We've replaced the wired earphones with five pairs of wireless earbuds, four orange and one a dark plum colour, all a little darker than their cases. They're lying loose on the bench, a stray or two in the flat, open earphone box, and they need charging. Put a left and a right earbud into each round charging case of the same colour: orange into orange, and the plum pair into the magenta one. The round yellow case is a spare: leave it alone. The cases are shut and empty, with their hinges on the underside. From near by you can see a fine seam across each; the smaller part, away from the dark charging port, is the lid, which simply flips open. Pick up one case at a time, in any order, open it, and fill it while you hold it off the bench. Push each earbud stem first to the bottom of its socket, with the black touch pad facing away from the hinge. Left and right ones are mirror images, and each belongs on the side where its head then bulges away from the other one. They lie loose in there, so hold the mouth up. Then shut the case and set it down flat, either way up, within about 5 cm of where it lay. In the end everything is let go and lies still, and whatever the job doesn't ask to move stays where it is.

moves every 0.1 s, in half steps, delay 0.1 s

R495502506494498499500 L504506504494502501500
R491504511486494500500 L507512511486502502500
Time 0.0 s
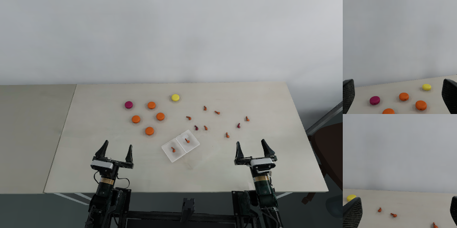C559 R579698337491494599600498509100 L442697335518490598598505482100

R479508522472490499484 L514526522473504505500
R473506529464486496484 L519532530465506506500
R466508536458486493479 L524538537459506507500
R463510538457486493486 L524542539457506507500
R463512540455488491479 L526544541457506509494
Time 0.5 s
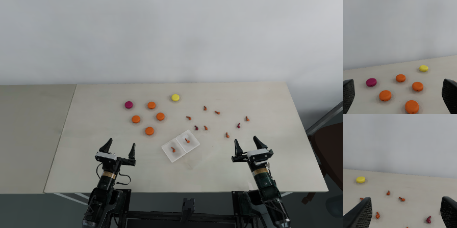C559 R574700342483515597598498517075 L445704340521512597598505478100

R461512542455488491485 L527546543457506509494
R459512544453490491478 L529550546457506509494
R457514543453490489485 L529552548457506509500
R455514545453488489477 L530556552455504509495
R455516545455488489483 L532560554455504509500
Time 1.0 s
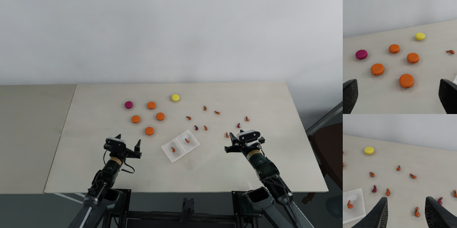C559 R566703351478547585597498526039 L450715349522543588596505473092

R466512530469492492492 L524540539469504505500
R471510527473492493485 L524542539473504503500
R471510527473494493485 L527550543471504505500
R473504527479494494493 L527546541473504503500
R477506524480496496494 L527542541477504503493
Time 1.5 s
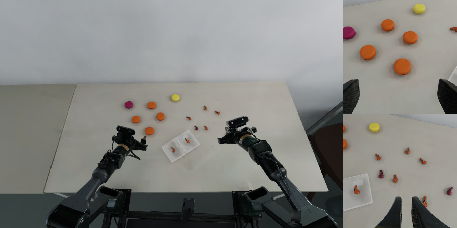C559 R559706357478567571595498532012 L455726358521564574595503470089

R482506518484496496495 L524540537480504502493
R484504516486496498500 L522536535482504502500
R486502513490496499500 L519528526486502500500
R491500511492498499496 L516522522488502501500
R493498509 L514520518490500501500
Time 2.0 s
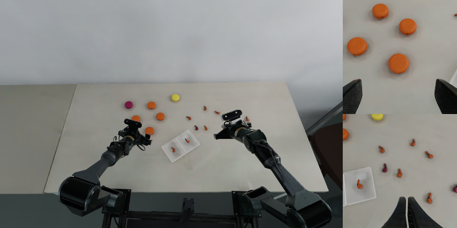C559 R556708360478575563594499534002 L458733365521573565595502468083

R493498507 L512518517492500499500
R495498507 L510516515492500499500
R495498507 L511514513494502499500
R495498507498500500500 L509508511
R497498508 L507510511496500500500
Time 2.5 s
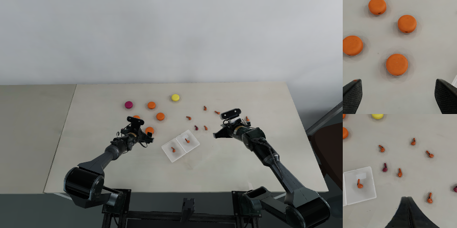C559 R556708361478576562594499534000 L460736367520576562594501467083

R497498506 L507512511494500499500
R498498504 L507510509
R498498504 L505506507
R498498504 L506502503
R498498504 L504502502
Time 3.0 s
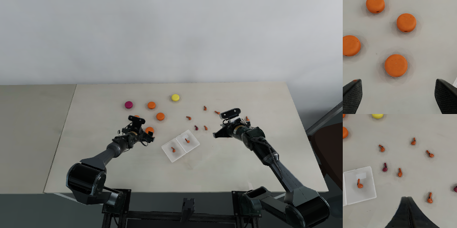C559 R556708361478576561594499534000 L460738369521577560594501467083

R498498504 L504502502
R497498506 L504502502
R498498504 L504502500
R498498504 L504502500
R498498504 L504502500
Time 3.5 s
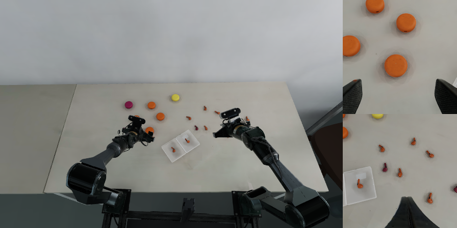C559 R556708362478576561594499534000 L461738369521577560594501467083

R498498504 L504502500
R498498504 L504502500
hold
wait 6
R494502497498494496500 L501512506496498502500
R488504497497488494500 L503522512492496503500
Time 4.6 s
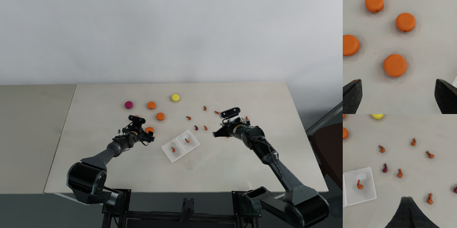C559 R555708362478576561594499534000 L461738369521578559594500467083

R479508494495478487500 L503546523483492504495
R469510492494468481500 L507564531477490505495
R475508493494474485500 L505550523481492506500
R473510493494472483500 L505554523483490506500
R469512490492470481500 L507560529481488508500
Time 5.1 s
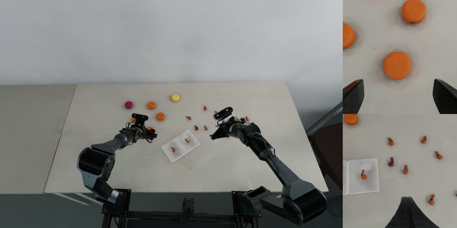C559 R551709361476580555587493549000 L462748374515585550597498474079

R475510491496474485500 L505550523485492506500
R473510491494472483500 L505550523489492507500
R467510490494466481500 L505554525491492507500
R461512490492460479500 L509552529495494506500
R459514487490456479500 L507544529
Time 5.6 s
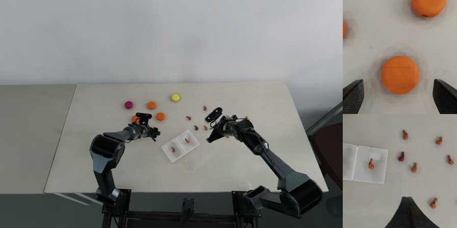C559 R544711360476586546574486566000 L463760379508590542598500482079

R459516487490456479500 L506532519
R459516487490456479500 L505522513500500498500
R457516485492456481500 L505510507
R459514485492454481500 L506502505
R459514485492454483500 L506498505
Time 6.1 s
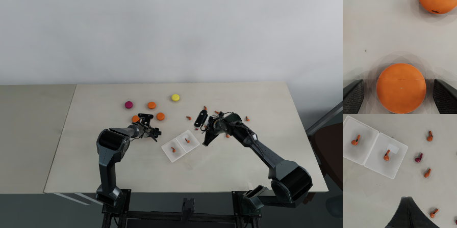C559 R535714358476592532547482586000 L463766381506591540599501483079

R461514488492458483500 L504498502
R473510489493468489500 L504498502
R479508490495474491500 L504500502
R481508490495476491500 L504500502
R481506492495478493500 L504498502
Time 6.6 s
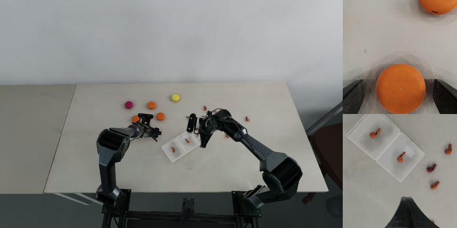C559 R528717356478595522523483596000 L463766382506591540599501483079

R485506492497484494500 L504498502
R487504492496484496500 L504498502
R487504492496484496500 L504498502
R491504495496486496500 L504498502
R493504493496488496500 L504500502
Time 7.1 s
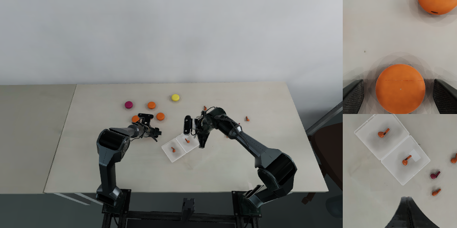C559 R525718355480596518510484598000 L463766382506591540599501483079

R493504493496490498500
R494502495498492498500
R496502496
R498500496
hold
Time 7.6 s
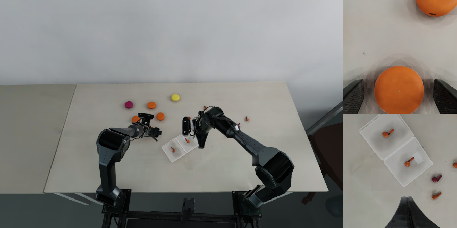C559 R524718354480597516505485599000 L464766382507591541598500483079

hold
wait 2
L498500498500502502460
L500500498500502502460
L498500498500500500473
L498500498500500500489
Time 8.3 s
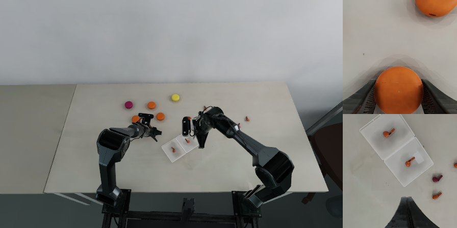C559 R524718354481597515504485599000 L464766382507591541598500482049

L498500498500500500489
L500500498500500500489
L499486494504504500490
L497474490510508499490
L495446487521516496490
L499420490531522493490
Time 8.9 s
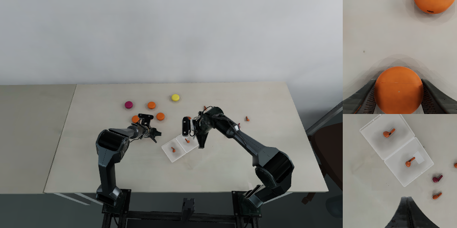C559 R524718354480597515504485599000 L464764381508590543598501479049

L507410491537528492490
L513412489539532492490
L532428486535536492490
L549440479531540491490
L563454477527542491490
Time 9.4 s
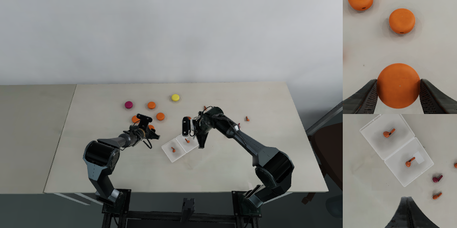C559 R524718354480597515504485599000 L467750378523578559592503460044

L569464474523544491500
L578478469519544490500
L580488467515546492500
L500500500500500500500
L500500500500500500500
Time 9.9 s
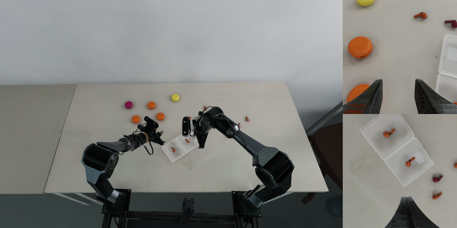C559 R524718354480597515504485599000 L480745373545567559577504437038

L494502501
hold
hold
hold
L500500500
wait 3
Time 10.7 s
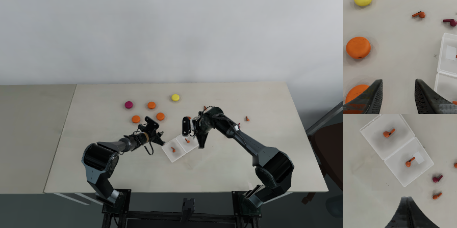C559 R524718354480597515504485599000 L480746373544568559577504437038

hold
hold
hold
L494502501498494504500
L488500503495490507500
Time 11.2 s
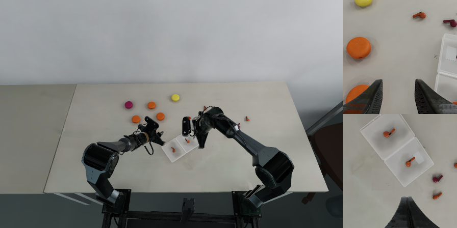C559 R524718354480597515504485599000 L480746373544568559578504437038

L473504507490480515513
L462502514488474519513
L453504521484468520518
L451506521480468518512
L464506514483476512506
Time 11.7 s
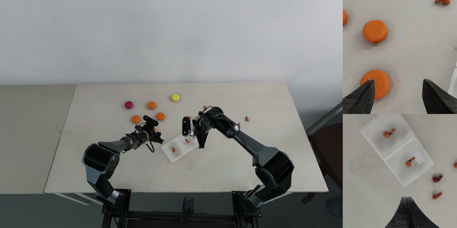C559 R524718354480597515504485599000 L473748375528576558586507449058

L469508511481478508510
L471510511479478506510
L475508509479480504505
L477508507480482502506
L477508505480484500506
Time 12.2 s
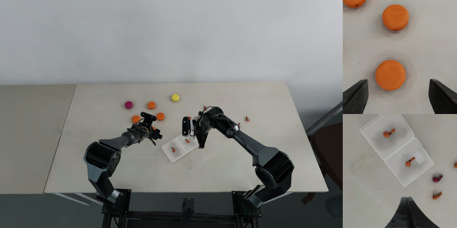C559 R524718354480597515504485599000 L468750377516584551592506462071

L481506504482486500500
L488508503482488500500
L492510501482490498500
L493508505486494498500
L495504507492498501500
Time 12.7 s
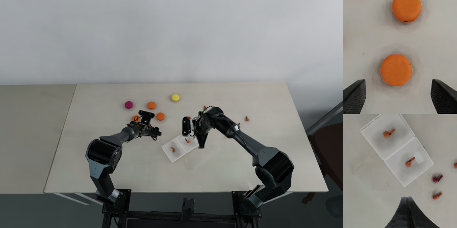C559 R524718354480597515504485599000 L466752377513590542595501469075

L497500508
L498498504
L496498502
L496498502
L496498502
L496498502
L496498502
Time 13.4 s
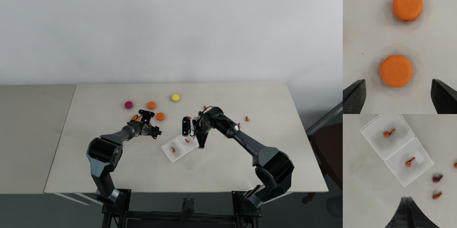C559 R524718354480597515504485599000 L466752378513590541595500470075

L496498502
L496498502
L496498502
L498498502
hold
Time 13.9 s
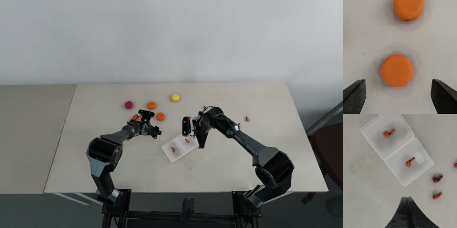C559 R524718354480597515504485599000 L466752378512591540595500470075

hold
hold
hold
L498512502500502498500
L498526504500506498500
L501540512502510498500
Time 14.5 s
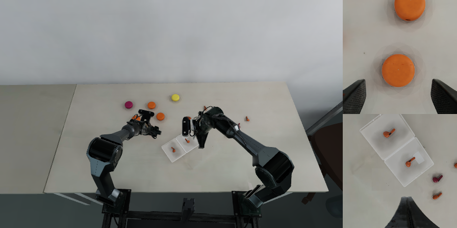C559 R524718354480597515504485599000 L465753378512591540595500469075

L504544517504510498500
L504542517504508500500
L506534515504506500500
L508526515
L510518515
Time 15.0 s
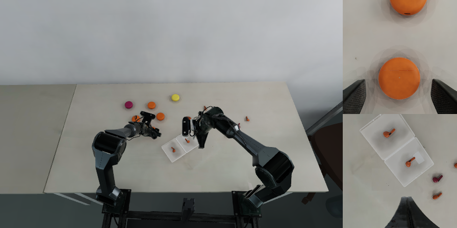C559 R524718354480597515504485599000 L466762380514591539593501464075

L510512515506502499500
L511510513
L511510513
L509506511
L503502506502500498500
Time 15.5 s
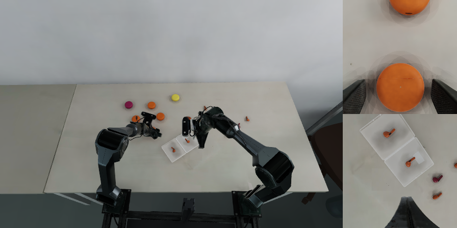C559 R524718354480597515504485599000 L466765382515591539593501463075

L500502502500498498500
hold
hold
hold
hold
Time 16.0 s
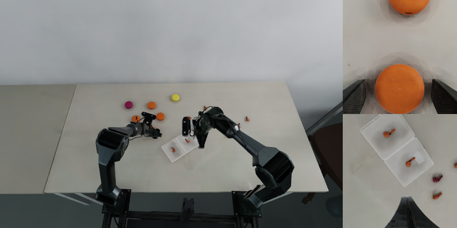C559 R524718354480597515504485599000 L466766382515591539593500463075

hold
L502498502500500500463
L502498502500500500463
L502498500500500500476
L500500498500500500489
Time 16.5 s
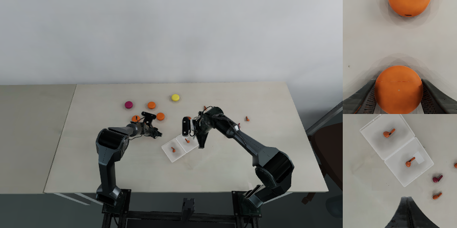C559 R524718354480597515504485599000 L467765383515591539593500464049

L500500498500500500489
L500500498500502500489
L502486496508506503490
L502472496514508504490
L501448492526514505490
L501424492536518506490
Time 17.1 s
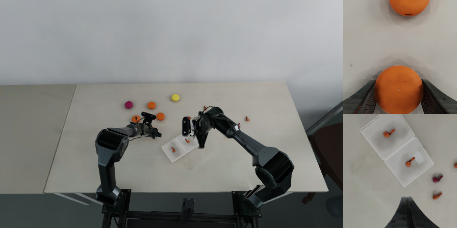C559 R524718354480597515504485599000 L466764382515590542593502462049

L507416489542524505490
L514414487544528505490
L528426483542532503490
L541436478538534498490
L557450472535540494490
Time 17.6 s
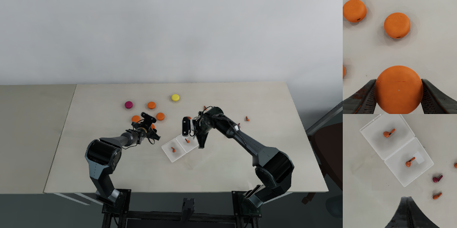C559 R524718354480597515504485599000 L468750380520577560585517450049

L570460470531542493490
L582474465523546491490
L587484462519546490490
L591488458514546485490
L592492456512546483490
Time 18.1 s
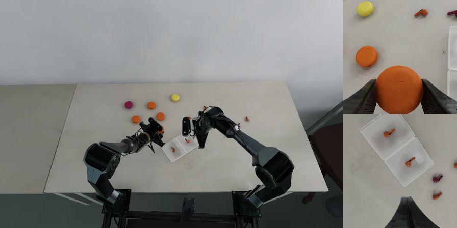C559 R524718354480597515504485599000 L481745374542565564569524431049

L591490458508546481490
L593486458508548479490
L568488469506534485490
L568486469504534482490
L572486468502536480490
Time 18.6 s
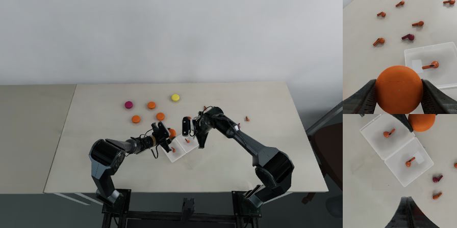C559 R524718354480597515504485599000 L497744368564556553550522416049

L581488461501542478490
L586488455499546478490
L584488455497548477490
L580486455495548477490
L574482454495546477490
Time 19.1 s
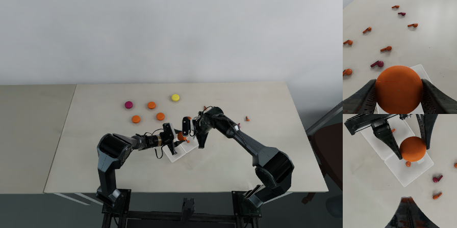C559 R524718354480597515504485599000 L513742362585544530525516405049

L563478457497542477490
L546482465496534483490
L535474474498530484490
L529466479500530484490
L524462481502528484490
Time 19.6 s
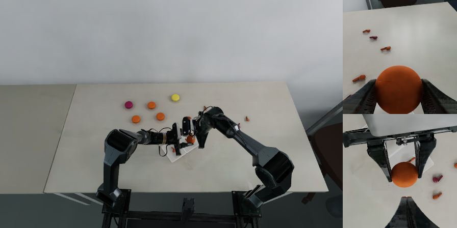C559 R524718354480597515504485599000 L522739357593535510506514401049

L518462482502526486490
L511472491501516492490
L506482499501510494490
L502490498
L500494498
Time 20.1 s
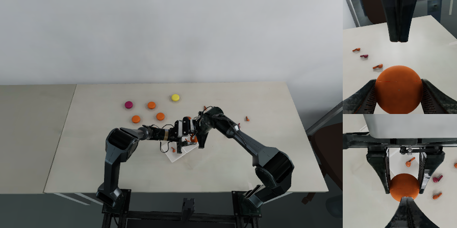C559 R524718354480597515504485599000 L526734356596528500495517402049

L501496494
L501496494
L501496494
L501496494
L501496494
L501496494
L498496496
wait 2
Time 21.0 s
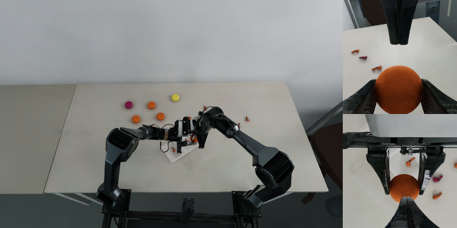C559 R524718354480597515504485599000 L526733356596527499494516401049

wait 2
R496514504
R493530507500502500500
R489546509
R485556510
R495550511
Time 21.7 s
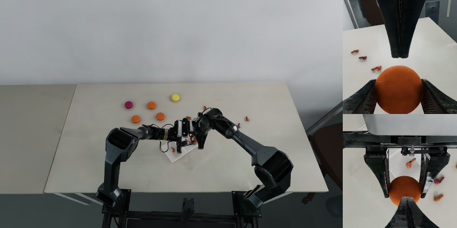C559 R523722354480597515504485599000 L526733356596527498494516401049

R505542513
R507526509
R503516508
R510504503
R520496498
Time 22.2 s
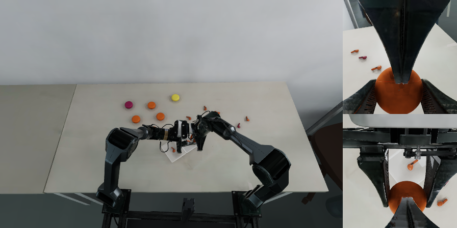C559 R523727355480597515504485599000 L526733356596527498494516401049

R528498501
R532500506502502502500
R534506506
R534510504
R532516506
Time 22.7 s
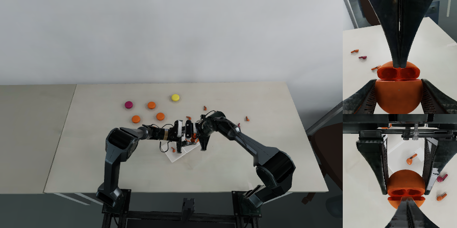C559 R527727355479597516505485599000 L526733356596527498494516401049

R528518505
R526518505
R522514502
R520508504
R514504504
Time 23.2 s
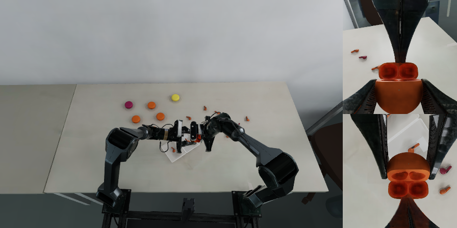C559 R533730355480597515504486599000 L526733356596527498494516401049

R516502502500500500500
R516500502
R520498500
R516498498498500498500
R510498497
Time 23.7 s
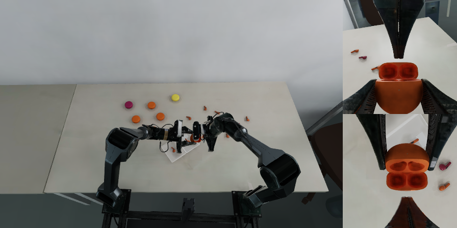C559 R535730355480597515504485599000 L526733356596527498494516401049

R506500499
R506498501
R504498502
R504498502
R504498502
R504498502
R504498502
R504498502
R504498502
hold
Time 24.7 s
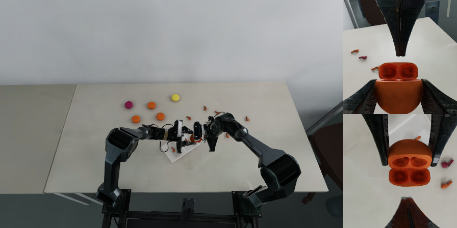C559 R536730354480597514504487599000 L526733356596527498494516401049

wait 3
R502494504510502501500
R505488509516506502500
R510498517526516505514
R515510526531524508507
R518532538533532512506
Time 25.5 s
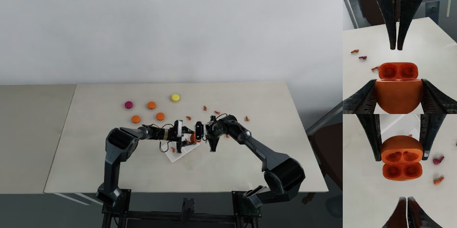C559 R538729356480595523510478597006 L526733356596527498494516401049

R519546548531534514500
R518550554530536518509
R516548556530536522507
R518552558525534527511
R516554556520532533508
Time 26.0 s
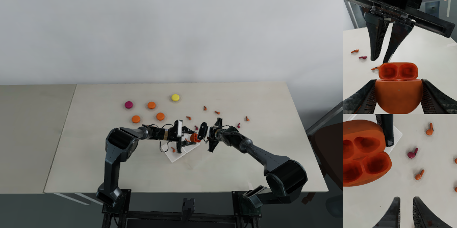C559 R543737365479585547535461585018 L526733356596527498494516401049

R514554554516530536510
R512552552514530540506
R511550548509528543508
R509548543505526547506
R500548534501520546506
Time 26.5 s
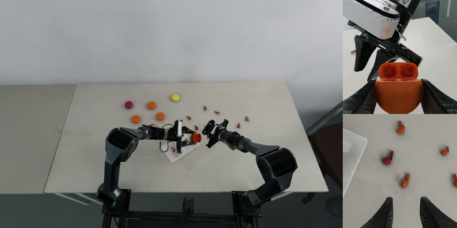C559 R547748376471573562564467569034 L526733356596527498494516401049

R495544526497516544500
R492534515498510536500
R491530509497508530500
R487528505495506528500
R488528503495504526500
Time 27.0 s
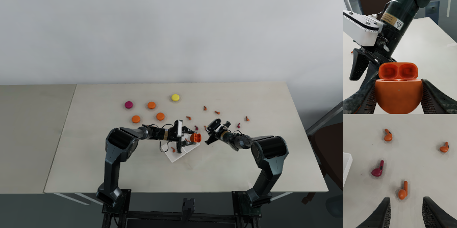C559 R548754381462566565576483562037 L526733356596527498494516401049

R490522501496502522500
R490520501496502520500
R490520499494504519500
R490520499494504519500
R494516501496504514500
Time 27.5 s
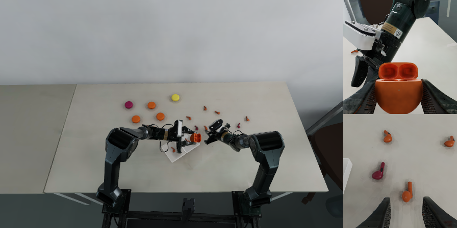C559 R547758382456563564580495560037 L526733356596527498494516401049

R496510502499502510500
R498506500499500506500
R496504500
R494504497
R494504497
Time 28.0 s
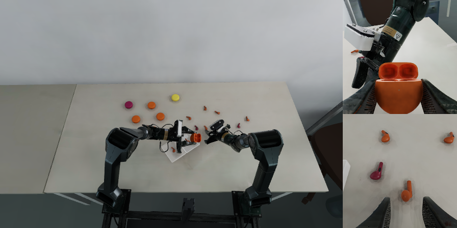C559 R547759382455562564581499558037 L526733356596527498494516401049

R494504497
R494504497
R492504499
R492504499
R494504499
R494502499
R494502499
R494502499
R494502499
R494502499
R494502499
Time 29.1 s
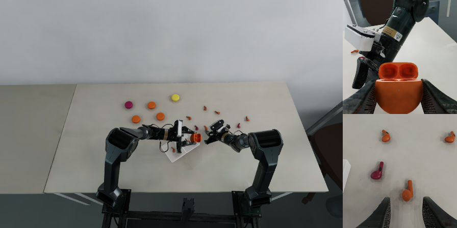C559 R547759382454562564581500558037 L526733356596527498494516401049

R496502500
hold
hold
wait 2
R495504507
R492510513
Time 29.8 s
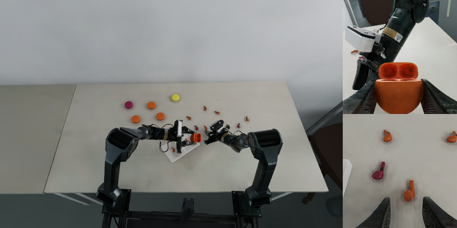C559 R547759382453561564581500559037 L526733356596527498494516401049

R492508513
R494510513
R492510513
R492510515
R494508515
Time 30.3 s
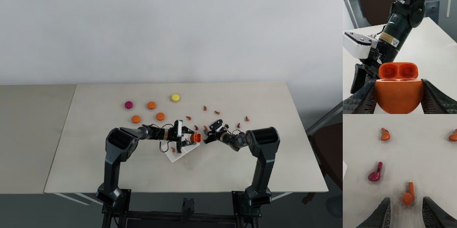C559 R546762384453562563581501559037 L526733356596527498494516401049

R496506516
R494508515
R497504512
R501502506
R502498504
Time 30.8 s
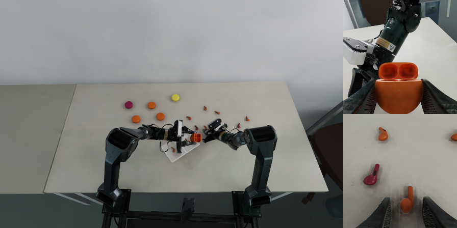C559 R545764386453562563581501559037 L526733356596527498494516401049

R502498504
hold
hold
hold
hold
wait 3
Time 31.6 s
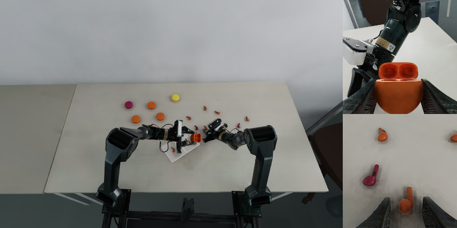C559 R545764387453562563581501559037 L526733356596527498494516401049

hold
hold
hold
R500500500500500500472
R500500500500500500472
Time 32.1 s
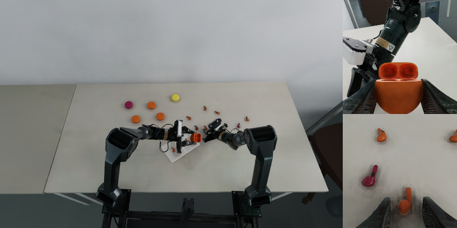C559 R545764387453561564581501559031 L526733356596527498494516401049

R500500500500500500485
R500500500500500500495
R500500500500500500495
R500500500500500500495
R499492492501496494504
R500482486504492486500
R504460482509488475500
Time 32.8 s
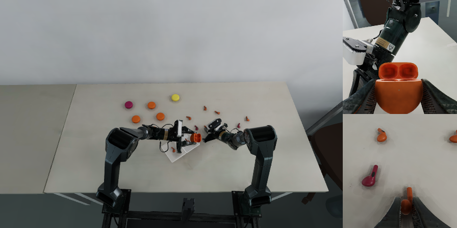C559 R545763387454562564581499559014 L526733356596527498494516401049

R509442477514484467500
R516436470514482461500
R520438462513480457500
R528442451511480455500
R531446443511480455500
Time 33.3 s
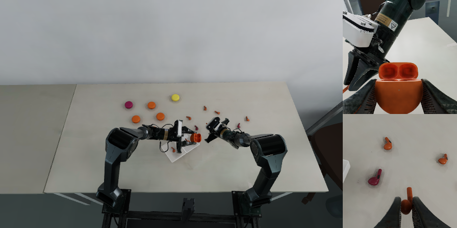C559 R547749383461564566569472567014 L526733356596527498494516401049

R533448437511480455500
R534450435511480453500
R534448433513480453500
R536448434513480455500
R538448434513482457500
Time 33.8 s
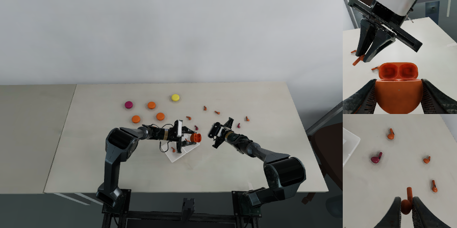C559 R552737373470567568548448571014 L526733356596527498494516401049

R538446434513482457500
R534448435513480455500
R531450437513478455500
R520454446513476457500
R509456453513474457500
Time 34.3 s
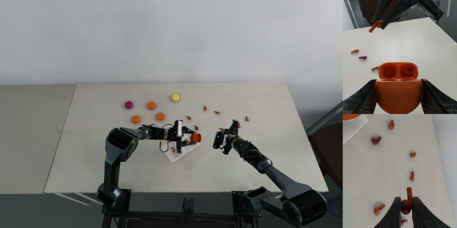C559 R557724362478565573520430568014 L526733356596527498494516401049

R495466459507474460500
R486470466505472460500
R475480475499468460500
R468490480496468461500
R459496485492468461500
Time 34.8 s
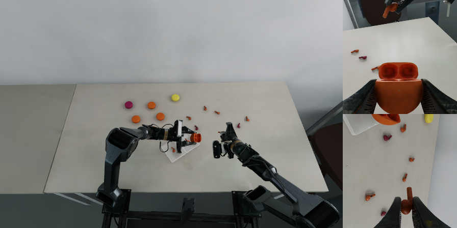C559 R554718355480567571485426566014 L526733356596527498494516401049

R455504487490470463500
R453508489490470463500
R451508490490472463500
R469506492493482473500
R475506493495484475500
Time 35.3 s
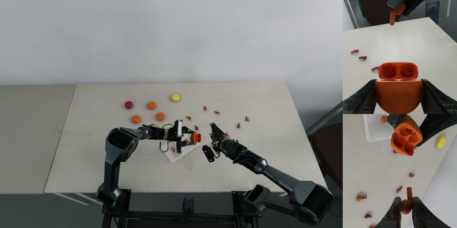C559 R542718352481575563453436561014 L526733356596527498494516401049

R477506493495486475500
R480504496495488477500
R484508496496492483500
R488512497497494488500
R490514497497496492500
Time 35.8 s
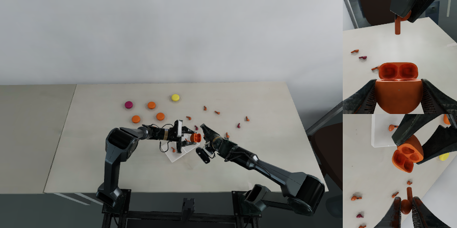C559 R536719351484579559440445558014 L526733356596527498494516401049

R492512497497498492500
R496508500499500492500
R498510502499500494500
R500512504
R502512504
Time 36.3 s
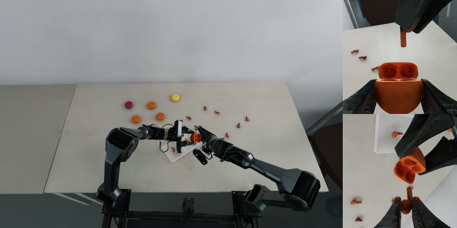C559 R534721351485581557437448557014 L526733356596527498494516401049

R502506504
R504502504
R504502502
R504502502
R504502502
R504502502
R504502502
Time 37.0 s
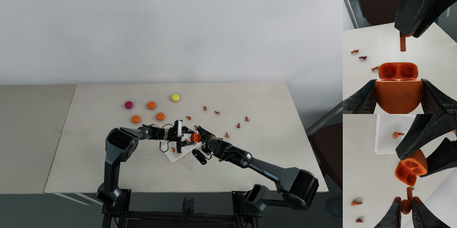C559 R534722351485581557437448558014 L526733356596527498494516401049

R504502502
R504502500
hold
hold
hold
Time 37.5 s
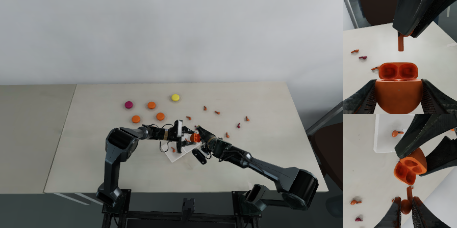C559 R534722351486580558437448557014 L526733356596527498494516401049

hold
R496506500
R492512499
R484518500500502502500
R480520502
R482516500
R486514500
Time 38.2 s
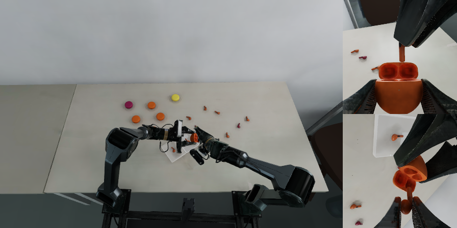C559 R531724352486580558438448558014 L526733356596527498494516401049

R488512501
R486514500502500502500
R490510499
R488510501
R488510501
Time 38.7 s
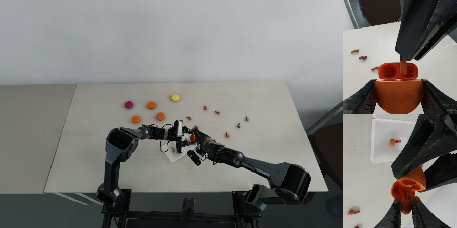C559 R529726352486580559438447558014 L526733356596527498494516401049

R490508501
R494504501
hold
hold
hold
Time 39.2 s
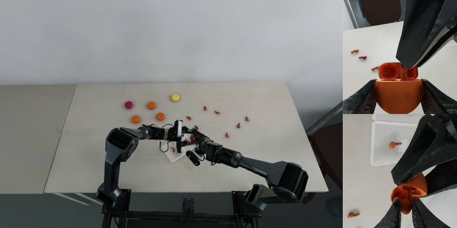C559 R528728352486580558438447558014 L526733356596527498494516401049

R496498504504498502500
R491496505
R489496505506498505500
R488496503506498505500
R490498503
R492502501
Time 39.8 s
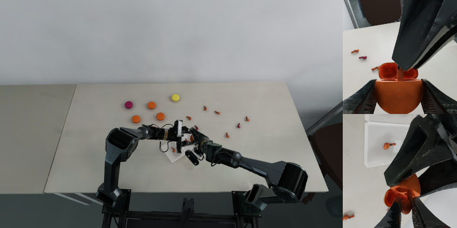C559 R526727353484578561439444556014 L526733356596527498494516401049

R490502499
R490502499
R494506501499500506500
R496510504499502508500
R498506502497502512500
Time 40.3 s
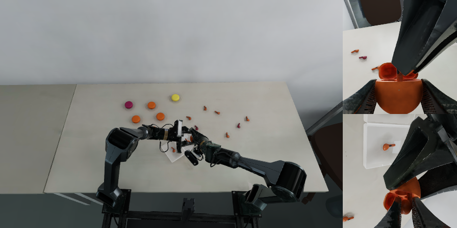C559 R526728353483577561440443556014 L526733356596527498494516401049

R498502498496502514500
R498502498497500510500
R498504496498498504500
R498504496
R498502496
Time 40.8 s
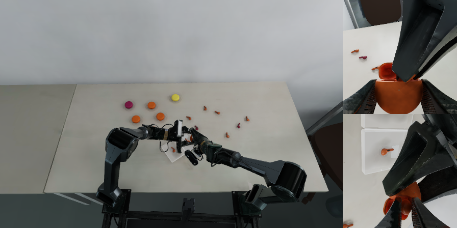C559 R525729353480577560442441556013 L526733356596527498494516401049

R498502496
R498502496
R498502496
R498502496
R498502496
R498502496
R500502496
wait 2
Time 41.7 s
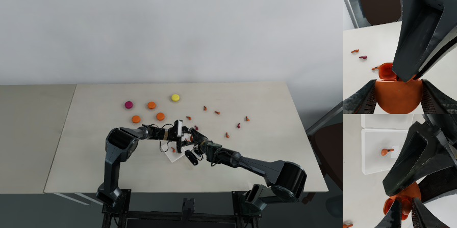C559 R525729353479577560441441556013 L526733356596527498494516401049

hold
hold
hold
hold
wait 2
R500500500500500500514
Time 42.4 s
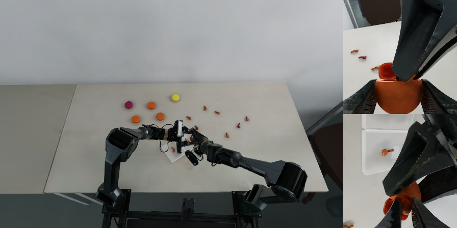C559 R525729353479577560442441556013 L526733356596528498494516401049

R500500500500500500507
hold
hold
hold
hold
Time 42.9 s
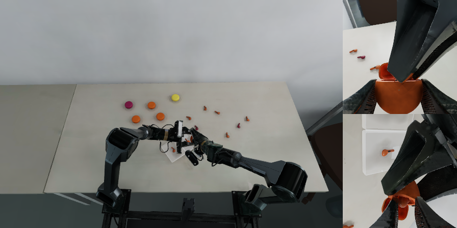C559 R525729353479577560442441556020 L526734355596528498493516401049

hold
R506492501499506508500
R510486499498512514500
R516478498495518528500
R520470498494522536500
R524468501493526542500 L502502496
R524468501493528543500 L502502496
R528478505491530541500 L502502496
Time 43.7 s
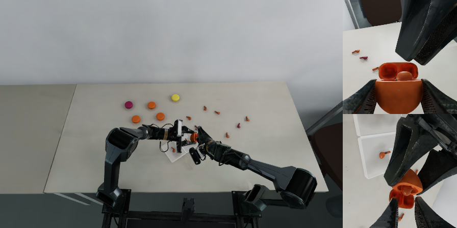C559 R528726352471575559462434565020 L526733356596527499494516401049

R529486507489530541500 L502504496
R531498512488532539500 L501504494
R531506514488534537500 L501504494
R530510516488534535500 L501504494
R532512518488536535500 L501504494
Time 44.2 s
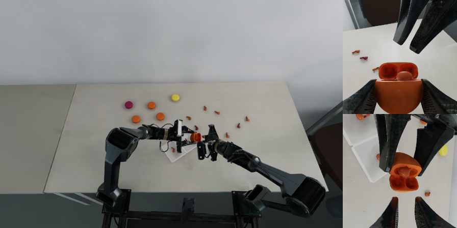C559 R534726353466573560495435576020 L526733356596527499494516401049

R532516518486536533504 L501504494
R532520518486538533500 L500504496
R532520518486538533500 L500504496
R534520518488538533500 L500502496
R534520518488538531500 L500502496
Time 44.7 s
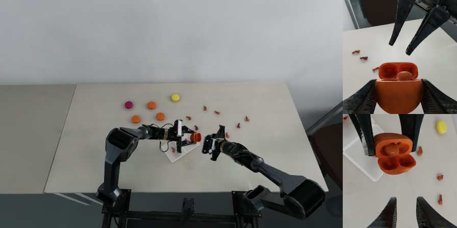C559 R541730355465571561528446579023 L526733356596527499494516401049

R536522520488540531500 L502504496
R536522520491540529505 L500504496
R536522520491540529505 L500502496
R538522518493540529500 L500502496
R538522518493542529500 L500504496
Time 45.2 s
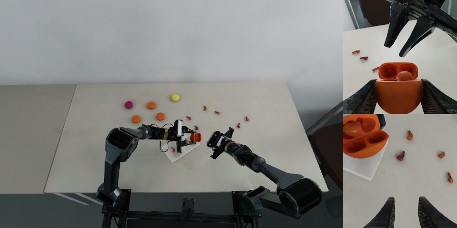C559 R548735358468569565559460571028 L526733356596527499494516401049

R540522519493542529500 L500504496
R540524521493544527500 L500502496
R542524521495544526505 L500502496
R544524521495544526505 L500504496
R546526519497544524500 L500504496
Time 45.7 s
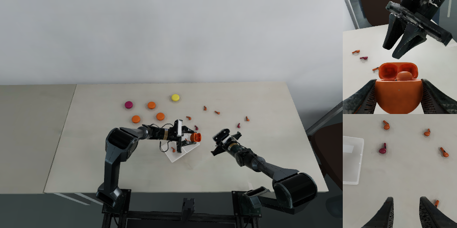C559 R556740361476567570584478550031 L526733356596527499494516401049

R546526519498544522500 L500502496
R548526520498546520500 L500504496
R550528520500548520500 L500504496
R548532522500548518505 L500504496
R546534521500546516505 L500502496
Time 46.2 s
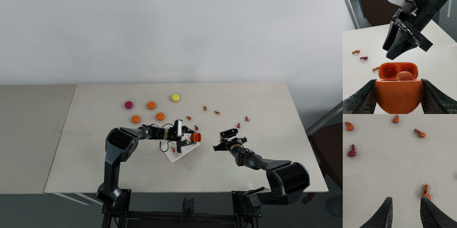C559 R565746364488566574597492522034 L526733356596527499494516401049

R537534524502544514500 L500504496
R527532527503538510500 L500502496
R517522524503528506500 L500502496
R509516523504520504500 L500502496
R503514523504514502500
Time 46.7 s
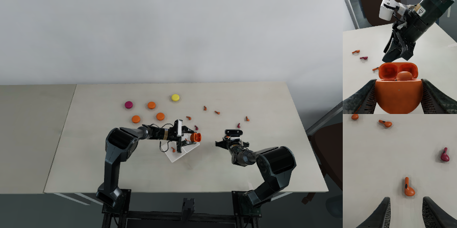C559 R573753367504567574600499495037 L526733356596527499494516401049

R500514520504512500500 L500504498
R498512518504510500500
R498508516504508500500
R497510512
R495510509502502500500
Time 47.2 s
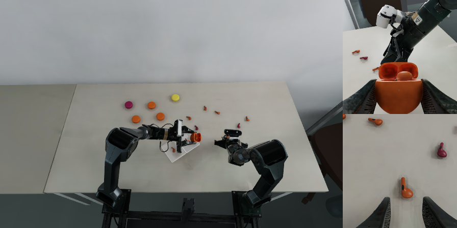C559 R574757369510567574599499487037 L526733356596527499494516401049

R495510509
R495504509
R495500511
R495496511
R495496509
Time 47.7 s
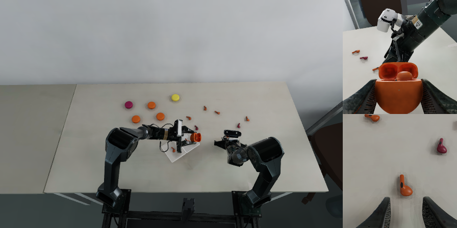C559 R574759369511567573599499486037 L526733356596527499494516401049

R495496511
R495496511
R495496511
R495496511
R495496511
R495496509
R495498506
R496500502
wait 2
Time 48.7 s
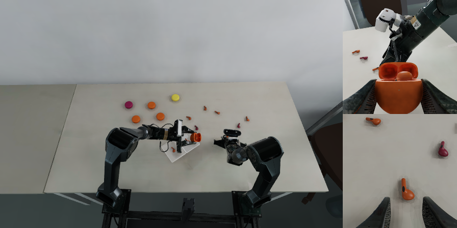C559 R573758370511566574599500485037 L526733356596527499494516401049

R501508508
R504514515498496498500
R502512514
R506512515
R507512513
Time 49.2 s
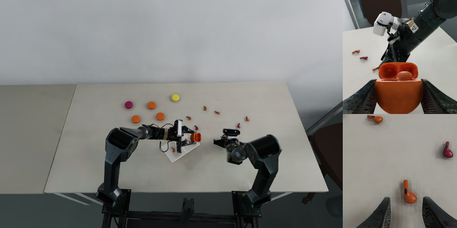C559 R573760371510567574599499488037 L526733356596527499494516401049

R509514513
R507512513
R507512513
R507512513
R507508511
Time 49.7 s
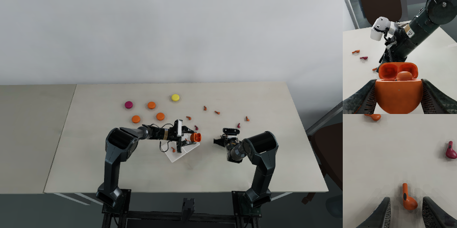C559 R574763374510567574599498488037 L526733356596527499494516401049

R506504505
R504502502
hold
hold
hold
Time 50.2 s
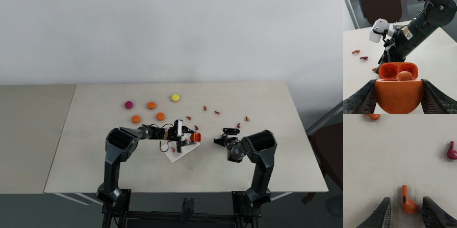C559 R574764375510567574599499488037 L526733356596527499494516401049

R504498500
hold
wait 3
R500500500502500500473
R500500500502500500473
R500500500500500500485
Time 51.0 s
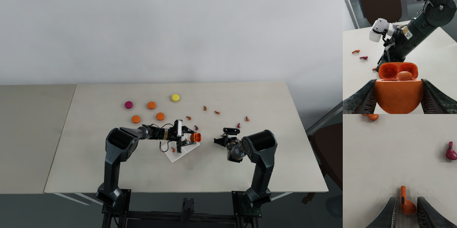C559 R575764375510566574599499488020 L526733356596527499494516401049

R500502496498500500495
R500504496498500500495
R500504496498502500495
R501490488494494499504
R500476482490488499500
R494444479489474495500
R487422476487462492500
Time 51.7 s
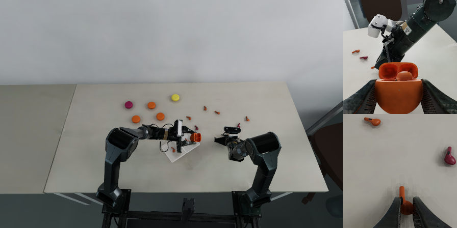C559 R575760375507567574600499491015 L526733356596527499494516401049

R473424469485454486500
R464436464486452484500
R455448467488450483500
R453452469488450483500
R453454471490450481500
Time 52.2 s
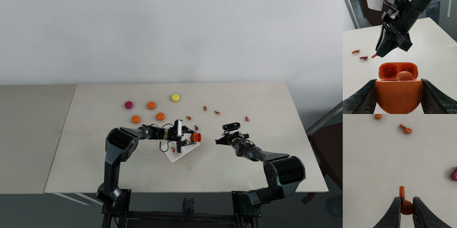C559 R567745369490573568597491524015 L526733356596527499494516401049

R453456471490450481500
R455458471492450479500
R457458471492450479500
R459458471492450479500
R459458471492452479500
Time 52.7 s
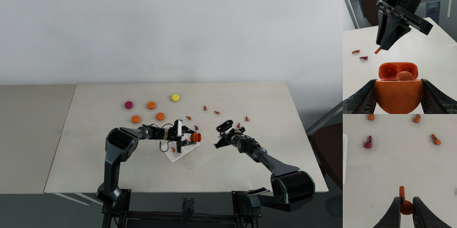C559 R560738365480578559584482552015 L526733356596527499494516401049

R461458471493452477500
R463460470495452477500
R465462472495452477500
R463464472493452477500
R463468474491452477500
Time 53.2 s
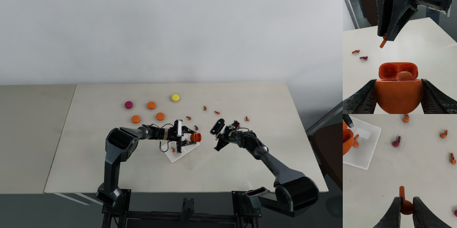C559 R553730361474584548559474576015 L526733356596527499494516401049

R465472474489452475500
R466476476489454475500
R466480476489454475500
R466482478487454474500
R466484480487454474500
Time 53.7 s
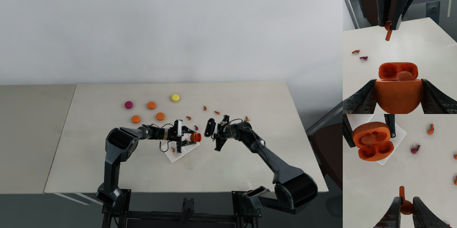C559 R546723358475590536528471591015 L526733356596527499494516401049

R467492486485458474500
R469500490485464476500
R477506491486474482500
R483508490489482487500
R483508490489486489500
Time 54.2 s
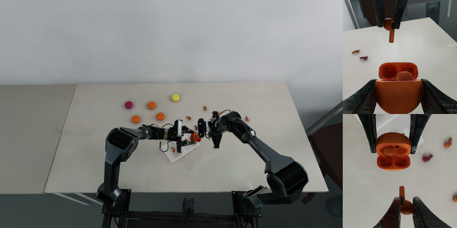C559 R539721357481595523501476597015 L526733356596527499494516401049

R483508492489486491500
R481508490491490493500
R483510488493494495500
R483510488494498497500
R489506491
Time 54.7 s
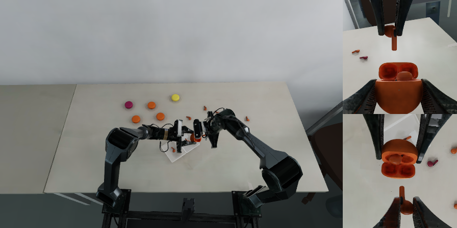C559 R536722357483597519495480598015 L526733356596527499494516401049

R495504491
R497502494
R497502494
R497502494
R497502492
R497504492
R499502494
R501502494
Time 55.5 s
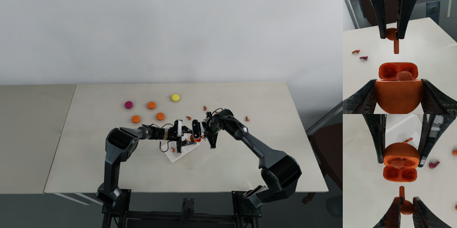C559 R535723356484597519495480598015 L526733356596527499494516401049

R501502494
R499502494
R499502494
R499502494
R501502494
R492506497
R486508500496500498500
R477510503496500496500
R475510505496500496500
R481510504
R484510502496502496500
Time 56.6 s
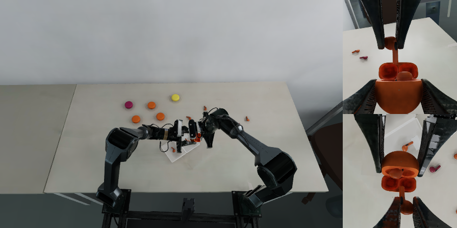C559 R532724357485597517494482598015 L526733356596527499494516401049

R486508502
R484508502
R490506501
R490506499498500496500
R488506499
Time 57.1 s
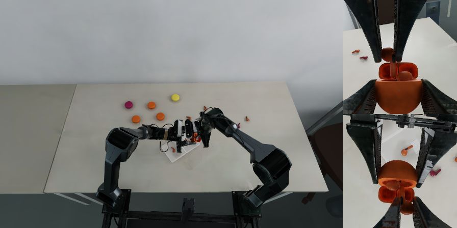C559 R529726358487598516495483598015 L526733356596527499494516401049

R490506499
R494504497
hold
hold
hold
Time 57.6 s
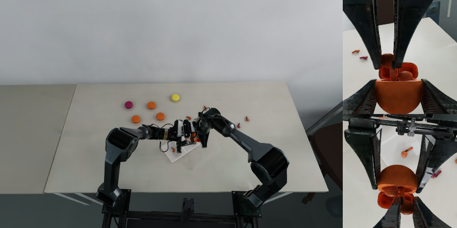C559 R527727358488598516495483598015 L526733356596527499494516401049

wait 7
R498500498
R494498495
R491496495
R489494495
R490496497
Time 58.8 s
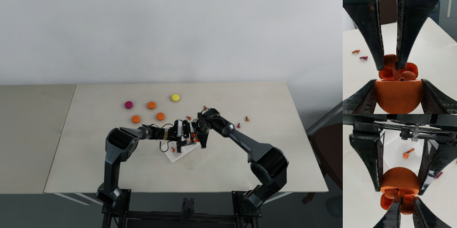C559 R527726357489598516494483598015 L526733356596527499494516401049

R492500499
R492502501
R490502501
R491502505503500510500
R491502507506500519500
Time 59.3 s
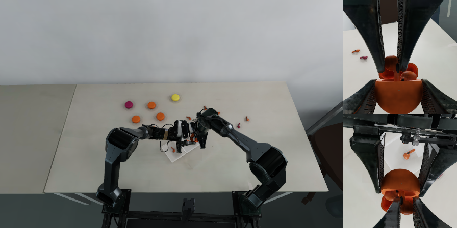C559 R526727357490598516495484599015 L526733356596527499494516401049

R495504509507500523500
R497500508509500525500
R500500504506498517500
R500500502503498506500
hold
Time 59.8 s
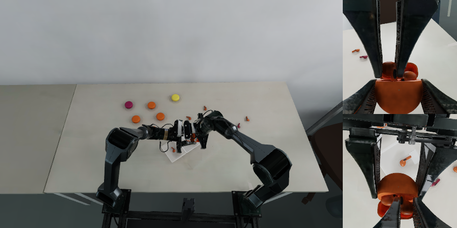C559 R525728358480596519495480598015 L526733356596527499494516401049

hold
hold
hold
R500498498500500502514
R500498498500500502506
hold
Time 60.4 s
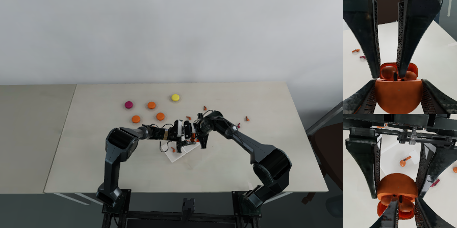C559 R525728358480596519495480598022 L526733356596527499494516401049

hold
hold
hold
hold
R504490498502502504500
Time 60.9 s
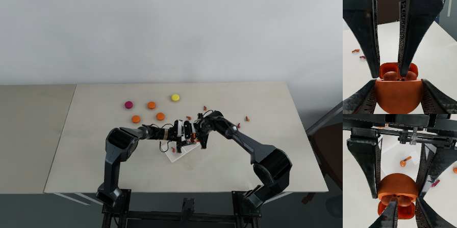C559 R525728358480596518495480598021 L526733356596527499494516401049

R510478499
R516472498
R523470495
R514492485492504499493
R504514478486508498493
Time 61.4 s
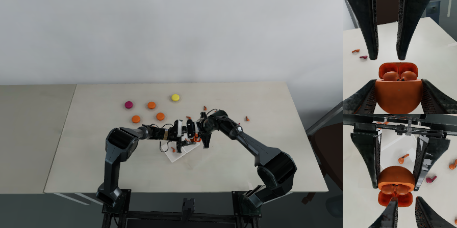C559 R528724358478596520496479598019 L526733356596527499494516401049

R492526481486514500491
R487530486486518500494
R487534494490514499500
R484532502496506498500
R489520505496502498505
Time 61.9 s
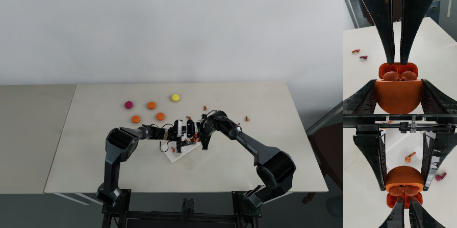C559 R528727356479596516505485599008 L526733356596527499494516401049

R495510507496500498505
R514494502
R527480493
R539484492500500500500
R541492495
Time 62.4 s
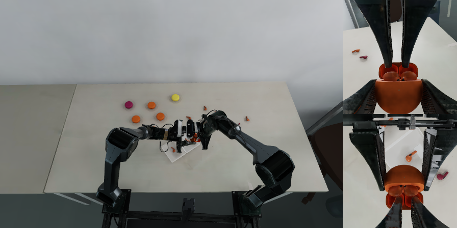C559 R529727356479597515505486599012 L526733356596527499494516401049

R539504496502500498500
R532506500
R518504502
R510508503500498500488
R504512502500498500488
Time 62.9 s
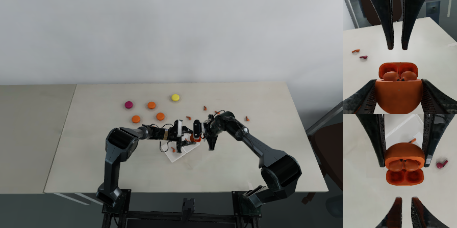C559 R536727355479597516505485599007 L526733356596527499494516401049

R502518500
R500520500498500498500
R500522500
R498518502
R500516500
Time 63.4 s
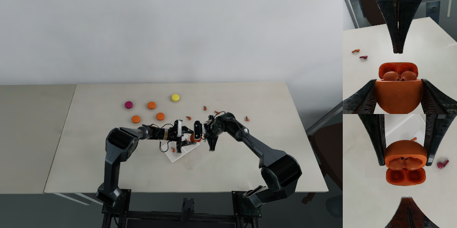C559 R536729355479596516505485599000 L526733356596527499494516401049

R500514500
R500512500
R498510500
R498510500
R498510500
R498510500
R498510500
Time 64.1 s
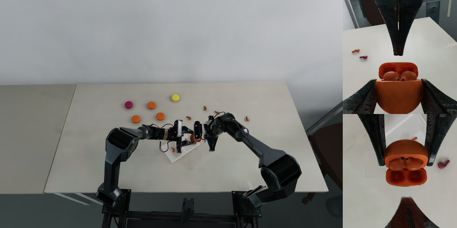C559 R536730355479597516505485599000 L526733356596527499494516401049

R500508500
R500504502
hold
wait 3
R489500505
R479498508504498498500
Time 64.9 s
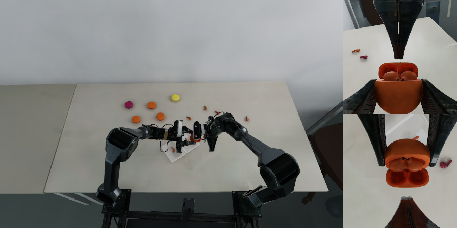C559 R536731355480597515505486599000 L526733356596527499494516401049

R475498509
R473498511
R479498510
R483498508
R484484500 L503498494
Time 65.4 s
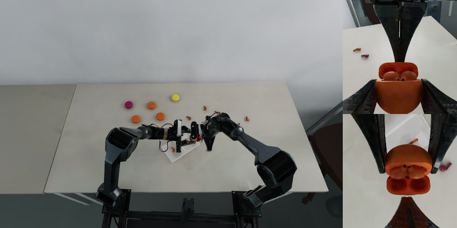C559 R534732356482597515504485599000 L525734357596528500495516401049

R482472496 L503496494
R474474495500500504500 L503496494
R468476496 L503496494
R460478497 L503496494
R456482499 L503496494
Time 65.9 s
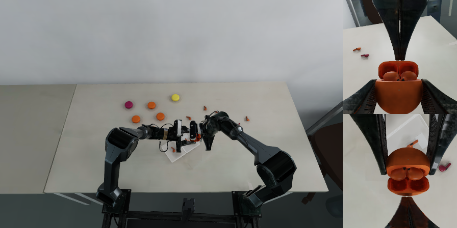C559 R532730356483597515504486599000 L525734357596528500495516401049

R454490501 L505494494
R460498499 L502494496
R462498500 L502494498
R464496498 L500494498
R472478495496502500500 L500494500
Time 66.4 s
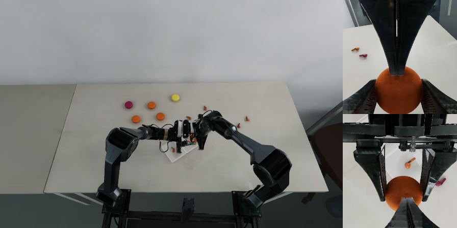C559 R523727356480597516504485599000 L526734356596528499494515401049

R483456492498502502500 L498498504
R499454494 L497502508
R511464495 L495502509
R513474495 L495502509
R508480497 L495502509
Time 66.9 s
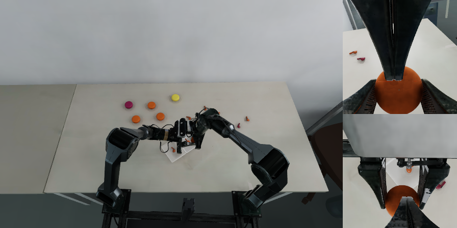C559 R521723355480597514504486599000 L526733355596527497493515401049

R504484500 L495502509
R504484500 L495502509
R504484500 L497502508
R504484500 L497502506
R504484500 L497502506
R504484500 L497502506
R504488502 L497502506
R502492502 L497502506
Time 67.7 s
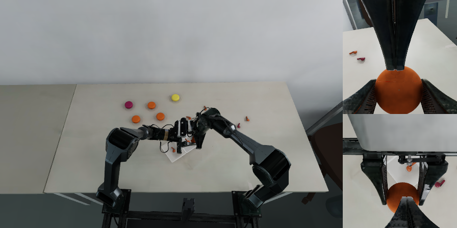C559 R521721355480597515505486599000 L526733355596527497493515401049

L497502506
L497502506
L498502504
L500500504
hold
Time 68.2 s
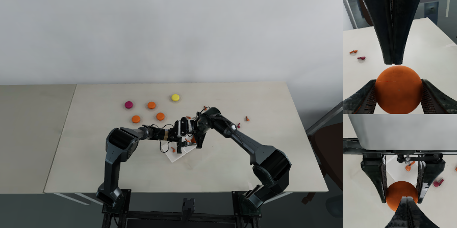C559 R521721355480597515505486599000 L526733355596527498493515401049

hold
hold
L496508504502492504490
L493516505499486508490
L479534508496474514490
L469548511494466519490
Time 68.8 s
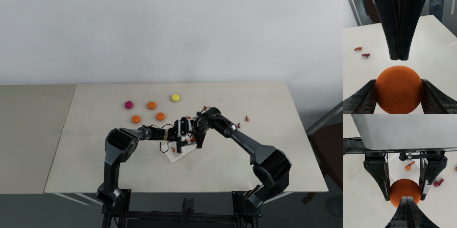C559 R522721355480597515505486599000 L525734357595530503498516401049

L454546513495460524490
L444538518497458524490
L433526525499456524490
L424520530501456522490
L420518529501456524490
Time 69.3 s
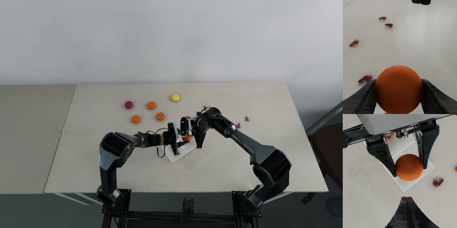C559 R522721355480597515505486599000 L514741361585544528523516404049

L420518527499458524490
L416518527497456524490
L414520526495456524490
L412520526491456523490
L410522526489456523490
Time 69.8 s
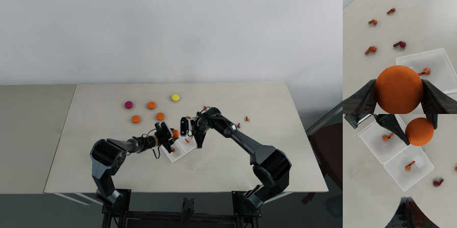C559 R522721355480597515505486599000 L499743367565556551547523415049

L412518528488456519490
L414514530486456517490
L414514528482456514490
L416514529481458512490
L418518527477458509490
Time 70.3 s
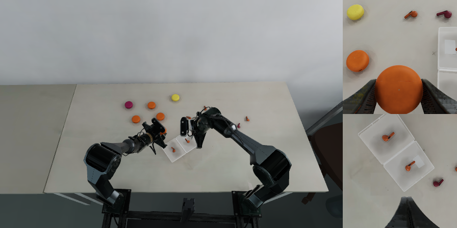C559 R522721355480597515505486599000 L482745374539568562569523431049

L421524525475458507490
L431530522472460503490
L437534519470462501490
L452550515464466498490
L465560510460468495490
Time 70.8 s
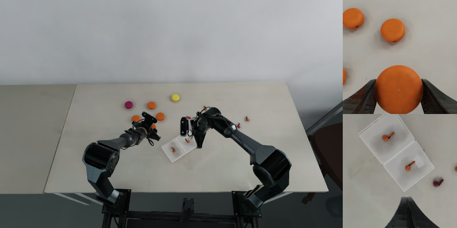C559 R522721355480597515505486599000 L467748379520579558585516450049

L481568506458474493490
L494568501460482493490
L500552496472490495490
L501548494480494496490
L499544494486496498490
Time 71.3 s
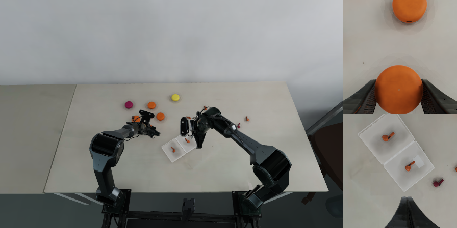C559 R522721355480597515505486599000 L465758381515589542592502462049

L498542496488496499490
L498532496490496499490
L498528496492498499490
L497528494
L497530492496502502490
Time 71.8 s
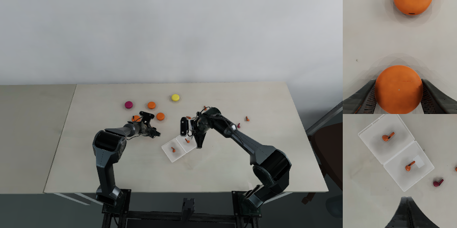C559 R522721355480597515505486599000 L465763381516591538593498464049

L496522498500500504490
L493514505
L494512503
L498512500
L498512498
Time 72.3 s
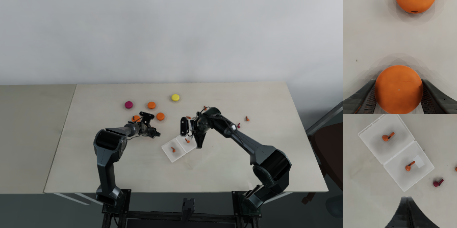C559 R521721355480597515505486599000 L465764382515591538594499465049

L498512498
L498510498
L498512498
L498512498
L498510498
L498512498
L498512498
L498510498
L498512498
L498512498
L498512498
L498514498
L498520498
L498518498
L498516498
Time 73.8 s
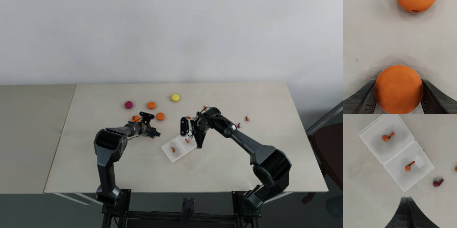C559 R521721355480597515505486599000 L464765382515591538593499465049

L500512498
L500512498
L500512498
L500512498
L500512498
L500512498
L500512498
L500512498
L498512498
L498512498
L500510498
L500510498
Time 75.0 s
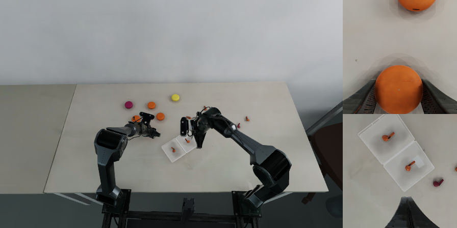C559 R521721355480597515505486599000 L464765382515591538593500464049

L500510498
L500510498
L500510498
L498508498
L498510496
L500510496
L500510496
L498510496
L498508496498502500526
L498510496498502500526
L500508496498502500518
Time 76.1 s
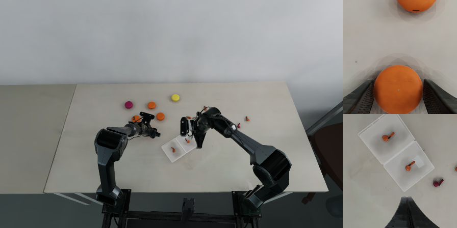C559 R521721355480597515505486599000 L464766382515591538593500464064

L498508496
L496506498
L496506496
L496506496
L492492485
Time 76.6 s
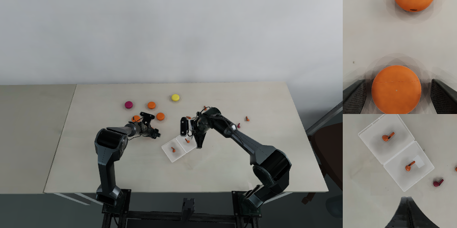C559 R521721355480597515505486599000 L465766382516591538593499463074

L489478473
L498444480502496498500
L509416493504496496500
L524436523
L535466548
L538490553500500502500
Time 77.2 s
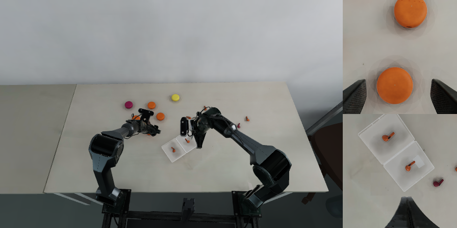C559 R521721355480597515505486599000 L466755384517589542594499466074

L535504548
L529508542498498504500
L524506537
L515506524
L512504517500500504500
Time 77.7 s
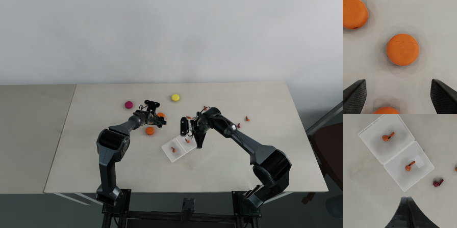C559 R521721355480597515505486599000 L473753395516588544594499467074

L510506515
L510504515500498502500
L508504515
L507504511
L504506504
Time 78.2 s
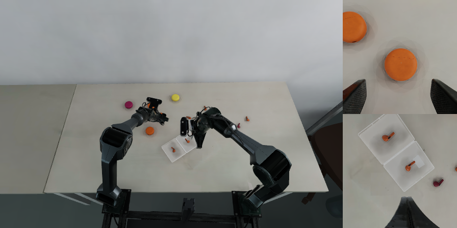C559 R521721355480597515505486599000 L476753400516588545595500468074

L504506504500500502500
L503506506
L505504509
L503502506
L502504500
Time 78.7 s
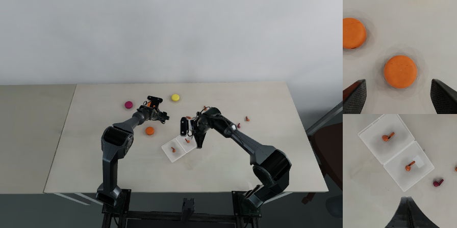C559 R521721355480597515505486599000 L477753402516587546595500469074

L498506496
L498508496
L498508496
L498506496
L499506494
L499506494
L499506494
L499506494
L499506494
L498506496
L498504498
L500504498
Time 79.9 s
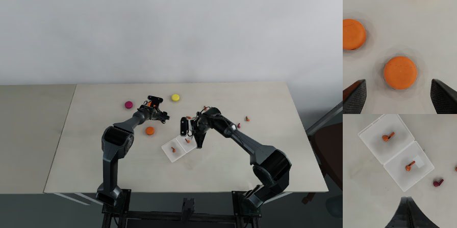C559 R521721355480597515505486599000 L477753402515588546595500468074

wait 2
L499510506502502498500
L498518514502506496500
L502534518504512496500
L504540521504512496500
L502536520504510498500
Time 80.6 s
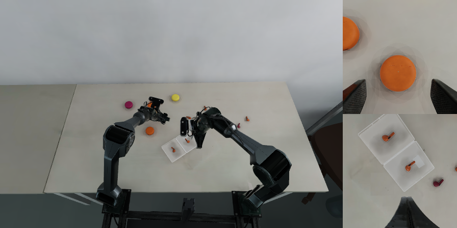C559 R521721355480597515505486599000 L478757402517588544593500464074

L504528521504506498500
L506520521504504498500
L506514521
L504510519
L504510519
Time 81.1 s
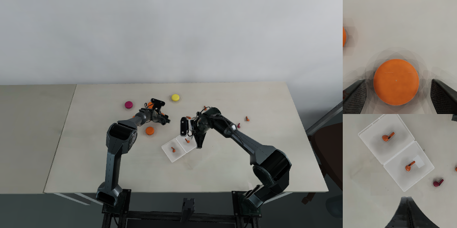C559 R521721355480597515505486599000 L479764404519588543591500459074

L504510517
L504506515
L503502508502500498500
L502502500500502500500
hold
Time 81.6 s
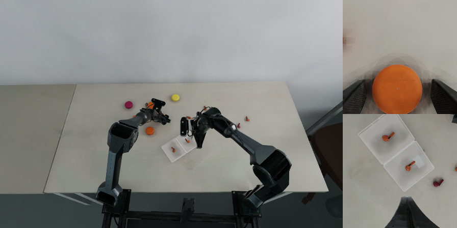C559 R521721355480597515505486599000 L479766406520588544591500459074

hold
hold
hold
R498500498498498502500 L500502500500500500463
R496502496498496504500 L500502500500500500463
R500498500499492506500 L498484500508500501477
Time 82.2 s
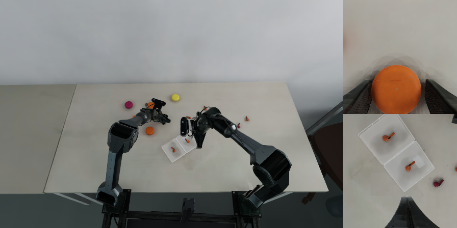C559 R521721355479597514505486599000 L479766406520588544591500458055

R504494502501490506500 L498468498514504502490
R507494505502490504500 L495440493528508503490
R507498505502492500500 L494412495540514507490
R504502502 L498422502534512504490
L509422495536516502490
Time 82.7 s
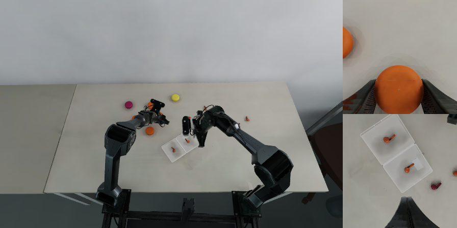C559 R522719356476596514500486599000 L478759404519583552589508455049

L514422483538520502490
L530426467540528501490
L543432459540534499490
L558448450535540494490
L567458443529542491490
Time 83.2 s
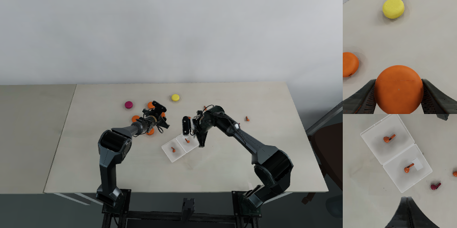C559 R522719356476596514499486599000 L482749398528570565580521443049

L553468458521532492490
L555470456517530490490
L558472448515534488490
L549474455514528487490
L556474450512532485490
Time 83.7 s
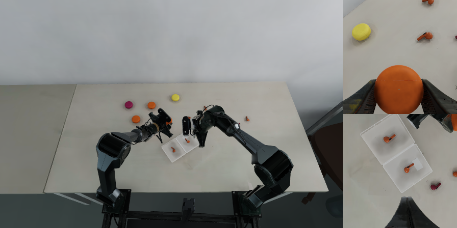C559 R522719356476596514499486599000 L492746388545562564565526429049

L561474445512536481490
L549474455510530483490
L554480448508532483490
L559486442504536480490
L546488451502528482490
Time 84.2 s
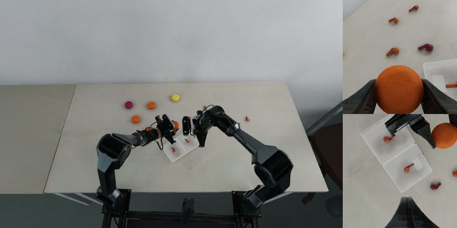C559 R522719356476596514499486599000 L502744379563554556551525418049

L551490445500532482490
L555490438498536480490
L564486433497544475490
L568482429497546473490
L566476435495546473490
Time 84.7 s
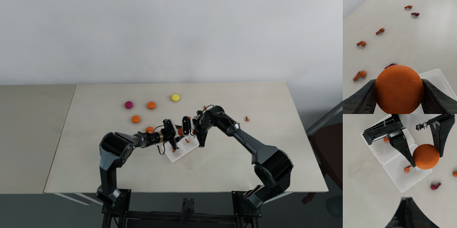C559 R522719356476596514499486599000 L514742367582544536530520407049

L558472446495540473490
L543474459497532477490
L532470467498528480490
L525468477500524482490
L522466482500522482490
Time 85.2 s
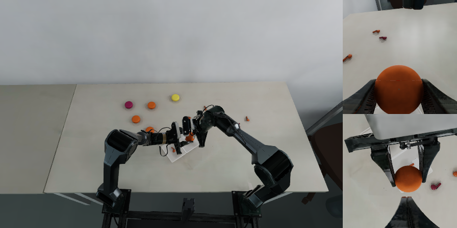C559 R522719356476596514499486599000 L522739360593533518513516402049

L514472487500516486490
L509476491499512490490
L507478491499510490490
L509478491499510490490
L509478491499512490490
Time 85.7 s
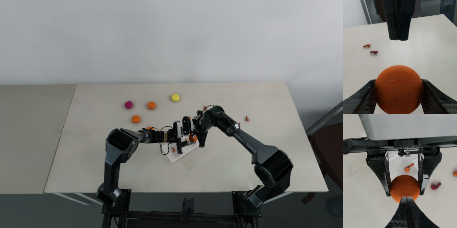C559 R522719356476596514499486599000 L525735358596527509505517402049

L507480493499510492490
L505484494499508494490
L504488496498506496490
L502492498498504496490
L500492498
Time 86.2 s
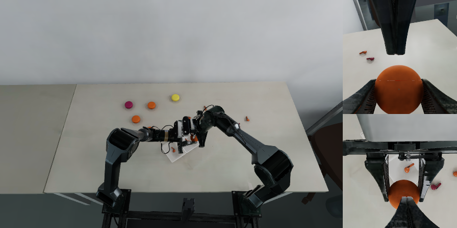C559 R522719356476596514499486599000 L527733357597524505501518402049

L500492496
L498492498
L498492498
L498492498
L498492498
L500492498
L500492498
L500496498
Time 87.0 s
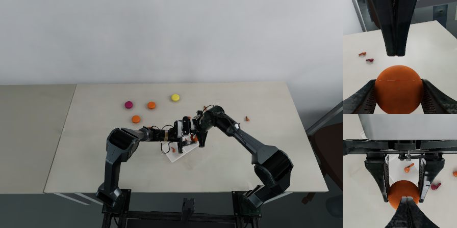C559 R522719356476596514499486599000 L527733357597523504500518402049

hold
hold
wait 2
R500514500
R498530500
R500540502
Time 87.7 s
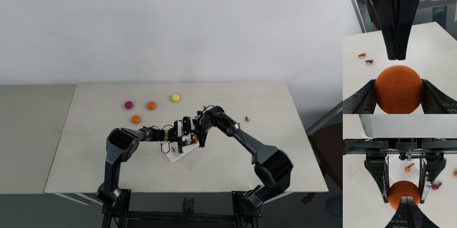C559 R522721355476596513499486599000 L527732357597523504500517401049

R499542506
R503534506
R507528507
R505516507
R506510505
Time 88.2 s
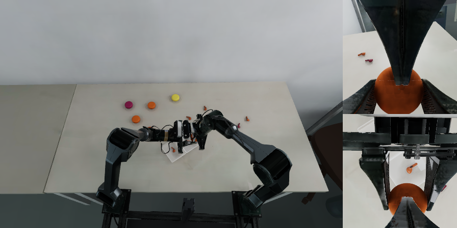C559 R523727356476596514498485599000 L527733357597523504500517401049

R516500500 L500494500
R525494495496502498500 L500494500
R532496500498502500500 L500496500
R536498502 L500494500
R540504505 L500494500
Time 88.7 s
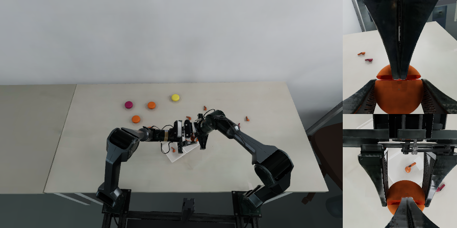C559 R524726356474596515498484599000 L527733357597523504500516401049

R540510501 L500494500
R536516500 L502492498
R528518499 L502492496
R522514501 L502492496
R520506502 L502494498
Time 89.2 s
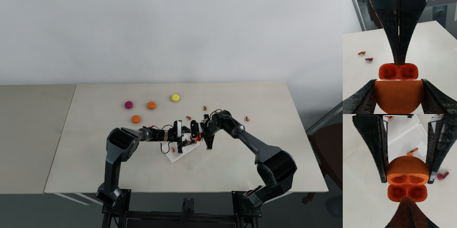C559 R532729357476596513498486599000 L526733357597524504500516401049

R518506502 L502492498
R518502500 L502492498
R518500498 L502492498
R518496498 L502492498
R516490500 L502494500
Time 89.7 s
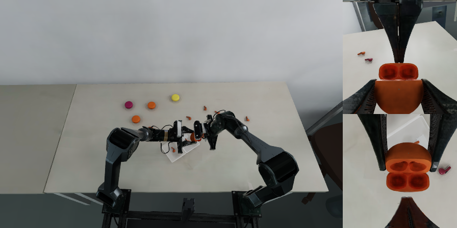C559 R536731357476596513498486599000 L526733357597523503500516401049

R510488499 L502496500
R506490499 L502496500
R500490498 L502496500
R500492498 L502496500
R498492496 L502496500
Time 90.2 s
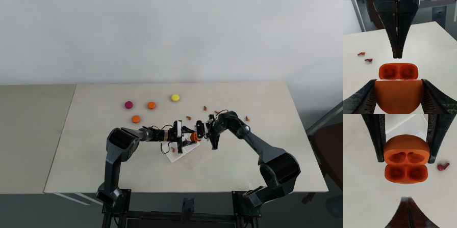C559 R538730357476596513498486599000 L526733357597523503500516401049

R498492498 L502496500
R498492498
R498492496
R498492496
R498492498
R498492498
R498492496
R498492496
R498492496
R502486500505508507500 L487498509500496500490
R504482504509514511500 L474494515500492500490
R488490501510522517514 L454494533498486502490
R470500497511526523507 L438500547498480502490
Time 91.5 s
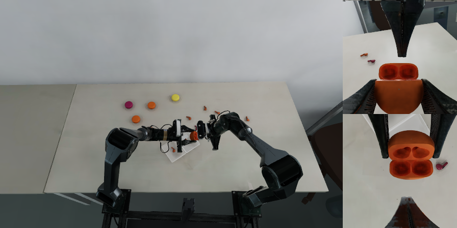C559 R538729357474595516501483599002 L525731358597522506502517402049

R464504494509526523500 L438504549496480502490
R451514490505526523504 L436506549496480502490
R443524489503526525507 L434504549496478502490
R441528489501526524500 L434504547498478502490
R437530489501528526508 L432506551498480502490
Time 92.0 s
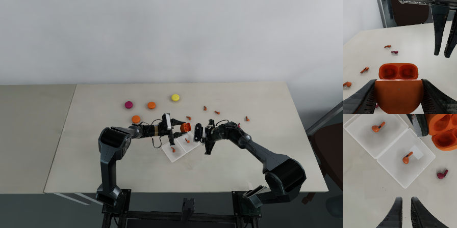C559 R531733354465590525520481596011 L513730370595522520516517403049

R435530489501528526508 L431508557498478502490
R437532489499528524500 L435510557498480500490
R431534488499530526508 L438510553498482500490
R427538486499532528508 L440510552500482500490
R435532489499528524500 L449512541498486502490
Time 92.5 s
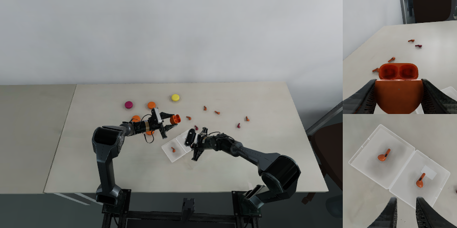C559 R518740351456584533539485591024 L500729381592522534531518406049

R435534489499528524509 L460512532498488502490
R433534488499528524508 L467514526498490502490
R437534491499528524500 L469516523496492502490
R448536496500528520500 L474518519496494502490
R462534502500526518500 L480518516496494502490
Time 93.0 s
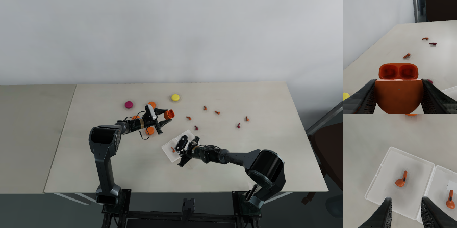C559 R505747347451577540556493583034 L493728387589521541537519409049

R472532503500524514500 L485518510
R479526504501520512500 L487518507
R485522504501516508500 L489518505
R491520507501514506500 L492518503
R493520507501514506500 L494518501
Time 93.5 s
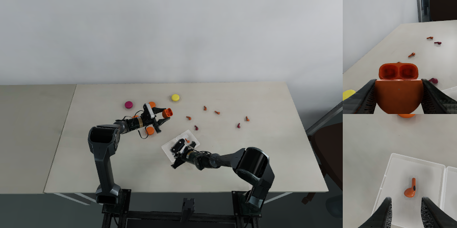C559 R500754347451573547567497574034 L491728389588520543539520410049

R493518507501512506500 L496518502
R495516507502512504500 L496518500
R497514508500510504500 L496518500
R499512508500510504500 L496518500
R499506506500506504500 L496518500
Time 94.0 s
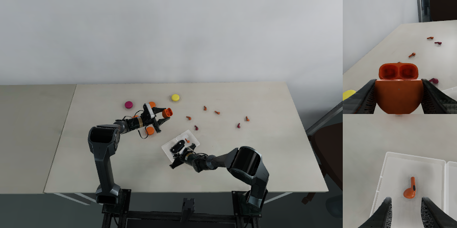C559 R500757348453572550573499569034 L491728389588520543539520410049

R497502506 L496518500
R496500504 L496518500
R496500502 L496516500
R496500502 L496512500
R496500502 L498508500
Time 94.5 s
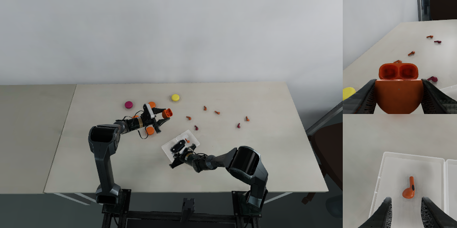C559 R500757348453572551574500568034 L490730389588521543539518410049

R496500502
R496500502
R496500504
R496500504
R496500502
R496498502
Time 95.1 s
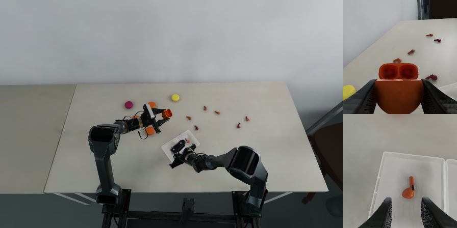C559 R500757349453572551574500568034 L490730389588522543539518410049

R496498502
R491500511504500500500
R486504519506498501500
R483510524
R481514524
R483516524
R485514522
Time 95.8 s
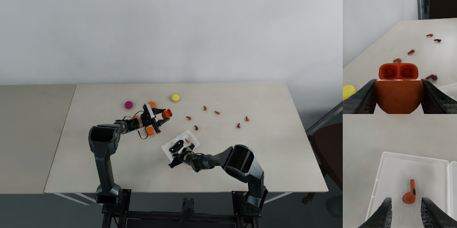C559 R499761350453572551573499569034 L490730389588522543539518410049

R486510521
R488506519
R488504519502502504500
R493504511
R496504504500504502500
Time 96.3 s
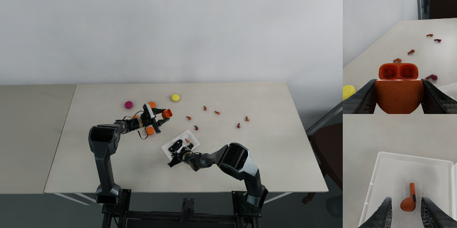C559 R498764352453572551573499568034 L490730389588522543539518410049

hold
hold
R498498504
R498498504
R498498504
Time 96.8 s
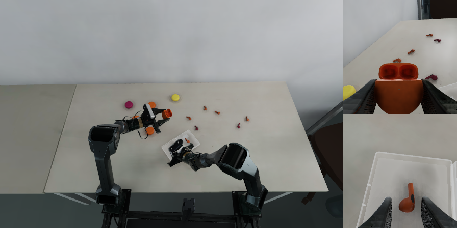C559 R498765353454572552574500567034 L490730389588522543539518410049

R498498504
R496498502
R496498502
R496498502
R498498504
R498498504
R498498502
R496498502
R496498502
R498498504502500500475
R498498504502500500475
R498498502502500500488
R496498502502500502495
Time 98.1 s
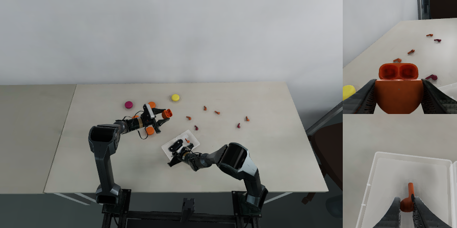C559 R498765353454572552574499567015 L490730389588522543539518410049

R496498502502500502495
R498498502500500502495
R500480500500492498504
R502462498500486496500
R509436495499476492500
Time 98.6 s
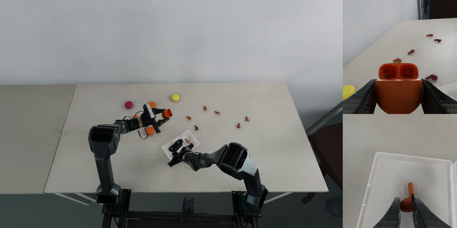C559 R498764353453572551573499568015 L490730389588522543539518410049

R516418498501472490500
R520420498501472488500
R536428498500474484500 L507500491500502502490
R554436500500474480500 L516502482500504502490
R566440502501476478500 L523504474500506504490
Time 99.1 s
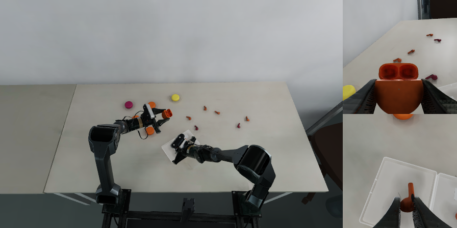C559 R504749352452578541560495580015 L491731389588522542539518410049

R572442502501476478500 L539502460500510504490
R574444502501476478500 L550500449500514504490
R574444504501478476500 L557498444502518504490
R550458504502484484500 L539496460502512502490
R552458504502484482500 L541498458502512502490
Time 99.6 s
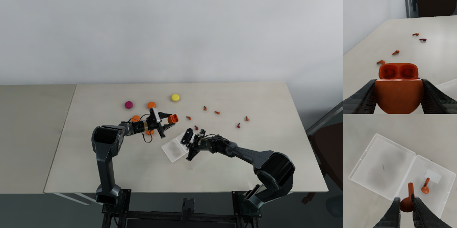C559 R517740352458584534547489587015 L499732381591525534531517406049

R560454503502482480500 L548498451502516502490
R572446504501480478500 L555498444502518504490
R578444503499480476500 L563496439502520502490
R578444501499480474500 L565498439502522502490
R574448500499480474500 L563498443504522500490
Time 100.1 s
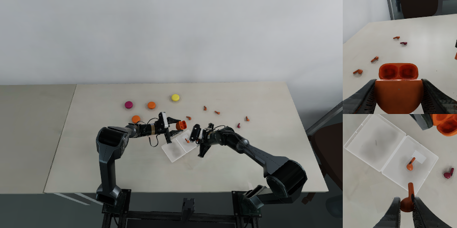C559 R531731352467590527534484593015 L511733370594527522517517403049

R576448501497478472500 L563498443504522500490
R574448500493478469500 L558500446504520500490
R561456499495482475500 L547502459502516500490
R537472496493480477500 L538502464502514500490
R516486498490478481500 L534502470502512500490
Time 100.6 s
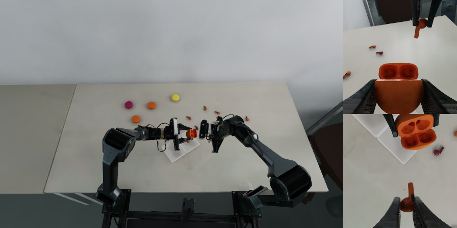C559 R542723352480596520517484597015 L523733360596526509504518402049

R506492499492482485500 L525502477502510500490
R494500499491488491500 L516504486
R486502498494494495500 L509504491
R480502498496496498500 L507502495
R482502498496496500500 L504502496
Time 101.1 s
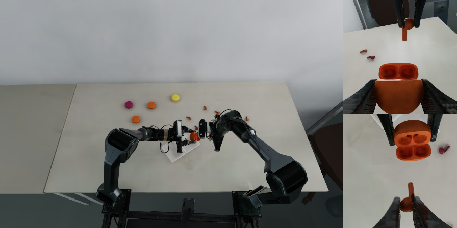C559 R541722352483598514509487599015 L526733357596526505500519402049

R482502500 L504502498
R490500501
R488502499
R486502500498502502500
R484502500
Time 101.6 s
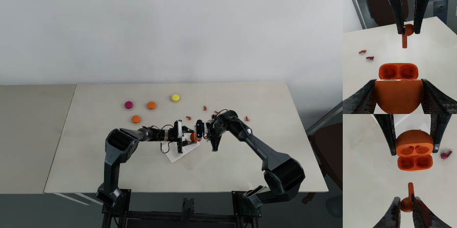C559 R539723352483598513507488599015 L526733357596526505499519402049

R488498503
R492496503
R494496503
R494496503
R494496503
R494496503
R494496503
R496496504
R496496502
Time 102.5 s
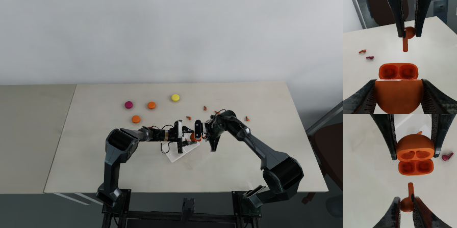C559 R538724352484598512507489599015 L526733357596526505500519402049

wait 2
R492502501
R484508502498500504500
R475512503
R473514505
R477510505
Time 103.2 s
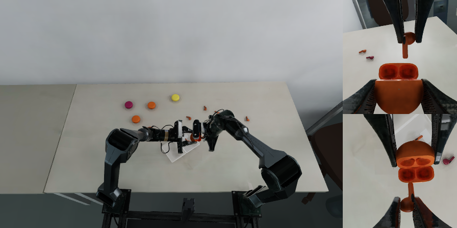C559 R535725352482598511507490599015 L526733357596526505500519402049

R481508506
R483508504500502502500
R483508504
R488506503
R486506502
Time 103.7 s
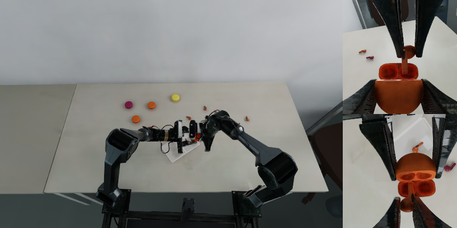C559 R532727353482598511508491599015 L526733357596526505500519402049

R485506504500500502500
R488504503
R492502503
R496500502
hold
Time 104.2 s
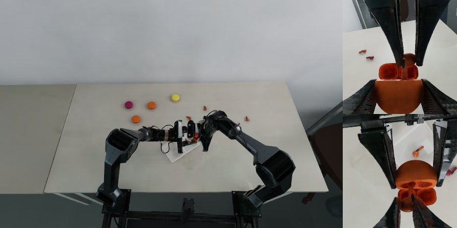C559 R530728353481598510508491599015 L526733357596526505500519402049

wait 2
R496496502
R494496503
R492492503502500502500
R490492501
R492496499
R492498499
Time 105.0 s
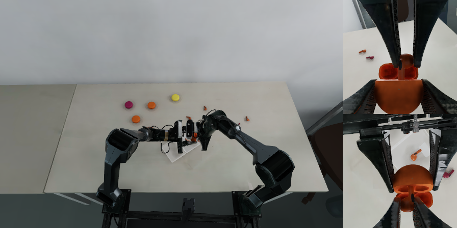C559 R528727354480597511508490599015 L526733357596526505500519402049

R492500499
R492500499
R492504497
R493508495502498502500
R494508495
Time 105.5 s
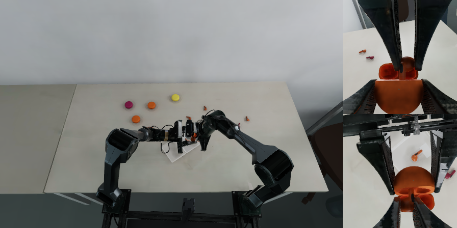C559 R528728354481598511509491599015 L526733357596526505500519402049

R496508498504498504500
R500508498506498505500
R498506498
R498502500502500502500
hold
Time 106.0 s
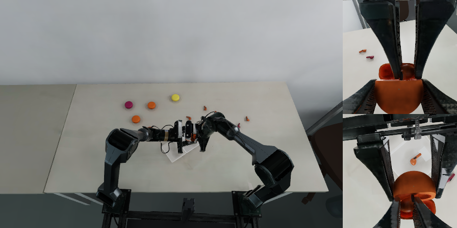C559 R526730354478597513509489599015 L526733357596527505500519402049

hold
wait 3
R500500498500500500514
R500500498500500500507
hold
hold
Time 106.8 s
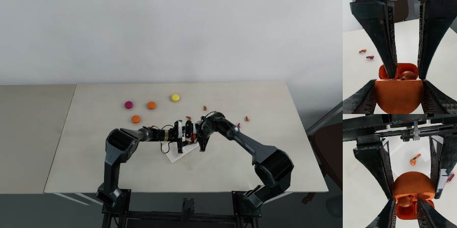C559 R526730354478597513509489599024 L526733357596527505500519402049

hold
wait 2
R508496497502504502500
R517492496503510506500
R523484497508518515500
R522478499511526523500
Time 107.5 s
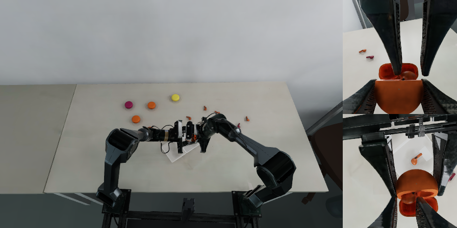C559 R527729353476596515511488599022 L526733357596527505500519402049

R524478503513532528500 L487496511500496500490
R522478504515536530500 L473494521500492500490
R513490508511536529500 L457496539500486500490
R505502511509536527500 L442496554500480500490
R499506512506528521500 L449496544500484500490
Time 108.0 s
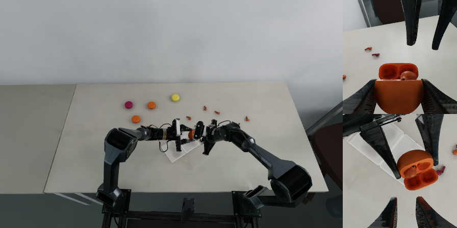C559 R531726352464589529533484593022 L523733361596527509504519402049

R486526513502528520505 L450494547500484500490
R477544511497530524505 L450492553502484498490
R470558515495536526506 L452494551502484498490
R468566516495540526500 L457494545502486498490
R467568520497542524505 L473496527500492498490
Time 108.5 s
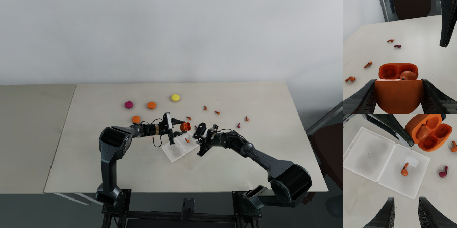C559 R528733354458583537554490583029 L513732372594526521516520403049

R467568520498544522500 L484498516
R469570523500544518506 L491500505
R473566521502542514500 L496502502
R482552518503532510500 L496504500
R486544519505528509500 L496504502
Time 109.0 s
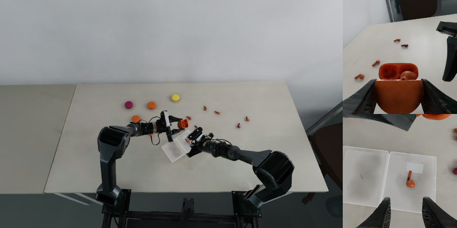C559 R521746357459577549576499565037 L511732374594525524519521404049

R488538519505524507500 L496504500
R490534519507522505500 L496504500
R494528513506516503500 L496504500
R499524512504514502500 L496504500
R499522508502512500500 L496504500
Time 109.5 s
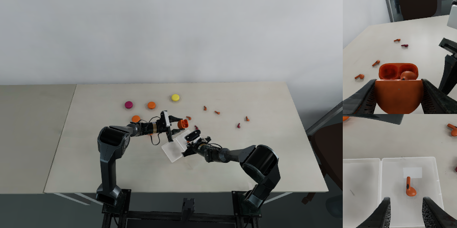C559 R519752360464573557585500553037 L511732375594525524519521404049

R499524508502512500500 L496504500
R499524508504512500500 L498504500
R499518508504508500500
R499514508504506500500
R499514508502506500500
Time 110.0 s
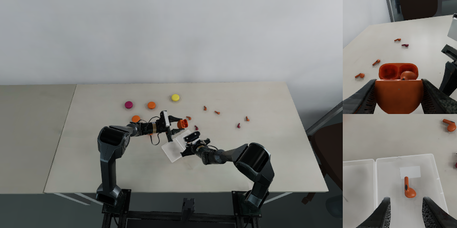C559 R519756361467572561588500547037 L510732375594525524520520404049

R499512506
R500508504
R500504504
R498504504
R498504504
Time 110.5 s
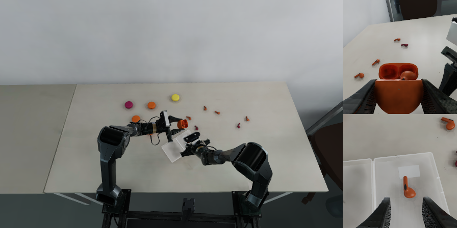C559 R519757361469572562589499546037 L510732375594525524519520404049

R498504504
R500504504
R500504504
R500504504
R500504504
R499504506
R500502504
R498502504
R498502504
R494504513504500500500
R491506523
R491512529
R489516529
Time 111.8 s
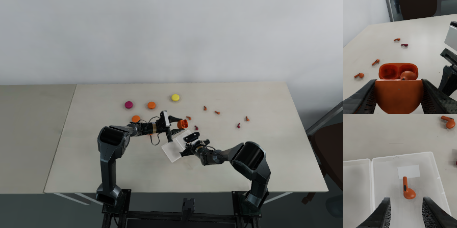C559 R519758362469572563589499545037 L510732375594525524519520404049

R493520527
R493518523
R494514521
R494510519
R496508520
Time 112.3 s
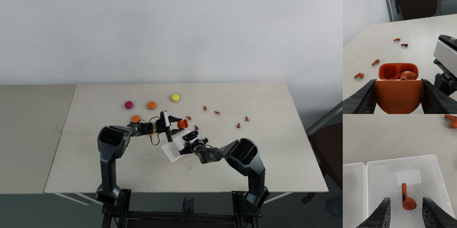C559 R518762366469572562589499545037 L510732375594525524519520404049

R499508510
R500508502500500500500
R500506500
R500506500
R502506500
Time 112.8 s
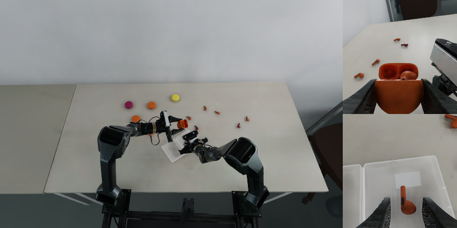C559 R518763367469571563589500545037 L510732375594525524519520404049

R502506500
R500504500
R500504500
R500504500
R500504500
R500504500
R500504500
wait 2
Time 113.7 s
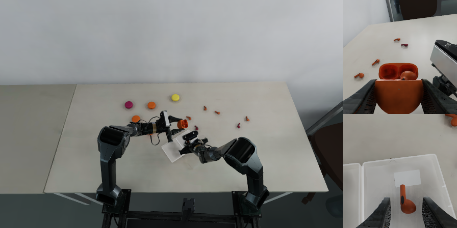C559 R518764366469572563590500545037 L510732375594525524519520404049

hold
hold
R500500500500500500473
R500500500500500500473
R502500500500500500485
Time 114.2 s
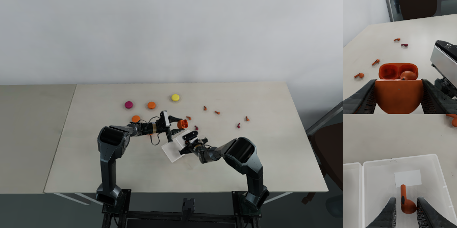C559 R518764366469572563589499545020 L510732375594525524519520404049

R500500500500500500495
R500500500500500500495
R502500500500502500495
R502484498498494498504
R502470496496486496500
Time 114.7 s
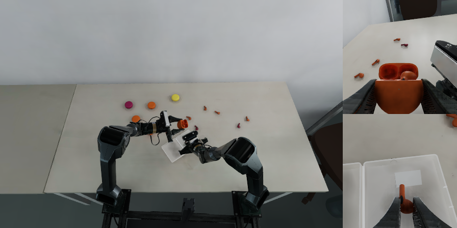C559 R518764366469572562589499545015 L510732375594525524519520404049

R504442496497476492500
R505422494497466490500
R502434496499472492500
R515434494499470488500
R527428491500466484500
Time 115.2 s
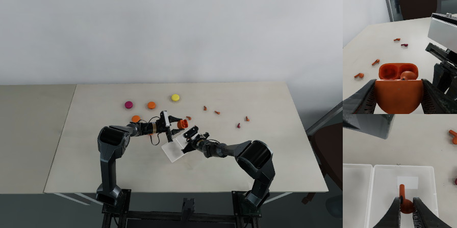C559 R519754365463575555580496559015 L510732375594525524519520404049

R525442493499472488500
R531440491500472484500
R539436490500468480500
R535446492500476484500
R537444490502472480500 L512498485498502498490
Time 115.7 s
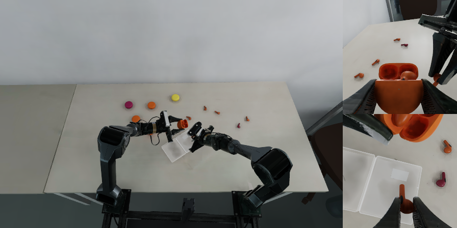C559 R525743364461579547566488574015 L510732375594525524519520404049

R544440489502470478500 L523496472496506496490
R550432490503466474500 L542498450494512495490
R548432489503466472500 L554500436494518495490
R535448490502474478500 L547500443494516495490
R537448490502474478500 L546498447496516496490
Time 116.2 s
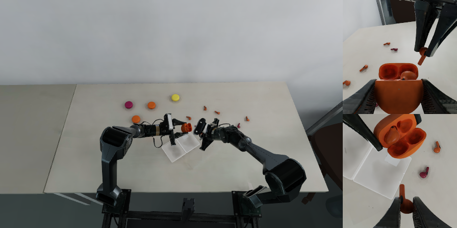C559 R533732362465585540546478586015 L516732368596524516512518402049

R542444489503470474500 L550500447498516496490
R542438489501466470500 L548504451498516498490
R538440488499466470500 L543504457498514498490
R525458491498476480500 L527502473498508498490
R513470489494474479500 L516500486
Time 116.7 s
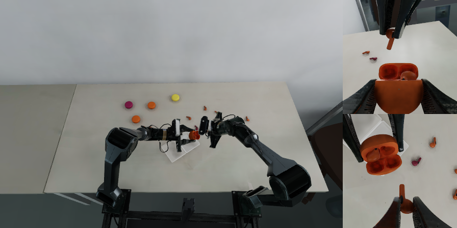C559 R540723361473590534522471593015 L525732358597523505501517401049

R505476491493470475500 L509500495
R493484493491466475500 L506500499
R482494496489468477500 L506498501
R485500494490478485500 L504498500
R485502494491484487500 L504498500
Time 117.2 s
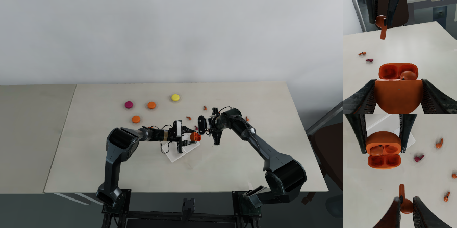C559 R540719361481595526499473596015 L526733357597523504500516401049

R485502492493488489500
R483502492493490491500
R485504490493494495500
R487506488492498497500
R487508488494500497500
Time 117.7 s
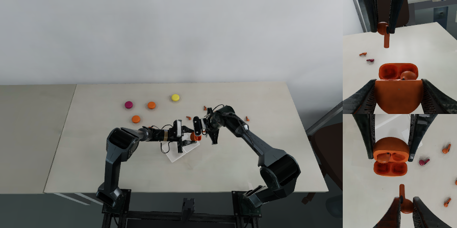C559 R537720361485596522491477597015 L526732357597522504501516401049

R491504489
R495500491
R499498494
R499498494
R499498494
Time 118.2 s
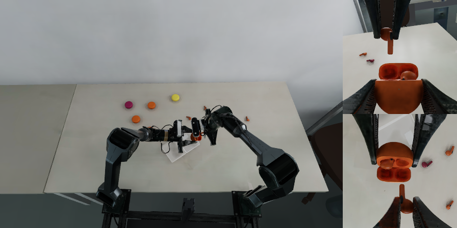C559 R535721360485597521490478597015 L527732357597522505501516401049

R500498496
R500498496
hold
hold
hold
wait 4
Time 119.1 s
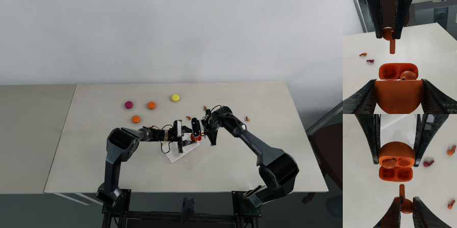C559 R535721359486597520491479597015 L527732357597522505501516401049

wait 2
R494504501
R488508501498500498500
R482514502497500494500
R480516502497500492500
R486514502499500492500
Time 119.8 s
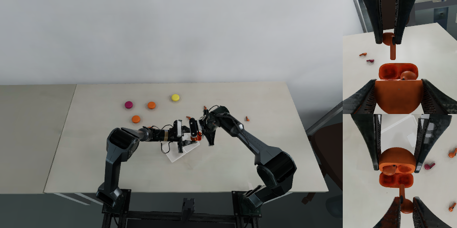C559 R533722359487597518490480598015 L527732357597522505501516401049

R488512503501500494500
R490510503501500494500
R488510503
R492508503
R492508503500500496500
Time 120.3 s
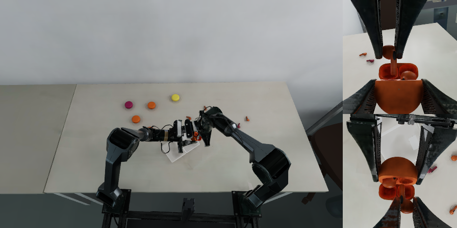C559 R530725359491598518489481598015 L527732357597522505501516401049

R492508503
R494506503500500496500
R498504502
hold
hold
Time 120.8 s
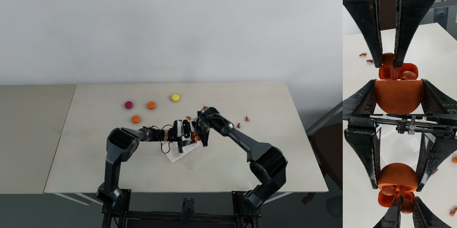C559 R528726359492598518489481598015 L527732357597522505501516401049

hold
hold
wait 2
R498500498
R495500493498500500500
R491498493
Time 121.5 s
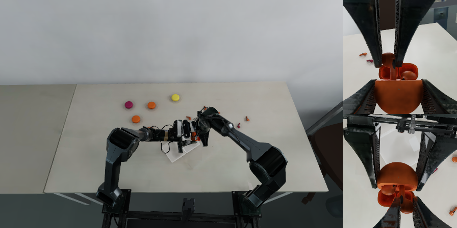C559 R528726359493598518489481598015 L527732357597522505501516401049

R489494493
R489496495
R490500497
R490502499
R490502501
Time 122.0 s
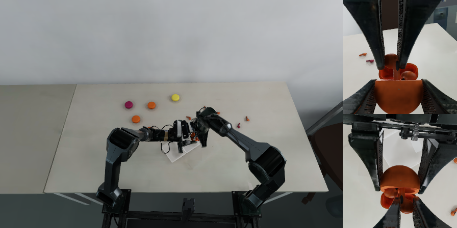C559 R527726358494598517489482598015 L527732357597522504501516401049

R490504503501500508500
R491502507502500516500
R495504507504500521500
R497502508503498523500
R497500506502498514500
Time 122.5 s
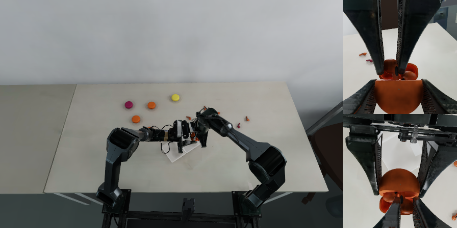C559 R527727359490598517490482598015 L526733357597522505501516401049

R498500502501498506500
hold
hold
hold
hold
R500498500500500502514
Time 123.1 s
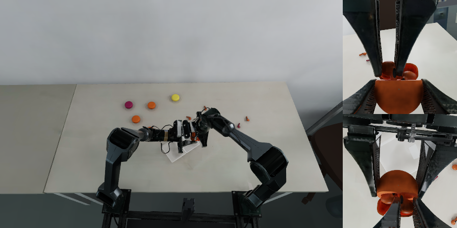C559 R526728359487598517489481598015 L526733357597522505501516401049

R500498500500500502506
hold
hold
hold
hold
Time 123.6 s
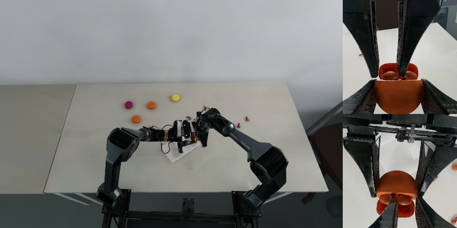C559 R526728359486598517489481598021 L527733357597522505501516401049

hold
R504488498502502504500
R508478497
R517472496
R523472495
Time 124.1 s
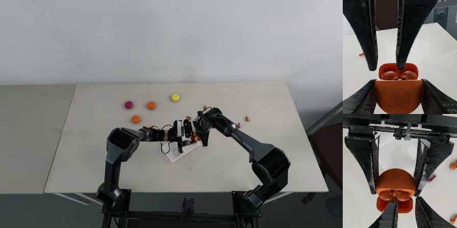C559 R527725360484597519490480597021 L527733357597522505501516401049

R517488490495504506494
R507502489493508509494
R496518485488512513490
R488528485486514515493
R481530490491510509500
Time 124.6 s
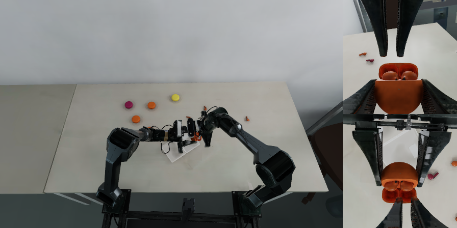C559 R529724358480597516496483598009 L527733357597522505501516401049

R480532496496504502500
R488520503496502498506
R495512506496500498506
R514496500
R527480493496500500500
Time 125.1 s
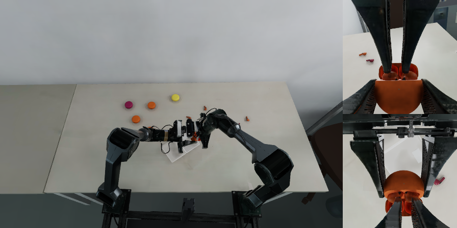C559 R527727357477596514499485599013 L527733357597522505501516401049

R539484494498500500495
R543492495500500500495
R539504496
R532508498500498498500
R518506500
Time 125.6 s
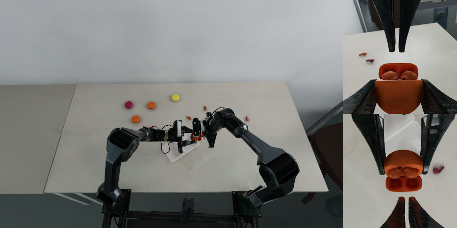C559 R534726357478596514500486599006 L527733357597522505501516401049

R508508501502498500494
R502514500500500500494
R500518500
R500520500498500498500
R500522500
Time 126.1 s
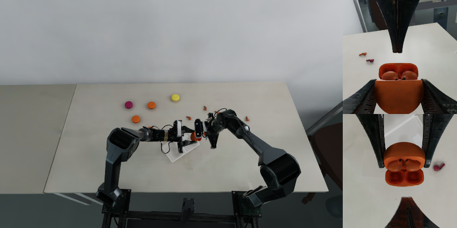C559 R536727357477596515499484599000 L527733357597522505501516401049

R500520498
R500518498
R500514498
R500512498
R500512498
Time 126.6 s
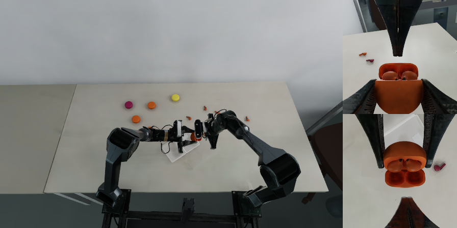C559 R536728357477596515499484599000 L527733357597522505501516401049

R500512498
R500512498
R500512498
R500510498
R500506500
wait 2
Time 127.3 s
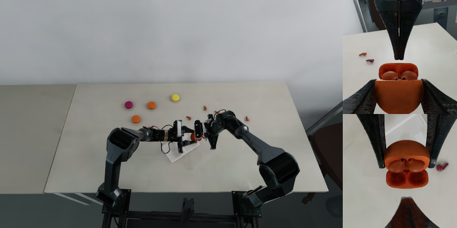C559 R536730357478597514499486599000 L527733357597522505501516401049

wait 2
R488498503
R475498505502500502500
R471498507
R469498509
R475496507
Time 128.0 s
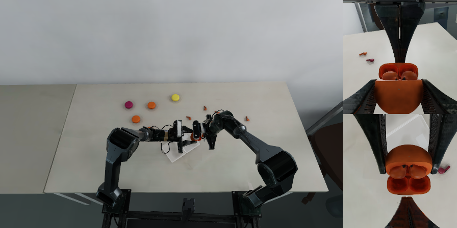C559 R535731357479597513499486599000 L526733357597523505501516401049

R477494505
R482482500502498504500 L502496496
R484470498504496502500 L502496496
R476470497502496502500 L502496496
R468474496 L502496496
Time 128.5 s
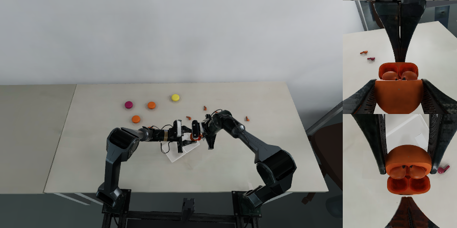C559 R534731357480597513498486599000 L526733358597523505502516401049

R460478497 L502496496
R456480497 L502496496
R454486499 L502496496
R458496499 L502494496
R460496497498504500500 L502494498
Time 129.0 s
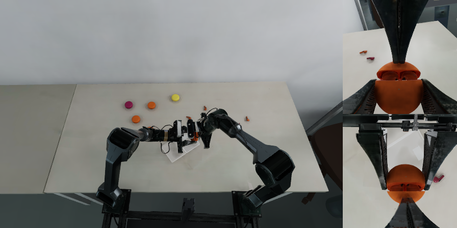C559 R527726357478596515496484599000 L526733358597523505501516401049

R462494496496504500500 L500494498
R471476493498502502500 L500494500
R481456490 L497500506
R498454496 L495504509
R510460499500504500500 L495506511
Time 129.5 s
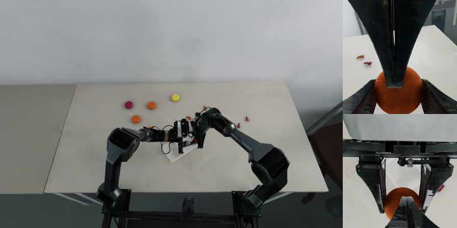C559 R521724356478597513497486599000 L527732356598521503500515401049

R512472499 L493506511502496504490
R508478499 L493506509502496504490
R506480503 L493508509502496504490
R506482503 L493508509502496504490
R506482503 L493506509502496504490
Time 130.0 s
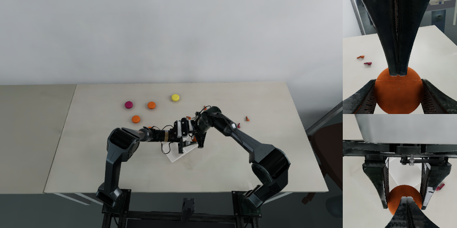C559 R522722355478597512497487599000 L527732356598521503500516401049

R506482503 L493506509
R506482503 L493508509500496504490
R506484503 L493508509500496504490
R506484505 L493506509500496504490
R506482505 L493508511500496504490
R506484503 L493508511502496504490
R506484503 L493508511502496504490
R506484503 L493508509501496506490
R506484503 L493508509499496506490
R506484503 L486518513501490510490
R504486502 L481530512500486516490
R502490502 L467548520499474526490
R502494502 L456562529496462534490
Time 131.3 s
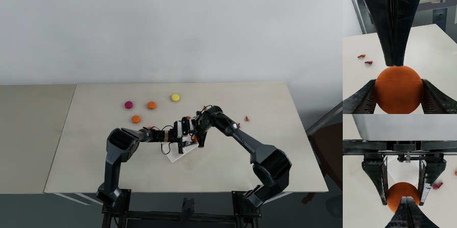C559 R522720355478597513498487599000 L527732356597523505501516401049

L444558546498454536490
L437548557500452534490
L430538567500450532490
L423532572500448532490
L421526576500448532490
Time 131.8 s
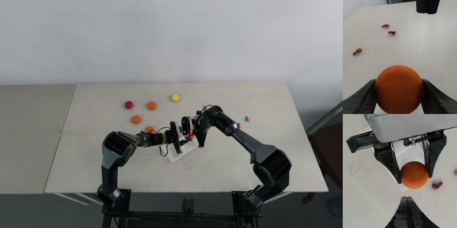C559 R522720355478597513499487599000 L518739364587540530524519405049

L420522580498450532490
L439520557497464524490
L435520555496464522490
L429518560493460523490
L438514553494466519490
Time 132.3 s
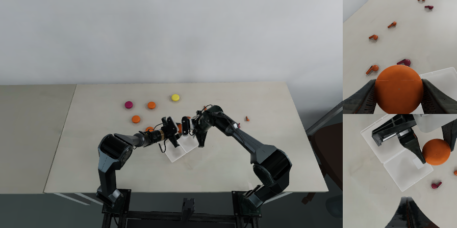C559 R522720356478597513499486599000 L508742375570551550544525414049

L431522557490462521490
L425528558486458521490
L432528549486466519490
L426528550482462518490
L421530555480458518490
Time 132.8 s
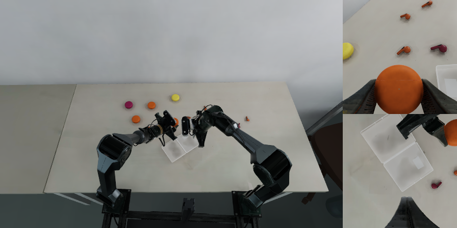C559 R522720356478597513499486599000 L498743386551560562560527425049

L433530543482466514490
L429534544478464514490
L422536548473462511490
L433532537477468509490
L431536536471466507490
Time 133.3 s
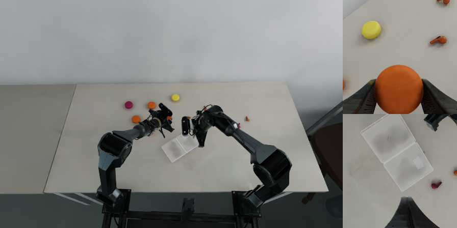C559 R522720356478597513499486599000 L489745395535567565573524436049

L431542540467462504490
L431554542458458501490
L435566537454462501490
L456580519452470499490
L470582503454478497490
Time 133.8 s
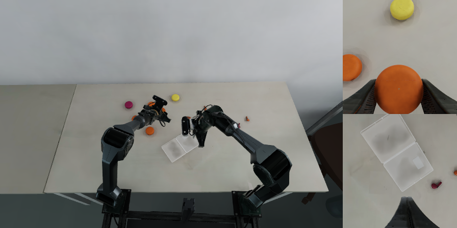C559 R522720356478597513499486599000 L481750406521579558586513451049

L479568492462486498490
L481558488470490501490
L483552490476492501490
L483548490480494500490
L481540490482494500490
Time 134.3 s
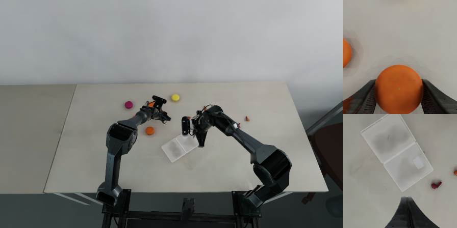C559 R522720356478597513499486599000 L480760407519587546590504457049

L481536488486496500490
L481534486490496503490
L481534486490498503490
L481530488492498503490
L487524488492498503490
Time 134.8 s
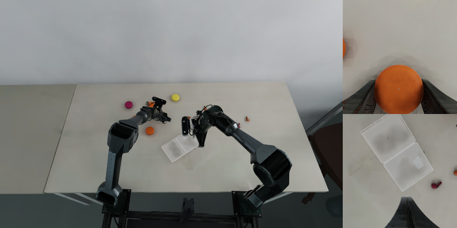C559 R522720356478597513499486599000 L480764407519588544591502458049

L491516491492496501490
L491514491492498501490
L489514491492498501490
L489516491492498501490
L489516489492498501490
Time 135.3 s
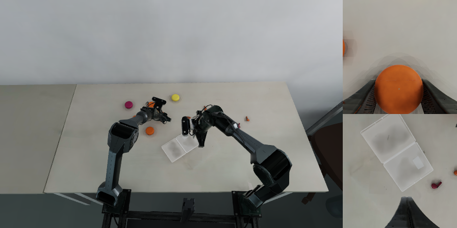C559 R522720356478597513499486599000 L480764407519587544591501458049

L489516491492498501490
L489516491492498503490
L489516491492498503490
L489514491494500503490
L487514490494500503490
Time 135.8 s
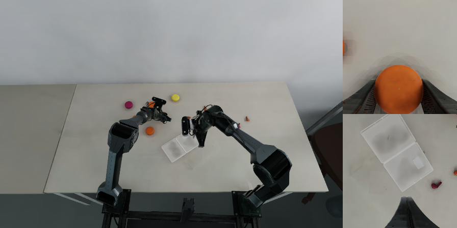C559 R522720356478597513499486599000 L480764407519587545591501459049

L487516488492500503490
L487516488492500503490
L487516488492500503490
L487516488492500503490
L487522488492498503490
L487528488492498503490
L487526488492498503490
L487522488492500503490
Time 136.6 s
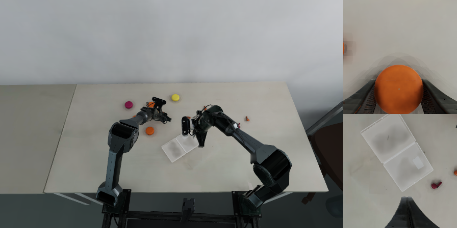C559 R522720356478597513499486599000 L480765407519587545591501459049

L487518488492500503490
L487518488492500503490
L487518488492498503490
L487518488492498503490
L487518488492498503490
L485518488492498503490
L487518488492498503490
L487518488492498503490
L485518488492498503490
L485516488492500503490
L485516488492500503490
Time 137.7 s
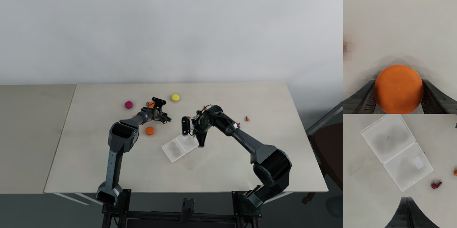C559 R522720356478597513499486599000 L480765407519587545591501459049

L487516488492500503526
L487518488492500503526
L487516488492498503517
L487516488492498503500
L487518488492498503500
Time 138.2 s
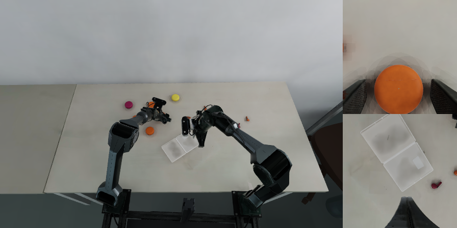C559 R522720356478597513499486599000 L480765407519587545591501459073

L487516488492498503500
L487516488492498503500
L481500476490496503500
L474482463487494505500
L452450478489482505500
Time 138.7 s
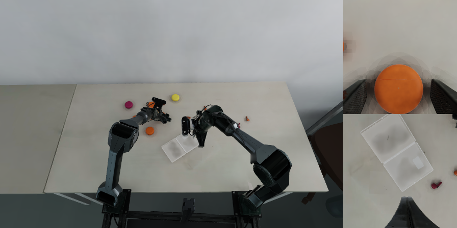C559 R522720356478597513499486599000 L480764407519587545592500460073

L436424501492470503500
L431446526492466503500
L429474542492466503500
L435500539489472505500
L445520524487478507500
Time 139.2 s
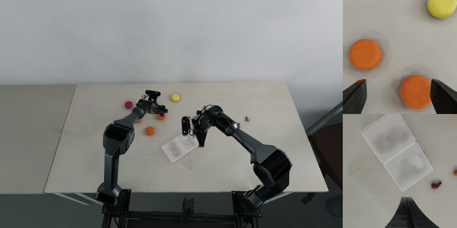C559 R522720356478597513499486599000 L473751413513586549597500475073

L452526515487482507500
L458522511489484505500
L460518512491486505500
L463518508491488505500
L463518506489488505500
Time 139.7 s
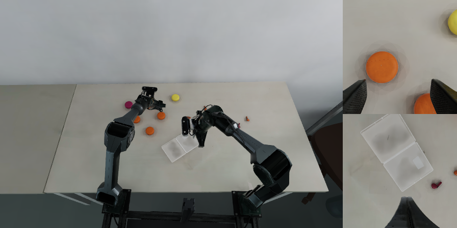C559 R522720356478597513499486599000 L469751419508586550599500484073

L466520500489490505500
L468518500489490505500
L472518501491492505500
L476518501492492503500
L474518497492494503500
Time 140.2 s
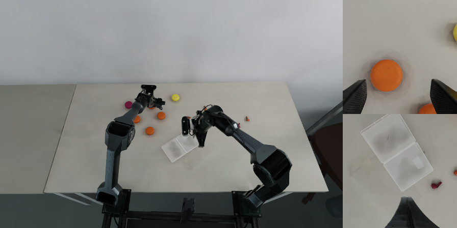C559 R522720356478597513499486599000 L468751422507586551599499488073

L475520491489494505500
L473520489489494505500
L473520489489494505500
L473522489489496505500
L473522487489496505500
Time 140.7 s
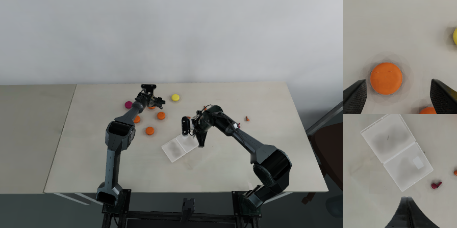C559 R522720356478597513499486599000 L468751423507585552599499489073

L473522487489496505500
L473520487489496505500
L473520489489496505500
L473520489489496505500
L475522487489496505500
L475520487489496505500
L475520487489496505500
L479532494491494505500
L484542498494490503500
L483558504494488503500
L483562508494488503500
L481558508492490503500
L482542502491492505500
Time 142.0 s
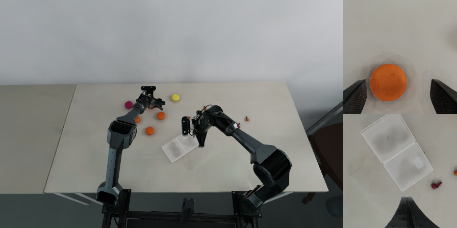C559 R522720356478597513499486599000 L468757425505586552600498494073

L480534502493494505500
L475530503493494505500
L475532503493494505500
L476532501494496503500
L478532499494496503500
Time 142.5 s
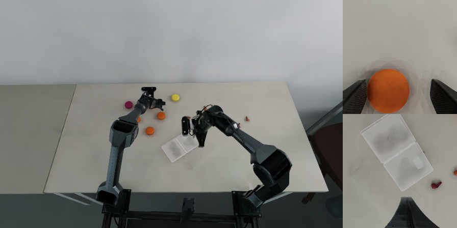C559 R522720356478597513499486599000 L467761427504586552600498496073

L480530500493498505500
L476528495491496505500
L473526489489496507500
L473522487489496507500
L473520487489496505500
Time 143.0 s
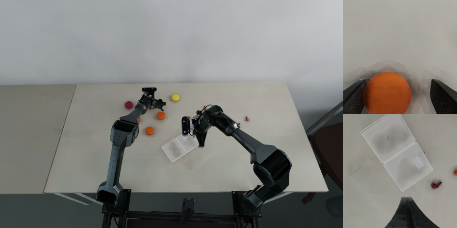C559 R522720356478597513499486599000 L468764428504586552600498496073

L473520487489496505500
L473520487489496505500
L473520487489496505500
L473520487489496505500
L473520487489496507500
L473520487489496507500
L473520487489496505500
L474522485489496505500
L474522485489496505500
L473522487489496505500
L474522485489496505500
L474520485489496505500
L473522487489496505500
L473520487489496505500
L473520487489496507500
L473520487489496505500
L474520485489496505500
L474522485489496505500
L474522485489496505500
L474522485489496505500
L474522485489496505500
L474522485489496505500
L474522485489496505500
L476520485489496505500
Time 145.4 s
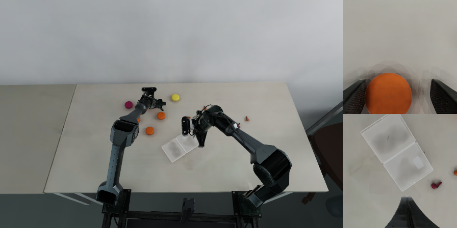C559 R522720356478597513499486599000 L467764428503586551600499496073

L481518488491496505500
L491510491494498503500
L496506496
L496502498
hold
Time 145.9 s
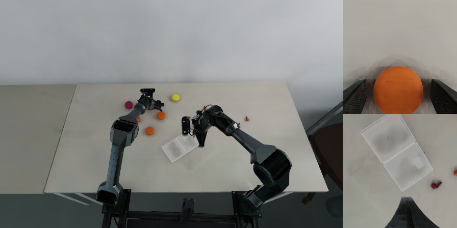C559 R522720356478597513499486599000 L465766427501588548600500497073

L496502498500500502464
L498502498500500502464
L498502498498500502478
L498502498498500500489
L498502498498500500489
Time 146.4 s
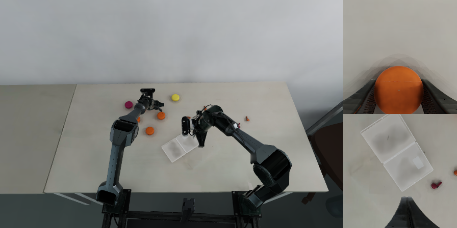C559 R522720356478597513499486599000 L465766427501588548600500497049

L498502498500500500489
L504482496506504501490
L511464493512508501490
L512432487524518505490
L513398489533526508490
L524388483540532507490
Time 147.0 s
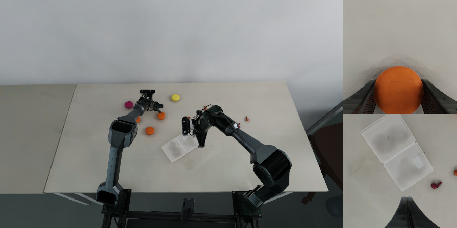C559 R522720356478597513499486599000 L464762424502586552600502493049

L535394474540538507490
L551422458536542504490
L560442446530544503490
L551460461522532502490
L553468460518532502490
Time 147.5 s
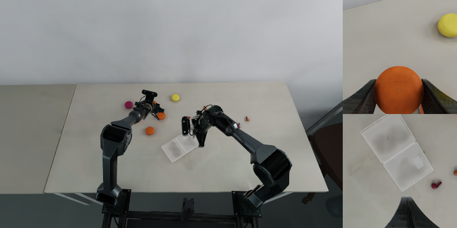C559 R522720356478597513499486599000 L470748416513574566595509470049

L560472452518534500490
L553474456516530498490
L558474452516534498490
L562474447517538496490
L556474454515532496490
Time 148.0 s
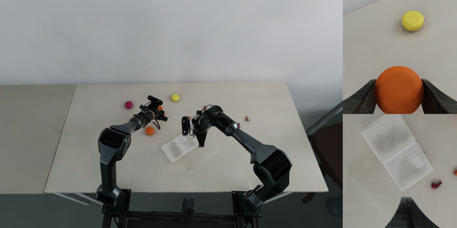C559 R522720356478597513499486599000 L479746405528568568585514450049

L560476448515534492490
L565474443515536490490
L556476452513532491490
L560476448513534491490
L563476441513536489490
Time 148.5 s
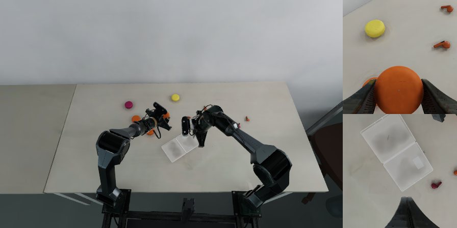C559 R522720356478597513499486599000 L488745396543563564575514435049

L554478450511532489490
L559476444512534487490
L563476439512538485490
L552478448510532487490
L557482444508534487490
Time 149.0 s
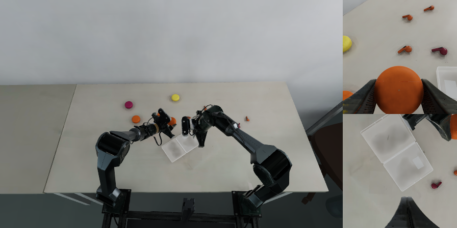C559 R522720356478597513499486599000 L498744385561557556560513421049

L560488436506536487490
L551490445504530486490
L553490440504534484490
L558492434502538482490
L547494445502530486490
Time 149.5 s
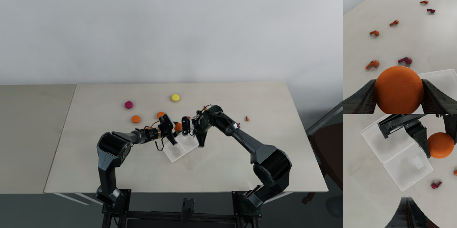C559 R522720356478597513499486599000 L507742375575549544544512411049

L553490442502534484490
L557486440502536482490
L548488453502530484490
L545482455502530482490
L543480457502530482490
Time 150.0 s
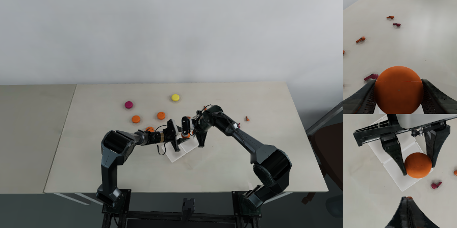C559 R522720356478597513499486599000 L516741364587541527525509404049

L541480460502528482490
L540470464506528481490
L540460468507528477490
L535454476508526479490
L528454483510522481490
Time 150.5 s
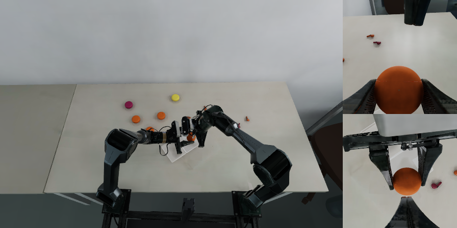C559 R522720356478597513499486599000 L523737359595530512510510401049

L519468490508516487490
L513482493505512491490
L509490493503508494490
L507494493500506496490
L507494495
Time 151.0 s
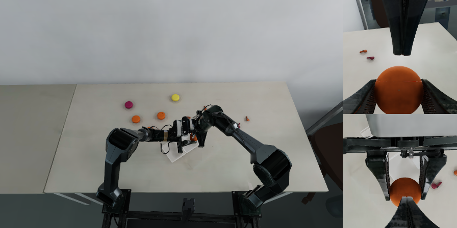C559 R522720356478597513499486599000 L526733357597523506503513401049

L506492497
L506492497
L506492497
L505494494
L505494494
L505494494
L505494494
L505494494
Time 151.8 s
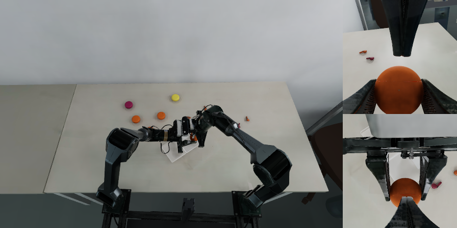C559 R522720356478597513499486599000 L526732357597523505502513401049

L504494496
L504496498
hold
hold
hold
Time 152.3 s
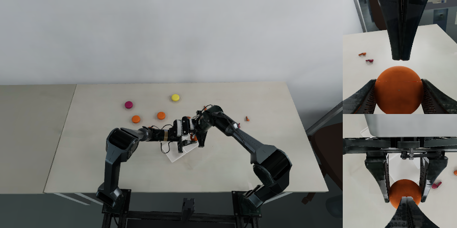C559 R522720356478597513499486599000 L526732357597522504501514401049

R494516499498500502500
R490532501497500506500
R494544503497500506500
R496552504497502506500
R500546502
R504540502
R502528500
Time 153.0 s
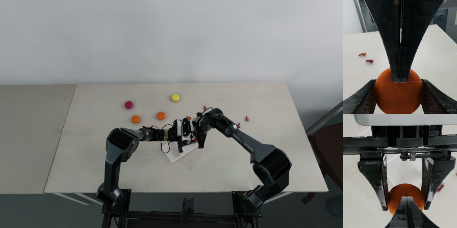C559 R522725357475596514500486599000 L527732357597522504501513401049

R500522498
R507512493
R517504490
R525506493498500502500
R528508497
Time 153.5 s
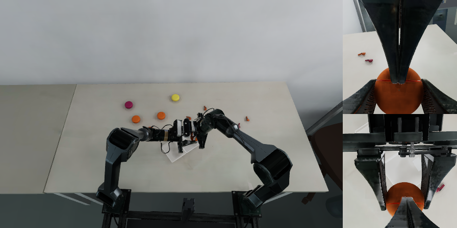C559 R523726357474595514501485599000 L527732357597522504501513401049

R530514499
R530518499
R528524497
R525530497
R525528497
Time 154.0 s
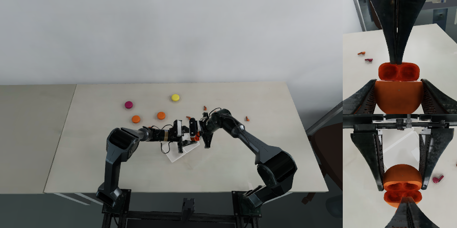C559 R530726357474596515501485599000 L527732357597523504501513401049

R523526497
R518518498500498500500
R517512496
R515508496
R517506496
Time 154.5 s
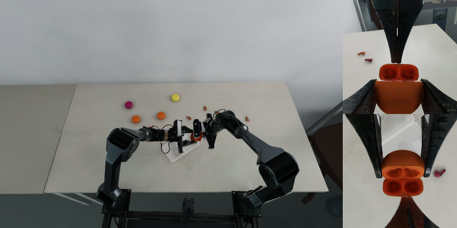C559 R534729358474596515500485599000 L527732357597522504501513401049

R517502496
R517500494
R511502491
R505506491
R499508490
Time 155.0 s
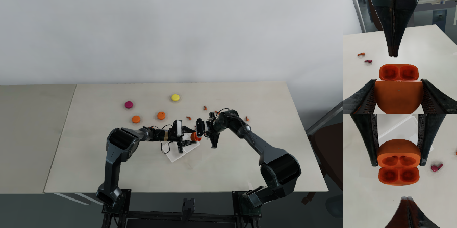C559 R537728359475595516500484599000 L527732357598522504501513401049

R499508490
R499508490
R499508490
R499508490
R499508490
R499506492
R499504494
hold
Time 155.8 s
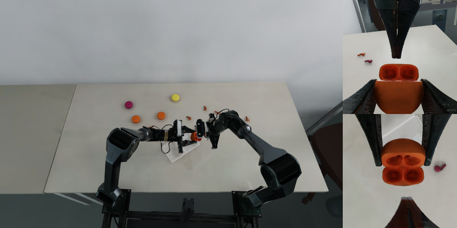C559 R537729357474596514500485599000 L527732357598522504501513401049

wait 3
R510492503504504504500
R517484508507508509500
R545482513506522515514
R564482521506532521507
R552488518504526517500
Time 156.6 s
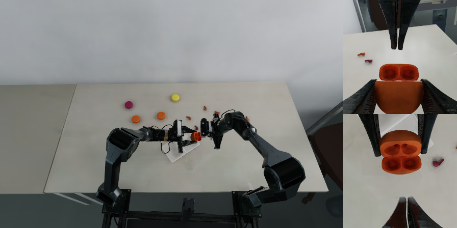C559 R542727358471594517508485599006 L527732357597522504501513401049

R552492522506528517500
R559494527506532519505
R542510551503532525511
R520522571501526526509
R502528573499518524500
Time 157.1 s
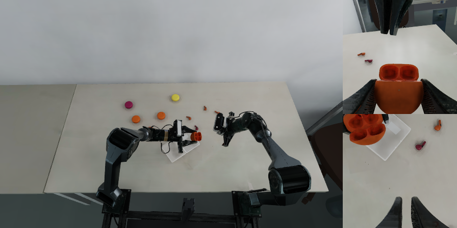C559 R553727363462589525531487594013 L527732357597522504501513401049

R480532572500510520507
R464532572500504518507
R451534575500500516500
R461526558501498512500
R459528558503498512506
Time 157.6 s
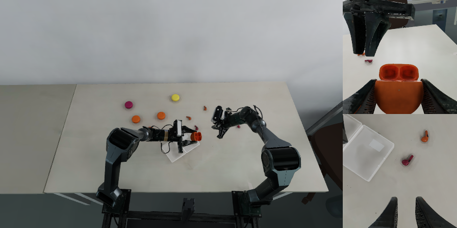C559 R548734375452584525538495592021 L527732357597522504501513401049

R455532561505500513506
R450536571505500513500
R462528554505500511500
R461528556505502511507
R457532560505502511507
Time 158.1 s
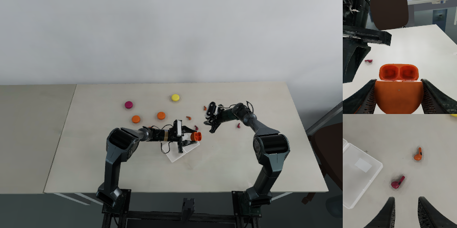C559 R540741387444579526539497592030 L527732357597522504501513401049

R448538569507502511500
R460528552505502509500
R462530548505502507500
R465532544505502507500
R465534544505502507500
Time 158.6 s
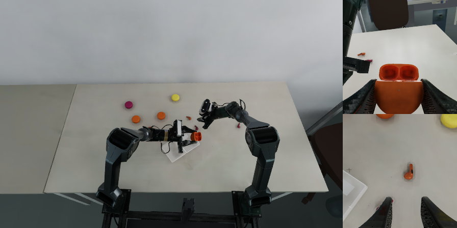C559 R533747396440575528540498592033 L527732357597522504501513401049

R469532539503502506500
R477530528502502504505
R484528518500502504505
R489526511
R491522509
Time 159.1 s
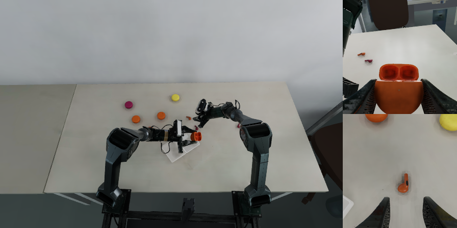C559 R528754400438573529542499591038 L527732357597522504501513401049

R491520509500502502500
R491520509
R491518507
R491514507500500502500
R491510509
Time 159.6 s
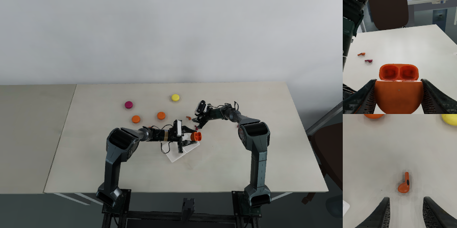C559 R528757401437572529543501590038 L527732357597522504501513401049

R491508507
R493504505
R493502505
R493502505
R493502505
R494504503
R494504503
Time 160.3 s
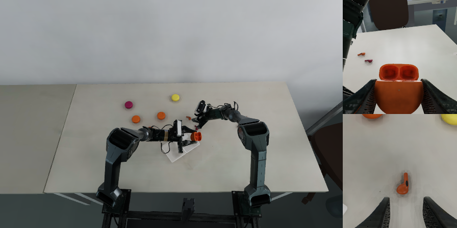C559 R527758401437572529543501590038 L527732357597522504501513401049

R494502501
R496502504
R496500504
R496500504
R496502502
R496502502
R496502502
R496502502
R496502502
R496502502
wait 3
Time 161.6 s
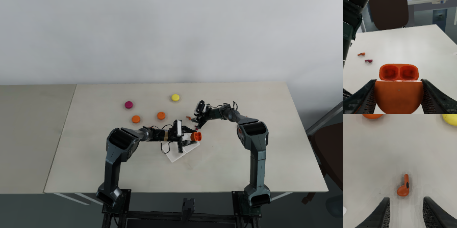C559 R526759402437572529543501590038 L527732357597522504501513401049

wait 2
R492508503
R485514504
R487514505
R487514505
R489512505
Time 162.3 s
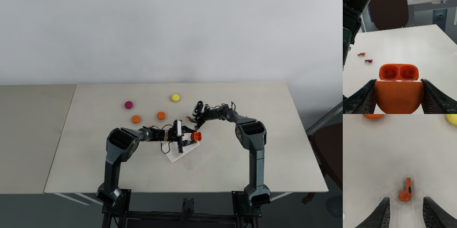C559 R524761402436572528542502591038 L527732357597522504501513401049

R489512507
R489514507
R493510505
R492508503
R492508503
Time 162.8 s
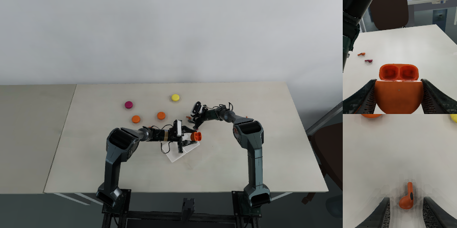C559 R522763403436572529542502591038 L527732357597522504501513401049

R491508505
R496506504
R500504502
hold
hold
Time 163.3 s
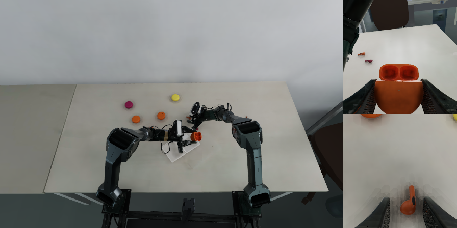C559 R521764403436572529542501591038 L527732357597522504501513401049

R502500502500500500472
R502500502500500500472
R502500502500500500484
R502500500500500500495
R502500500500500500495
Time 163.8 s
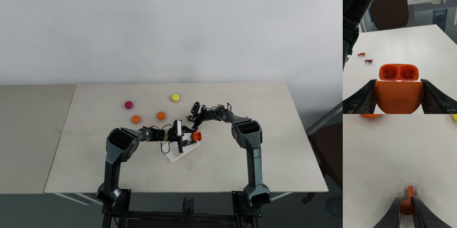C559 R521764403436571529542501591015 L527732357597522504501513401049

R500500500500500500495
R507480495500496500504
R513458489500494500500
R527424473500490498500
R541396458499490494500
R555410444495492491500
R560434434489494489500
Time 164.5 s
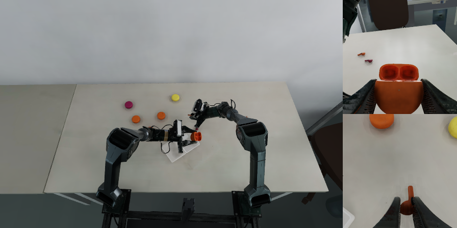C559 R524752400436572527538500592015 L527732357597522504501513401049

R560456430487496488500
R545474445489498491500
R544472447491500491500
R551468443491500489500
R558462434489500487500
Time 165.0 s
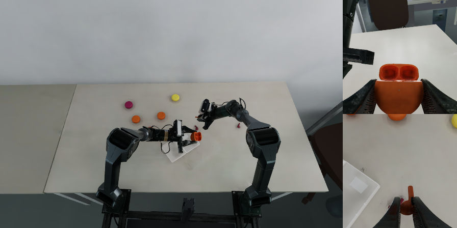C559 R533743390440577522536502593015 L527732357597522504501513401049

R546470449491500489500
R546472447493502489500
R551470441493502487500
R560464432492504485500
R546474449493502487500
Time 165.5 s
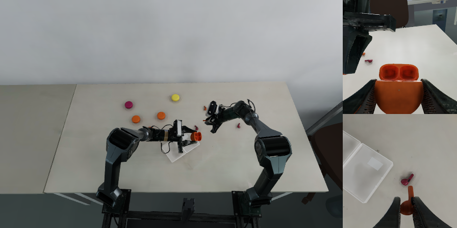C559 R542735380446582519537503593015 L527732357597522504501513401049

R548474447496504485500
R551472441496506483500
R560464434496506481500
R548474449496506485500
R544474447498504484500
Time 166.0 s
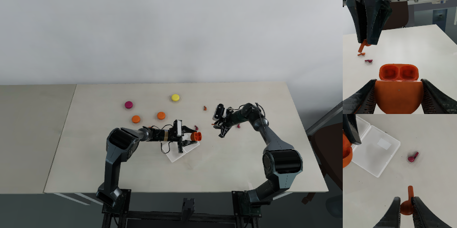C559 R551728371454586520539500592015 L527732357597522504501513401049

R545472439498504480500
R549466427499504476500
R538478446498504482500
R512480451499492476500
R490480450497482470500
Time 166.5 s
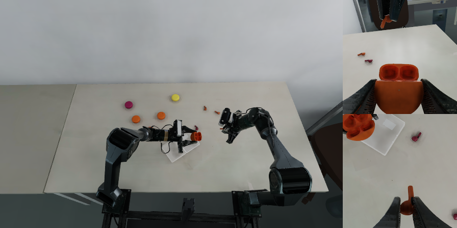C559 R558721361465591521540494591015 L527732357597522504501513401049

R461490457494472465500
R445500470492468465500
R440508483493470469500
R447514490497474473500
R462512494498482480500
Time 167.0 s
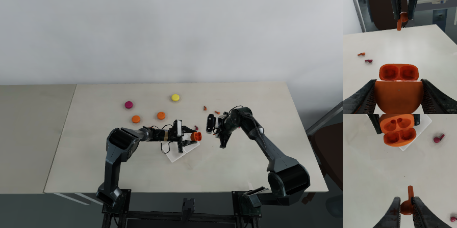C559 R547720354481597512518492598015 L527732357597522504501513401049

R470508499499488488500
R474506501499494492500
R478506501
R484506502500498496500
R488506503
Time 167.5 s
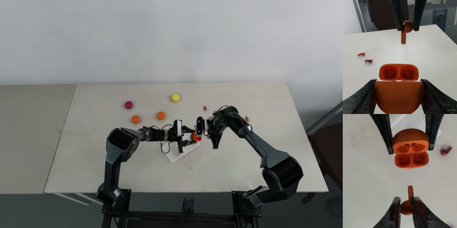C559 R540721353485598510509492599015 L527732357597522504501513401049

R494504503
R492504503
R489502505502500500500
R487502507
R489502507502500502500
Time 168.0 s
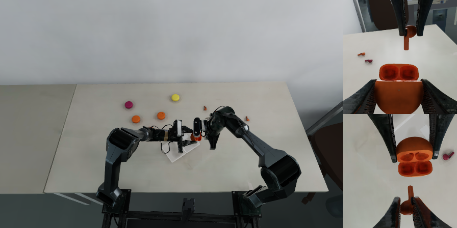C559 R537721352485598509508492599015 L527732357597522504501513401049

R495502507
R497502506
R498502504
R498502504
R500502504
R500502504
R500502504
R498502504
R498502504
hold
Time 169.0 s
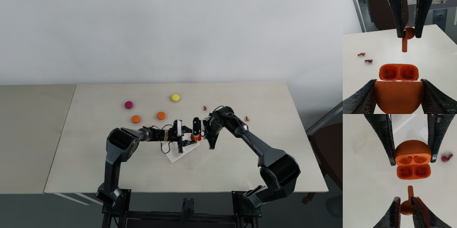C559 R536722353485598509507492599015 L527732357597522504501513401049

hold
R494506503
R486510502
R478514501496502500500
R475516503
R479512504
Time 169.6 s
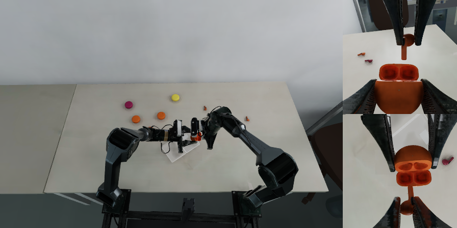C559 R534723353485598509507492599015 L527732357597522504501513401049

R482510502498500500500
R484508502
R484508502498500502500
R486504500
R486504502
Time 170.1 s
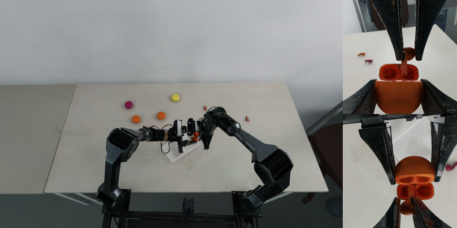C559 R530726354485599506507495600015 L527732357597522504501513401049

R486506502
R488504503
R492502501
R496500502
hold
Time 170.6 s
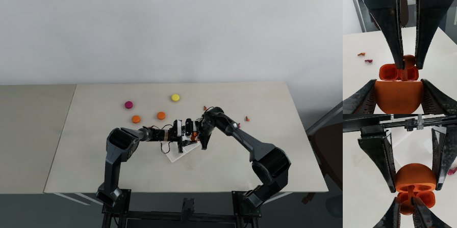C559 R529727354485599506507495600015 L527732357597522504501513401049

hold
R496496502
R494494503
R490492503502500502500
R488490501
R490494499
R492500497
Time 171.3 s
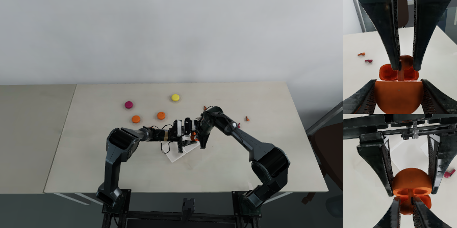C559 R527726355484598507507494600015 L527732357597522504501513401049

R492500497
R492500497
R496504498502500500500
R502506498506500499500
R502508498508500499500
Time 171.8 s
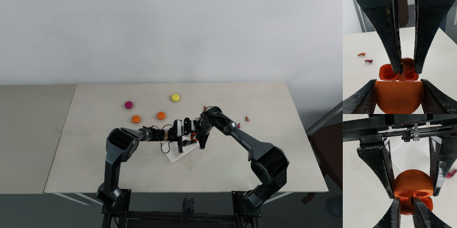C559 R526727354484598507508494600015 L527732357597522504501513401049

R504508498508498499500
R500502498
R498500500502500500500
hold
hold
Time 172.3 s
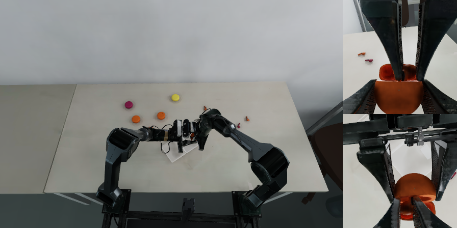C559 R526728354484598509508492599015 L527732357597522504501513401049

hold
hold
R500498500502500500514
R500500500502500500507
hold
hold
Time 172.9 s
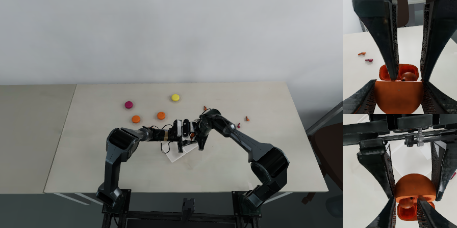C559 R525728355484598510508492599022 L527732357597522504501513401049

hold
hold
hold
R516492498506504501500
R530484499510508501500
R544472499517516508500
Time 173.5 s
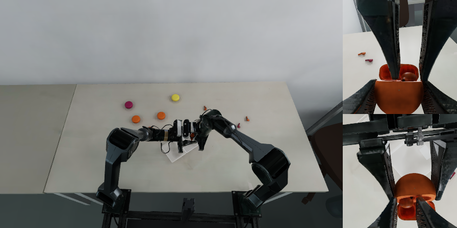C559 R526728354483598511509490599022 L527732357597522504501513401049

R554462502525524513500
R566478518525534513500
R573496530521540512500
R578516539517544510500
R580524543515546510500
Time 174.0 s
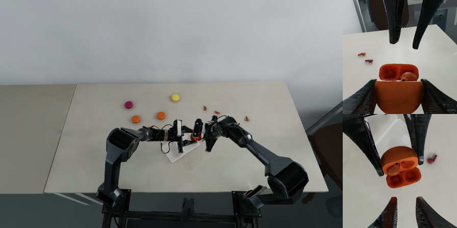C559 R537724355479593528528478593022 L527732357597522504501513401049

R582524544515546510500
R581524545515546510500
R582526544513544510505
R580530543511544509505
R559522531507532505500
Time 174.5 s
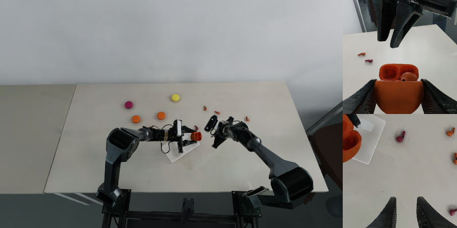C559 R552730364484589543557473577025 L527732357597522504501513401049

R559522531509532507500
R566526536509534507500
R557524529506528505500
R559526529505530507500
R567528532507534509500
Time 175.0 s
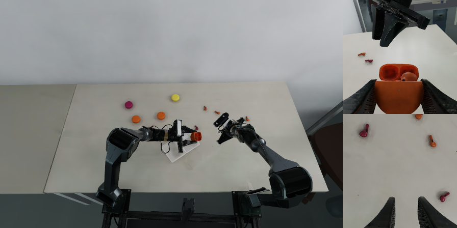C559 R564734370490585552575472560027 L527732357597522504501513401049

R557526527507528507500
R561526529507528507505
R567530534509532509505
R559526529507528507500
R563528529507528509500
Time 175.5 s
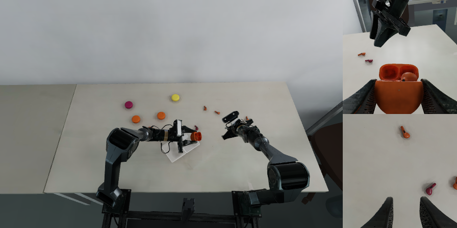C559 R575739376496581559587474542031 L527732357597522504501513401049

R569530532509530511500
R561526527507526509500
R563524533511528511500
R568522538513530512500
R564520537513528512500
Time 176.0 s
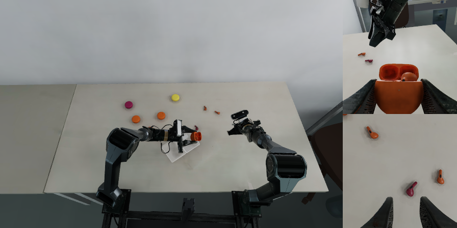C559 R587743382502577564594478524031 L527732357597522504501513401049

R568520538513530514506
R574522541514530516506
R568520538515526514500
R560524537515522514500
R552526536513518512500
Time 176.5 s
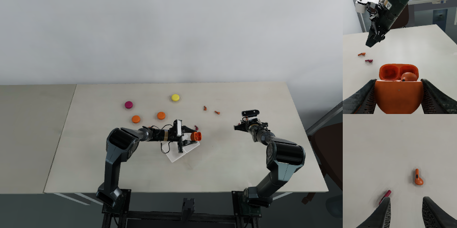C559 R601749389508571570599488501037 L527732357597522504501513401049

R547526533513516512500
R533516526509512507500
R522516521507508507500
R514518518505506507500
R514522516503506508500
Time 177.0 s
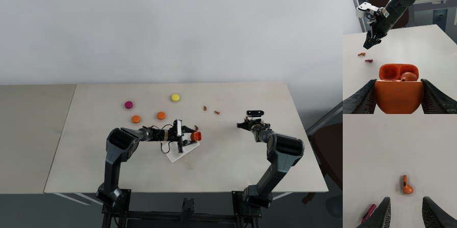C559 R605753393509568573600494493037 L527732357597522504501513401049

R512520515503504506500
R511518513504504504500
R511512513
R511512513502504502500
R509512513502504504500
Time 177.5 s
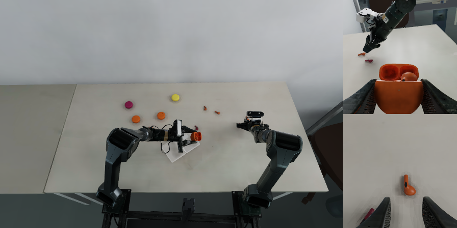C559 R606757394508567573600498491037 L527732357597522504501513401049

R509512511502504504500
R509506509
R509502507
R511500507
R509500507
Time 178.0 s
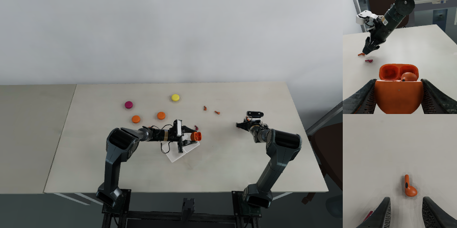C559 R606759395507567574599500490037 L527732357597522504501513401049

R509500505
R509500505
R509500505
R509500505
R509500505
R509500505
R508502503
R508502503
R508502503
R508500503
R508500503
R508500503
R508500503
R508500503
R506500503
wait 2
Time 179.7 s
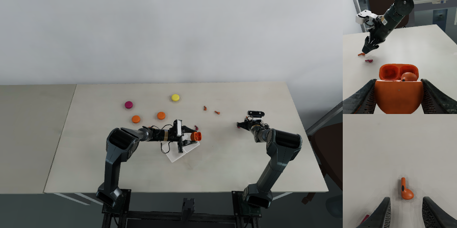C559 R607759396508567574599500489037 L527732357597522504501513401049

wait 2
R499508508
R498514516500502500500
R500518520
R502516518
R500512516
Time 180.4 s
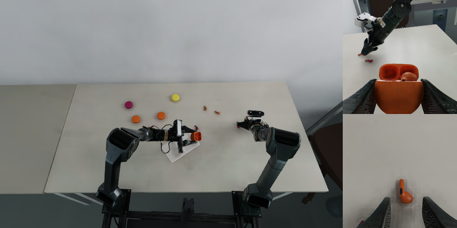C559 R608762398509567573599500488037 L527732357597522504501513401049

R498508514
R498508514502502500500
R500508516
R498504514
R499500508
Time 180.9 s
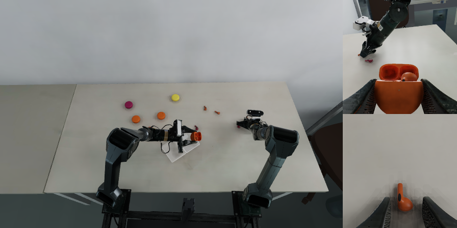C559 R609764400509568573599500487037 L527732357597522504501513401049

R502498502
hold
hold
R498498502
R496498502
R496498502
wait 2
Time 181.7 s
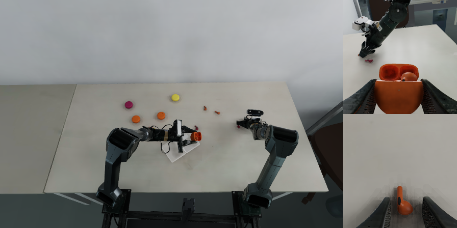C559 R609764401509567574599501487037 L527732357597522504501513401049

R500500500500500500473
R500500500500500500473
R500500500500500500486
R498500500500500500495
R498500500500500500495
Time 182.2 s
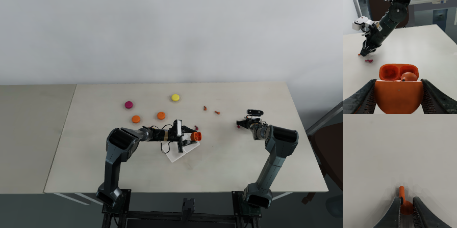C559 R609764401509567574599501487015 L527732357597522504501513401049

R500500500500500500495
R497484492497498494505
R494468485493496489500
R483440476490486481500
R474420467487480474500
R457428457483472474500
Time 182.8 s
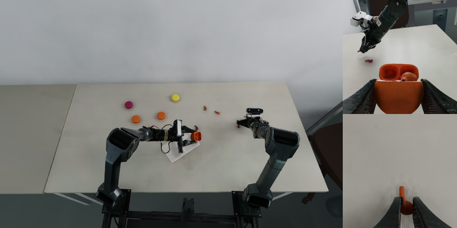C559 R608758400511568573599493492015 L527732357597522504501513401049

R443444449479468475500
R453472456482476484500
R449478456481474486500
R441476453482470484500
R452480460485478488500
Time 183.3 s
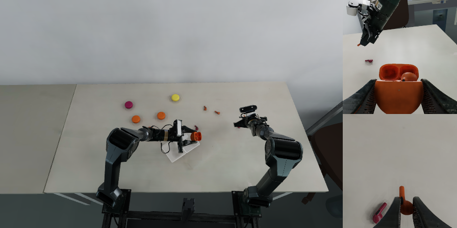C559 R598747393507574567597479512015 L527732357597522504501513401049

R448478458485472486500
R443476451484468484500
R454480459485474486500
R448474460487472488500
R440466459487468488500
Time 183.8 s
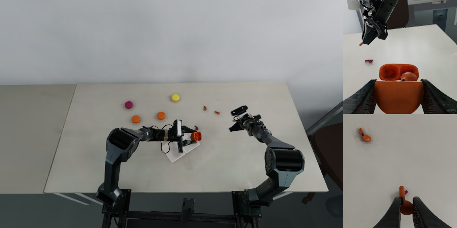C559 R587742387502578562590471533015 L527732357597522504501513401049

R431460454487460486500
R427460451487458486500
R450470466491470491500
R451470466491470491500
R444468461491466491500
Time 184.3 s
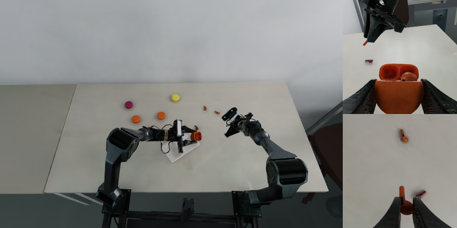C559 R575736379495583555576467557015 L527732357597522504501513401049

R435462454489458489500
R429460452489454489500
R431460450489454491500
R433462450489454491500
R433462450489454491500
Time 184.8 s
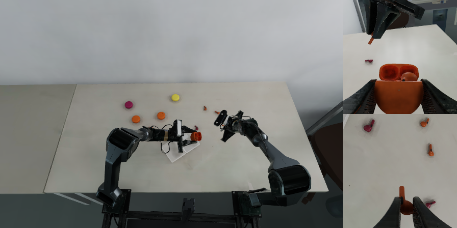C559 R562729371486587547553467578015 L527732357597522504501513401049

R433462450489454491500
R435466452489454493500
R437472453487454492500
R438474457487454492500
R444478461487458492500
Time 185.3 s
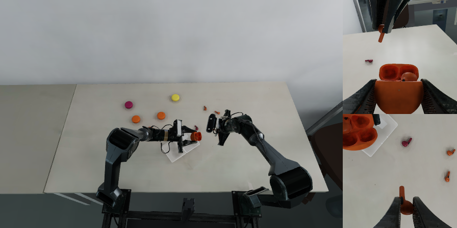C559 R549723363479591535523470592015 L527732357597522504501513401049

R457486469489468495500
R463494476489474495500
R466498482489476495500
R467498486488478497500
R475500487490484497500
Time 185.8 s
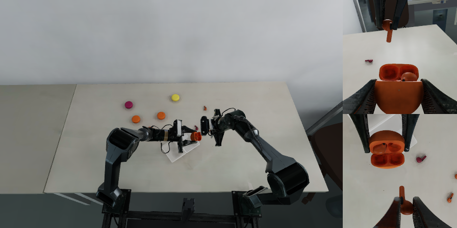C559 R541720360476594526502474597015 L527732357597522504501513401049

R479502488490486497500
R481506490491488495500
R481508492491488495500
R485506492493490495500
R489506493494494495500
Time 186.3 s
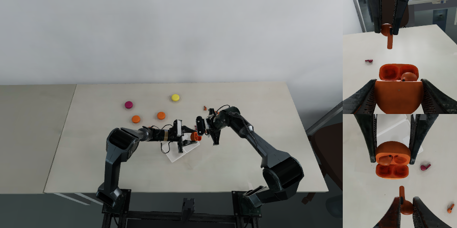C559 R536720360476595520492478597015 L527732357597522504501513401049

R493508493494498495500
R497506494494500495500
R501506494494500495500
R503504494
R503502494
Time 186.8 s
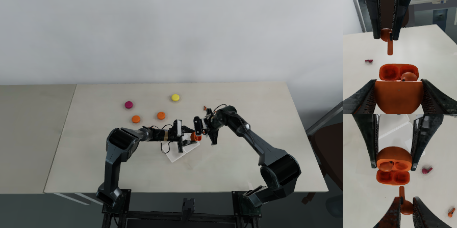C559 R535721360477596518491479597015 L527732357597522504501513401049

R503502492
R503502492
R503502492
R503502492
R503502492
R503502494
hold
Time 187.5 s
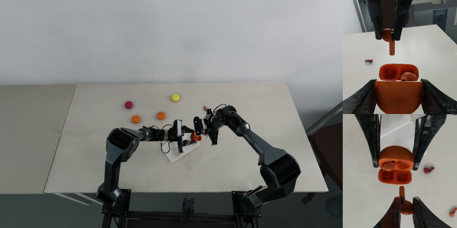C559 R535721359478596517490480598015 L527732357597522504501513401049

hold
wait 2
R494502501
R488506501498502498500
R480512502498502496500
R478514501499502494500
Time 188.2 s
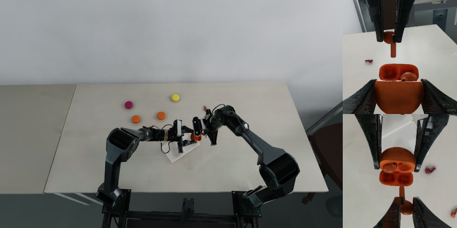C559 R534722359479596516490481598015 L527732357597522504501513401049

R482512502
R486510502498500496500
R488508503
R486508502498502496500
R490504501
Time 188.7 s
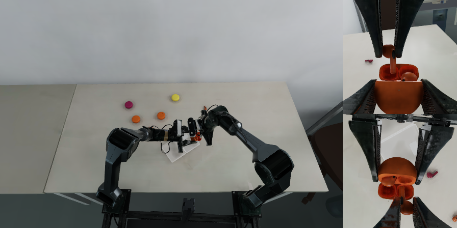C559 R530724359482597515490483598015 L527732357597522504501513401049

R490506501
R490506501498500498500
R492506501
R496504502
R498500500
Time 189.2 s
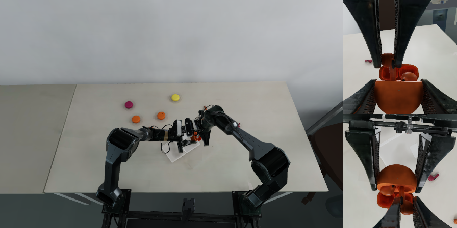C559 R528726359484598514490484598015 L527732357597522504501513401049

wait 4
R498500498
R497500494
R491498491
R489494491
R491496495
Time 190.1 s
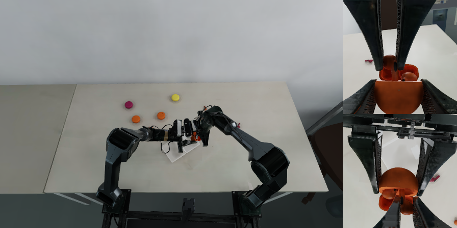C559 R527725359485598514490484598015 L527732357597522504501513401049

R494498499500500498500
R492500501
R490502501
R492502503505502511500
R493502507508502519500
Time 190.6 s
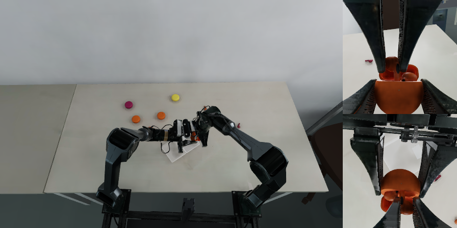C559 R526726358487598514490485598015 L527732357597522504501513401049

R495502507509500525500
R497500508509500527500
R500500504506498517500
R500500502503498506500
hold
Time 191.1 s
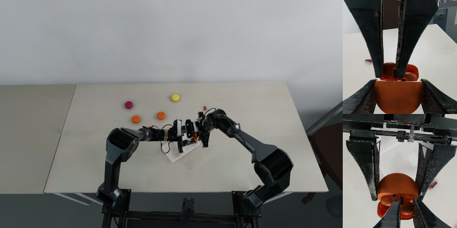C559 R526727359476595518491480598015 L527732357597522504501513401049

hold
hold
hold
R500498498502500502514
R500498498502500502506
hold
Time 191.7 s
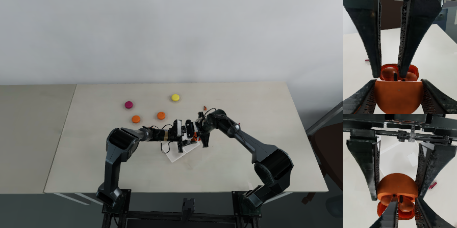C559 R526727359476595518491479597022 L527732357597522504501513401049

hold
hold
hold
hold
R504488500500502504500
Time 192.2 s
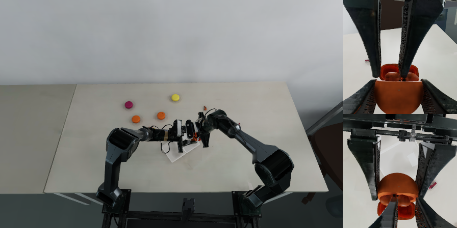C559 R526727359475595518491479597021 L527732357597522504501513401049

R508478499
R518472498500502504500
R525468495
R517486492496504498494
R507504489491508495494
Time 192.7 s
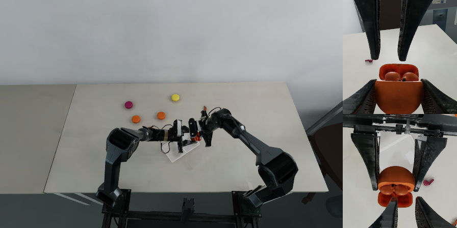C559 R529723359473595519492478597020 L527732357597522504501513401049

R495516487487512494490
R491524487485516494493
R487528494489512495500
R484532500494506495500
R491518507496502496506
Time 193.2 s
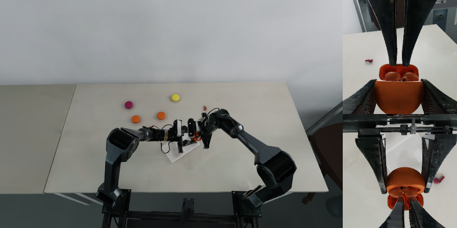C559 R528726356476596514500486599007 L527732357597522504501513401049

R496506514498500498506
R515492506
R531480495
R545486495500500498495
R547494497500500498495
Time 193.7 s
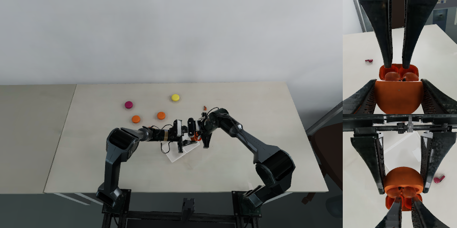C559 R530725357476596514501485599010 L527732357597522504501513401049

R540504499
R532508500500500498500
R520512498500500498494
R510514499500500500494
R504516500498500500500
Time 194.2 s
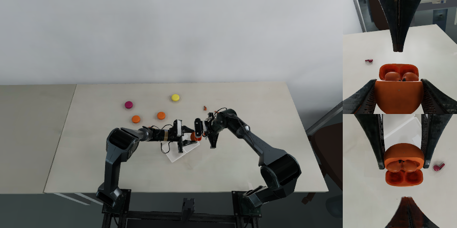C559 R536726357477596514501485599000 L527732357597522504501513401049

R502518502
R502520500498500498500
R502520500
R500516500
R500512500
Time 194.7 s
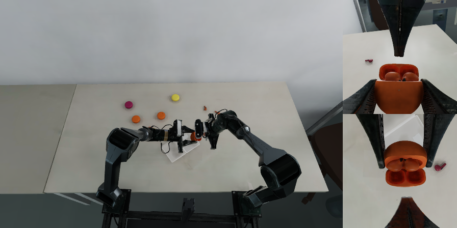C559 R536728357477596515501485599000 L527732357597522504501513401049

R500512500
R500512500
R500512500
R500512500
R500510500
R500508500
R500504500
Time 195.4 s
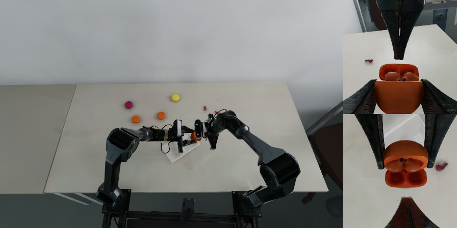C559 R536729357477596514501486599000 L527732357597522504501513401049

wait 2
R492502503
R481500506502498498500
R475502507
R473500509
R481498510
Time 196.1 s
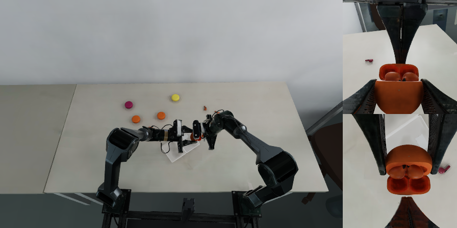C559 R535730357479597513500486599000 L526732357597522504501513401049

R483498508
R484484500
R484472496 L502498496
R476474495 L502498496
R468476496500498502500
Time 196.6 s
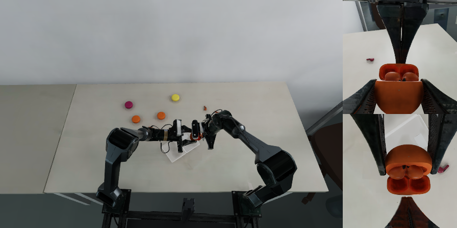C559 R534730357480597514500486599000 L526732358597523505502513401049

R460476497
R454478497 L502500496
R452488499 L502498496
R458496497 L502496496
R460496497 L502496496
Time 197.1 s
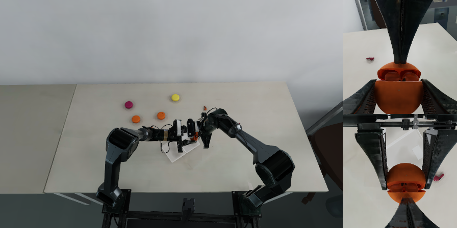C559 R528726357479597515499485599000 L526733358597523505502513401049

R460494495496502502500 L500496496
R469476492498502502500 L500496498
R479458490500502504500
R497456494 L498502504
R510460497500502500500 L497502506
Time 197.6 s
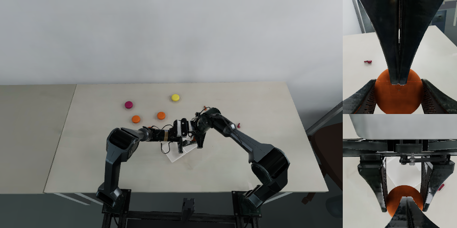C559 R521724356478597513499486599000 L527732357598521503500513401049

R510470499 L495504506
R506478499 L495504506
R506482503 L495504507
R506482503 L495504507
R504484502 L495504507
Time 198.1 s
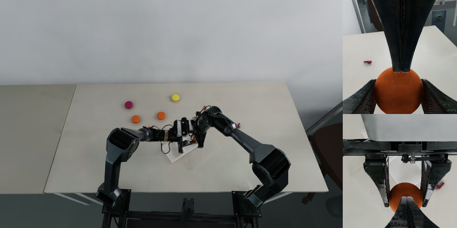C559 R522721355479597512499487599000 L527732356598521503500513401049

R504484502 L495504506
R504484502 L495504506
R504484502 L497504506
R504484502 L497504506
R504482502 L497504506
R504486502 L497504506
R502490502 L497504506
R502494502 L498502504
R502496502 L498504504
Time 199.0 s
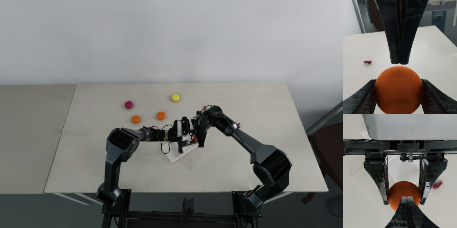C559 R522720355478597513499486599000 L527732356598521503500513401049

R502496502 L498504504
R502496502 L498502504
R502496502 L498502502
R502496502 L498504502
R502496502 L498504502
R502496502 L500502502
hold
L498504502
L498504504
L498504504
L491512507499490508490
L485522510497484512490
L472538519492474521490
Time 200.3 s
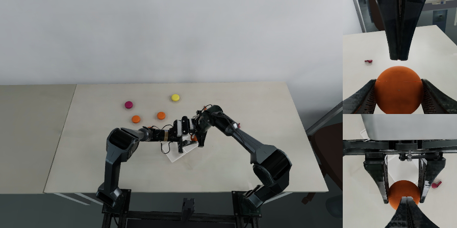C559 R522719356478597513500486599000 L526732357597522505502513401049

L461550524489468527490
L449544542491462529490
L439534555493458527490
L453520543496468520490
L448516548496466518490
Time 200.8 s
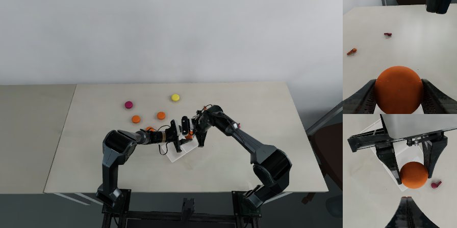C559 R522719356478597513500486599000 L519739364589538524521511403049

L441514556496462520490
L432512569496456522490
L429508576496454520490
L447506556496466514490
L447504556496466514490
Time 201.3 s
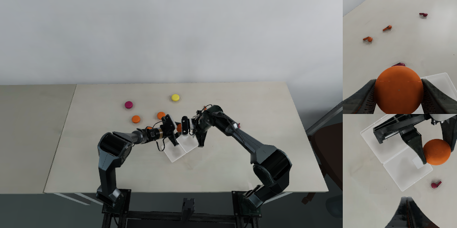C559 R522719356478597513500486599000 L509741375575549544544513411049

L443504562494462515490
L452502551496470514490
L446508552492468513490
L441514556490464513490
L448514548491468511490
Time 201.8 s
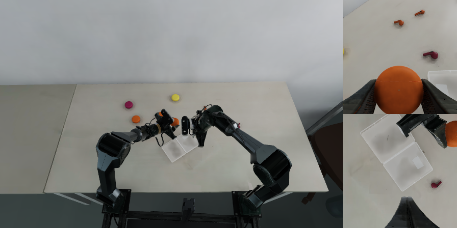C559 R522719356478597513500486599000 L500742385560557556560516421049

L442516554489464511490
L437518557486462513490
L446518548489470511490
L442520550487468511490
L438522553485462508490
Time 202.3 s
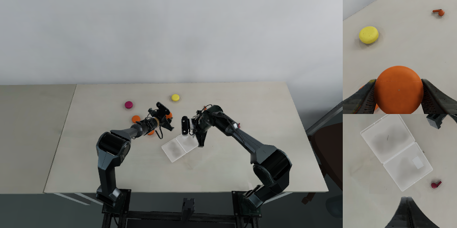C559 R522719356478597513500486599000 L490743396542563565574516435049

L447518544487468507490
L442520548485466506490
L438520553483464506490
L447518542485470504490
L443518544484466502490
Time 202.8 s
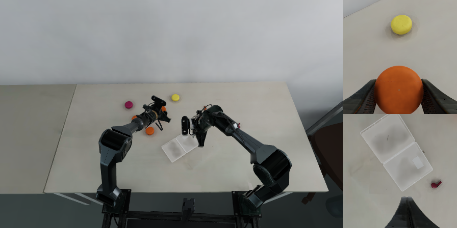C559 R522719356478597513500486599000 L481745406525570567587515452049

L440520550482462500490
L449518542484468500490
L443522544482466498490
L440524550478464496490
L449522539482472498490
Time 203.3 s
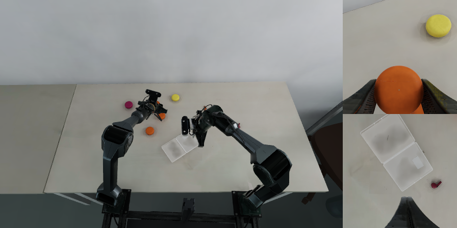C559 R522719356478597513500486599000 L472747417512575565595510471049

L452534535478470498490
L454546535474468495490
L464564530470468495490
L472572517469472492490
L483562504474480495490
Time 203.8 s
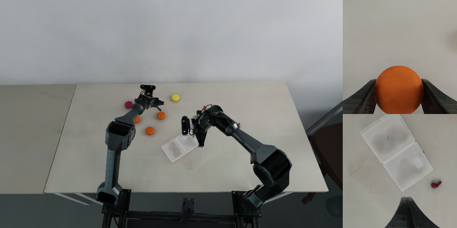C559 R522719356478597513500486599000 L465754425502583555599504490049

L488554499480486496490
L488544499484490496490
L488538499488490497490
L488530497490492499490
L488528497494496501490
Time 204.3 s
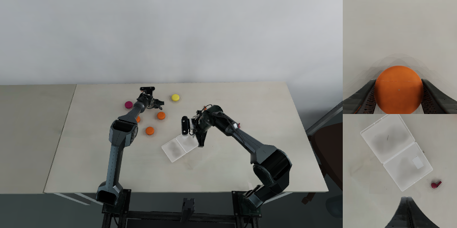C559 R522719356478597513500486599000 L465763426502589546600499498049

L486524496496498504490
L486526496
L488520499
L494510501502500502490
L500502504502502502490
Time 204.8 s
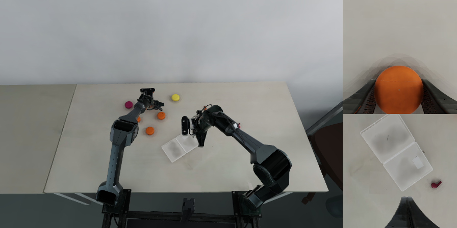C559 R522719356478597513500486599000 L465766426501589545600499498049

L498504504
L498504500
L496506500
L496506500
L496506500
L496506500
L496506500
L496506500
L496506500
L496504498
L496502498
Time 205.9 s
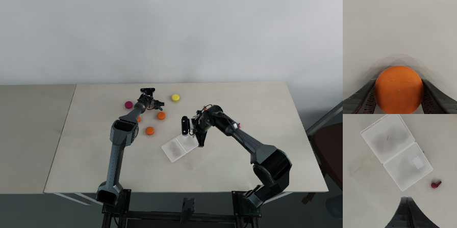C559 R522719356478597513500486599000 L465766427502589546600499498049

L496504498
L498504498
hold
L498502498
L498502498
L496502498500502502526
L496502498500502502526
L498502498500502502518
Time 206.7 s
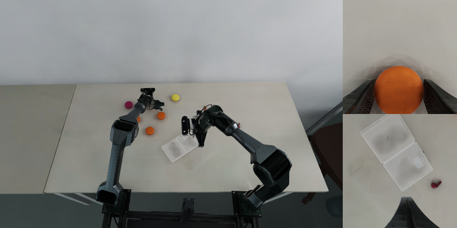C559 R522719356478597513500486599000 L465766427501589546600499498064

L498502498
L498502498
L498504498
L498504498
L495488491500504500500
L492474483498506498500
L489448469500520496500
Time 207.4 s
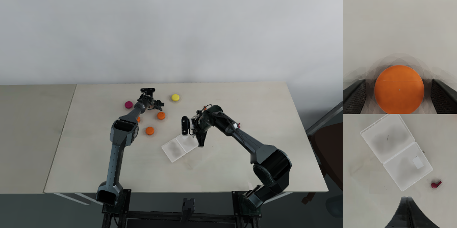C559 R522719356478597513500486599000 L465765426501589546600501496074

L486424460503530492500
L469434450503532492500
L454452442503528494500
L452474448500522496500
L446486446500518498500
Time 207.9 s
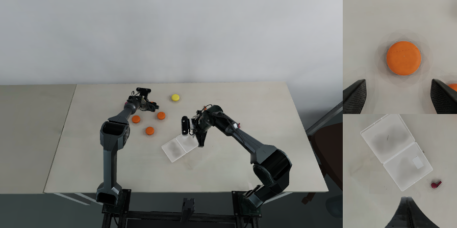C559 R522719356478597513500486599000 L459755415514589544597497475074

L444488445502516498500
L444490445502514498500
L447490452502512498500
L452490458504508498500
L460492465504506498500
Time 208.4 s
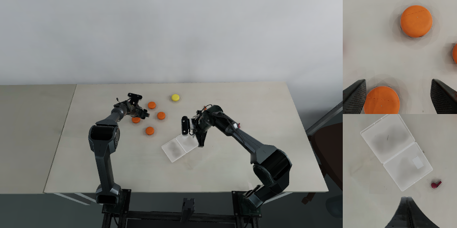C559 R522719356478597513500486599000 L449754406518589542594497465074

L467492472
L474492477504502498500
L478492479
L480494482
L482494484502500498500
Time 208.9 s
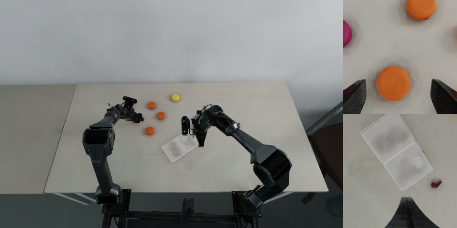C559 R522719356478597513500486599000 L443753400520588543592498461074

L483494486
L487494488
L489498489502500498500
L489500489502502500500
L491500491
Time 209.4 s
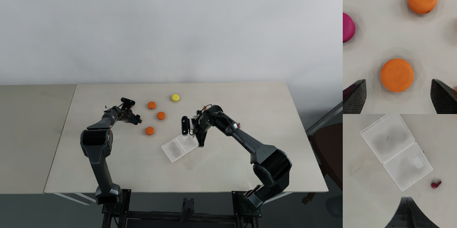C559 R522719356478597513500486599000 L441753398521588543591499459074

L493498495
L494496495
L496494496
L496496496
L496496498
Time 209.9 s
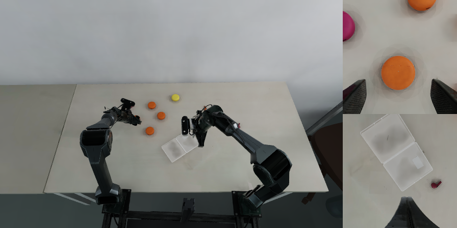C559 R522719356478597513500486599000 L441754398521588543590500457074

L496496498
L496496496
L496496496
L496496498
L496496498
L496496498
L496494498
L498510502500500498500
L499526508500504498500
L505542513500508498500
L507552513498508498500
L506548515498508498500
L508538515
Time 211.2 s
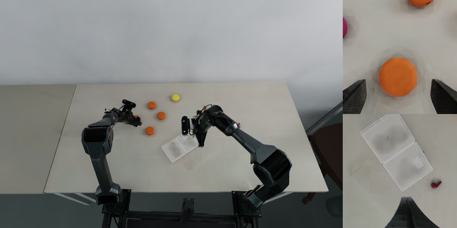C559 R522719356478597513500486599000 L441760399523588542588499453074

L509530513
L509524511
L507520509
L507518509
L509518507
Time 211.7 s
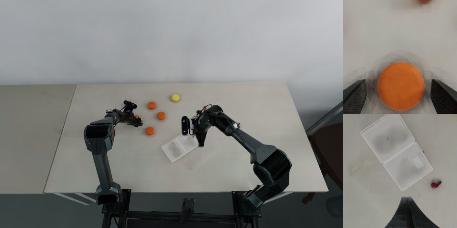C559 R522719356478597513500486599000 L442765401524588542588499452074

L504510502
L500504500
L498502498
hold
L502502498
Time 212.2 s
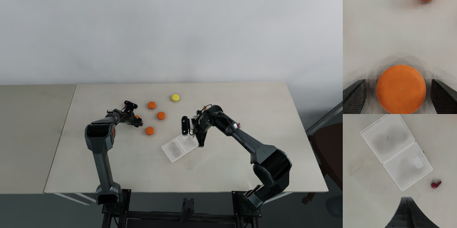C559 R522719356478597513500486599000 L442766402524588542588500452074

L502502498
L502502498
L502502498
L502502498
L502502498
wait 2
L500502498500498500463
L500502500500498500463
L500502498500500500477
L502502496500500500489
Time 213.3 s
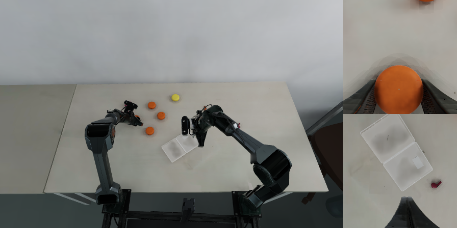C559 R522719356478597513500486599000 L442766402524587542588499452049

L502502496500500500489
L500504496500500500489
L503492492503502506490
L503480488505504513490
L500446486515504524490
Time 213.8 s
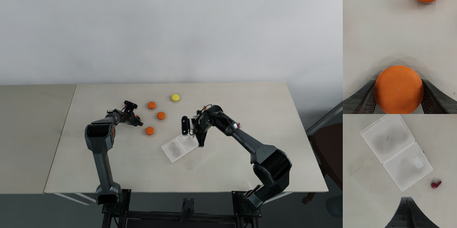C559 R522719356478597513500486599000 L442765402523587543588499453049

L496416485527506531490
L506404483534508534490
L519408478539512533490
L544432471535518528490
L560452465532524524490
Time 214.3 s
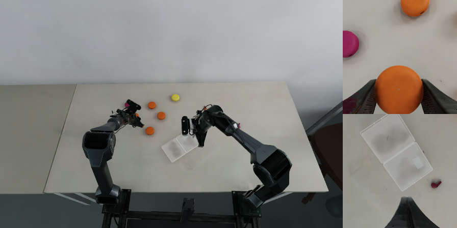C559 R522719356478597513500486599000 L444751398510582556583525450049

L557468472524522517490
L562474471523524511490
L568478469523526507490
L568480469524526503490
L576480468522530499490
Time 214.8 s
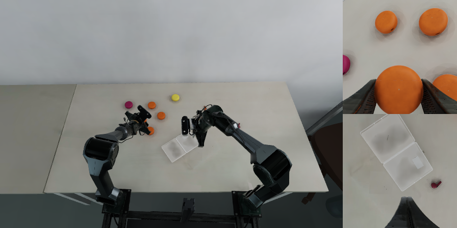C559 R522719356478597513500486599000 L457747390513574566570541441049

L582478467523532497490
L576478468521530494490
L580480467519532490490
L583480463517534488490
L579482465516532486490
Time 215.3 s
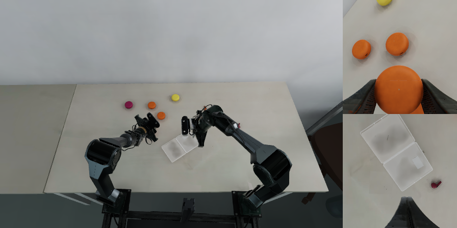C559 R522719356478597513500486599000 L470746384527567569560545433049

L581484463512532483490
L583486459510534481490
L573492462506530483490
L577494458504532480490
L580496453501534476490
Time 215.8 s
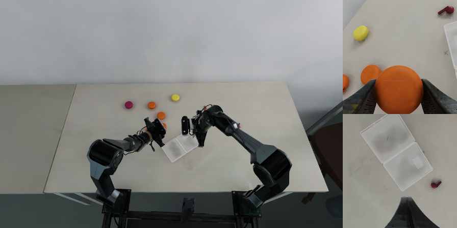C559 R522719356478597513500486599000 L485744378547559566550544425049

L569496460501528478490
L575492458499532476490
L581488459497534473490
L568488466497528477490
L573484462495532477490
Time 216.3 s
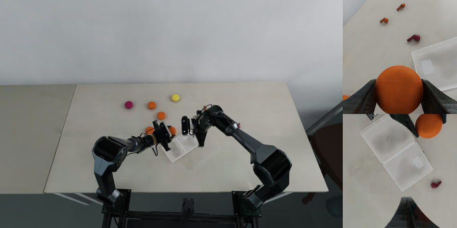C559 R522719356478597513500486599000 L498744371566552555541537416049

L577484458493534473490
L586486449489540471490
L591486446487544470490
L587484445485544470490
L576480448485542472490
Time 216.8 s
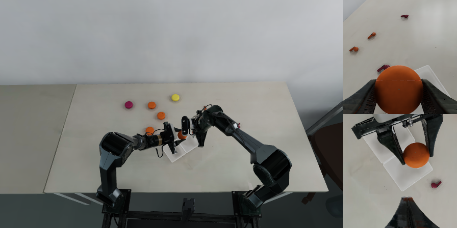C559 R522719356478597513500486599000 L513743365583542535526526407049

L555482458488532479490
L544472467490530481490
L539464472492530479490
L535454476494530479490
L529448475498530480490
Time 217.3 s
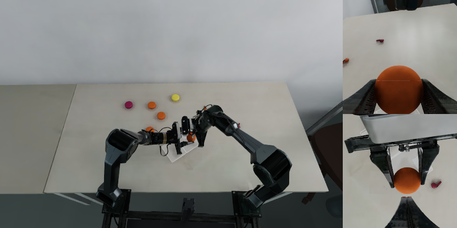C559 R522719356478597513500486599000 L523738359594532515510517402049

L518458480498520484490
L510472485497514488490
L504486486497508494490
L501492490496506496490
L501494490498504496490
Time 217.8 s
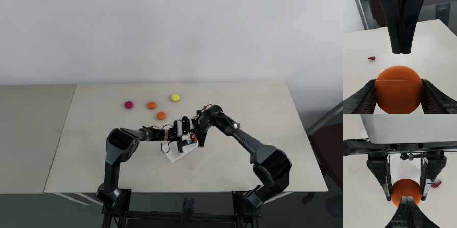C559 R522719356478597513500486599000 L526733358597525506502517401049

L501492490498504496490
L501494490498504496490
L501494490
L501494490
L501494490
L501494492
L501496492
L501498494
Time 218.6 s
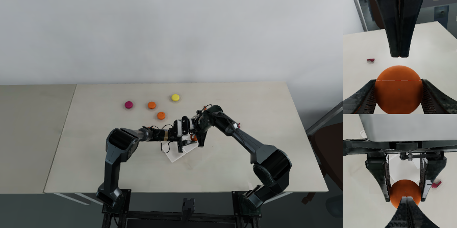C559 R522719356478597513500486599000 L526732357597523505501516401049

L500500496
L498500496
L498500496
L500500496
L500500496
L500500496
L500500496
L500500496
L500500496
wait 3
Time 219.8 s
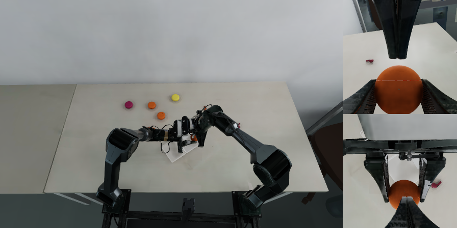C559 R522719356478597513500486599000 L526732357597523504500516401049

hold
R496512500500500504500
R492524499499500508500
R496540500499500508500
R496548500499498508500
R502544502
R504536502
R502524500
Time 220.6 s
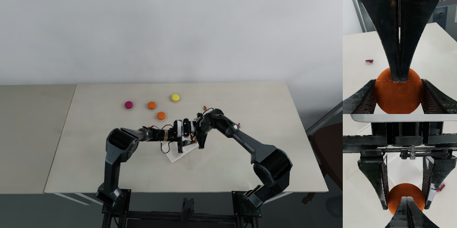C559 R523726356475596514500486599000 L526732357597523504500516401049

R498516498
R509508493
R517502490496500500500
R525504493
R528508497498500500500
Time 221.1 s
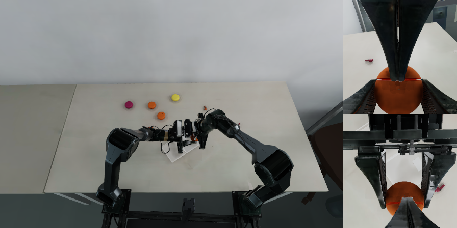C559 R524726357473595515500485599000 L526732357597523504500516401049

R530514497
R531518495
R528524497
R525528497
R523528497
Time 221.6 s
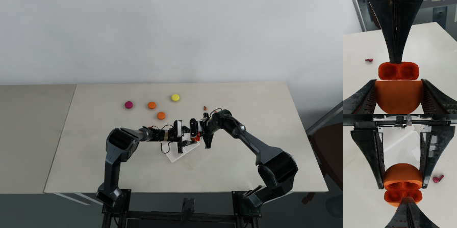C559 R530727357474595515501485599000 L526732357597523504500515401049

R521524496
R516516498500498500500
R517510496
R515506496
R517504496
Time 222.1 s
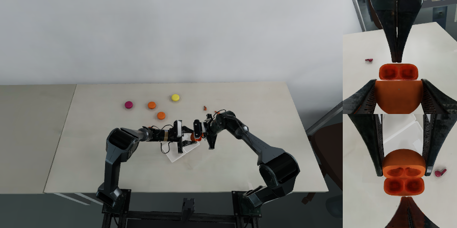C559 R534729357474595515500485599000 L526732357597523504500515401049

R517500496
R515500494
R509502491
R503506490
R501508490
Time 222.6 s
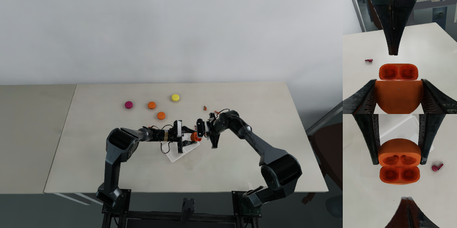C559 R537728358474595516500483599000 L526732357597523504500515401049

R499508490
R499508490
R499506490
R499506490
R499508490
R499508490
R499506490
R499506490
R499506490
R499506490
R507502495502504500500
R514494502508510499500
R531488510514522502514
R547486515520532502506
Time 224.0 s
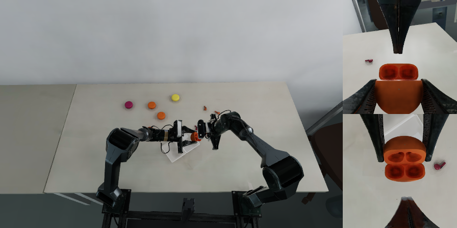C559 R539728357474595517502483598002 L526732357597523504500516401049

R560490519520540502500
R564492521520542502500
R564494525522542504506
R561496529522542504506
R552506540519542506507
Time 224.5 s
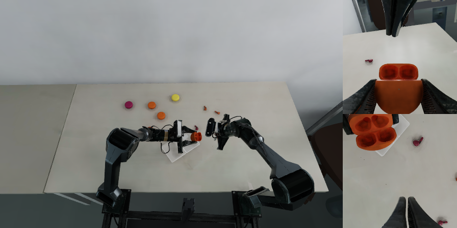C559 R550726360479591535529472591006 L526732357597523504500516401049

R545514549517544506505
R529520568517542510507
R515524584517538512505
R506522573513528510500
R496526574513524512506
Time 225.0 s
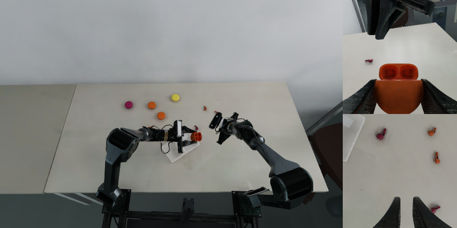C559 R557729370486586549555465576015 L526732357597523504500516401049

R487526581513522514506
R482532591515522514500
R481532592514522518506
R479532592516522520506
R478532590514520522500
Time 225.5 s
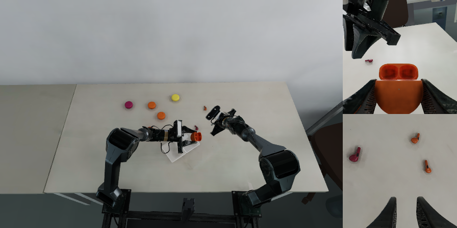C559 R556736384488582556570467563025 L526732357597523504500516401049

R478532590515518524505
R480532590515518526505
R481528580513516524500
R479530582513514528505
R479532582513514530505
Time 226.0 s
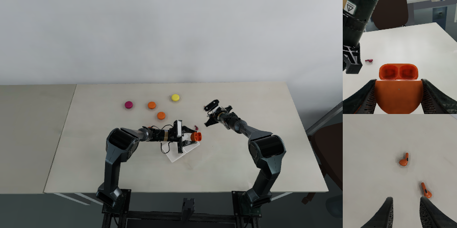C559 R552744400484576563583475550032 L526732357597523504500516401049

R480528572513512528500
R481528560509510527500
R482528550507506523500
R483528542506504521500
R486522533504502517500
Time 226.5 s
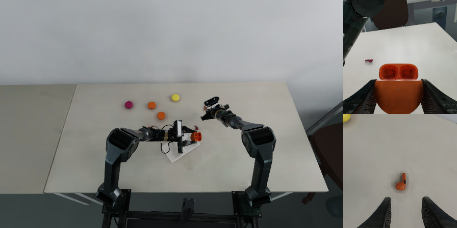C559 R550751412479569569591488540036 L526732357597523504500516401049

R487520523502502514500
R488518517503500512500
R488518513501500510500
R491516511501500508500
R491516511501500508500
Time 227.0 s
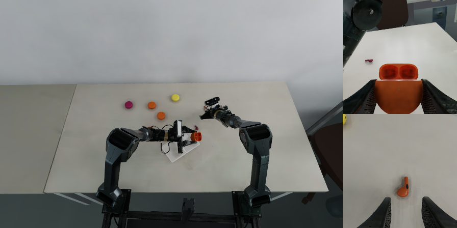C559 R549756414475568569593496537036 L526732357597523504500516401049

R491512511501498506500
R493510509501500506500
R497508508501500506500
R497504508
R495502507
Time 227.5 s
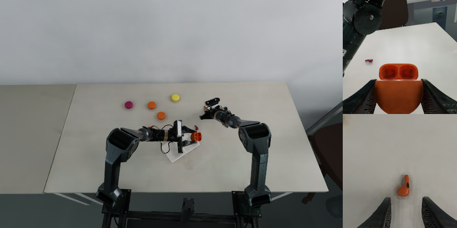C559 R549759415474568569593499536036 L526732357597523504500516401049

R493502505
R491502505
R491502505
R491502505
R491502505
R491502505
R491502505
R491502505
R491502505
R493500505
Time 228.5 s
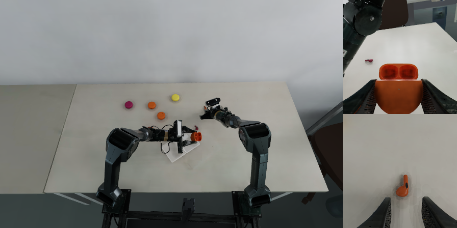C559 R549759415474568569594500535036 L526732357597523504500516401049

R493498505
R493498505
R493498505
R493498505
R493500505
R496500504
R496500504
R494500503
R494500503
R496500504
R491508509500500500500
R485518512
R484524516
R486524517
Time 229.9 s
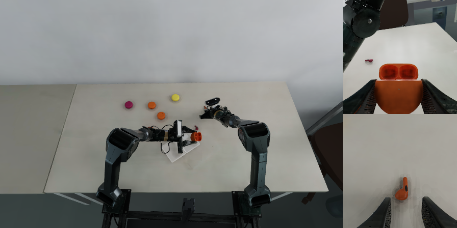C559 R549760417474568569594500535036 L526732357597523504500516401049

R484518514
R486512513
R487510511
R489512511
R489510509
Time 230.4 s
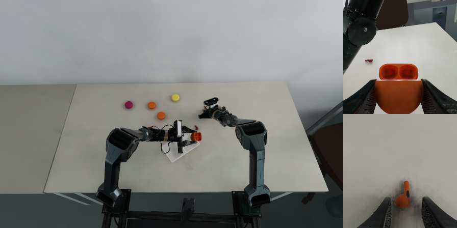C559 R548764419474568569594500535036 L526732357597523504500516401049

R491506507
R495500507
R495498506
R496500504
R494502501
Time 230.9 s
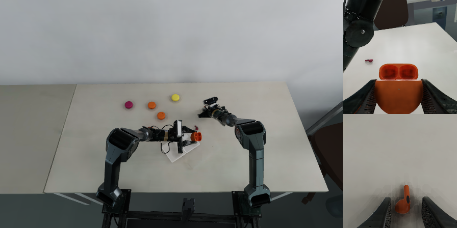C559 R548764420474568569594501535036 L526732357597523504500516401049

R494502501
R494502501
R494502501
R494502501
R496502502
R496502502
R494502501
R494502501
R494502501
R494502501
R494502501502498500474
R496502502502498500474
R496502502502498500486
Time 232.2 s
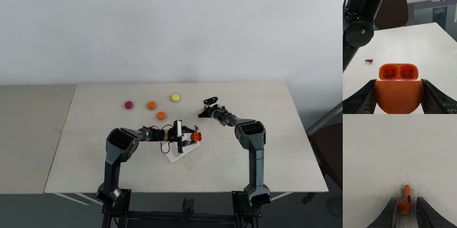C559 R548764421474568569594500535019 L526732357597523504500516401049

R494502501502498500495
R492502501500498500495
R492504499500498500495
R493486493500498496504
R494470485499496490500
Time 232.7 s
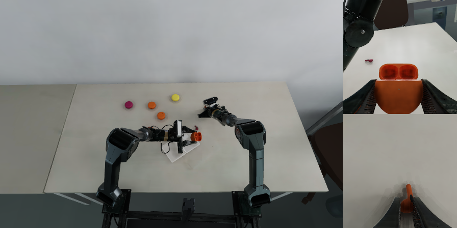C559 R548764421474567569594500535015 L526732357597523504500516401049

R502436466499492478500
R505408452500488468500
R511416437496486465500
R514436427492484467500
R517456417487484470500
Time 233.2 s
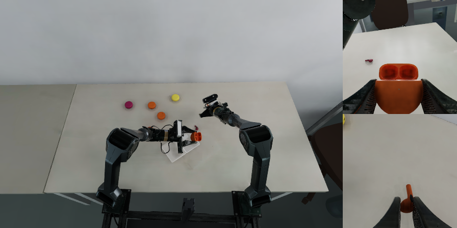C559 R549750414482571568591485540015 L526732357597523504500516401049

R511478441488488481500
R509476441490490485500
R511470435490488485500
R515464421488486481500
R508474445491490487500
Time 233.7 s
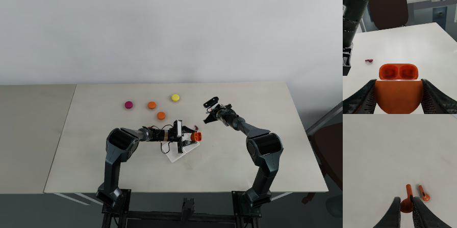C559 R553743401488578561584475549015 L526732357597523504500516401049

R509474443491490487500
R511470435489488487500
R515464421488484485500
R517462417488482485500
R518462415489482487500
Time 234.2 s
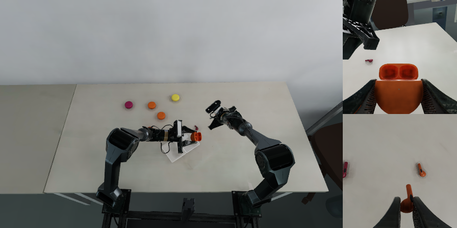C559 R557734386491583554576470558015 L526732357597523504500516401049

R518464415489482489500
R517462417489482491500
R519464418489482491500
R519464418489482491500
R506458412489474491500
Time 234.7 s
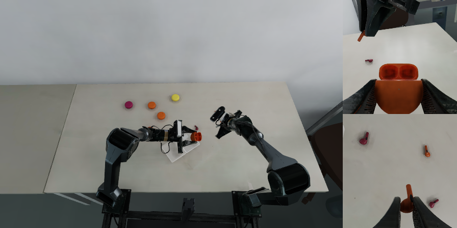C559 R560726372491587549567469568015 L526732357597523504500516401049

R495452407487464492500
R473468418481458492500
R459486433477454493500
R445496455477456493500
R437500469478456496500
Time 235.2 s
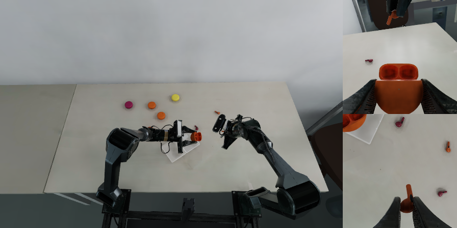C559 R557719356485593534544475586015 L526732357597523504500516401049

R432506478476456495500
R432510480476458495500
R451508486482470496500
R455508489486474498500
R459506491488476499500
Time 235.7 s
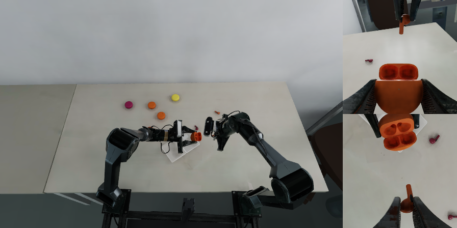C559 R547720353481596519522485596015 L526732357597523504500516401049

R461506492488478499500
R464506494490484499500
R468506494494490501500
R472506497496492502500
R474504497496494502500
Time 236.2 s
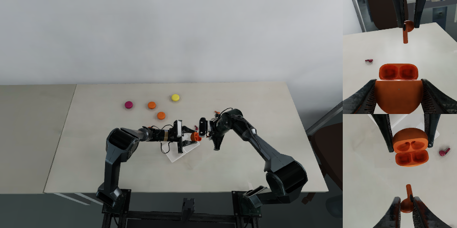C559 R541721352480597512511490599015 L526732357597523504500516401049

R476504499496496502500
R477504503
R481504506500500502500
R485502506
R487502505
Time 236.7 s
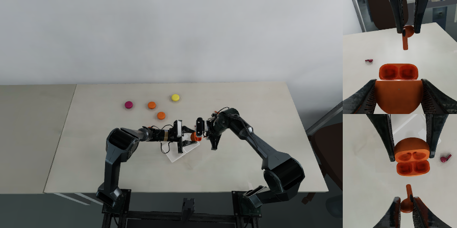C559 R538721352479597511509491599015 L526732357597523504500516401049

R490502503
R490502503
R492502503
R492502503
R492502503
R492502503
R492502503
R492500501
R496500502
hold
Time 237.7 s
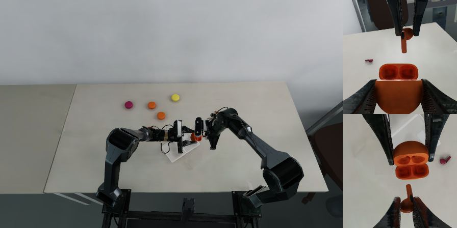C559 R537722353479597511509490599015 L526732357597523504500516401049

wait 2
R492504501498502502500
R486508502
R477512503498504504500
R475514503
R480510502
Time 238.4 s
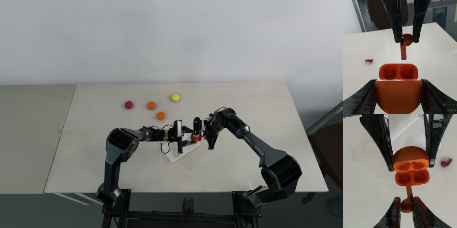C559 R534723353478597510511492599015 L526732357597523504500516401049

R482510502
R484508502500502502500
R484508502
R488506501
R488506501
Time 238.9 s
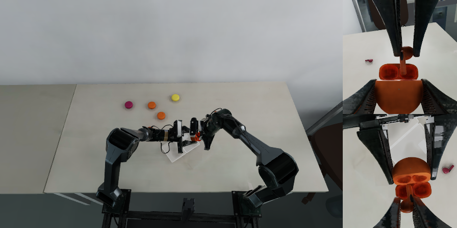C559 R531725354477597510512492599015 L526732357597523504500516401049

R486506500498502502500
R488506501
R494502501
hold
hold
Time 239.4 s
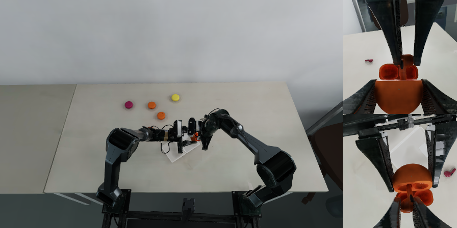C559 R529726354477597510513493599015 L526732357597523504500516401049

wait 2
R498498500
R496498500502500500500
R492496499502498502500
R490494499
R490496501
R492498501
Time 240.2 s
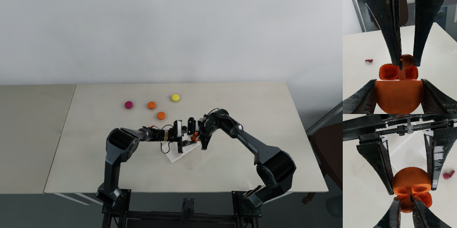C559 R528726354476596510513493599015 L526732357597523504500516401049

R492500499
R492502499
R496506498506500501500
R498508498510500499500
R500510496514502500500
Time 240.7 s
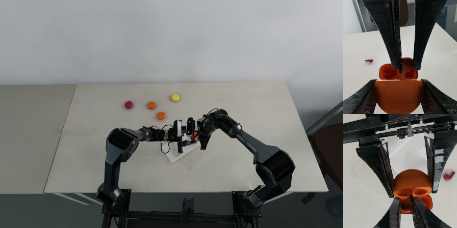C559 R527727354476596511513492599015 L526732357597523504500516401049

R502508496514502500500
R500504498510502501500
R498502500504500500500
hold
hold
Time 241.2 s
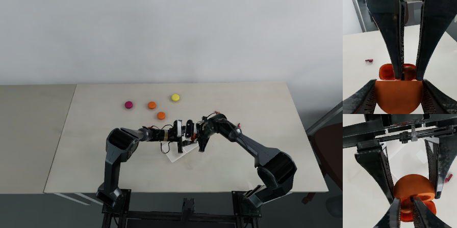C559 R526728354475595516515488598015 L526732357597523504500516401049

hold
hold
R502498500502498500514
R502498500502500500507
hold
hold
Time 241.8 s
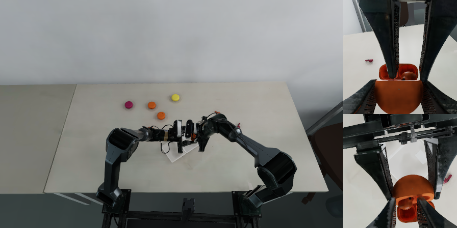C559 R525728354475595516515487598023 L526732357597523504500516401049

hold
R502500498
R502500498
R513494495506502499500
R525488495512502497500
R539476494524508499500
R547466497532514502500
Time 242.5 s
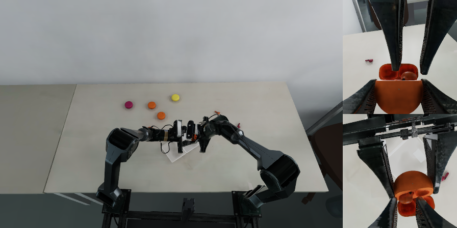C559 R527726353475594521516483597022 L526732357597523504500516401049

R562468507538522504500
R573474516538528506500
R580484521537530508500
R584488524535532508500
R583498536533532508504
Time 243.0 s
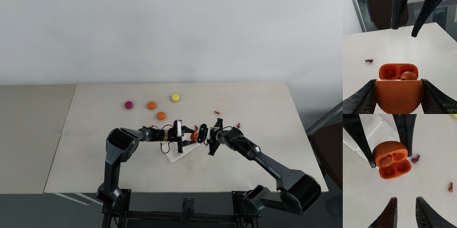C559 R540721354477585547531460586022 L526732357597523504500516401049

R579506545531534508500
R554508538521524506500
R541520545515520506500
R536530554509518507500
R539544565507520507500
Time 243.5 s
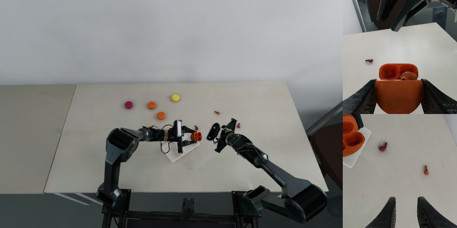C559 R553722362484574565548448571025 L526732357597523504500516401049

R529538546504514504500
R523536549501512508505
R521538561501510512505
R522544573500512514500
R521542579500512518500
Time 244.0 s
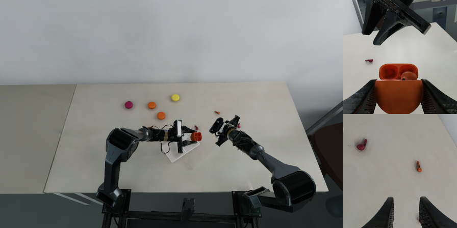C559 R559730373486572568558450565030 L526732357597523504500516401049

R521542581499510522500
R523544579499508524500
R523546577497506528506
R524546575495504530506
R522546573493504529500
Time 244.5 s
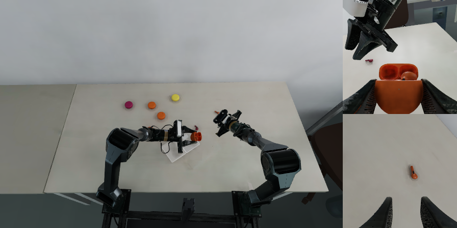C559 R563740389480570568569461560034 L526732357597523504500516401049

R522548571492502531500
R522550569490502533500
R521546563490500531500
R513544548491496527500
R506542535491496523500
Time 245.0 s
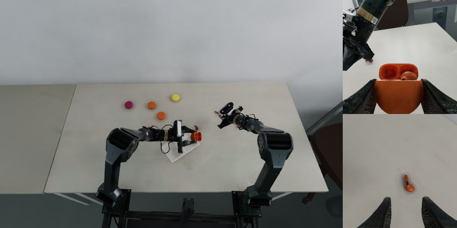C559 R567750402466568565577481561035 L526732357597523504500516401049

R503538525490496519500
R504530519492496513500
R502526514493496511500
R501524510493496509500
R499522508493498509500
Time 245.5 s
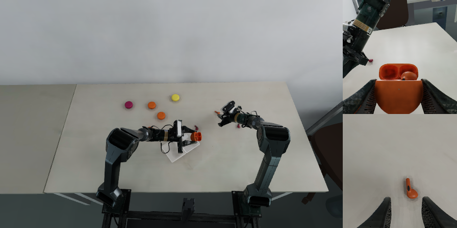C559 R566756406455567559576494565035 L526732357597523504500516401049

R499522506495498507500
R501518506495498506500
R501516508495500506500
R501514510495500507500
R501512508497502506500
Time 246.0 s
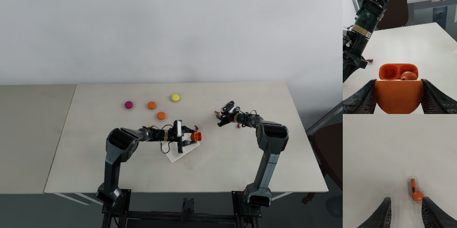C559 R565759407451567556575499566035 L526732357597523504500516401049

R504508504
R506506503
R507506505
R507506505
R507504505
R507504505
R507504505
R507504505
R507504505
R507504505
R506504505
R504502502
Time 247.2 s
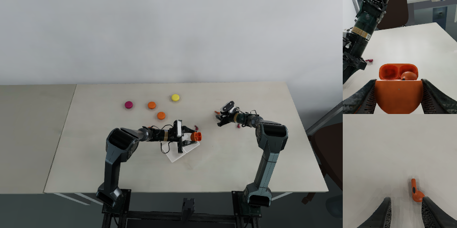C559 R565760407450567555575502566035 L526732357597523504500516401049

hold
hold
hold
R511504513500502498500
R520506520500504496500
R520506520500506496500
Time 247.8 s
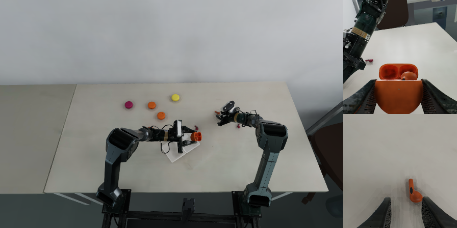C559 R566760409450566556576501565035 L526732357597523504500516401049

R510510517
R500514514
R494516513
R493514511500500500500
R491510509
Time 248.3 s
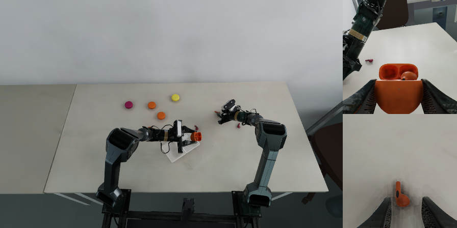C559 R567762412452567557577501564035 L526732357597523504500516401049

R491510509
R489510509
R489506505
R492502499500498500500
R494500499
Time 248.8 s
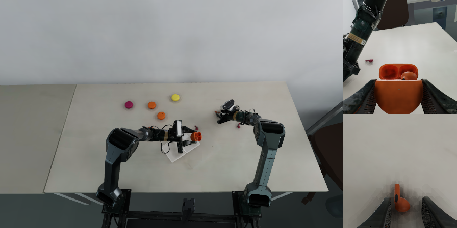C559 R566764413452566557577501563035 L526732357597523504500516401049

R496500500
R496500500
R496500500
R494500499
R494500499
R496500500
hold
R496500500
R496500500
R496500500
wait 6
R500500500498500500474
R500500500498500500474
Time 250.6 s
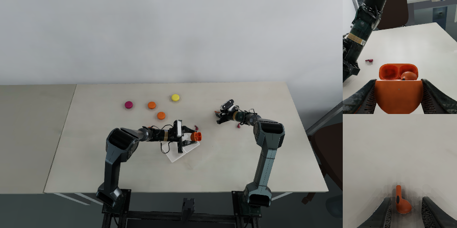C559 R566764413452566557577501564029 L526732357597523504500516401049

R500500500500500500487
R500500498500500500495
R500500498500500500495
R500500498500500500495
R502488498503502494505
R502478496507504489500
R505456491515506476500
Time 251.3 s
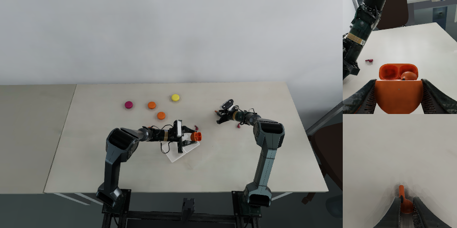C559 R565764413452567557577500564015 L526732357597523504500516401049

R512438487520508466500
R509430477521508458500
R506432466517506454500
R496442447511502453500
R490450432505498452500
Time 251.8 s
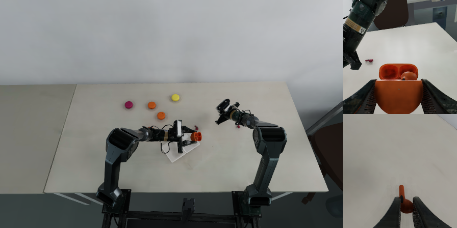C559 R564751409471569567573470562015 L526732357597523504500516401049

R487454424501494454500
R485458422499492456500
R493468441498496466500
R491470441496492467500
R487466434492488467500
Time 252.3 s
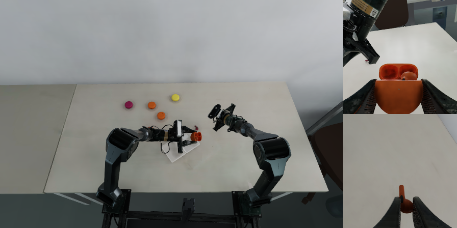C559 R559742397485573567558451565015 L526732357597523504500516401049

R491470435491490471500
R479460421485484472500
R472448410483480472500
R468448406479474475500
R470452410478474483500
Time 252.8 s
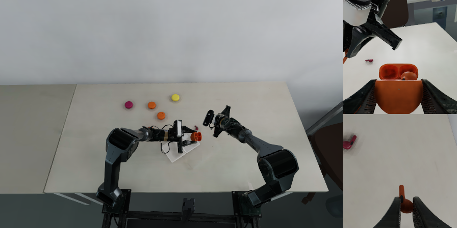C559 R554734383493579561537445575015 L526732357597523504500516401049

R475458423479476490500
R472458424477474493500
R470458424476470497500
R473464435480474500500
R473466439477472503500
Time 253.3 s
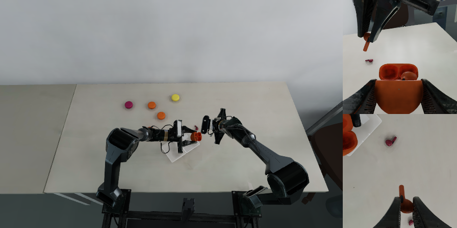C559 R548725369488587548518455587015 L526732357597523504500516401049

R471464438473470505500
R463474450471468507500
R464484464473472507500
R470496477477478505500
R478506485482484502500
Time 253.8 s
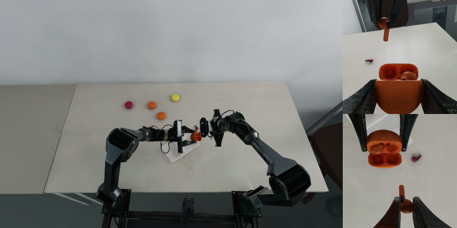C559 R540719360477593530499469595015 L526732357597523504500516401049

R481508488486488500500
R483508490488492501500
R483506490488492501500
R485506490490494501500
R489506493492496499500
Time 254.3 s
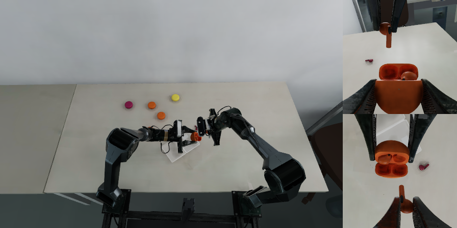C559 R537720359475594522493475597015 L526732357597523504500516401049

R493510495493500495500
R496508496494502497500
R501506494
R503504494
R503504494
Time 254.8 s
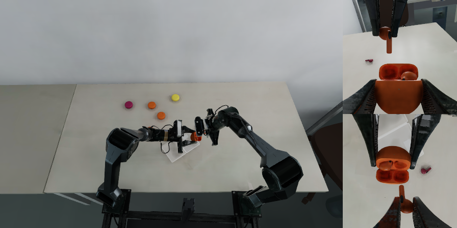C559 R535720359475595520492477597015 L526732357597523504500516401049

R505504494
R505504494
R505504494
R505504494
R505504494
R505504494
R502504496
R502504498
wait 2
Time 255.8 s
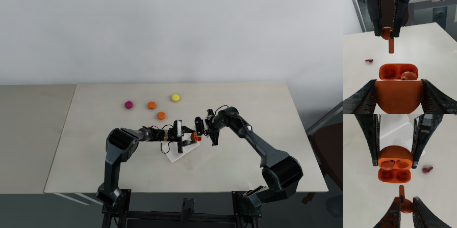C559 R535720359476595519492478597015 L526732357597523504500516401049

R494506499498500498500
R488510499496500496500
R482514500497500494500
R478512501497502492500
R482508502499502494500
R484508502
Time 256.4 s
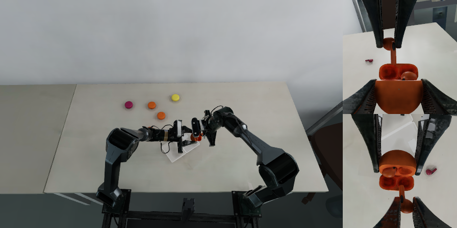C559 R533723359480596517492481598015 L526732357597523504500516401049

R484506502500502496500
R484506502500502496500
R487502505
R488502503500502498500
R486504502500500496500
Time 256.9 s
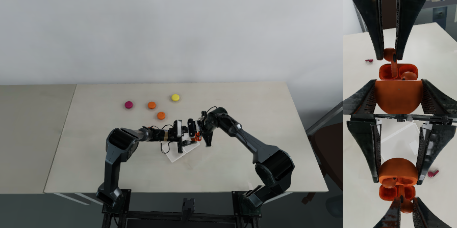C559 R530725359483597517493482598015 L526732357597523504500516401049

R488504503
R492502501
R496498502
R498496502
R498496502
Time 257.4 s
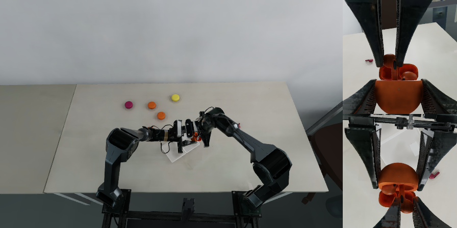C559 R529726359485597516492482598015 L526732357597523504500516401049

R498496502
R498498502
R498498502
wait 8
R496498498
R493498495
R489494493
R489492493
R491496495
R492500497
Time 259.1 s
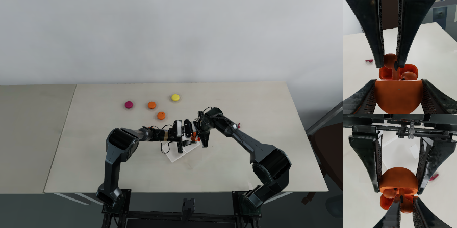C559 R527725358485597517492482598015 L526732357597523504500516401049

R490500499
R490502499500500500500
R492502503503500510500
R491502505508500519500
R495504507511500525500
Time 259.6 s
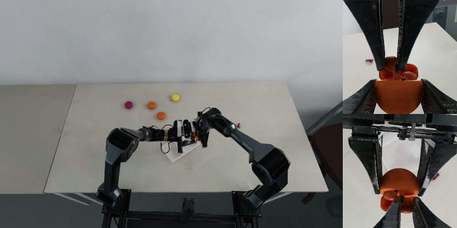C559 R527726358485597517492481598015 L526732357597523504500516401049

R495502506511500527500
R496502504506500519500
R496502502503498508500
hold
hold
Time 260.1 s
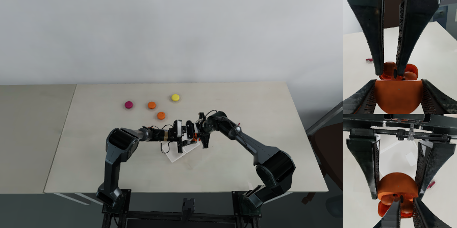C559 R526727359475595521493477597015 L526732357597523504501516401049

hold
hold
R500498498500502502514
R500498498500502502505
hold
hold
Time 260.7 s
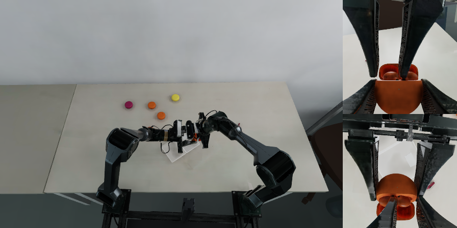C559 R526727359475594521493476597022 L526732357597523504500516401049

hold
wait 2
R506488499502500504500
R510478499
R518472498
R525470497
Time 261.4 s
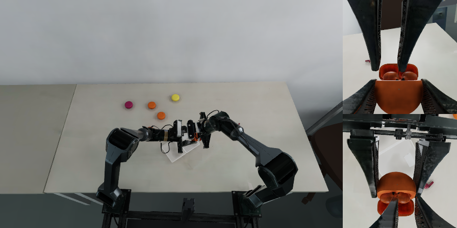C559 R527725359473594522494476597020 L526732357597523504500516401049

R513488489492502499494
R502506486486506498494
R489518487482510498491
R485524488480512496494
R484528496487508494500
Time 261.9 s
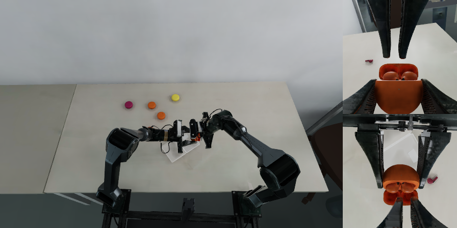C559 R529724357474595518498481598009 L526732357597523504500516401049

R484530500494504495500
R491518507498500496506
R497506512498500498506
R516492504
R530480497
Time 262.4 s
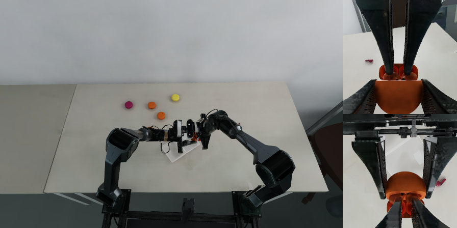C559 R527727357475596515501485599013 L526732357597523504500516401049

R543486497500498498496
R544492499
R540504499502498498500
R532508500
R518512500500498500492
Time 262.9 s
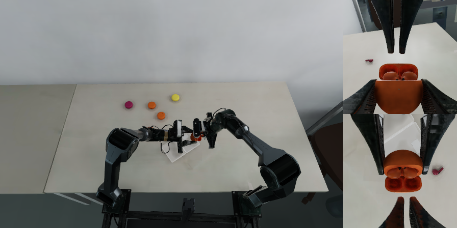C559 R534726357476596515500484599008 L526732357597523504500516401049

R508514501500500500492
R504516502
R502518502498500498500
R502520502
R502518500
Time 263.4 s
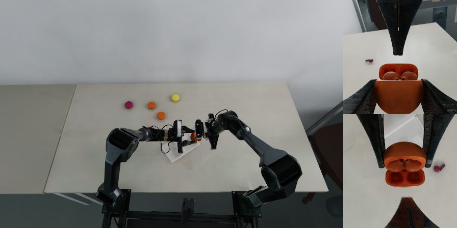C559 R536728357476596516500484599000 L526732357597523504500516401049

R502518500
R500514500
R500512502
R500510500
R502510500
R500510500
R500510500
R500510500
R500510500
R500510500
R502508500
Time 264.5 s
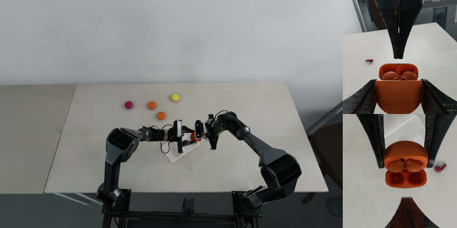C559 R536729357476596515500484599000 L526732357597523504500516401049

R500504500
hold
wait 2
R490500503
R477498505
R473498507
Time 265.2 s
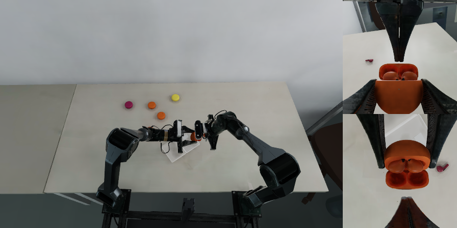C559 R536730357477596514500485599000 L526732357597523504500516401049

R471498507
R479496506
R482494502
R484482498504498502500 L500496496
R485470494 L500496496
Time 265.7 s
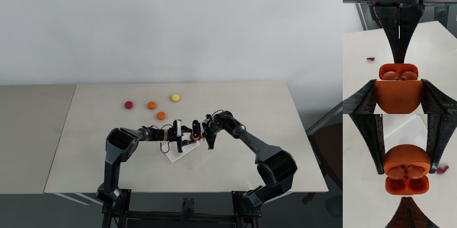C559 R534731358478597514500486599000 L526733358597524505501516401049

R477472493502496502500 L500496496
R469472492500496502500 L500496496
R462474494 L502496496
R458478495 L502496496
R458488497 L504494496
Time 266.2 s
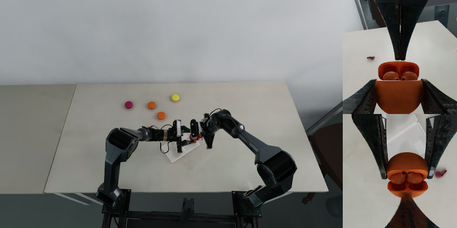C559 R531727357478596514499485599000 L525733358597524505501515401049

R464494498 L504494496
R464496496 L504494496
R464494496 L502494496
R473474493500502500500 L502494498
R481454492 L502496500
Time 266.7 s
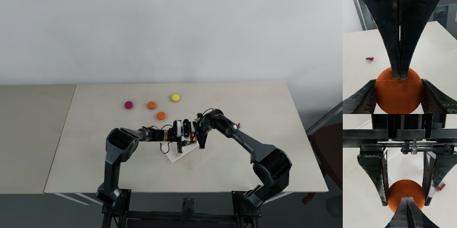C559 R522726356476596513499486599000 L526732357597523504501515401049

R498454496
R514460500
R516472500 L500500504
R512478501 L497500506
R508482503 L498500504
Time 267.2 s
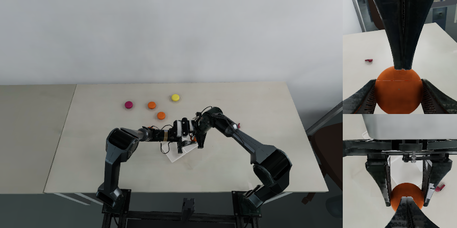C559 R521722355476596512499487599000 L526732357597523504500515401049

R506482505
R504486504
R504490502
R504490502
R504490502
R504490502
R504490502
R504490502
R504492502
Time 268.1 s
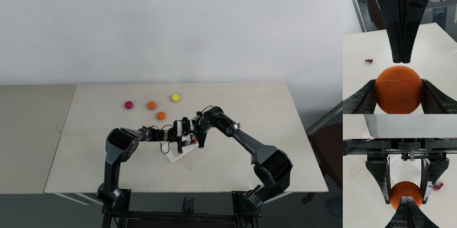C559 R522720355476596513499486599000 L526732357597523504500515401049

R502496502
hold
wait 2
L496512502501494506490
L492522503501488510490
L475538511502476518490
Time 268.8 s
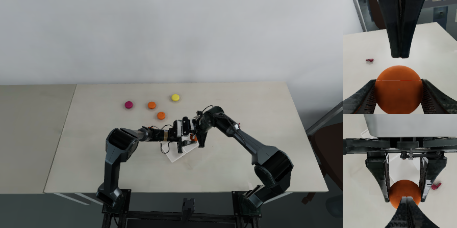C559 R522719355476596514499485599000 L526732357597524505502516401049

L462550516503468523490
L443546528507460525490
L429534538509458527490
L423522544511458527490
L421516541511460527490
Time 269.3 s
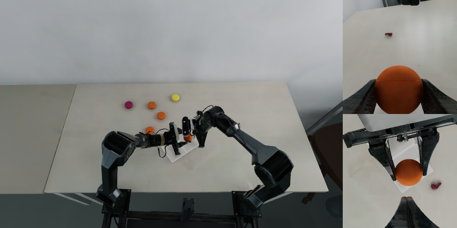C559 R522719355476596514499485599000 L517739361588538528520523405049

L414516545511458527490
L410518544509460529490
L408518544507460529490
L407518542503460528490
L432516529502472520490
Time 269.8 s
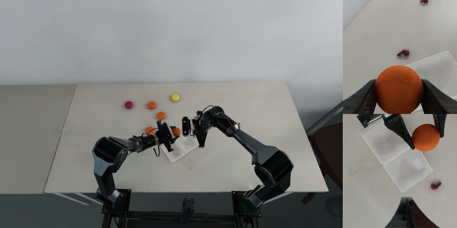C559 R522719355476596514499485599000 L501741370569550553539536415049

L434512533500472520490
L431508538498470520490
L440506533498474518490
L434506535496472518490
L427506538494470517490
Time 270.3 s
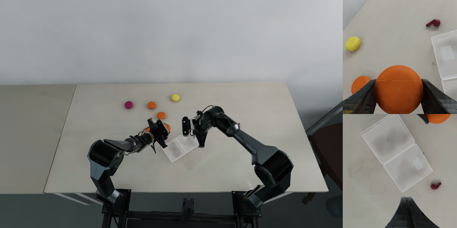C559 R522719355476596514499485599000 L488743376550558564549542424049

L436506533494474513490
L432512534488472513490
L427516536486470513490
L432516533486472513490
L428518532483472508490
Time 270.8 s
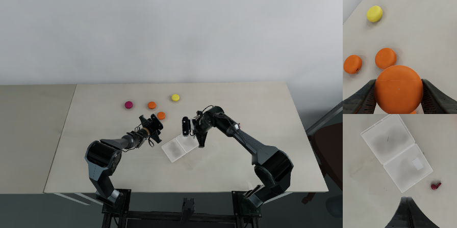C559 R522719355476596514499485599000 L474744383531566569559544432049

L423520536479470506490
L430520530479472504490
L430522530478472501490
L426522532476472497490
L432522529478474496490
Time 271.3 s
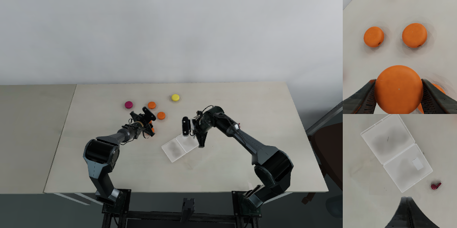C559 R522719355476596514499485599000 L459746391515575565571538440049

L430524530477476491490
L428528534475476487490
L441526527479480488490
L449538526476482481490
L453552527470484477490
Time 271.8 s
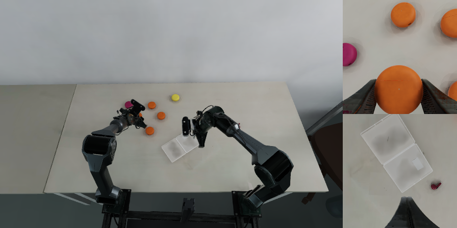C559 R522719355476596514499485599000 L447748397510581557582526449049

L469568521469488472490
L489570511471494473490
L504558502478498479490
L506550501484502484490
L504544500487500488490
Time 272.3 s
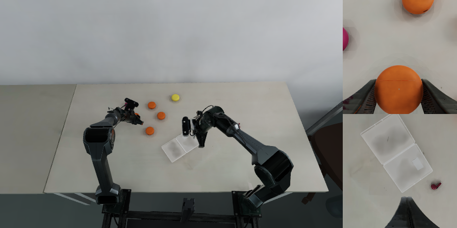C559 R522719355476596514499485599000 L443758401520587545588504452049

L502542500489500491490
L500534498493500493490
L499530494494500495490
L497528494
L497530492496500500490
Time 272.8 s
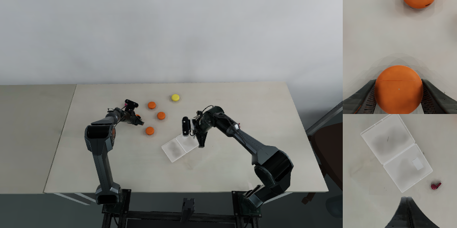C559 R522719355476596514499485599000 L444763402524587542588499452049

L495528491
L491522495
L490516499498498504490
L490514499
L490512497
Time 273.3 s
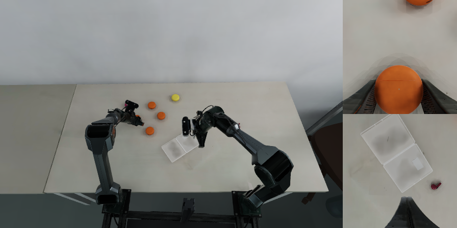C559 R522719355476596514499485599000 L443764402524588542588500452049

L494512497
L494514495
L494512495
L496512496
L496512496
L494512495
L494512495
L496512496
L496512496
L496512496
L494512495
L494516495
L496520496
L496520496
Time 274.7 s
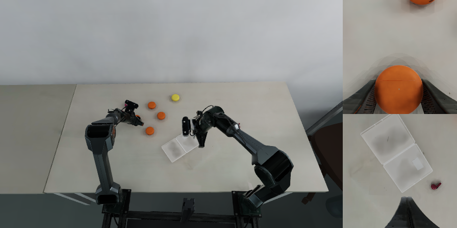C559 R522719355476596514499485599000 L443765402523588542588500452049

L496516496
L498514496
L498512496
L498512496
L498512496
L498512496
L498512496
L498510496
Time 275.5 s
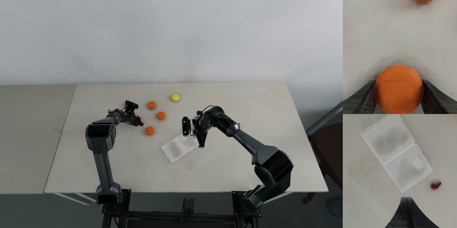C559 R522719355476596514499485599000 L443766402523588542588500452049

L498510496
L498510496
L498508496
L498508496
L498508496
L498508496
L498508496
L498508496
L498508496
L498508496498500500526
L498508496496500500526
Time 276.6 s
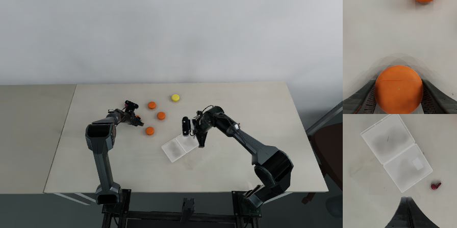C559 R522719355476596514499485599000 L443766402523588542588500452056

L498506498498500500517
L498506496
L498506496
L498506496
L498506496
L496492483494498497500
L495480471492494497500
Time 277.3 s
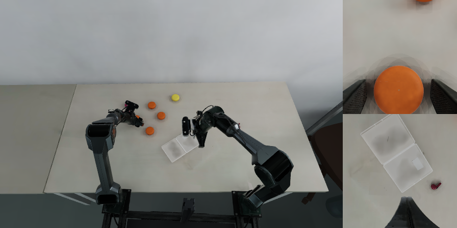C559 R522719355476596514499485599000 L443766402523588542588500452073

L486454466490480497500
L479428469490472497500
L471430509494464497500
L463444544496462500500
L468462549500470502500
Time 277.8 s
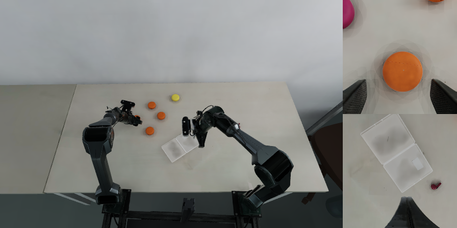C559 R522719355476596514499485599000 L439759399517590540594496467073

L471472561502470502500
L475482564502470504500
L480484554500474502500
L480484548502478504500
L483484542504480504500
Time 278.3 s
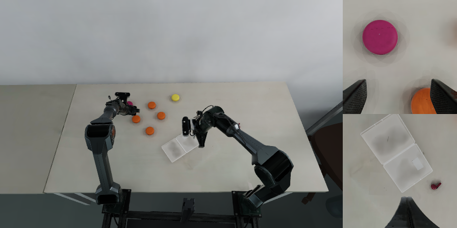C559 R522719355476596514499485599000 L433756412507590543599498489073

L483484540504482504500
L489484529504486504500
L491482523504490502500
L494482521504492502500
L494482521506494503500
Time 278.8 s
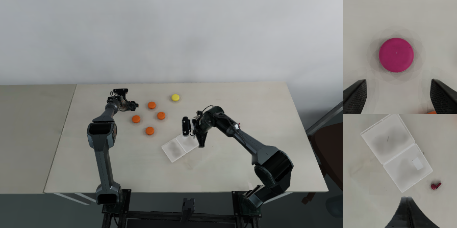C559 R522719355476596514499485599000 L429756418500590544600500500073

L494482519506494503500
L494482519506494503500
L496482516504496502500
L498480518506496501500
L500482518506494501500
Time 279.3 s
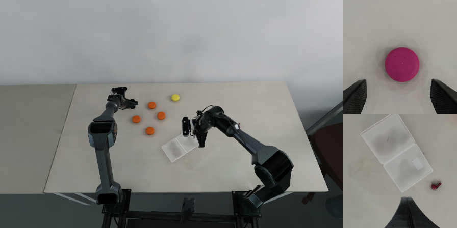C559 R522719355476596514499485599000 L428755421498589546600500505073

L500482514
L501482510
L503482506
L503484506
L503482506
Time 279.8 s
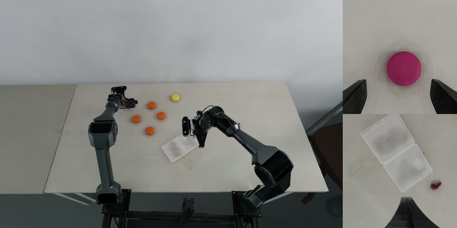C559 R522719355476596514499485599000 L427755422497588546600500508073

L503482506
L503482506
L503482506
L503482506
L503484506
L502486504
L502488504
L500488502
L500488502
L500490502
L500490502
L500490502
L500490502
L500490502
L500490502
L500492502
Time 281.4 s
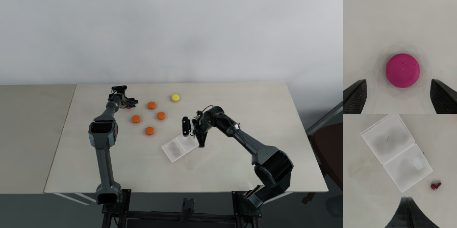C559 R522719355476596514499485599000 L428754423496588547600500507073

L500494500
hold
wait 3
L499510506500504498500
L499520512502506496500
L500536518502510498500
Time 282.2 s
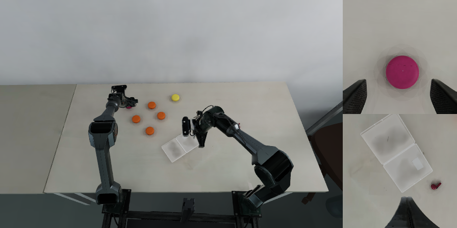C559 R522719355476596514499485599000 L428753423497588548600500506073

L502550520502508498500
L498554520500506498500
L496538514
L496530514
L496526514
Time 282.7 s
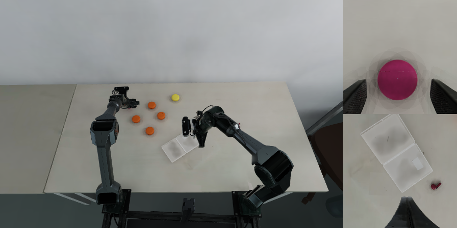C559 R522719355476596514499485599000 L429760426500588548600500500073

L498528516
L499528512502500498500
L499526512
L501526512
L501524506498500500500
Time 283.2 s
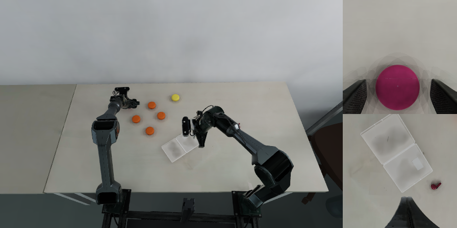C559 R522719355476596514499485599000 L429763428500587549600500500073

L502522500496502502500
L502518498
L500516496
L498516496
L498516496
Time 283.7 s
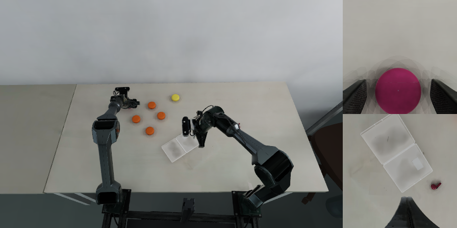C559 R522719355476596514499485599000 L429764428500587549600500500073

L500516496
L500516496
L498516496
L498516496
L500516496
L500516496
L500516496
L498516496
L498516496
L498516496
L500516496
L500516496
L500514496
L500512498
L500512498
L500512498
L500510498
L500510498
L498508498
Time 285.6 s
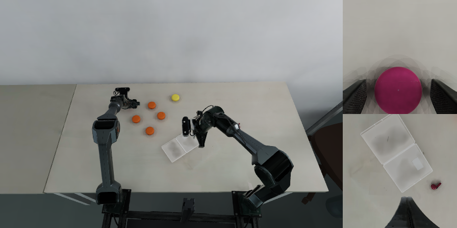C559 R522719355476596514499485599000 L429765428500588548600500500073

L498508498
L500508498
L500506498
L500508498
L500506498
L500506498
L500506498
L500506498
L500506498
L498506498
L500506498
L500504498
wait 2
L500502500500500500464
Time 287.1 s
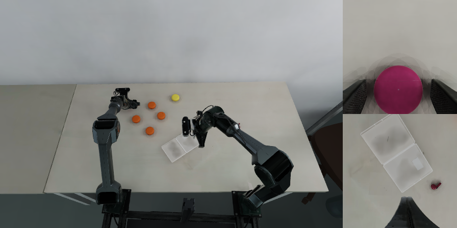C559 R522719355476596514499485599000 L429765428500588548600500500073

L500502500500500500464
L500502500500500500478
L500500500500500500489
L500502500500500500489
L500502500500500500489
L498476498508502503490
L498452496515504508490
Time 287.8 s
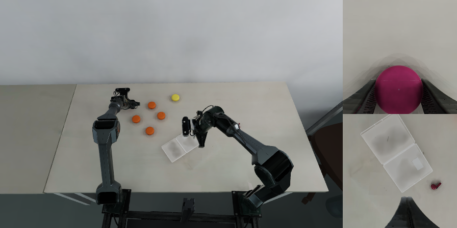C559 R522719355476596514499485599000 L429765428500588548600500500049

L504414486526508515490
L510378483538514520490
L531386475538520518490
L548408469534524516490
L554438466527524511490
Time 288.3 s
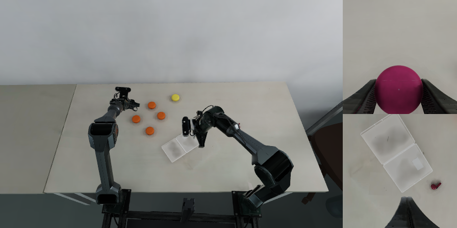C559 R522719355476596514499485599000 L431751423496579561599512491049

L563460463521526508490
L567470459517528506490
L573474456517530506490
L554476472516522504490
L554476472516524502490
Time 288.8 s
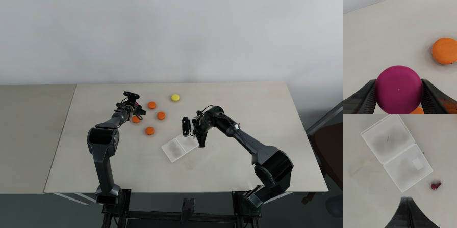C559 R522719355476596514499485599000 L444747413504573568595519474049

L560476467516526502490
L569476458516530500490
L578476452516532498490
L580476451517534494490
L578478454517532494490
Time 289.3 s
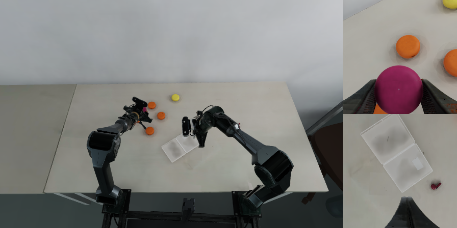C559 R522719355476596514499485599000 L456746404516569571587524458049

L578478452515532492490
L580478453515534490490
L576478454513532489490
L576478452514534487490
L578478449512534487490
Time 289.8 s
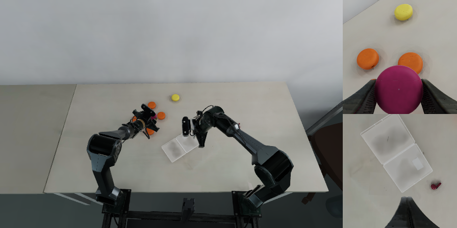C559 R522719355476596514499485599000 L471744395534563570576525440049

L572478452510532485490
L574482450508532485490
L575486446506532483490
L570490450506530485490
L572488448504532482490
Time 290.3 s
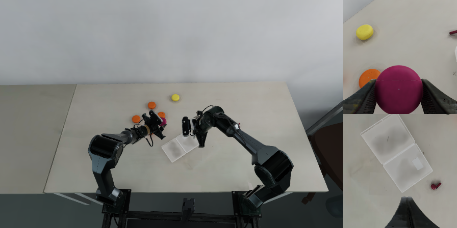C559 R522719355476596514499485599000 L485743385554557562563522425049

L575490446504534482490
L566492449502530484490
L568492449500532482490
L572488450500534480490
L563488457500530482490
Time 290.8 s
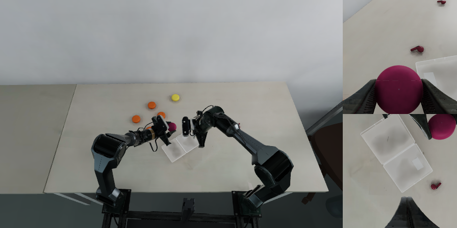C559 R522719355476596514499485599000 L498742375571549550547519414049

L567484455500532480490
L572484452499534478490
L561486459498530480490
L564484455498532480490
L562484455498532480490
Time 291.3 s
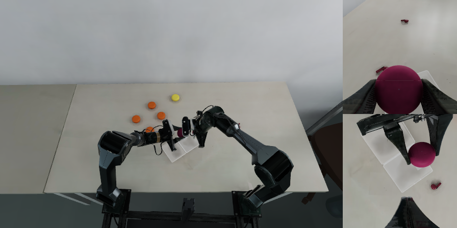C559 R522719355476596514499485599000 L512741366586540530527515405049

L555484460498528482490
L553474460498530480490
L552464464501532478490
L546452471503530476490
L535450478504526478490
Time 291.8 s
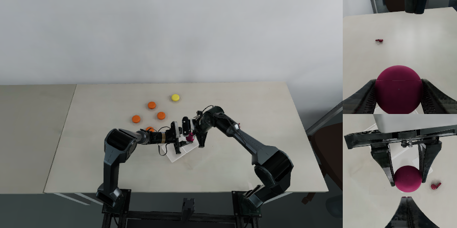C559 R522719355476596514499485599000 L522738359594531513510514401049

L522462486504516484490
L513474493503510490490
L506486497501504494490
L504490496498502496490
L504492496496502496490
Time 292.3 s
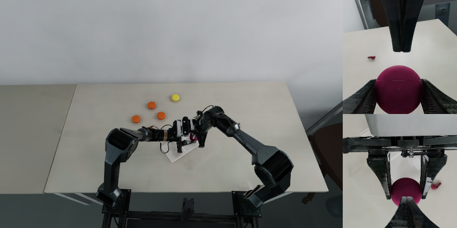C559 R522719355476596514499485599000 L525733358597525506502517401049

L504492496496502496490
L502492496
L502492496
L502492496
L502492498
L502492498
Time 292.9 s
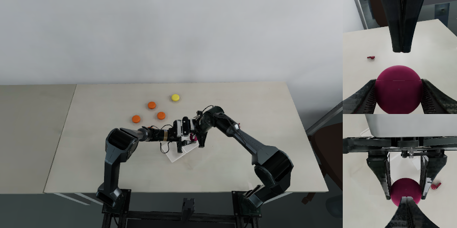C559 R522719355476596514499485599000 L526733357597525505501516401049

L502492498
L502494498
L502494498
L502494498
L502494498
L502494498
L502496500
hold
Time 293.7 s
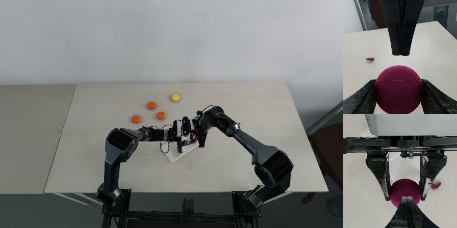C559 R522719355476596514499485599000 L526732357597524505501516401049

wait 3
R496516500498502502500
R492532501496502504500
R493544505495502506500
R495554506495502506500
R502548502
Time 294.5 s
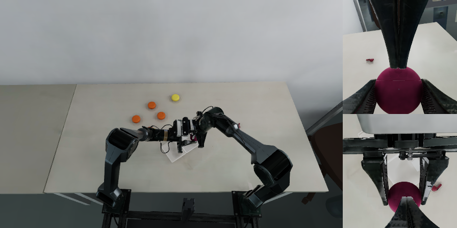C559 R522723356475596514500485599000 L526732357597523504501515401049

R504540500
R502526498
R500518498
R509508493
R519502488494500499500
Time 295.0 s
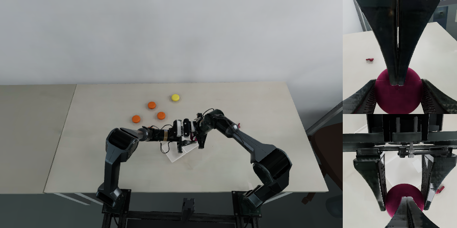C559 R522727357473595514500485599000 L526732357597523504501515401049

R525504491496500500500
R531506495
R535512496
R535518496496500500500
R533524494 L500496498
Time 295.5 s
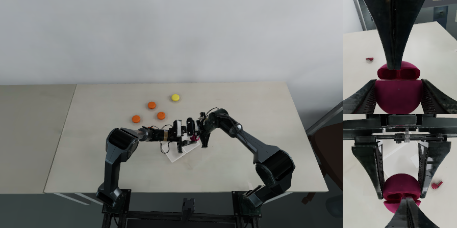C559 R527726358473595515500485599000 L526733357597524504501515401049

R527528493 L500494498
R525526493 L500494500
R523520495498500500500 L500494500
R519514496 L500496500
R517510494 L500496498
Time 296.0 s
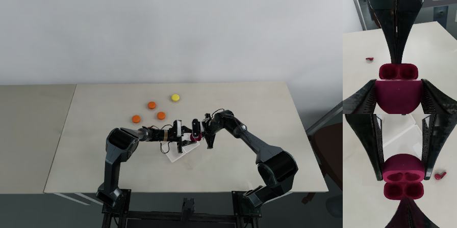C559 R533729358474595514500486599000 L526733357597524504501515401049

R517506494 L500494498
R517502494 L500494500
R517498494498500500500 L500496500
R515496492
R509500489
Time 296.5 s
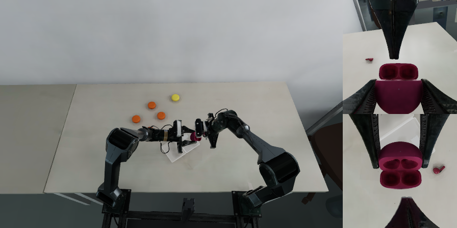C559 R536729358474596515500485599000 L526732357597523504501515401049

R505502489
R501504490
R501504490
R501504490
R501504490
R501504490
R501504490
R501502494
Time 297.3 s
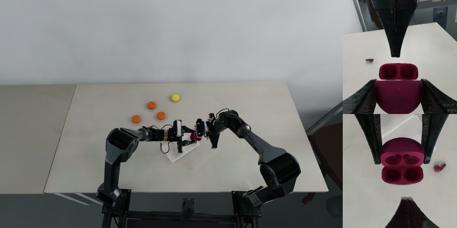C559 R537729358475596514500486599000 L526732357597523504501515401049

hold
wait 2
R500496502506504501500 L487498511500496500490
R504492504514506502500 L473498521500490500490
R505496513520516502514 L455498539500484500490
R505502523524526505507 L441502556498480500490
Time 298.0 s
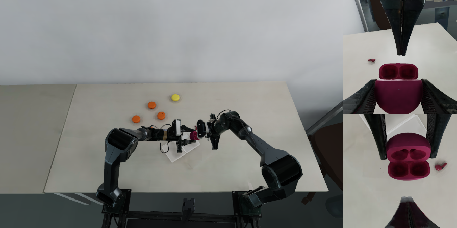C559 R538729357474595516503484599002 L524731359597523506503515401049

R503506525520524504500 L450502549500482500490
R496522532519526506500 L452500551500484500490
R491538541519532506505 L451500555502484500490
R488546549523536513512 L452500553502484500490
R488550553522538517510 L458500548502486500490
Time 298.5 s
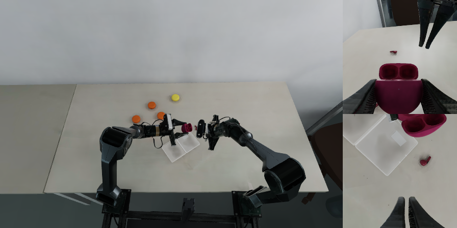C559 R538732362475591533523472593009 L514731370596522519516515403049

R490552555520538520510 L473504529500492500490
R490550555519538524507 L486504519
R488548553517534530510 L493506509
R484546551514532534507 L495508506
R482546548510528535509 L496510504
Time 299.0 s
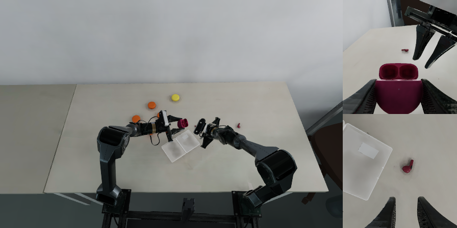C559 R537743371473582550550467580027 L510730374595522524521517404049

R485546547508530539506 L496510504
R485546541503528541506 L498510502
R484542530501522540500 L498510502
R484532520501514530500 L498508502
R486528515499510526500 L498508500
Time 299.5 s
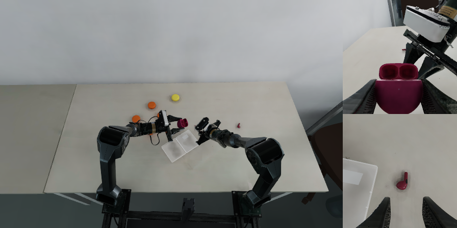C559 R535752379466573559573481566037 L510730375594522525521516404049

R487524511498508522500 L498508500
R487524507498506522500 L498508500
R488522503498504518500 L498508500
R490520503498504516500 L498508500
R490520503498504516500 L498508500
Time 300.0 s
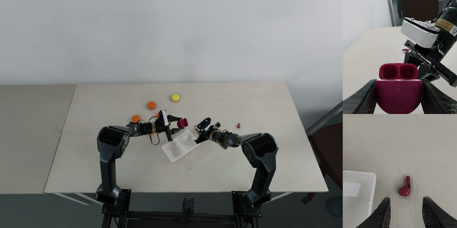C559 R534756381461569560579492561037 L510730375594522525521517404049

R492518503498504516500 L498508500
R494512503499504512500 L500508500
R496508502499502510500 L500504498
R496504500
R494504499
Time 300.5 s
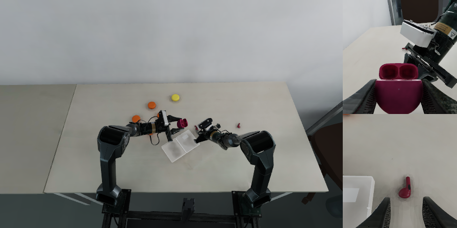C559 R534758382458567561582499557037 L510731375594522524521516404049

R492506497
R492506497
R492506497
R492504497
R494504497
R494504497
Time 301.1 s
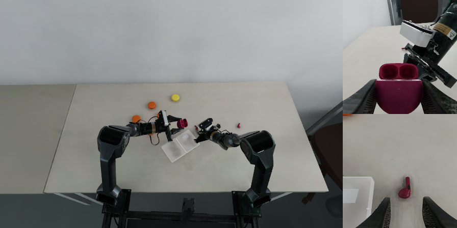C559 R534758382458567561582500557037 L510731375594522524521516404049

R494504497
R496504498
R496504498
R496504498
R496504498
R496504498
R496502498
R496502500
hold
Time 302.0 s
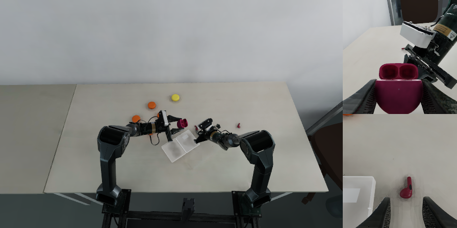C559 R534759382457566561582500557037 L510731375594522524521516404049

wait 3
R491502511
R483506522502502500500
R481512528
R483512526
R487512523
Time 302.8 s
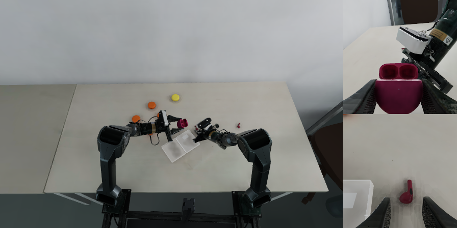C559 R533761384457567561582501557037 L510731375594522524521516404049

R490504517
R490500517
R490500519
R488500517
R495502509
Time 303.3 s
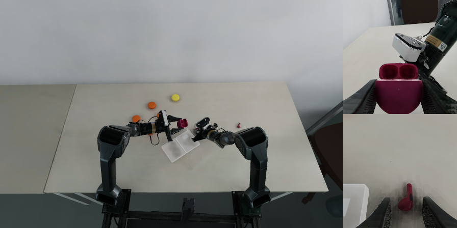C559 R532764386458567561582501557037 L510731375594522524521516404049

R500502502502500500500
hold
hold
hold
hold
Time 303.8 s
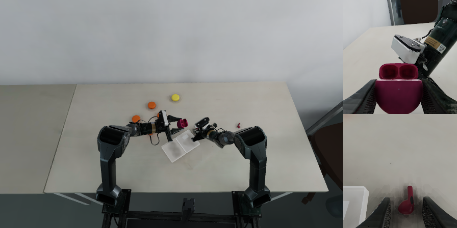C559 R531764387457566561582500557037 L510731375594522524521516404049

hold
R500500500498502500473
R500500500498502500473
R502500500498502500485
R502500500500500500495
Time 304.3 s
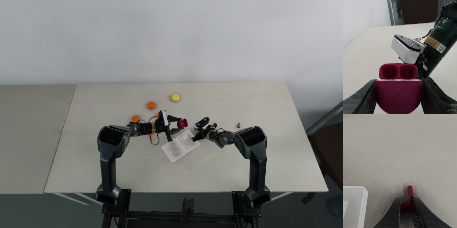C559 R531764387457566561582500557015 L510731375594522524521516404049

R500502500498500500495
R500500500498502500495
R498484502501498494504
R498468504503496488500
R500444498505490476500
R503422494508486467500
R508412483506480462500
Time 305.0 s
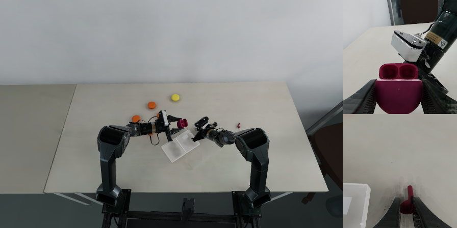C559 R532761386461570560580493560015 L510731375594522524521516404049

R511412471503478460500
R517420456496476461500
R520424448494474461500
R515446459495478471500
R513446457493480477500 L510500487500502500490
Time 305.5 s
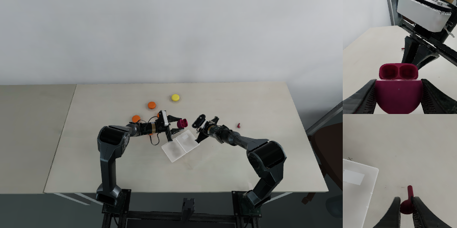C559 R535746378472579555565474572015 L510731375594522524521516404049

R514440451490478479500 L519498474500506500490
R513444459492480481500 L521498472500506500490
R515442457490478483500 L537496458502512500490
R520438452486476482500 L550496447502518500490
R519444458488478485500 L548494453502516500490
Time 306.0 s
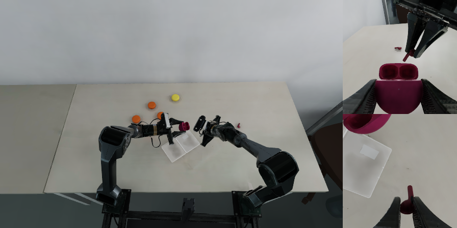C559 R538737369476586545549471582015 L513732370595523519517514402049

R518440452485476486500 L548494453502516500490
R518436446483472486500 L550494453504516498490
R515444457487478490500 L540494464504514498490
R515448457485474492500 L536494470504512498490
R513452459483476494500 L531492475504510498490
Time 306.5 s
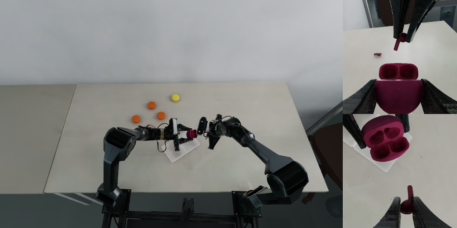C559 R540727360478592531530476592015 L522733360597524508505514401049

R510454461485476494500 L527494479504508498490
R502466466481476494500 L519494488504506498490
R495478473479474494500 L517494492
R486488482482478496500 L512494499
R481498490486486498500 L508496501
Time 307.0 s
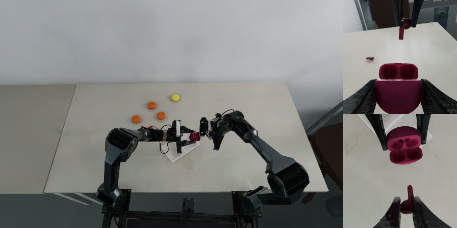C559 R541721353478596516512487598015 L525732357597523505501514401049

R481500494492492499500 L506496501
R480498496494494499500 L506496501
R480498496494494499500 L506496501
R484500500496498502500 L506496501
R485500504498502502500 L506496501
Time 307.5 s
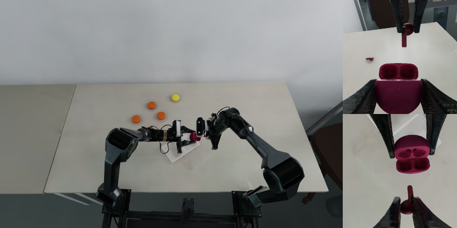C559 R538722353478597510507491599015 L525732357597523505501514401049

R490498503 L506496501
R492496503 L506498503
R494494503 L504498502
R496492504 L502498502
R496494504
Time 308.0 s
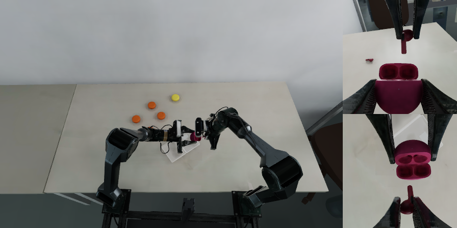C559 R537723353478597509507492599015 L526732357597523504501515401049

R496494504
R496494502
R496492502
R496492504
R496492502
R496492502
R498492502
R498492502
R498492502
R496494502
R496492502
R498494502
R498494502
R498496500
R498496500
R492500501
R484502500
R476508501498502502500
R472508503
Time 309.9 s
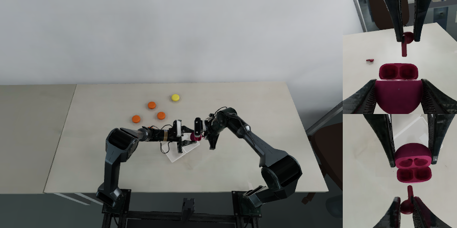C559 R535723353478597509507492599015 L526732357597523505501515401049

R475508503500504504500
R477504503
R479504504
R482506502
R486504500498502502500
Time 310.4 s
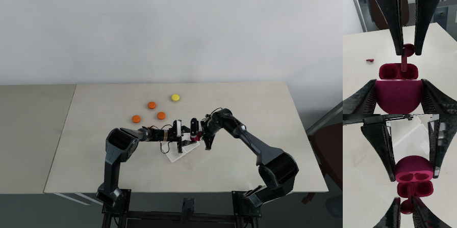C559 R531725354477597509508492599015 L526732357597523505501515401049

R486504502
R484504502
R486502502
R490498503
R492496503
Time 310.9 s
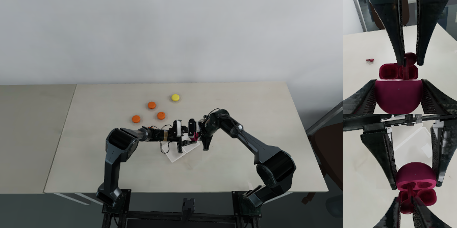C559 R529727353477597508508493599015 L526732357597523505501515401049

R494496503
R496496502
R496496502
R496496502
R496496502
R496496502
R496496502
R498496502
hold
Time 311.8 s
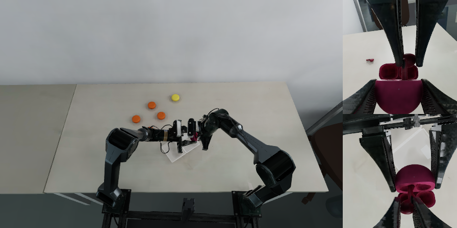C559 R528727354476597509509493599015 L526732357597523505501515401049

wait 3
R498500500
R496498502500500502500
R492496501
R488494501502500502500
R490496501
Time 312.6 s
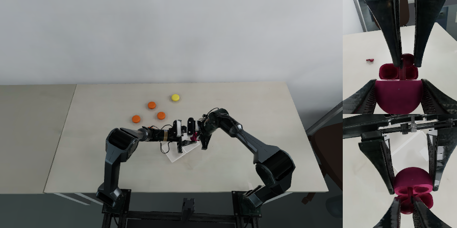C559 R527726354475596509509493599015 L526732357597523505501515401049

R492500501
R492502501
R490502501
R492504499
R494506497506498503500
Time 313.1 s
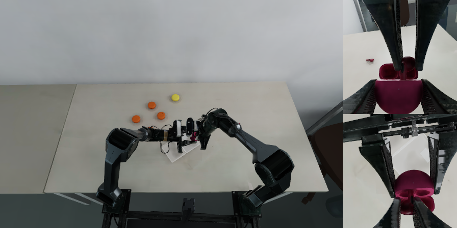C559 R526727354476597508510494599015 L526732357597523505501515401049

R496508498507498505500
R496510498509496505500
R498504498506498503500
R498502502
hold
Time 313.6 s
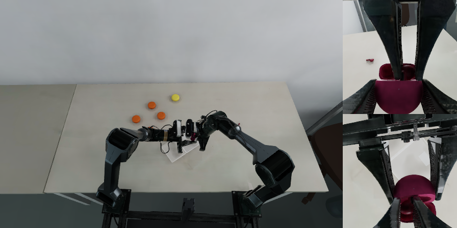C559 R525728354474596511510491599015 L526732357597523505501515401049

hold
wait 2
R502500500502500500514
R502500500502500500507
hold
R502500496
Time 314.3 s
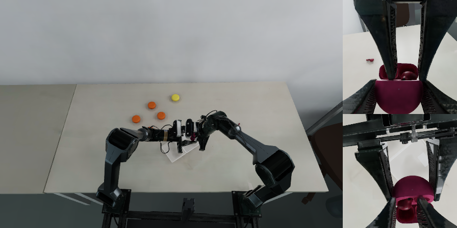C559 R525728355473596512510490599023 L526732357597523505501515401049

R502500496
R502500496
R502500496
R511494493502504504500
R521488492503510506500
R529478493506520515500
R532468498509528523500
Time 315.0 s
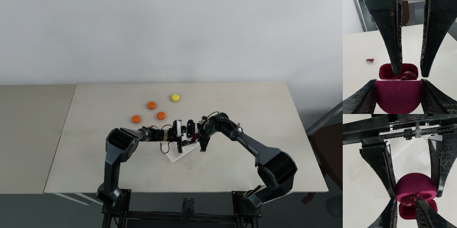C559 R526727354472595514512489599022 L526732357597523505501515401049

R536466500513536528500
R538468504513540530500
R543476509511542527500
R547484511509544527500
R549494516507544525500
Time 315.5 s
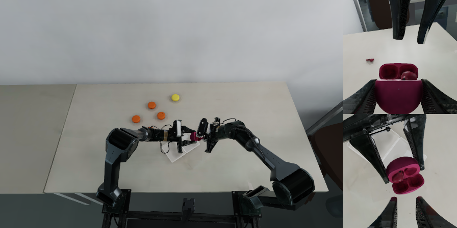C559 R534722354461587530537485592022 L526732357597523505501515401049

R548500518507544525500
R548506522505546523500
R549510526503546523500
R549514528502548520504
R549518528502548520500
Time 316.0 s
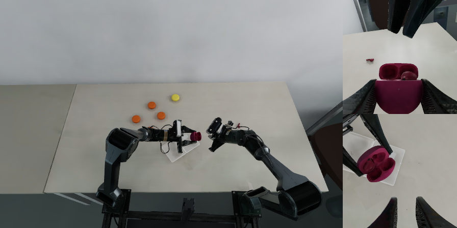C559 R544723357460580545564489576023 L526732357597523505501515401049

R551524530500548520500
R551530530500548518500
R553532532500548518500
R555536532498550516500
R557538533498550514505
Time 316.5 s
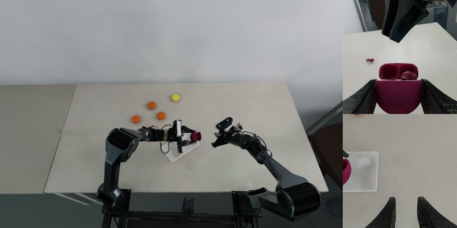C559 R553728363467575558586498552025 L526732357597523505501515401049

R557538533498550514505
R559538533499550512500
R563540533499550510500
R565540534499552508500
R565540534499552508500
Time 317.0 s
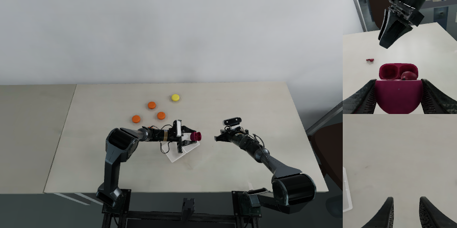C559 R564736369482573566598505521030 L526732357597523505501515401049

R564538537501552506500
R566534542504552504500
R566536540504550500506
R564534541506550499506
R562536541506548497500
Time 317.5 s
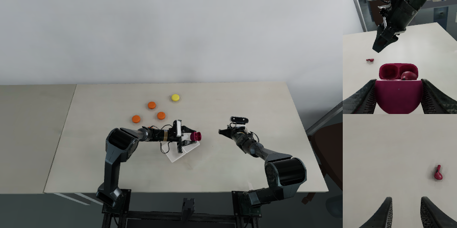C559 R578745377506572569598507484035 L526732357597523505501515401049

R562534541507548495500
R543524529506534497500
R534524524505528494500
R526526521505524494500
R522528521503522494500
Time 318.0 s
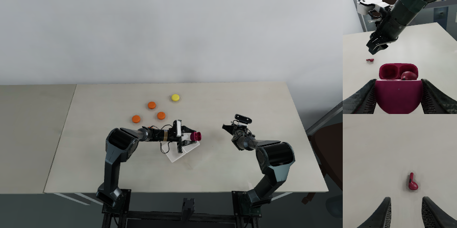C559 R587750382525569568592504462035 L526732357597523505501515401049

R516520516502518496500
R511516513502514496500
R509516511502510496500
R507518511502510496500
R507518511500510496500
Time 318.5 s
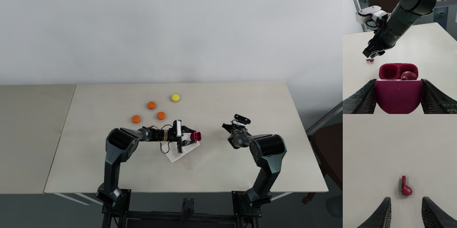C559 R590755383534568565588501452035 L526732357597523505501515401049

R505516511500508496500
R505514511500508496500
R505514509502508496500
R503510508502506496500
R503504506
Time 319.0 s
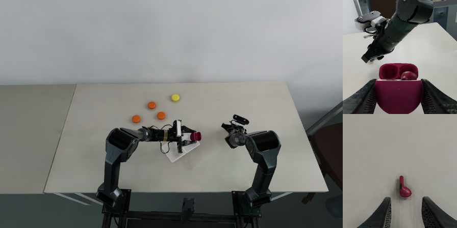C559 R590759384540567563585498448035 L526732357597523505501515401049

R504500504
R502500504
R502500504
R502500504
R502500504
R502500504
R502500504
R502500504
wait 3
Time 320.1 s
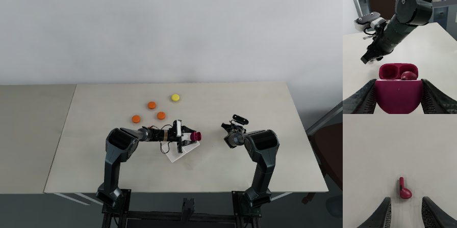C559 R591759385540566563585498447035 L526732357597523505501515401049

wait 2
R505508507
R512514515500498498500
R511512513
R510510515
R508510515
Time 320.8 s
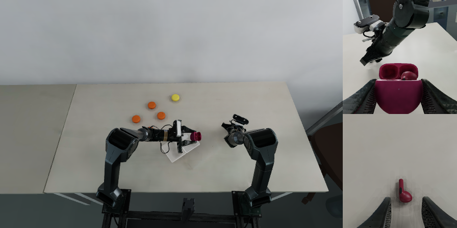C559 R592761386541566563585498447035 L526732357597523505501515401049

R508512515
R509510513
R509508513
R509508513500500500500
R505508511
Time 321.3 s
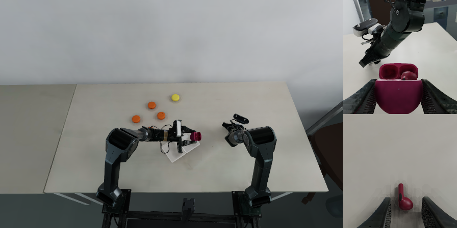C559 R593763389541566563585498447035 L526732357597523505501515401049

R501506506
R498504502
hold
hold
hold
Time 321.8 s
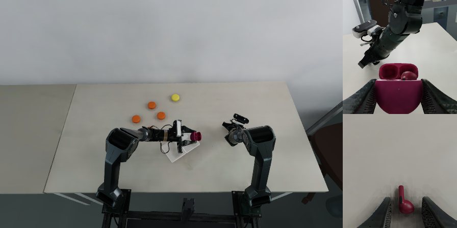C559 R594764389541566563584498446035 L526732357597523505501515401049

hold
R498498502500500500474
R498498502500500500474
R498500500500500500486
R500500498500500500495
R500500498500500500495
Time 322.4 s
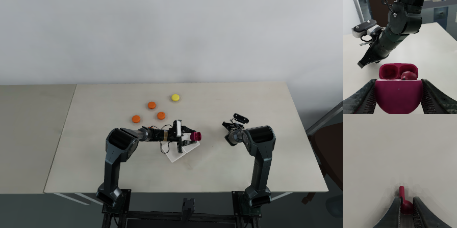C559 R594764390541566563584499446015 L526732357597523505501515401049

R500500498500500500495
R499488494496492502504
R497474490493484505500
R488448483491468509500
R481428476491458509500
R467430468489450507500
R456442463487446505500
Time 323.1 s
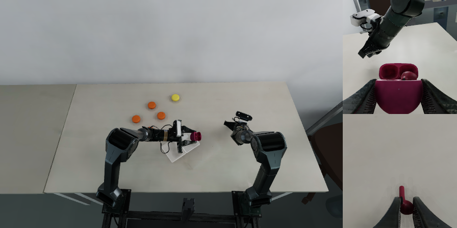C559 R592755388528569566591502459015 L526732357597523505501515401049

R448456460486446500500
R443464455486446498500
R443466455489446495500
R445468455489446493500
R444464459491446491500
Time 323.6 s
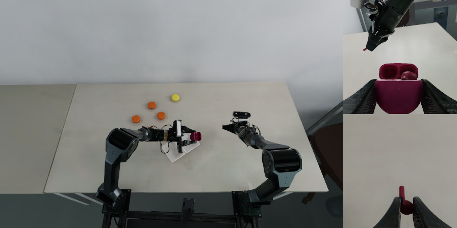C559 R581745383503574567600502494015 L526732357597523505501515401049

R444460465493446489500
R444462463493446487500
R446462464495446487500
R448462466496448485500
R448462466496448485500
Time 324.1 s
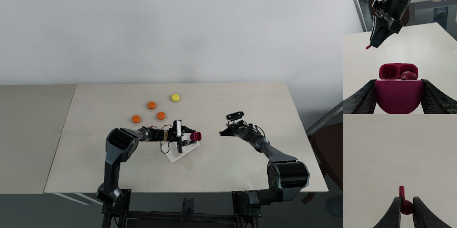C559 R570737375484578561594494533015 L526732357597523505501515401049

R450462466496450483500
R454464465496448481500
R456464465498448482500
R456464465498448482500
R457466467498450480500
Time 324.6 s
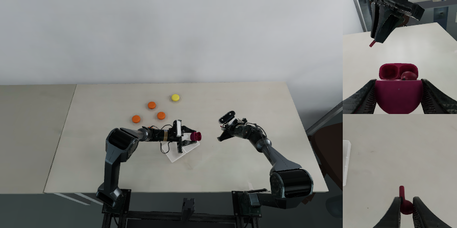C559 R561731370474581553579487560015 L526732357597523505501515401049

R457466467498450480500
R461466467499450478500
R461466467499450478500
R461472467497452477500
R463478468495452477500
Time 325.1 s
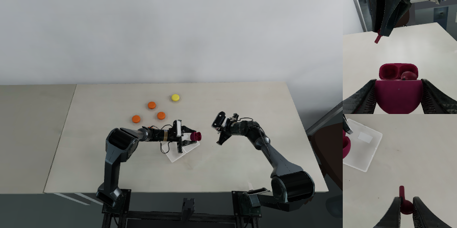C559 R553725365470585542553478582015 L526732357597523505501515401049

R463478470495452475500
R465480472495452475500
R465484474493452475500
R465486476493452475500
R464492482491456475500
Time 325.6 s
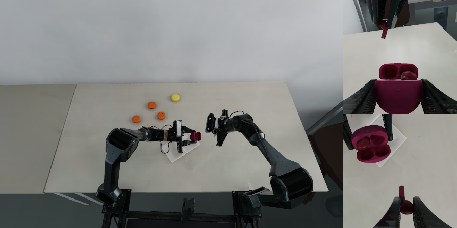C559 R545720361472591531520474594015 L526732357597523505501515401049

R467498486493462477500
R479502490492474483500
R485506492494480485500
R487506492493484487500
R487506492493486489500
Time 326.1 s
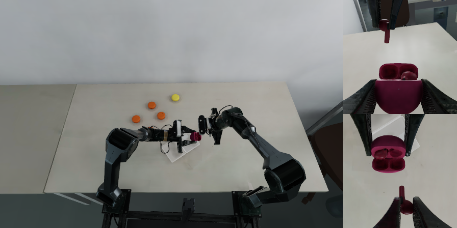C559 R539719360477595523497476597015 L526732357597523505501515401049

R491506491495490491500
R491506489494494495500
R489506489494496497500
R487506490494498497500
R491504491
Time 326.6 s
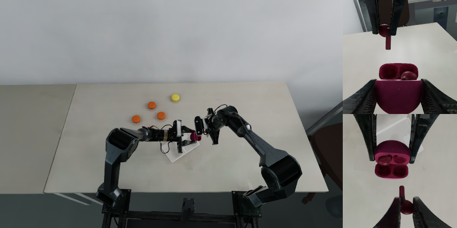C559 R536720360479596520491478597015 L526732357597523505501515401049

R495502491
R501502492
R501502492
R501502492
R501502492
R503502492
R503502492
R503502492
R503502492
R503502492
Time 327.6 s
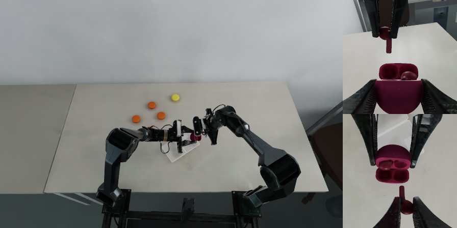C559 R535721360479596519491478597015 L526732357597523505501515401049

R501502494
hold
hold
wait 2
R494504499
R488508501496500498500
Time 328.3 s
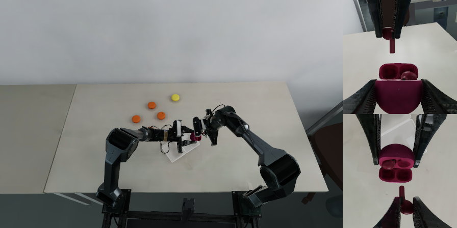C559 R535721359480596518491480597015 L526732357597523505501515401049

R480512502
R478514501496500496500
R482512500
R486510500498500496500
R486508500
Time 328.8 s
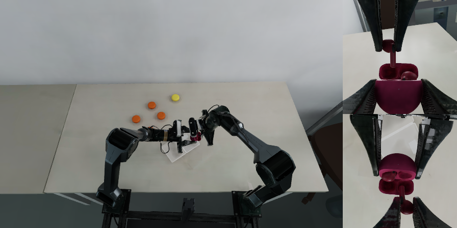C559 R531723359482597516490482598015 L526732357597523505501515401049

R486508500498500498500
R490506501
R490506501498502498500
R490508501
R490506501498500498500
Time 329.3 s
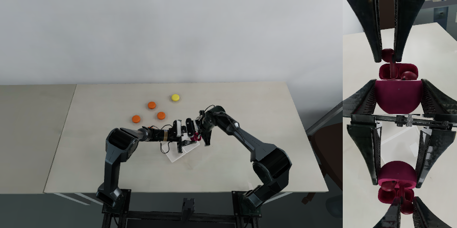C559 R528725359484598515490483598015 L526732357597523505501515401049

R494504499
R498500500
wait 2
R498498498
R496498496
R491496493
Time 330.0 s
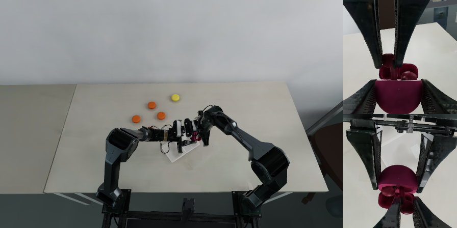C559 R528726359485598514490484598015 L526732357597523505501515401049

R489492493
R490494497
R492498499
R492500501500502500500
R490502501
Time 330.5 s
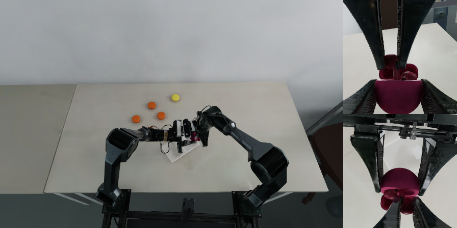C559 R527725358486598514489484598015 L526732357597523504501515401049

R492502503503500508500
R493502507508500519500
R495502507509500525500
R497500508511500527500
R500500504506498517500
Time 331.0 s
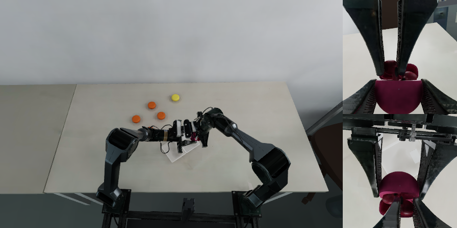C559 R526727359480597516491482598015 L526732357597523505501515401049

R500500502503498506500
hold
hold
hold
hold
R500498498500500502514
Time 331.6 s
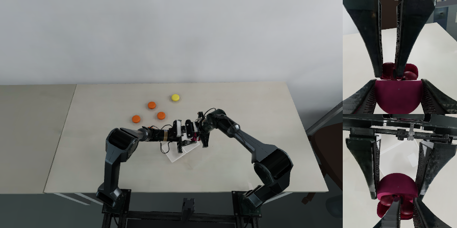C559 R526727359476595517491480597015 L526732357597523505501515401049

R500498498500500502506
hold
hold
hold
hold
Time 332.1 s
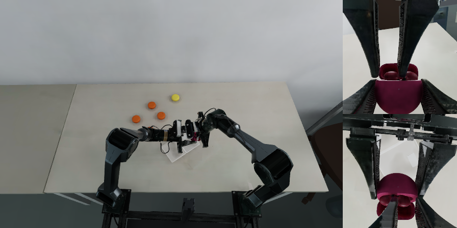C559 R526727359476595517490480597021 L526732357597523505501515401049

hold
R506488501502502504500
R510478501501502506500
R516472498
R523470495
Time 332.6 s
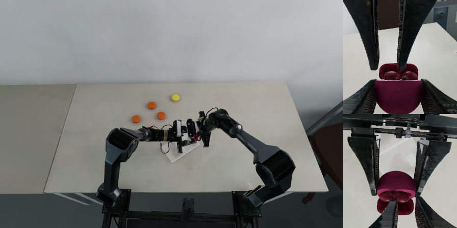C559 R527725359473595518492479597021 L526732357597523505501515401049

R517490490494504497494
R508508487491506493494
R496520485489512493491
R491526487487516494493
R487532492489512495500
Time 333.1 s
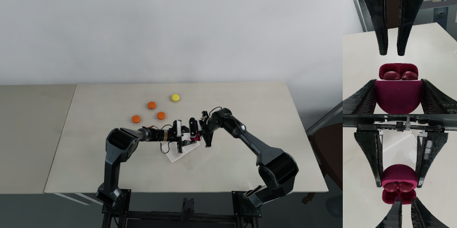C559 R528723358474595517497482598010 L526732357597523505501515401049

R486534498493506495500
R492522503496502496506
R497510508498500496506
R516494502
R531482495498500498500
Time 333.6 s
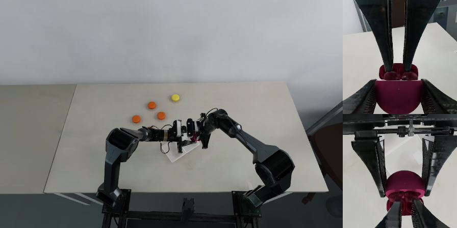C559 R527727357475596514501486599013 L526732357597523505501515401049

R543486497500498498495
R546494499502498498495
R540506499
R530508499502498498500
R516510502502498500494
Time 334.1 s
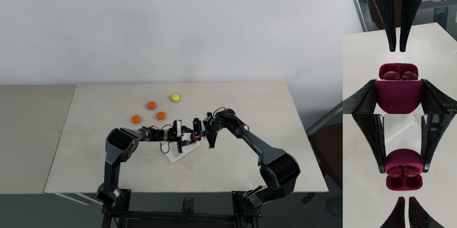C559 R535725357476596514500485599006 L526732357597523505501515401049

R508514503500500500494
R502518502
R500520502
R500522500496500498500
R500520500
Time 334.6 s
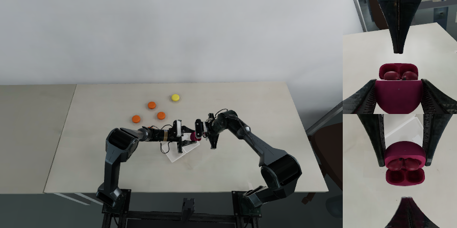C559 R536727357476596515500484599000 L526732357597523505501515401049

R500516500
R500514500
R500512502
R500510502
R500510500
R500510500
R500510500
R500510500
R500510500
R500510500
R500508500
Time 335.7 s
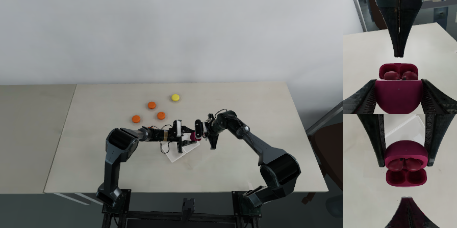C559 R536729357476596514500486599000 L526732357597523505501515401049

R500506500
hold
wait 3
R490500503502498500500
R477500505
R471502507
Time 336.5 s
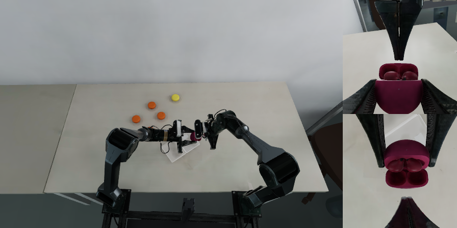C559 R536730357477596513500486599000 L526732357597523505501515401049

R469500509
R479496510
R481494506
R482480500506498503500 L504496496
R482470496506498503500 L502496496
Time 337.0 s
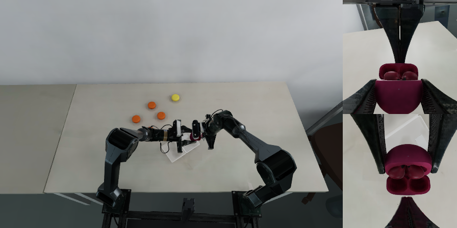C559 R534731357478597513500487599000 L526733358597524505502515401049

R474470495504498502500 L502496496
R468470494502498502500 L504496496
R460472497 L502496496
R452474497 L504496496
R450482498 L505496494
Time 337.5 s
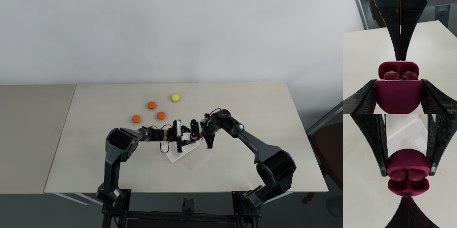C559 R532728357480597513499486599000 L525733358597524506502515401049

R456490499 L505494494
R458492497 L505492494
R458490495 L504492496
R469472492498502502500 L504492496
R479454490500502502500 L502494498
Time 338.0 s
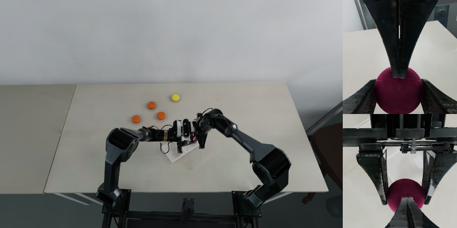C559 R523726356477596514499486599000 L526733357597524505501515401049

R497452494
R510460497
R512470499
R506476501
R504480502
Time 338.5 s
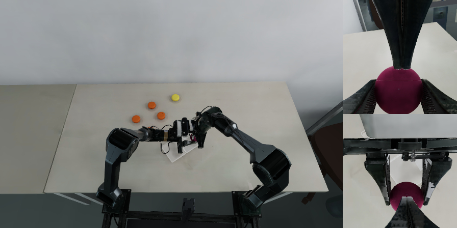C559 R522722355477597512499487599000 L526732357597523504501515401049

R502480502
R504482502
R504482502
R504482502
R502482502
R502480502
R502484502
R502486502
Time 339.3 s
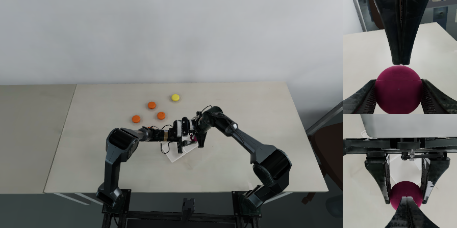C559 R522721355477596513499487599000 L526732357597523504501515401049

R502488502
R502488502
R502488502
R502488502
R502488502
R502490502
R502494502
hold
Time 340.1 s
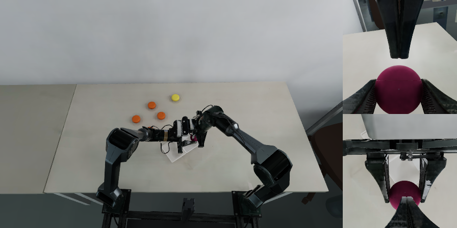C559 R522719355476596513499486599000 L526732357597523504501515401049

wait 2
L493510505499494506490
L485520508497486510490
L465538522494474519490
L446552532493464525490
L431546542495460528490
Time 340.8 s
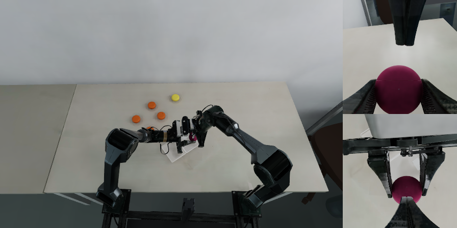C559 R522719355476596513500486599000 L524735359595527511508514401049

L420534551497456528490
L439518539498468520490
L439514539500468518490
L433514543500466520490
L440514533500472518490
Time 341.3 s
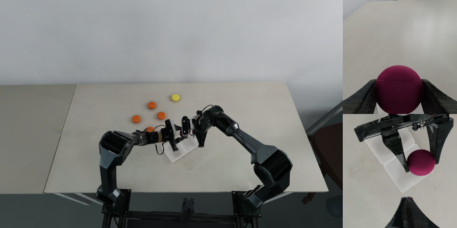C559 R522719355476596513500486599000 L512739367586540533529516406049

L433514539498470518490
L427514542498466520490
L436514535496470518490
L433510541496468516490
L428508546498466516490
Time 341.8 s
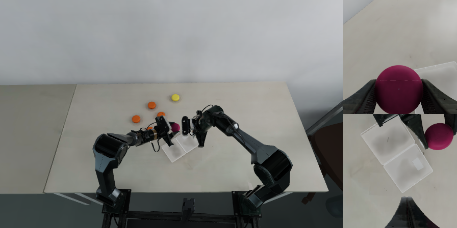C559 R522719355476596513500486599000 L501740375573548549546520413049

L435506543498470516490
L429508544496468516490
L424508546494466517490
L431506542494470513490
L429510544492468515490
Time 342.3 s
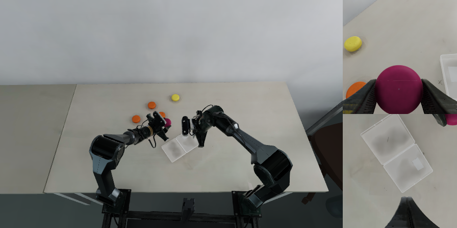C559 R522719355476596513500486599000 L489742384556555562561523424049

L424516546490466515490
L429516540490470513490
L425516542488468513490
L421518543486466513490
L427520540487468511490
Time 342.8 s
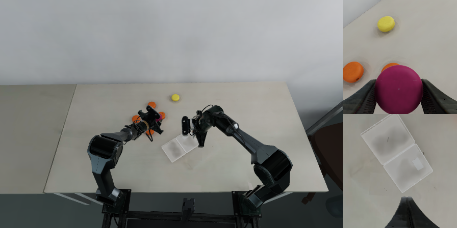C559 R522719355476596513500486599000 L474742394536562570575525439049

L425520540485468508490
L421522541483466508490
L427520538483470506490
L425520540483468504490
L421520541481466504490
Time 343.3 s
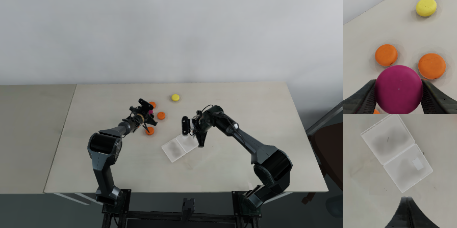C559 R522719355476596513500486599000 L463744403520568571584524452049

L425520536483468504490
L423520538482468502490
L421520539482468498490
L425520536482470498490
L423520536480470496490
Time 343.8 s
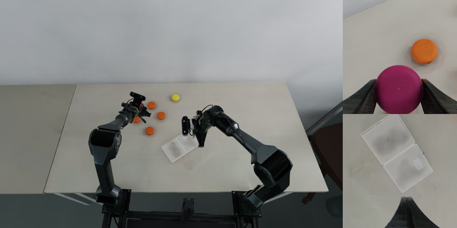C559 R522719355476596513500486599000 L449745412505573568593521470049

L423522538481470494490
L425520538483470492490
L427530536479472490490
L429540538477472487490
L440540529477476487490
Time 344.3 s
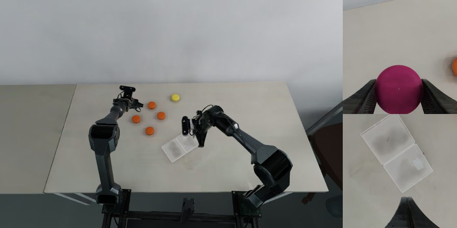C559 R522719355476596513500486599000 L435748423497579561598513488049

L460556518476482485490
L477564507473488487490
L488566503475492487490
L493560495479494492490
L493550493485496494490
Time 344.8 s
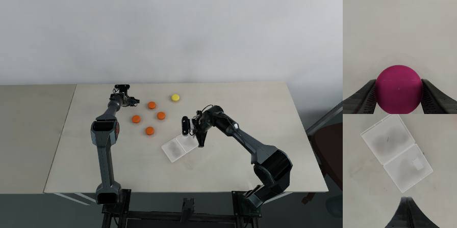C559 R522719355476596513500486599000 L429757428499587550600503498049

L493542493488496497490
L493534493490498497490
L493528491492498499490
L493526491494498499490
L493526491
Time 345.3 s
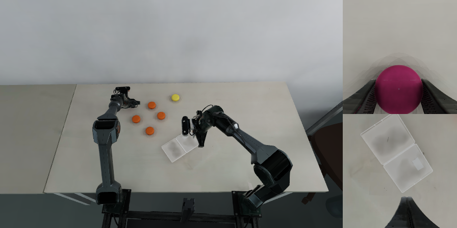C559 R522719355476596513500486599000 L430764428500589546600500499049

L493520491
L496512498498500502490
L498504500500502502490
L498504500
L498506498
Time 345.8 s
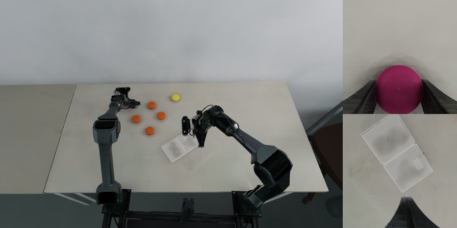C559 R522719355476596513500486599000 L429765428500589546600500499049

L498506498
L498506498
L498506496
L498506496
L498506496
L498506496
L498506496
L498506496
L498506496
L498506496
L498504498
L498502498
hold
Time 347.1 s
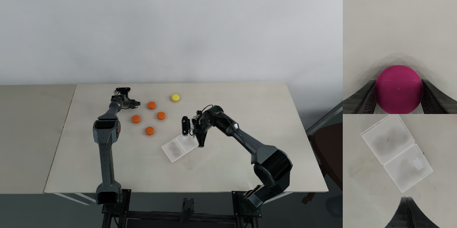C559 R522719355476596513500486599000 L429765428500589546600500499049

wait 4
L498502498498500502526
L498502498498500502526
L500502498498500500518
hold
hold
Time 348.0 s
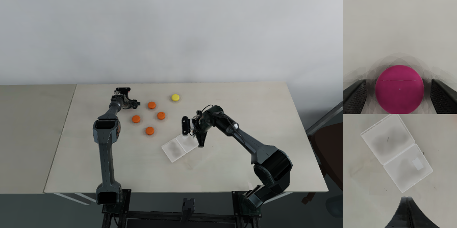C559 R522719355476596513500486599000 L429765428500589546600501499073

hold
hold
R500486500504500502522 L497484488
R500470500507500505522 L497468475496498500500
R500454500511500509540 L498438466
R498446500513500510530 L498412462
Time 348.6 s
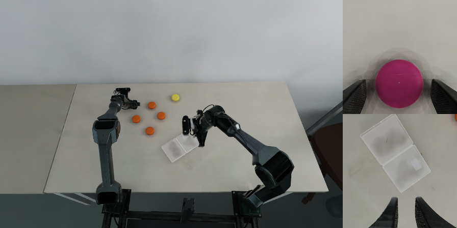C559 R522717356475595516500484599027 L429764426500590544600501498074

R498460500509500507526 L497420472
R500476500506500505512 L496440481
R500490500502500502505 L495464487
R500496500 L495476487
R500496500 L493476487502498500500
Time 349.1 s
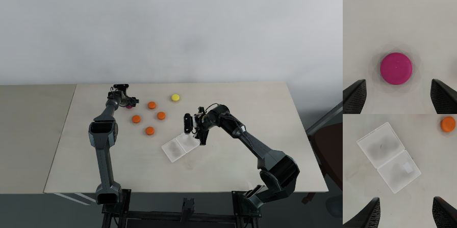C559 R522710356471593521501478598060 L430752422501590544600500498074

R500494500 L495474489
R500494500 L495478493
L494480497
L494482497
L494484497
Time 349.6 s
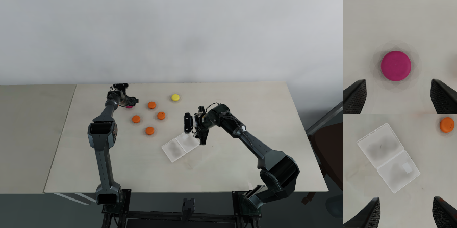C559 R522709356470593521501478598060 L430749421501589545600500498074

L494484497
L494486499
L494486499
L494486499
L494486499
L494486499
L494486499
L494488499
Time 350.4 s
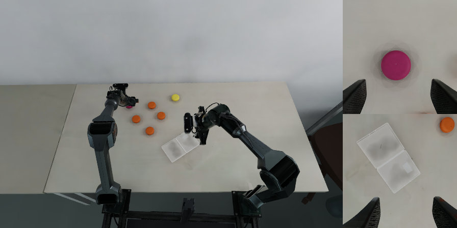C559 R522709356471593521501478598060 L430749421501589545600500498074

L494492499
L494492499
L494492499
L496494500
L496492500
L496492500
L496494500
L496492500
L496492500
L496492500
L496492500
L496492500
L496494500
L496498498
hold
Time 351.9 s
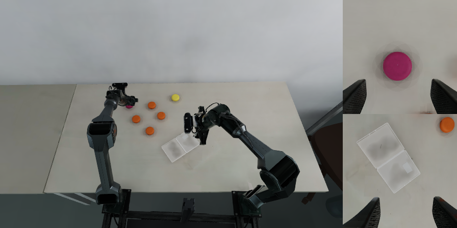C559 R522709356471593521501478598060 L430747421500589545600500499074

hold
hold
hold
hold
hold
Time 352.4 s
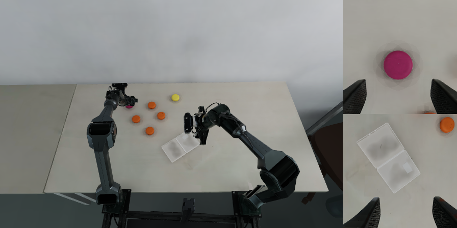C559 R522709356471593521501478598060 L429748421500589545600500499074

done
